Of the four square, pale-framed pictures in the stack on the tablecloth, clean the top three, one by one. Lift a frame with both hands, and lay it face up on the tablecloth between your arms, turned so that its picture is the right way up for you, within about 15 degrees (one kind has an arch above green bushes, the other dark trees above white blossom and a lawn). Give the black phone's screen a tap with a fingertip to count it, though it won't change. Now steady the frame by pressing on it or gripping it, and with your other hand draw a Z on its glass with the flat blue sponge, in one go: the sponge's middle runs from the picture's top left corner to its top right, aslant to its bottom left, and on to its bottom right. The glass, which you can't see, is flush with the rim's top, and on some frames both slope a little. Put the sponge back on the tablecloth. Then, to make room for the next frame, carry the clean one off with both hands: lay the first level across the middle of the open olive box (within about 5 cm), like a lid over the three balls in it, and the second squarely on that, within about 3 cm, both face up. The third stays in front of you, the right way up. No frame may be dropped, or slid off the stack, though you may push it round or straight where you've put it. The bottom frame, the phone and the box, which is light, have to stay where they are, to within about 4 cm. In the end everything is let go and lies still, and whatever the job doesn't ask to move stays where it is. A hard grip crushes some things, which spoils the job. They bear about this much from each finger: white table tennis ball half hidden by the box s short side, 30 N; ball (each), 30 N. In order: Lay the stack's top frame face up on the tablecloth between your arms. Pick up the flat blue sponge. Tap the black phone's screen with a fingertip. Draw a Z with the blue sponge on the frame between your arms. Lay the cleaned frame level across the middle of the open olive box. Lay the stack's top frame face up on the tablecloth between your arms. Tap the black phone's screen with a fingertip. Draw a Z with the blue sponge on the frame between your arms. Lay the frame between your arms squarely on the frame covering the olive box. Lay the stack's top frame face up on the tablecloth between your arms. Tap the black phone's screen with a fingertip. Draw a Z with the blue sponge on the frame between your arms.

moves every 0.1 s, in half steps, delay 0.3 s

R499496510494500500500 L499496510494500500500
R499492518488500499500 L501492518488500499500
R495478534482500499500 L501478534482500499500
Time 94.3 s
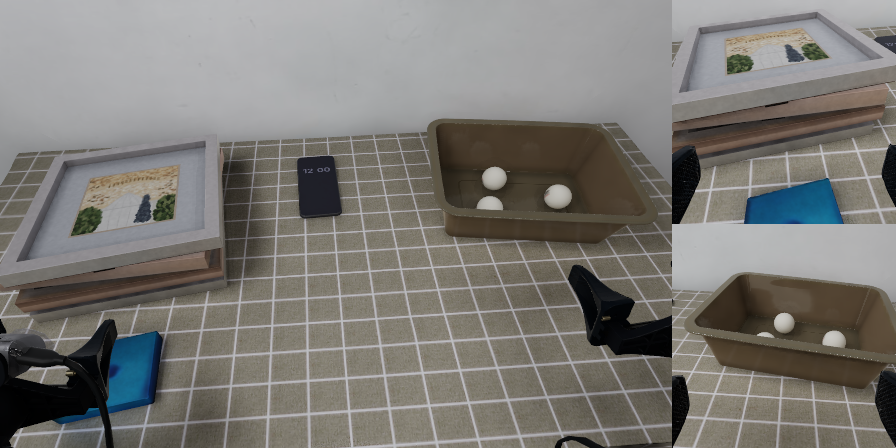C549 R570585310488526596599495513100 L427590296497538592600505501100

R494462546480500496500 L502464548480500498500
R491456555478500496500 L503458558478500498500
R491456559474498496500 L503460562474500498500
R465468553476496502500 L493472556478498496500
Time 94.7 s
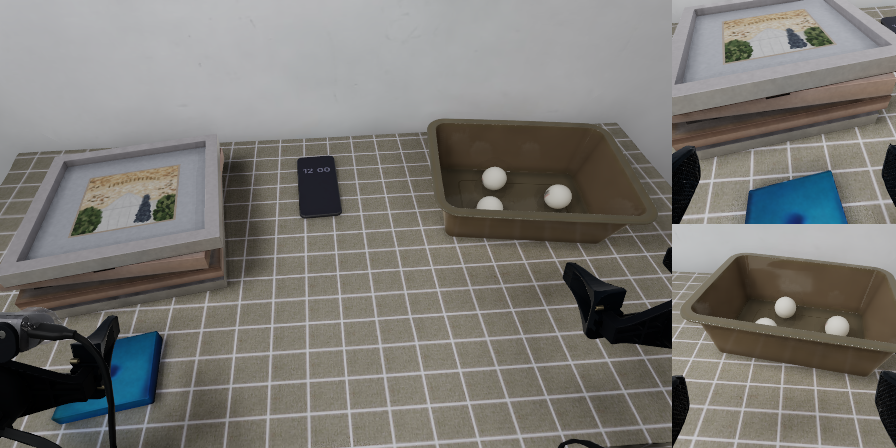C549 R569586313489537592599496514100 L427591298496548588600506502100

R440482545475492510500 L486486547481498492500
R431494536477492516500 L485496535483498491500
R429496534481496512492 L485498533487502489500
R425496532485494513492 L485498533489502489500
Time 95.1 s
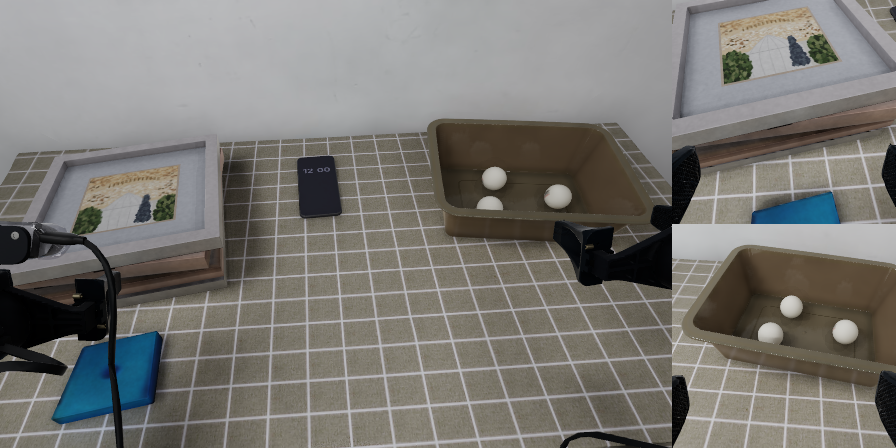C549 R566581322486550585599499517100 L426586307495560580600506502100

R423494532485494513500 L483498535489502489500
R423494534487494511493 L483498537489500489500
R419494533487492511493 L483498537489500489500
R419494533487492511500 L481498535491500491500
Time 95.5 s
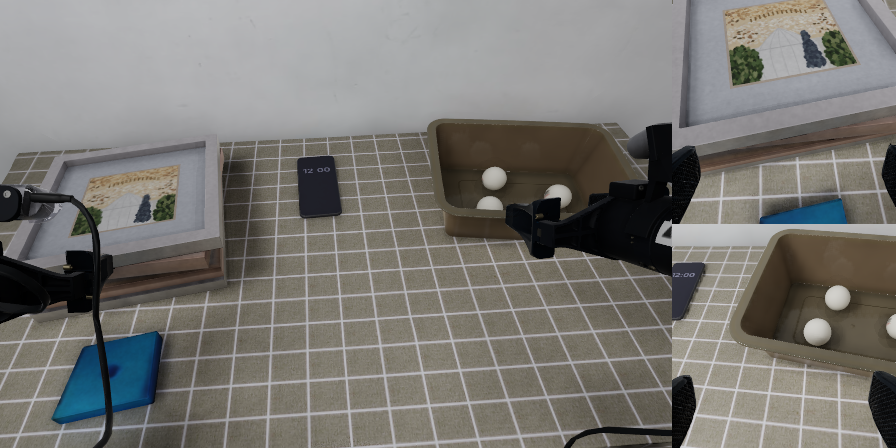C549 R553581327478559578597509521092 L422586312497567574600502503100

R417494533489490511494 L481498535491500491500
R413494533487490513495 L481500535491500491500
R411492533489490515500 L481500535491500491500
R411490533489488513494 L481500535491500489500
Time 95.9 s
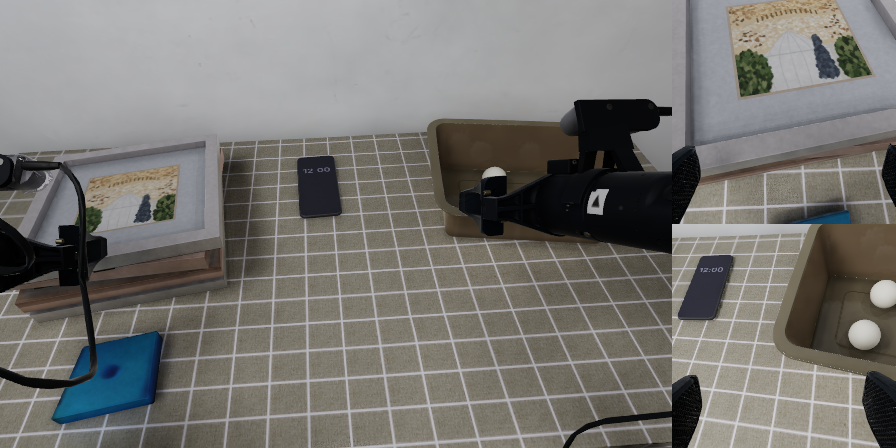C549 R540582332472565571596516524084 L419586318500572569600498503100

R409492533489488513494 L481500535491500489500
R411492531491486511500 L481498535491500491500
R411492531491486513495 L481500535491500491500
R411492533491486513495 L479500534491498491500
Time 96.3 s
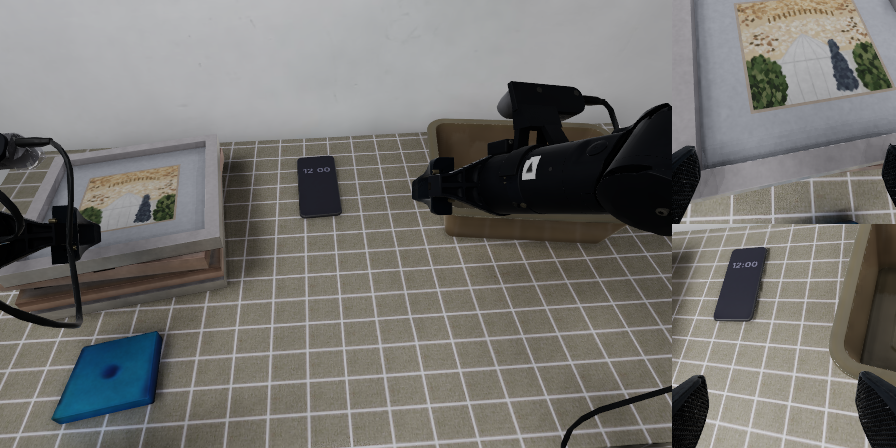C549 R527583337464569563593525526077 L415587323502576564600494504100

R411492533491486513500 L479502532489498491500
R409492531489486513494 L479502532489498491500
R411496529489486513494 L479502532489500491500
R413498527489486511500 L479502530489500489500
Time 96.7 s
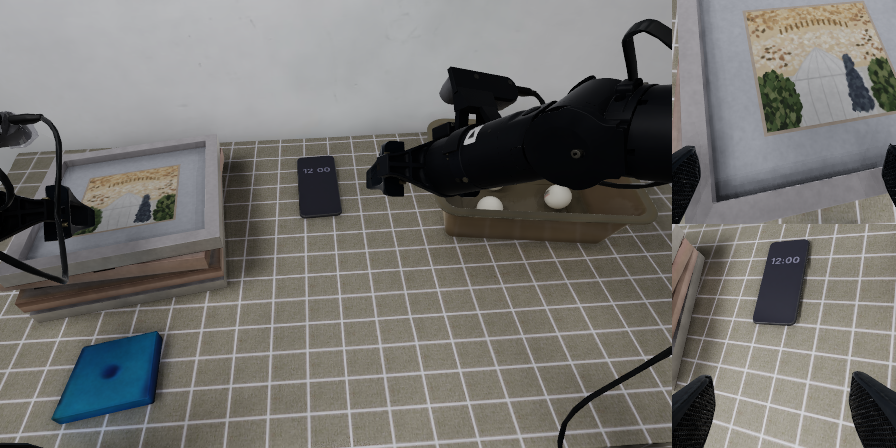C549 R513584342456571555590533530071 L411588328505579561599490505100

R414500525487484511495 L479504530489498489500
R414498525487484511495 L479504530489498491500
R414498523487482513500 L477504530489498491500
R414500523487482513494 L477504530489498491500
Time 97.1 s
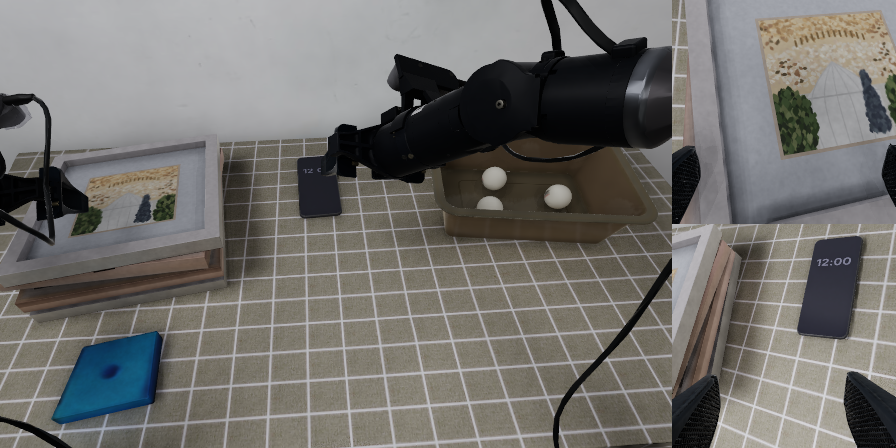C549 R498584347447571547585542533064 L407588334508583556599487506100

R412500523487482513494 L477504530489498489500
R414500521489482513500 L479504530487498489500
R414500521489480515494 L479504530487498489500
R412500521487478515495 L480504528485498491500
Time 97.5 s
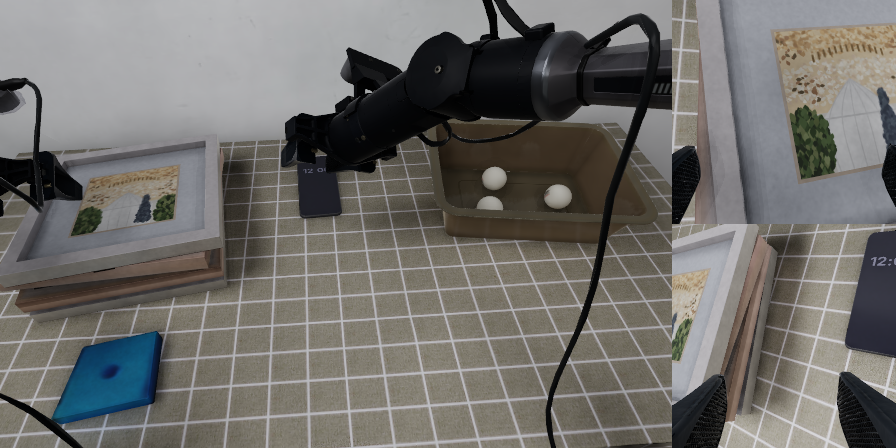C549 R484585352439570536579551535057 L403589339510586551598483508100

R414500519487478515500 L480506526485498491500
R420502518487478515494 L486508519487498491500
R431502514489480515494 L493508513489500491500
R443502509491482513500 L497508508491500491500
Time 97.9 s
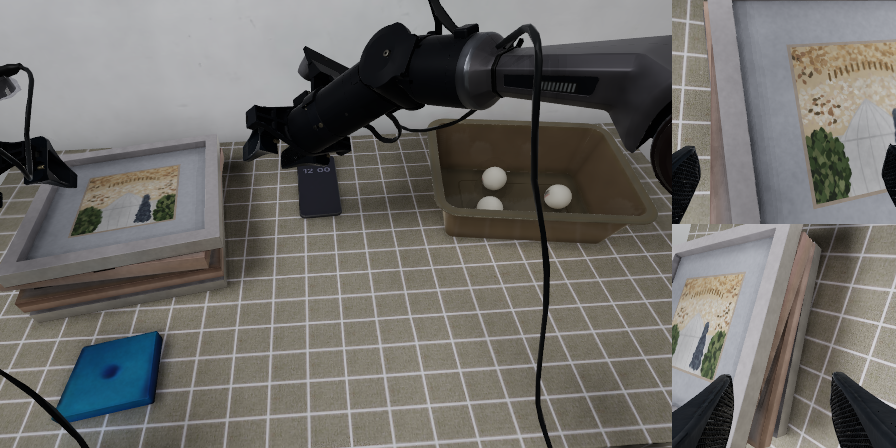C549 R470587356430567524571559538051 L399590344514588545597479510100

R457504509491484513495 L500508504495500494500
R467506507491484513495 L500510502
R475506506493486511500 L502510500
R481504506495488510500 L502510500
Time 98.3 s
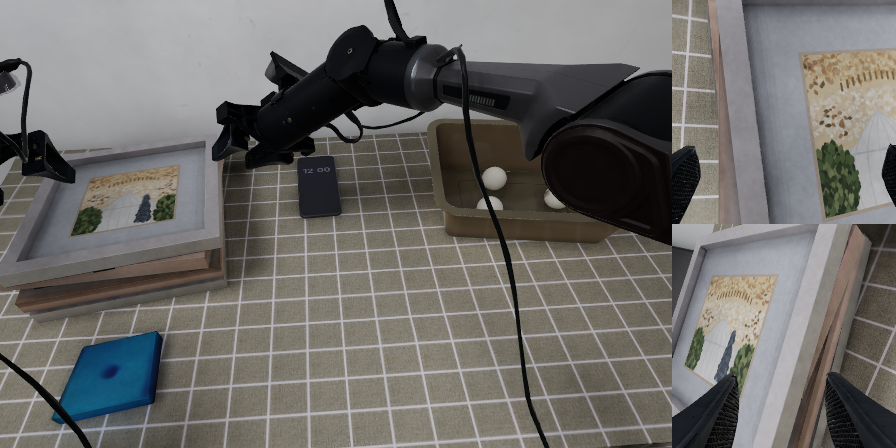C549 R459590359424563513562567540044 L397592346517590540597477512100

R486498505497490508500 L504508500
R492498503500492506495 L504510500
R496502502500494504495 L504510500
R500506502 L504512500
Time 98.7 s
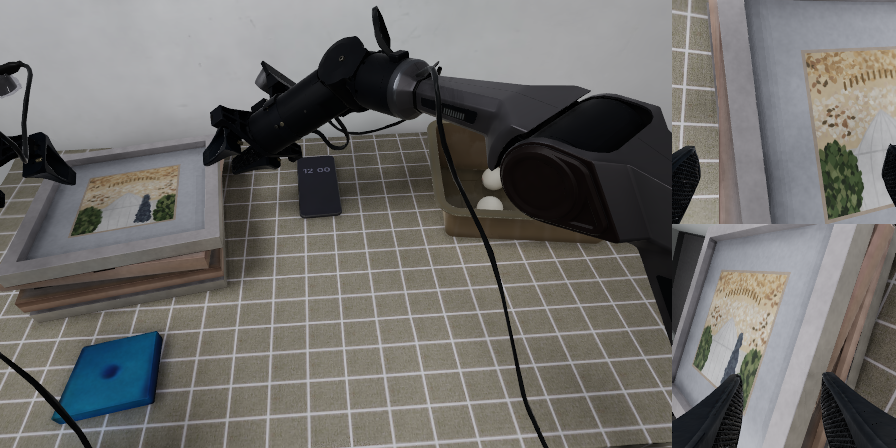C549 R454593360420560505556573539041 L397592346517590539596476512100

R500506502 L504512500
L502508502
L502506502
L502504504
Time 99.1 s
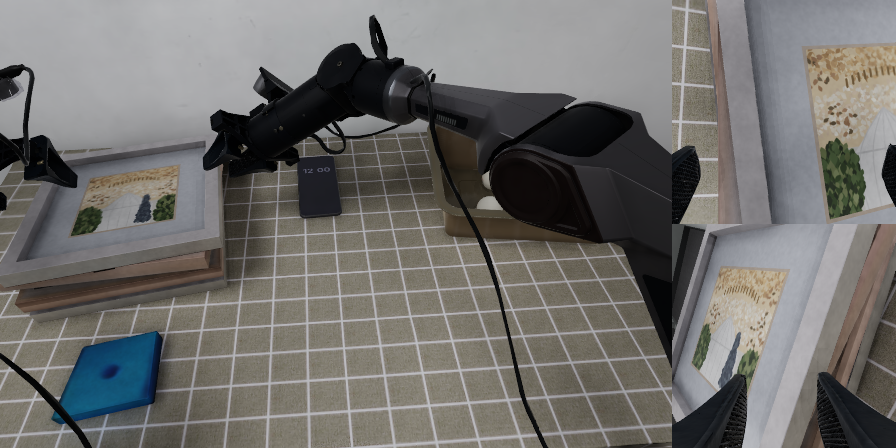C549 R453595360419559502554574540036 L397594346517591538596476512100

R502496502 L502504504
L504504502
L502502502
hold
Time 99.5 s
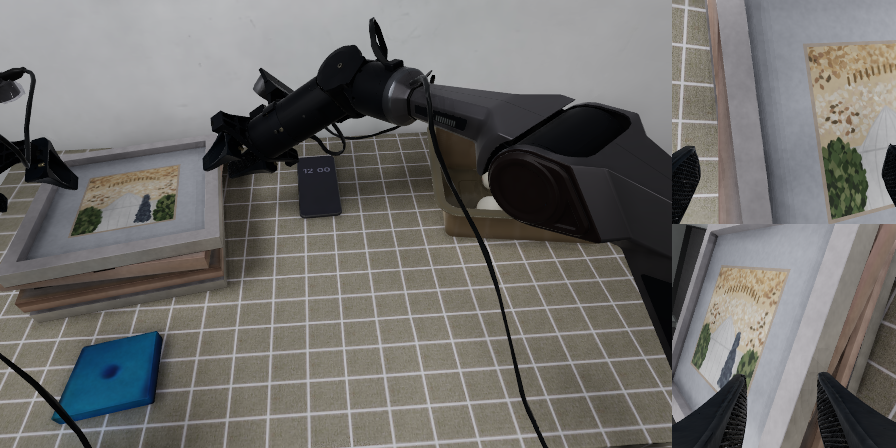C549 R453595360419558502554574540036 L397594346518591538596476512100

hold
hold
R498510500 L502512502
R496520500 L502526504
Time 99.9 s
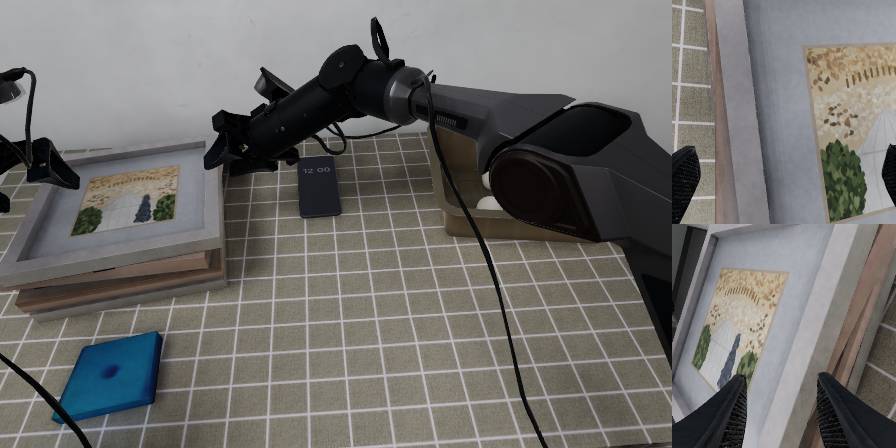C549 R454595360418558502554574541036 L397594346518590539596475512100

R492532499 L506536504
R490540497 L510540505
R492530499502502500500 L508526505
R496516500 L507512507502500500500
R496506500 L508502505
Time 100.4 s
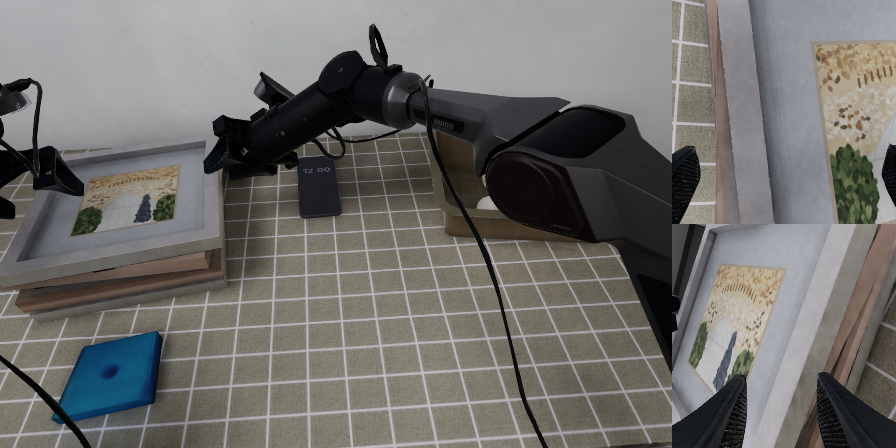C549 R453597360418557501553574541036 L397599346518590539596475513100

R496502498 L506500502
R496500498 L506500502
R496500498 L506498502
R488498495 L514498503
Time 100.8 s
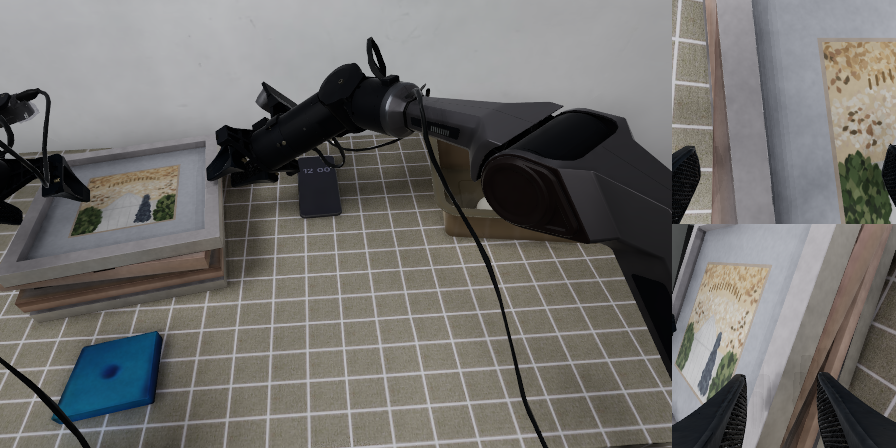C549 R453600361418557502553574541036 L397601347518590539596475514100

R481498492 L522498504
R477496490 L526498504500500498500
R475496490 L526496504500500496500
R466490471498496504500 L542494501499504490500
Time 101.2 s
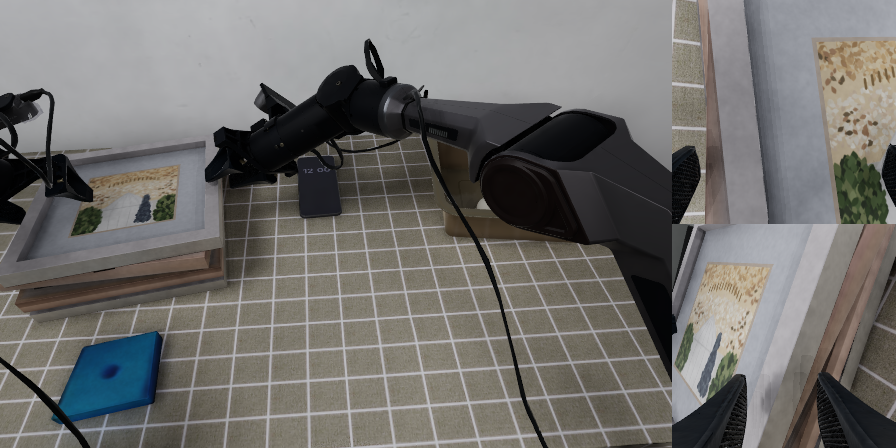C549 R452600360418557502553574541036 L398601347518590539596475513100

R459484457496492506500 L556494499497506486500
R454484446496488506500 L566494497495508484500
R451480442495488508500 L568494498496508482500
R447478437495486508500 L574492498496510482500
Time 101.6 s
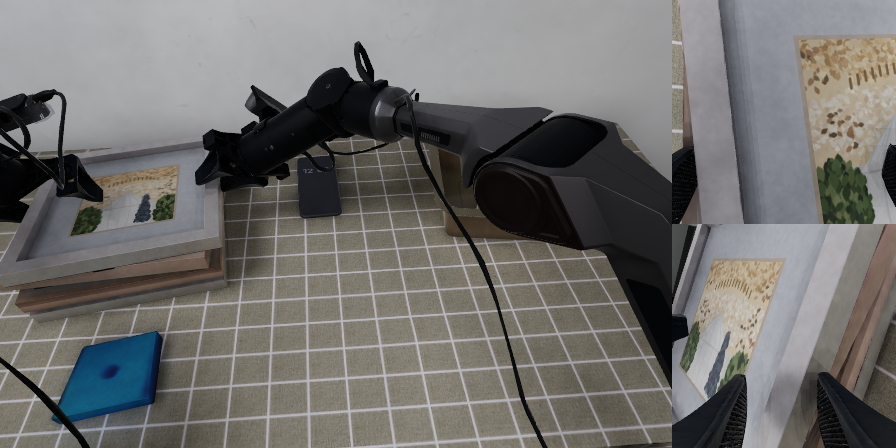C549 R450600358418557502553574541036 L401602348519590539596475513100

R447460441497488510500 L574482500497510482500
R447444441497488512500 L572472502499510482500
R449428440497488512500 L572454504499512482500
R449410440499488514500 L572436504499512482500
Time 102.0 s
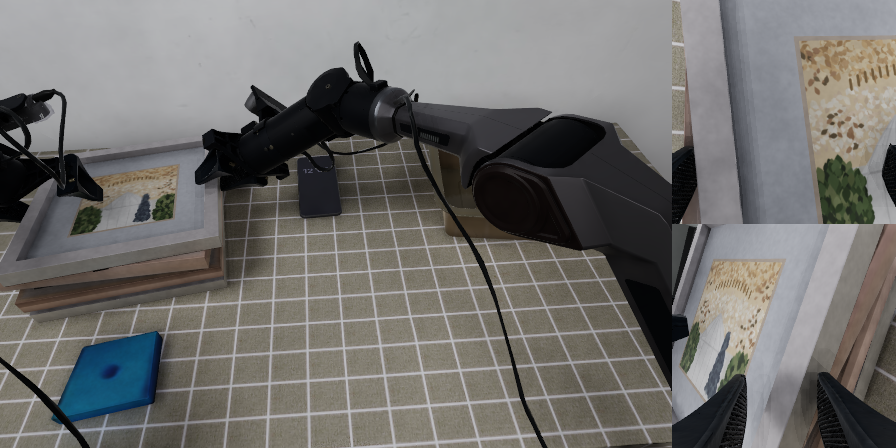C549 R449600359418557503553574541036 L401602348518590539596475513100

R449414438499488514500 L572440504499512484500
R449424434499486514500 L572452500499512484500
R449430432499484512500 L572468498499514484500
R449436432499484512500 L572474498497514484500
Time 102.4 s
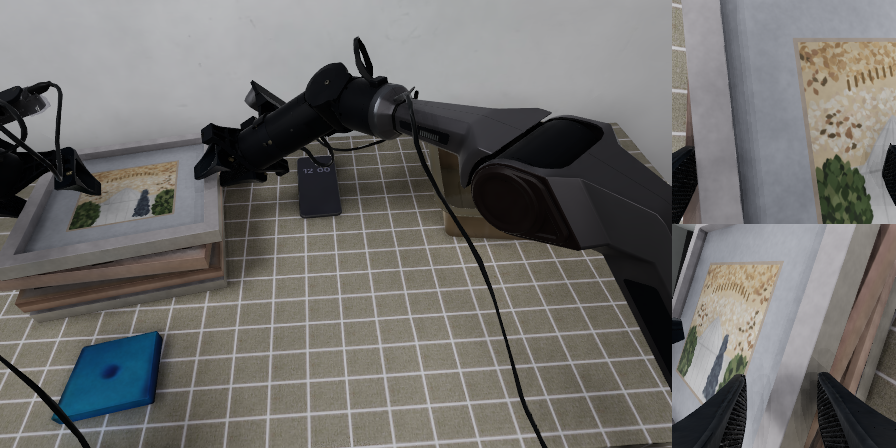C549 R449598360418557504554575539036 L401598349518590540595474514100

R449436434499484512500 L572476498497514484500
R447438433499484514500 L572476500499514484500
R447438433499486514500 L570474500499514484500
R447440433499486514500 L570474500499514484500
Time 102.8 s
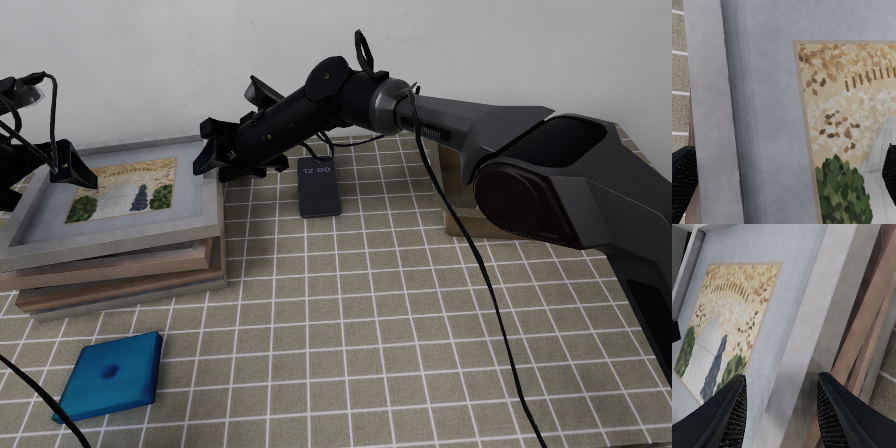C549 R449597360418557504554575539036 L401597349518590540595474514100

R447440433499486514500 L572474500499514484500
R458430428499486512500 L583462495499514484500
R466418421499488510500 L593450490497514482500
R481412412499490508500 L608444481498516480500
R489412409500492506500 L621444474496518478500
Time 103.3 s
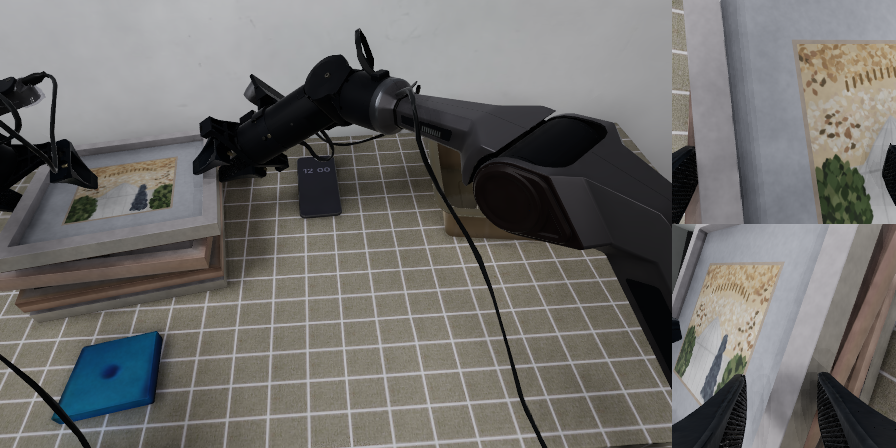C549 R449597360418557504554575539036 L401597349518590540595474514100

R504420404498492504500 L636448463496520478495
R512428399498494502500 L646454454494520475495
R510438401498494502500 L642460454492520475500
R514442405500494502500 L642464452492520475492
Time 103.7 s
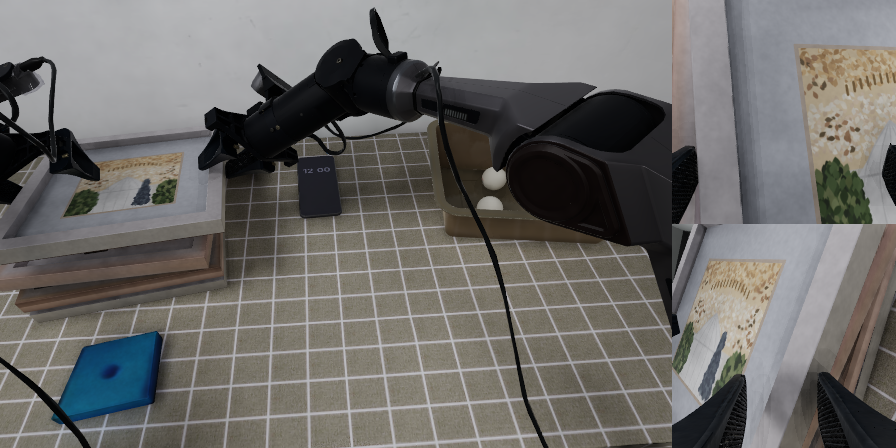C549 R455591356420559505557574537036 L406591347520589541595473513100

R520446407500496500500 L645464450492520475492
R524450408500496498500 L647464446492520473495
R527452412500498498500 L647464442492518473491
R529454414500500498500 L645466440492518475492
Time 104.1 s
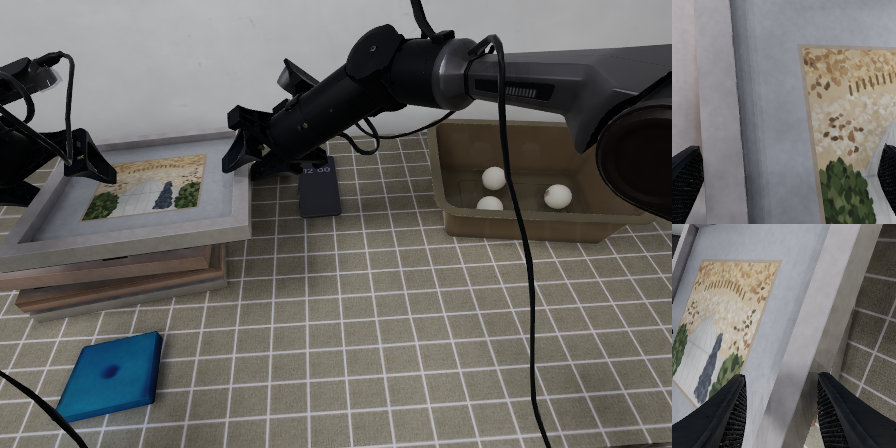C549 R466587349424564508562570534036 L416588341523589539595471511094

R529456416500500500500 L643466442494518475495
R529460418500500500504 L643468442494518475492
R531462420500500500500 L641470439494516475492
R530464424500502500500 L637470439494514475495
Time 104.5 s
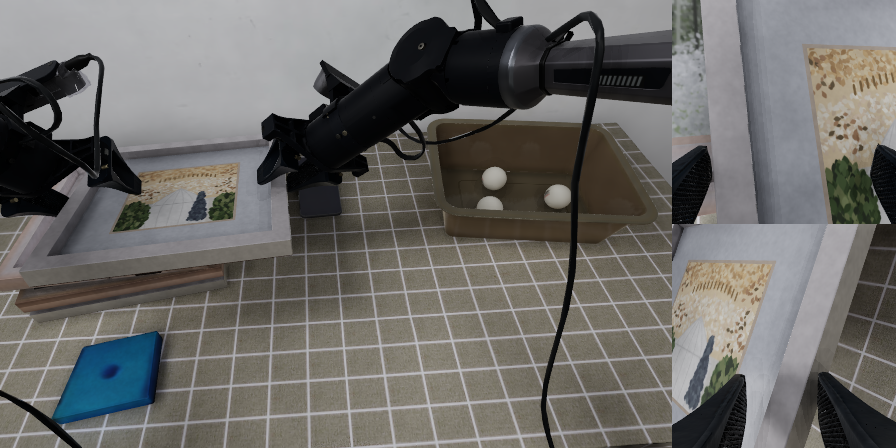C549 R479585341429570512569565531037 L428586335526589537595469508087

R530464426500502500500 L635470441494514475493
R532464428500504502500 L633470443496512476493
R532462434502504502500 L631468445498510476495
R530462434502504502505 L631466447498510476493
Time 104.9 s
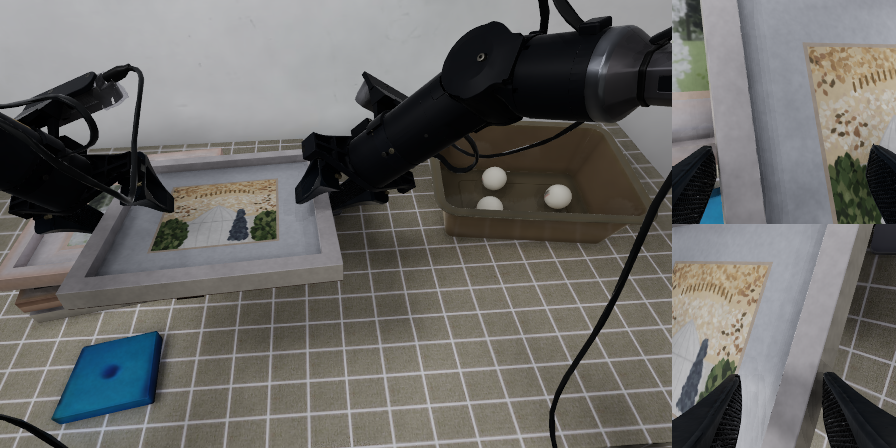C549 R491585333436575515576559528042 L441585327530590533594466506081

R531462438502506502505 L631464449500510476493
R531464440502508504500 L629462448500508474495
R531464442501508506500 L631460451502508474494
R531462444501508506500 L630458455502506474494
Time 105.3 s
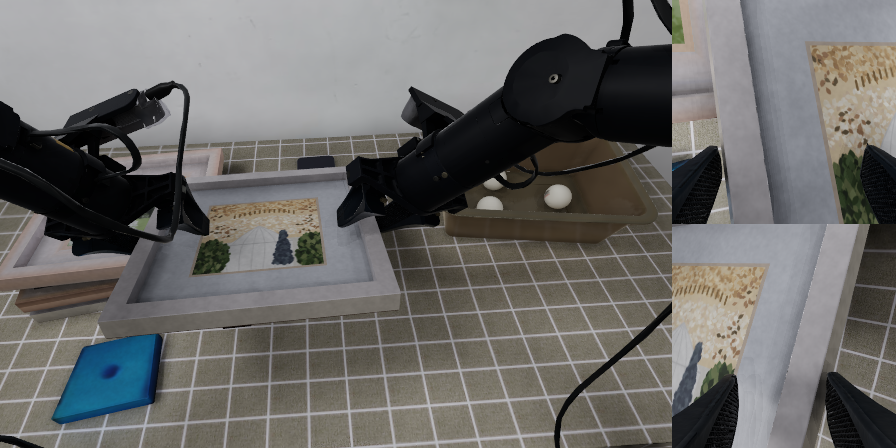C549 R504585324442580518581553525047 L453586319533590529594465503075

R526460452501508508500 L626454462504504472495
R517458459503508510507 L619450470506502472494
R509458465503508512507 L612448477508502471494
R502476476505508512506 L603462486512500471494
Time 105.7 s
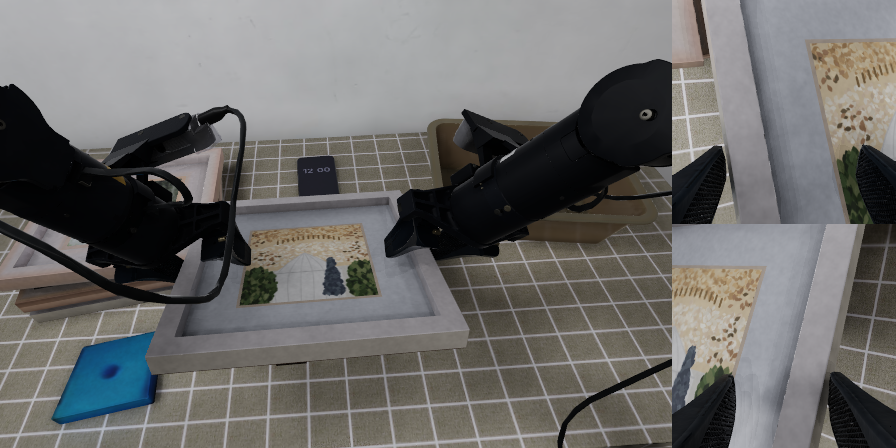C549 R517586315450584519586546521048 L466587310535590524593464501071

R499494482505508512500 L597476494514500471495
R490518495507508515500 L584498507516498475500
R481532506509508515500 L571514518516496477500
R477536516511506515500 L562522527516494477500
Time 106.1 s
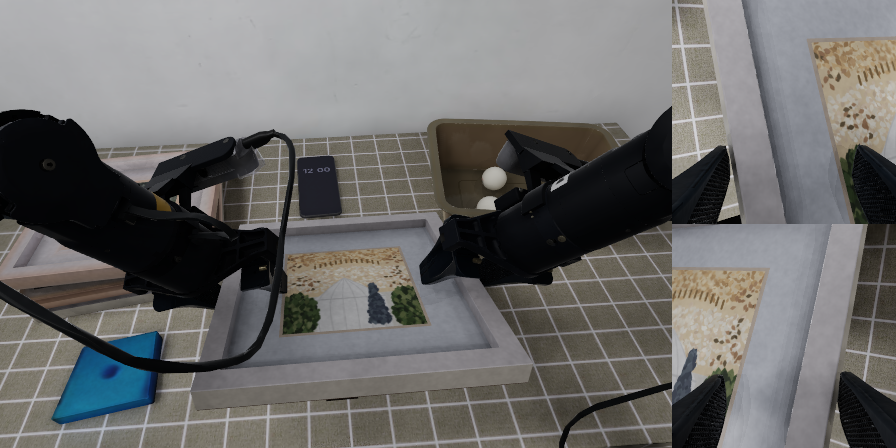C549 R526587307456588519589541518060 L475589304537590520592462500066

R472540522511504515500 L554526531518496479500
R470544524511504513500 L547530534517496483500
R472546526511502511500 L543530536517496485500
R470546528507500511500 L541532541515498487500
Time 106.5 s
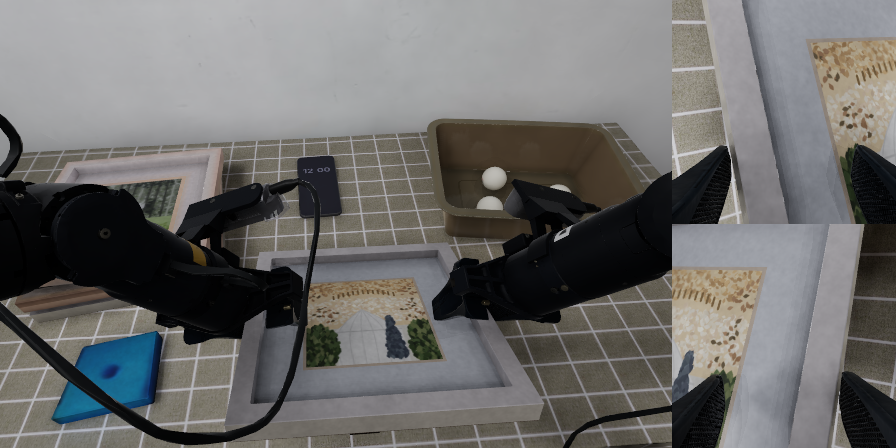C549 R530599304458589519591539516060 L479600301538590519592461499065

R467548529503496508500 L539534543513502489500
R464536525503494510500 L541520541511502489500
R462520519503494512500 L543506536509504487500
R461506509501492512500 L546492524507506487500
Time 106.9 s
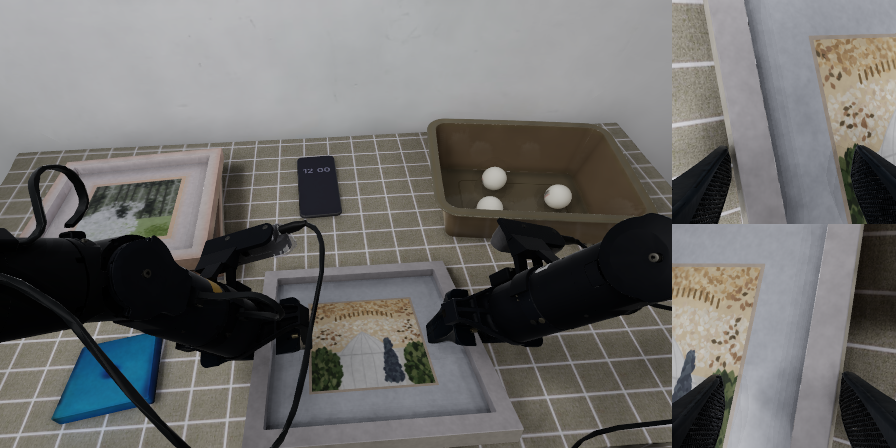C549 R530612304458589518591539516061 L480613301538590519592461499065

R460500497497492512500 L545486512505508486500
R461494489493490511500 L546482502501508486500
R459492483493490513500 L547480496499508486500
R461492483493490513500 L547478496497508486500
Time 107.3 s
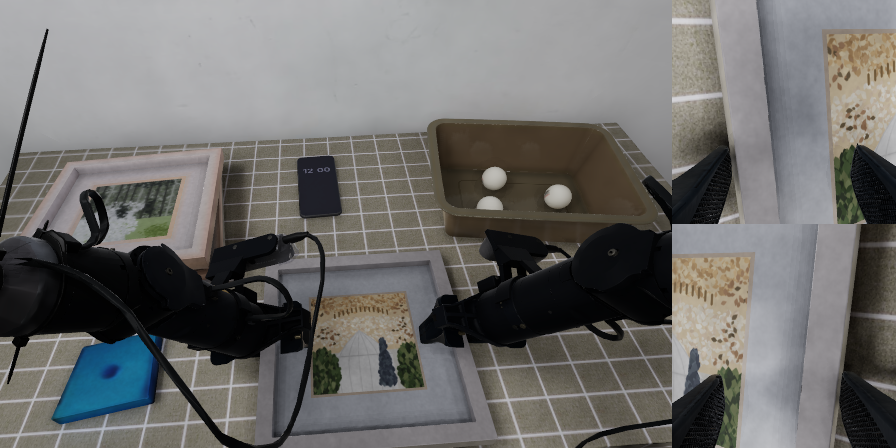C549 R530619308458588521590539517061 L479620305538590522592462499065

R463492481491490511500 L545480494497508488500
R475498486492494505500 L535486493497508490500
R489504489494496501500 L522494496497506494500
R497508494494498500500 L514498497498504498500
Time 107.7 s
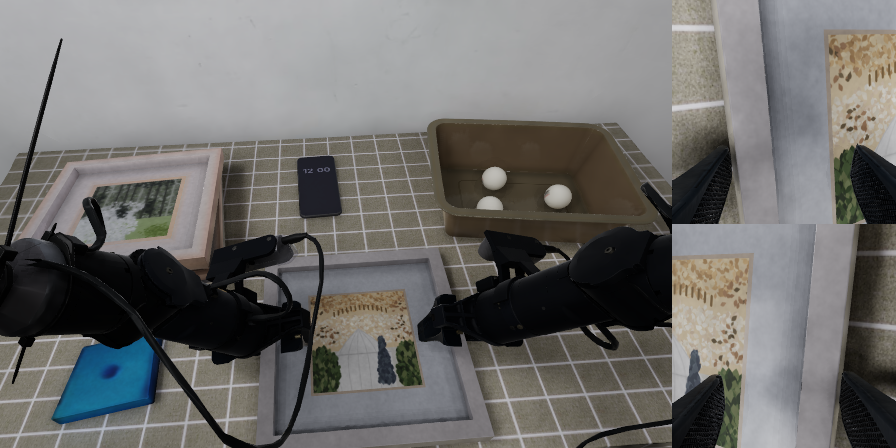C549 R529619309457587523590540517061 L479621306538590523592461499065

R504512496496498496500 L506502497498502500500
R512504497 L496496496
R522496500 L486490497
R515472509500498496500 L480482496500508500500
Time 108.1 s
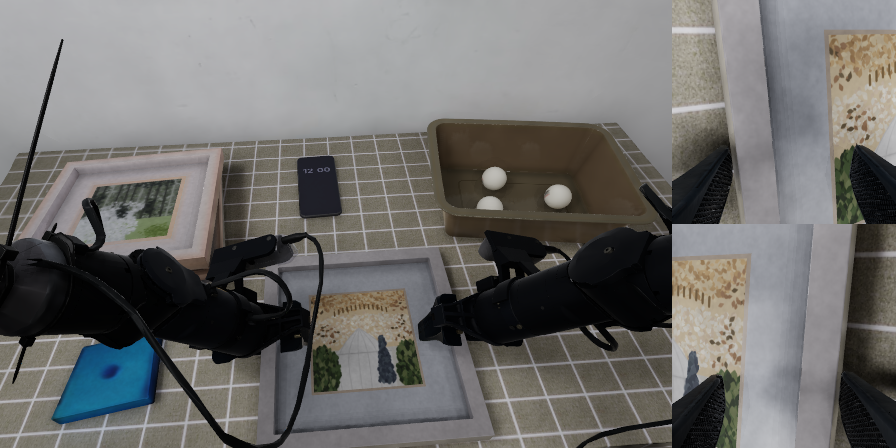C549 R530620309458588523590539516060 L479621306538589524592461499064

R503448516504496494500 L478476494504514502500
R479442534507496493500 L471472490506522504500
R464446547507496491500 L463472489507526507500
R451458554507496491493 L453474486507528509500
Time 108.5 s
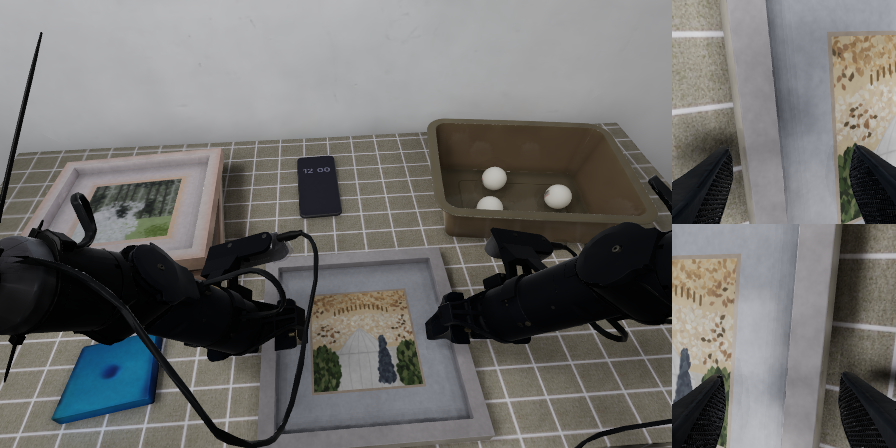C549 R532618310459588522591538517060 L477620306538589523592461496063

R445470558507498491493 L449478486509530511500
R445480556507498489500 L447480486509530511500
R445484560507498489492 L447482486509530511500
R445488562505496490492 L445484483509530513500
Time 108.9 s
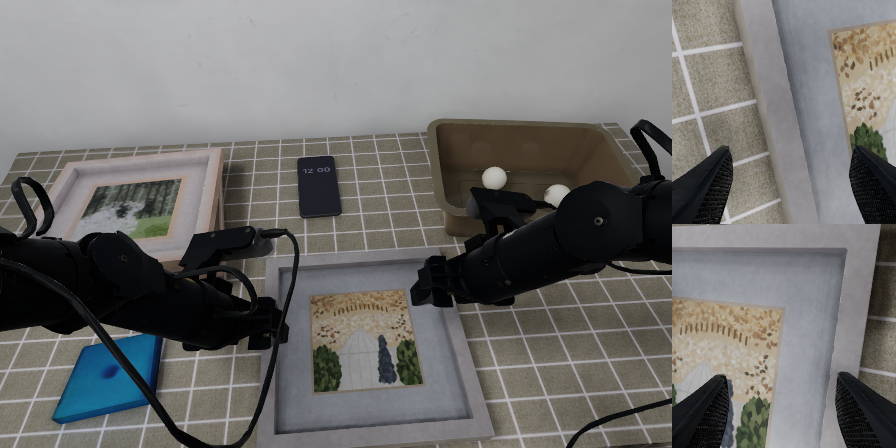C549 R525609317461589526592534522055 L471615306538590523592465483063

R447490564505496490500 L445486483507530513500
R448492566507496491493 L445488483507530513500
R450494568507498489493 L443490483507532515500
R452494568507498489500 L445490483507530515500
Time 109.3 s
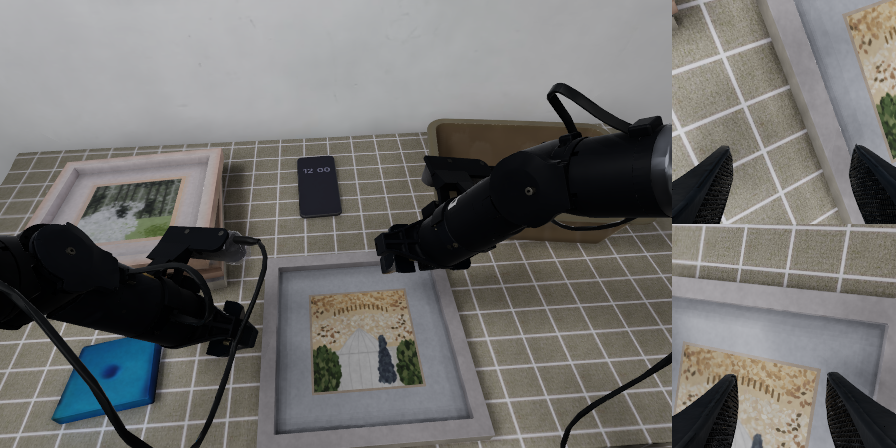C549 R516606327465589529593528525046 L463612305536590523590472468063

R454496570507498491493 L443490481505530514500
R454496572507498491493 L443492481503530514500
R456498575507496491500 L443492483503530514500
R460498577507496489493 L443490485505530516500
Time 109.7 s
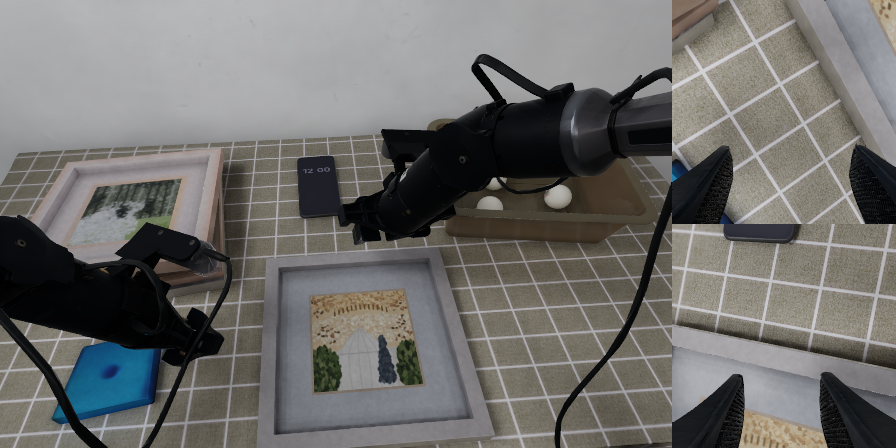C549 R507605339469590531593523528037 L453611303533592522586480453063

R462500577507498489494 L443488489505530516500
R466502577509498489500 L443488491504530518500
R469502580509498489493 L445490491503530518500
R471502584509498489493 L445490491501530518500
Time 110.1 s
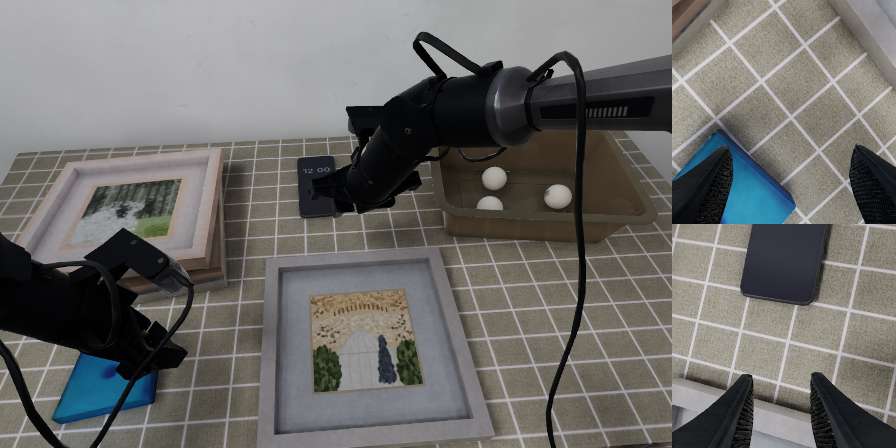C549 R498605351471590534593518531028 L444610301529594518579487440063

R473502582509498489500 L445492489501530518500
R479504585509498489493 L449494490499528518500
R485506581509498489493 L455498490497526518500
R493504560507498491500 L468498493495520514500
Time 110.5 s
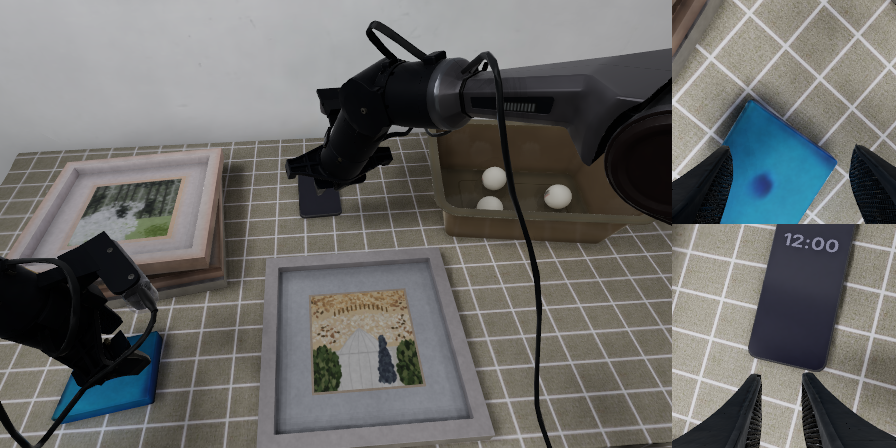C549 R491606363474589537593512534020 L435609300523596516570495428063

R498506550505498490495 L478500494495514510500
R500506546507500491495 L486504495496510506500
R500506546507500491500 L490504495496508504500
R503506540507500491500 L492504497496506504500
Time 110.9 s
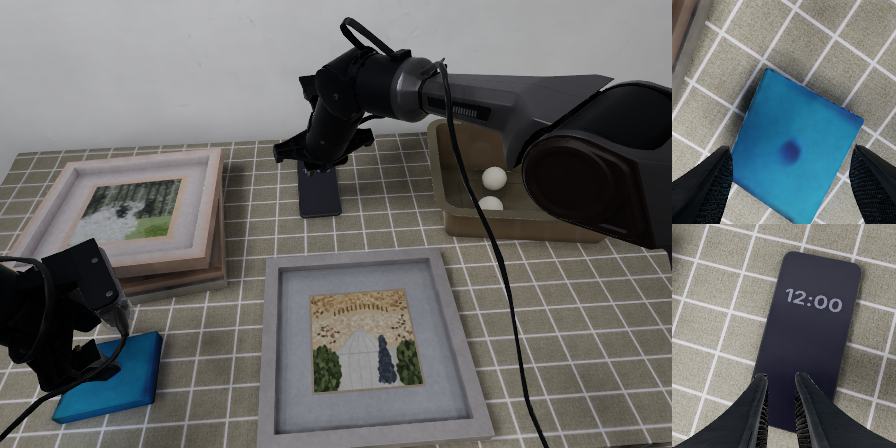C549 R486608374477589540593508536012 L429609299516598513560501420063

R505504533505500492500 L492502497496504504500
R510508523502500494493 L492506499
R511510517502502494493 L494508500
R511514515504502494500 L494510501
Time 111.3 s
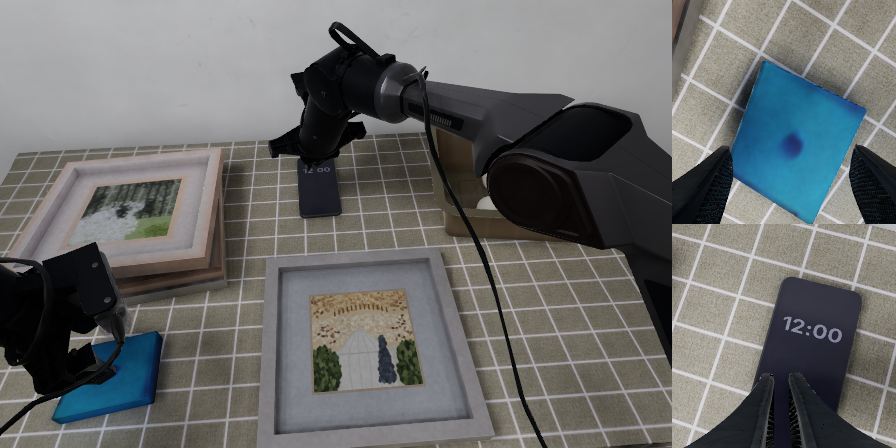C549 R484609380479588542593504538007 L428610298515598512557501418063

R509514513504502496500 L494512500
R507514513 L496514498
R505514512 L496512496
R507512511 L498508496
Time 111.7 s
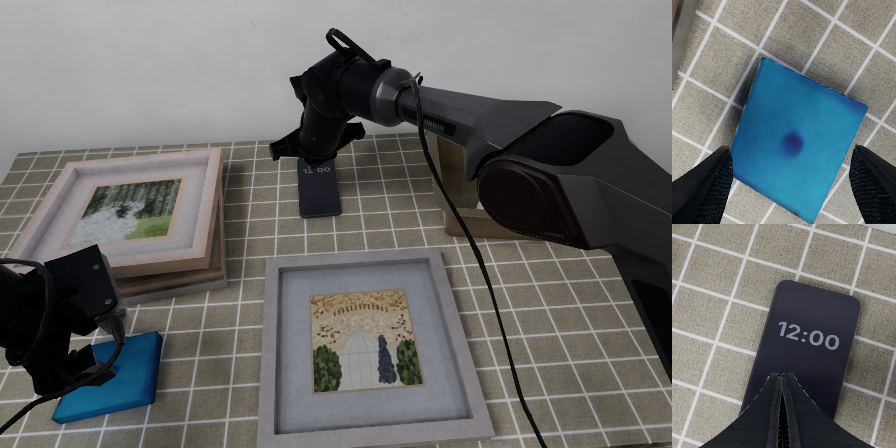C549 R485611381481589542592502538000 L428611298515598511556501417063

R507508509 L498506496
R507504509 L498504496
R509504509 L500504496
R509504509 L500504496
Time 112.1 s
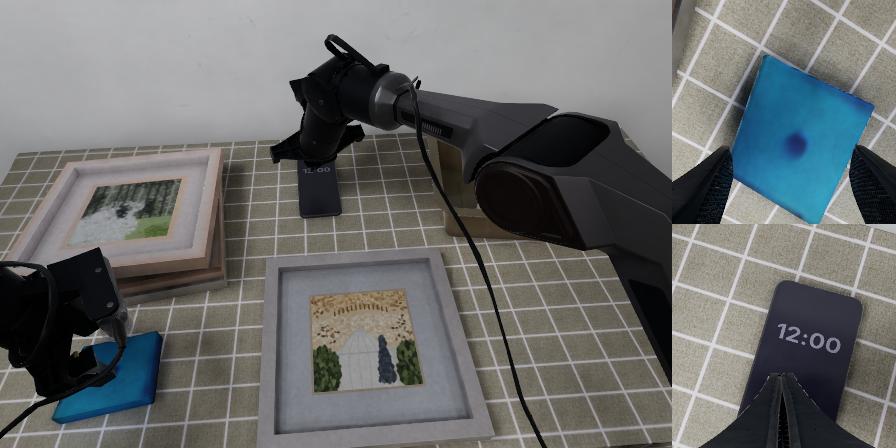C549 R484613382481588543592501539000 L427612298514598511556501417063

R507504509 L500504496
R505502506
R504500504
hold
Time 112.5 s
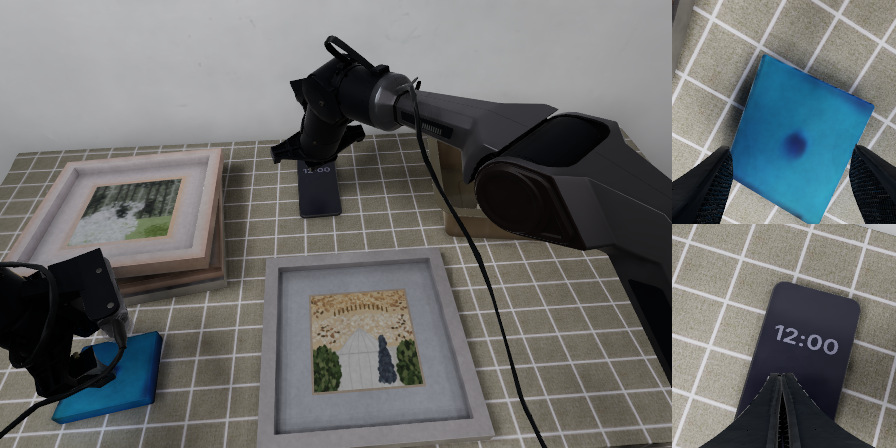C549 R485613382481588543592501538000 L427612298514598510556501417063

hold
hold
hold
hold
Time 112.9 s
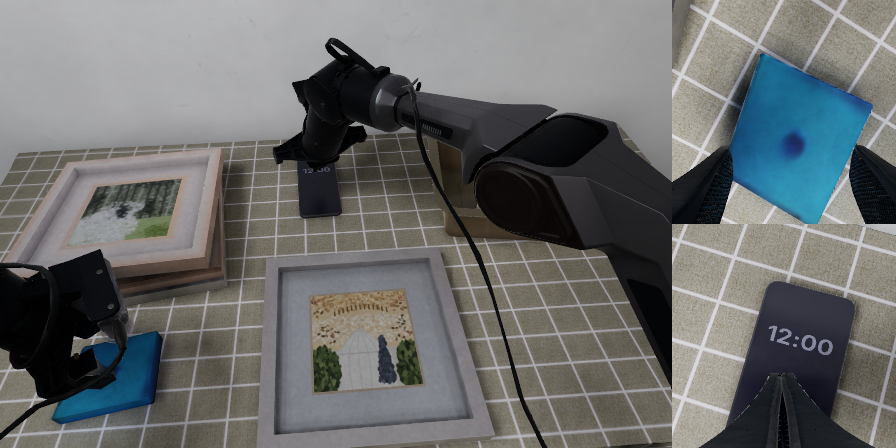C549 R486614383482588544593500538000 L428612298514598510556500417063

hold
R500510502 L492520497500514498536
R500522502 L484540495502526494536
R502536502500500498500 L477556492504536494522
R502550502 L475560492506536495505
R504544500 L482544495506524497500
R504534498 L490526499506514499500
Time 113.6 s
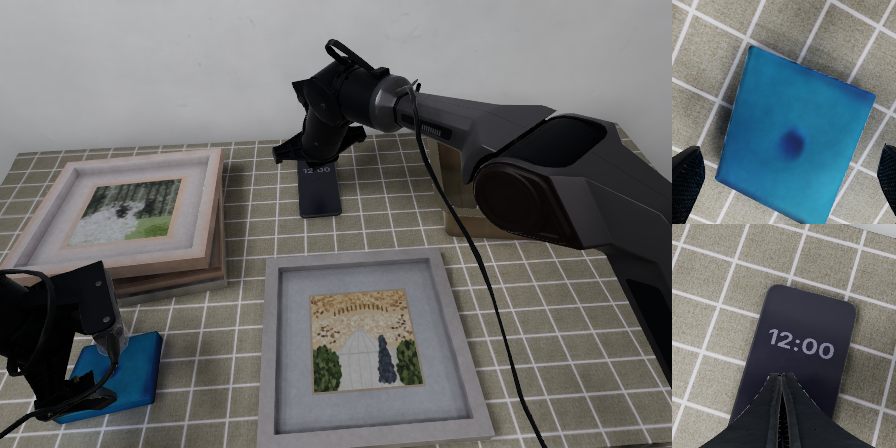C549 R485614383481588544593501538000 L426617297517598508548498412096

R504526498 L498510500
R502522498 L500504502
R507536493496500496500
R511548487493500493500
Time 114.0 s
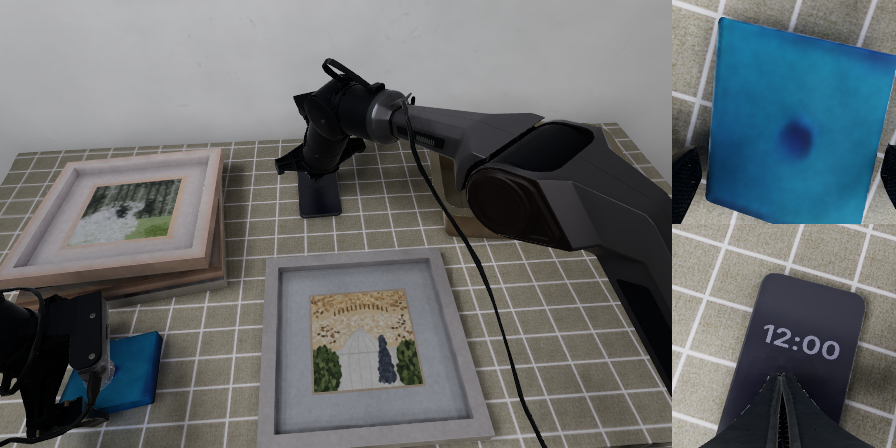C549 R486620384482588544593500538000 L423624296520598508536501407098

R518566477487500491500 L500498500500498498465
R523578470483502487500 L500498500500498498465
R520570472485502489500 L500490500500498498479
R520568472485502489500 L502482500500500500485
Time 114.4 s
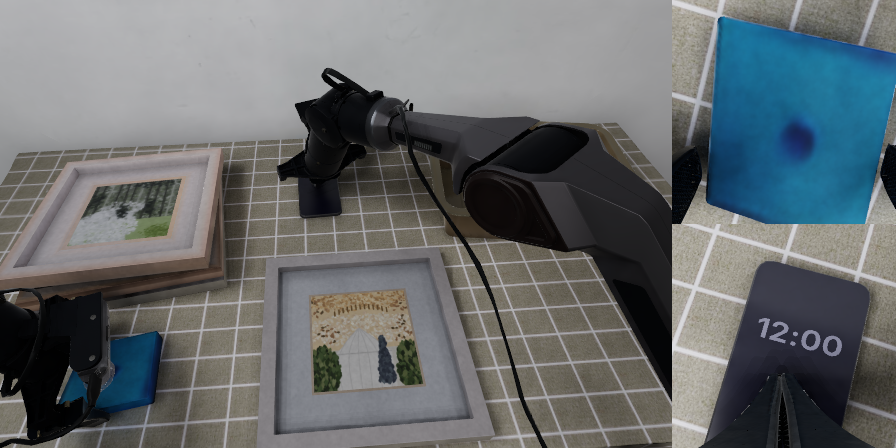C549 R486623383483588544593499538000 L423624296520598508535501406092

R518556475487500489500 L502464498500500498485
R516542477489500491500 L500448500500500500485
R511522483493500493500 L500456504
R509506487495500494500 L498470504
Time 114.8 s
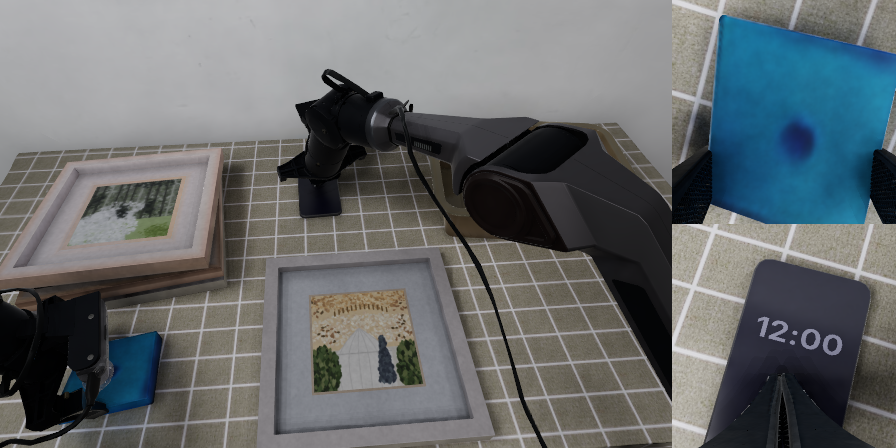C549 R486623383483588544593499537000 L424623296521598508536500407079

R507496489494500496500 L498484504
R505486490496498496500 L498486504
R502478494498498498500 L498488506
R498476496 L496488506
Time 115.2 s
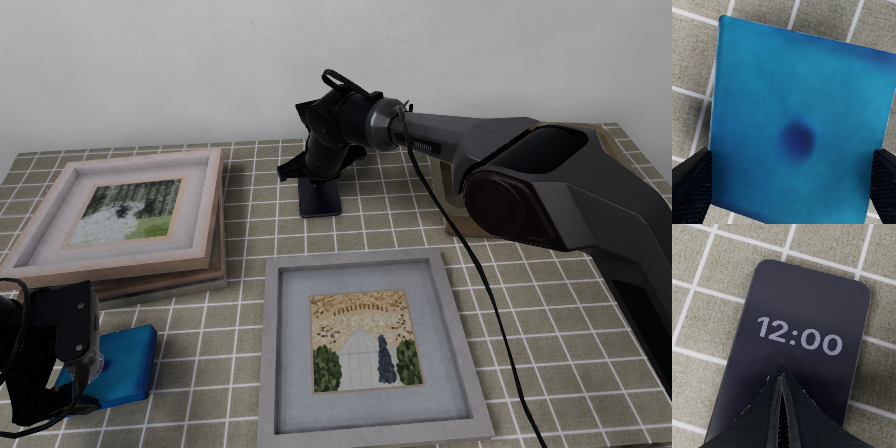C549 R486623383483588544593499537000 L424618295521597508537499407079

R496472498502498502500 L496488506
R494468500 L496488506
R494468500504498504500 L498492504
R494470500 L500496502
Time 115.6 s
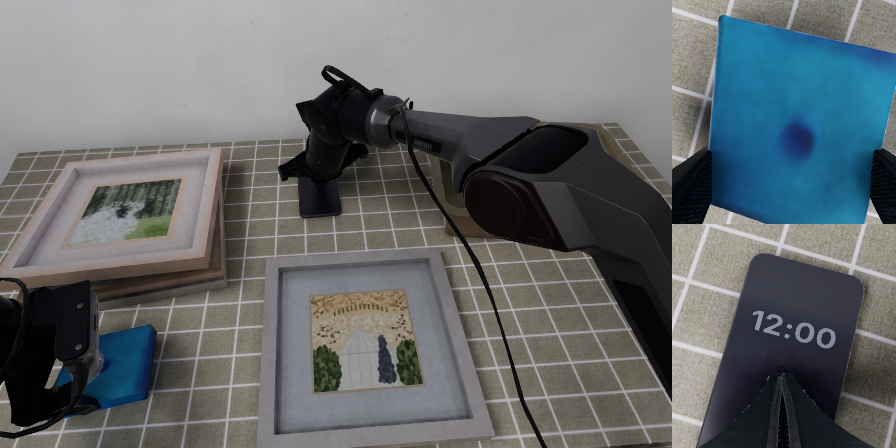C549 R487622383485589542593498537000 L424618295521597508537499407079

R496472498
R496478498
R496482496
R498484496
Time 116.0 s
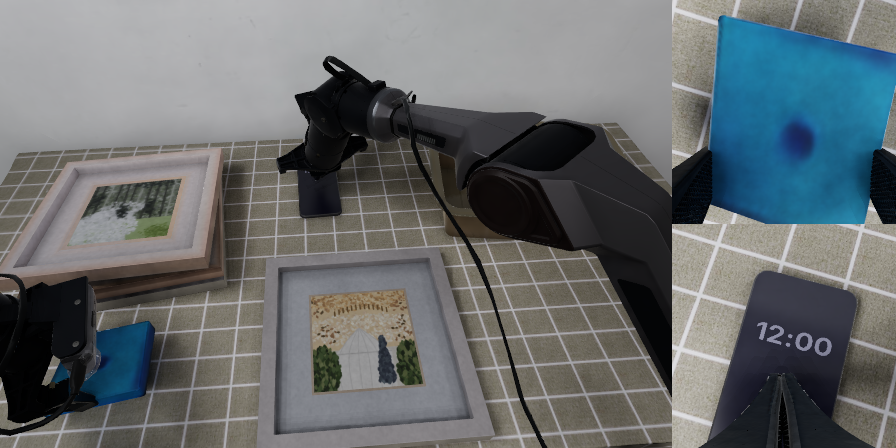C549 R487619384484588544593499537000 L423617296520598508536500407079

R498488496
R498488496
R498488496
R498490496
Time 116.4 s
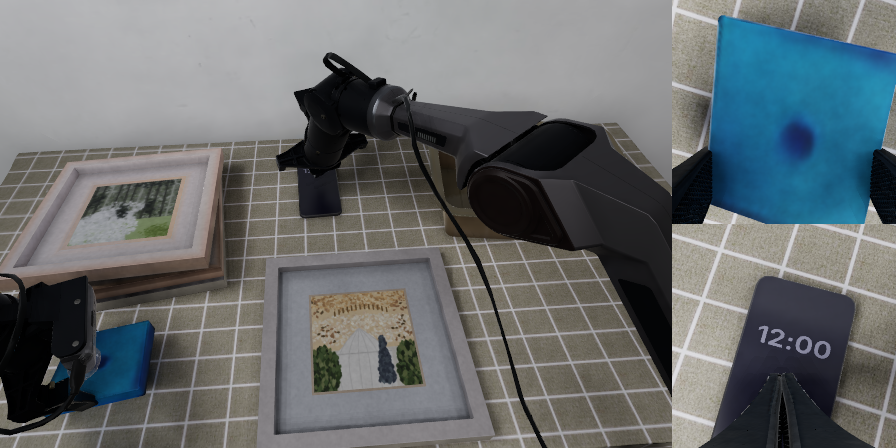C549 R486618384484588544593498537000 L423617296520598508536500407079

R498492498
hold
hold
hold
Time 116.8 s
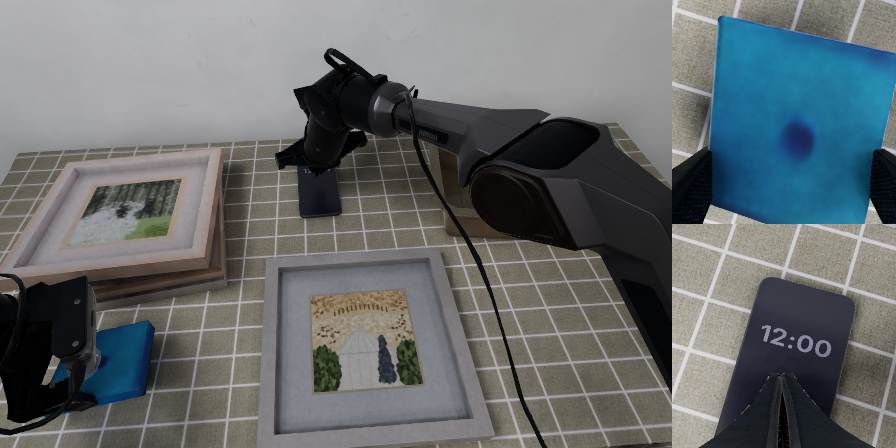C549 R486616383483588544593499538000 L423617296520598508536500407079

R505494488 L508480499500502500490
R512488477 L516458497500504500490
R520486451 L541448495498508498490
R523486436 L561450491498510498490
R524490428 L571456490498510498490
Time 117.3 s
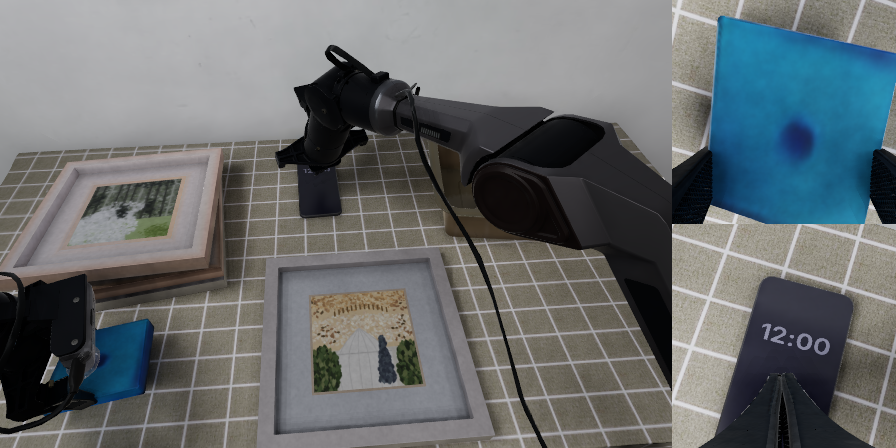C549 R487615382483588544593499538000 L424615296520598509536501407079

R520492423 L577466492498508498490
R519494421 L580472499498506498490
R519494421 L582476503498506500490
R521496421 L581480511500506500490
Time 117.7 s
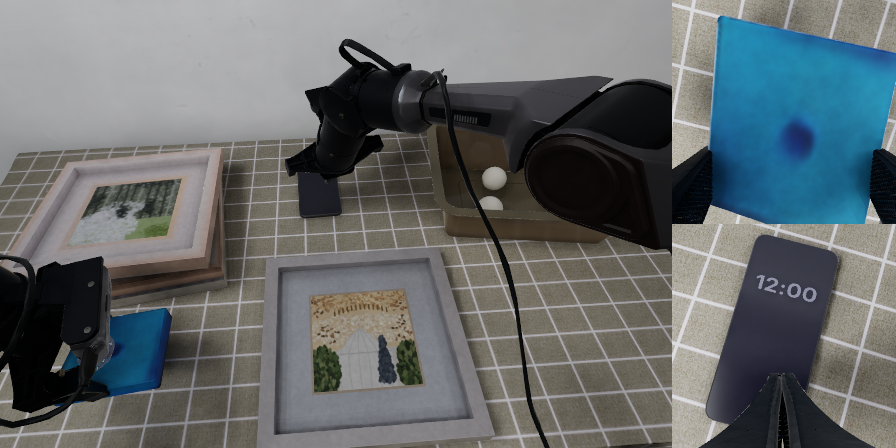C549 R492612372483589543593499537000 L433607296521597508531501405079

R521498419500498502500 L583484517500508500490
R521498419 L580490523500508500490
R521500417495496508500 L577498534500506500490
R523502416495496514500 L577502542500506500490
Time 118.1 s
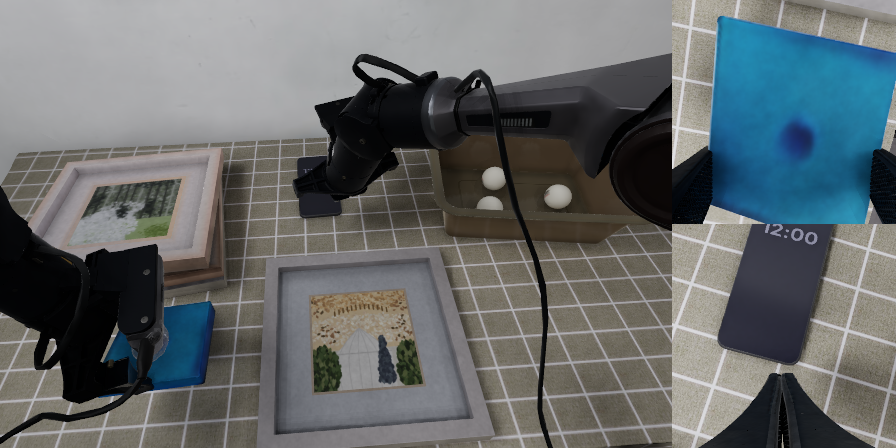C549 R496609359483588544593499537000 L447602296522597506526500403079

R523502418493494515500 L574504550502506498490
R527504418490494519500 L569508558502508498490
R529506416486492523500 L567514564502508500490
R531506418486490525500 L565516566502508500490
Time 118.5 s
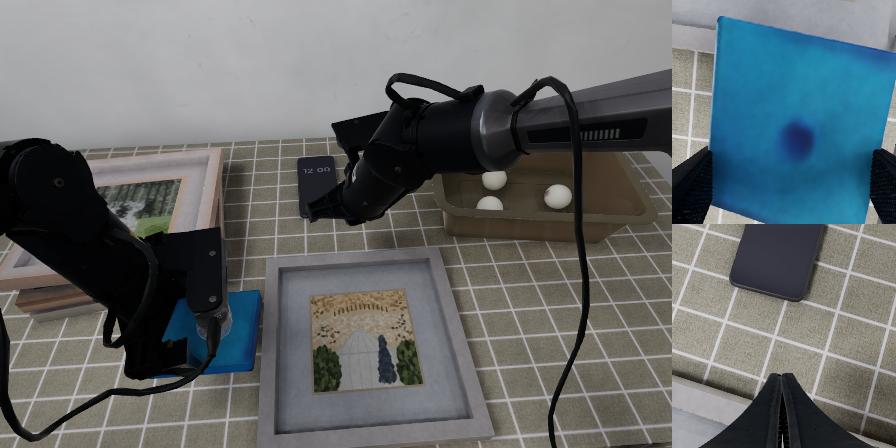C549 R501607346479588542592504539000 L460601300522598503521499402079

R536508425486490527500 L559522567504508500490
R544510429486490529500 L552526571504508498490
R550512434483490531500 L546532572504508498490
R553514436481490531500 L542538572504510498490
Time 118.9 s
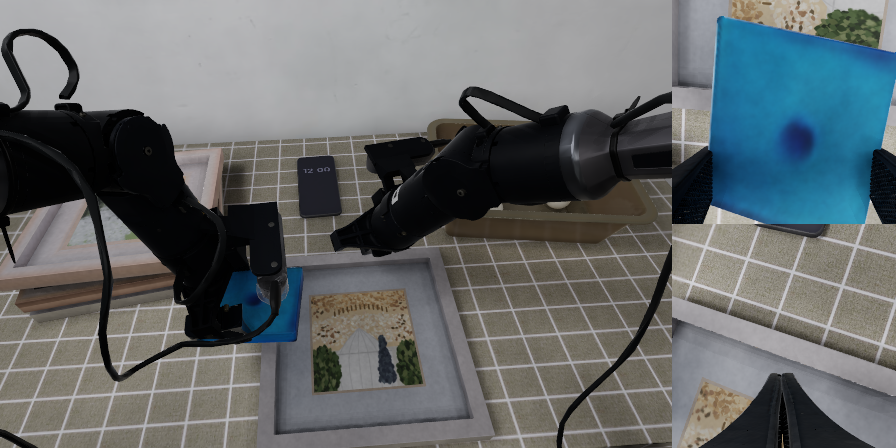C549 R506606332466588534589518542000 L470603310522598502516499401079

R557516440481488533500 L537548561504510498490
R561520439479486534500 L532556553502510498490
R563524443479484536500 L521554534502506498490
R563524445479484536500 L514548519
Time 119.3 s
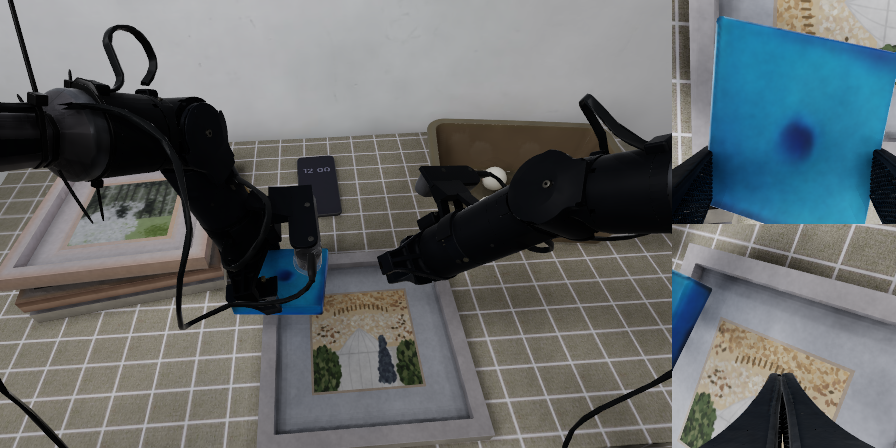C549 R514606321449583524582539543000 L477608321522598502512499401079

R558532453481484535500 L506542504500504500490
R552540458481486531500 L502540496498504502490
R533534465486490521500 L499534490
R518532471489492515500 L501526492
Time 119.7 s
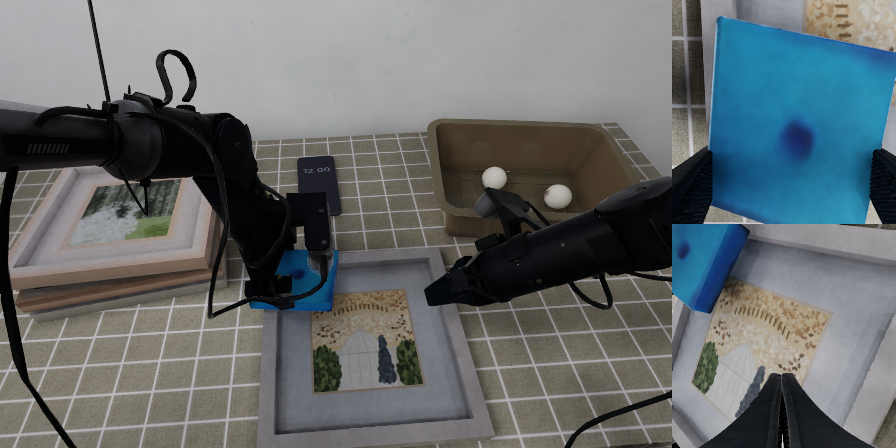C549 R526609315432573512570558543000 L479616326522598501509500400079

R508534477491494509500 L501518492498500502490
R502528480491496507500 L501518492
R499524482492498505500 L503518492
R497522482492500505500 L501518492
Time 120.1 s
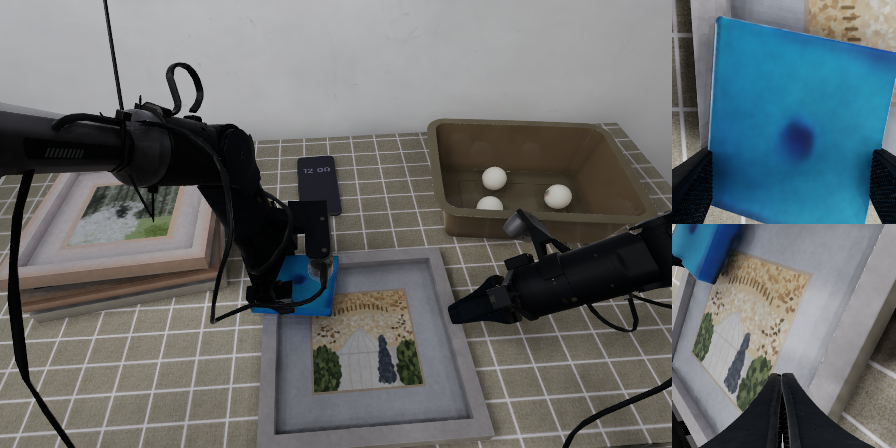C549 R532614312425565505561567543000 L479618326521598501507499400079

R496520482492500503500 L501516492
R496518482492500503500 L500516494
R499520482492500499500 L500514494
R504522478490500497500 L500512494
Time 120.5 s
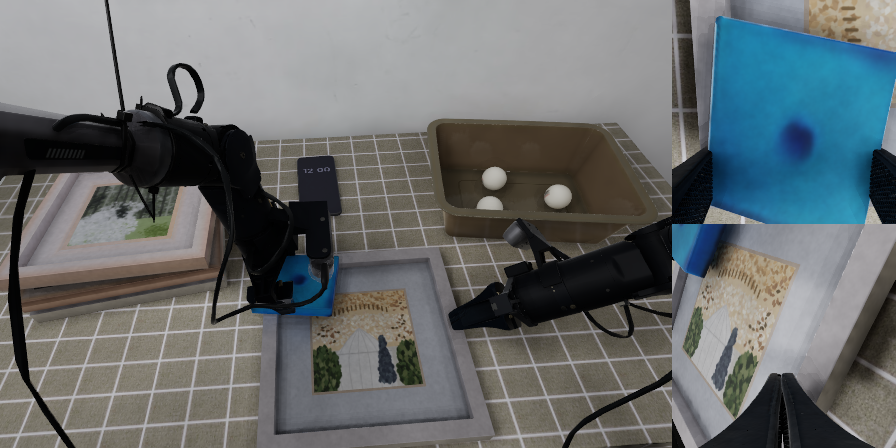C549 R533617312424564504559568544000 L479618326521598501508499400078

R508524479490500495500 L500512494
R508526479491500493500 L500512494
R510526479491500491500 L500510494
R508524479491500493500 L500510494
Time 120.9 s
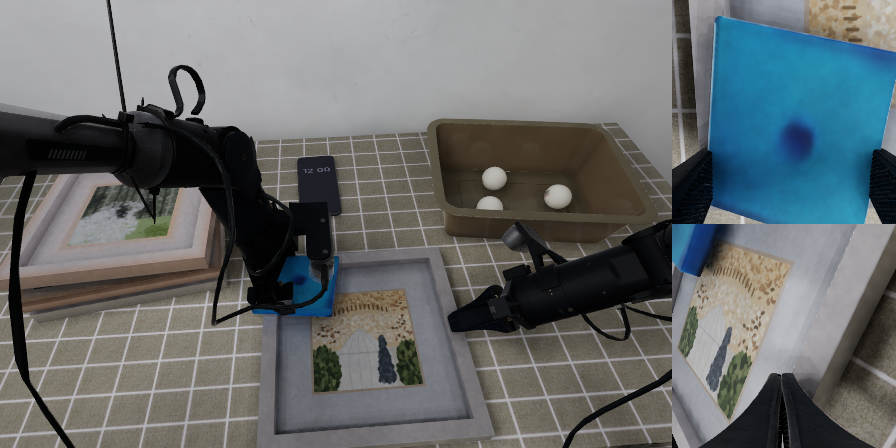C549 R533619312424565504560567543000 L479619326521598501508499400078

R508524479491500493500 L500510494
R508524479491500493500 L500510494
R508524479491500493500 L500510494
R508524479491500493500 L500510494
R508524479491500493500 L499510494
R508520481493500493500 L500510494
R505520482492500495500 L500510494
R505520482492500495500 L500510494
R505520482492500495500 L516508495498500498490
R507520483493500493500 L536504499
R507520483493500493500 L562504501
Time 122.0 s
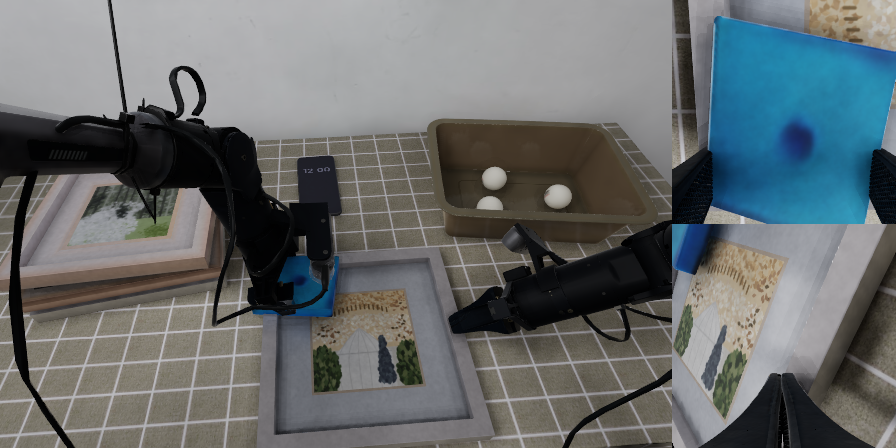C549 R533619312424565504560567543000 L479619326521598501508500400078

R507522483493500493500 L586504501
R507520483492500495500 L594510500
R507520483492500495500 L590510499
R505520482492500495500 L588510499496500500490
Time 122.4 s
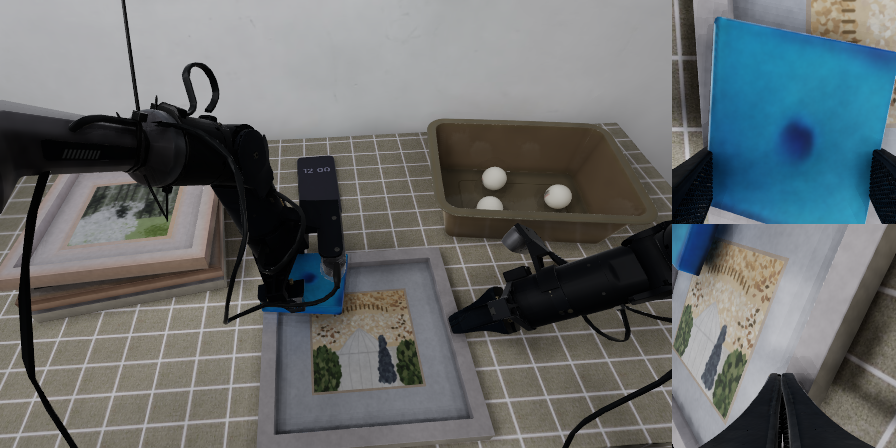C549 R533619312424565505560567543000 L485618327521598502507500400078

R507520483493500493500 L582510499
R507522483493500493500 L582512499
R507520483491500493500 L584512499
R507520483493500493500 L583512497
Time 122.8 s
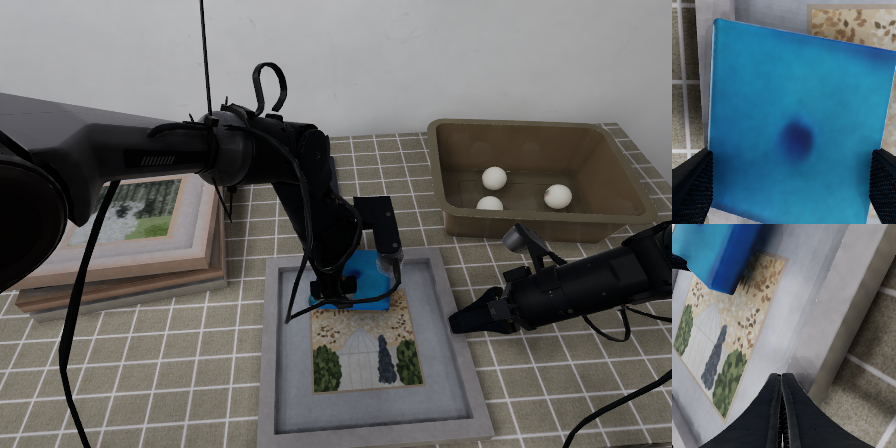C549 R533619312424565505560567544000 L500618328523597502507500400078

R507520483492500495500 L571512496
R507520483492500495500 L559514495
R505520482492500495500 L519520484493502507490
R507520483493500493500 L486528473491502511490
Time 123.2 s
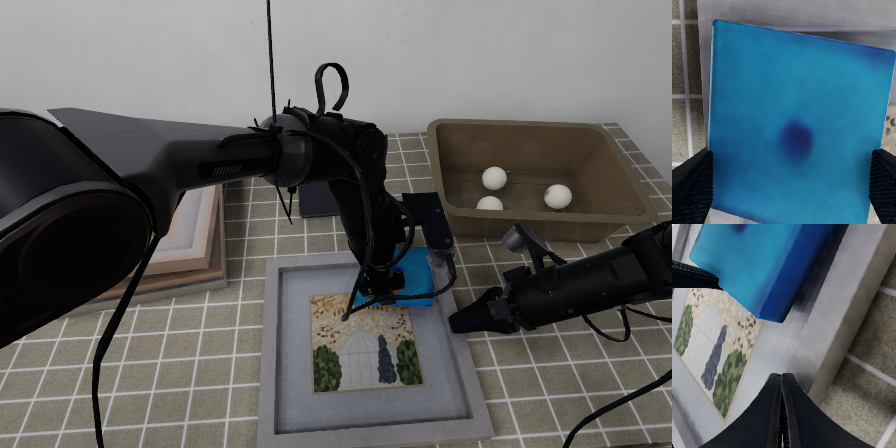C549 R533619312424565505560567543000 L514618329523597502507500400078

R507522483491500493500 L458528452489502511490
R507522483491500493500 L441526431489502511490
R507520483491500493500 L432524420489502511490
R507520483490502495500 L425526412489504513490
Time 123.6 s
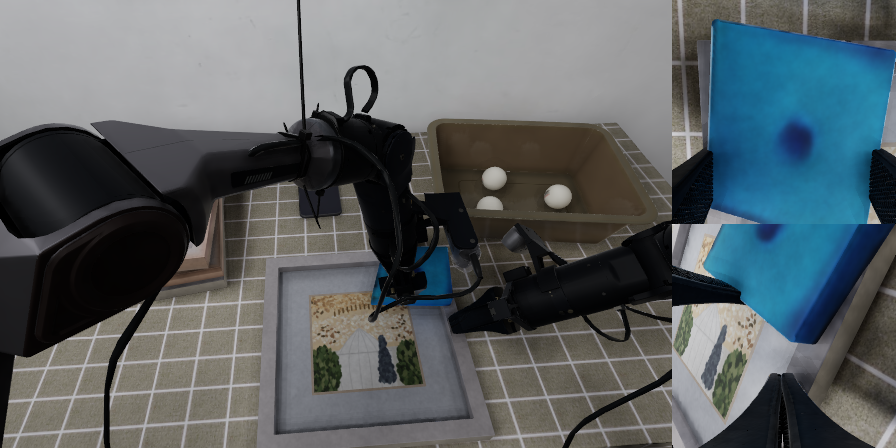C549 R533619312424565505560567544000 L519619329523597503508501400078

R507520483490502495500 L423524409489506511490
R505520482492500495500 L423524411489506511490
R507520483493500493500 L421522411489508511490
R507520483493500493500 L419522411491508511490
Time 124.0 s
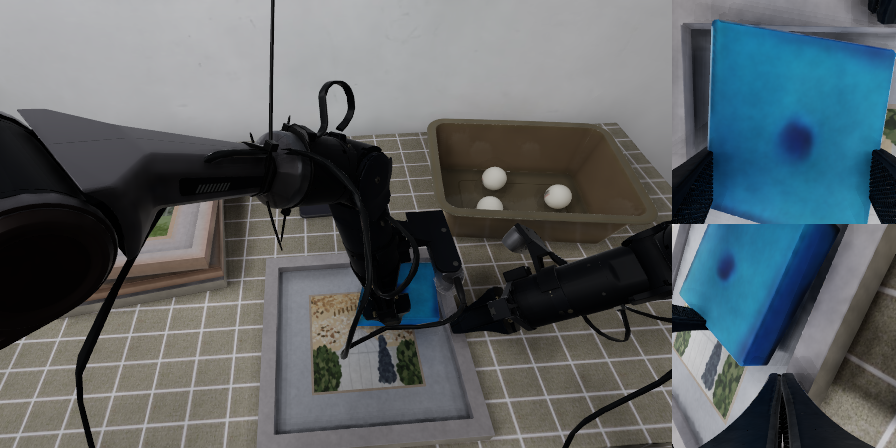C549 R533619312424565505560567543000 L512618321523597503510501401078

R507522483493500493500 L421520413491508511490
R507520483493500493500 L421520413491508511490
R507520483493500493500 L419520411491508511490
R505520482492500495500 L421518411489508511490
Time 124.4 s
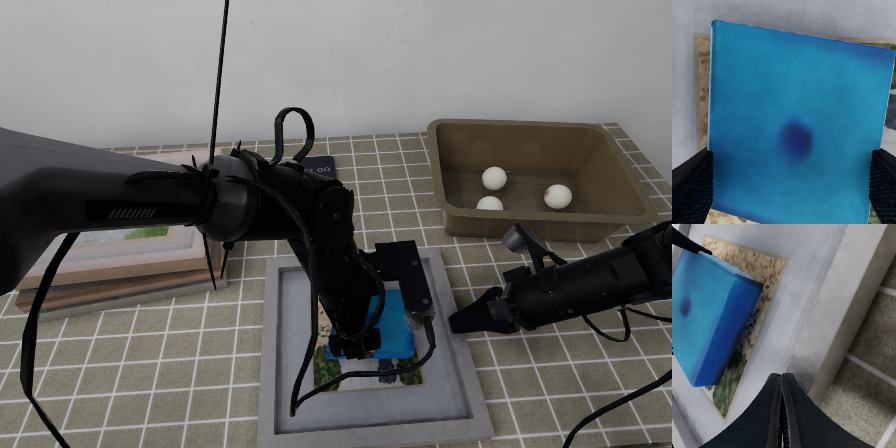C549 R533619312424565505560567543000 L503618310523597503510501401078

R505520482492500495500 L421518411489508511490
R505520482492500495500 L419518409489508511490
R507520483493500493500 L421516411491508509490
R507520483493500493500 L437514431491508509490
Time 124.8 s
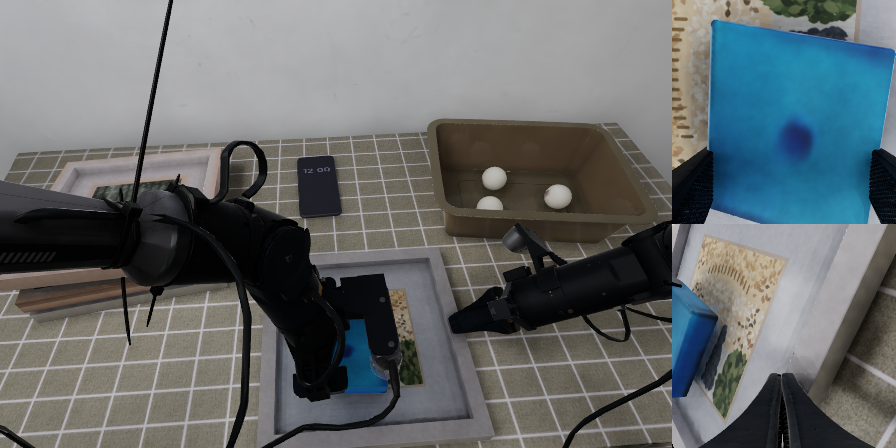C549 R533619312424565505560567544000 L494618299523597503510501401077

R507520483491500493500 L452512448493508507490
R505520482490500495500 L488508473498506504490
R505520482490500495500 L519502490500504500490
R507520483493500493500 L547502496
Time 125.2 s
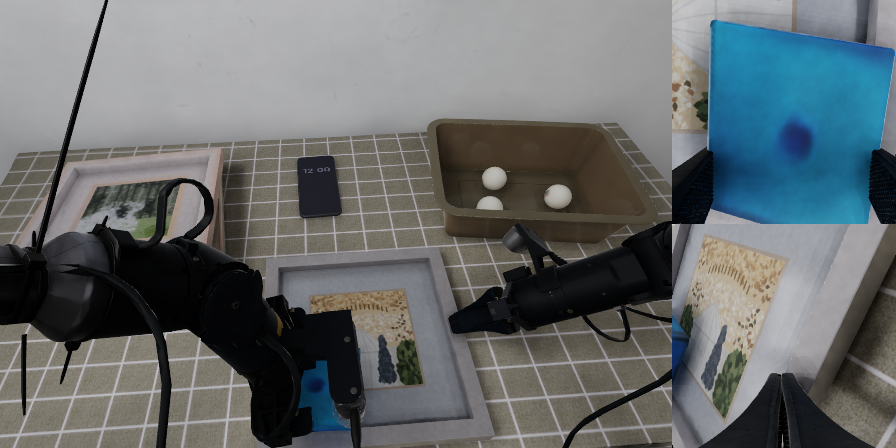C549 R533619312424565505560567544000 L486618290523597503510501401077

R507520483493500493500 L568504498
R507520483493500493500 L578504500
R507520483492500495500 L582504505
R507520483492500495500 L584506507
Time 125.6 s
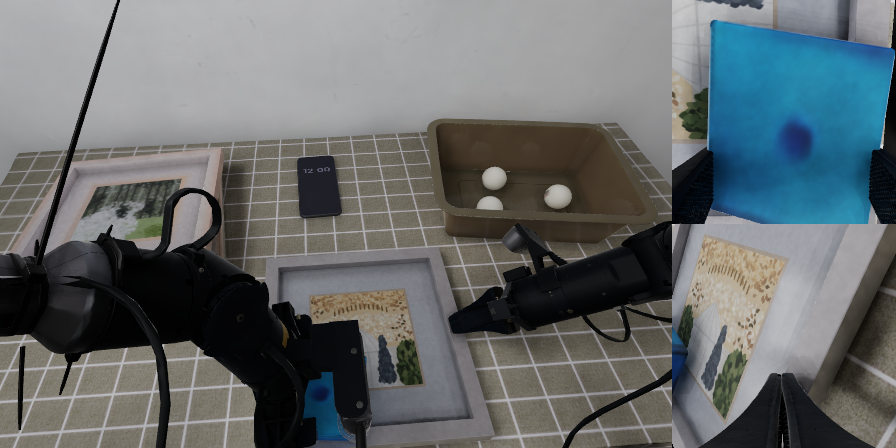C549 R533619312424565505560567543000 L489618288523597502507501400077

R505520482492500495500 L580506507
R507520483493500493500 L582506507
R507520483491500493500 L584506507
R507520483491500493500 L582508507
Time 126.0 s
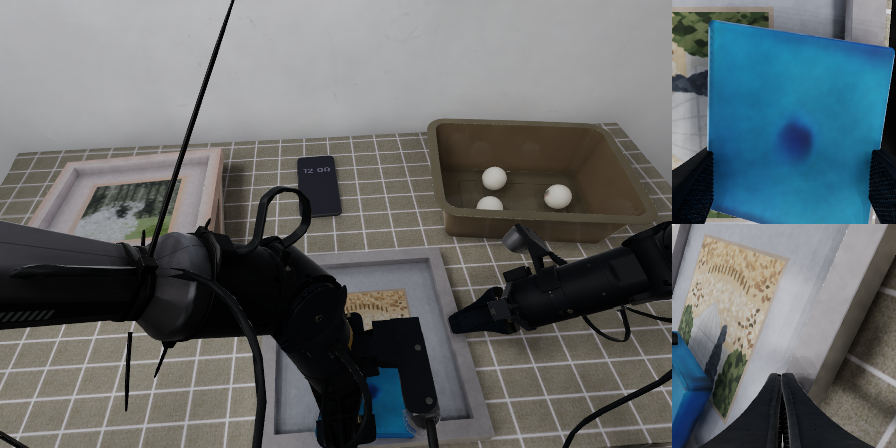C549 R533619312424565505560567544000 L503618289523597502507500400077

R507520483491500493500 L568508506
R507520483493500493500 L556508507
R507520483492500495500 L534502507
R507520483492500495500 L518494505500500500490
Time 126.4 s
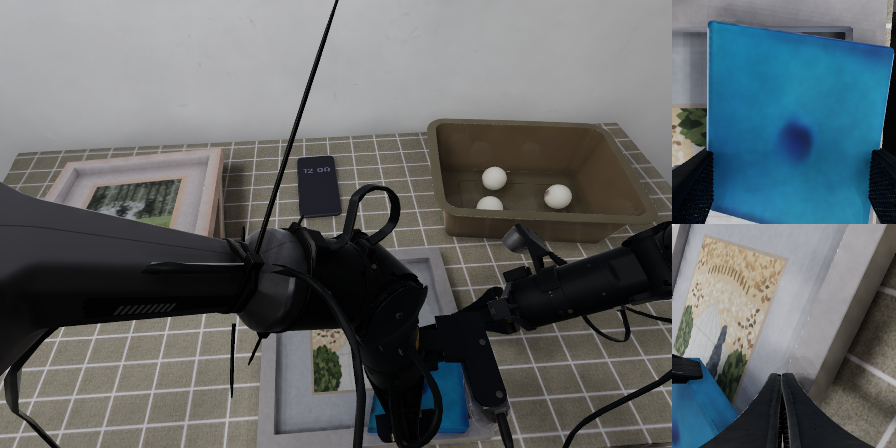C549 R533619312424565505560567543000 L517618290522597502507500400077

R505518482492500495500 L504484504500498500490
R505518484492500495500 L498474506500494498490
R499504484492500499500 L469468506500486500490
R495490486494500501500 L441464505500478500490
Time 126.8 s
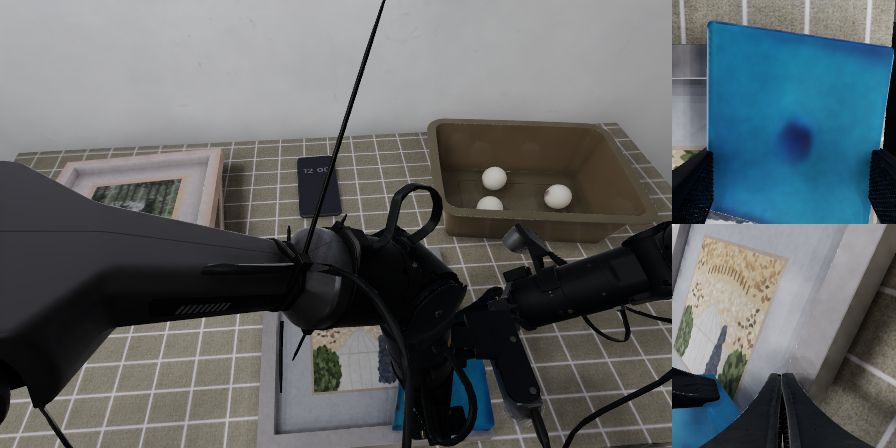C549 R533619312424565505560567543000 L522619291522598502508500400077

R491480487494500505500 L425460508500476500490
R491472487495508494514 L421464512502474498490
R491466491496516482505 L419466511502476496490
R495468494494524471512 L419470511504476496490
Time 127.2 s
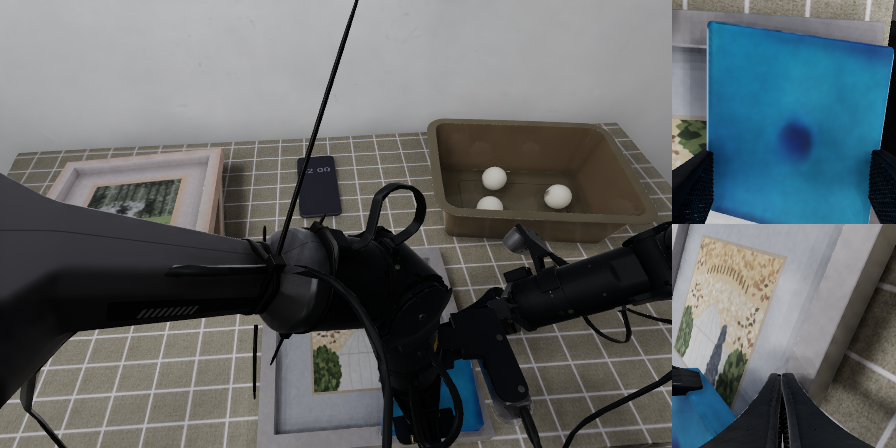C549 R533619311424565505561568541000 L516617290520598502514499401077

R498476496493530465511 L421470514504478494490
R502482498493532463526 L422472516504478494490
R502484504495532463519 L422474516504478494490
R501494510499530468527 L423476514504478494490
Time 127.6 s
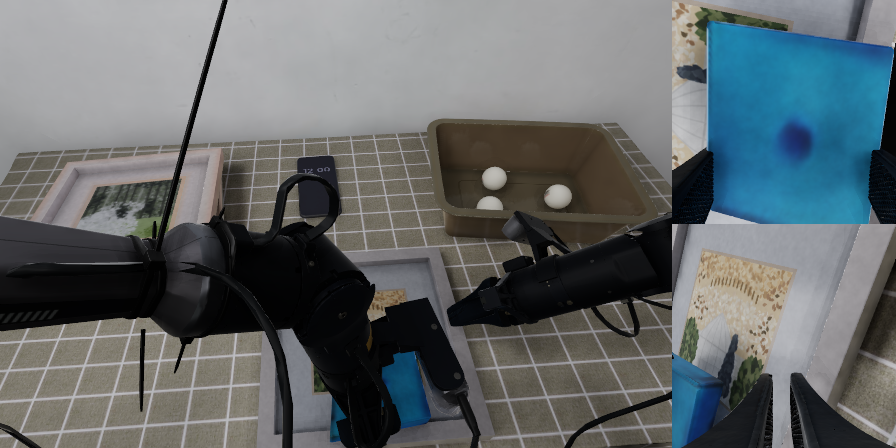C549 R532614311433574511572560536012 L501614289518598503527498404077

R501504510500526472519 L421478512504478494490
R501514508501516482520 L421480512505478492490
R501520508503508492512 L421482512505480492490
R499514508502504498506 L421484512504480494490
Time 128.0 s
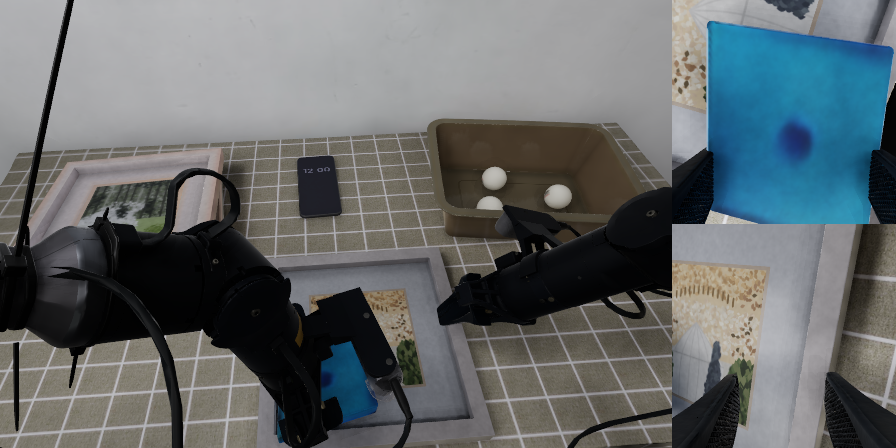C549 R533612311453586517587544522048 L487613289517598505538499407077

R500510502 L421484510506480495490
R500510496 L421486508506480495490
R501510492 L419488507504480496490
R501510492 L417492505504480496490
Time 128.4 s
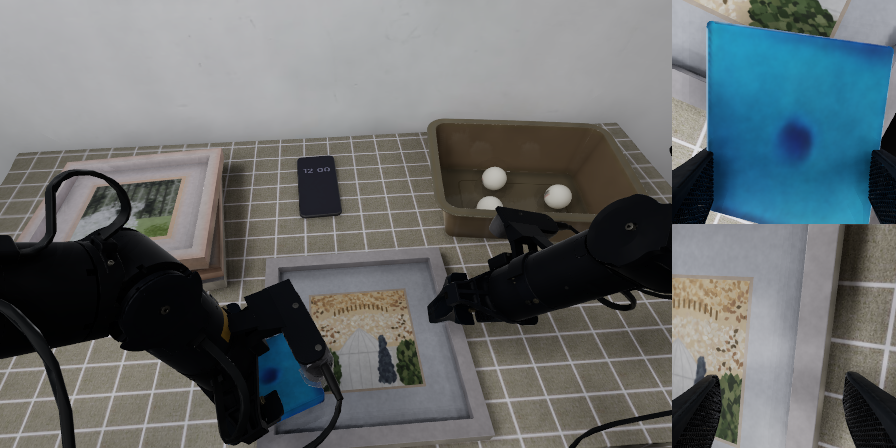C549 R533614312458588522590539518064 L472612290517598508549498413077

R503508492 L417494503502482498490
R502506494 L418498501502482498490
R500504496 L418500501504482498490
R500504496 L420502501504482498490
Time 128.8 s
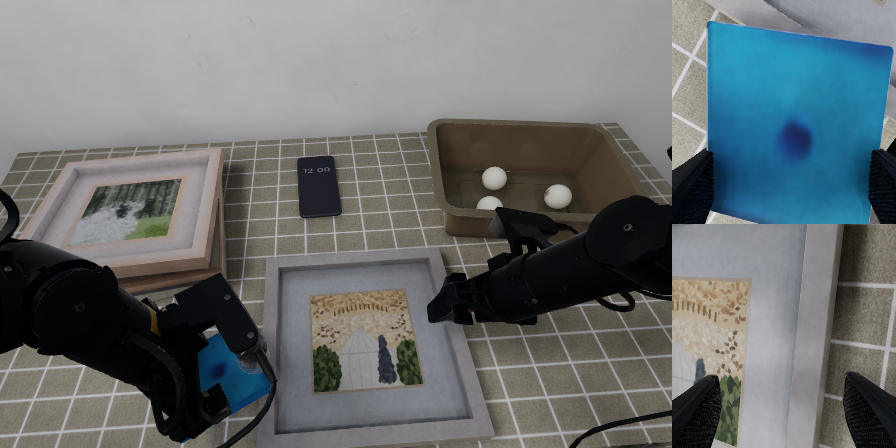C549 R533614312458588522591539518064 L458612290516598511560499420077

L420508501504480498490
L425514504504480498490
L434514503504482498490
L450510504506488499490
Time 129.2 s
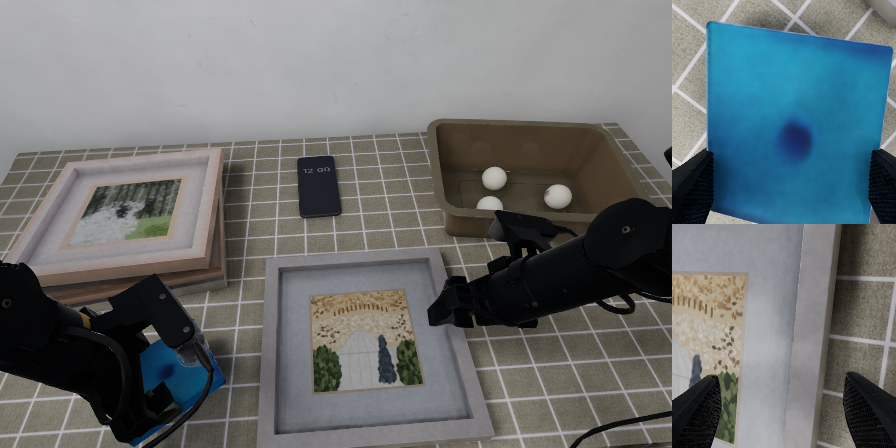C549 R533615312459589521591538518064 L444614290515598513569499428077

L463516507506488499490
L471520510506490500490
L475520510506490500490
L479516508504490500490
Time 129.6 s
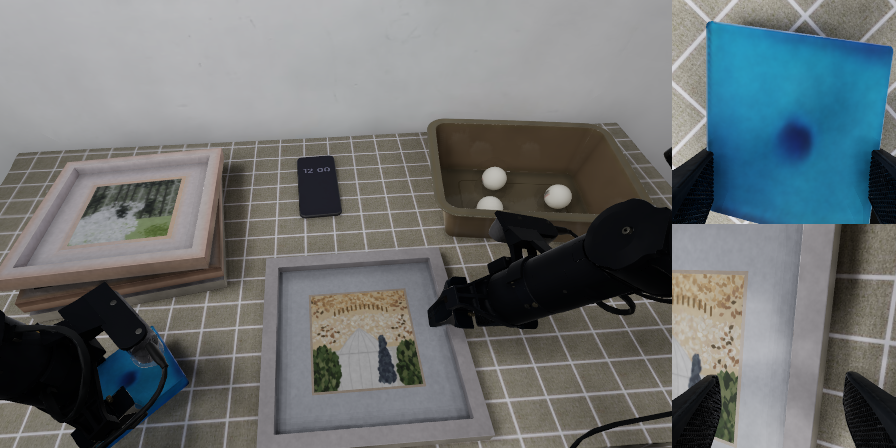C549 R533615312459589521591538518064 L434617289514598515576499435077

L485510509504492500490
L489508509504494500490
L493510507
L495512508
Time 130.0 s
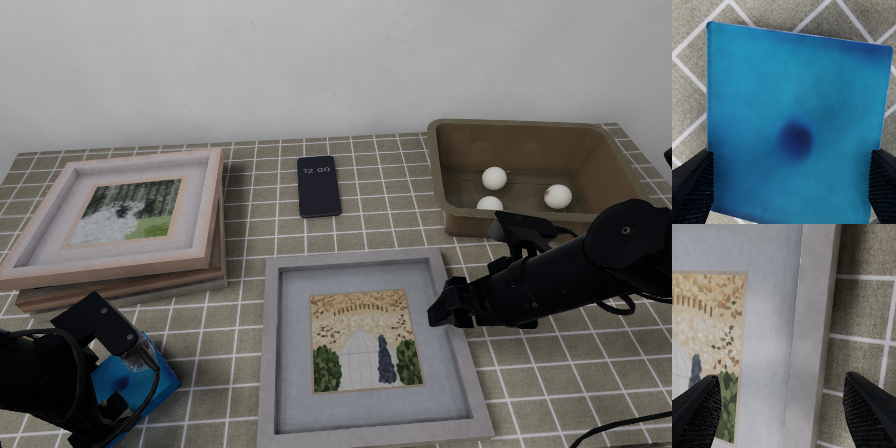C549 R533615312458589521591538518064 L431621289514598516579499439077

L495512508
L495508508
L495504508
L496500506504496500523
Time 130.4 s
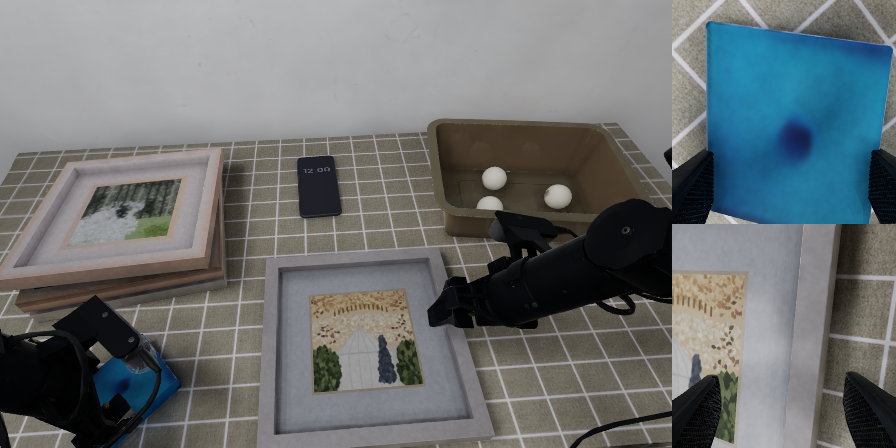C549 R533615312458589521591538518064 L430623289514598516580499440077

L496500506502496500523
L496498504502498500515
L496496506
L498496506
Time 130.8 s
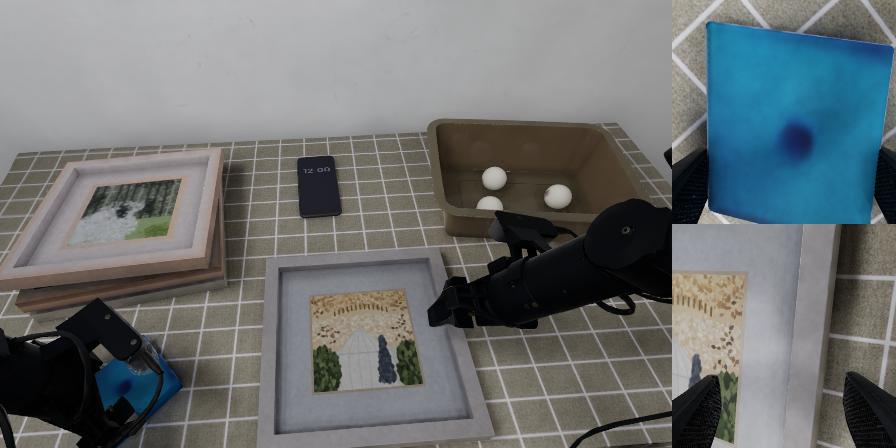C549 R533615312458589521591538518064 L430624289514598517580499440090

L498496504
L500496504
L500498504
L500498504
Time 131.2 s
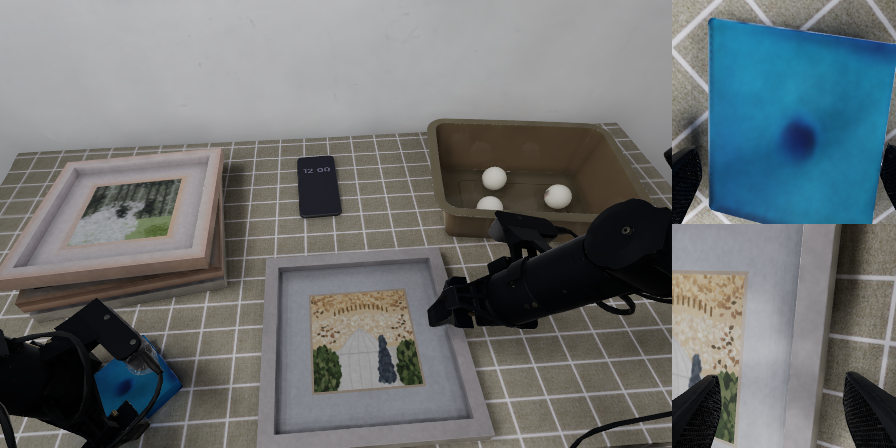C549 R533615312458589521591538518064 L430624289513598517580499440098

L500498504
hold
hold
hold
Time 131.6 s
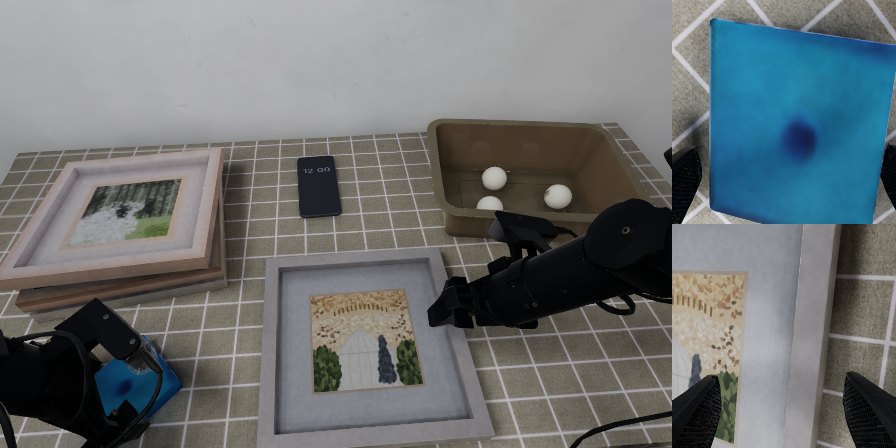C549 R533615312458589521591538518064 L430624289514598517580499441098

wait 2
R498512500 L500482502
R496524502 L500464502
R492532501 L507454507500496496500
R490534501498500502500 L517452507497492492500
R492522501 L538460521495482484500
R496510502 L556466533496476480500
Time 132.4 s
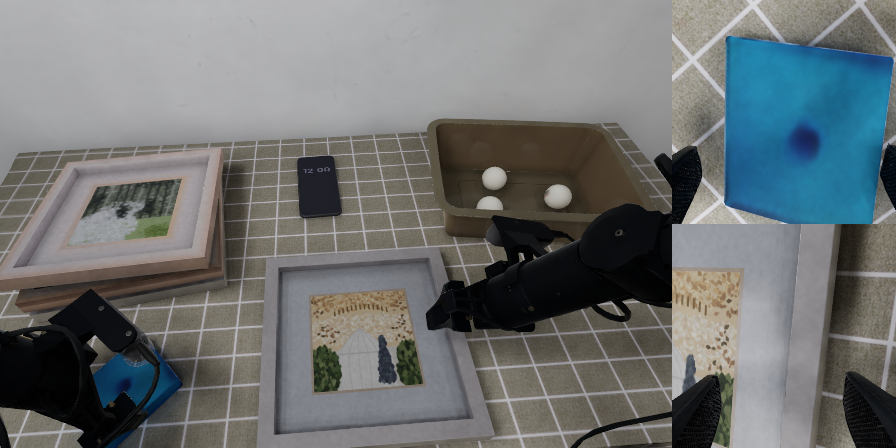C549 R532618311459589520591538518064 L430621291513597520581502441098

L567476538494472475490
L575484538490468471490
L579494535489468469489
L582498533486466471493
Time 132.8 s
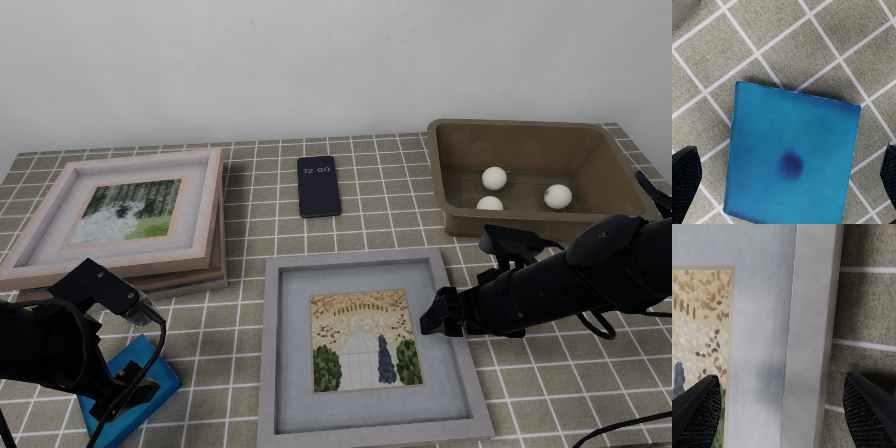C549 R531621312458589520590539517064 L435614296518596522586496448096

L584502531486466473491
L584504533486466473493
L584508529484466475491
L584510525482468474494
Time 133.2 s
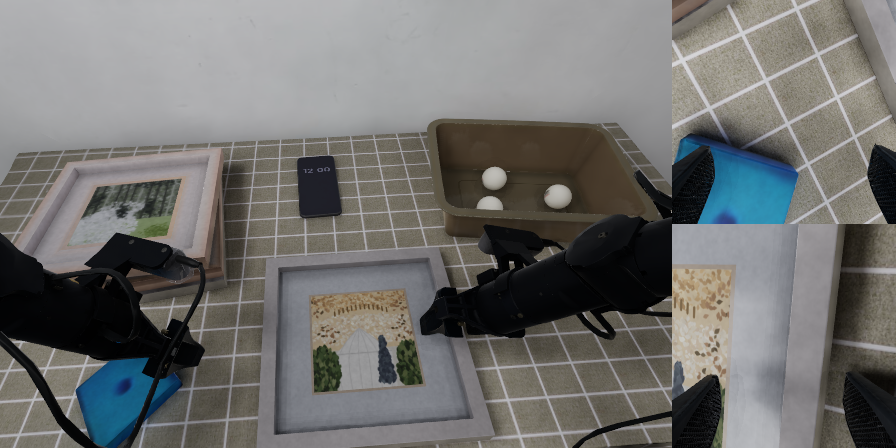C549 R531621312458589520590539517064 L448612302530593521591479464082

L585516517480468476491
L585518513480468476493
L567528510483476483490
L550536506487482489493
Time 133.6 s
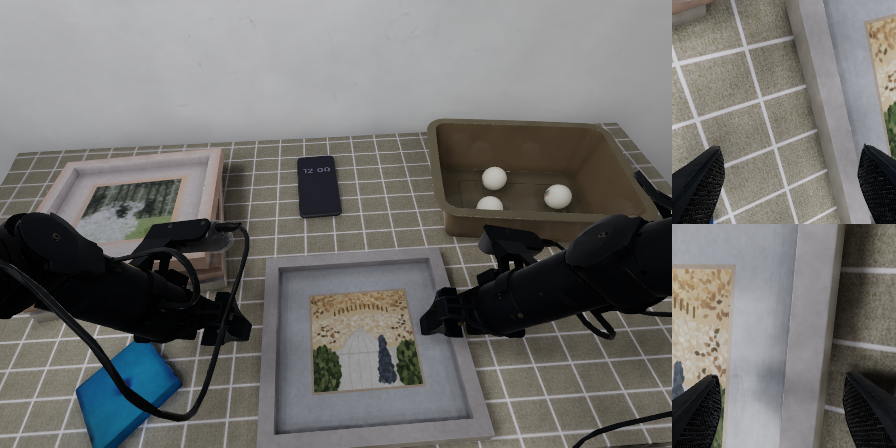C549 R531621312458589520590539517064 L462613306539590519591463483071

L530540504492490495493
L518540503498496500495
L508528501
L500520496
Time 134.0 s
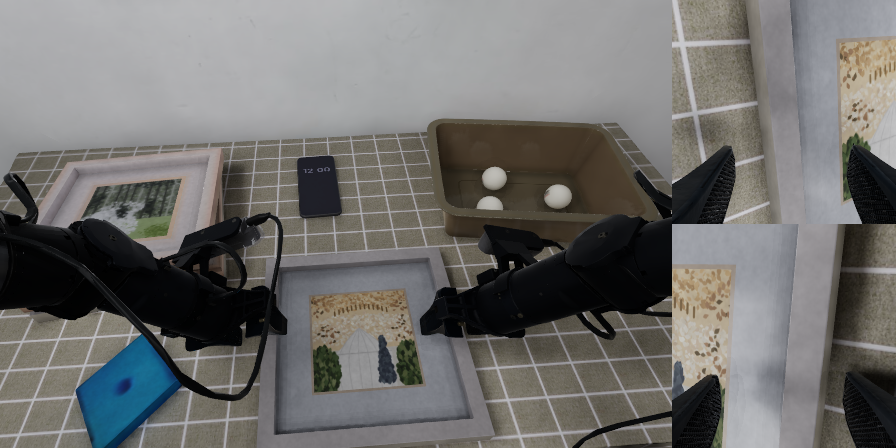C549 R531621312458589520590539517064 L473617307545587517589454499060

L497514490
L499512486
L499512488494502501500
L499512488
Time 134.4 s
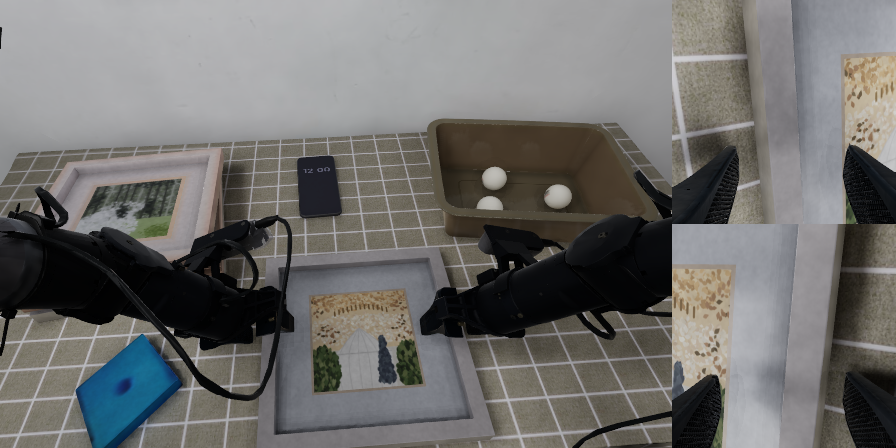C549 R531621312458589520590539517064 L475620310545587520589454500056

R492500499 L507510491
R484500499 L515506491
R478498498 L520502496
R476496502 L522498500500500498500
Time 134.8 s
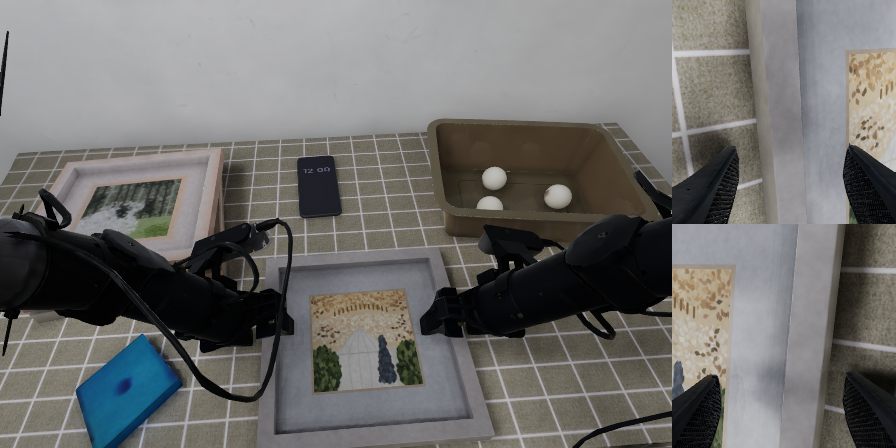C549 R531621312458589520590539518064 L475621309545587519589454500056

R470488502500500506500 L528490502500502494500
R464482499499496510500 L536482501499504490500
R458478493497492514500 L540476499499506486500
R451474488495488518500 L550470496497508482500
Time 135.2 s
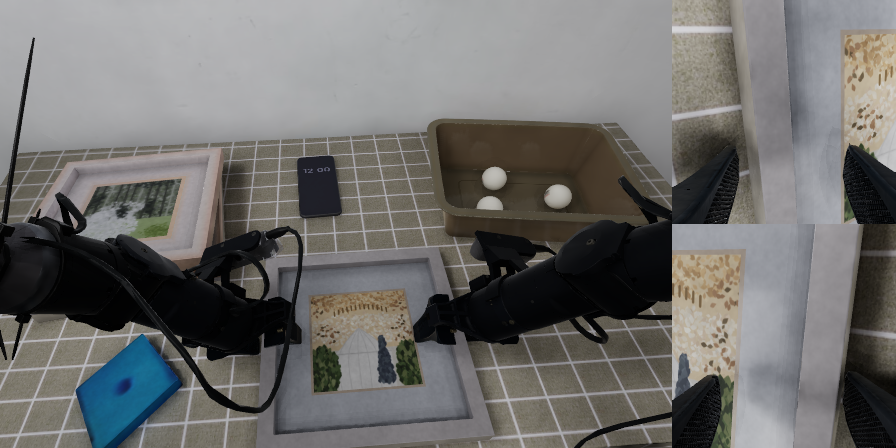C549 R529622310459589518591539517064 L477622307545588516589454500056

R451474488495488516500 L549472494497510484500
R453472488495488516500 L549468494497510484500
R453470488495488516500 L551464494497510482500
R456462492497490514500 L548458498497508484500
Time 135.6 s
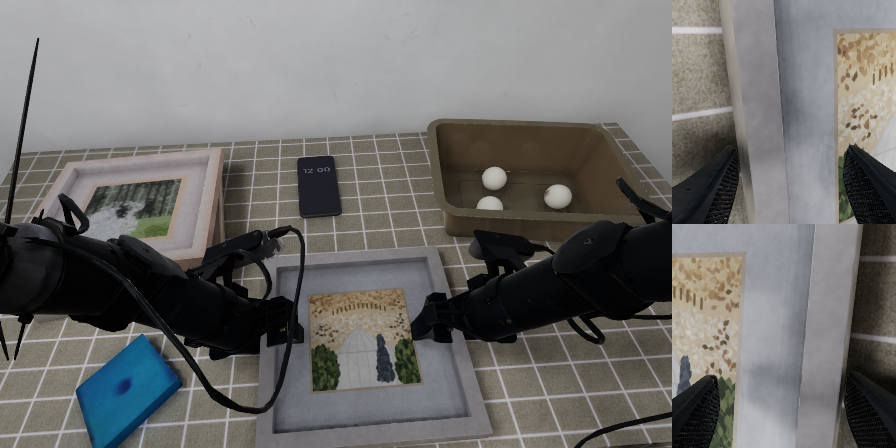C549 R528622310458589519591539517066 L478622307545588517589454500056

R458454495497492512500 L548450500499508484500
R462442501499494512500 L546438500499506484500
R467430505503496510500 L542426501501506484500
R467438505503496510500 L542432501501506484500
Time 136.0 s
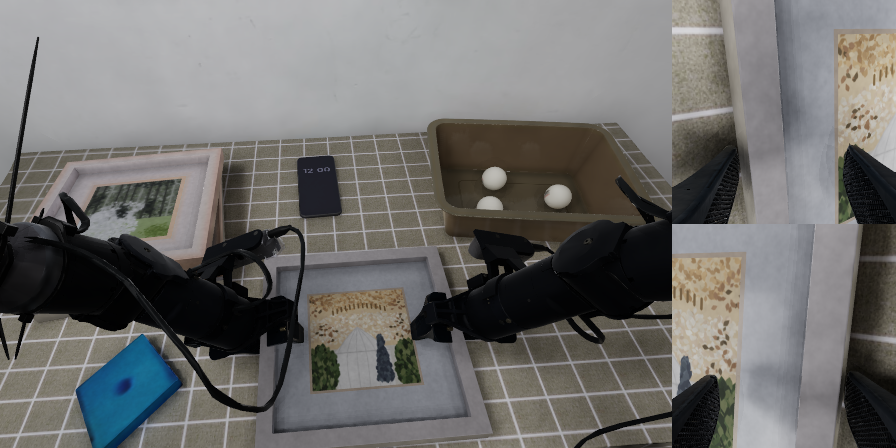C549 R528622310458589519591539516066 L478622307545588517589455501056

R468450503503494510500 L544444500501508484500
R466460503503494512500 L544454500499508484500
R466464503503494512500 L544458500501508484500
R465464505503494512500 L544456502501508484500
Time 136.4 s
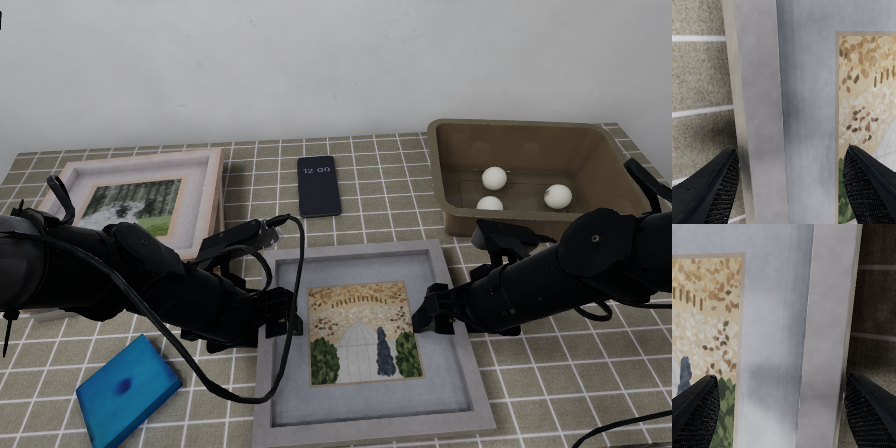C549 R528618311459589519591538516066 L478618307545588517589455502056

R465464505503494512500 L544456502501508484500
R465464505503494512500 L544458502501508484500
R465464505503494512500 L544458502501508484500
R459448507507498511500 L534446499503506484500
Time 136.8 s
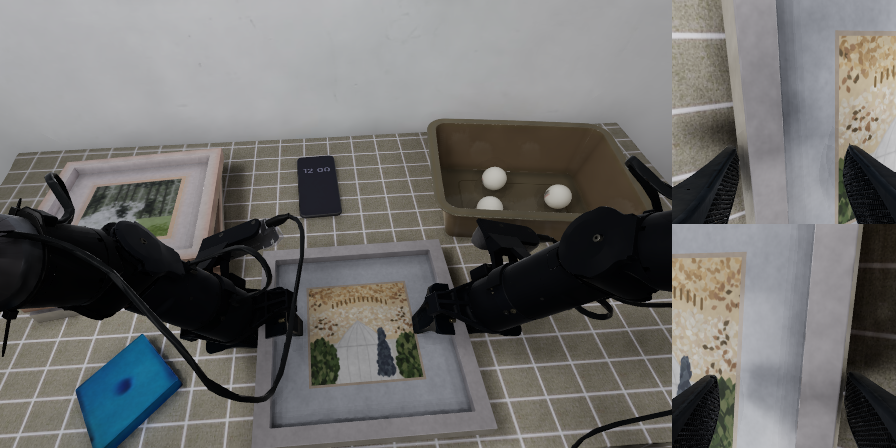C549 R528617310459589519591539516066 L478618307545588517589455502056

R453434508509500511500 L526432496503504486500
R441408507511502515500 L517412491503502484500
R433388507513502517500 L509400485501502484500
R439372507510502519500 L519386490501502484500
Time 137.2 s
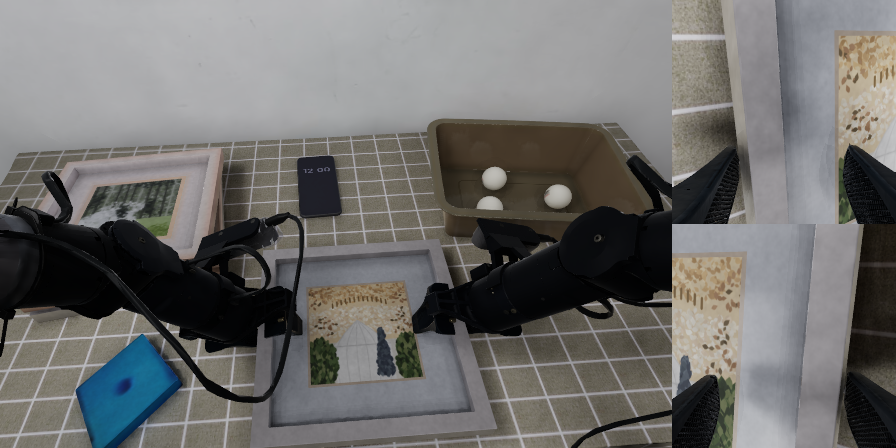C549 R528616310459589519591539516066 L477617307545588518589455501056

R449362510510502521500 L533376495501502484500
R462356519512500521500 L548366506504504480500
R468354523512500521500 L557360515504504478500
R479370534514500519500 L568374526506504476500
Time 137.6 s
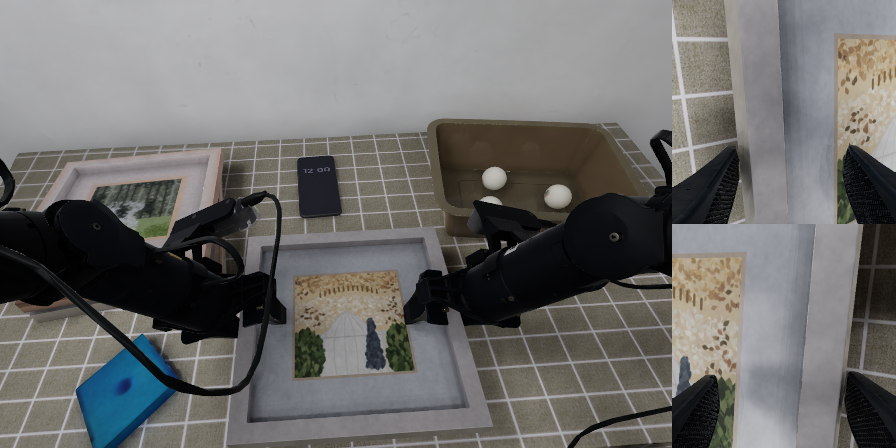C549 R525607308459589519591539515066 L474606306545587519589454501056

R486388543516500519500 L576388532508502475500
R500410554519500518500 L591408544510504473500
R511424561519498518500 L602422553510504471500
R511432559517498517500 L602434553508504473500
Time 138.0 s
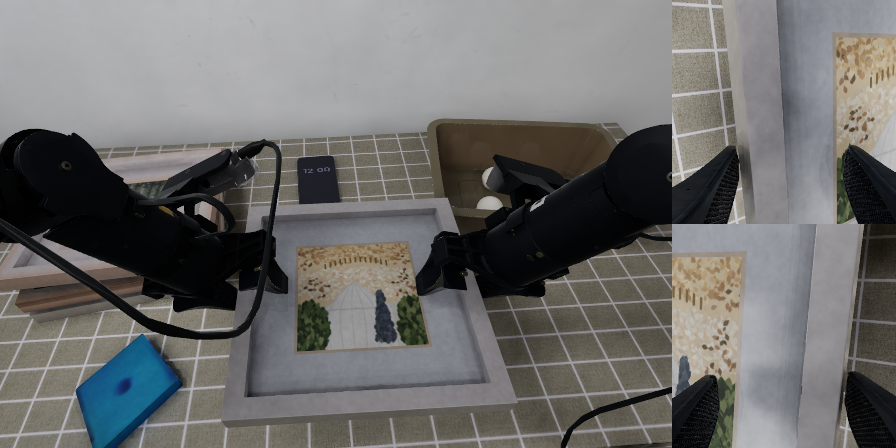C549 R527594310460590519591538514067 L476593308547586517588452500057

R511438559517496515504 L606436555508504471492
R513446561515496515500 L608438557510504471492
R515452561513496515500 L612438557512504471495
R513456559513496515500 L616436558512504471494
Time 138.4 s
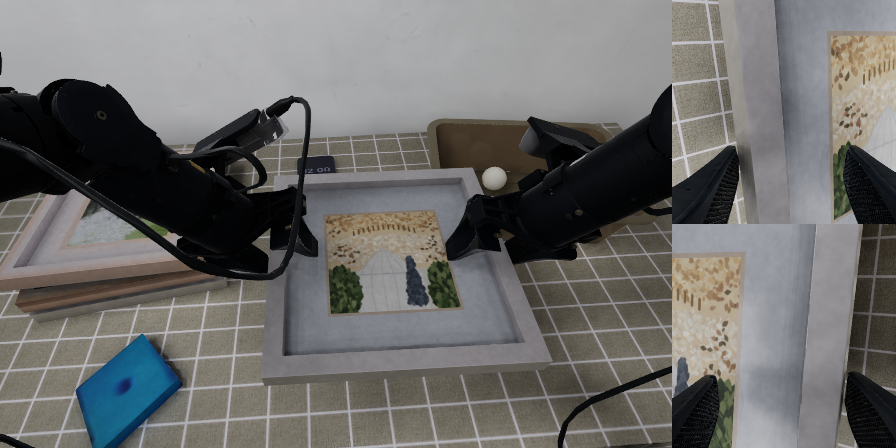C549 R536589318461589522592537515068 L485588316552583518585447498055

R511458557511494515500 L618434556513506469494
R510460555511494515500 L620434552513506469500
R508464553509494515507 L622434550513508469495
R504466550507492515507 L627434547513508469495
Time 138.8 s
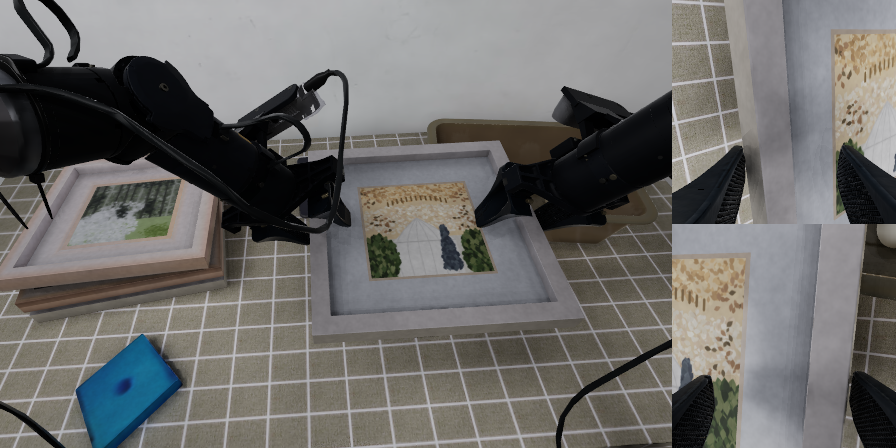C549 R546587329462588527592535517072 L495588326557580519582443495049

R502470548507490515500 L625432542513510469500
R500472546507490515504 L625432540513510469495
R496474546505490514500 L627430537513512469495
R494474544505488514500 L628428533513512469500
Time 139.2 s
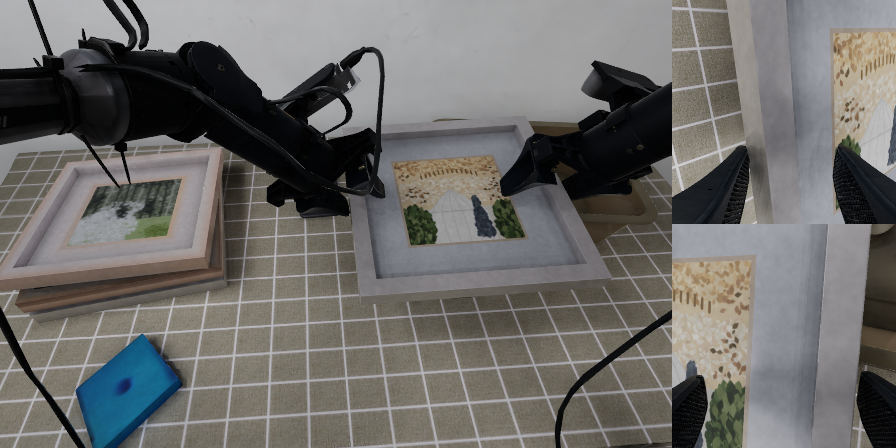C549 R556586340464587532593532517080 L506588337562575521578438492045

R490476545505488514505 L630428529513514469500
R486478545505486514505 L634428525511514467500
R482480543505486514500 L633426519511514467500
R482484545505486514506 L631428515511516469494
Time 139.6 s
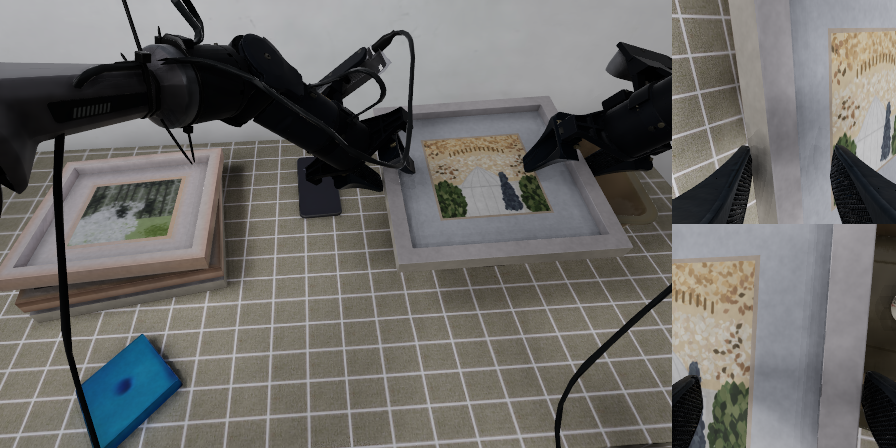C549 R567586350466586537594530518086 L516588348568570522573433488042

R482486547505484514506 L634428509511518469494
R471486536505484514500 L623426494508518471500
R464508525503484514500 L612450481506516472500
R458530519501482512500 L604470475504516474500
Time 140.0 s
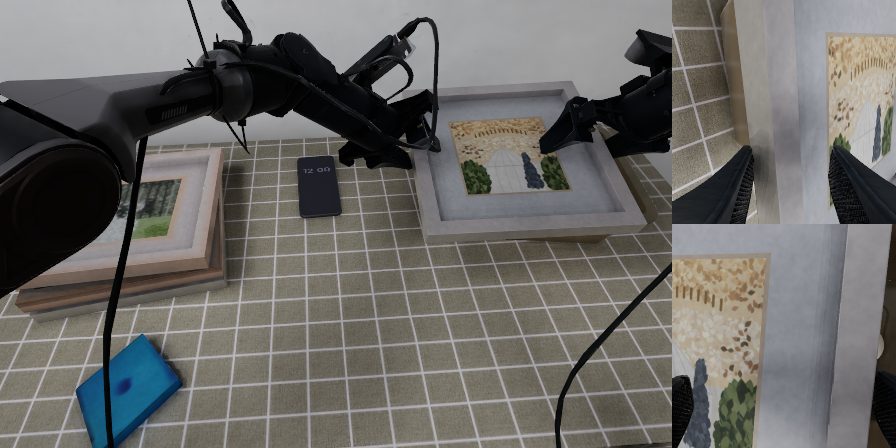C549 R577587360468585541595528518096 L527589360573564524568429484039

R455542516499482512500 L601482472504516476500
R443534505499482514500 L591478463506516480500
R434524495497484516500 L582468457505514482500
R429516484495484516500 L574462454505514484500
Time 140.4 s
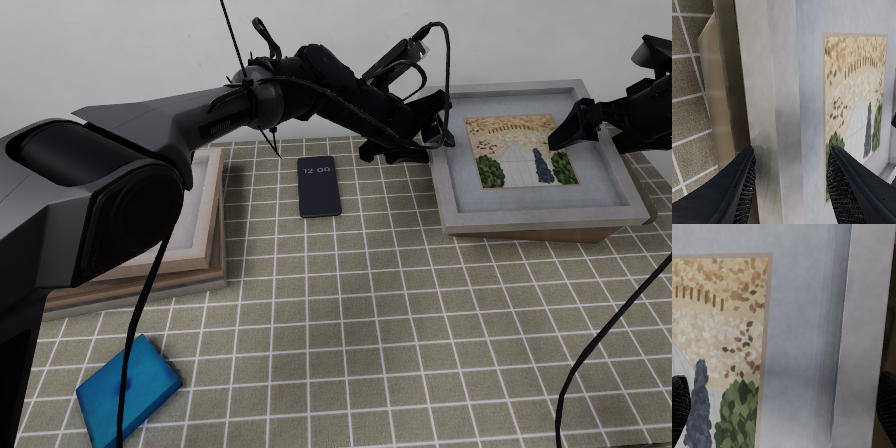C549 R583593367469584544595526518098 L533594367576560523564426482038

R423514480491482517500 L570468452505514486500
R422512475491482517500 L568474449503514488500
R420514473489482517500 L567480447501514490500
R434512476489486515500 L556484456499510492500
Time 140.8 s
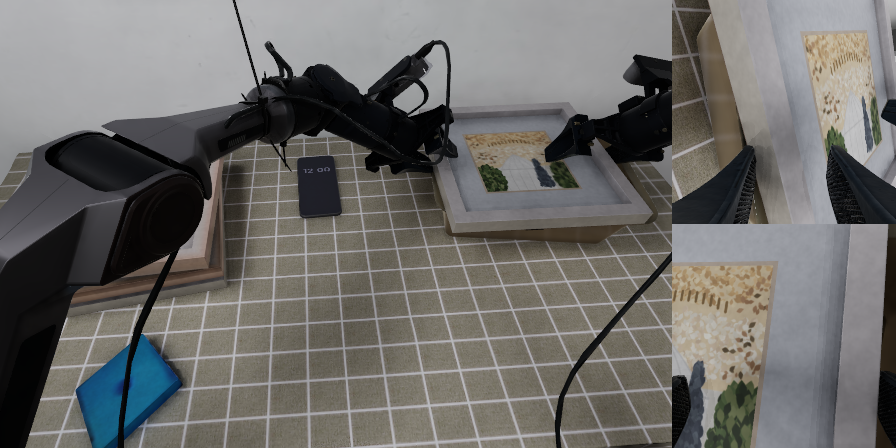C549 R585599369470584546595525519098 L536599368578559523563425481038

R447508482491488511500 L545488464499508494500
R473504488494494505500 L526492480500504498500
R498500498498500500500 L508496497502502500500
R506496499498500500500 L500494498502500500500
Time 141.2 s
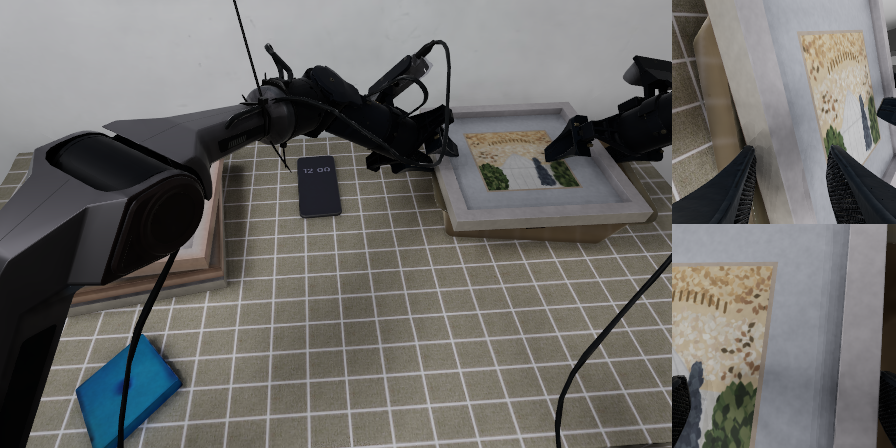C549 R586599370470583547595524519098 L536599368578558523562424479037

R514492499500502498500 L494490500
R520476500498500500500 L480488498502498504500
R526460500 L468478501503496506500
R508436499498498506500 L448474500503494508500
R486420497495496510500 L430470500505492510500
R480434496495496508500 L441472505505494506500
R460442495497496508494 L435476505507494507504
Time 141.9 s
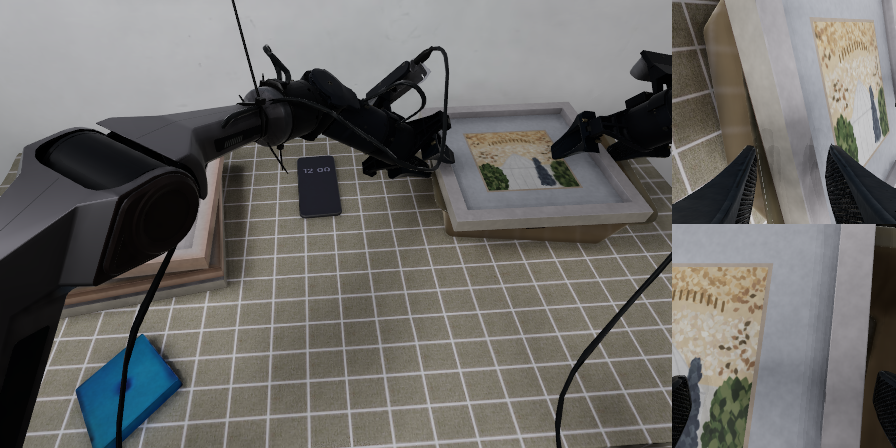C549 R587596370469584545595525520097 L534600366576561522564426480037

R440450493497494508494 L428478502507494509500
R426450492497494510500 L418478499507494511500
R418454491497494510494 L412476501507494511506
R416460491497494510494 L410476499507494511506
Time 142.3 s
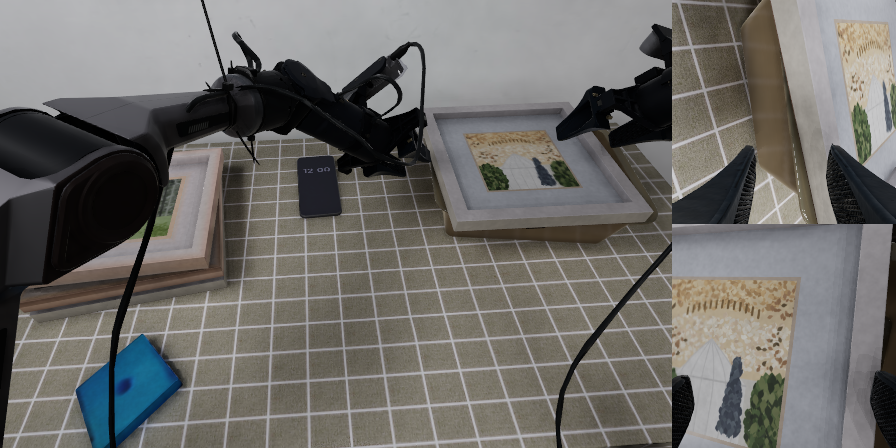C549 R583589369463583541593531520093 L524598365573564524569429483039

R416464493497496510500 L412478497507494511500
R414466493497496510495 L412480495505496508505
R412468493499496510495 L412482493505496508505
R412470495499496510500 L412482493505498508500
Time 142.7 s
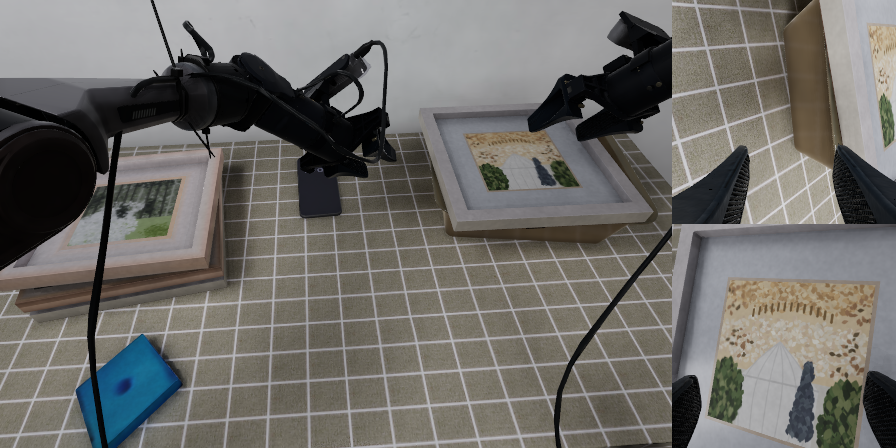C549 R570585368457583537590537522086 L510597363568568527573434485045

R412472495499498510500 L412482491505498510505
R412476495499498510500 L413482489505498510505
R414476497499498510500 L415484489503498510500
R414476499501500510492 L415484487503498510505
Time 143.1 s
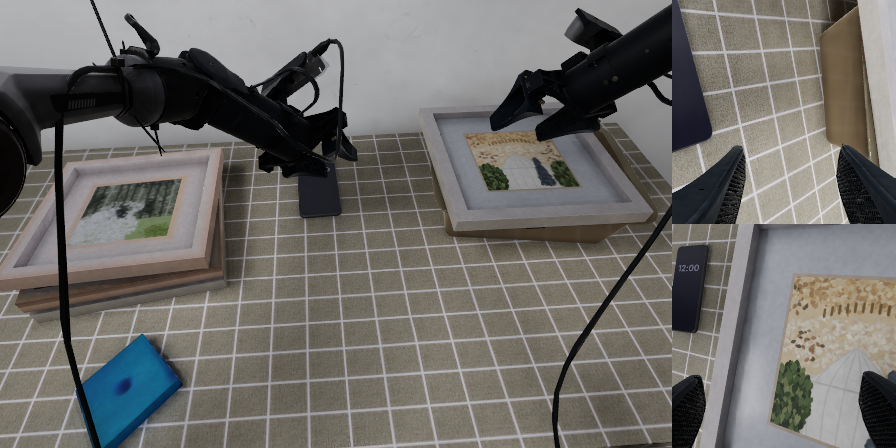C549 R555584366452582531588542524082 L495596363563571531577438487050

R414478501501500512492 L413486487503498508505
R413482503501500512500 L415486487503498508500
R413486505501500510495 L413486487503498510505
R411488505499500510495 L413486487503498510505
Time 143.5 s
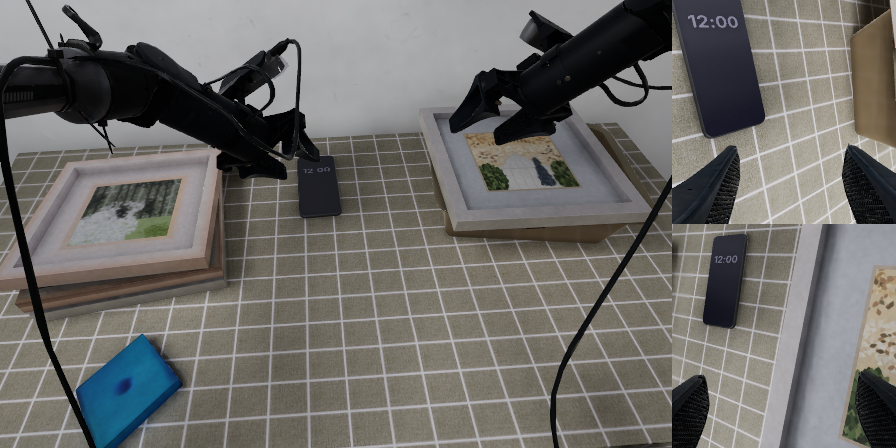C549 R541583363448581527585546526076 L481595361558574533581442489056

R413488505499500510500 L415486487503498510500
R413488503499498512500 L413488485503498510505
R413488503499500512500 L413488485503500510500
R413488503501500512500 L415488485503500510500
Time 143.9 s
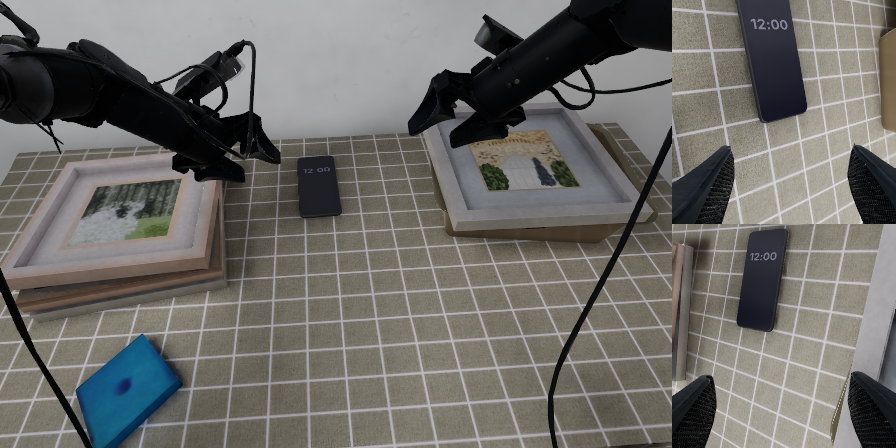C549 R526583362443579524582551526070 L467595359554577534583446491062

R411488503501500512492 L415488485503498510500
R409490505499498512492 L413490485501498510500
R411490505499498512500 L415490485501498510500
R411490503499500512500 L413490483501498510508
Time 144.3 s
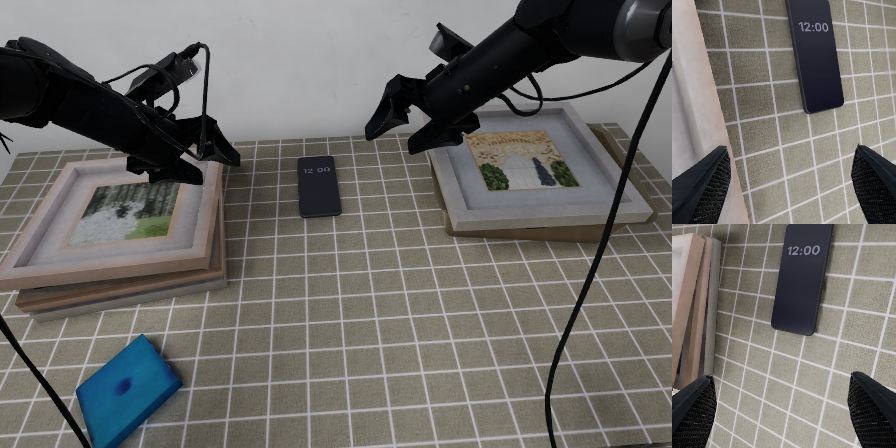C549 R512585361439577521579555527068 L453594358549579536586450492066

R412492501499500512500 L413488483503498510508
R411490503499500512500 L415490483503498510500
R409492503499498512492 L415492483503498510505
R409492503499498512492 L415492483501498510505
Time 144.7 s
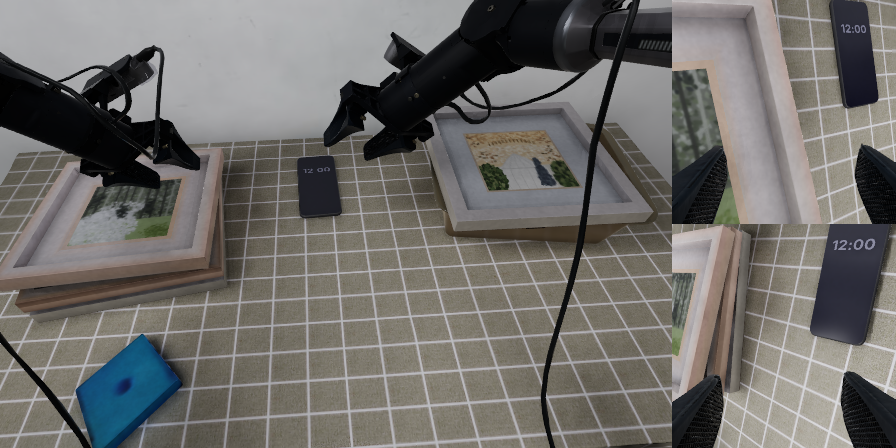C549 R497586360435574517575560528062 L438594356544582537589454495071

R412492501499500512500 L415492485501498512500
R412492501499500512500 L413492487501498512505
R410494501499498514500 L411492489503498512505
R412494501499498514500 L411496489503498512500
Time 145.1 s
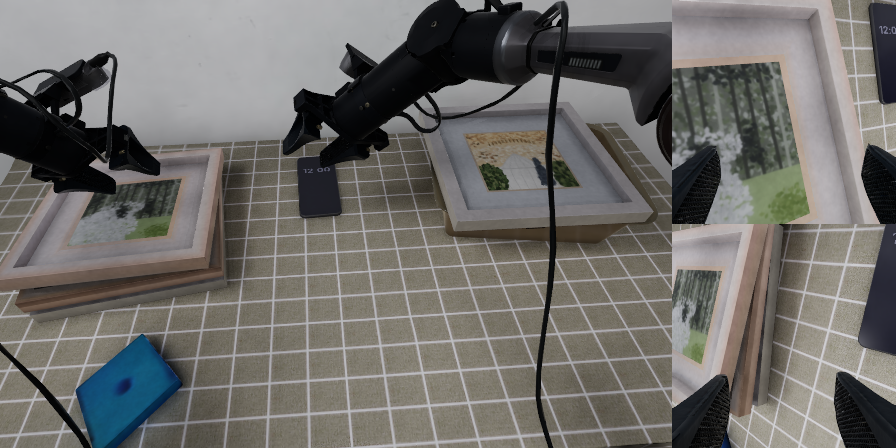C549 R483589359432572513572563528055 L424594353539584538591459497077

R412498501497498514492 L413500489501498512506
R416498501497498514492 L417502489501496512506
R426496500497498514500 L424502492501496512500
R442492501499500512500 L438502493501498510500
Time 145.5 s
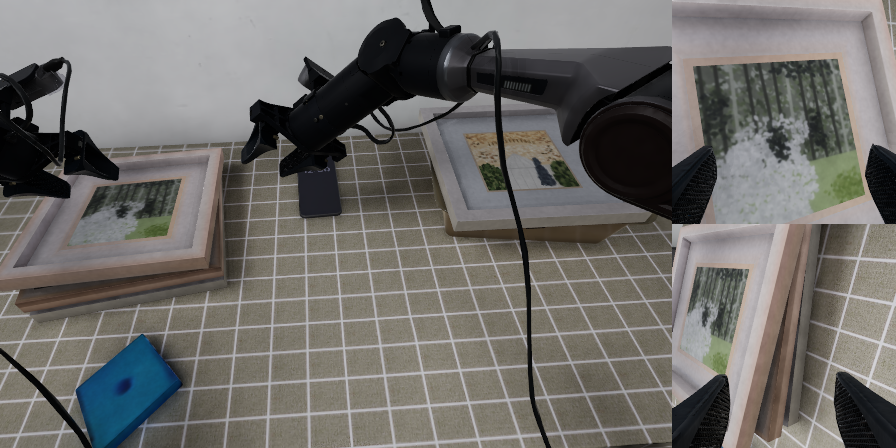C549 R469592358428569510568568528053 L410594351533585540593464499083

R454494502499500510494 L452506496501498510506
R464494503499498510494 L462508497501498508506
R469494506499498510500 L466510499501498508500
R474492504499498510500 L470510500501498508500
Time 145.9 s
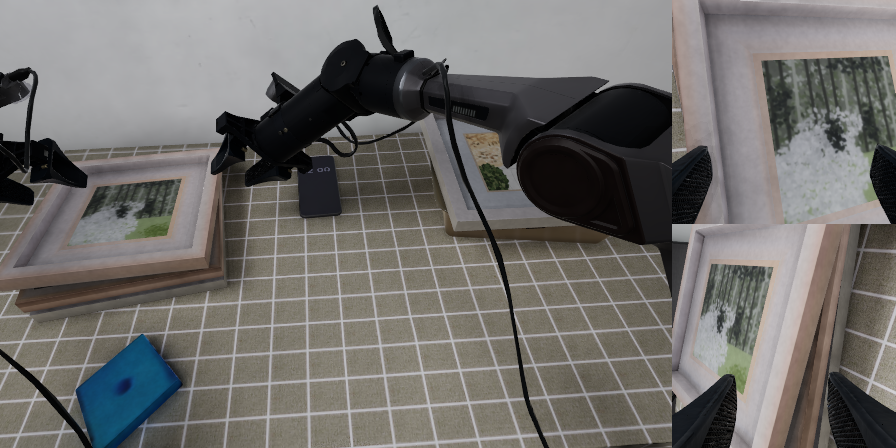C549 R458596357425566506564571527046 L400596349528587541595469501088

R478490500501498508500 L472508500501496508500
R484490499501498506500 L480510500501498506505
R488492501503498506500 L484514501502498504505
R492494503504500504500 L488518499
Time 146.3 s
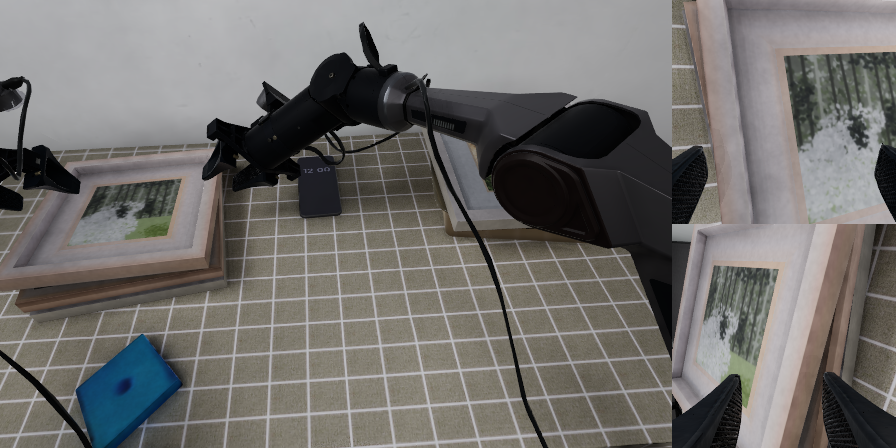C549 R454599357423563504562574526042 L396598349526588540596472501092

R494494503506500504500 L490516499
R494492503 L492508501
R496490504 L494502501
R496488502 L494498501
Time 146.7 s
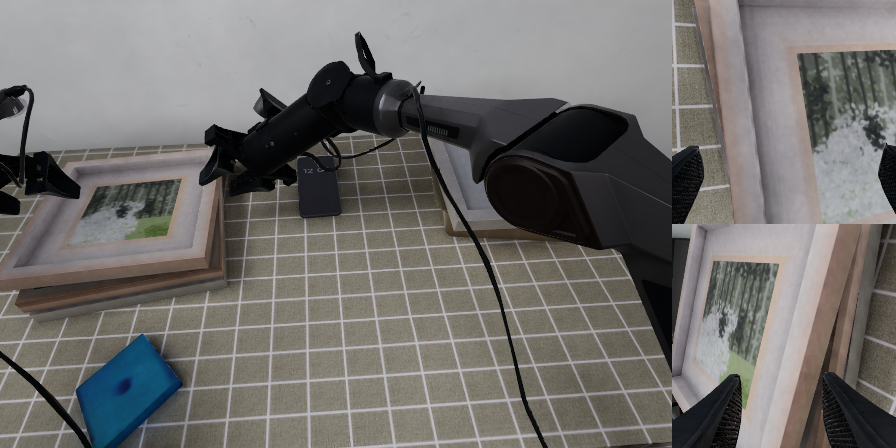C549 R452600357422562503561575526042 L395600349524588540596474501096

R496488502 L494498501
R496488502 L494498501
R498488502 L494498501
R498488502 L494498501
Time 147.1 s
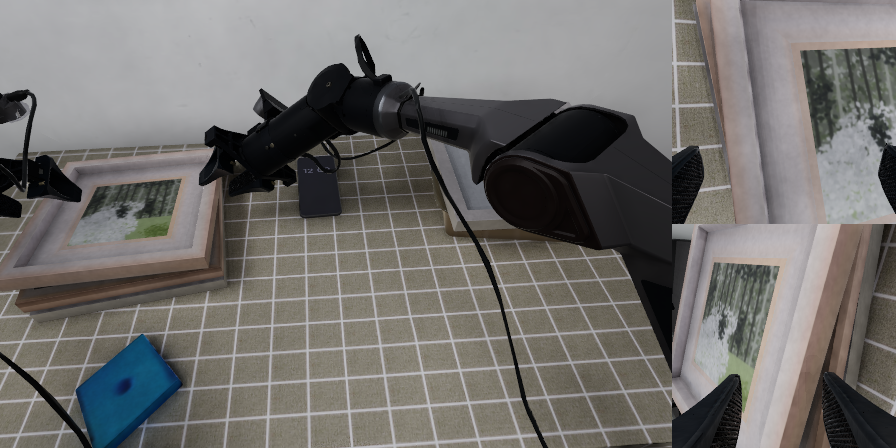C549 R452600357421562504560575527042 L394601349524588541596474501096

R498490502 L496498502
R498492502
R498492500
R500492500
R500494502
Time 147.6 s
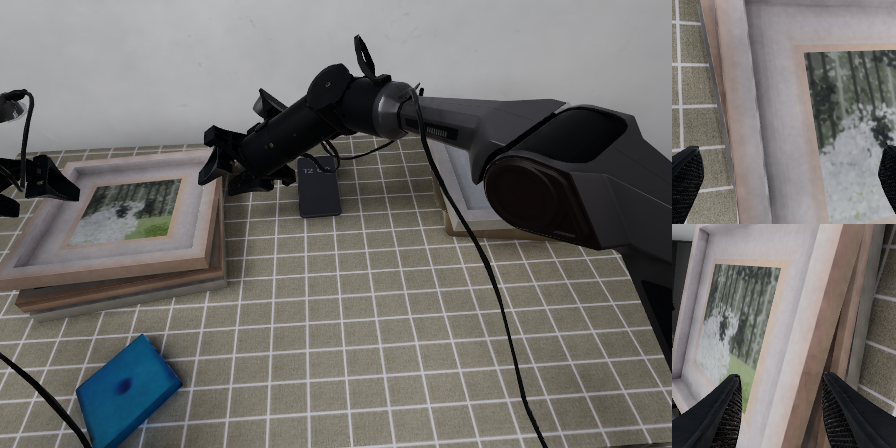C549 R452600357421561504560575527042 L394601349523588541596474502096

R500494502
R500494502
R500496500
R500496500
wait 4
R498512502 L500512500
R496524502 L502524502
R494538501 L506536502
R490552499 L512546499
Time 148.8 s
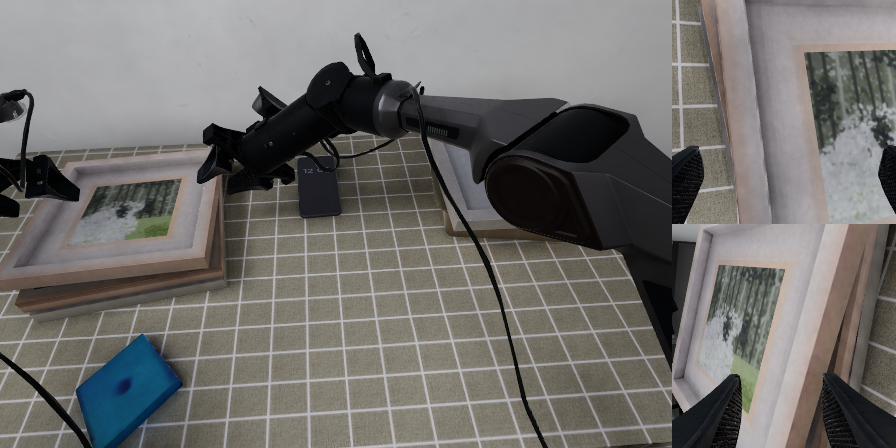C549 R452599357421561505560575527042 L394601349523588541596474502096

R492550497 L512536497
R496540496 L512520497
R500528494 L510508497
R500520496 L510506497
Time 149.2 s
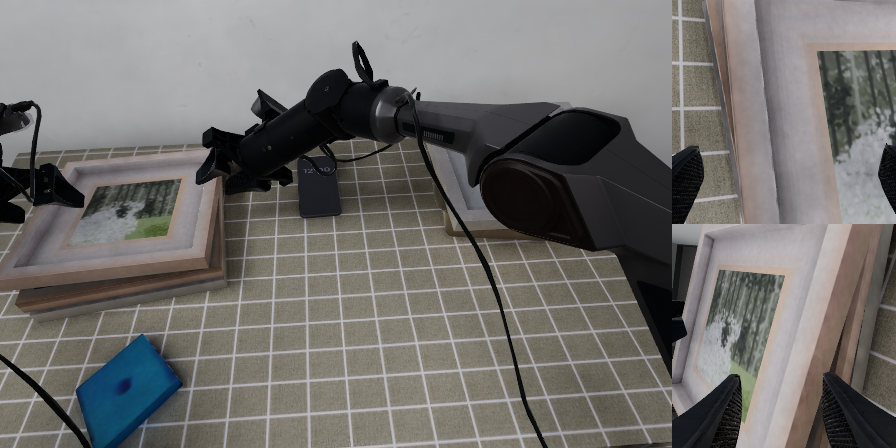C549 R450602358420560506559576529042 L393606349522588542597474503096

R500520496 L510506497
R500518496 L510506497
R494514496 L516504497
R486506495 L520502500
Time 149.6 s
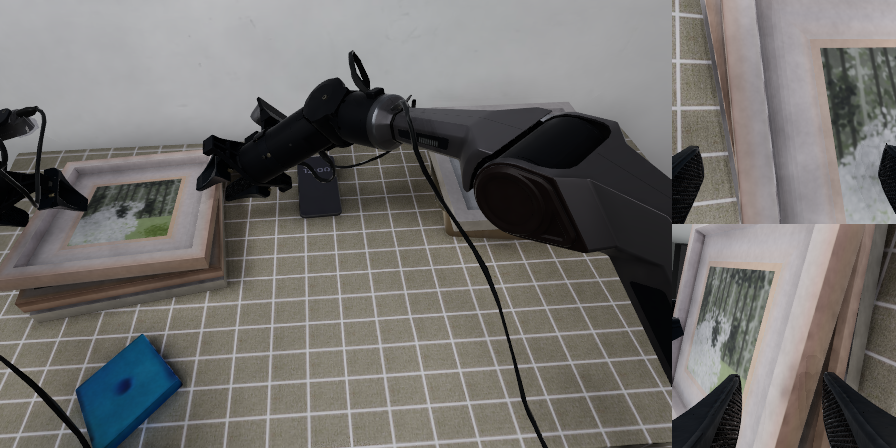C549 R450604358420560505559576528042 L393607349522588542597474503096

R480500494 L524500500
R476492494500500502500 L526496502500502498500
R469482481500496506500 L540494499499506492500
R462478469499494508500 L556496497495508486500
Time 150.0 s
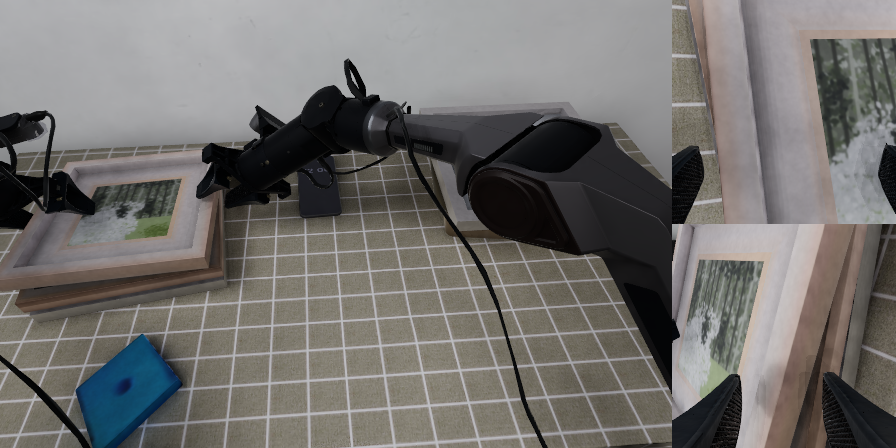C549 R449607357421561504560576527042 L396608349523588541596474502096

R457472458499492508500 L573496492494512481500
R448468446497490510500 L591496487492516477500
R448468446497490510500 L589498487492516477500
R448460446499490512500 L587494489492516477500
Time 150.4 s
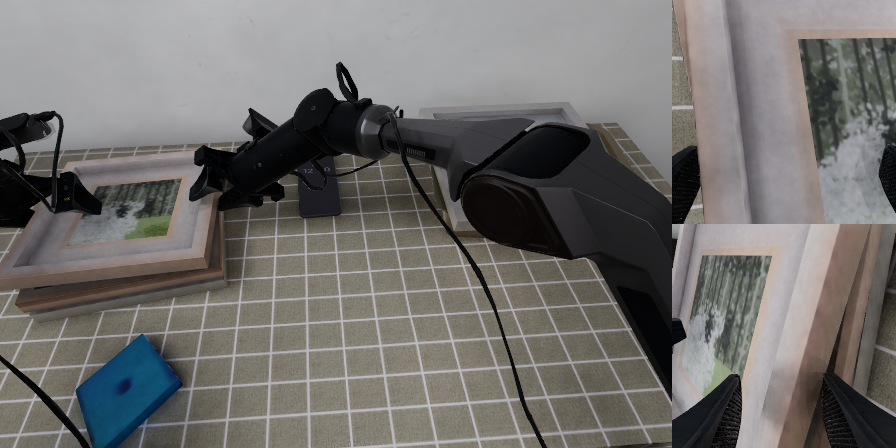C549 R447607356421561504559576527042 L398609350523588541596474501097

R446452445499490512500 L589488491494516477500
R446438447501490514500 L587478493494516477500
R444424447501490516500 L587468495496516480500
R446412447501490516500 L587454495496516480500
R446400447501490516500 L587440495496518480500
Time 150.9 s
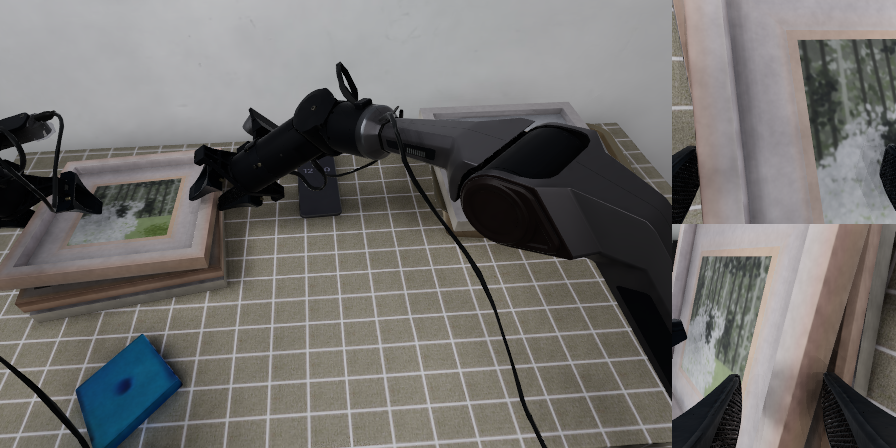C549 R447607356421561504559576526042 L398609350523588542596474502098

R446406445501490516500 L587448495496520480500
R448414444501490514500 L589462491496520480500
R449418442503488514500 L589474489494520479500
R449420442503488516500 L587478489494520479500
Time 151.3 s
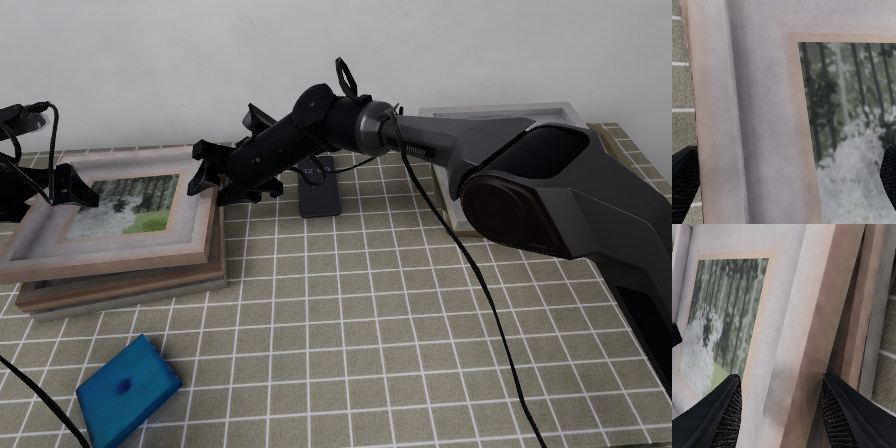C549 R447605357421561505560576525042 L397605350522588543596474504098

R447420441503488516500 L587480491494518479500
R446420443503488516500 L585480491494520479500
R446418443503488516500 L585478491494520479500
R446418443503488516500 L587478491494520479500
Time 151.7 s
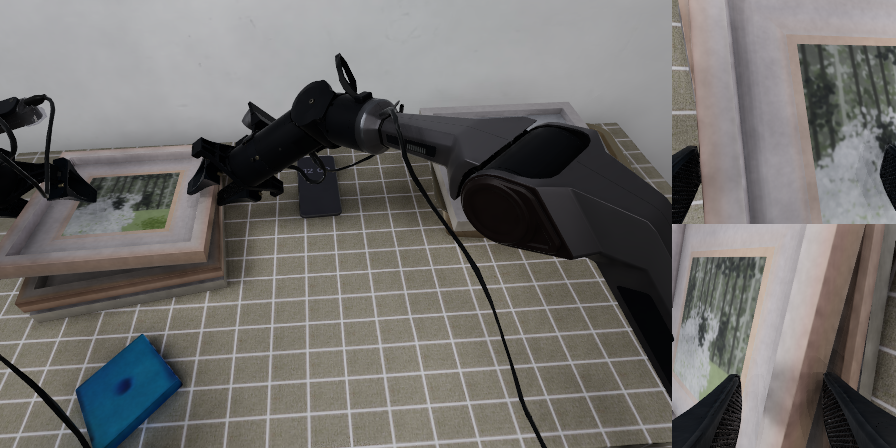C549 R447605356421561504560576524042 L398604350523587543596473503098

R446418443505488516500 L585480491494520479500
R446420443505488516500 L585480491494520479500
R446420443504488518500 L585480491494520479500
R455408436503488516500 L598468484494520479500
R466398431503490514500 L608454479494520477500
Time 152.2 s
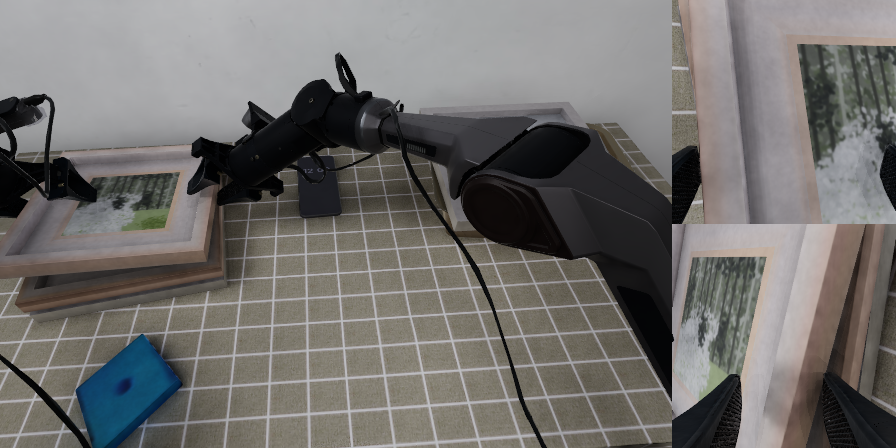C549 R447605356421562504561576524042 L398603350523587543596473503098

R478394424503490512500 L623448470492520477500
R488396421503492510500 L636450463490522475500
R505408416504492504500 L649456450488522475500
R490420423505492506500 L634468457490522475500
R498426424505492506500 L640470451488522475500
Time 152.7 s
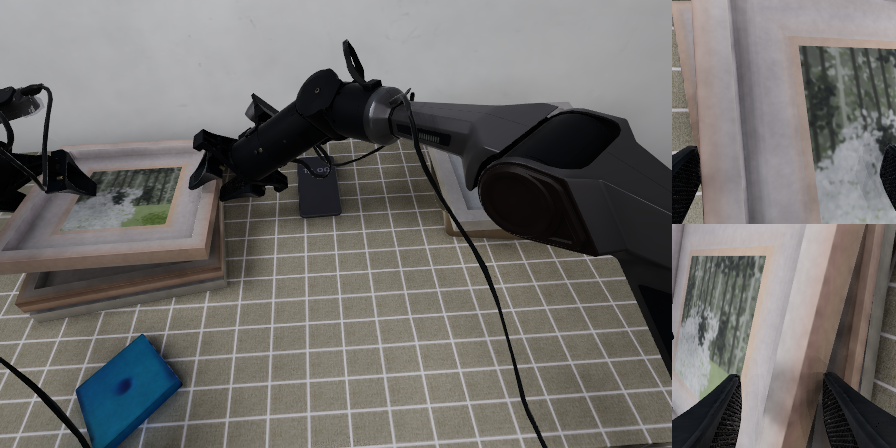C549 R450600354422562505561575523042 L401599349523587543596473503098

R498430428505494506500 L636472453488522475500
R512430423506494504500 L647470444488522475500
R520432423506496502500 L654468438488522475500
R501436434506494504500 L633474449490520475500
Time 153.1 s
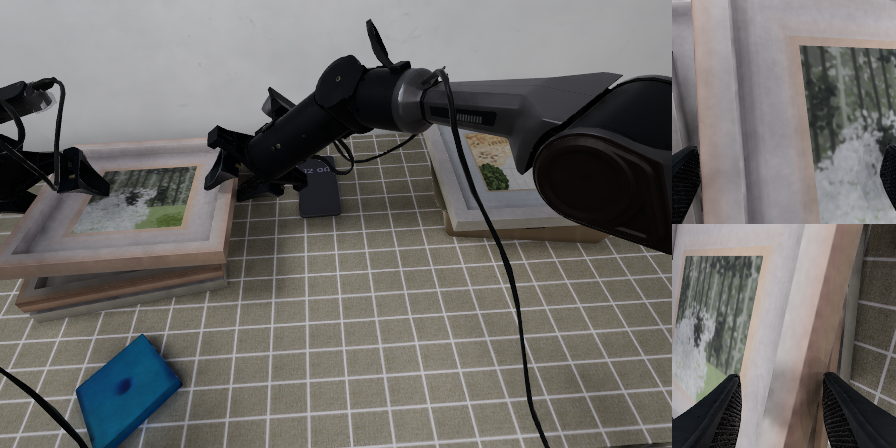C549 R458596349425566506565572522042 L409596345525587542596472503098

R501438436506494504500 L631474449490520475500
R512440433506496504500 L635474443490518475500
R526440430504498502500 L646474436488518475500
R532444432504500500500 L646474436488518477500
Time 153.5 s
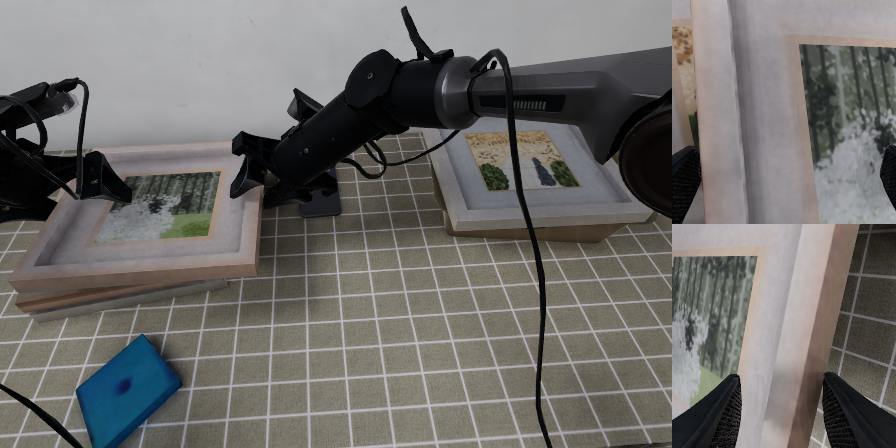C549 R468594344429570508570568521042 L419593340527588540595470502098

R532446434506500500504 L644476436490518477492
R533450437506500500500 L640478433490516477492
R531454440506502500500 L634478437490514477494
R531454444506502500500 L633478439492512479492
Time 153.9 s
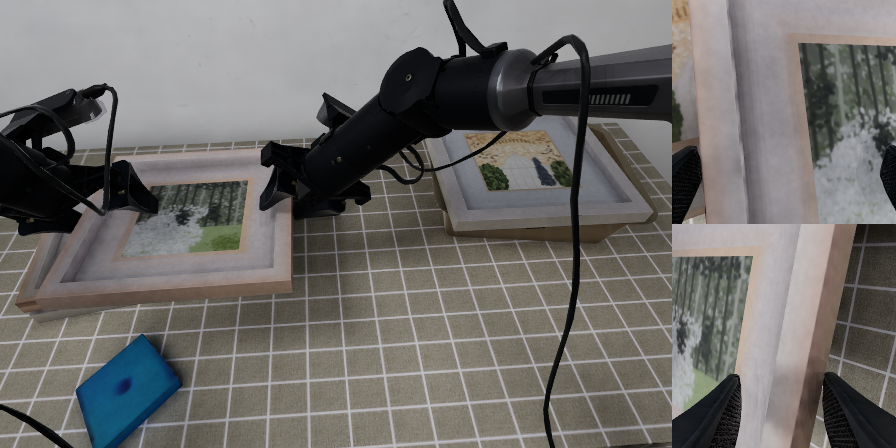C549 R480593337435575510575563519044 L431592333530588537594467500097

R533456446508502503500 L631476439492512479492
R532456448508504503500 L631476439494512479495
R532456450508504503507 L631474441494510477492
R532456452508504503507 L631472443496508480492
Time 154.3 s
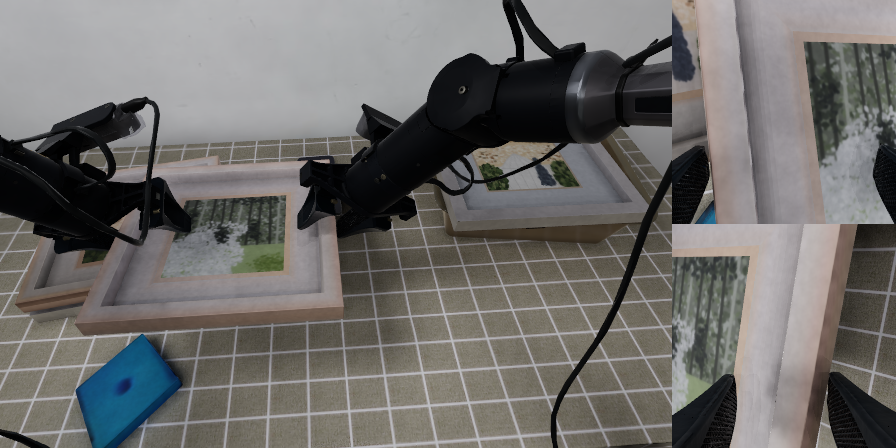C549 R493593329442581512581556517047 L443592326533588535594465499089

R528456458508504505500 L625470448496508480495
R521458464507504507505 L614470453498506480493
R515458467507504509505 L608468459498504480493
R506466474509504509505 L601474466502504480493
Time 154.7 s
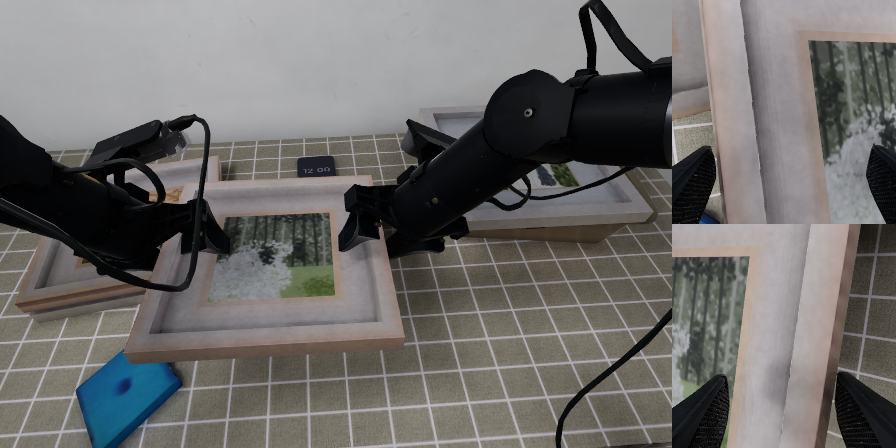C549 R506593321449585514586549515056 L457593319535588532593463498082

R501474482509506511500 L592480476504502480495
R491498493511504511500 L577504486505502482495
R482518503511504513500 L565524495507502485500
R477528512513504513500 L556536503507500487500
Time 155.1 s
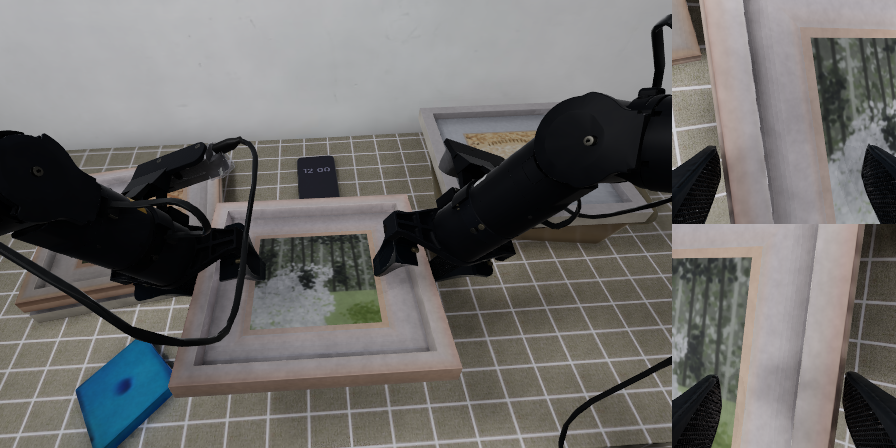C549 R516595314456589514589543514065 L467595311538589527592462498077

R471536516513502513504 L550544506507502489500
R466540517511500511500 L546546506505506488500
R464542517511500511500 L542546505505508490500
R464528517509500511500 L542530503505508488500
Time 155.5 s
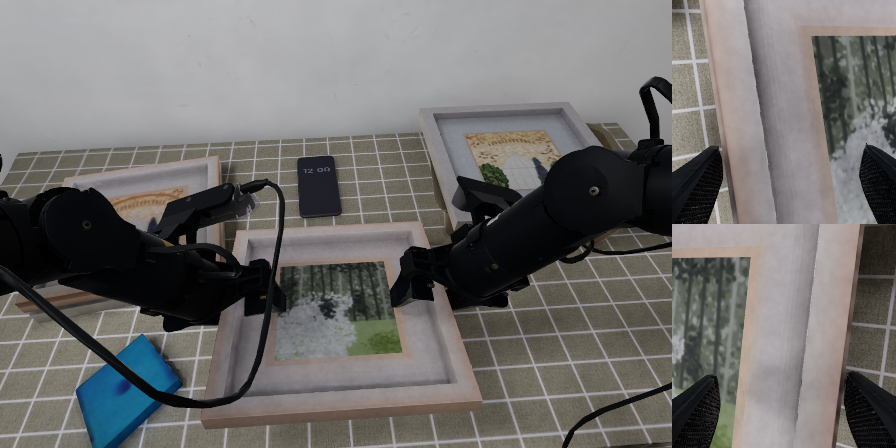C549 R521604311459590513591540513067 L472605307539589525592461497074

R463512513507498511500 L544512502503508488500
R463498509505496510500 L544498498501510488500
R465494505503496510500 L547492494499510486500
R466490501501496510500 L549488490497512486500
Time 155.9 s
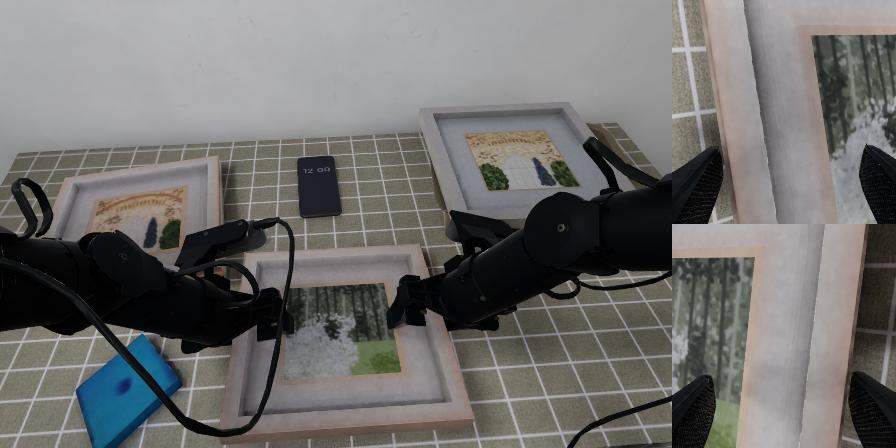C549 R521616310459590514591540513071 L473616307539589525592461497074

R468490497501496508500 L549486486497512486500
R470486500501496508500 L547482488497512486500
R474484500501496506500 L543480490497512488500
R484488503502498504500 L527486494499508492500
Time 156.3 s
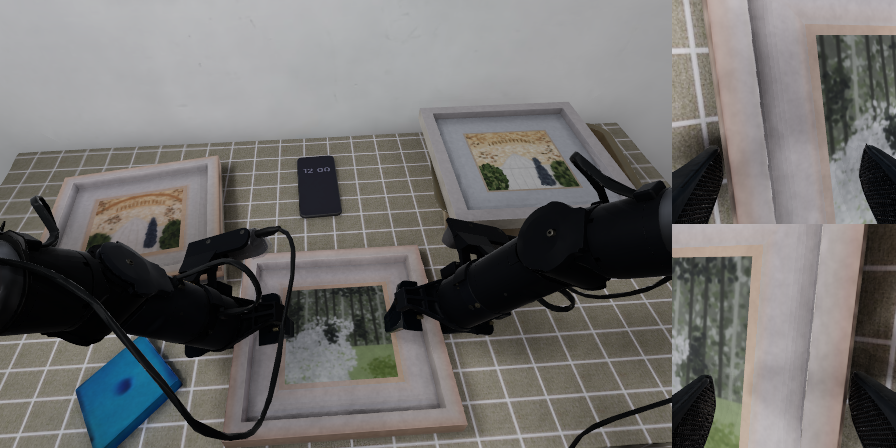C549 R520619311458590515591540514071 L472620308538589526592461497074

R494494505502500500500 L512492501500504496500
R499496508 L506494502502504498500
R503498506502500500500 L500494504502502500500
R513488507 L490488503
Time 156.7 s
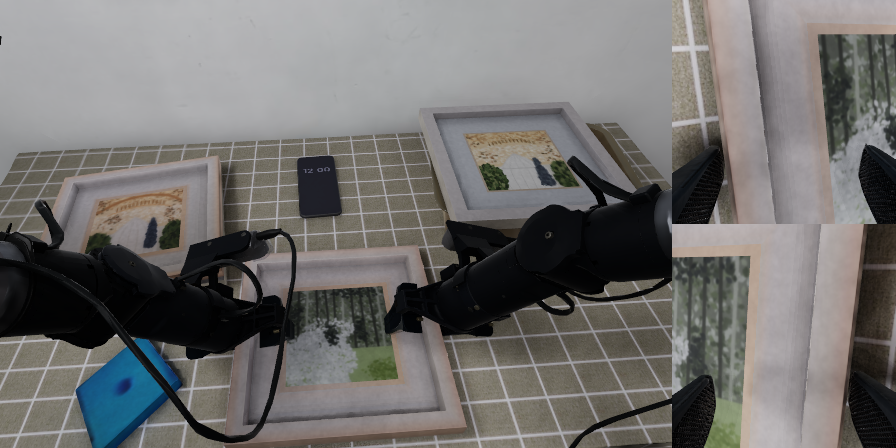C549 R521620311458590515591540514071 L472620308538589526592462497074

R521478508502500498500 L482480503502502500500
R514458519504498494500 L478474500506508500500
R502442526507496491500 L476470494506512500500
R478442544509494491493 L471470488508516503500
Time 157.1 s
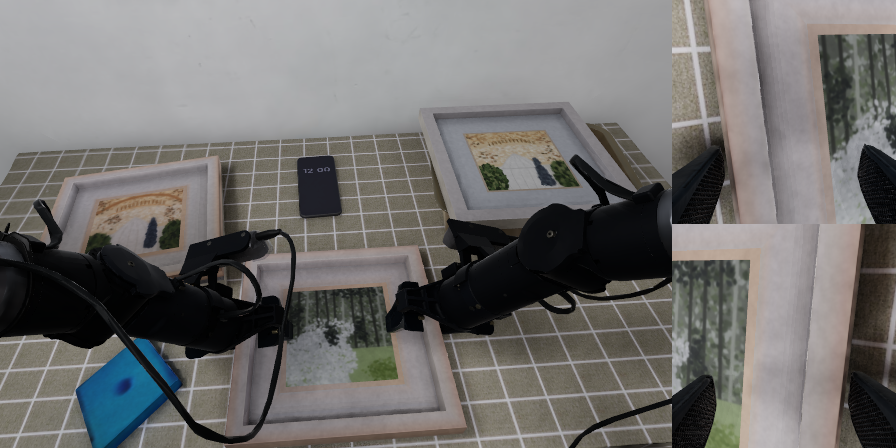C549 R521619312458589516591540514070 L472620308538589526592462497073

R465448555511496491493 L465472481508518505500
R455460562513496491490 L460478477509520507500
R451474564509496489493 L456482474509522509500
R451480564509496489500 L456482474509524509500
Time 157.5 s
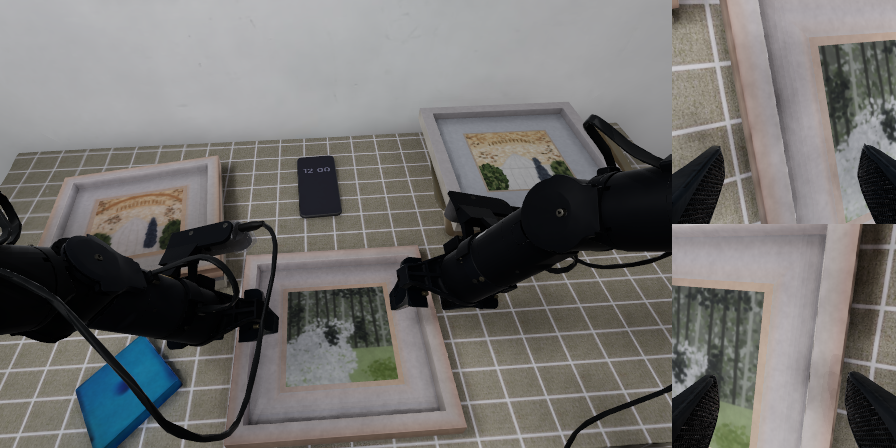C549 R521611317462590519592535518065 L467615308538588529592463490073

R452484568509496489491 L456484474509524511506
R452488570509498489492 L454486472509524511506
R454490570509498489500 L454490472509522511500
R456492573509498489491 L454492472509522513505
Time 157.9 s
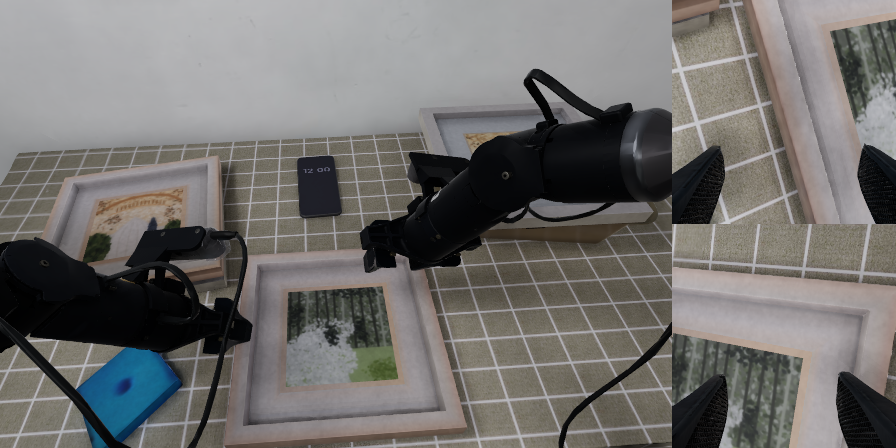C549 R512606328465591524593530522055 L460612305538588530592468479074

R460492575509496491491 L454492472509522513500
R462494575509496491500 L454492472507522513500
R464496577509496489492 L454494470507524513500
R465496579511498489492 L454496468507524515500
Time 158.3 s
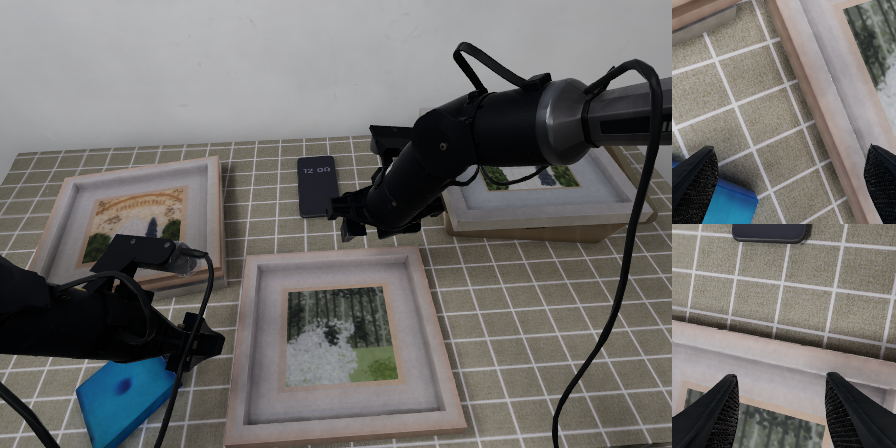C549 R503605340469591528594524526043 L452610302536588531591475467081

R469496582511498489500 L454496468505524514500
R471498584511498489492 L454498468505522516508
R473498584511498489492 L454498468503522516508
R479500585511498489500 L456500468503522516500
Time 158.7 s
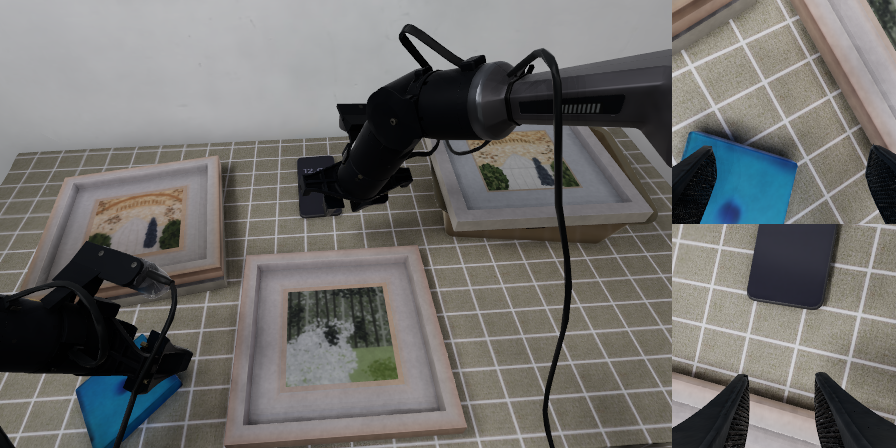C549 R496606352472591532594518530033 L444609298533589532588483457082

R485502587511498489491 L458502468501524516505
R489502587511498487492 L460504471501524518505
R491502584511498487500 L464504473499522516500
R499500562509498491500 L476504478499518512500
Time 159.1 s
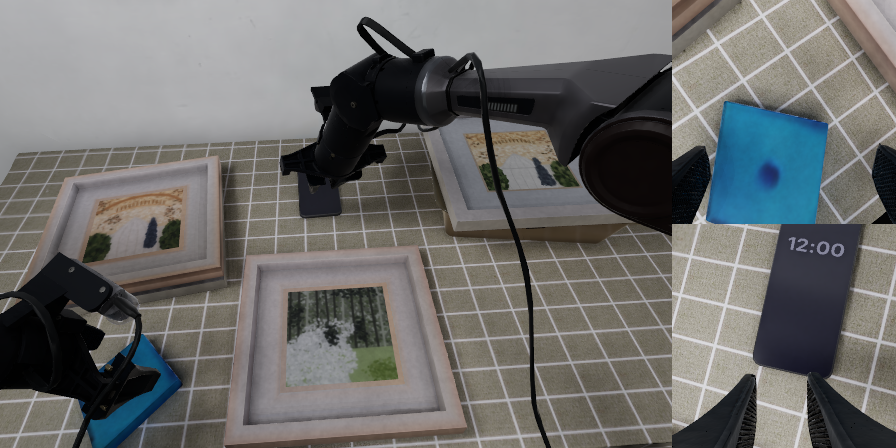C549 R489607365475590536594513533023 L437608295528591532584492447090

R504502550509498491492 L487506485497512508505
R504504547509500491492 L495508490498508506505
R504502545509500491500 L497510490498506504500
R507502539507500491500 L497510492
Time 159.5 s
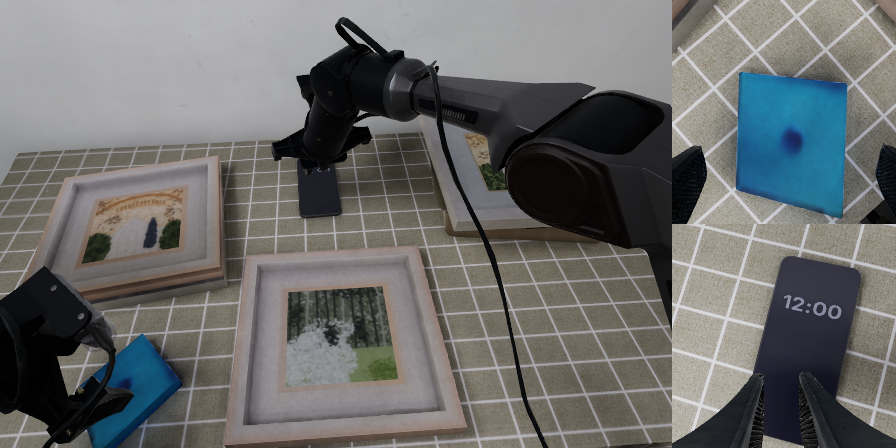C549 R486609376478589540593507536016 L431609292524592530579499438094

R509498531507500493500 L497508494
R510502523504500494490 L496508496
R511506517504502496490 L496510496
R511508515 L498512496
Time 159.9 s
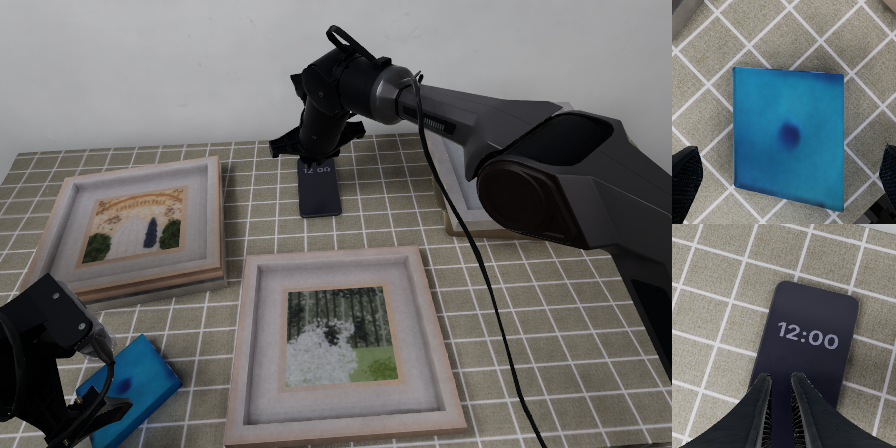C549 R485611382481589542593503537010 L431610291524593528577500436097

R511510515 L498512498
R509510513 L500512498
R509508513 L500508498
R511504511 L500506498
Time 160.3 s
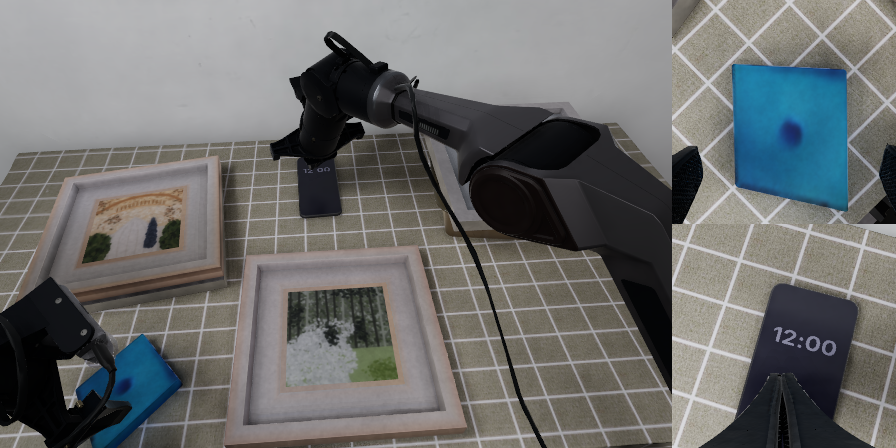C549 R485612383482589542593501538000 L431611290523593529576501435097

R511500511 L500504498
R511498511 L500504496
R511498511 L500504496
R509498511 L500504496
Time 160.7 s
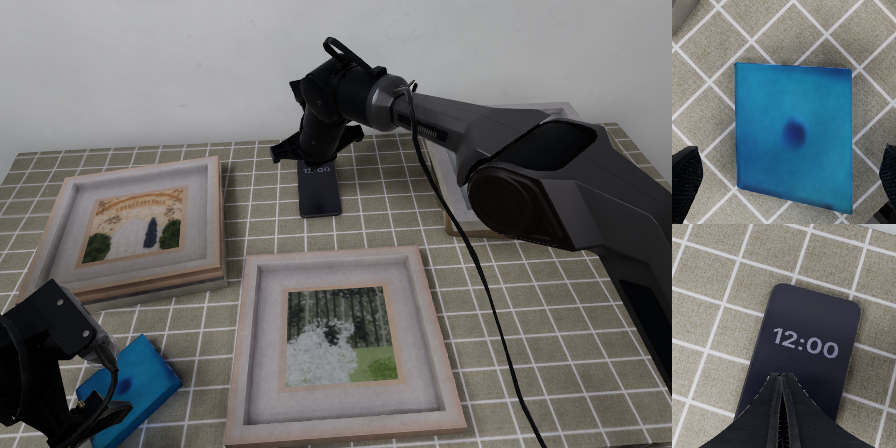C549 R485614383482589543592501538000 L430612291522593529576502435097

R509498509
R505498506
hold
hold
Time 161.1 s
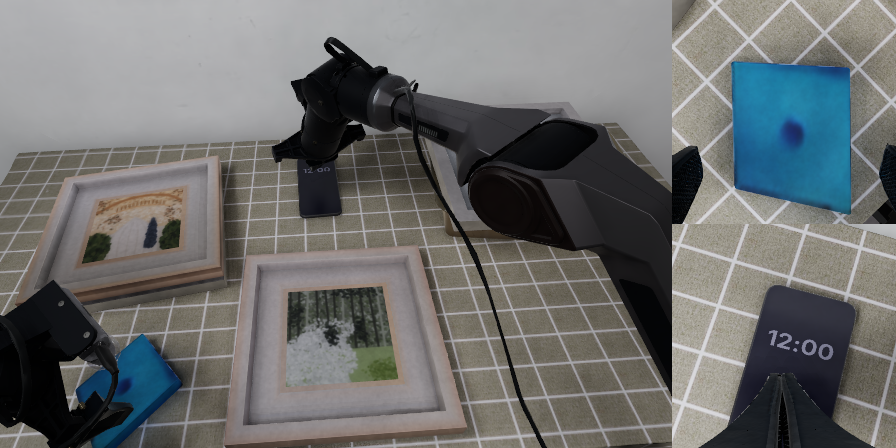C549 R485614384482588543593500538000 L430612290523593529576501435097

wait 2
R498512498 L498524500
R498524498 L498550500
R498536496 L496562502
R499544494500498498500 L494560503502498504500
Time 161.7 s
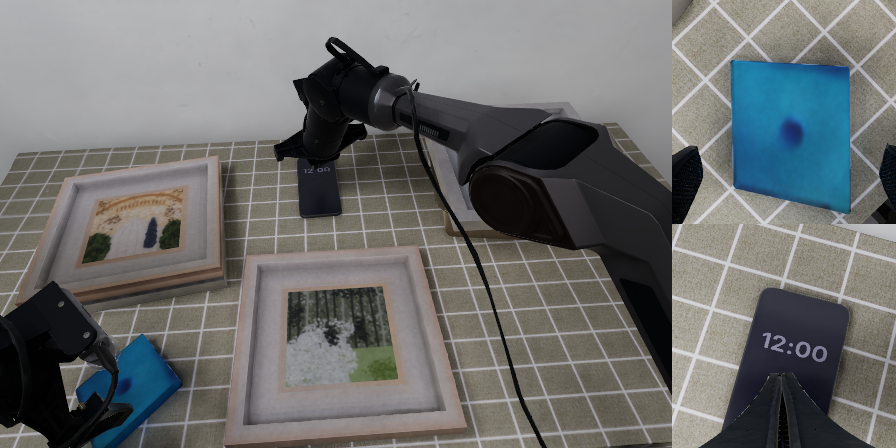C549 R486614384483588544593500537000 L431613290523593528576500435097

R499536494 L496538504
R496524496 L498518502
R496518496 L502504502
R494518496
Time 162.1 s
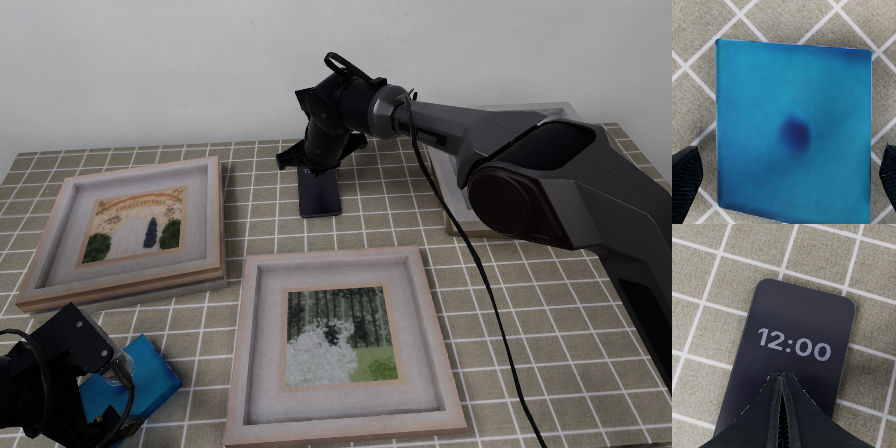C549 R486619384483588544593499537000 L430622290522593528577500436097

R501532490496498498500 L504500498498504500493
R505546484492500495500 L504500498498502500493
R512562475487500491500 L502498500500502500469
R517574469483500489500 L500498500500502500472
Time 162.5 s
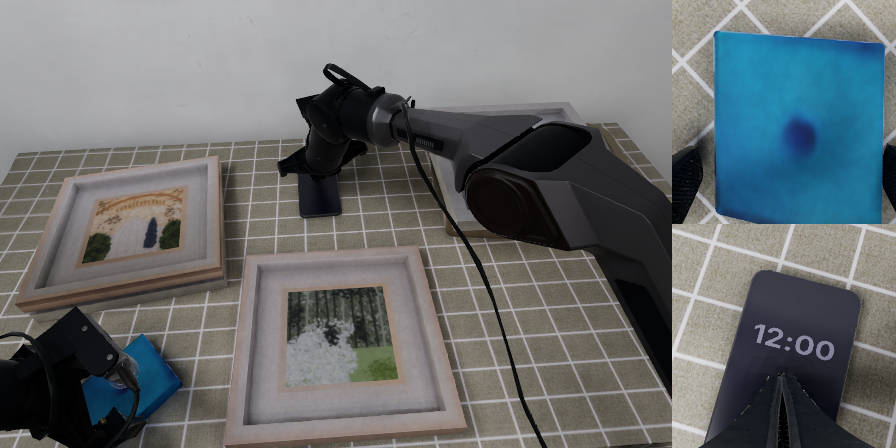C549 R487622384483588545593499537000 L430624290522594528577501437096

R517572469483500489500 L500484500500502500485
R517570469485500489500 L500468500500502500489
R512552473487500491500 L500456502500500498489
R510534477489500493500 L500452504502500498489
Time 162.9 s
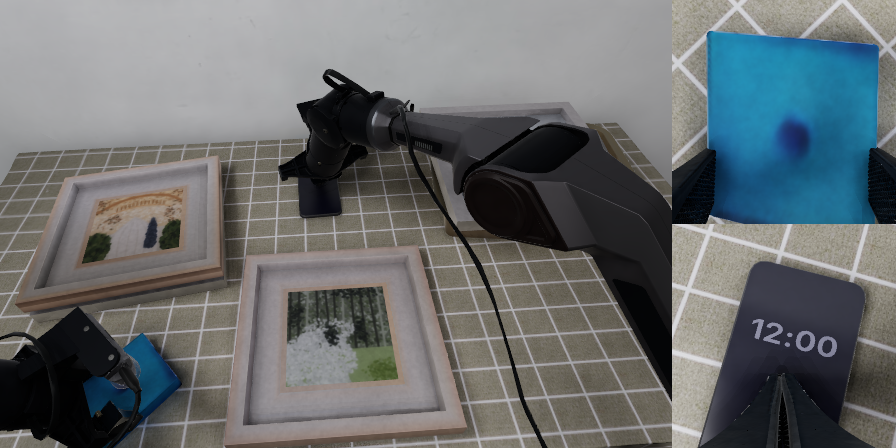C549 R487623384483588544593499537000 L430624290522594527577501436076

R507516483491500493500 L500466504
R505504484492500495500 L500480504
R503492486494498496500 L498488506
R499484490496498498500 L497490508
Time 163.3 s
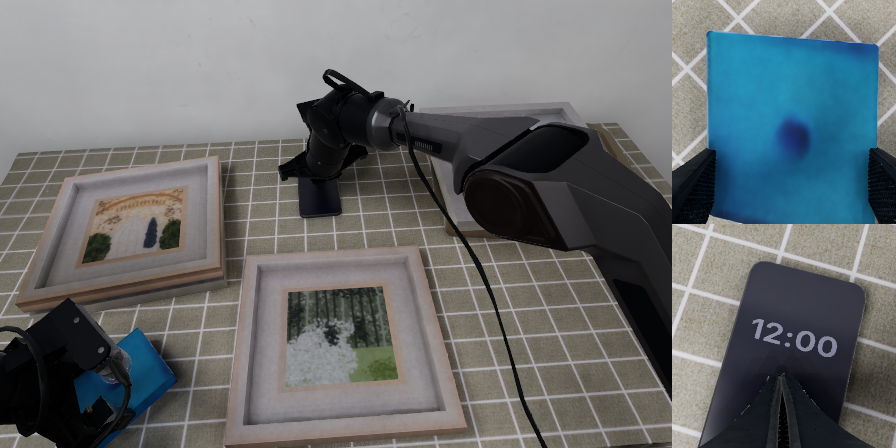C549 R487623384483588544593499537000 L430619289523594527576500435076

R497478492498498500500 L497490508
R492472495 L497490508
R492470497 L498492506
R490468497502498504500 L498496504
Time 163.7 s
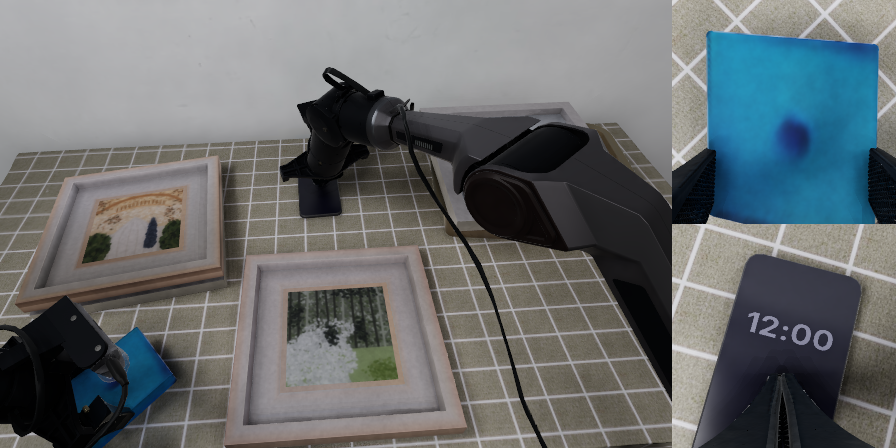C549 R488623383485589543593498537000 L430618289523594526576499435076

R492468497
R492466499504498504500
R492466499
R492470497
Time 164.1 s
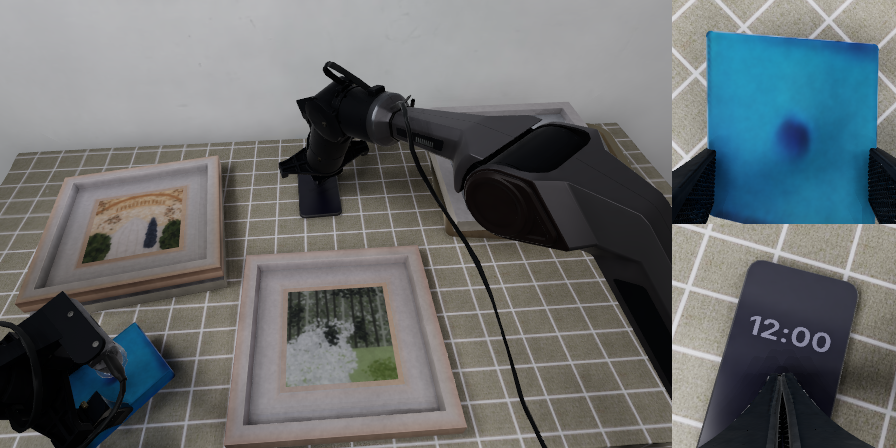C549 R487621383485589543593498537000 L430617290523593527577500436076

R492476497
R494480498
R494482496
R494482496
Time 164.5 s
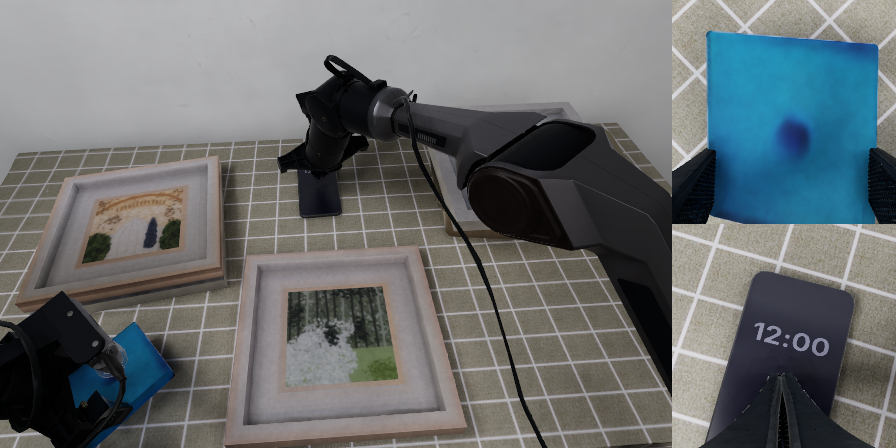C549 R487619384484588544593499537000 L430617290523593528577500436076

R494482496
R494486496
R496490498
R498496500
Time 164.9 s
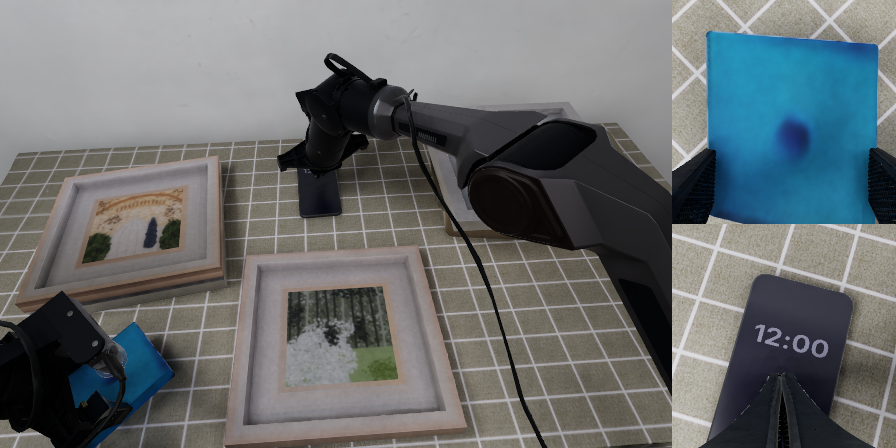C549 R487618384484588544593499537000 L430617290523593528577500436076

hold
hold
hold
R501496484 L502496500
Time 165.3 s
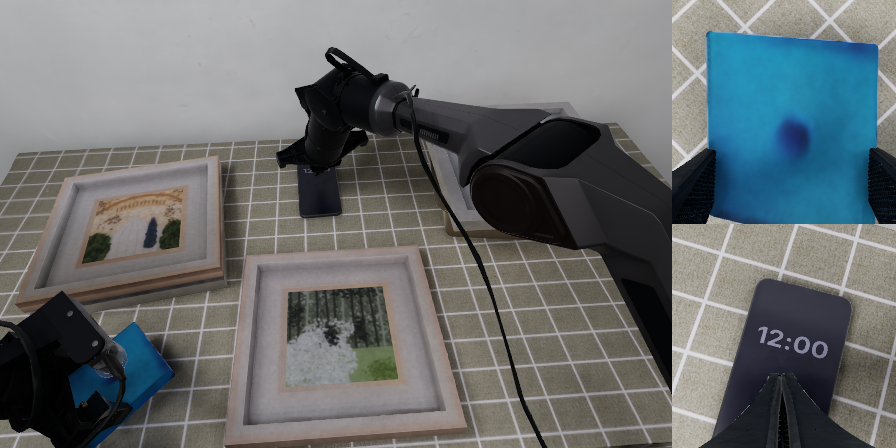C549 R487617384483588544593499537000 L430617290523593528577500436076

R504494470 L504490500498504500490
R501494444 L506486500498506500490
R496496427 L510484501498508500490
R495498419 L512484499498508500490
R491498417 L518482501498508500490
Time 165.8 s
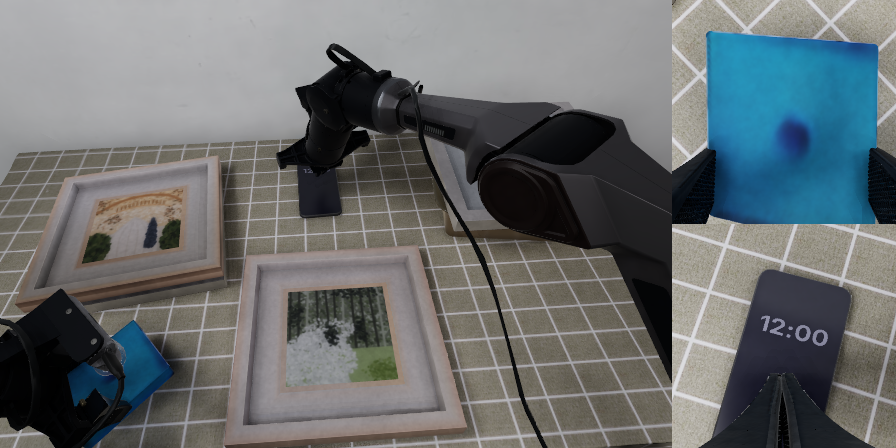C549 R487615381483589543593499537000 L430616290523593528576500435076

R487500419 L522482504498510500490
R486500421 L524482506498510500490
R485502418500500502500 L524482506498510500490
R485502416 L525480508500510498490
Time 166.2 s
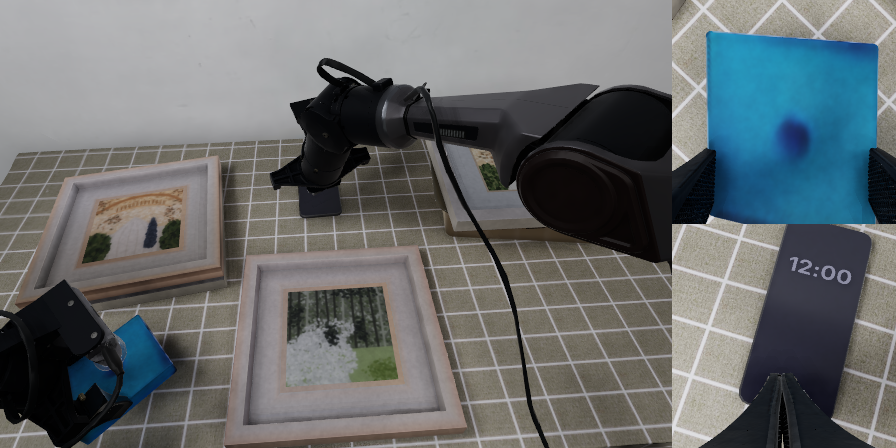C549 R486613367483589543593499537000 L432613291524594526573500432076

R485504418 L525482508500510498490
R485504416496500504500 L527482510500510500490
R487504415493500507500 L527482510498510500490
R489504415493500509500 L527484510498510500490
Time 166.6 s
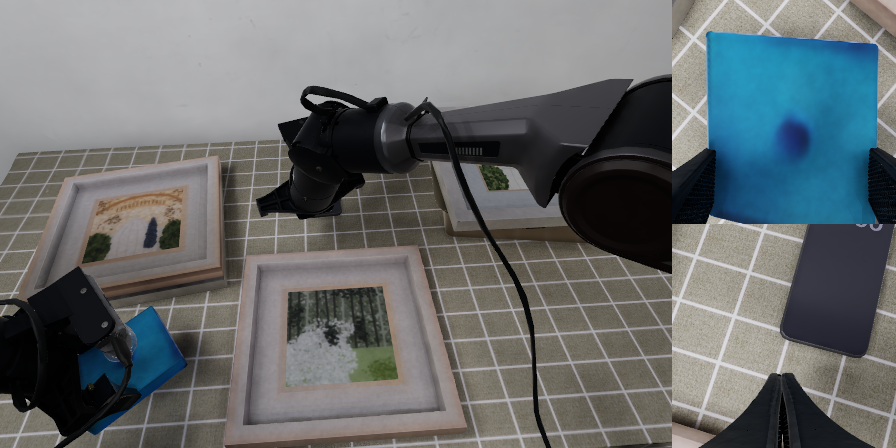C549 R483612351483588543593500537000 L436609293527593524568500427076

R493506413489502515500 L529484512498510500490
R497508411484502521500 L531486513498512500490
R499508412480502522500 L529488512498512500490
R509508412476502526500 L531490515496512500490
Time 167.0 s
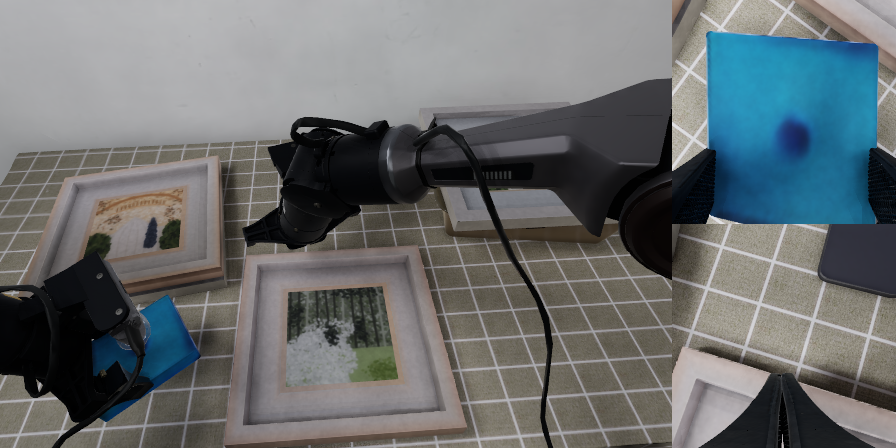C549 R481611339480589541593504538000 L440606295528593523564500423076

R519508415473502530500 L531490515496512500490
R536510423471500534500 L533490519496512500490
R548510430471500536500 L535490519496512500490
R562510449471502534500 L536490521496512500490
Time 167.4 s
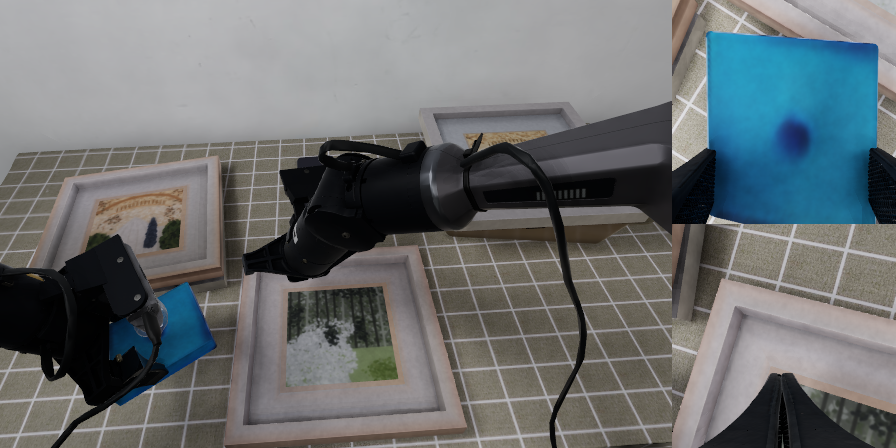C549 R482610325468589532591520535000 L445603298530593521558500419076

R567512461473504532500 L536490523496514500490
R548508480484504523500 L525496516496510500490
R553510486484502521500 L526496520498512500490
R569512488482502521500 L534494525498514500490
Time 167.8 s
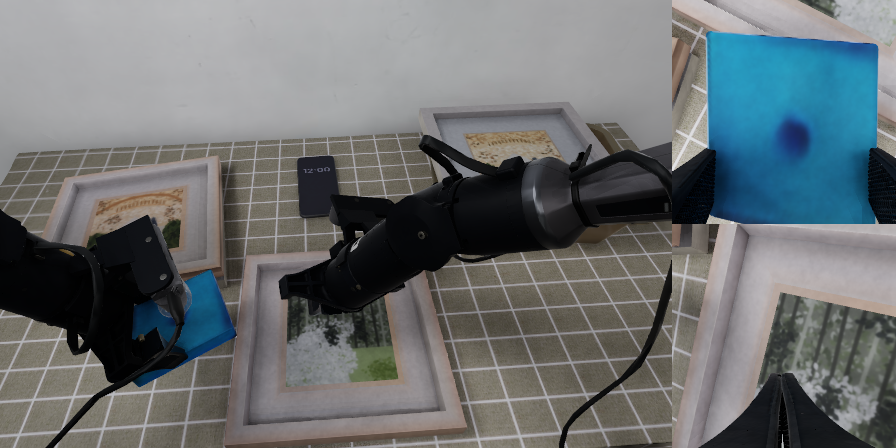C549 R490610312451586515585543529000 L451601302531593518552499414076

R586514485478500524500 L547492540498520500490
R586516481476498526500 L552494548496524500490
R584514485478498526500 L554496553496526500490
R583514487480498524500 L554506557498528502490
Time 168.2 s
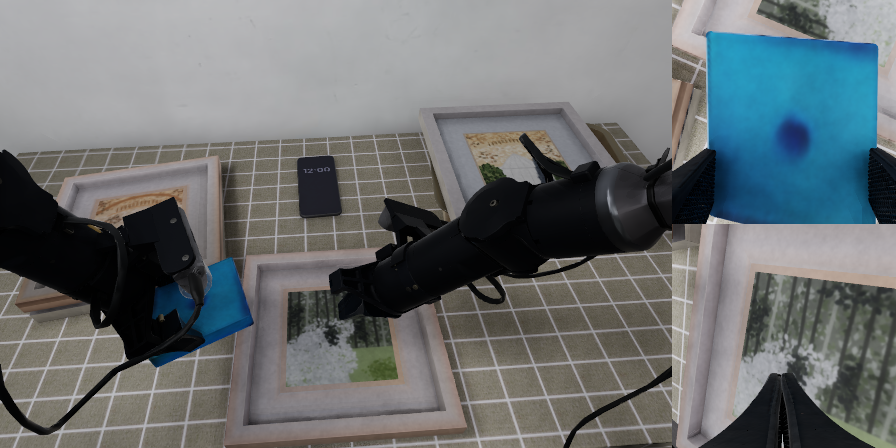C549 R500610311440579509579558522000 L456599306533593515545499411076

R583516489480498522500 L553516561498532502490
R577520488478498520500 L549520560498530502490
R559526485481496514500 L542534556498530500490
R544528480485494511500 L536548549498530500490
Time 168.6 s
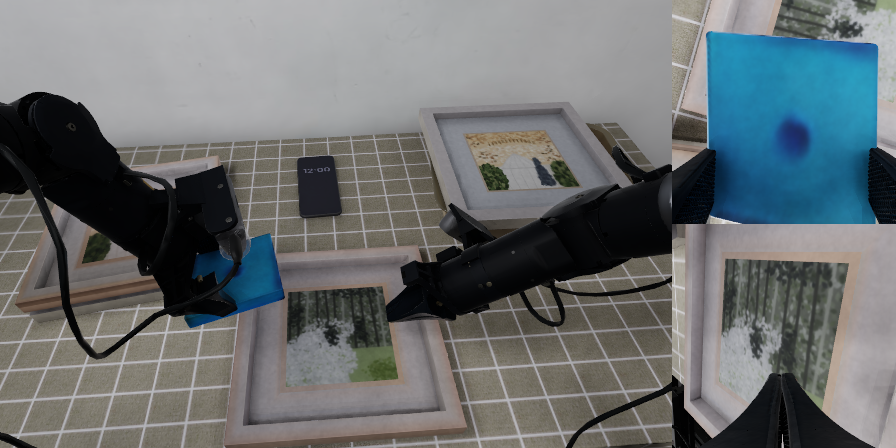C549 R514611311428570502569571514000 L464599316535593509532497405076

R524530480487494507500 L527560536498526500490
R512528479490496503500 L522560524498518500490
R504522478492496501500 L517552517500512500490
R502518480492498501500 L513544513502508498490
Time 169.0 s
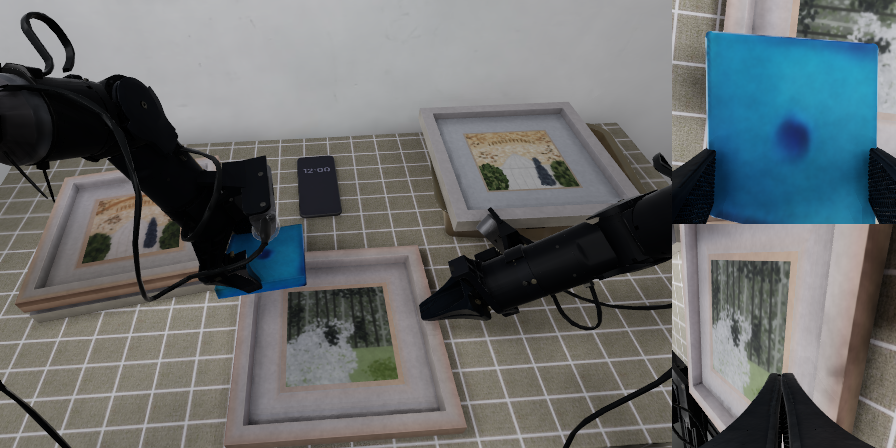C549 R524613312423564498563577509000 L470605326535594502516496401076

R501518482492500501500 L511536509502506498490
R501516482492500501500 L507530507
R505520482492500499500 L504528498
R509522483490500495500 L502526494498502502490
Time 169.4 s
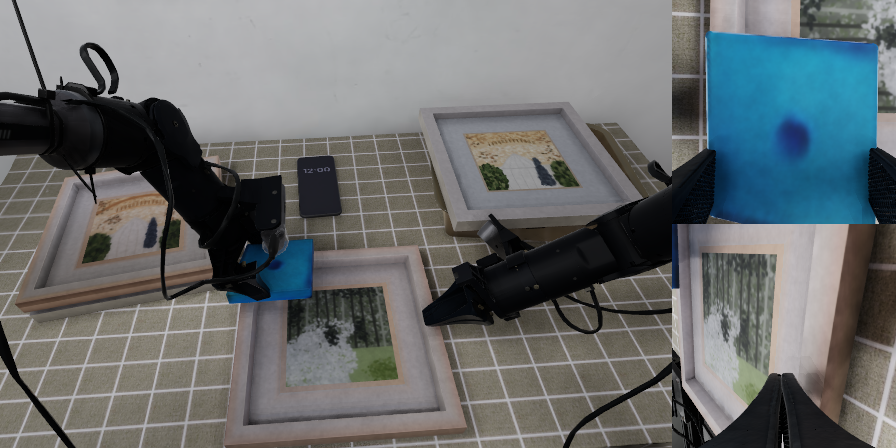C549 R524616312423563496563577510000 L472613328535594498509494401076

R512526481491502493500 L501526492
R514528481491502491500 L501526490
R516530481491502491500 L499526488496502504490
R514528481491500493500 L501522488
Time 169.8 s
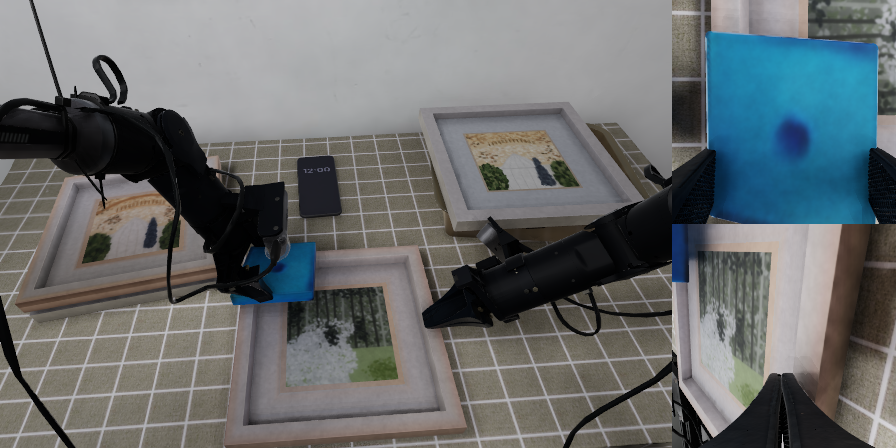C549 R525617312423564496563577510000 L472616329536593498507495400076

R512526481491500493500 L501518490
R512526481491500493500 L501516490
R512526481491502493500 L501516490
R512526481491502493500 L501516490
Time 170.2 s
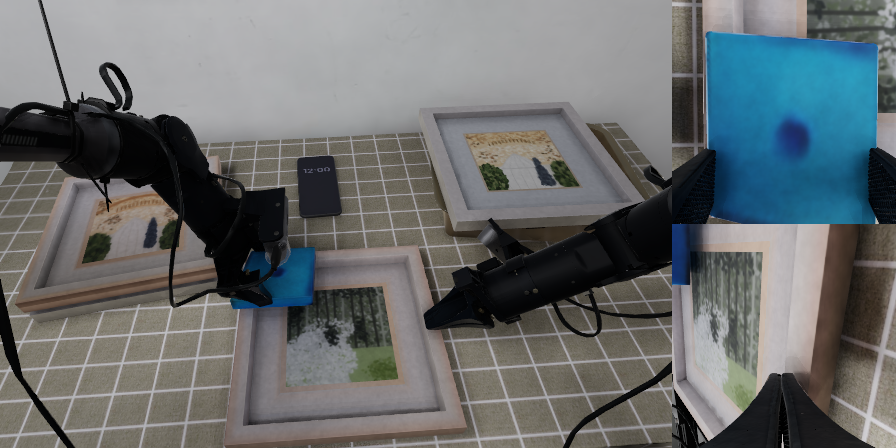C549 R525618312424564496564576510000 L472618328535594497507494400076

R512526481491502493500 L501514490
R511524485493500493500 L501514490
R511524485493500491500 L501512492
R511524485493500491500 L501510492
R511524483493500491500 L501510492
R511524483493500493500 L501508492
R509524483493500493500 L501508492
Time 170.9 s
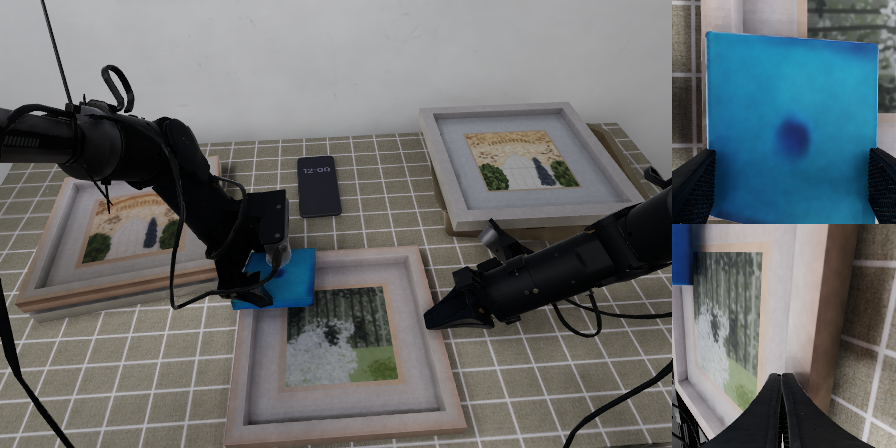C549 R525618312423564496564577510000 L472618328535594497507495400076

R509522483493500493500 L519506494
R511524483493500491500 L535504495496500498490
R511524483493500491500 L562502497
R511524483493500493500 L583506497
R509524483493500493500 L589508497
R509522483493500493500 L590508499
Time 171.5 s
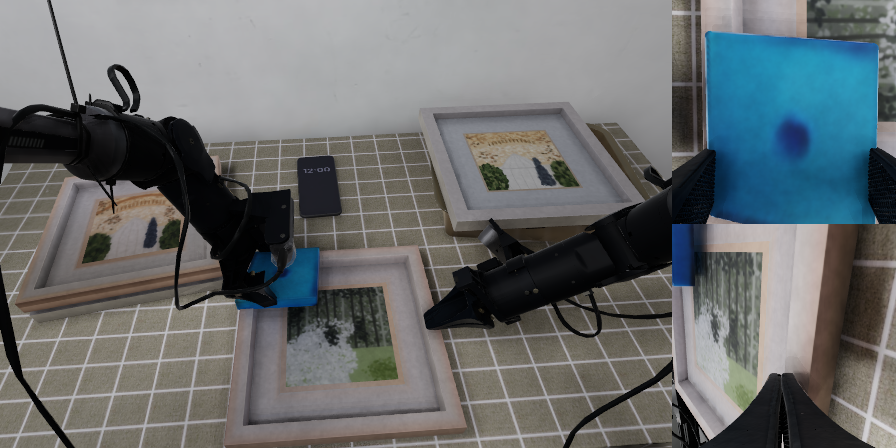C549 R525618312423564496563577510000 L475618328535594498506495400076

R511524485493500491500 L590510501
R511524485493500491500 L586510501
R511524483493502491500 L586510499
R511524483493500493500 L586510499
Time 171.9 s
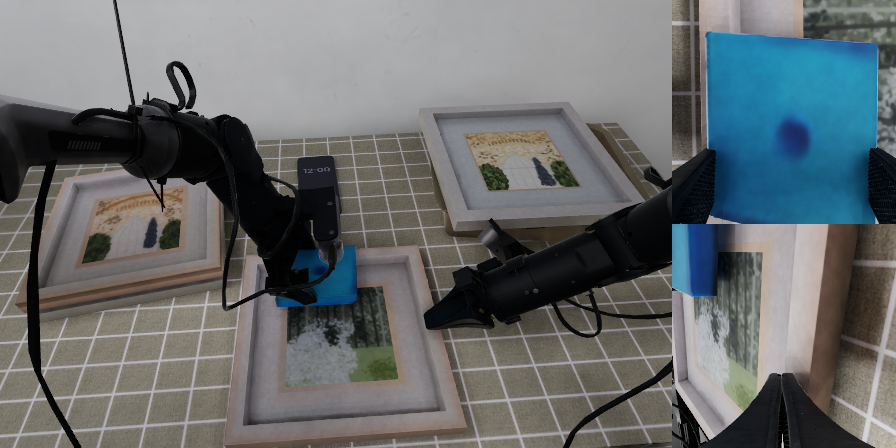C549 R525618312423564496563577510000 L489618329536593497506495400076

R509522483493500493500 L585510497
R509522485493500493500 L573510496
R511524483493500491500 L561512495
R511524483493500491500 L523518484494500505490
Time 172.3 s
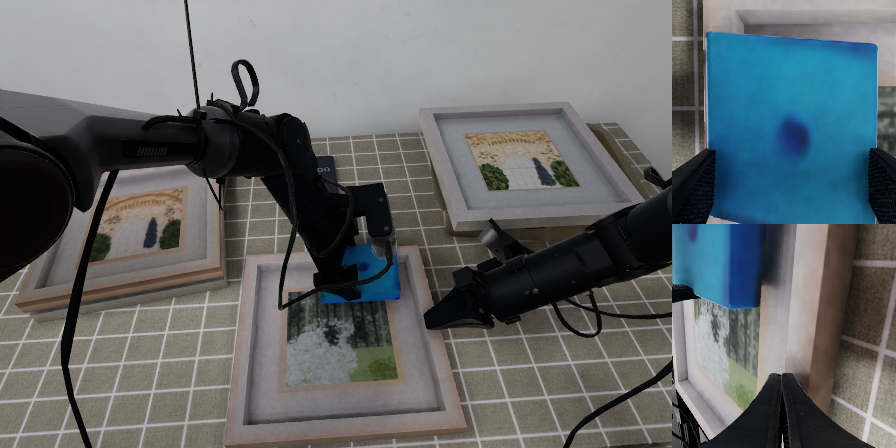C549 R525618312423564496563577509000 L503618330536593498506495400076

R511524483493500491500 L490524471491502509490
R509522483493500493500 L462522451489502509490
R509522483493500493500 L444520429489504509490
R509522483493500493500 L435518416489504509490
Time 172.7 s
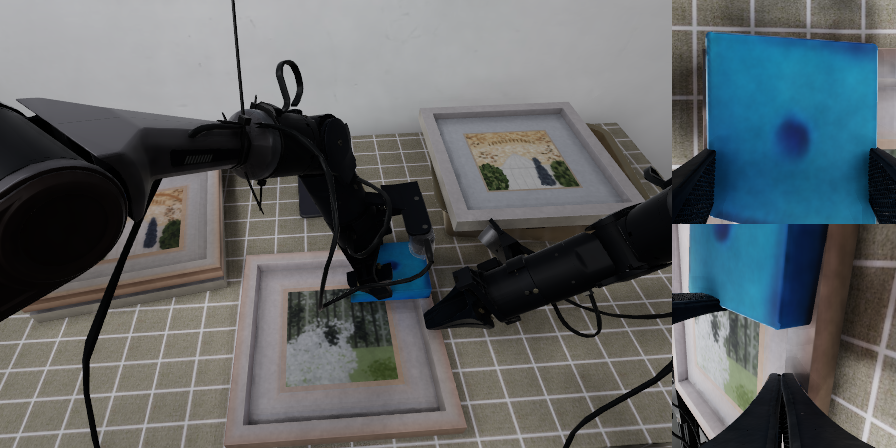C549 R525618312423564496563577509000 L511618331536593498507495400076

R511524483493500491500 L429518410489506509490
R511524483493500491500 L427518412489508507490
R511524483493500491500 L427516414489508507490
R509522483493500493500 L425516414489508507490
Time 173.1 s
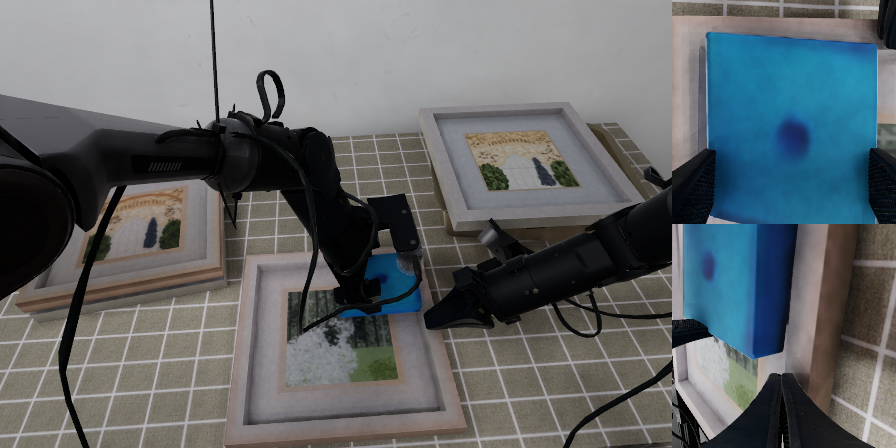C549 R525618312423564496563577509000 L506617324536593499509495400076

R509522483493500493500 L423514411489506507490
R509522483493500493500 L425514416491504507490
R511524483493500491500 L425514416491504507490
R511524483493500491500 L425512414492506505490
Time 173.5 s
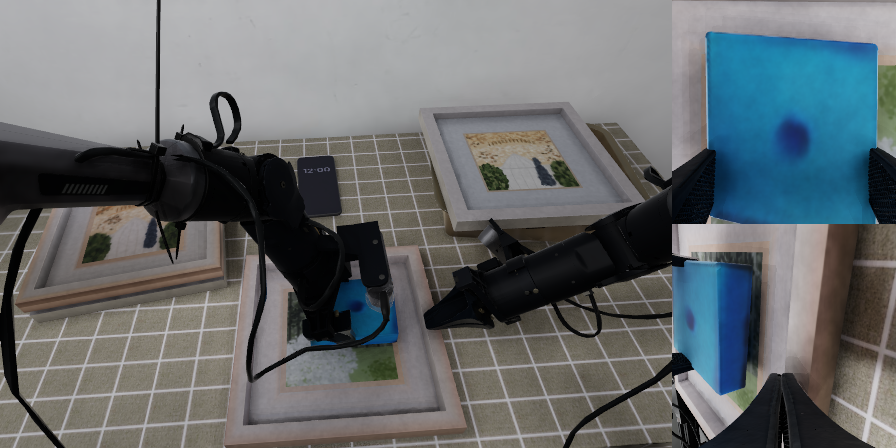C549 R525618312423564496563577509000 L497617313536593498508495400076

R511524483493500491500 L427512416490506505490
R509522483493500493500 L427512414490506505490
R509522483493500493500 L427510414492504505490
R509522483493500493500 L429510416492504505490
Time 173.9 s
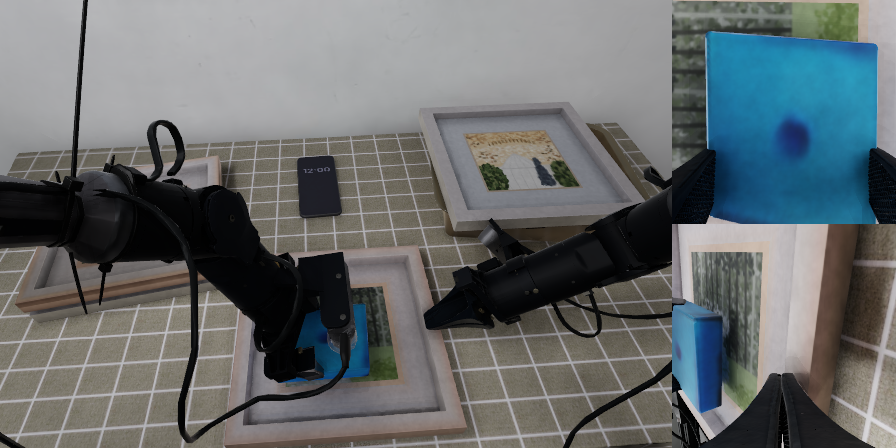C549 R525618312423564496563577509000 L488616302536593499508495400076

R511524485493500491500 L445510435492504505490
R511524485493500491500 L462508453494504503490
R511524483493500491500 L494504475496502502490
R510524481493500493500 L521500490498500500490
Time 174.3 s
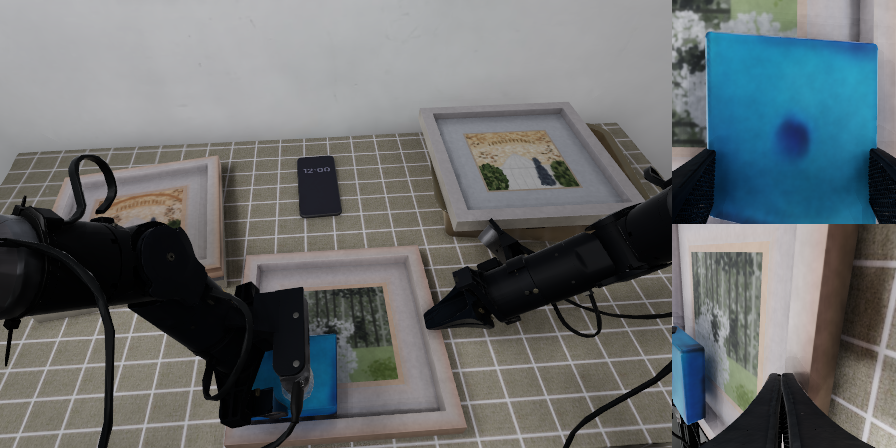C549 R525618312423564496563577509000 L479616293536593499508495400076

R510524481493500493500 L550500496
R509522483493500493500 L573502496
R511522485493500491500 L580504503
R511524485493500491500 L582504505
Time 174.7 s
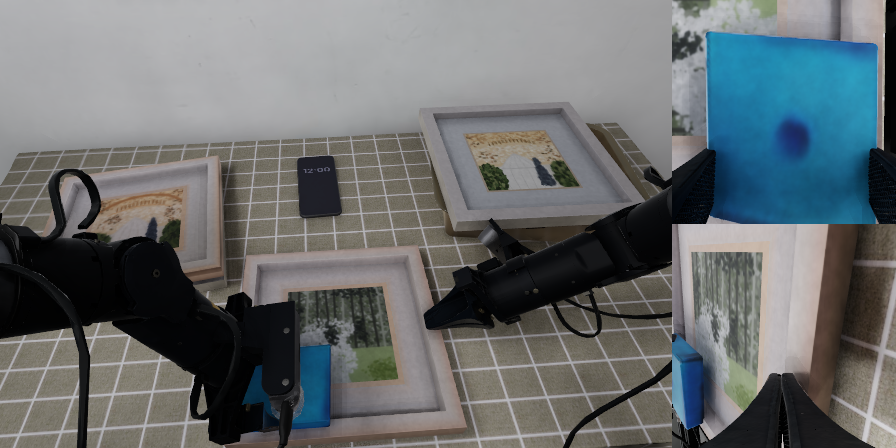C549 R525618312423564496563577510000 L479616290536593499507496400076

R511524483493502491500 L584504507
R509524483493500493500 L580506505
R509522483493500493500 L582506505
R509522485493500493500 L584506505
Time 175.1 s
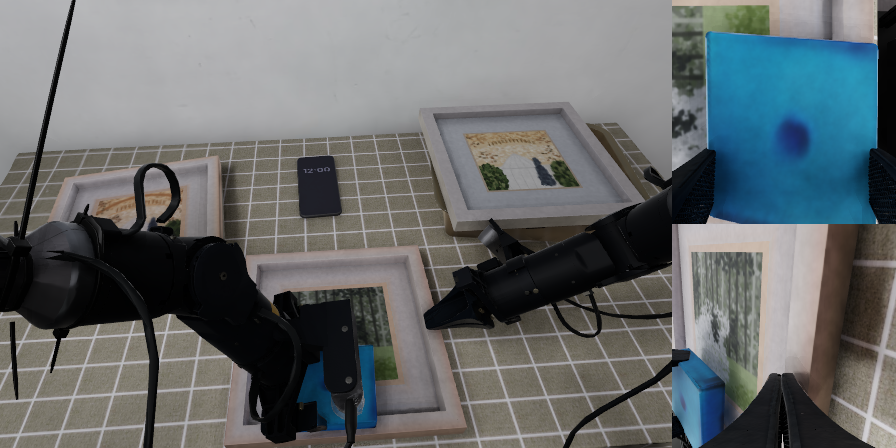C549 R525618312423564496563577509000 L492616290536593498506495400076

R511524483493500491500 L580506505
R511524483493500491500 L564508503
R511524483493500491500 L550508502
R509522483493500493500 L530498502
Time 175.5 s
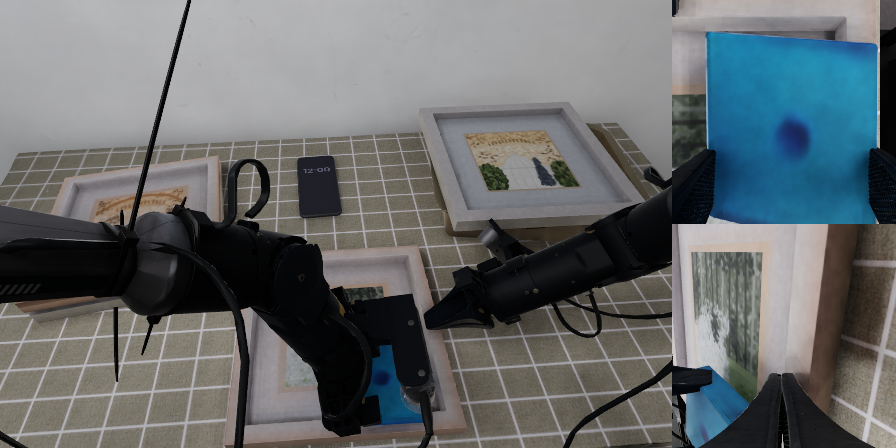C549 R525618312423564496563577509000 L507616292536593498506495400076

R509518487495500494500 L518488503498498500490
R505512488494500496500 L503474506
R503506490496500498500 L497458512502496496490
R497490490496500502500 L470454524502490498490
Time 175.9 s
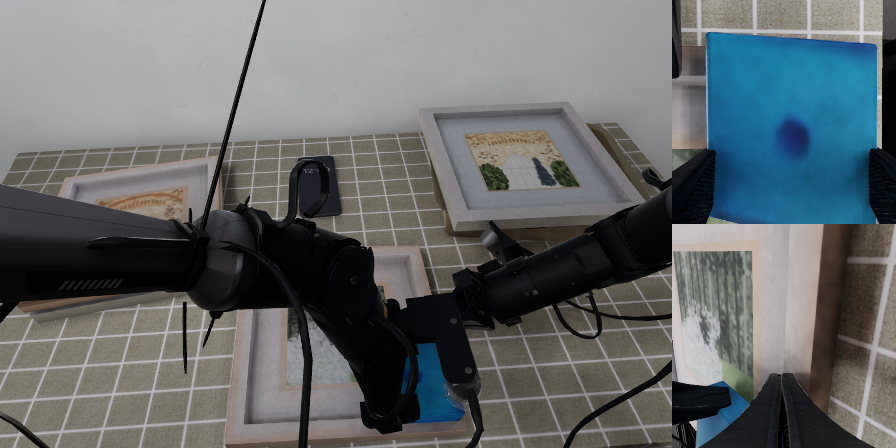C549 R526619311424565496564576509000 L514616292535594497506495400076

R493476491498498506500 L445452536502484498490
R491466491497498508500 L432454543504480496490
R494468481499494492514 L424462540504480496490
R498470470500490476506 L423466536504482496490
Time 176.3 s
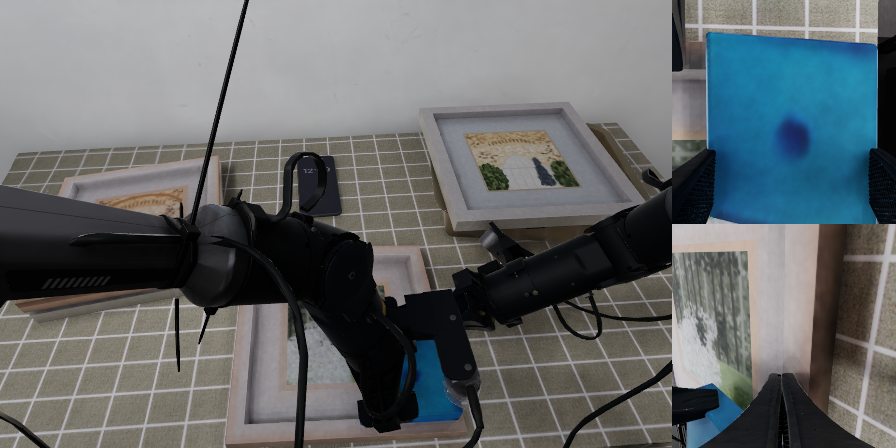C549 R526618311424565496565576507000 L512614292534594497508494400076

R502468480507494464512 L421470534504482498490
R505468492513498461509 L419472529504480496490
R503462514523504464520 L420474525504480496490
R500456528531510470514 L418476523504480496490
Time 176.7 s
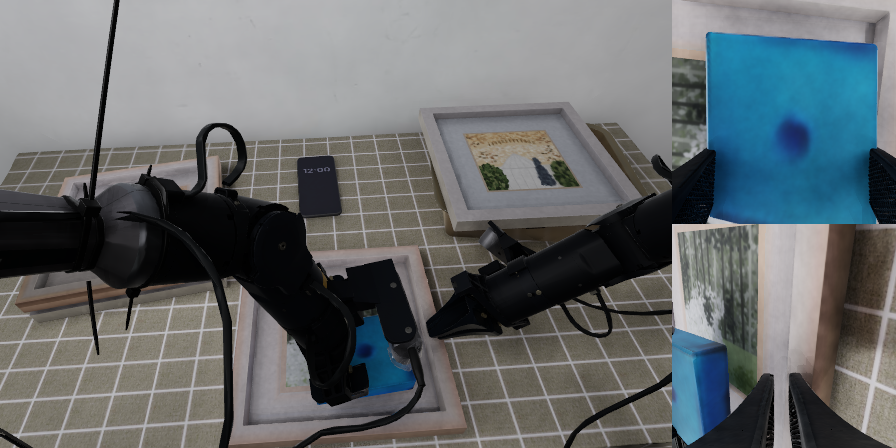C549 R526616307431572492571570508008 L498611298533594501519495402076

R489456539538514481521 L418478519504480496490
R482462545541516489515 L418480515504480496490
R481486535530510496523 L419482509504480496490
R486510521518506501516 L419484507504478496490
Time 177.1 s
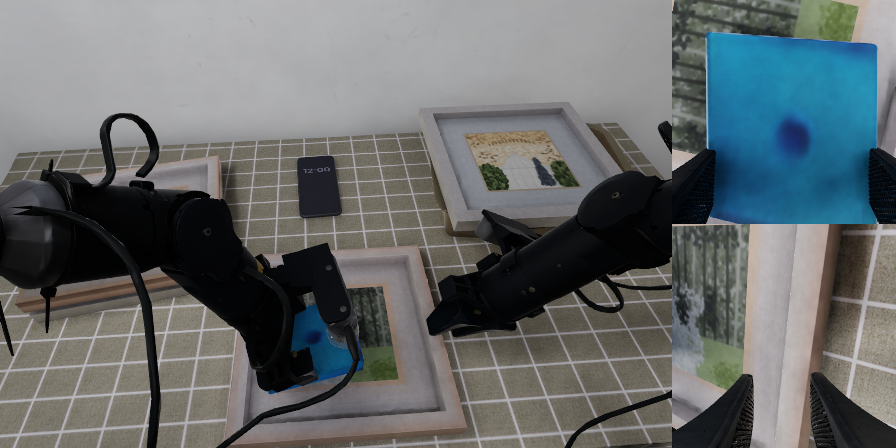C549 R528612308449586502585551515033 L484610300532595505530495405076

R492514505506502502509 L417486503506478497490
R494508500 L418488501506476497490
R492498497 L420488499506476497490
R492496497 L420492493504476496490
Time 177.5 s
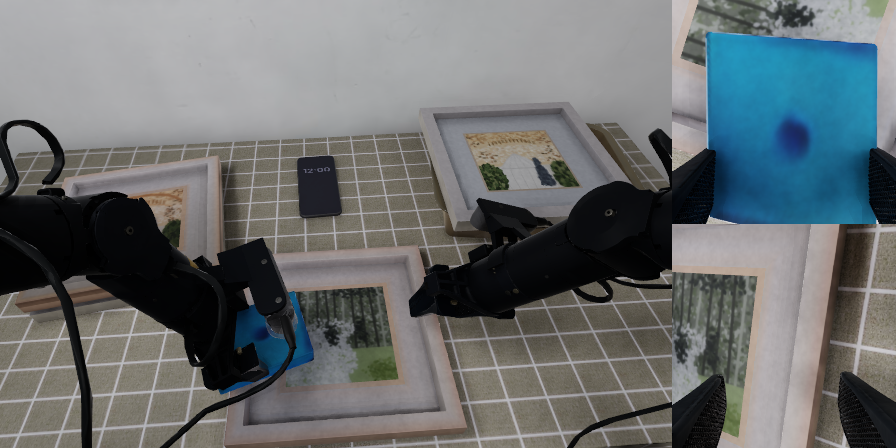C549 R526612313453586519588544518059 L470610301531595509540496409076

R492496497 L418494491506476499490
R492494497 L421496487506476499490
R494494498 L423500486506474499490
R496496498 L423506482506470499490
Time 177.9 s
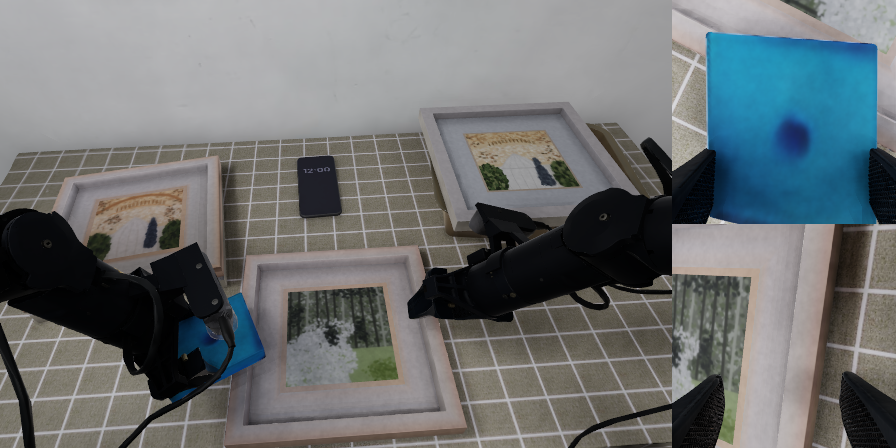C549 R526613313453586519588544518061 L455611299529595514553497415076

R496496498 L425508480508470499490
R496496498 L435514481508470499490
L447516484508472499490
L455514490508476501490
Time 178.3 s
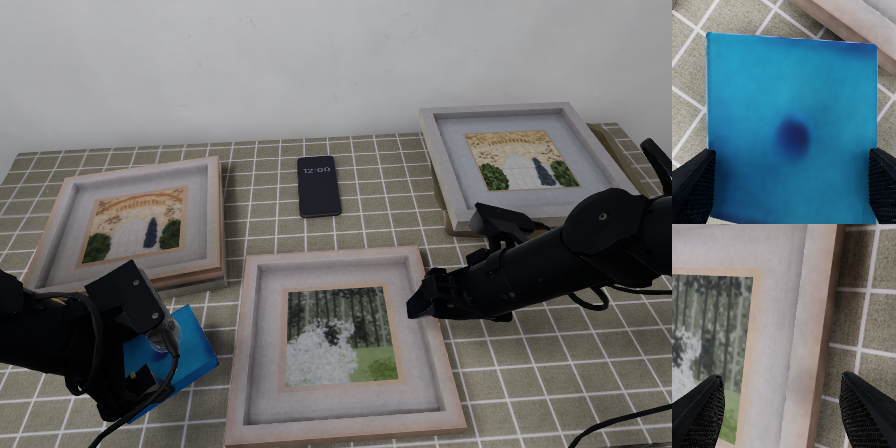C549 R526613313453586519588544518061 L442613295526595519565497424076

L464516499510480501490
L471514506510484503490
L479514508510486503490
L481512508508488503490
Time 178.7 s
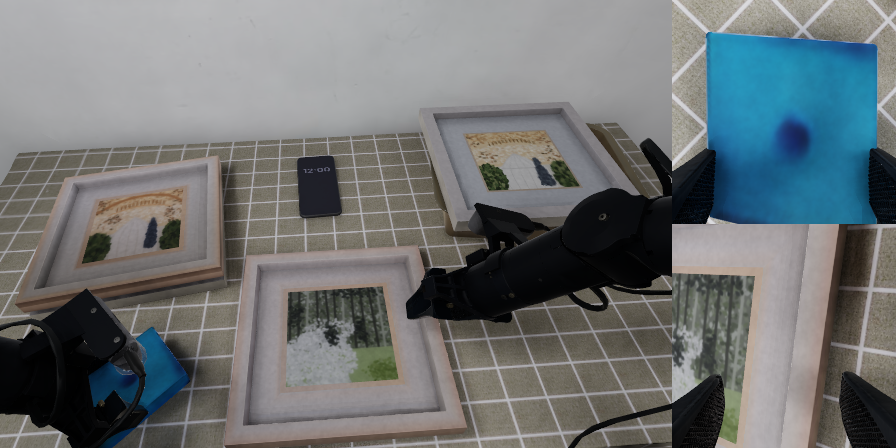C549 R525613313453586519588544518061 L434618289524594522575496434076

L485508507506490500490
L489508509504494500490
L491508509504494500490
L491510509504494500490
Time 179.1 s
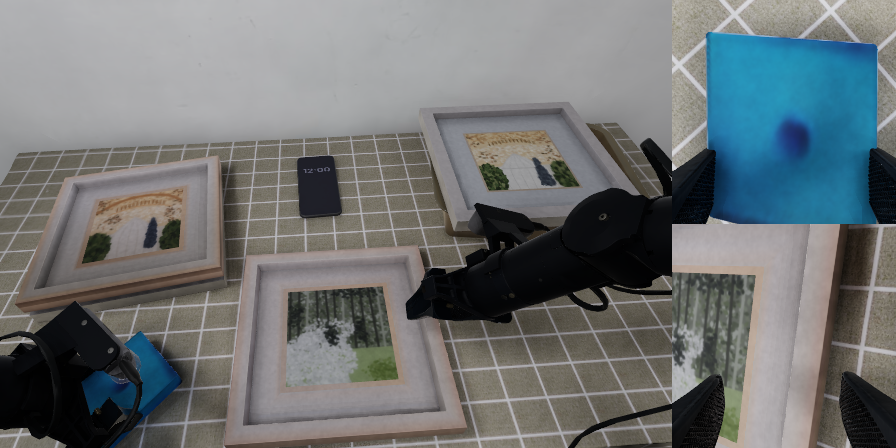C549 R525613313453586519588544518061 L431621289521594527579499439076

L491508509504496502490
L491502511504496502490
L493498511504496502490
L493498509504496500524
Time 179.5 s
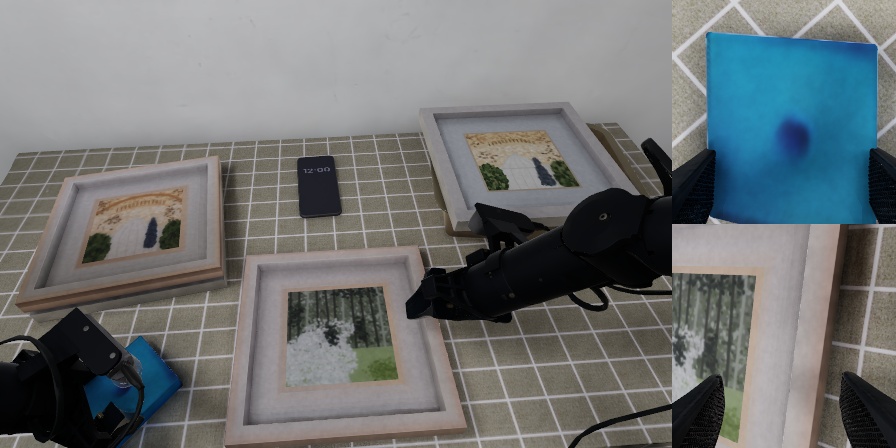C549 R525613313452586519588545518061 L431623289521594527580499440076

L493496509504496500524
L493496509504496500516
L493496507
L495496508
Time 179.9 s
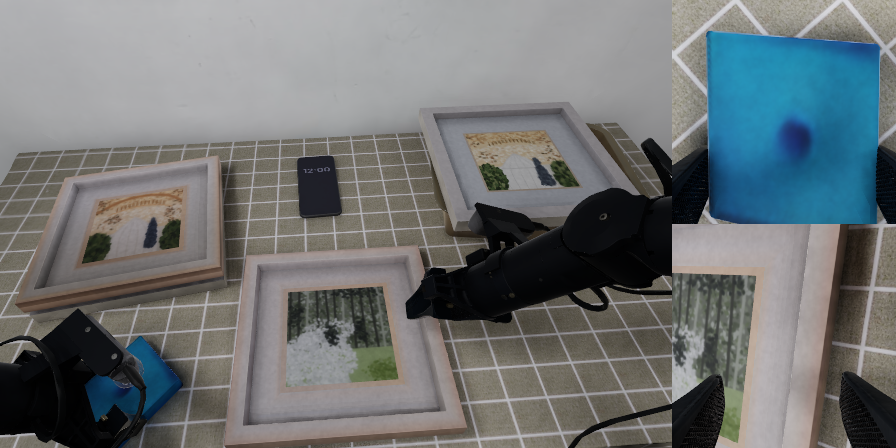C549 R525613313452586519588545518061 L431624289521594527580499440097

L496496506
L498498506
L498498504
L498498504
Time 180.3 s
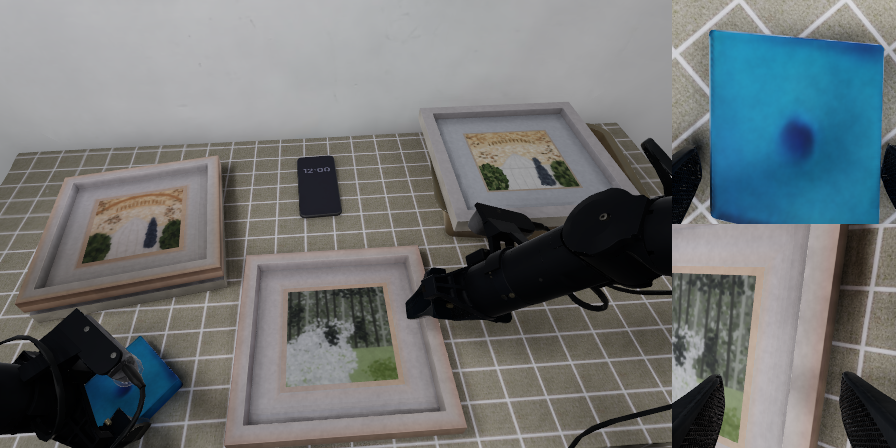C549 R525613313452586519588545518061 L430624289521594528581499441098

L498498504
hold
hold
R500512500 L500482502
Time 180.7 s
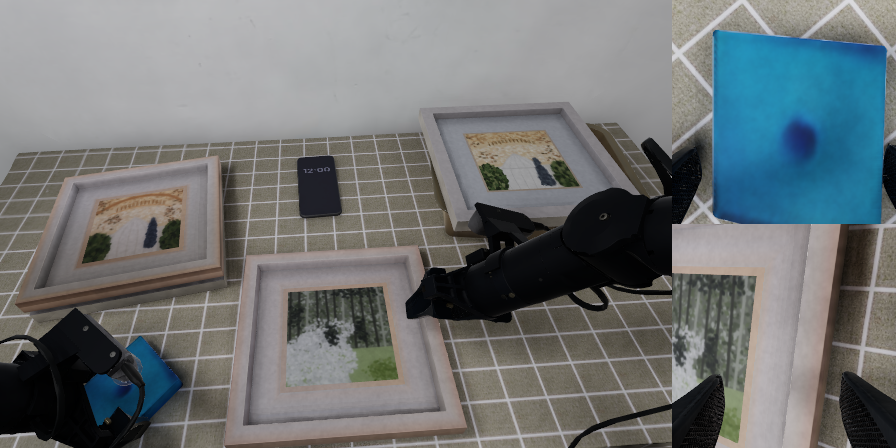C549 R525613313452586519588545518061 L430624290521594528581499441098

R498526500 L500466502
R494540500 L512452505496492496500
R496552496 L524448506491486489500
R502542496 L547456516487478483500
R508528495 L564466521486474481500
R510520495 L574476528486470481493
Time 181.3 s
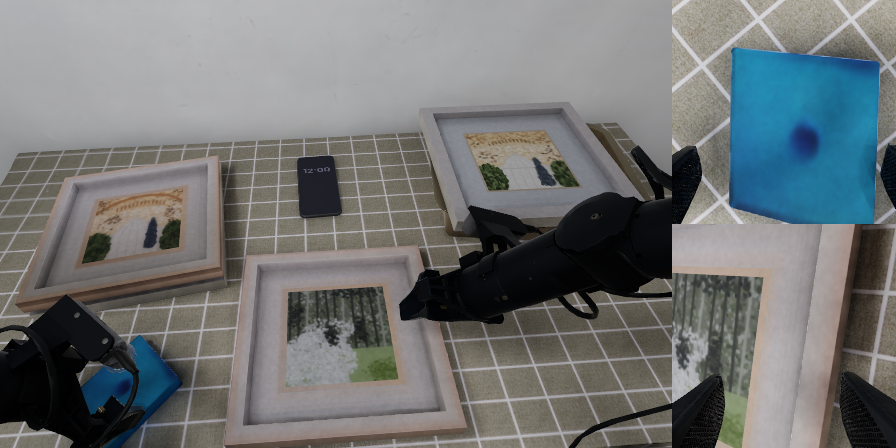C549 R523615313450585519586546519061 L430619291520593529582500443099

R511518493 L578482530486470481493
R511518493 L575490534486468481491
R513518491 L575494538485468483494
R511514493 L577498540485468483493
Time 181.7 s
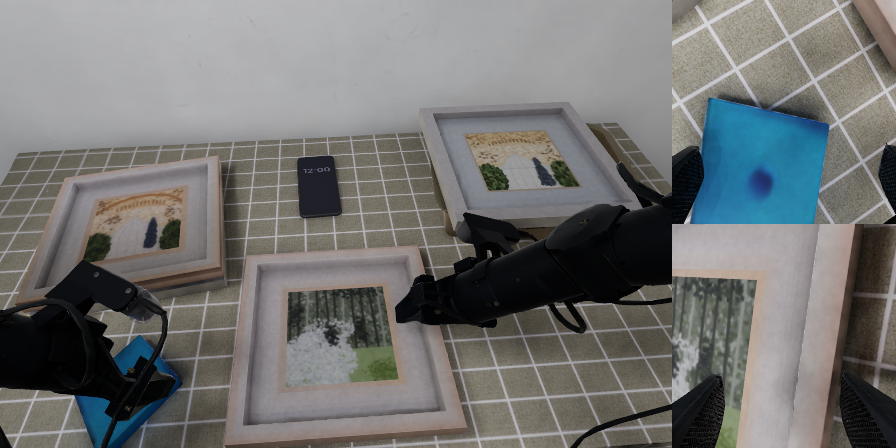C549 R522617314450584520587546519061 L441613295527593526588487455094

R506508497 L577498542486466481495
L577502542486466481493
L579506543486464479494
L565512533488468481492
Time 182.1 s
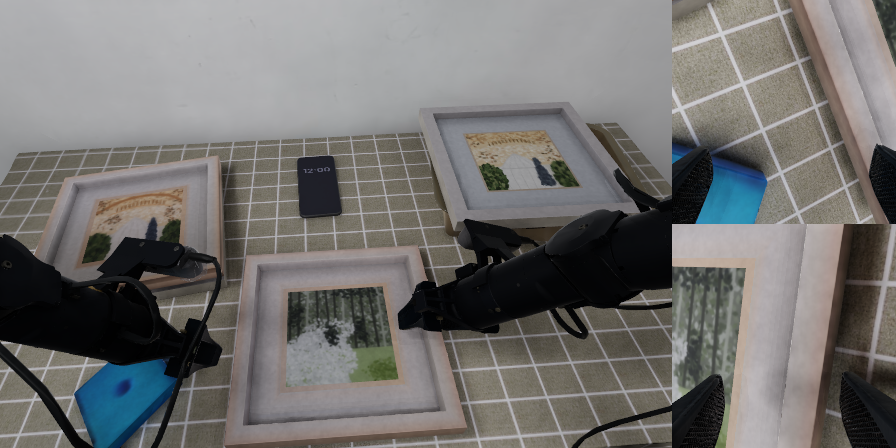C549 R524619312452586519587545518061 L453612301531592522593475471085

L550518526489470483494
L531530517493482489494
L521538510498490496500
L512530505
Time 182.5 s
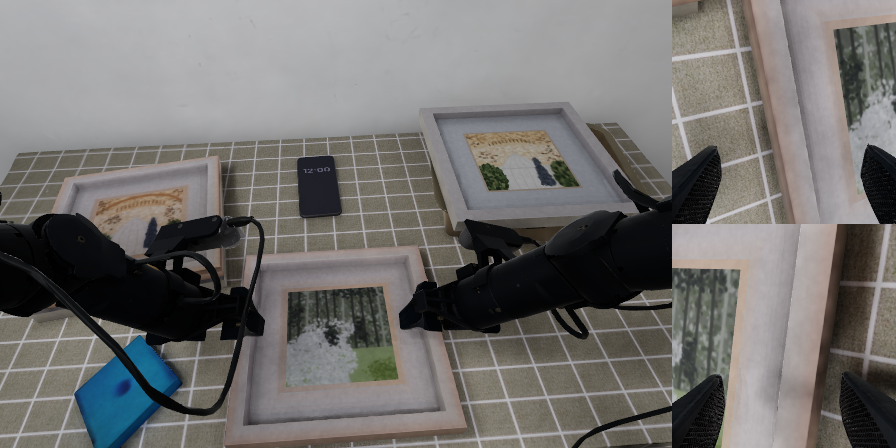C549 R524620313452586519588545518061 L465614307537591520593464492075

L504522498
L500514494
L499510492
L499508492
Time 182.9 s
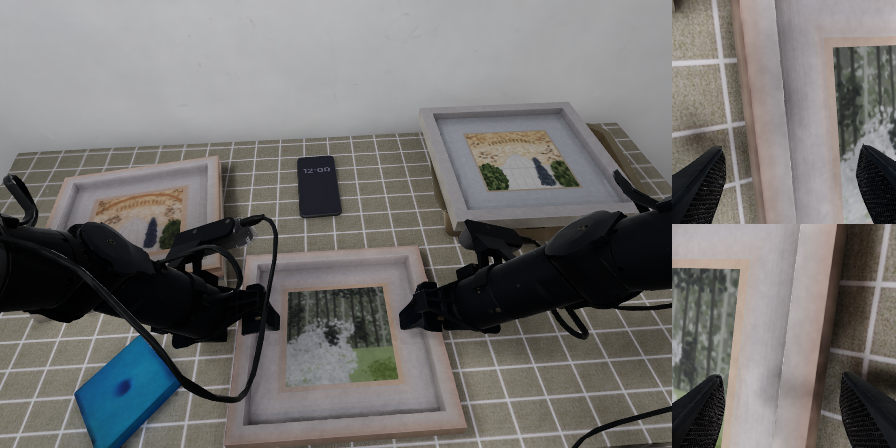C549 R524620313452586519588544518061 L468618309539589522592460498071

L499508492
R496500500 L503508492
R492500499 L507506493
R482498499 L516502495
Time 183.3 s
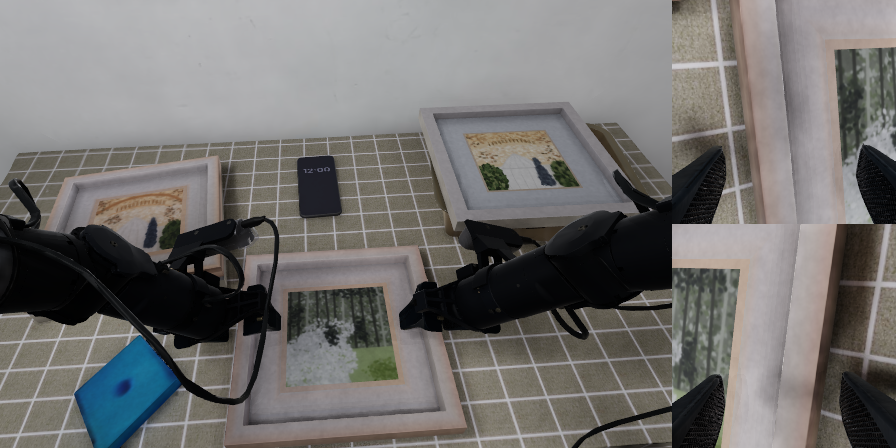C549 R524620313452586519588544518061 L469619310539589522592460498071

R474496500502500502500 L522500498498500498500
R468490499499500508500 L526496498496500496500
R464482501499498510500 L526490500499502494500
R456474494497492516500 L534484499497504490500
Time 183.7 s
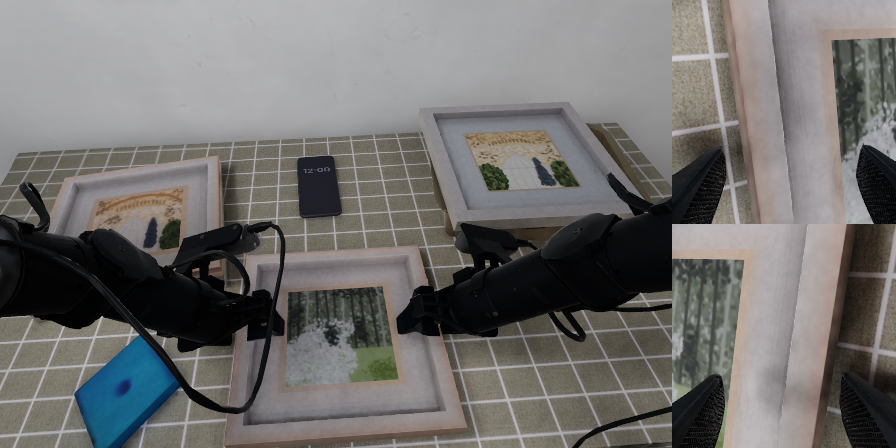C549 R523620311452586518588544519061 L470620308539590521592461497071

R447468486497488518500 L539480495497506488500
R447468486497486518500 L539480495497506488500
R447464486497486518500 L541478493497506488500
R443462483496486520500 L543476493497508488500
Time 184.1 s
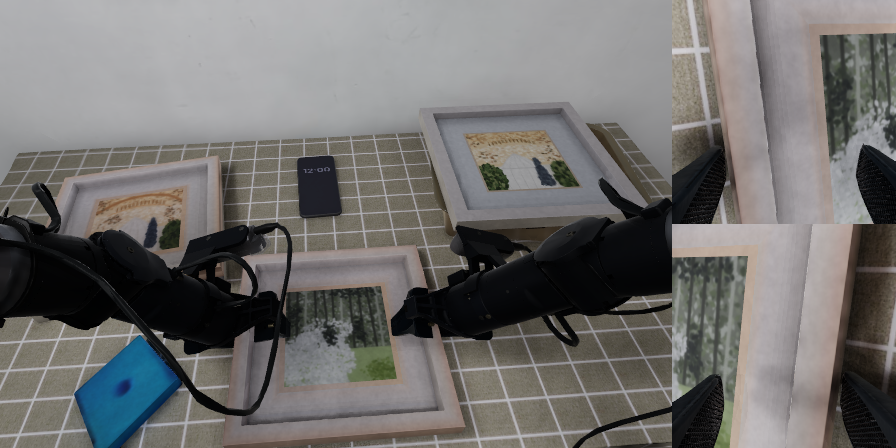C549 R521620311452586518588545517062 L472620308539590521592460498071

R445456485497488518500 L542468497499506488500
R449450490497488518500 L540460499499506488500
R454436494499490514500 L538444503501504488500
R460422499501492512500 L538428507503504488500
R460430499501492512500 L538434505503504488500
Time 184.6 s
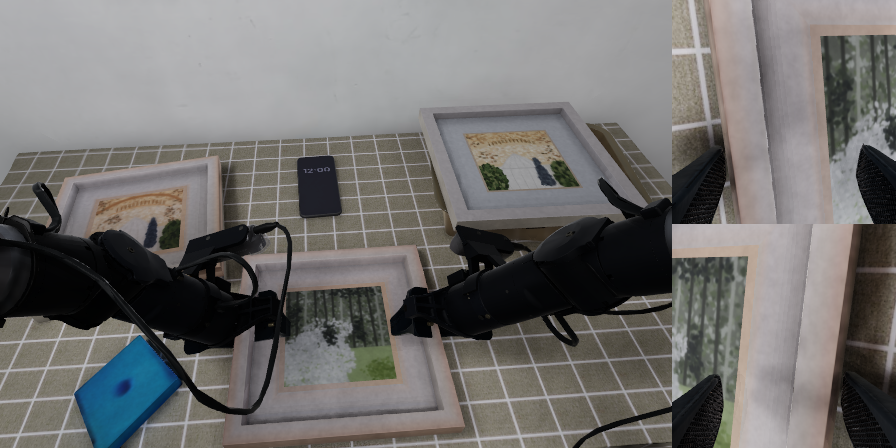C549 R521620311452586518588545517062 L472620308539590521592461499071

R460444493501490514500 L538450501501506488500
R459454491501490514500 L536460499501506488500
R458458493501490514500 L538462501503506488500
R460458495501492514500 L538462501503506486500
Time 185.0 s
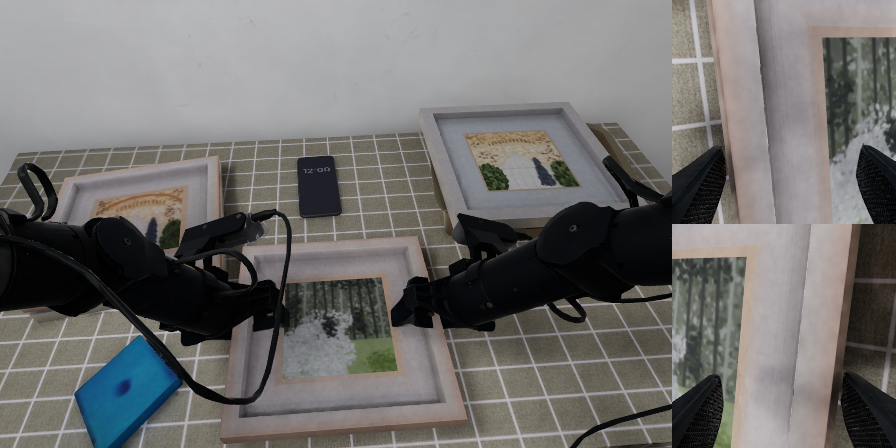C549 R521616312453586519588544516062 L471616309538590522592461500071

R460458495501492514500 L538464501503506486500
R460458495501492514500 L538464501503506488500
R458458495501490514500 L538464501501506488500
R458458495501490514500 L538464501501506488500
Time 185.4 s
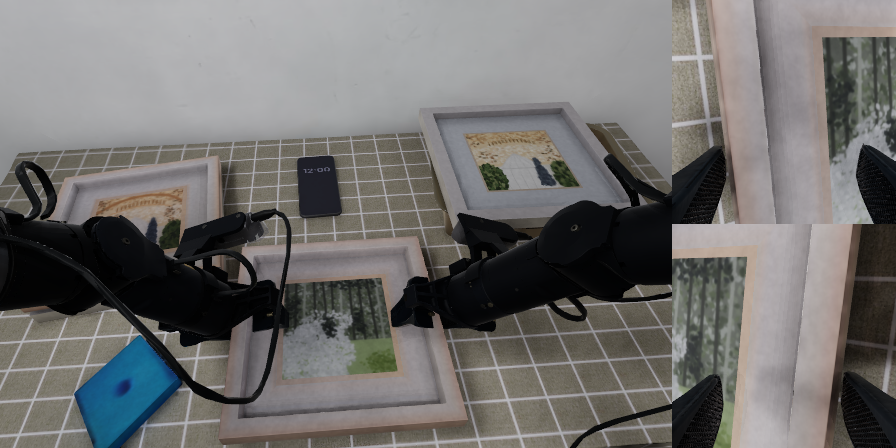C549 R521616311453586519588544516062 L471616309538590522592461500071

R462446499503492514500 L538450503503504486500
R464434503505494512500 L538438505505504486500
R465408509507498515500 L537412509505502486500
R465386513507500515500 L539390511507502485500
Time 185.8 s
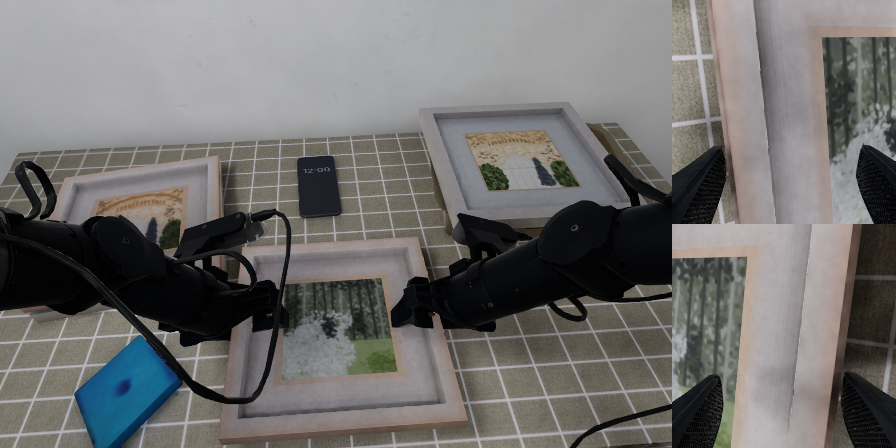C549 R521616311453586518588544516062 L471616309538590521592461500071

R463366511507500517500 L542370507505502482500
R463354509507500517500 L544362504505502482500
R463352507506500519500 L550360502504502480500
R461352507508500519500 L552360502506502478500
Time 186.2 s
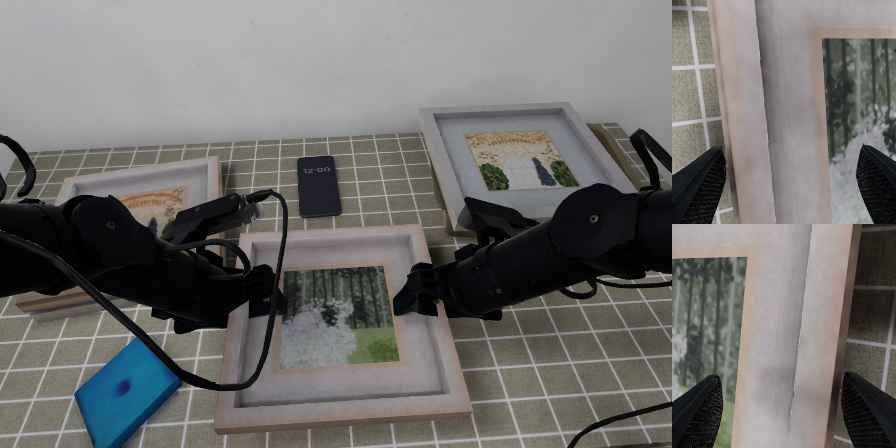C549 R521608312453586520588545516063 L472608310539589523592460499071

R470356518510500521500 L563362511508502477500
R478358526512500521500 L573362520508504473500
R487382533514500519500 L582384527510504471495
R493404536515498517500 L588406531510504471495
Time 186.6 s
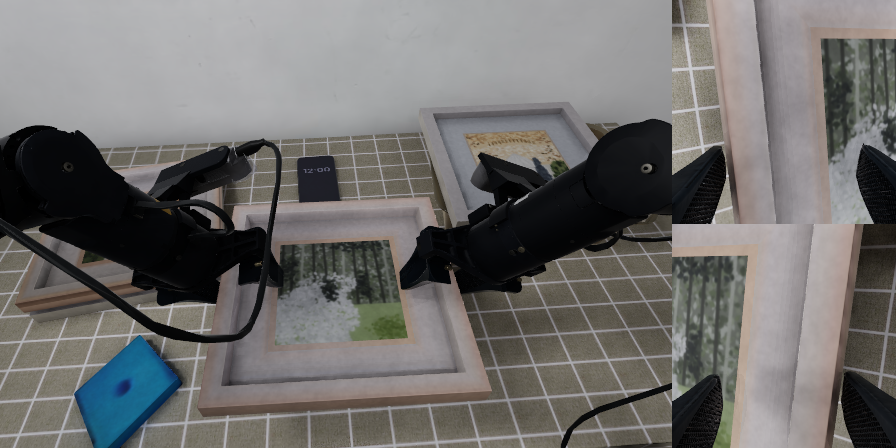C549 R522594312453587518588544515063 L472593310540589521591459499071

R504424545515498517500 L601426542511504469492
R514432553517496515500 L612432549509504467494
R510436551517496515500 L608434547511504467500
R508442553515496515507 L612434549513504465491
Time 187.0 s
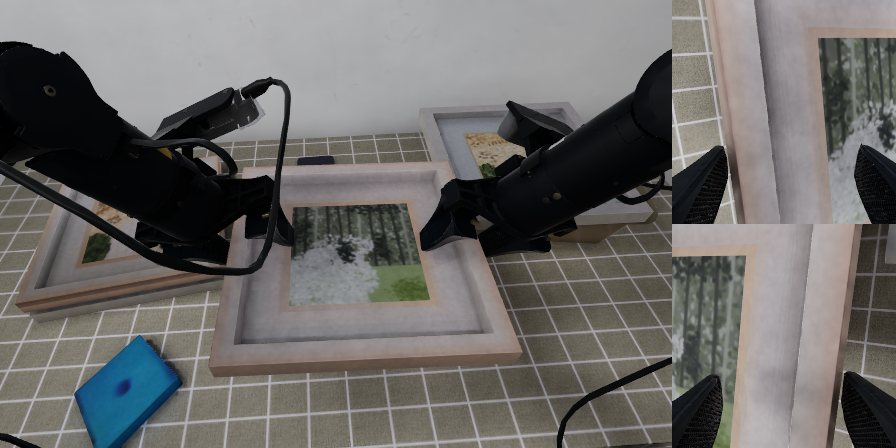C549 R527584317455587519589543515063 L477582315543587523590456496068

R510446555515496515507 L616434552513506465491
R512452555513496513500 L620434554515508465495
R512456553513494513504 L624432552515508465492
R510458551511494513500 L626432551515508465492
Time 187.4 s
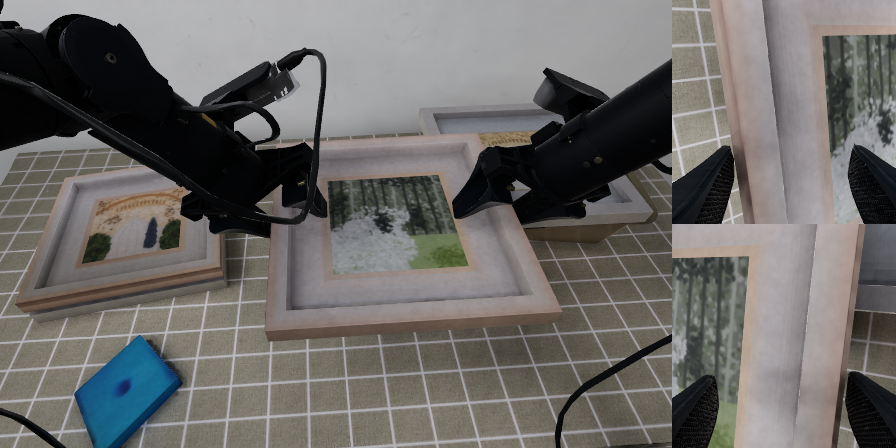C549 R537581326457587524590540517069 L487581323550584522586450495060

R506460549511492513500 L625432544513510465495
R504462548511492513506 L627434541513510465494
R502466546509490513506 L629434537513512465494
R498468544509490513500 L628432533513512467500
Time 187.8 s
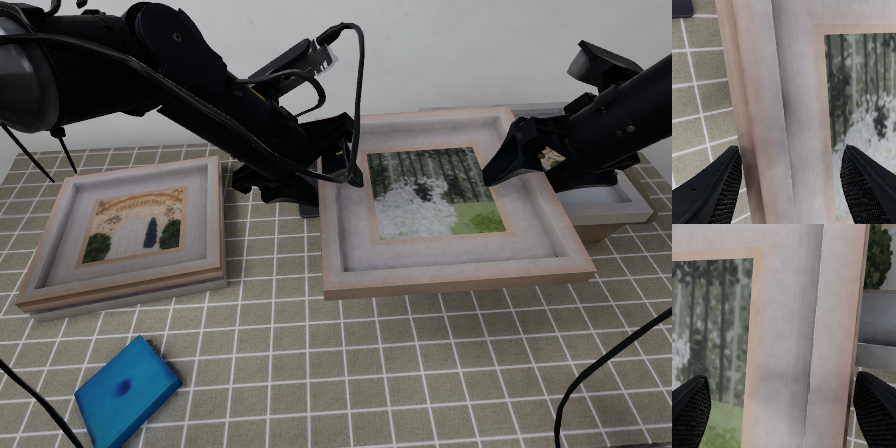C549 R548579336460586530591536518076 L498580334557579524582443491053

R494470544507488513506 L630432529513512467494
R492472544507488513506 L632432525513514467494
R490472543507488513500 L635430521513514467500
R492476544507486513507 L637430517513516467495
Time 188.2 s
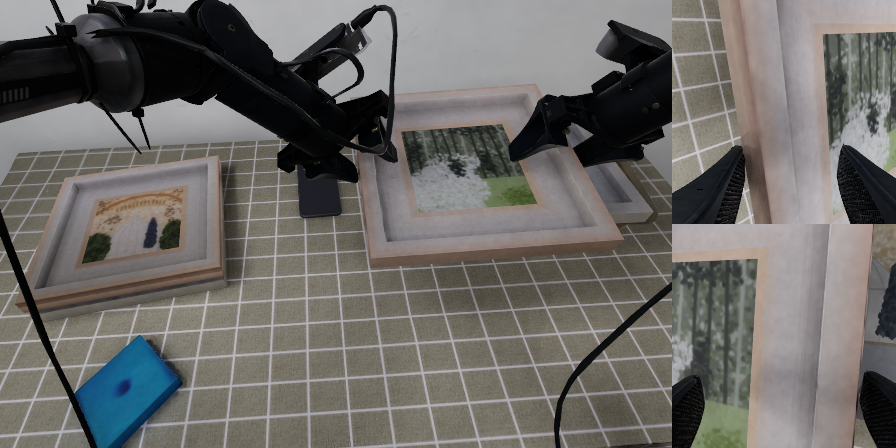C549 R559579347463586535593533518085 L509581345564573525577437488049

R490478545507486515507 L639428515513516465495
R485480541507486515500 L634426505511516467500
R477482534507486515500 L625428498511516469500
R471484532505484512500 L621430490510516471500
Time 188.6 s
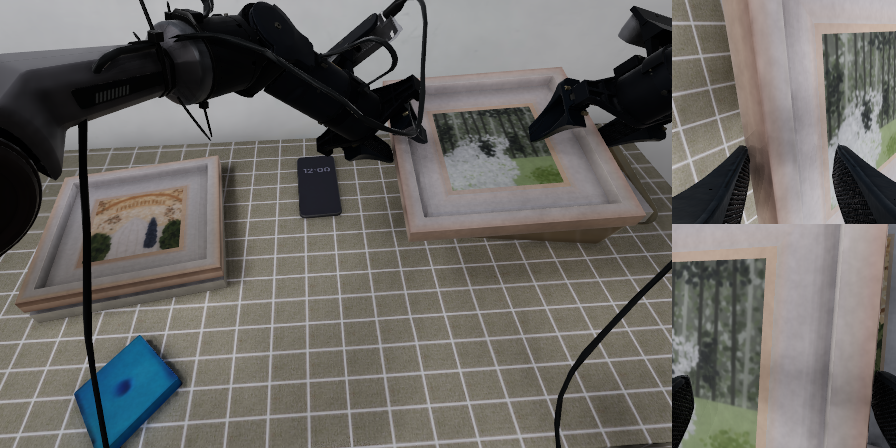C549 R569580357466585539594529518096 L520582355570567526572432483044

R466508527503484512500 L614454481508518473500
R460530523503484512500 L606476475506518474500
R455538516501484512500 L601486468506518478500
R444532503499484514500 L590480459506516480495
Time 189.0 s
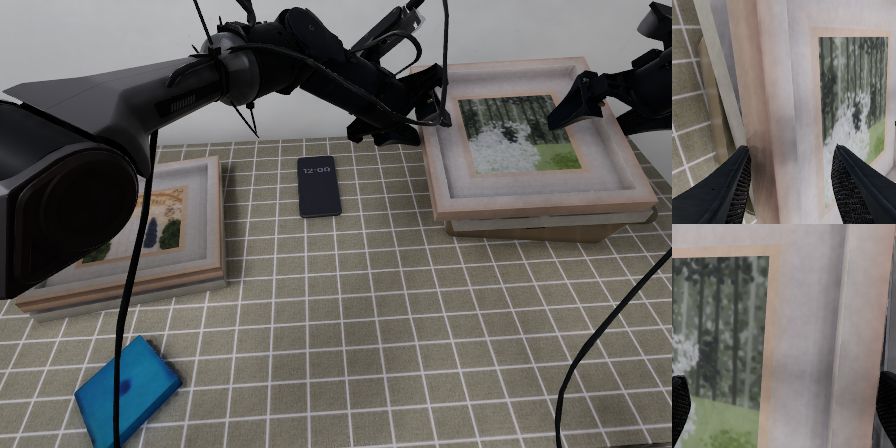C549 R579582365468584543595527518098 L529583364574561527566428479043

R432522492497484516500 L580472452505514484505
R427514484495484518500 L573466448505514484500
R423512482493484517500 L571472444503514488500
R422512477491482517500 L569478441499514490500
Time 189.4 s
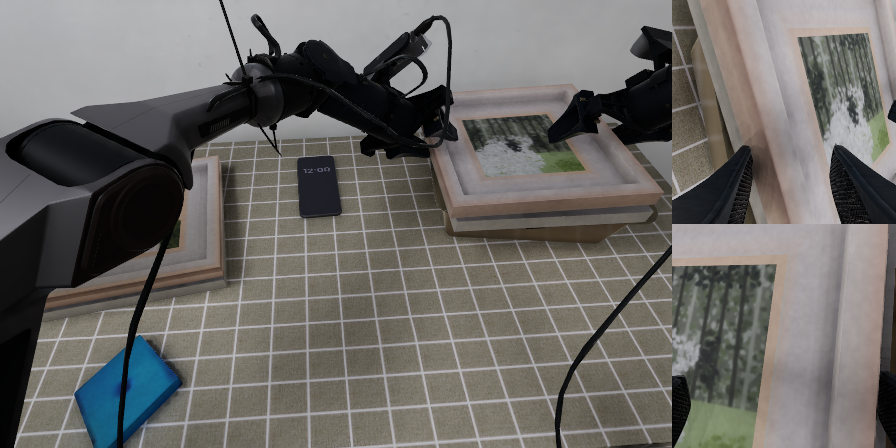C549 R583590369469584545595525519098 L534591367577559525564426478041

R420512475489482517500 L567484439497516492500
R436510479491484513500 L556488448499514494500
R449508484491488511500 L545490460498510496500
R475504490496494506500 L526494476500506498500
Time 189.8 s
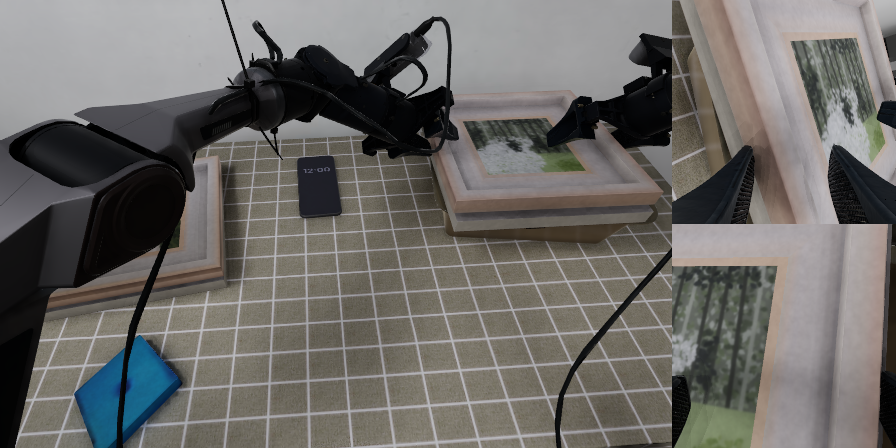C549 R584592370470583547595524519098 L534591368578557527563426476040

R500500498498500498500 L507498491500502500500
R508496499 L501494492
R514492501500502498500 L495492494500502502500
R522474502 L481488492502500504500
R528454502 L468484493503496508500
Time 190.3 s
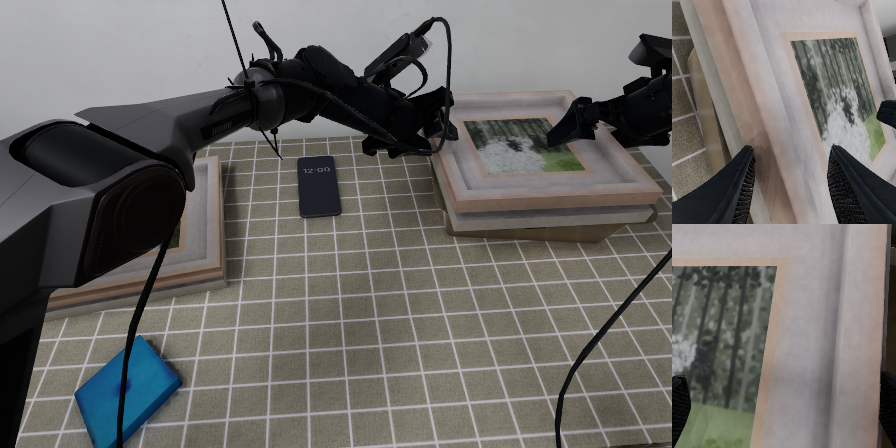C549 R584592370470583547595524519098 L534591368578557527563426476039

R513432507502498502500 L452482492505494510514
R493416509502496504500 L438480495507492513500
R485430507502496504500 L446480502507492509495
R463444507501496506493 L436484503509492509493
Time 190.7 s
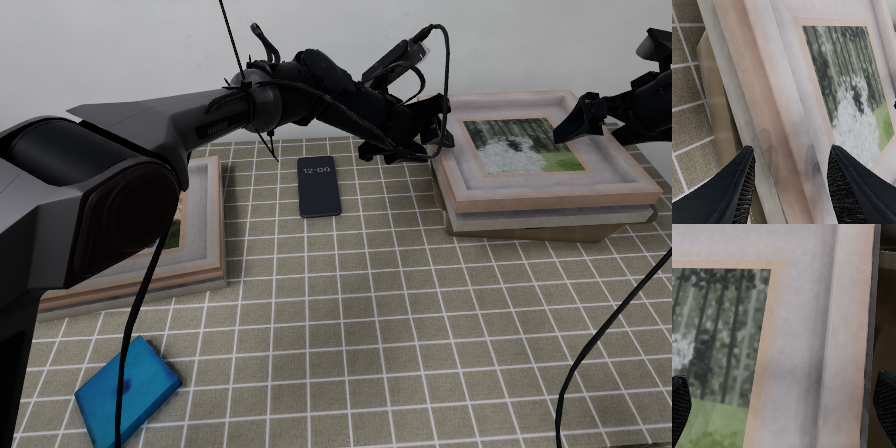C549 R586589370470583546595524519098 L532593366576560526565428477042

R439454509501494508493 L426488500509492511500
R425454512503492510500 L418490497509490513500
R417460511503492510494 L416488497509490511505
R415468511503492510494 L414488497509492511505
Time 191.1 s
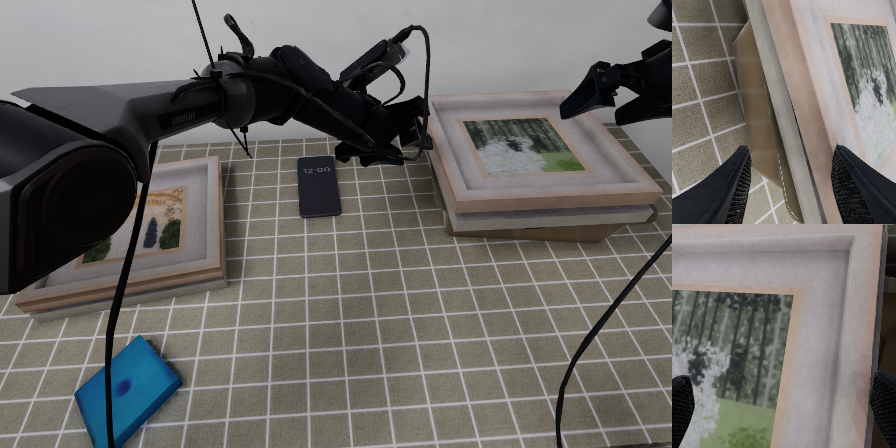C549 R582581371465582545594528521093 L523593364571564530570432479043

R413472511503494512500 L414490495507492511500
R413476513503494512495 L414490495505492510505
R413480513503494512495 L414490495505492510505
R414482515503496510500 L416492495507494513500
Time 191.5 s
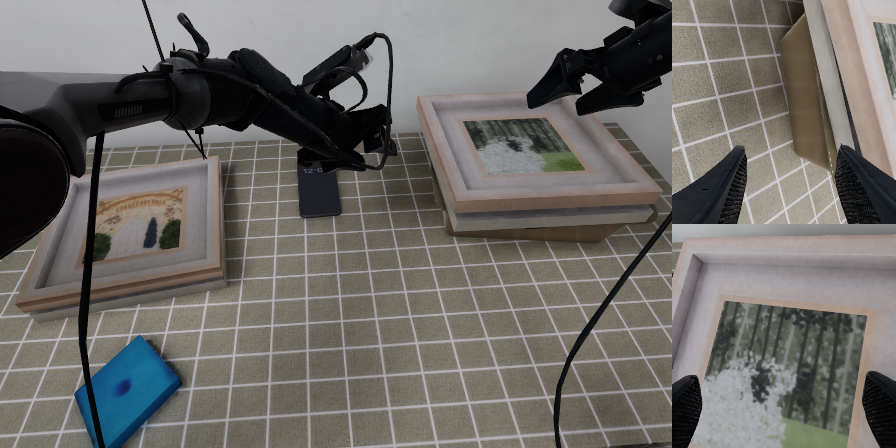C549 R569578372459581542591533526086 L509594363565568534575437481048

R414486515503496510495 L414494493505494512500
R414488515503498510495 L414494493505494510500
R415490513501498510500 L414494491505494510500
R415492511501498512500 L415496489503494510508
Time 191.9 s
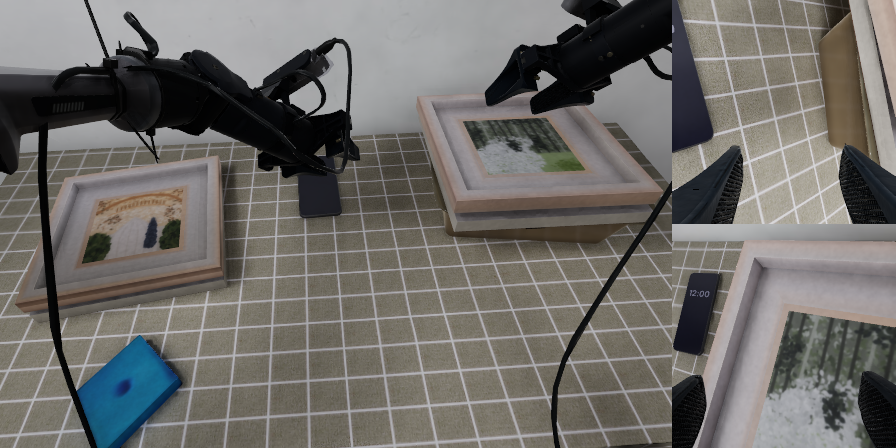C549 R552578373451579538587539531079 L494595361559572537580442485052

R415492509501496512500 L417496489503496510508
R415492509503496510500 L417496487503496510500
R413492509501496510493 L417496485501496510505
R413492507501498510493 L417498485501496510500
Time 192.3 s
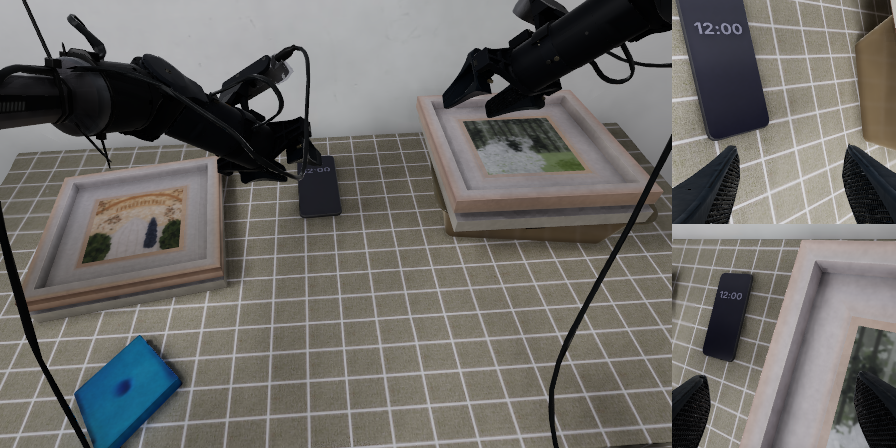C549 R539579373447577535584543533076 L482596360554574540583446488057

R413494507501498512500 L419498483499498510500
R413494505501498512500 L419498483499498510500
R413494505501496512500 L419498483499498510500
R413494503501496510500 L419500483499498510500
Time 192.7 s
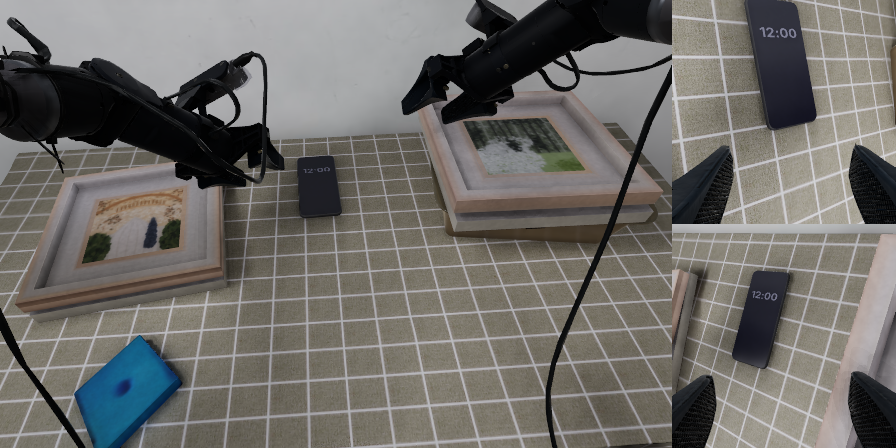C549 R525582373442576531581547535070 L468597359548577542587451491063

R414496501501496510493 L419500481499498510508
R414498499499498510493 L417500481497498510508
R414496499499498510500 L419500481497498510500
R414498499499498512500 L419500481497498510500
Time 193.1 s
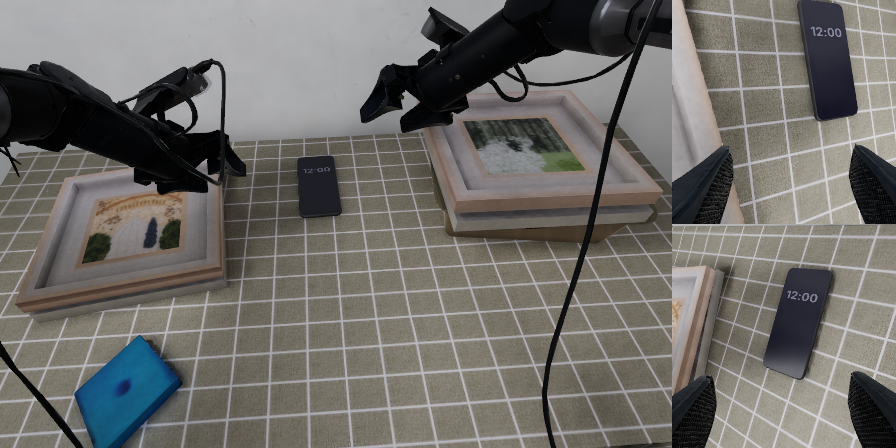C549 R511584372438573527577552537068 L454598357543580543589455495065

R414498497499496512500 L419500481497498510500
R414498495499496512500 L421500481497498508500
R414498493499496510493 L419500481495498508508
R414498493497496510493 L419502479495498508508
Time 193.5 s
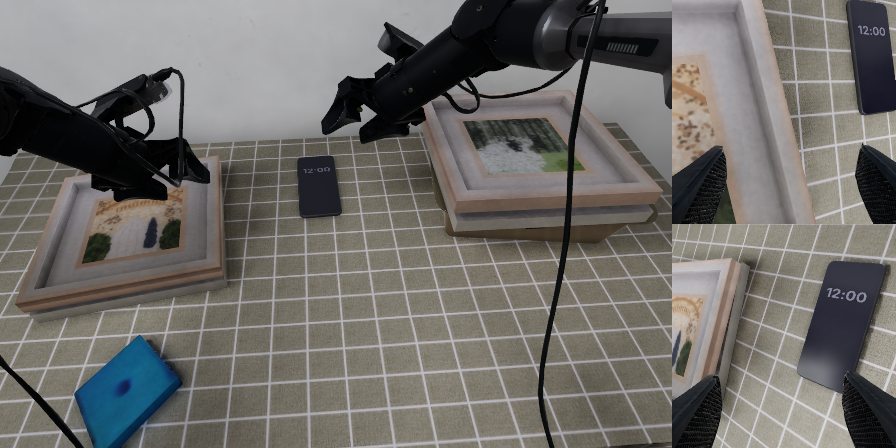C549 R495588369434571522573556539063 L439600355537583542592460499070

R416498493497498510500 L419502481495498508500
R416502491497498510500 L419502485495498510505
R415504489497496512500 L419504487495498510505
R415502487497496512500 L419504487493498507500
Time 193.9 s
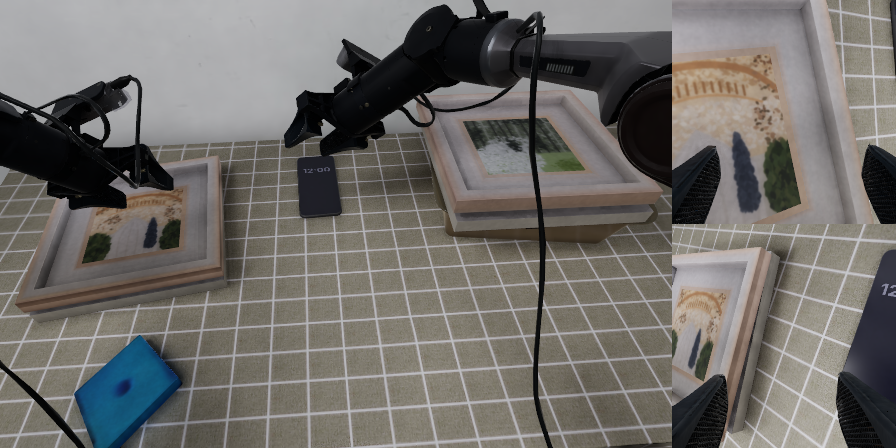C549 R483591367431570518570559540057 L427600352533585541593463502077

R417504485497496512493 L419506485493498507505
R417506485497496510493 L417506485493496507500
R421506487497496510500 L421506485493496507500
R444496493499498508500 L447502490496498506500
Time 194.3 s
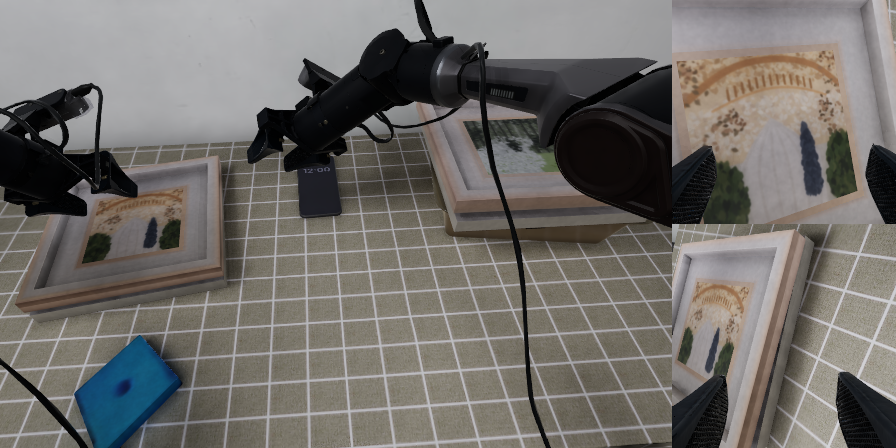C549 R469596364428568512566563540055 L413602350528587540594467506083

R456496494499500508495 L454500492494500505505
R458496495499500508495 L458500493494500503505
R460494497499500508500 L458500493494498503500
R464494499500500506500 L463500491496496504500
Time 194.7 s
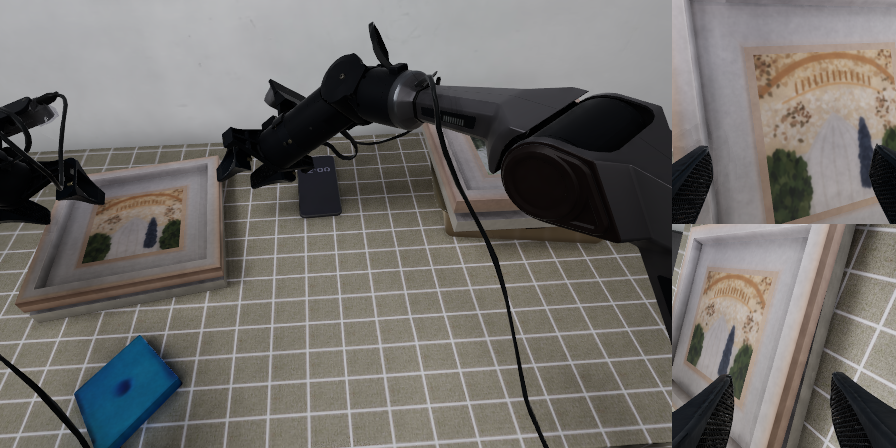C549 R458601360426567508563566540049 L402604348524589538595470510087

R476488500 L476498494
R484488503502500504495 L484502497498498502507
R490492503502500504495 L488506497498500502507
R492494503 L490508497
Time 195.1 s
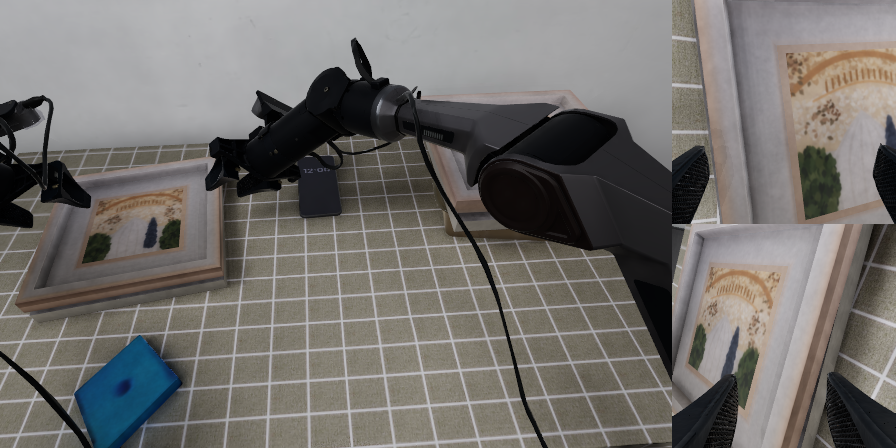C549 R453604359425565506562568539046 L396604347522591536595472511090

R492496503 L488508499498498502500
R490496505504500504500 L488510499
R490500503504500504500 L488512497
R492496503 L488506499
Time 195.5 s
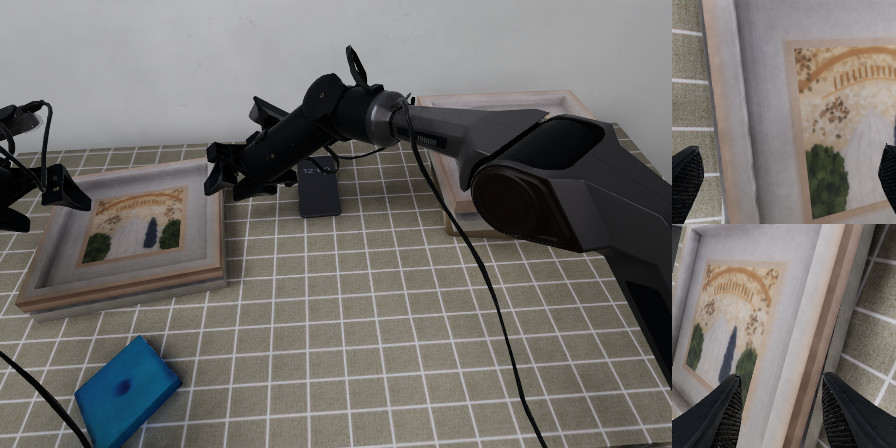C549 R452606359424565505562568538041 L396606347522591534595472512096

R494490503504502504500 L490502499
R496486504 L492500499
R496486504 L494500498
R496484504 L494500498
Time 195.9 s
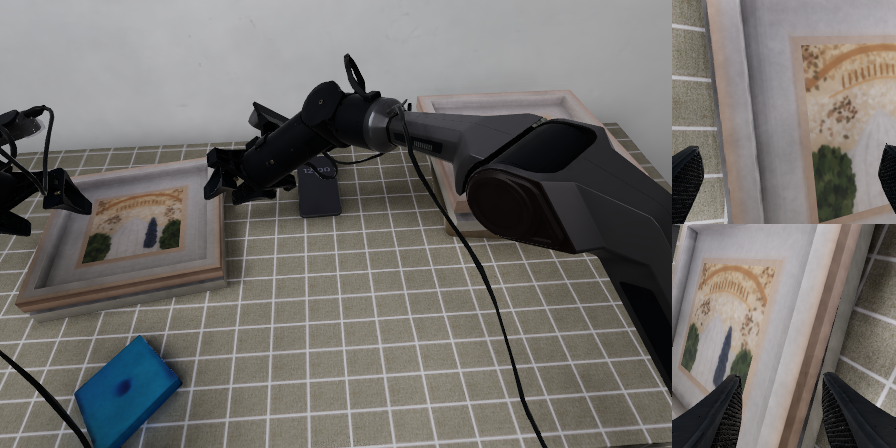C549 R451608359424565505561569539041 L395608347523591534595472512096

R496482504 L494500498
R496484502 L494500498
R496486502 L496500498
R498486502
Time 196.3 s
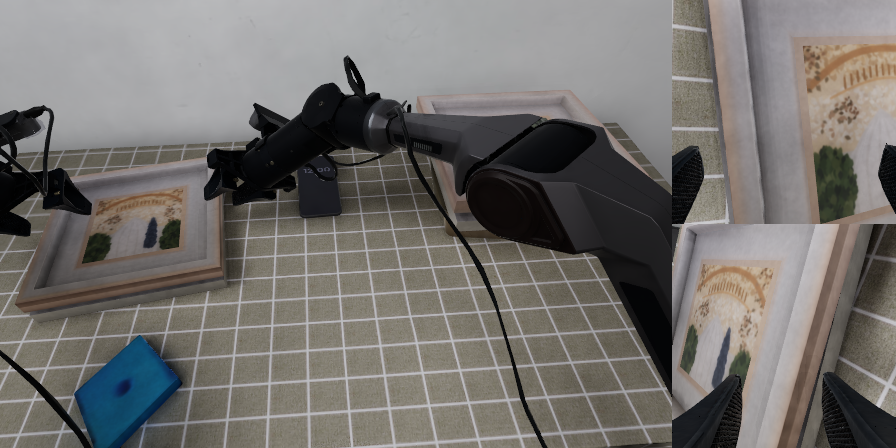C549 R451608359424565506561569538041 L395608347522591534595472512096

R498488502
R500490502
R500494502
hold
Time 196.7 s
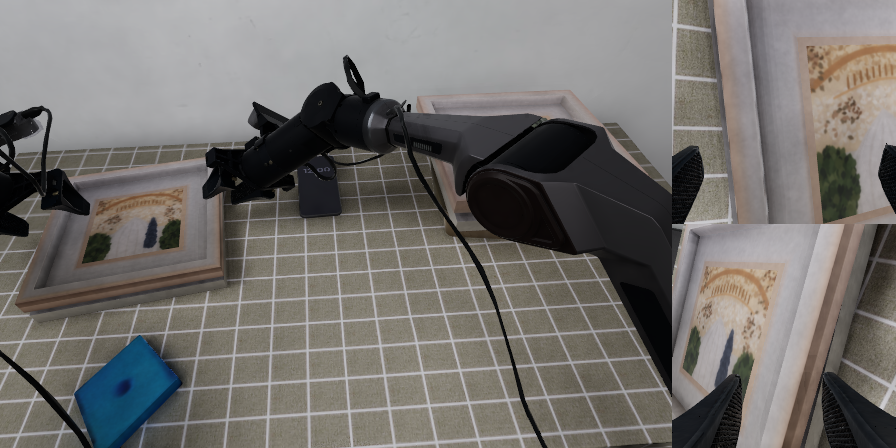C549 R451608359424564506561569539041 L394608347522591534595473512096

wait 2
R498510502 L500510502
R496524502 L502524502
R494536501502498498500 L506536504
R490550499 L510544505
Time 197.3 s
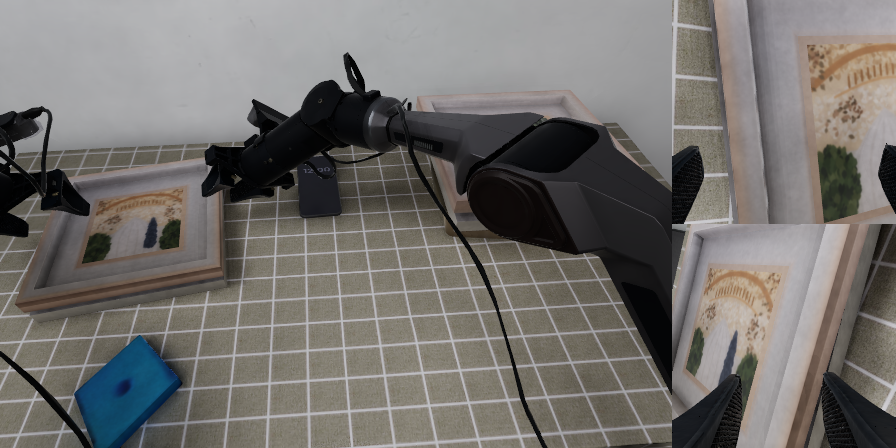C549 R451607359423564506561569539041 L394608347522592534595473512096

R492544497 L510532505
R496532498 L510518505
R498518500 L509506507
R498512500 L509502507
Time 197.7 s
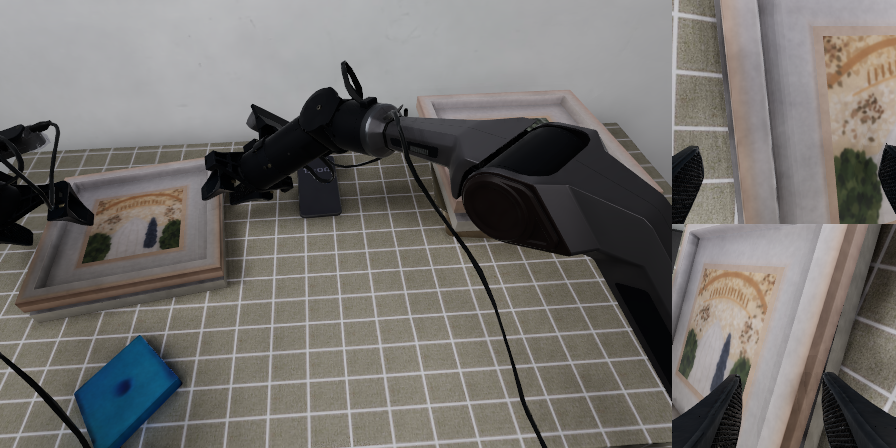C549 R450610359423564507560569540041 L394613346521592534596474513096

R500514500 L510502505
R500516500 L510502505
R492514497 L516502505
R484508495 L520502506
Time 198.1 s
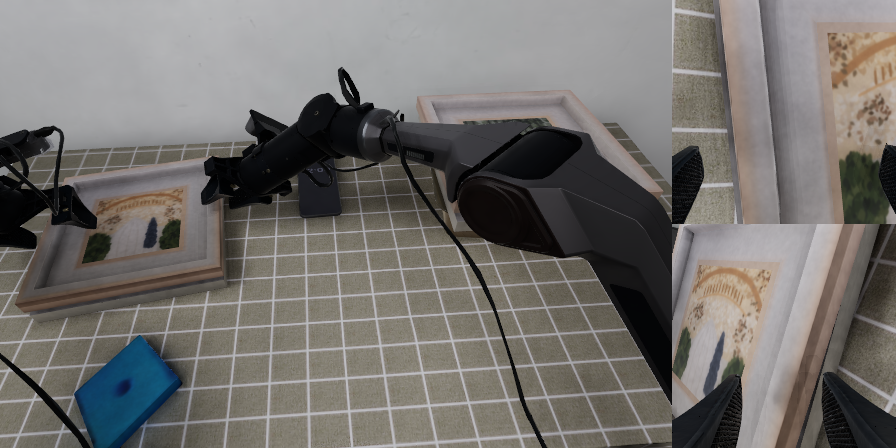C549 R449611359423564507560569541041 L394614346521592534596474513096

R479502490 L524500506498500498500
R477498488500500500500 L526498504
R469492467498496504500 L544498502497502490500
R460488453496492506500 L558500497493506483500
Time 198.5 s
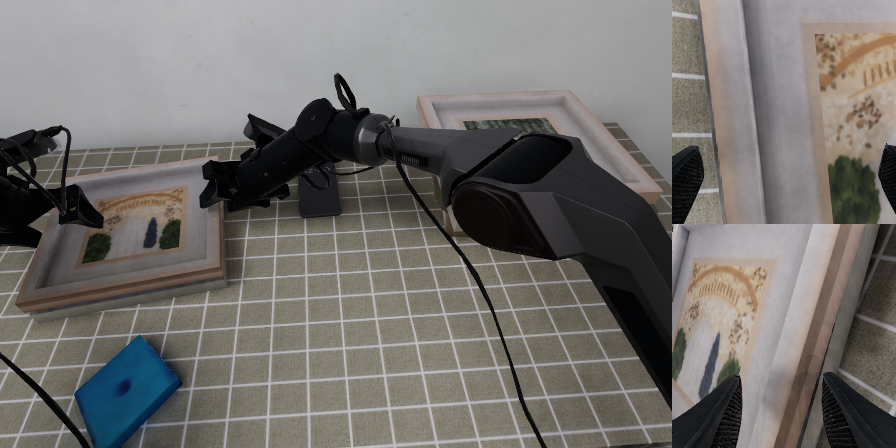C549 R448613359423564506560569540041 L396615347522592534596473512096

R454486444496490506500 L567498495494508481500
R453484438493488507500 L573496494494508481500
R447480431493488507500 L579496494492510479500
R447464435495488510500 L577488496494510481500
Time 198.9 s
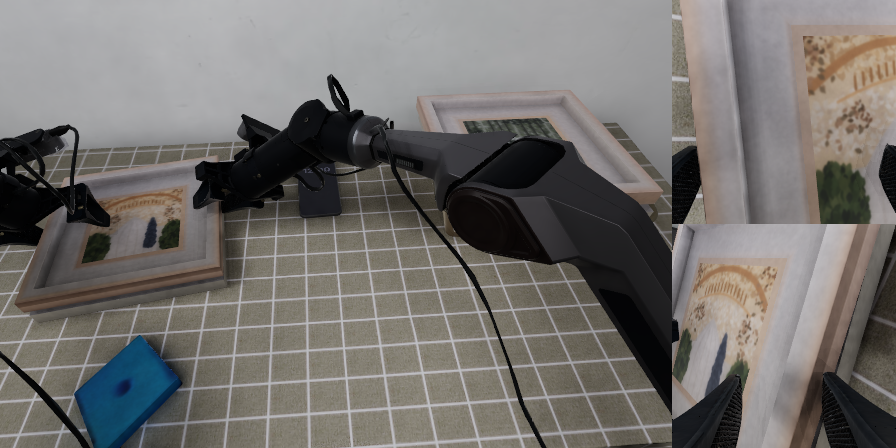C549 R446612358423563507560569540041 L398615348521592534595473513097

R447450437497488512500 L574478500496510482500
R445438437497490512500 L574466500496510482500
R447426437497490512500 L574454500497512482500
R447422437497488512500 L574450500497512482500
R447418435499488512500 L574448502499514484500
R447422433499488514500 L572456502497514482500
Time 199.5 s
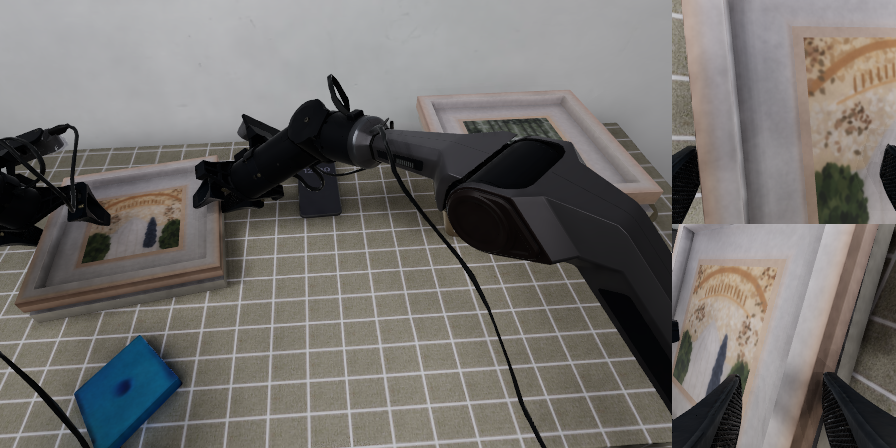C549 R446612359423563507561569539041 L398615348521592534595473514098

R447430433499486512500 L574464500497514482500
R447438431497486512500 L572470498497514482500
R447440431497486512500 L572474498497514484500
R447440431497486512500 L572474498497514484500
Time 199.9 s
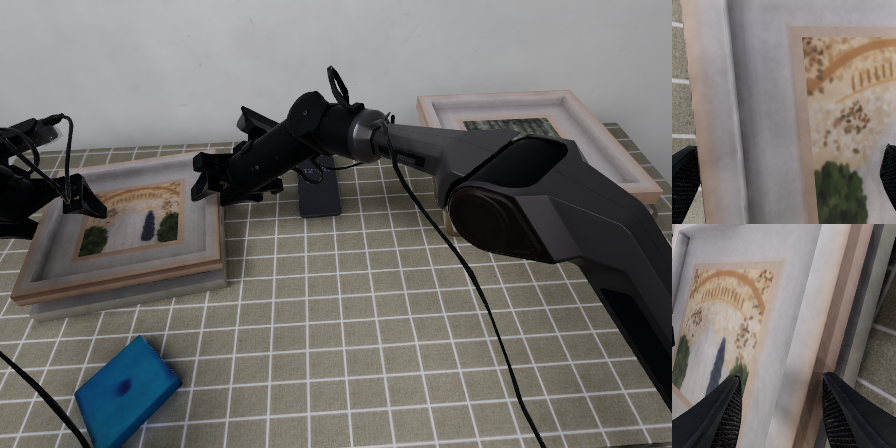C549 R446609360423563508561569539042 L398612348521591535595473515098

R447440431497486512500 L572474498497514482500
R447442431497486512500 L572474498497514484500
R447442431497486512500 L572474498495514484500
R447442431499486512500 L572474498496514482500
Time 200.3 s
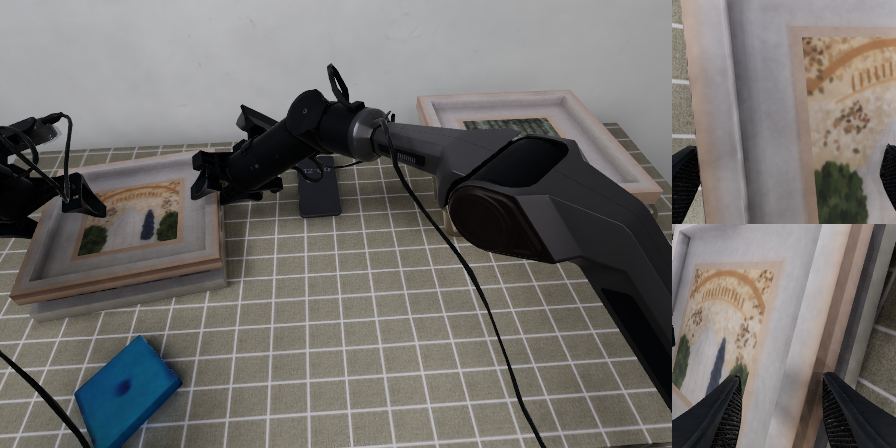C549 R446609360423563508561569539042 L398611348521591535595472514098

R456430426497488512500 L585462493497514482500
R465420419497488510500 L595450490497516482500
R479416410497490508500 L610444479496516480500
R490418405495490508500 L623444470494516477500
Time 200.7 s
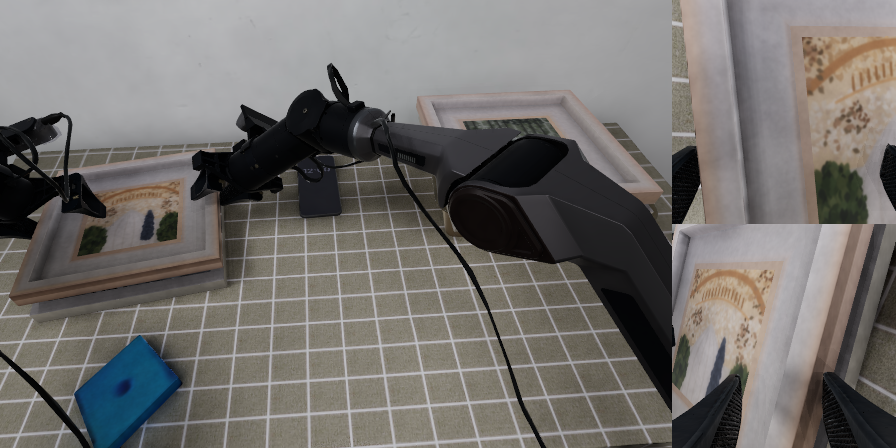C549 R446609359423563508561569539042 L398611348521591534595472514098

R504428400496492506500 L640452459492518475500
R513436397496492504500 L648458452492520475500
R510444399496492504500 L646462452492520475500
R514448401496494504500 L645464448492518475500
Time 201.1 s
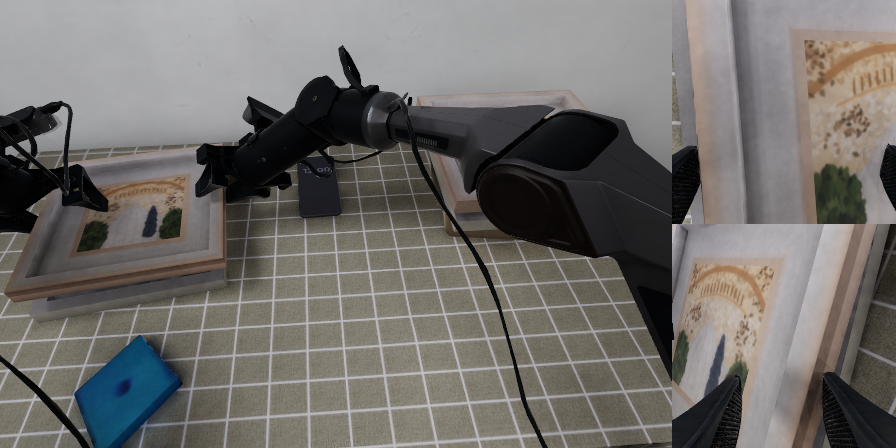C549 R451603355425565508563568537042 L403606346522591535595472513098

R520452403496494502500 L645466446494518475500
R524454404496496502500 L645466444494518475500
R528454408498496502500 L643468446494516475494
R531456412498498502500 L641468447494514475494
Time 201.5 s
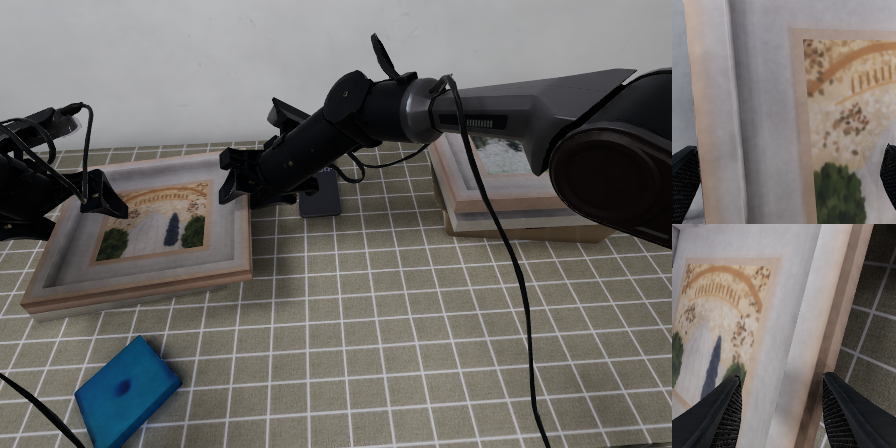C549 R462600348428569509568566534042 L414603339525591532595470511098

R531458416498498502500 L639468447494514475495
R533464418498498502505 L639470445494514475492
R535468421496498502505 L637472445494512475492
R536470423496500500500 L633472445494512475495
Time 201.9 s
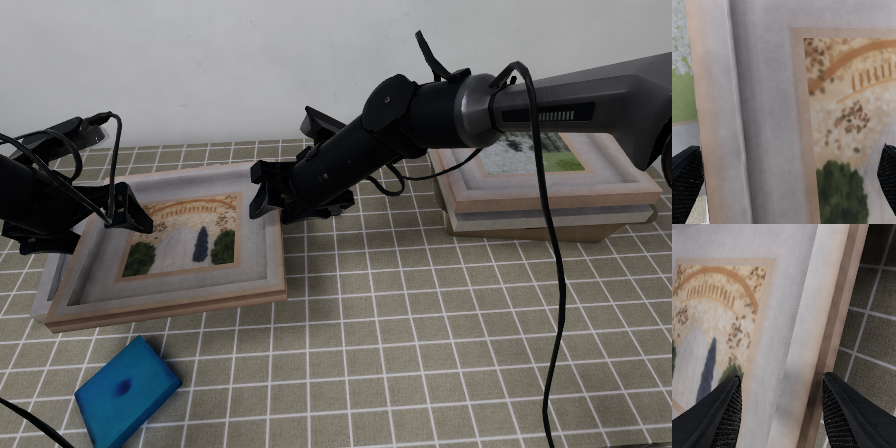C549 R475599340432573511572562530042 L426601332528591530595469508095

R538470425496500500500 L631472447496510476493
R538470427496502500500 L627472448496510478493
R540472431496502502500 L625472450496510478495
R540476433496502502500 L625472450498508478493
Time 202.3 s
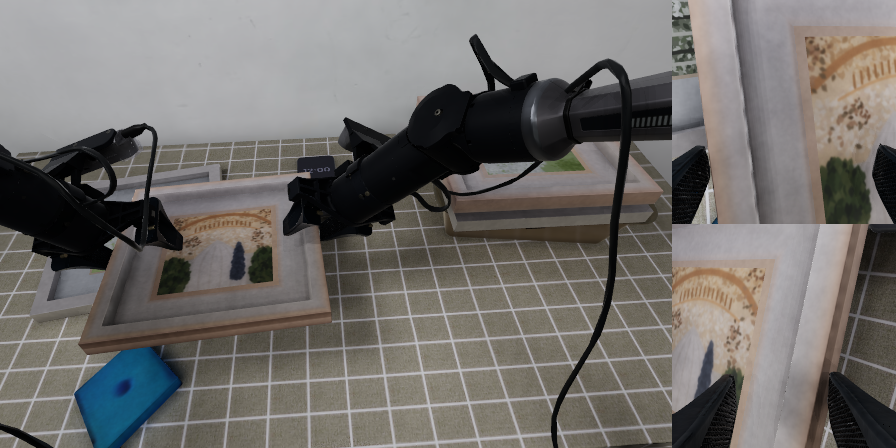C549 R487599332437576514577558527048 L438601325531591528594467505088

R541478435496502502500 L624470452498508478494
R541478439496504500500 L622468454500506480500
R541478441496506502506 L622466456500506480494
R541480441496506502506 L620466458502504480494
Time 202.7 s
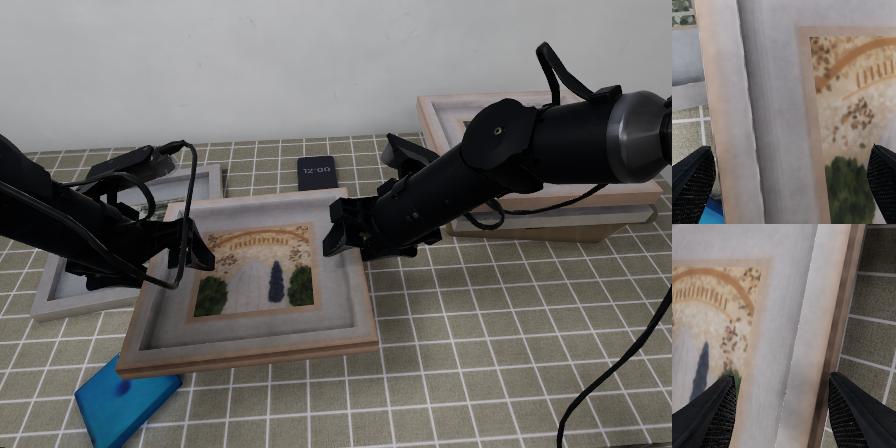C549 R500599324442580515581554523048 L450601318533591526594465502082

R531480446496504504500 L607466465502504480495
R522486454496504504500 L594472474504504480494
R515492461498502504500 L588476481505504482494
R507514466496500506504 L579498488507504485494
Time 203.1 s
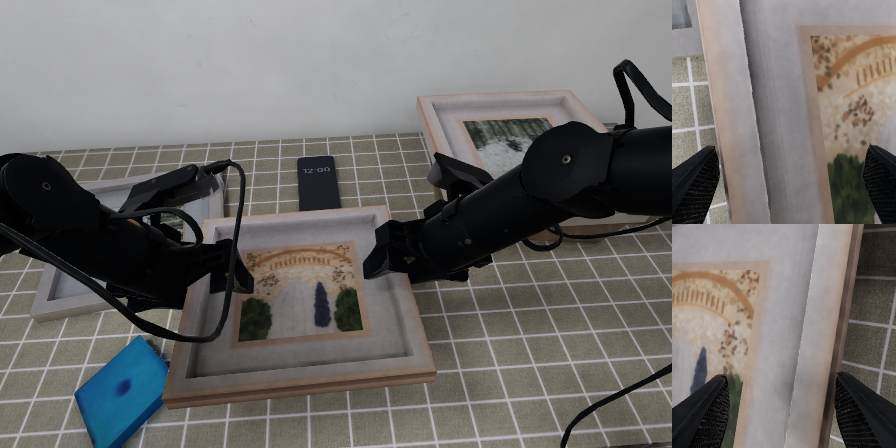C549 R513600317447583517585550519055 L463602311536590523593463501078

R498536470496498506500 L571520492505504484500
R492546475498496506500 L562534497505504486500
R480544480497496510500 L554532502505506486500
R471538482497494512500 L550526504505506488500
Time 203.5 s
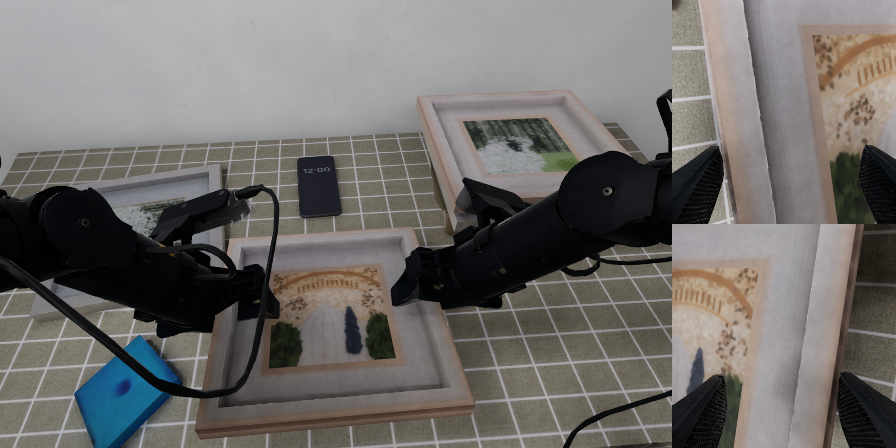C549 R520604310451586515587547517059 L470606305538590520592462500073

R467520487497492514500 L548510506505508488500
R463506483495492514500 L546498504503508486500
R464496479493492513500 L546488500501508486500
R464494475491490513500 L547484494499510486500
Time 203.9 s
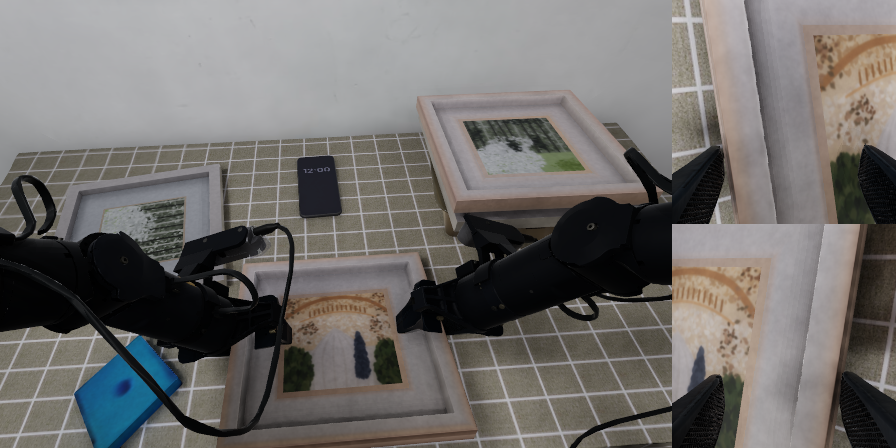C549 R522615308451586515587546517061 L472617304538590520592461500073

R464490473491490513500 L545480494499510486500
R464488471489490511500 L545478492499510486500
R476492478491492507500 L535482495499508490500
R487500483494496503500 L522488496499506494500
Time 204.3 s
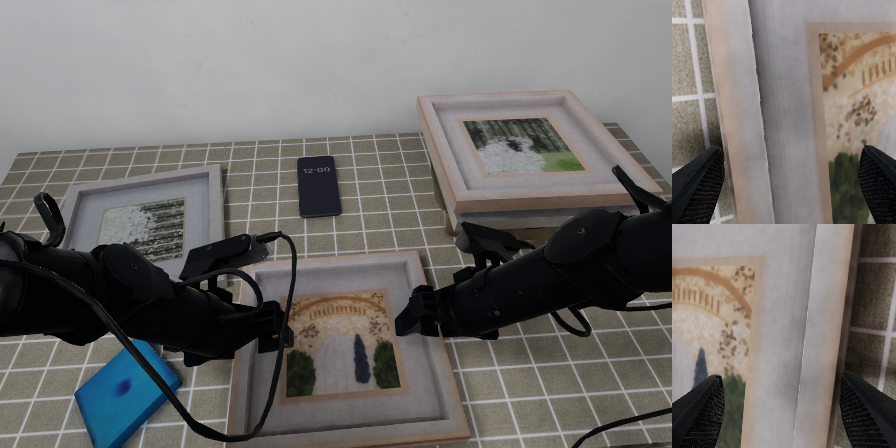C549 R522618309451586516587546517061 L472620305538590521592461500073

R497506488494498500500 L514492499500504498500
R507510493496500496500 L506498500500504500500
R515506493 L498492500
R523502492 L488488499
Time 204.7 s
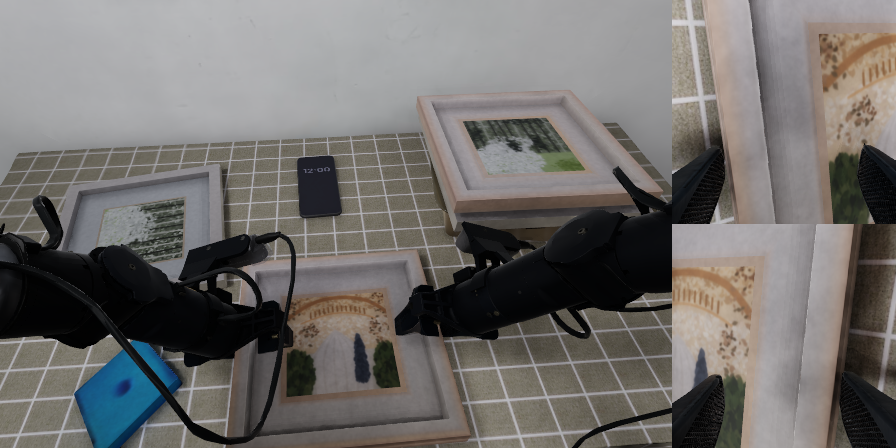C549 R522618310451586517587546517061 L472620305538590522592461500072

R526472496498498496500 L484480499502506500500
R524444498500498494500 L484474499504508500500
R503432506503498490500 L482472495506510500500
R486432519505496488500 L479474492506512502500
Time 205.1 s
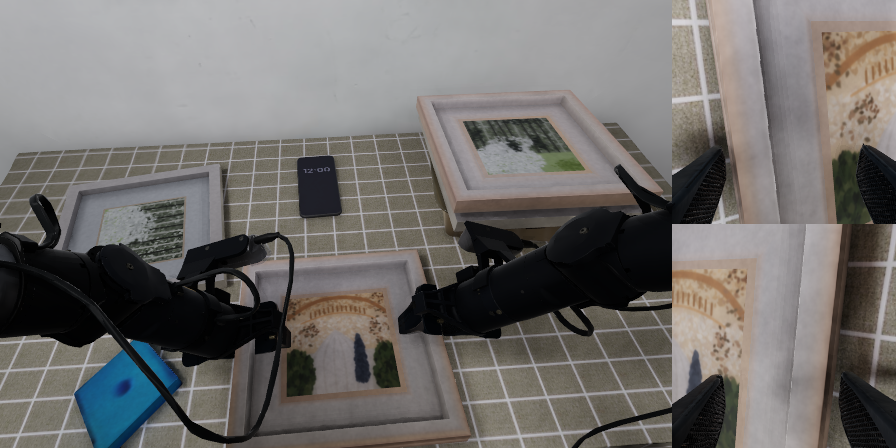C549 R524617310452586517588545516060 L472620305538590522592462499071

R487456513503498490500 L485482491504508500500
R475466516503498490493 L479484488506510502500
R462470523503498490493 L471482486508512505500
R449472536505498488492 L463480483509516507504
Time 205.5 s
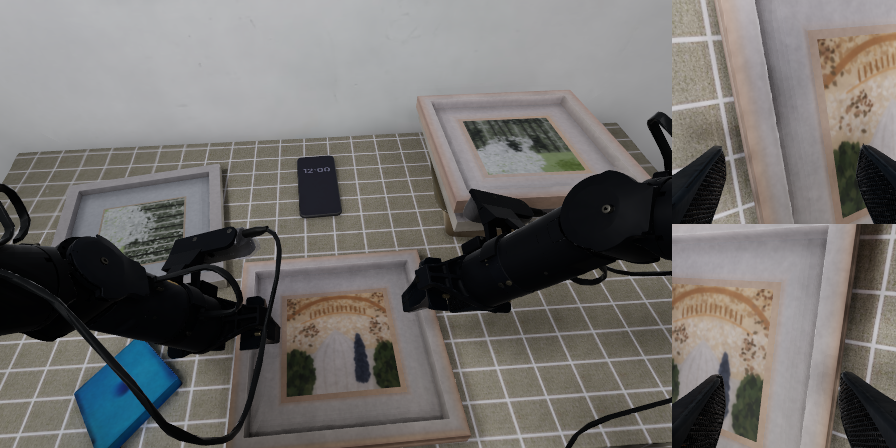C549 R523607313455587519589542519060 L469616305538589523592463493071

R446480544505498488495 L459482481509518507500
R446486544505498486500 L459484481509518507500
R448492548505498486494 L459486481509520509500
R447496554507498487494 L459488481509520509500
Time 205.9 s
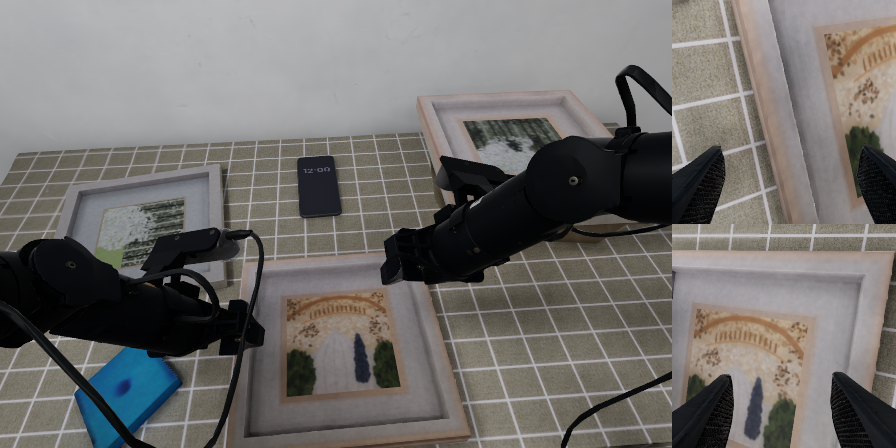C549 R515600319458588522590538522050 L464613303537589525593465486073

R449500556507498487500 L460488479507520509500
R453502560507498487493 L460490479507518511507
R457504563507498487493 L460492477507518511507
R461506565507498487500 L458492476509518511500
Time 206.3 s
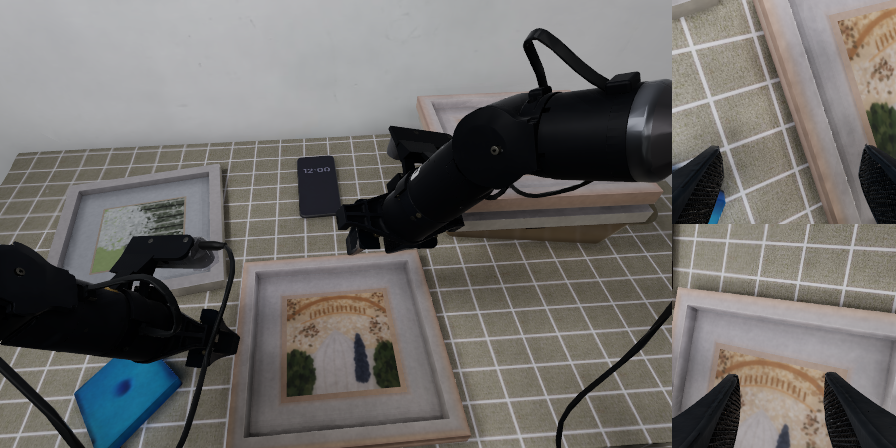C549 R504598328462589526591532526043 L457611301536589527592470476074

R466508567507498487493 L458494476507520511505
R470510572507498485493 L458494476507520513500
R472512572507498485500 L460494477507520513500
R478514576507498485493 L460496477507518513500
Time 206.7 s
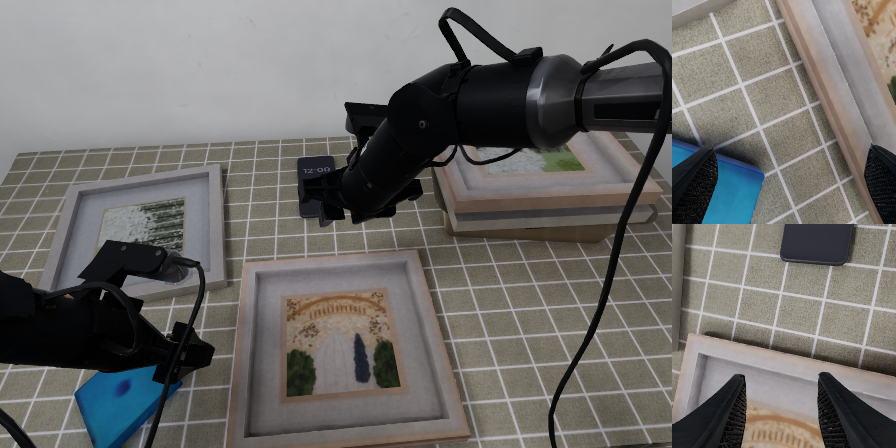C549 R495597339466589530592526529035 L450609299534590529591476467081

R483516581507498487493 L458498476505520514500
R491516582507500487500 L460498477505520514500
R497518584509498485493 L460500475503520514508
R501520586509498485494 L458500474503520516508
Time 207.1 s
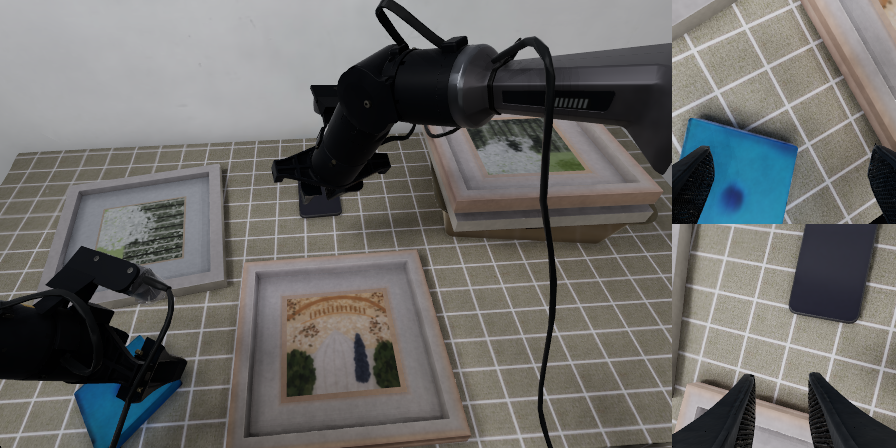C549 R488599351470589533593519532025 L443609296530590530589484458084

R503522587509498485500 L460502475503520516500
R509524585509498485493 L466504477503520516505
R512526579509498485493 L474506480501518514505
R515520555505500488500 L483504485499512510500
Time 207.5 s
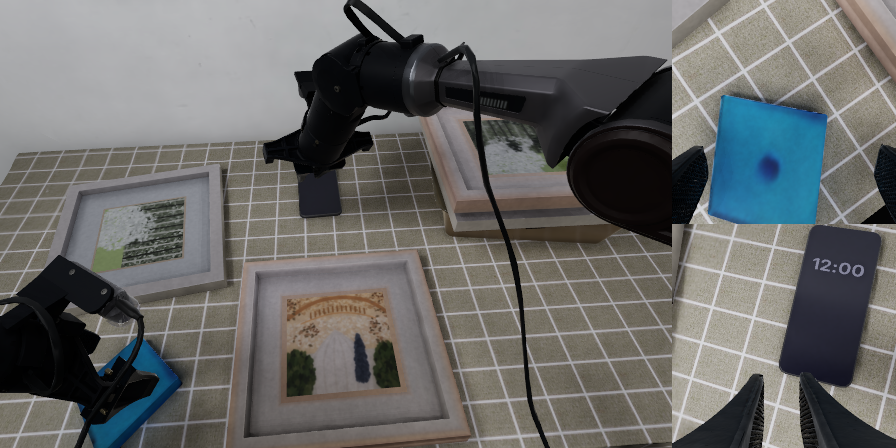C549 R484602367474589538593512535018 L435608293525592530585494448091

R516520545505500488500 L491506487498508506500
R515522541505500488500 L497508490
R515520541505500488500 L499510492
R517520536505500490500 L499508494500502502500
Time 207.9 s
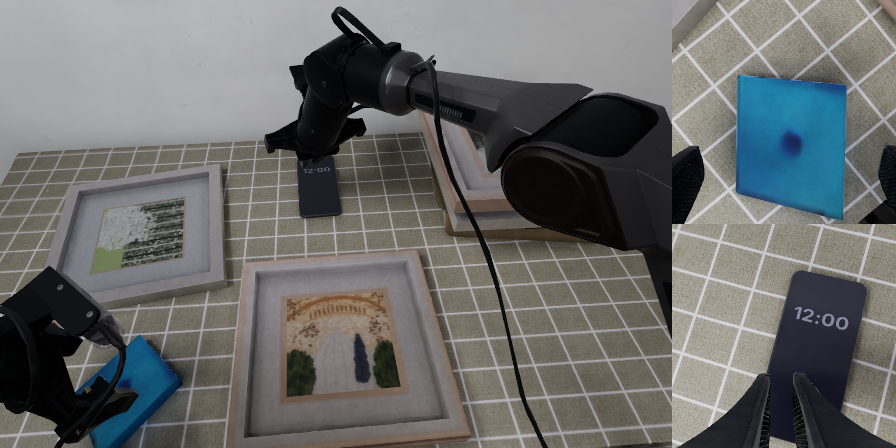C549 R484605377477588541593507537011 L432609292521593530581500442096

R518514524503500492500 L498506496
R517516515503502492489 L498506498
R513516511502502494489 L498508498
R513518509502502494500 L498508500
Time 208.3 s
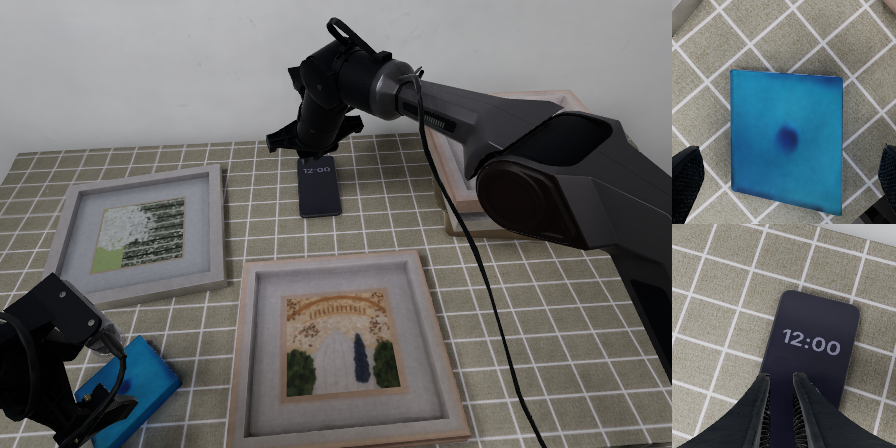C549 R484608382479588543592503538011 L432610291522593529580500440096

R509520509 L498508500
R509522509 L498508500
R509526507 L498508498
R510520505 L500506498
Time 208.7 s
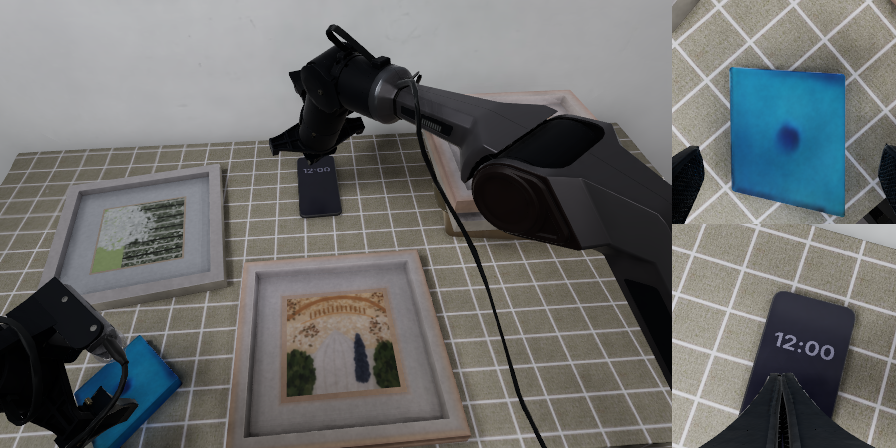C549 R484610383481588543592501538000 L432611290521593529580501440096

R512516503 L500504498
R512512503
R512510503
R512508503
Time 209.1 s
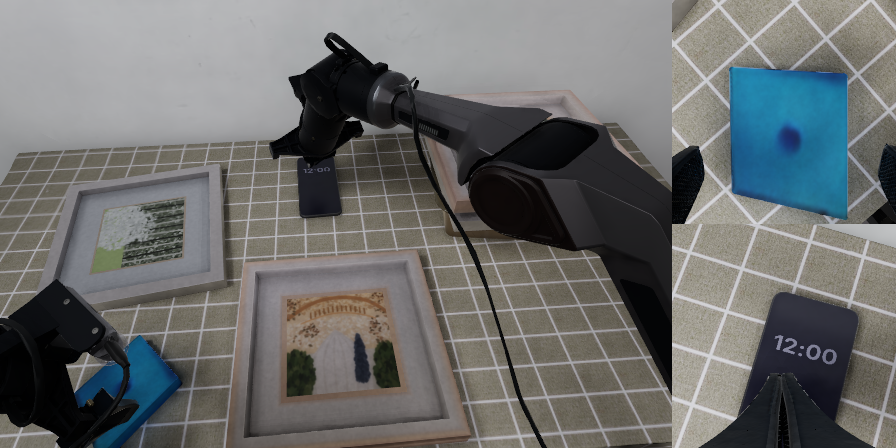C549 R484612384481588544592501539000 L432612291521593530580502439096

R512508503
R510506503
R508502505
R504500502
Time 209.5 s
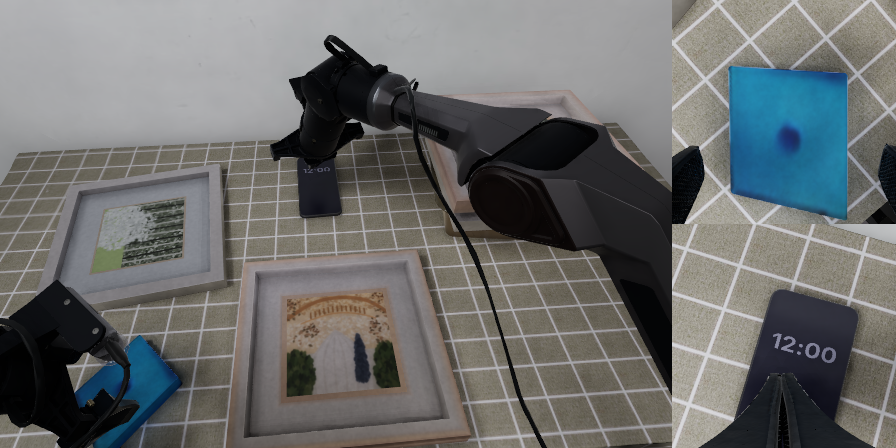C549 R485613384482588544592500538000 L432612290521593529580501440096

hold
hold
hold
hold
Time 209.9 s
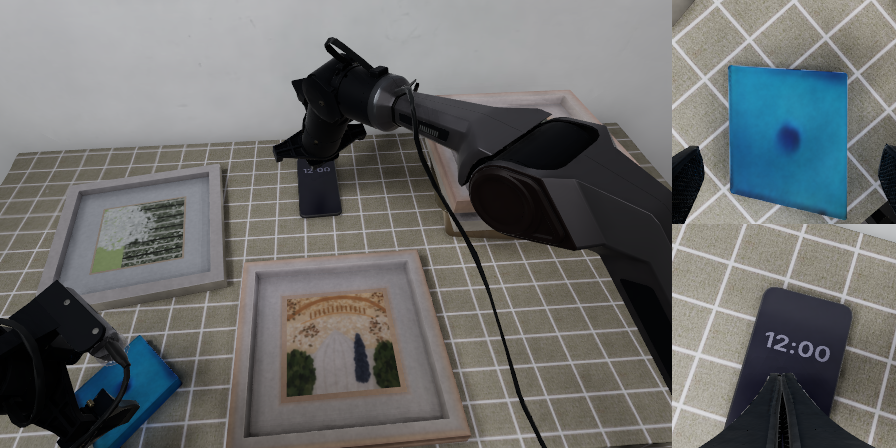C549 R486614384483588544593499538000 L432612290521593529580501440096

R500510500 L494524498
R500524500 L491548493
R500534498 L490562495500502502500
R502540498 L492560499
R500534498 L494538503
R500524500 L496518506
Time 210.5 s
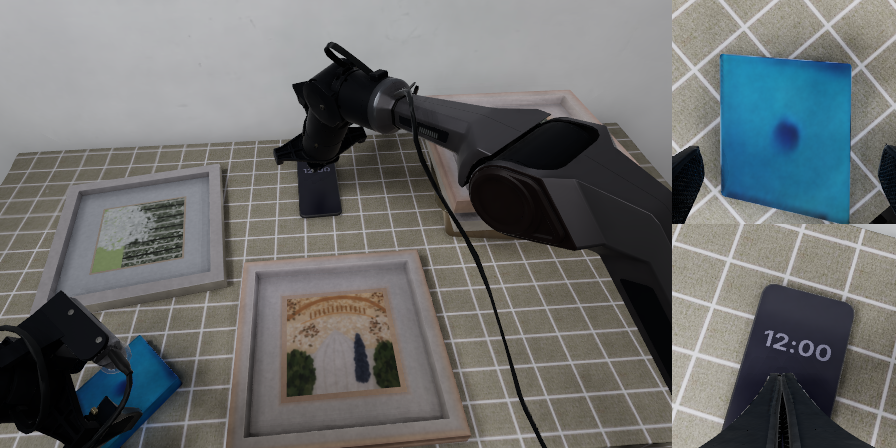C549 R486615384482588544593500538000 L431617289522593528580499440096

R500520500 L500506502
R498520500
R504536494496500496500 L502500500500502500495
R509550487493500493500 L502500500500502500495
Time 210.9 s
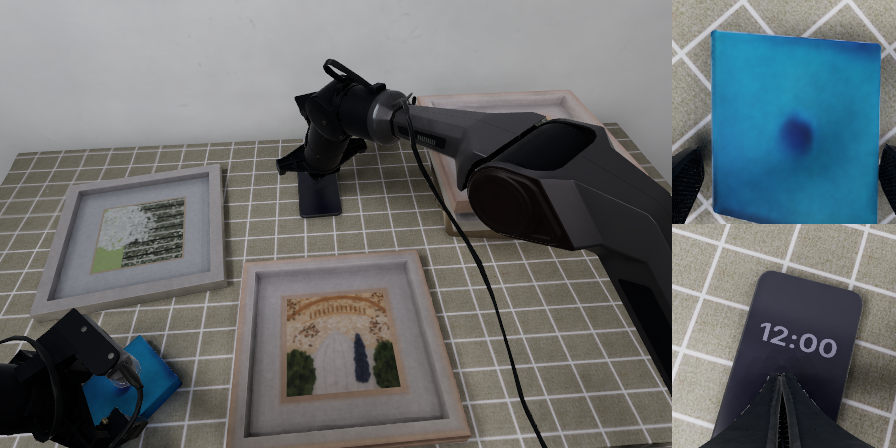C549 R486620384482588544593500538000 L430624289520594529580501441096

R516566479487500489500 L500498500500502500470
R520572474483502489500 L502498500500502500472
R518570473485502489500 L502484500500502500485
R518566475485502489500 L502470500500502500489
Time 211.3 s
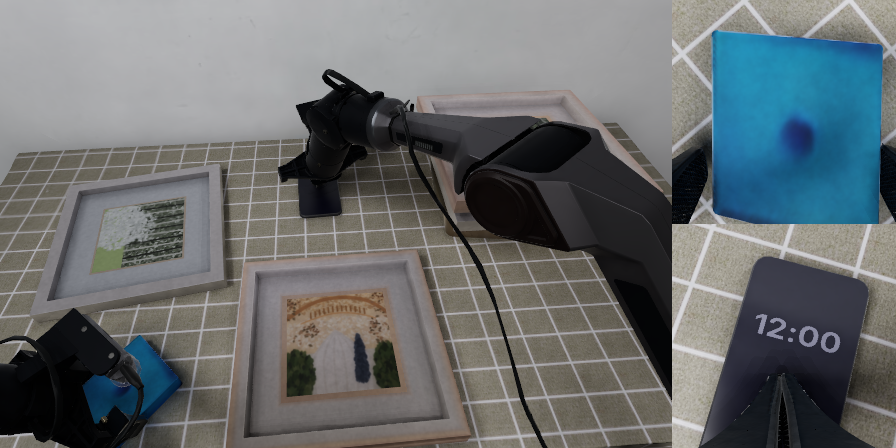C549 R487623383483588544593499538000 L430624289520594529581501441085

R516548479487500491500 L502458502500502500489
R511530483491500491500 L500452504500502500489
R509514487493500493500 L500464504
R507500491494500496500 L500478502
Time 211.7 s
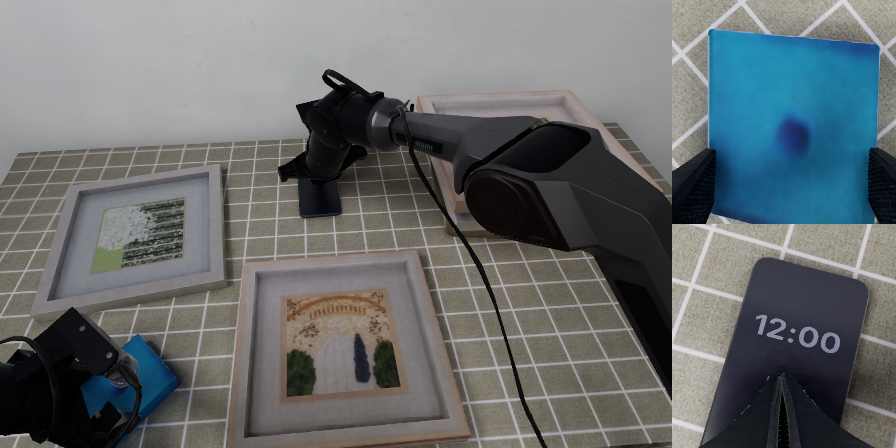C549 R487623383483588544593499537000 L430622289521594528580500440076

R505490492 L498488504
R502480494498500498500 L498490506
R498474498 L497490508
R492470501 L497490508
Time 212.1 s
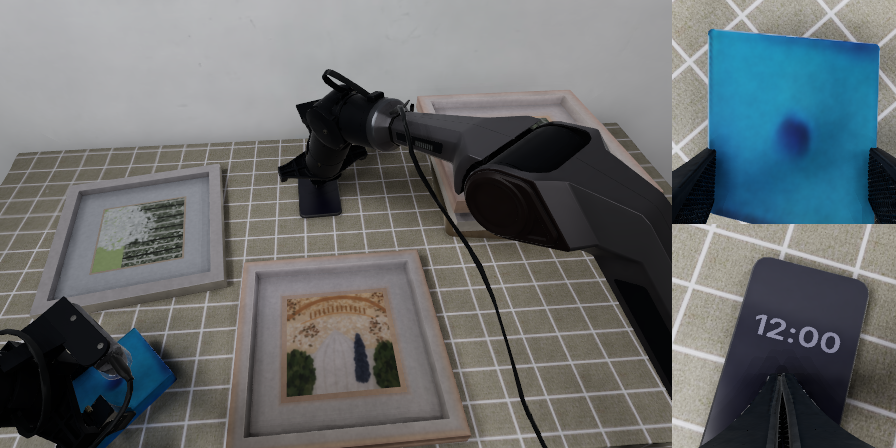C549 R487623383484589543593499537000 L431618289521594527580499440076

R492468501502498502500 L498492506
R492468501 L498496502
R492470501502498504500
R492468501
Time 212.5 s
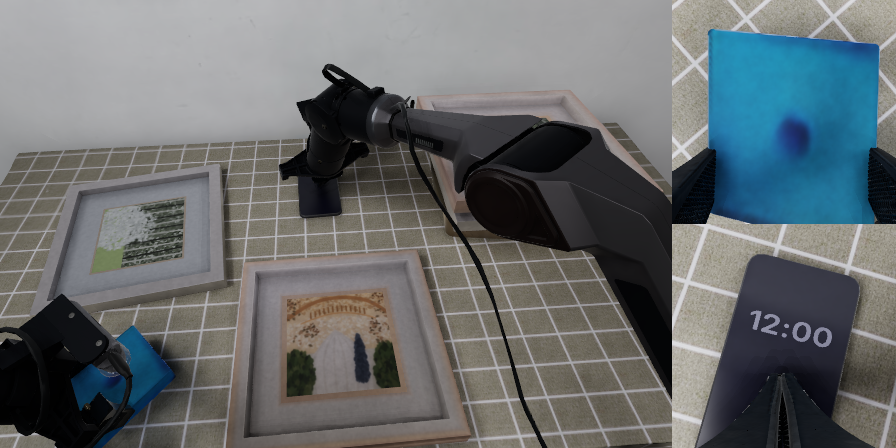C549 R487622383485589543593498537000 L430617289521594528580500440076

R494470500504498504500
R496474500
R496480500
R496488500
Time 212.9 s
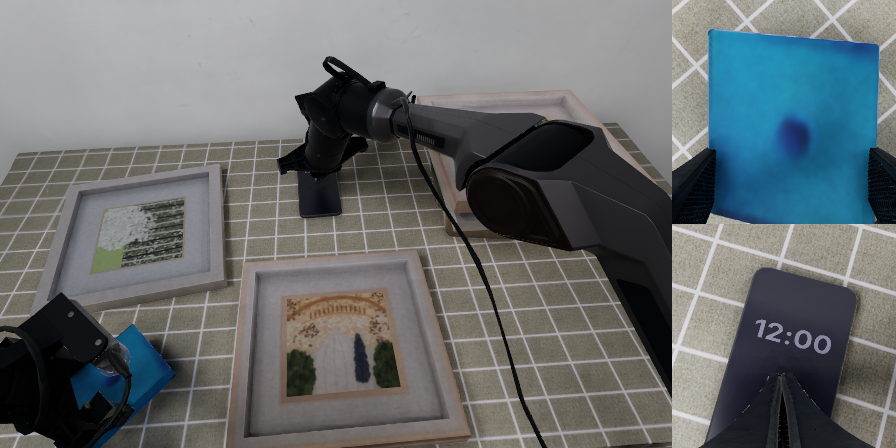C549 R487619383484589543593498537000 L430617289521594528580500440076

R496492500
R496492498
R496492498
R496494500
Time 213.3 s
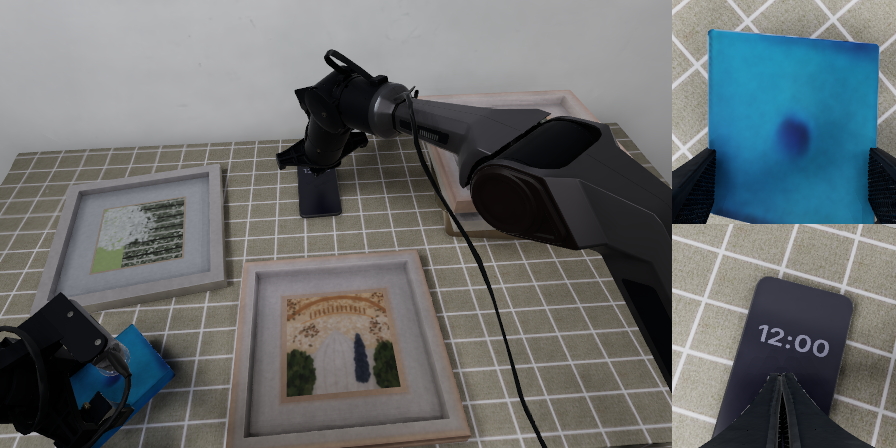C549 R487617384483588544593499537000 L430617289521594528580500440076

R498494500
R498496498
R498496500
hold
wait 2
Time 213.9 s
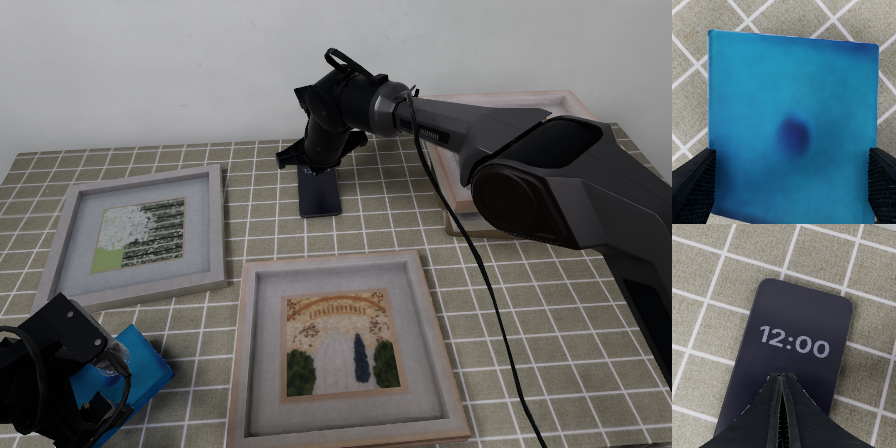C549 R486616384483588545593499538000 L430617289521594528580500440076

R501496484 L502496502
R504494470 L502494502500502500490
R501494444 L504492502500504498490
R496494427500500500500 L506490502
R491496417 L506490502500506498490
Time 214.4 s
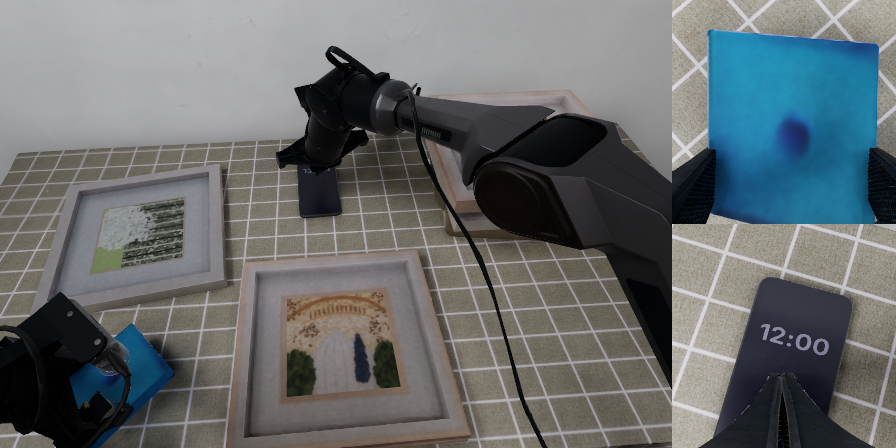C549 R487615382483588544593499538000 L430616290521594528580501439076

R487496415 L508490505500508500490
R485496416500502500500 L510490505500508500490
R485498418 L511488507500508500490
R483498416 L515488509498508498490
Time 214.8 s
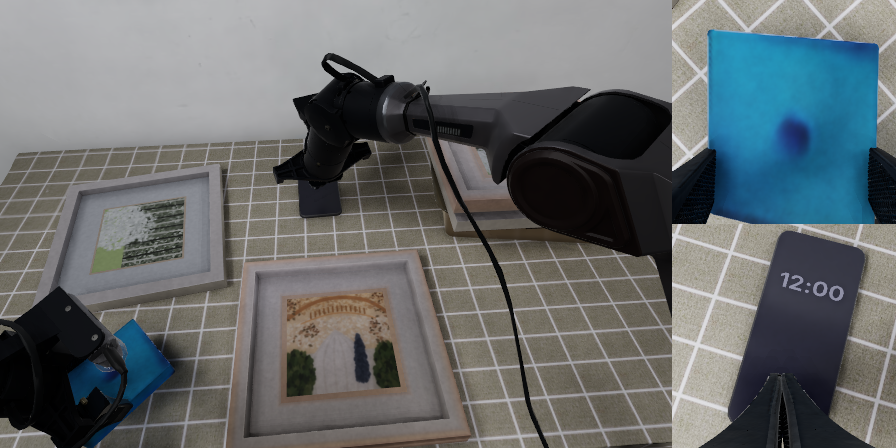C549 R487614371483588543593499538000 L431615290522593528578500438076

R483500416 L519490512498510498490
R483500416500500500500 L519490512498510498490
R483500416498500504500 L519494510496508498490
R485502414494500505500 L521496510496508498490
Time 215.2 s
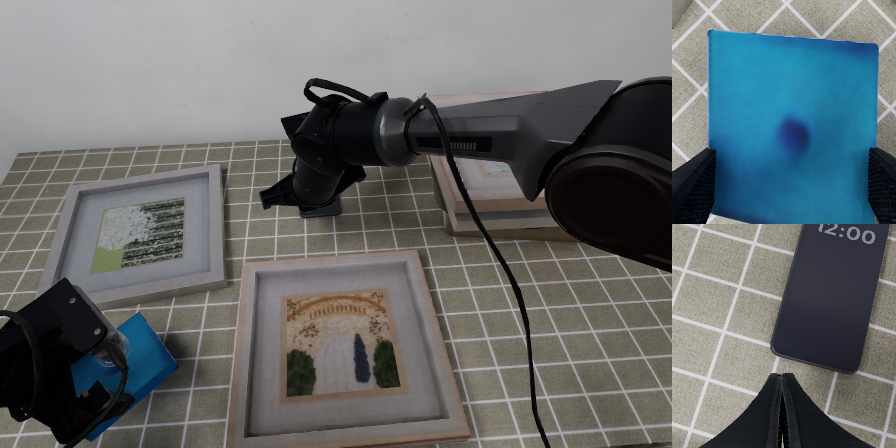C549 R484612357483588544593499537000 L432613292523593527575501433076

R485502416493502507500 L521496512496508500490
R491504415489502509500 L521498512496508500490
R493504411485502515500 L519498514496508500490
R497504411483502517500 L519498516496508500490
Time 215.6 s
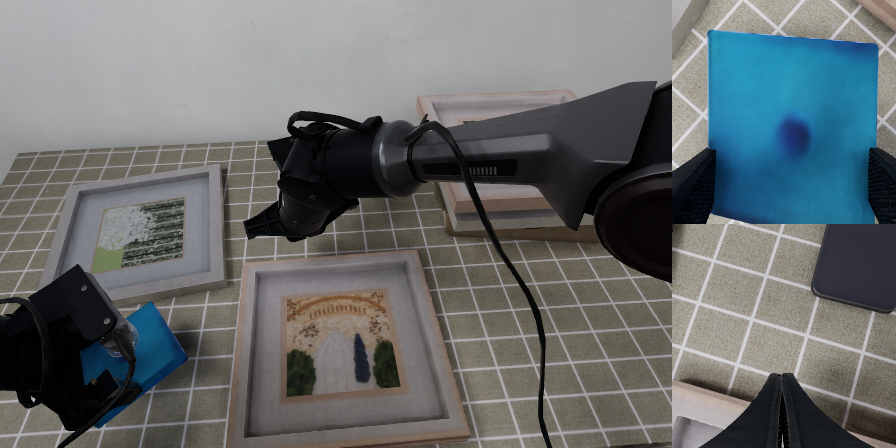C549 R481611343481589542593502537000 L435610294525593527570502429076

R503506412478504520500 L521498518498508500490
R511506411474504524500 L521500518498508498490
R525508416472504528500 L521500518498508500490
R537508421469504530500 L522500520498508500490
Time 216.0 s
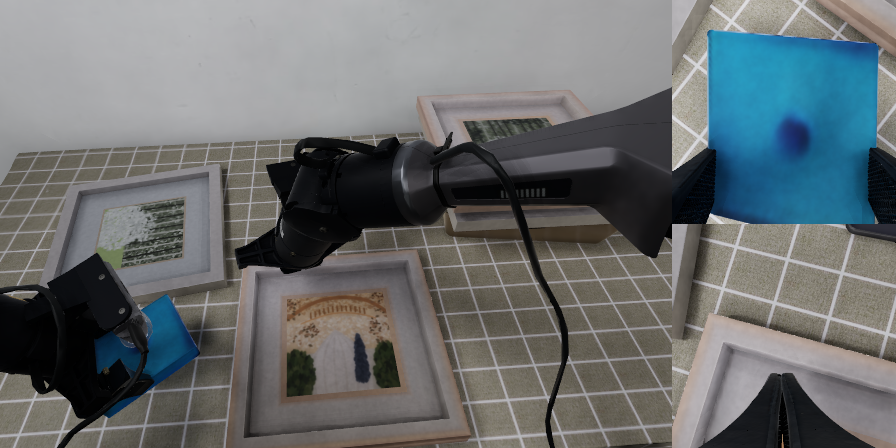C549 R480610329475590536592512536000 L438609296527593524566500425076

R550508432469504532500 L524500522498508500490
R563510445469504530500 L522500522498510500490
R572510460471504530500 L524500524498510500490
R575510468472504528500 L526500526500510500490
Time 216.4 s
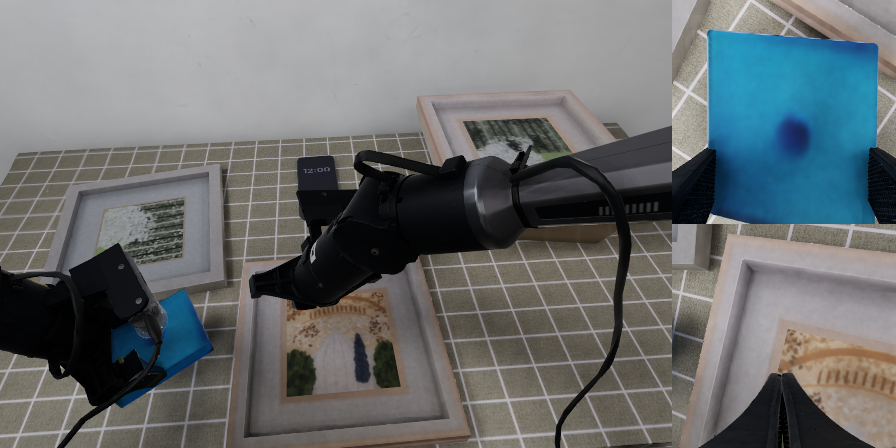C549 R485610314461590522590532531000 L442609299529593521561499421076

R578508478474504526500 L530502529498512500490
R580508481474502526500 L532502529498512500490
R582510481476498524500 L539502537500516500490
R582512481476498524500 L547502542500520500490
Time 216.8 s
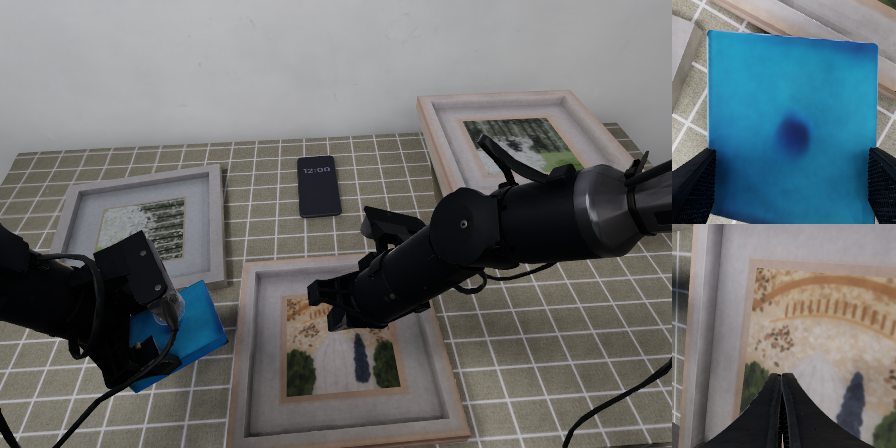C549 R497610308446584509584551519000 L447608302531593518555498416076

R580512482478498524500 L551504544500520500490
R578512484478498522500 L556506549500524500490
R573512486478496520500 L562508553498526500490
R559518487481496516500 L566512556498530500490
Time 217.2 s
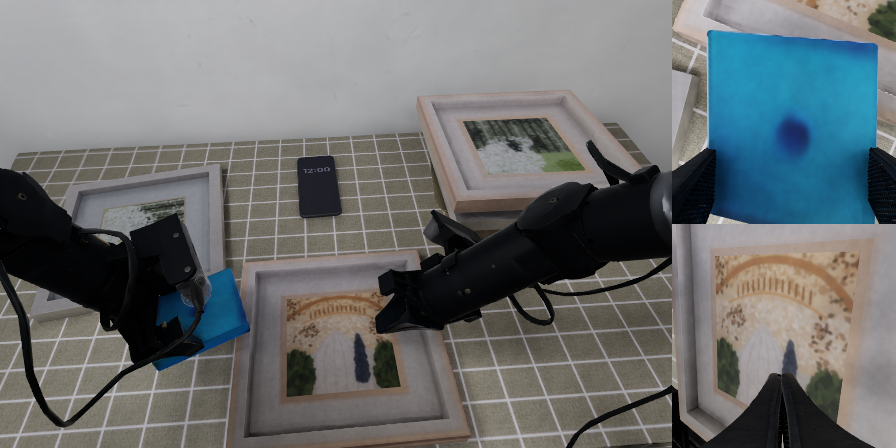C549 R511612307436577501576564510000 L453608308533594514545497411076

R545524484483494513500 L566514554498532500490
R526520478487494507500 L546514530498524500490
R510518479492496505500 L540520523496524500490
R502518478492496503500 L538524521496524500490
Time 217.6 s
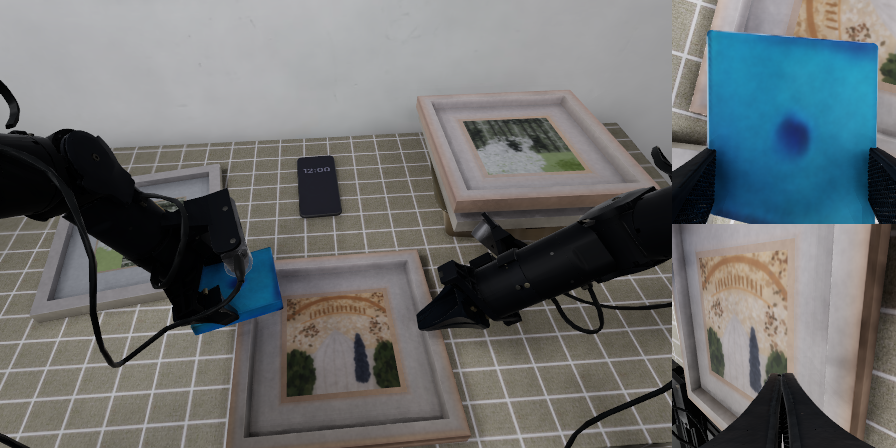C549 R523613309428569496569572503000 L463608318535593509532497405076

R498518480492496503500 L538524521496524500490
R497516484492498503500 L529528514498520500490
R497514486492498503500 L520530506498516500490
R499514484492500503500 L514530501496512500490
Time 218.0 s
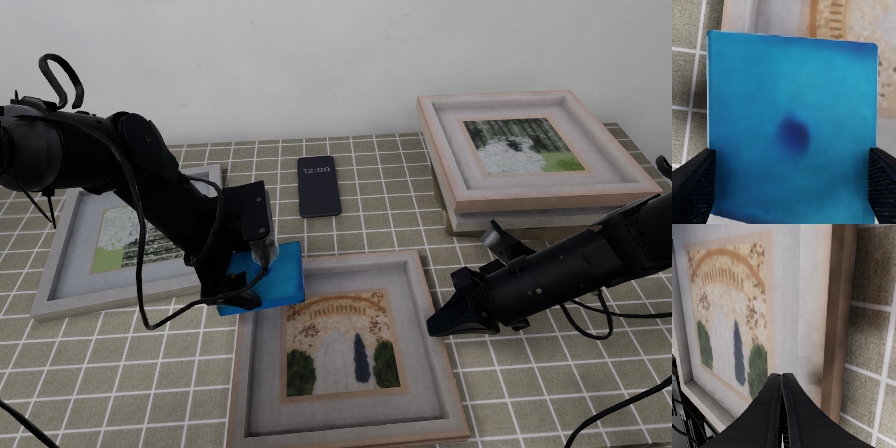C549 R525615308427568494568573504000 L469611324536593504518497402076

R503516484492500499500 L510526499496508500490
R505518484492500497500 L506522497
R509520485492500495500 L504520494496502500490
R511524483493500493500 L503522492
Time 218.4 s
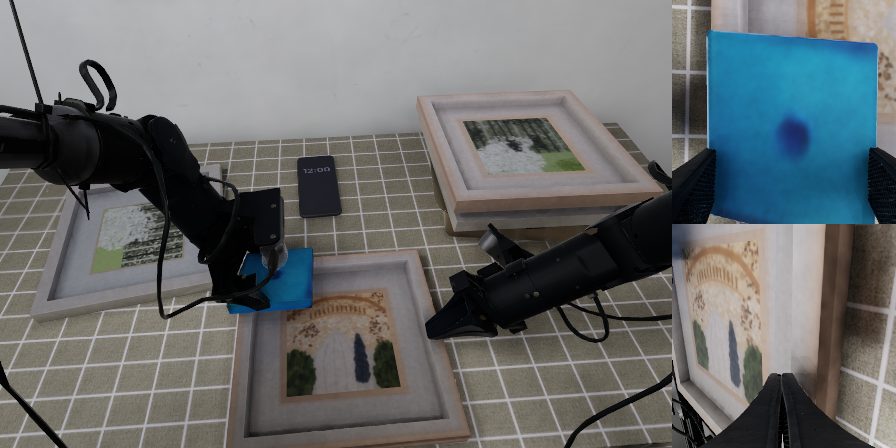C549 R525617308427568493567574504000 L472615325535594499509496401076

R511524483493500493500 L503524492496500502490
R512524481493498493500 L501522492
R512524481493500493500 L501520492
R511522483493500493500 L503516492
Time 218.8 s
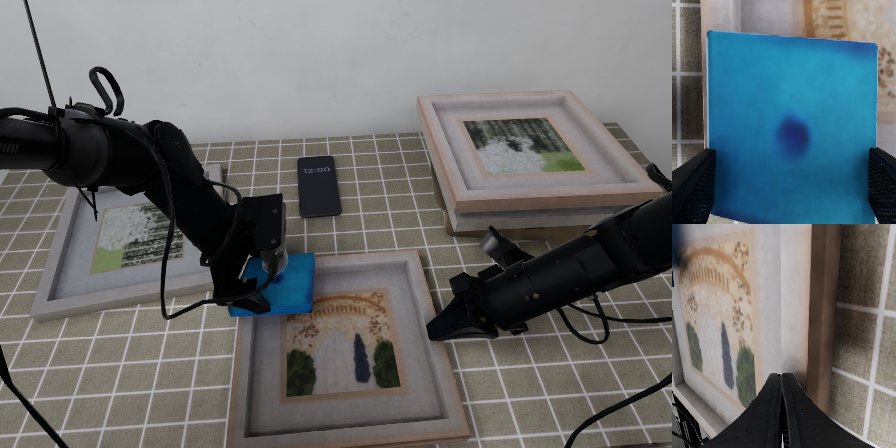C549 R526618308427568493568573503000 L472617325535594497507495400076

R509522483493500493500 L503516492
R511522483493500493500 L503516492
R511524483493500493500 L503514492
R509520485493500493500 L501514492
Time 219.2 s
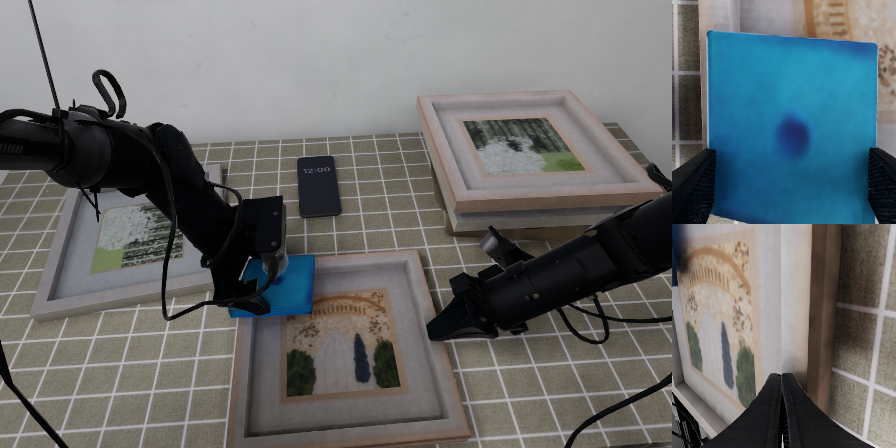C549 R526618308427568493568573503000 L472618325535594497507495400076

R507518485492500495500 L501512492
R507520485492500495500 L501510492
R509520485492500495500 L501508492
R509520487492500495500 L501508492
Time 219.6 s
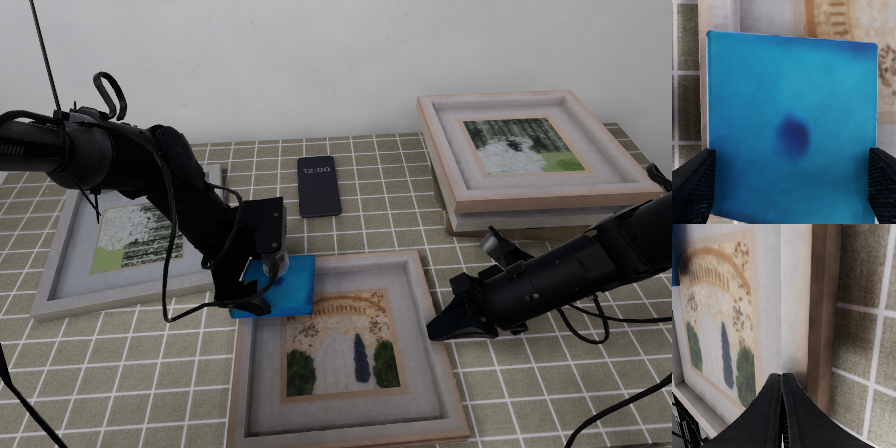C549 R526618308427568493568573503000 L472618325535594498507495400076

R507520485495500494500 L518506496
R507518485495500494500 L535504495496500500490
R509518487495500494500 L562504497
R509520487495500494500 L580506501
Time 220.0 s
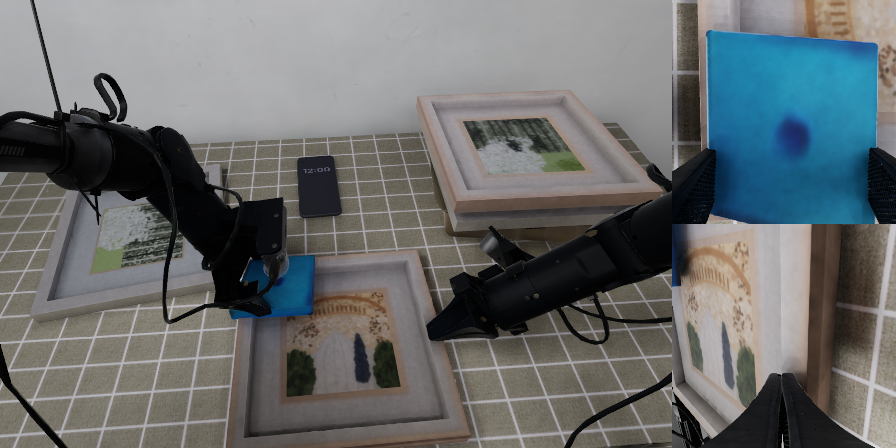C549 R526618308427568493568573503000 L472618325535594498507495400076

R509520487495500494500 L586508501
R509518487495500494500 L586508499
R509518487495500494500 L586510499
R509520487495500494500 L582510499
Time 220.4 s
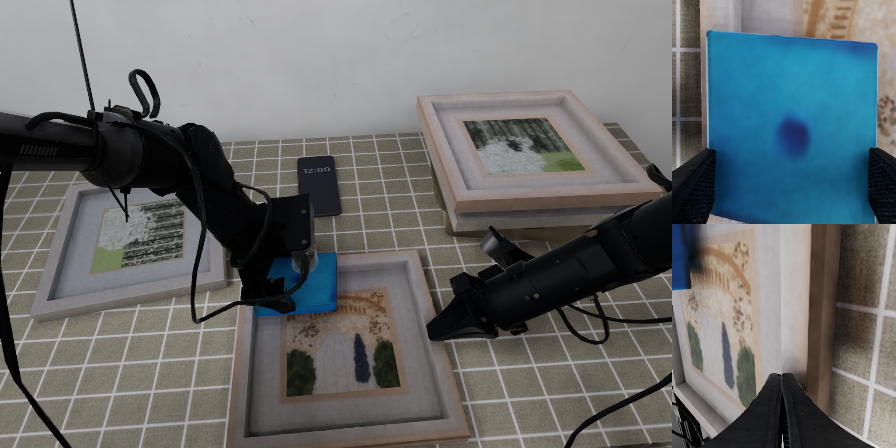C549 R526618308427568493568573503000 L482618326536593498508495400076

R509520487495500494500 L584510499
R509518485495500494500 L584510499
R509518487495500494500 L582510499
R509520487495500494500 L571510496
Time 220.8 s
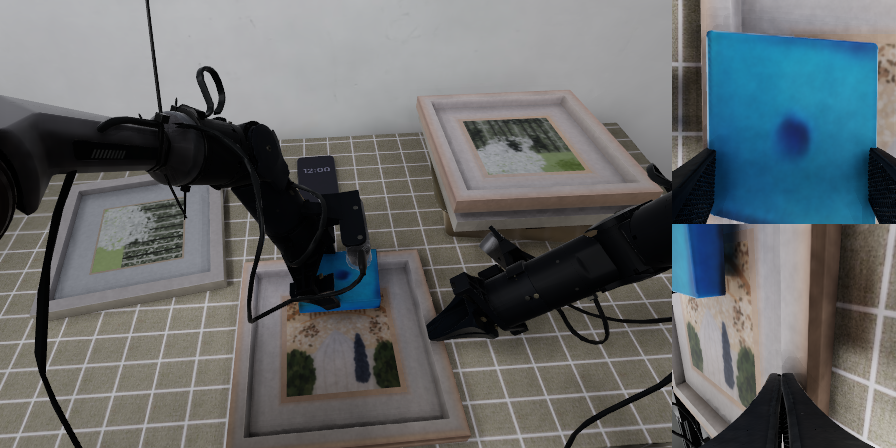C549 R526618308427568493568573503000 L496618327536593498508495400076

R507518487495500494500 L559512495
R507518485495498494500 L522518482494502505490
R509520487495500494500 L489524469491504509490
R509518487495500494500 L462524449491504509490
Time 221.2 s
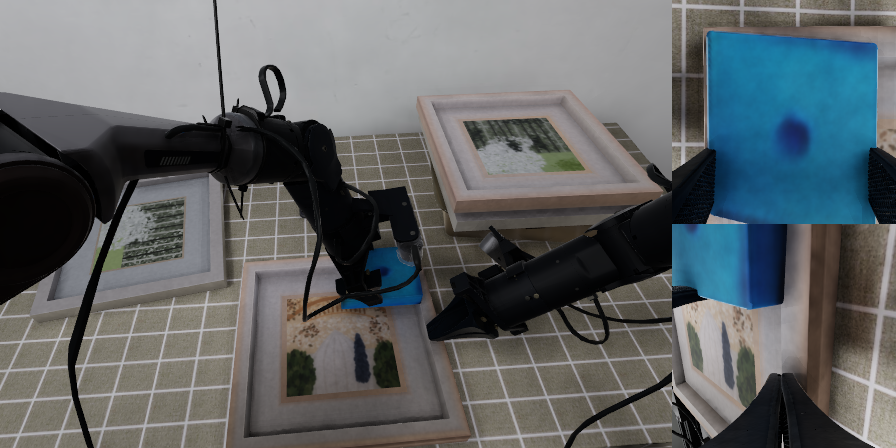C549 R526618308427568493568573503000 L509618328537593499508495400076

R509518487495500494500 L444520425489504509490
R509520487495500494500 L435516414489506509490
R509518487495500494500 L427518408487508509490
R509518487495500494500 L427518408489508509490
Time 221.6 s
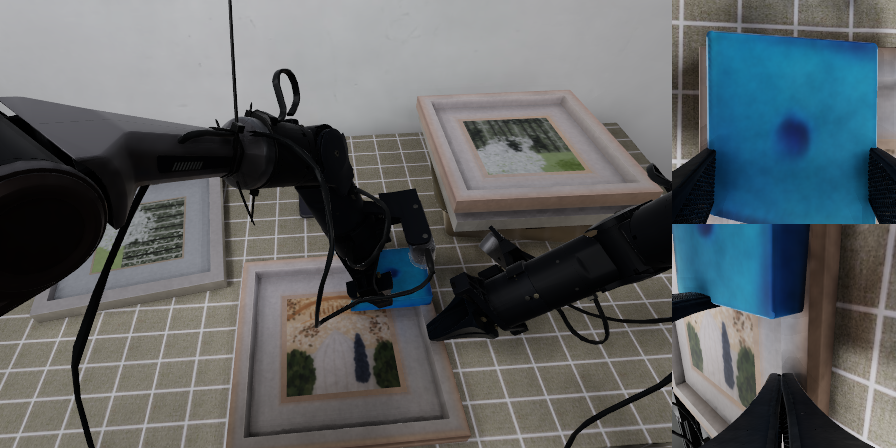C549 R526618308427568493568573503000 L510618327537593500510496401076

R509518487495500494500 L427516412491508509490
R509518487495500494500 L425516412489508509490
R509518487495500494500 L423516409489508507490
R509518487495500494500 L425514412491508507490
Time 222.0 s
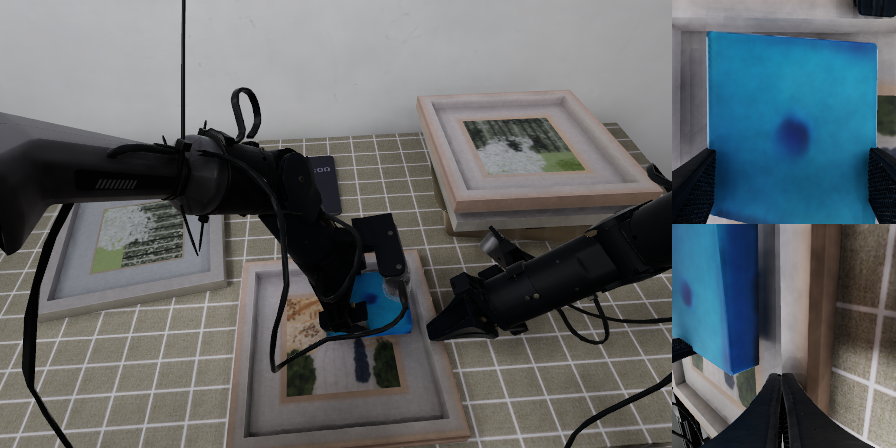C549 R526618308427568493568573503000 L502617316537593499510495401076

R509518487495500494500 L425514412491508507490
R509518487495500494500 L423512409489508507490
R509518487495500494500 L425512414491508507490
R509518487495500494500 L425512412491508507490
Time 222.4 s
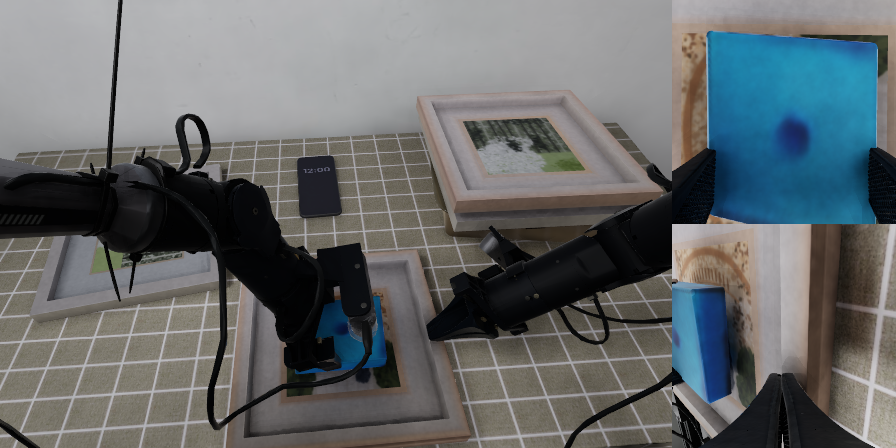C549 R526618308427568493568573503000 L493616305537593499510495401076

R509518487495500494500 L425512410491506507490
R509518487495500494500 L429510414491506507490
R509518487495500494500 L445510433492506505490
R509518487495500494500 L460508453494506505490
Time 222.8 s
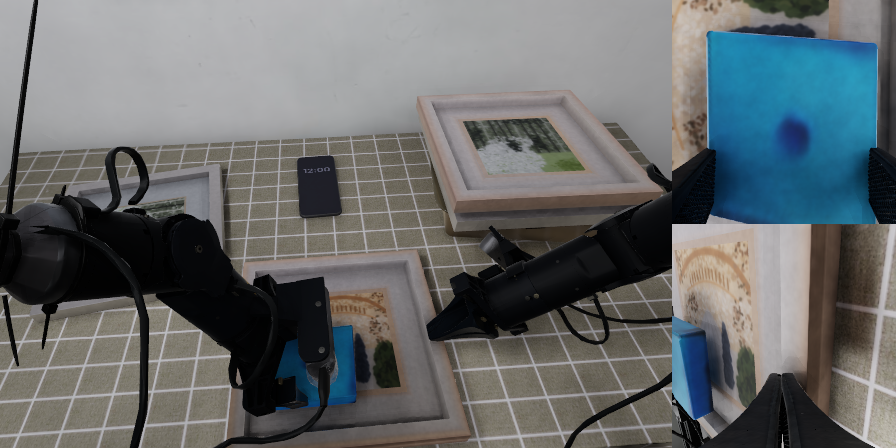C549 R526618308427568493568573503000 L484616295537593499510495401076

R509518487495500494500 L494504473496504504490
R509518487495500494500 L523502490498502502490
R509518487495500494500 L551502494
R509518487495500494500 L571502496
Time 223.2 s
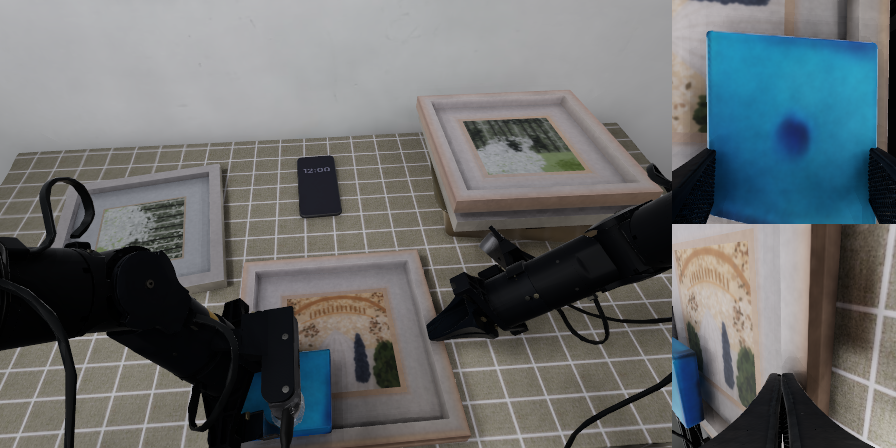C549 R526618308427568493568573503000 L478616288536593499510496401076

R509518487495500494500 L578502502
R509518489495500494500 L578506502
R509518487495500494500 L582506505
R509518487495500494500 L578506506
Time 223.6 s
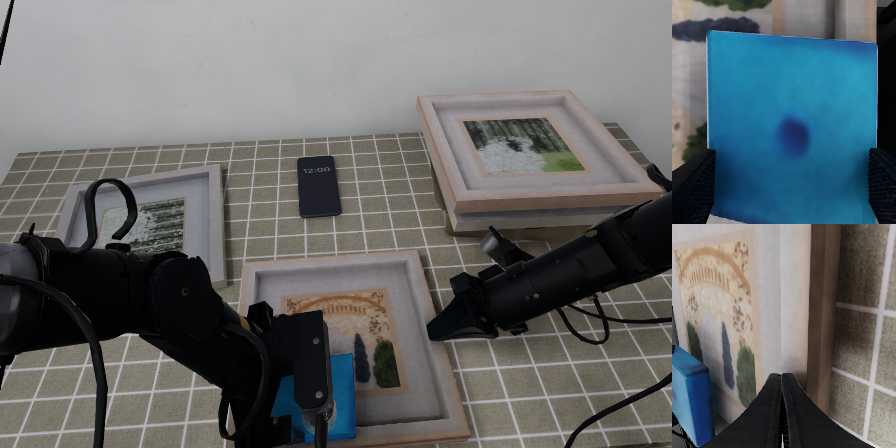C549 R526618308427568493568573503000 L486615287536593499509495401076

R509518487495500494500 L578506504
R509518489495500494500 L580506505498502502490
R509518487495500494500 L578506502
R509518487494500496500 L562506501
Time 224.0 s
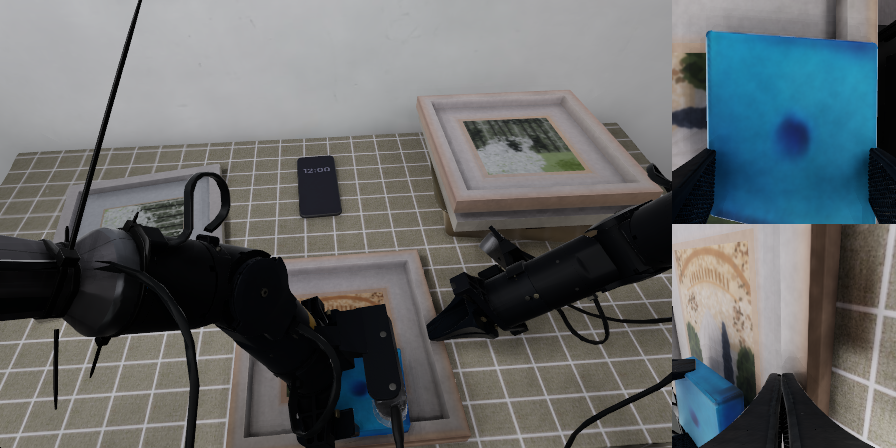C549 R526618308427568493568573503000 L500616289536593499509495401076

R509518487494500496500 L548508500
R507516487494500496500 L526498500
R505512488494498496500 L514486503500500500490
R501506490 L500476506
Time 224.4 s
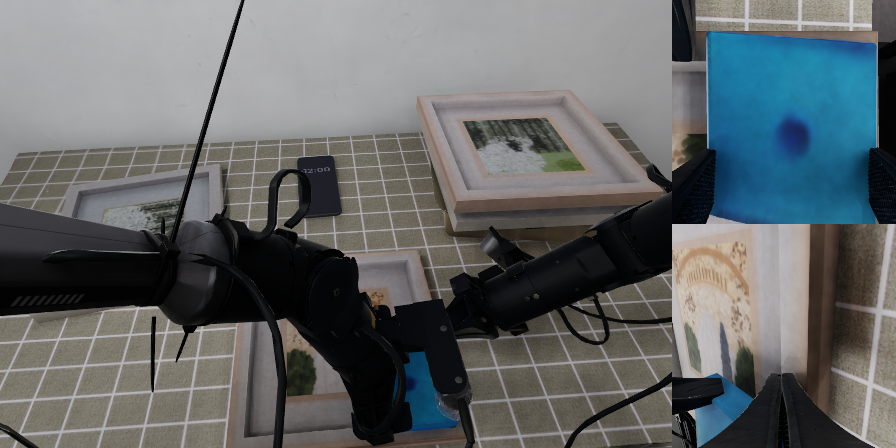C549 R526618308428569493569573503000 L513616290537593498508495400076

R499500492496500500500 L493464511502498498490
R495486494496498504500 L466460523502490498490
R491472493497498508500 L441458533502484498490
R486464495497498510500 L428460540504480498490
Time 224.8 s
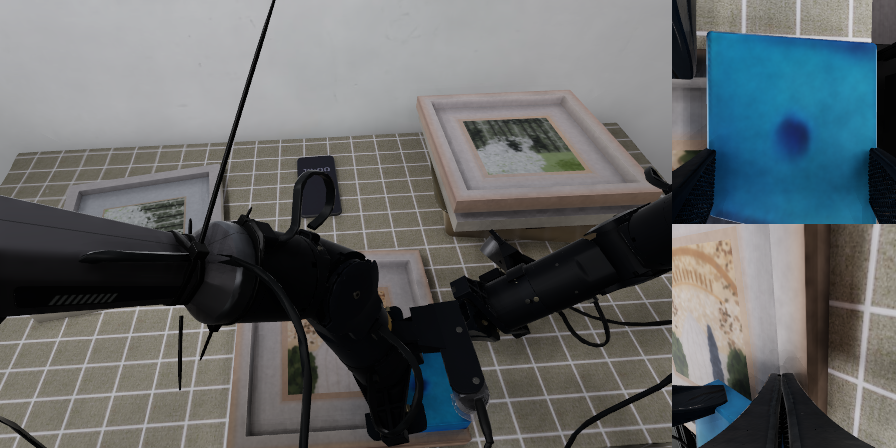C549 R526619307428570493570572502000 L515616290536593498508494401076

R497444488497498510514 L422464540504480498490
R509428485498496506506 L421466536504480498490
R515408483499496508514 L419468531504480498490
R520400482499496508511 L419470529504480496490
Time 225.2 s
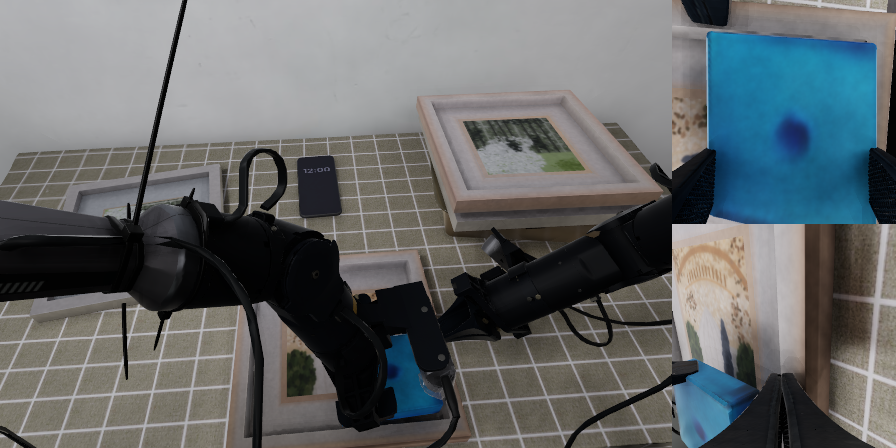C549 R526617307428569493569572500002 L505613293535594500517494402076

R523396486501496508507 L420472525504482496490
R515420491501498506500 L444476519504488496490
R509440493500496506530 L445476515504486496490
R506452495500496506530 L436476517506484499490
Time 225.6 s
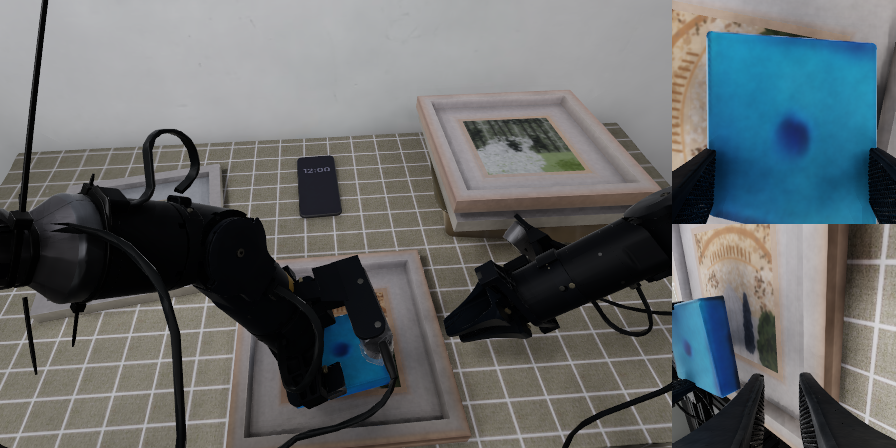C549 R530606304428569492569572500018 L492610297534594505529494404076

R502460498501498506527 L420478516506480499490
R498468500503498506512 L415480513504478498490
R494472501503496506505 L413482511504478498490
R494474501503496506500 L415484507506478499490
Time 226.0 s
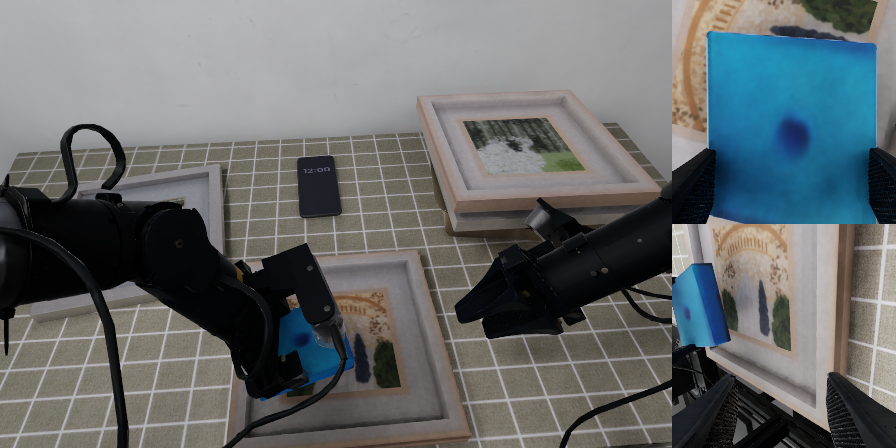C549 R533600302428569491569572499049 L481609299533594509538495408076

R494474501503496506500 L415488505506476499490
R494474501501496506500 L417488503506476499490
R494480501501498506500 L416492499506474499490
R496488500 L416496495506474499490
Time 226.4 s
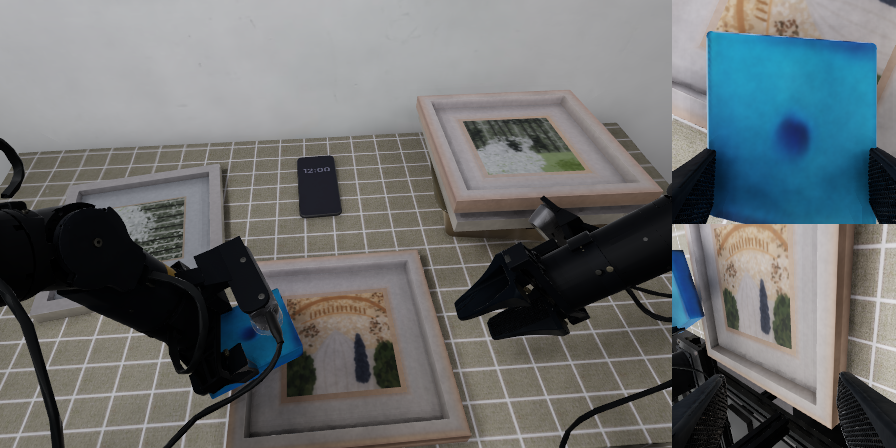C549 R533599302428569491569572499058 L466609300531594514550496414076

R498494500 L418500493506474500490
R500496502 L422508492506472500490
L425518490506470500490
L427522490508470501490
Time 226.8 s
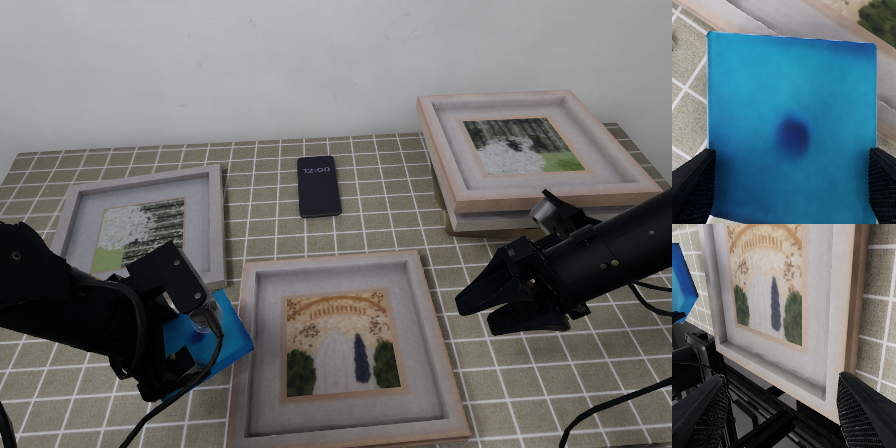C549 R533597302427567491568574501058 L452610299528594519563497423076

L440534495508474503490
L450542502510478503490
L467542507508486503490
L479538510508492503490
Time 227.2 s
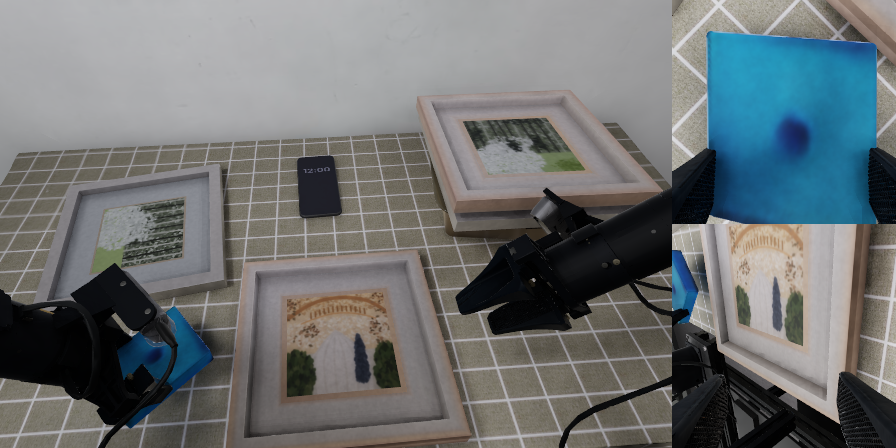C549 R533597302426567491567574501058 L440615295525594523575496434076

L489524511506496502490
L493514513506498502490
L495502512
L495498508
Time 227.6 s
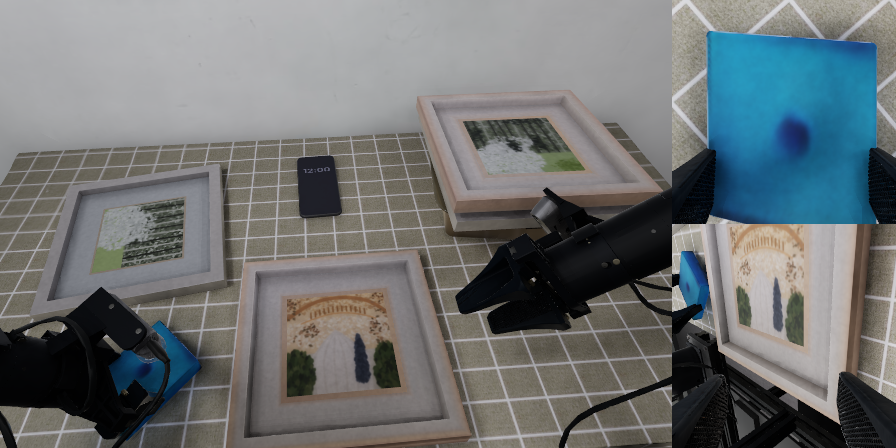C549 R533596303426567491567574501058 L435623294522594526580498440076

L496488504502498500523
L496478504502498500523
L496452506502498500516
L499430508
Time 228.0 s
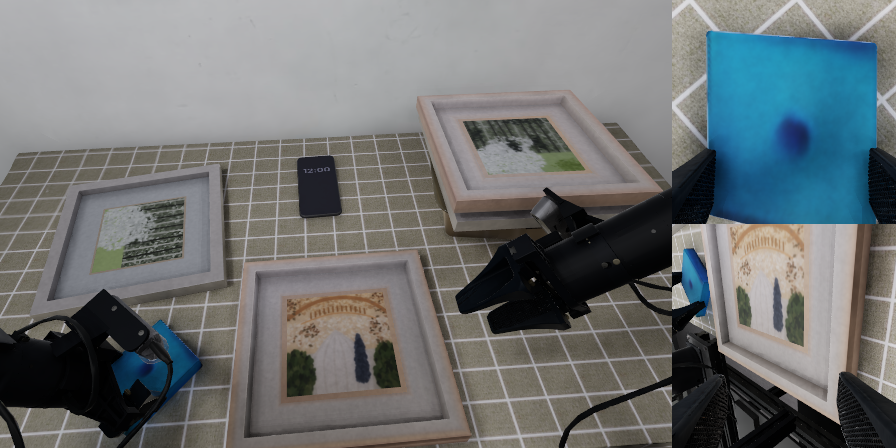C549 R533596303426567491567574501058 L435624295522594528580499441080

L497440510
L498442506
L496444506
L495444508
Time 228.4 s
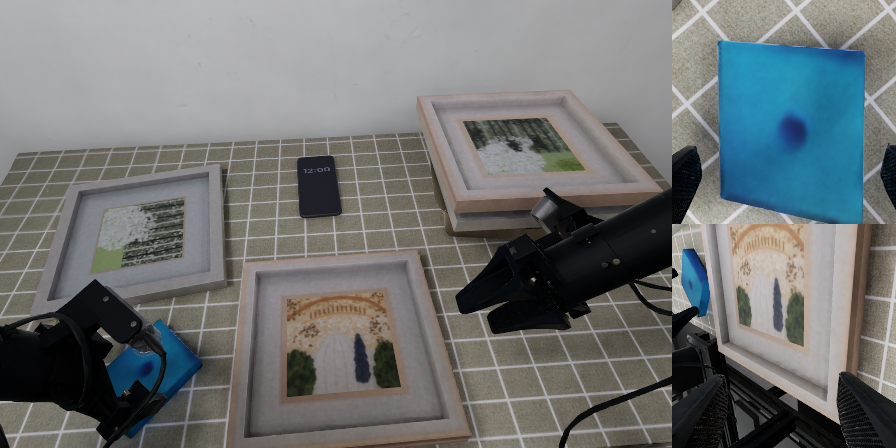C549 R533596303426567491567574501058 L435617295521594527581499441098

L495450508
L496456506
L494460505
L494464505
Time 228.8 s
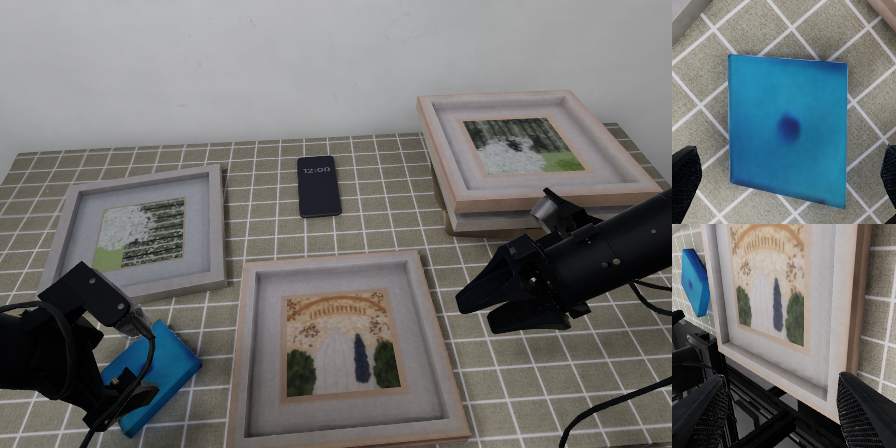C549 R533596303426567491567574501058 L435612295522594527580498441098

L493470507506500502500
L493470507506500502500
L493470507506498502500
L493466507
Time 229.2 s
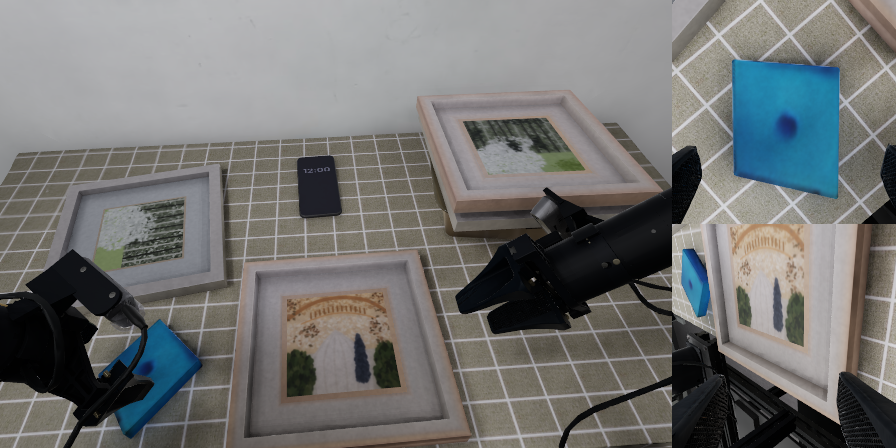C549 R533596303426567491567574501058 L436608295522594527580498441098

L493472507
L493478507
L493482507
L493482507
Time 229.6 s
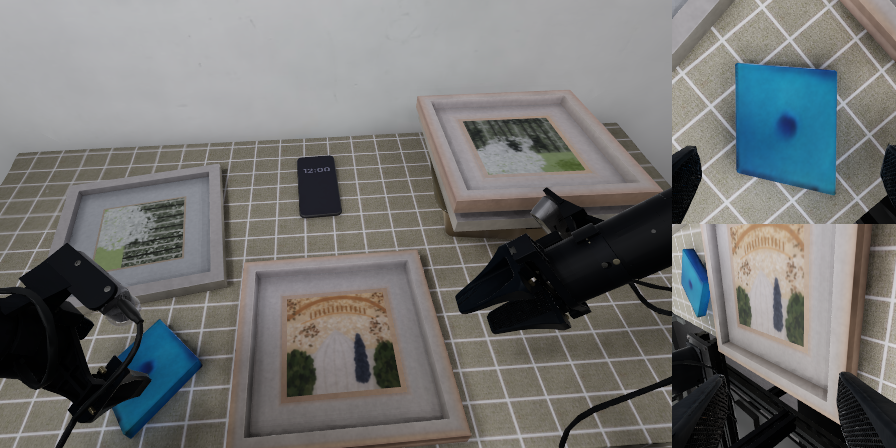C549 R533596303426567491567574501058 L436605295522594527581498441098

L493482507
L493484507
L494488505
L496492502
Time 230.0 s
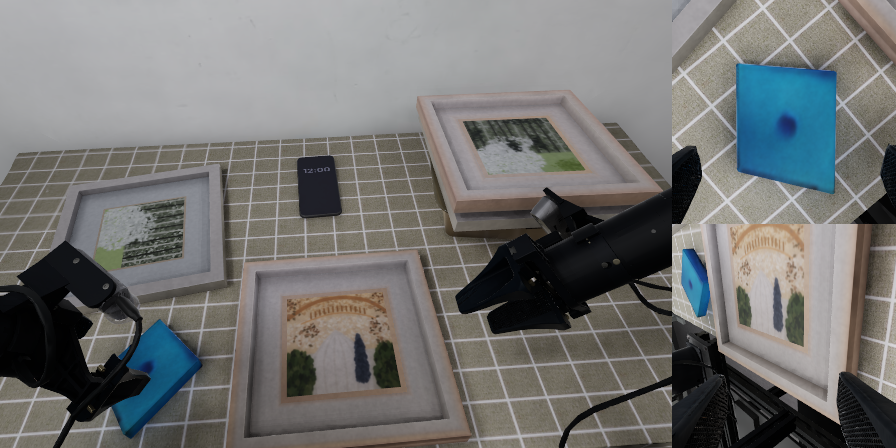C549 R533596303426567491567574501058 L435605295522594527581498441098

L498496502
hold
hold
hold
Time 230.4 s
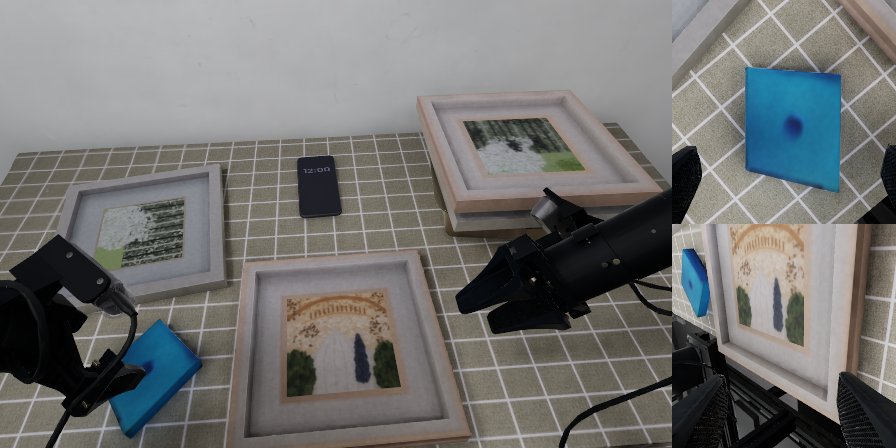C549 R533596303426567491567574501058 L435603296521593529581500441098

hold
hold
hold
hold
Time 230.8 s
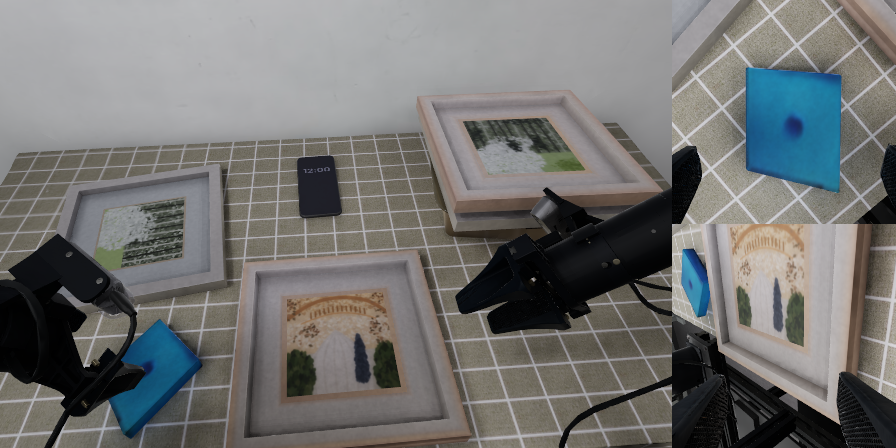C549 R533596303426567491567574501058 L435603296521593529581500441098

hold
hold
hold
hold
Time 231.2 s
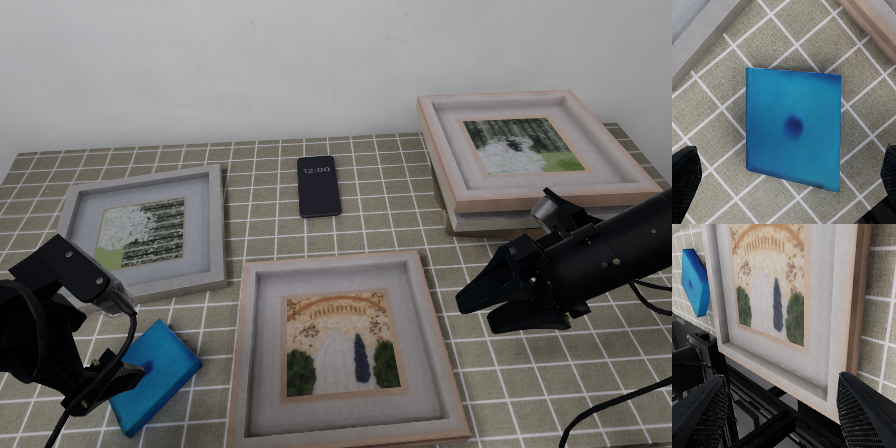C549 R533596303426567491567574501058 L435603296521593529581500441099

hold
hold
hold
hold
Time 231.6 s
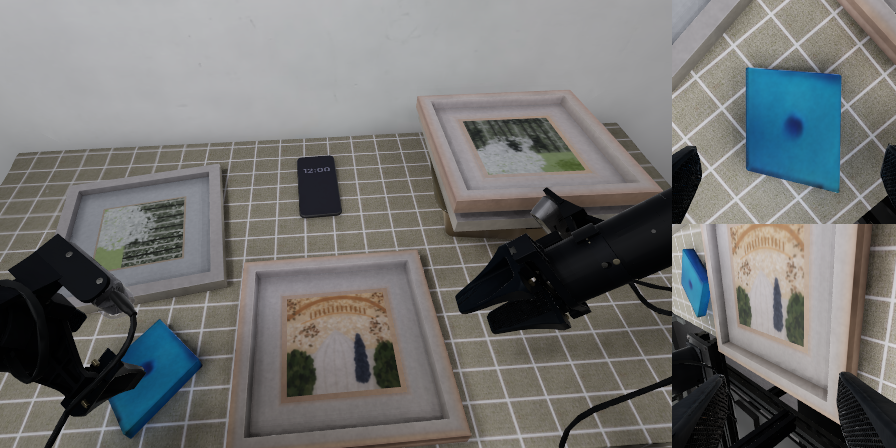C549 R533596303426567491567574501058 L435603296521593529581500441099

done
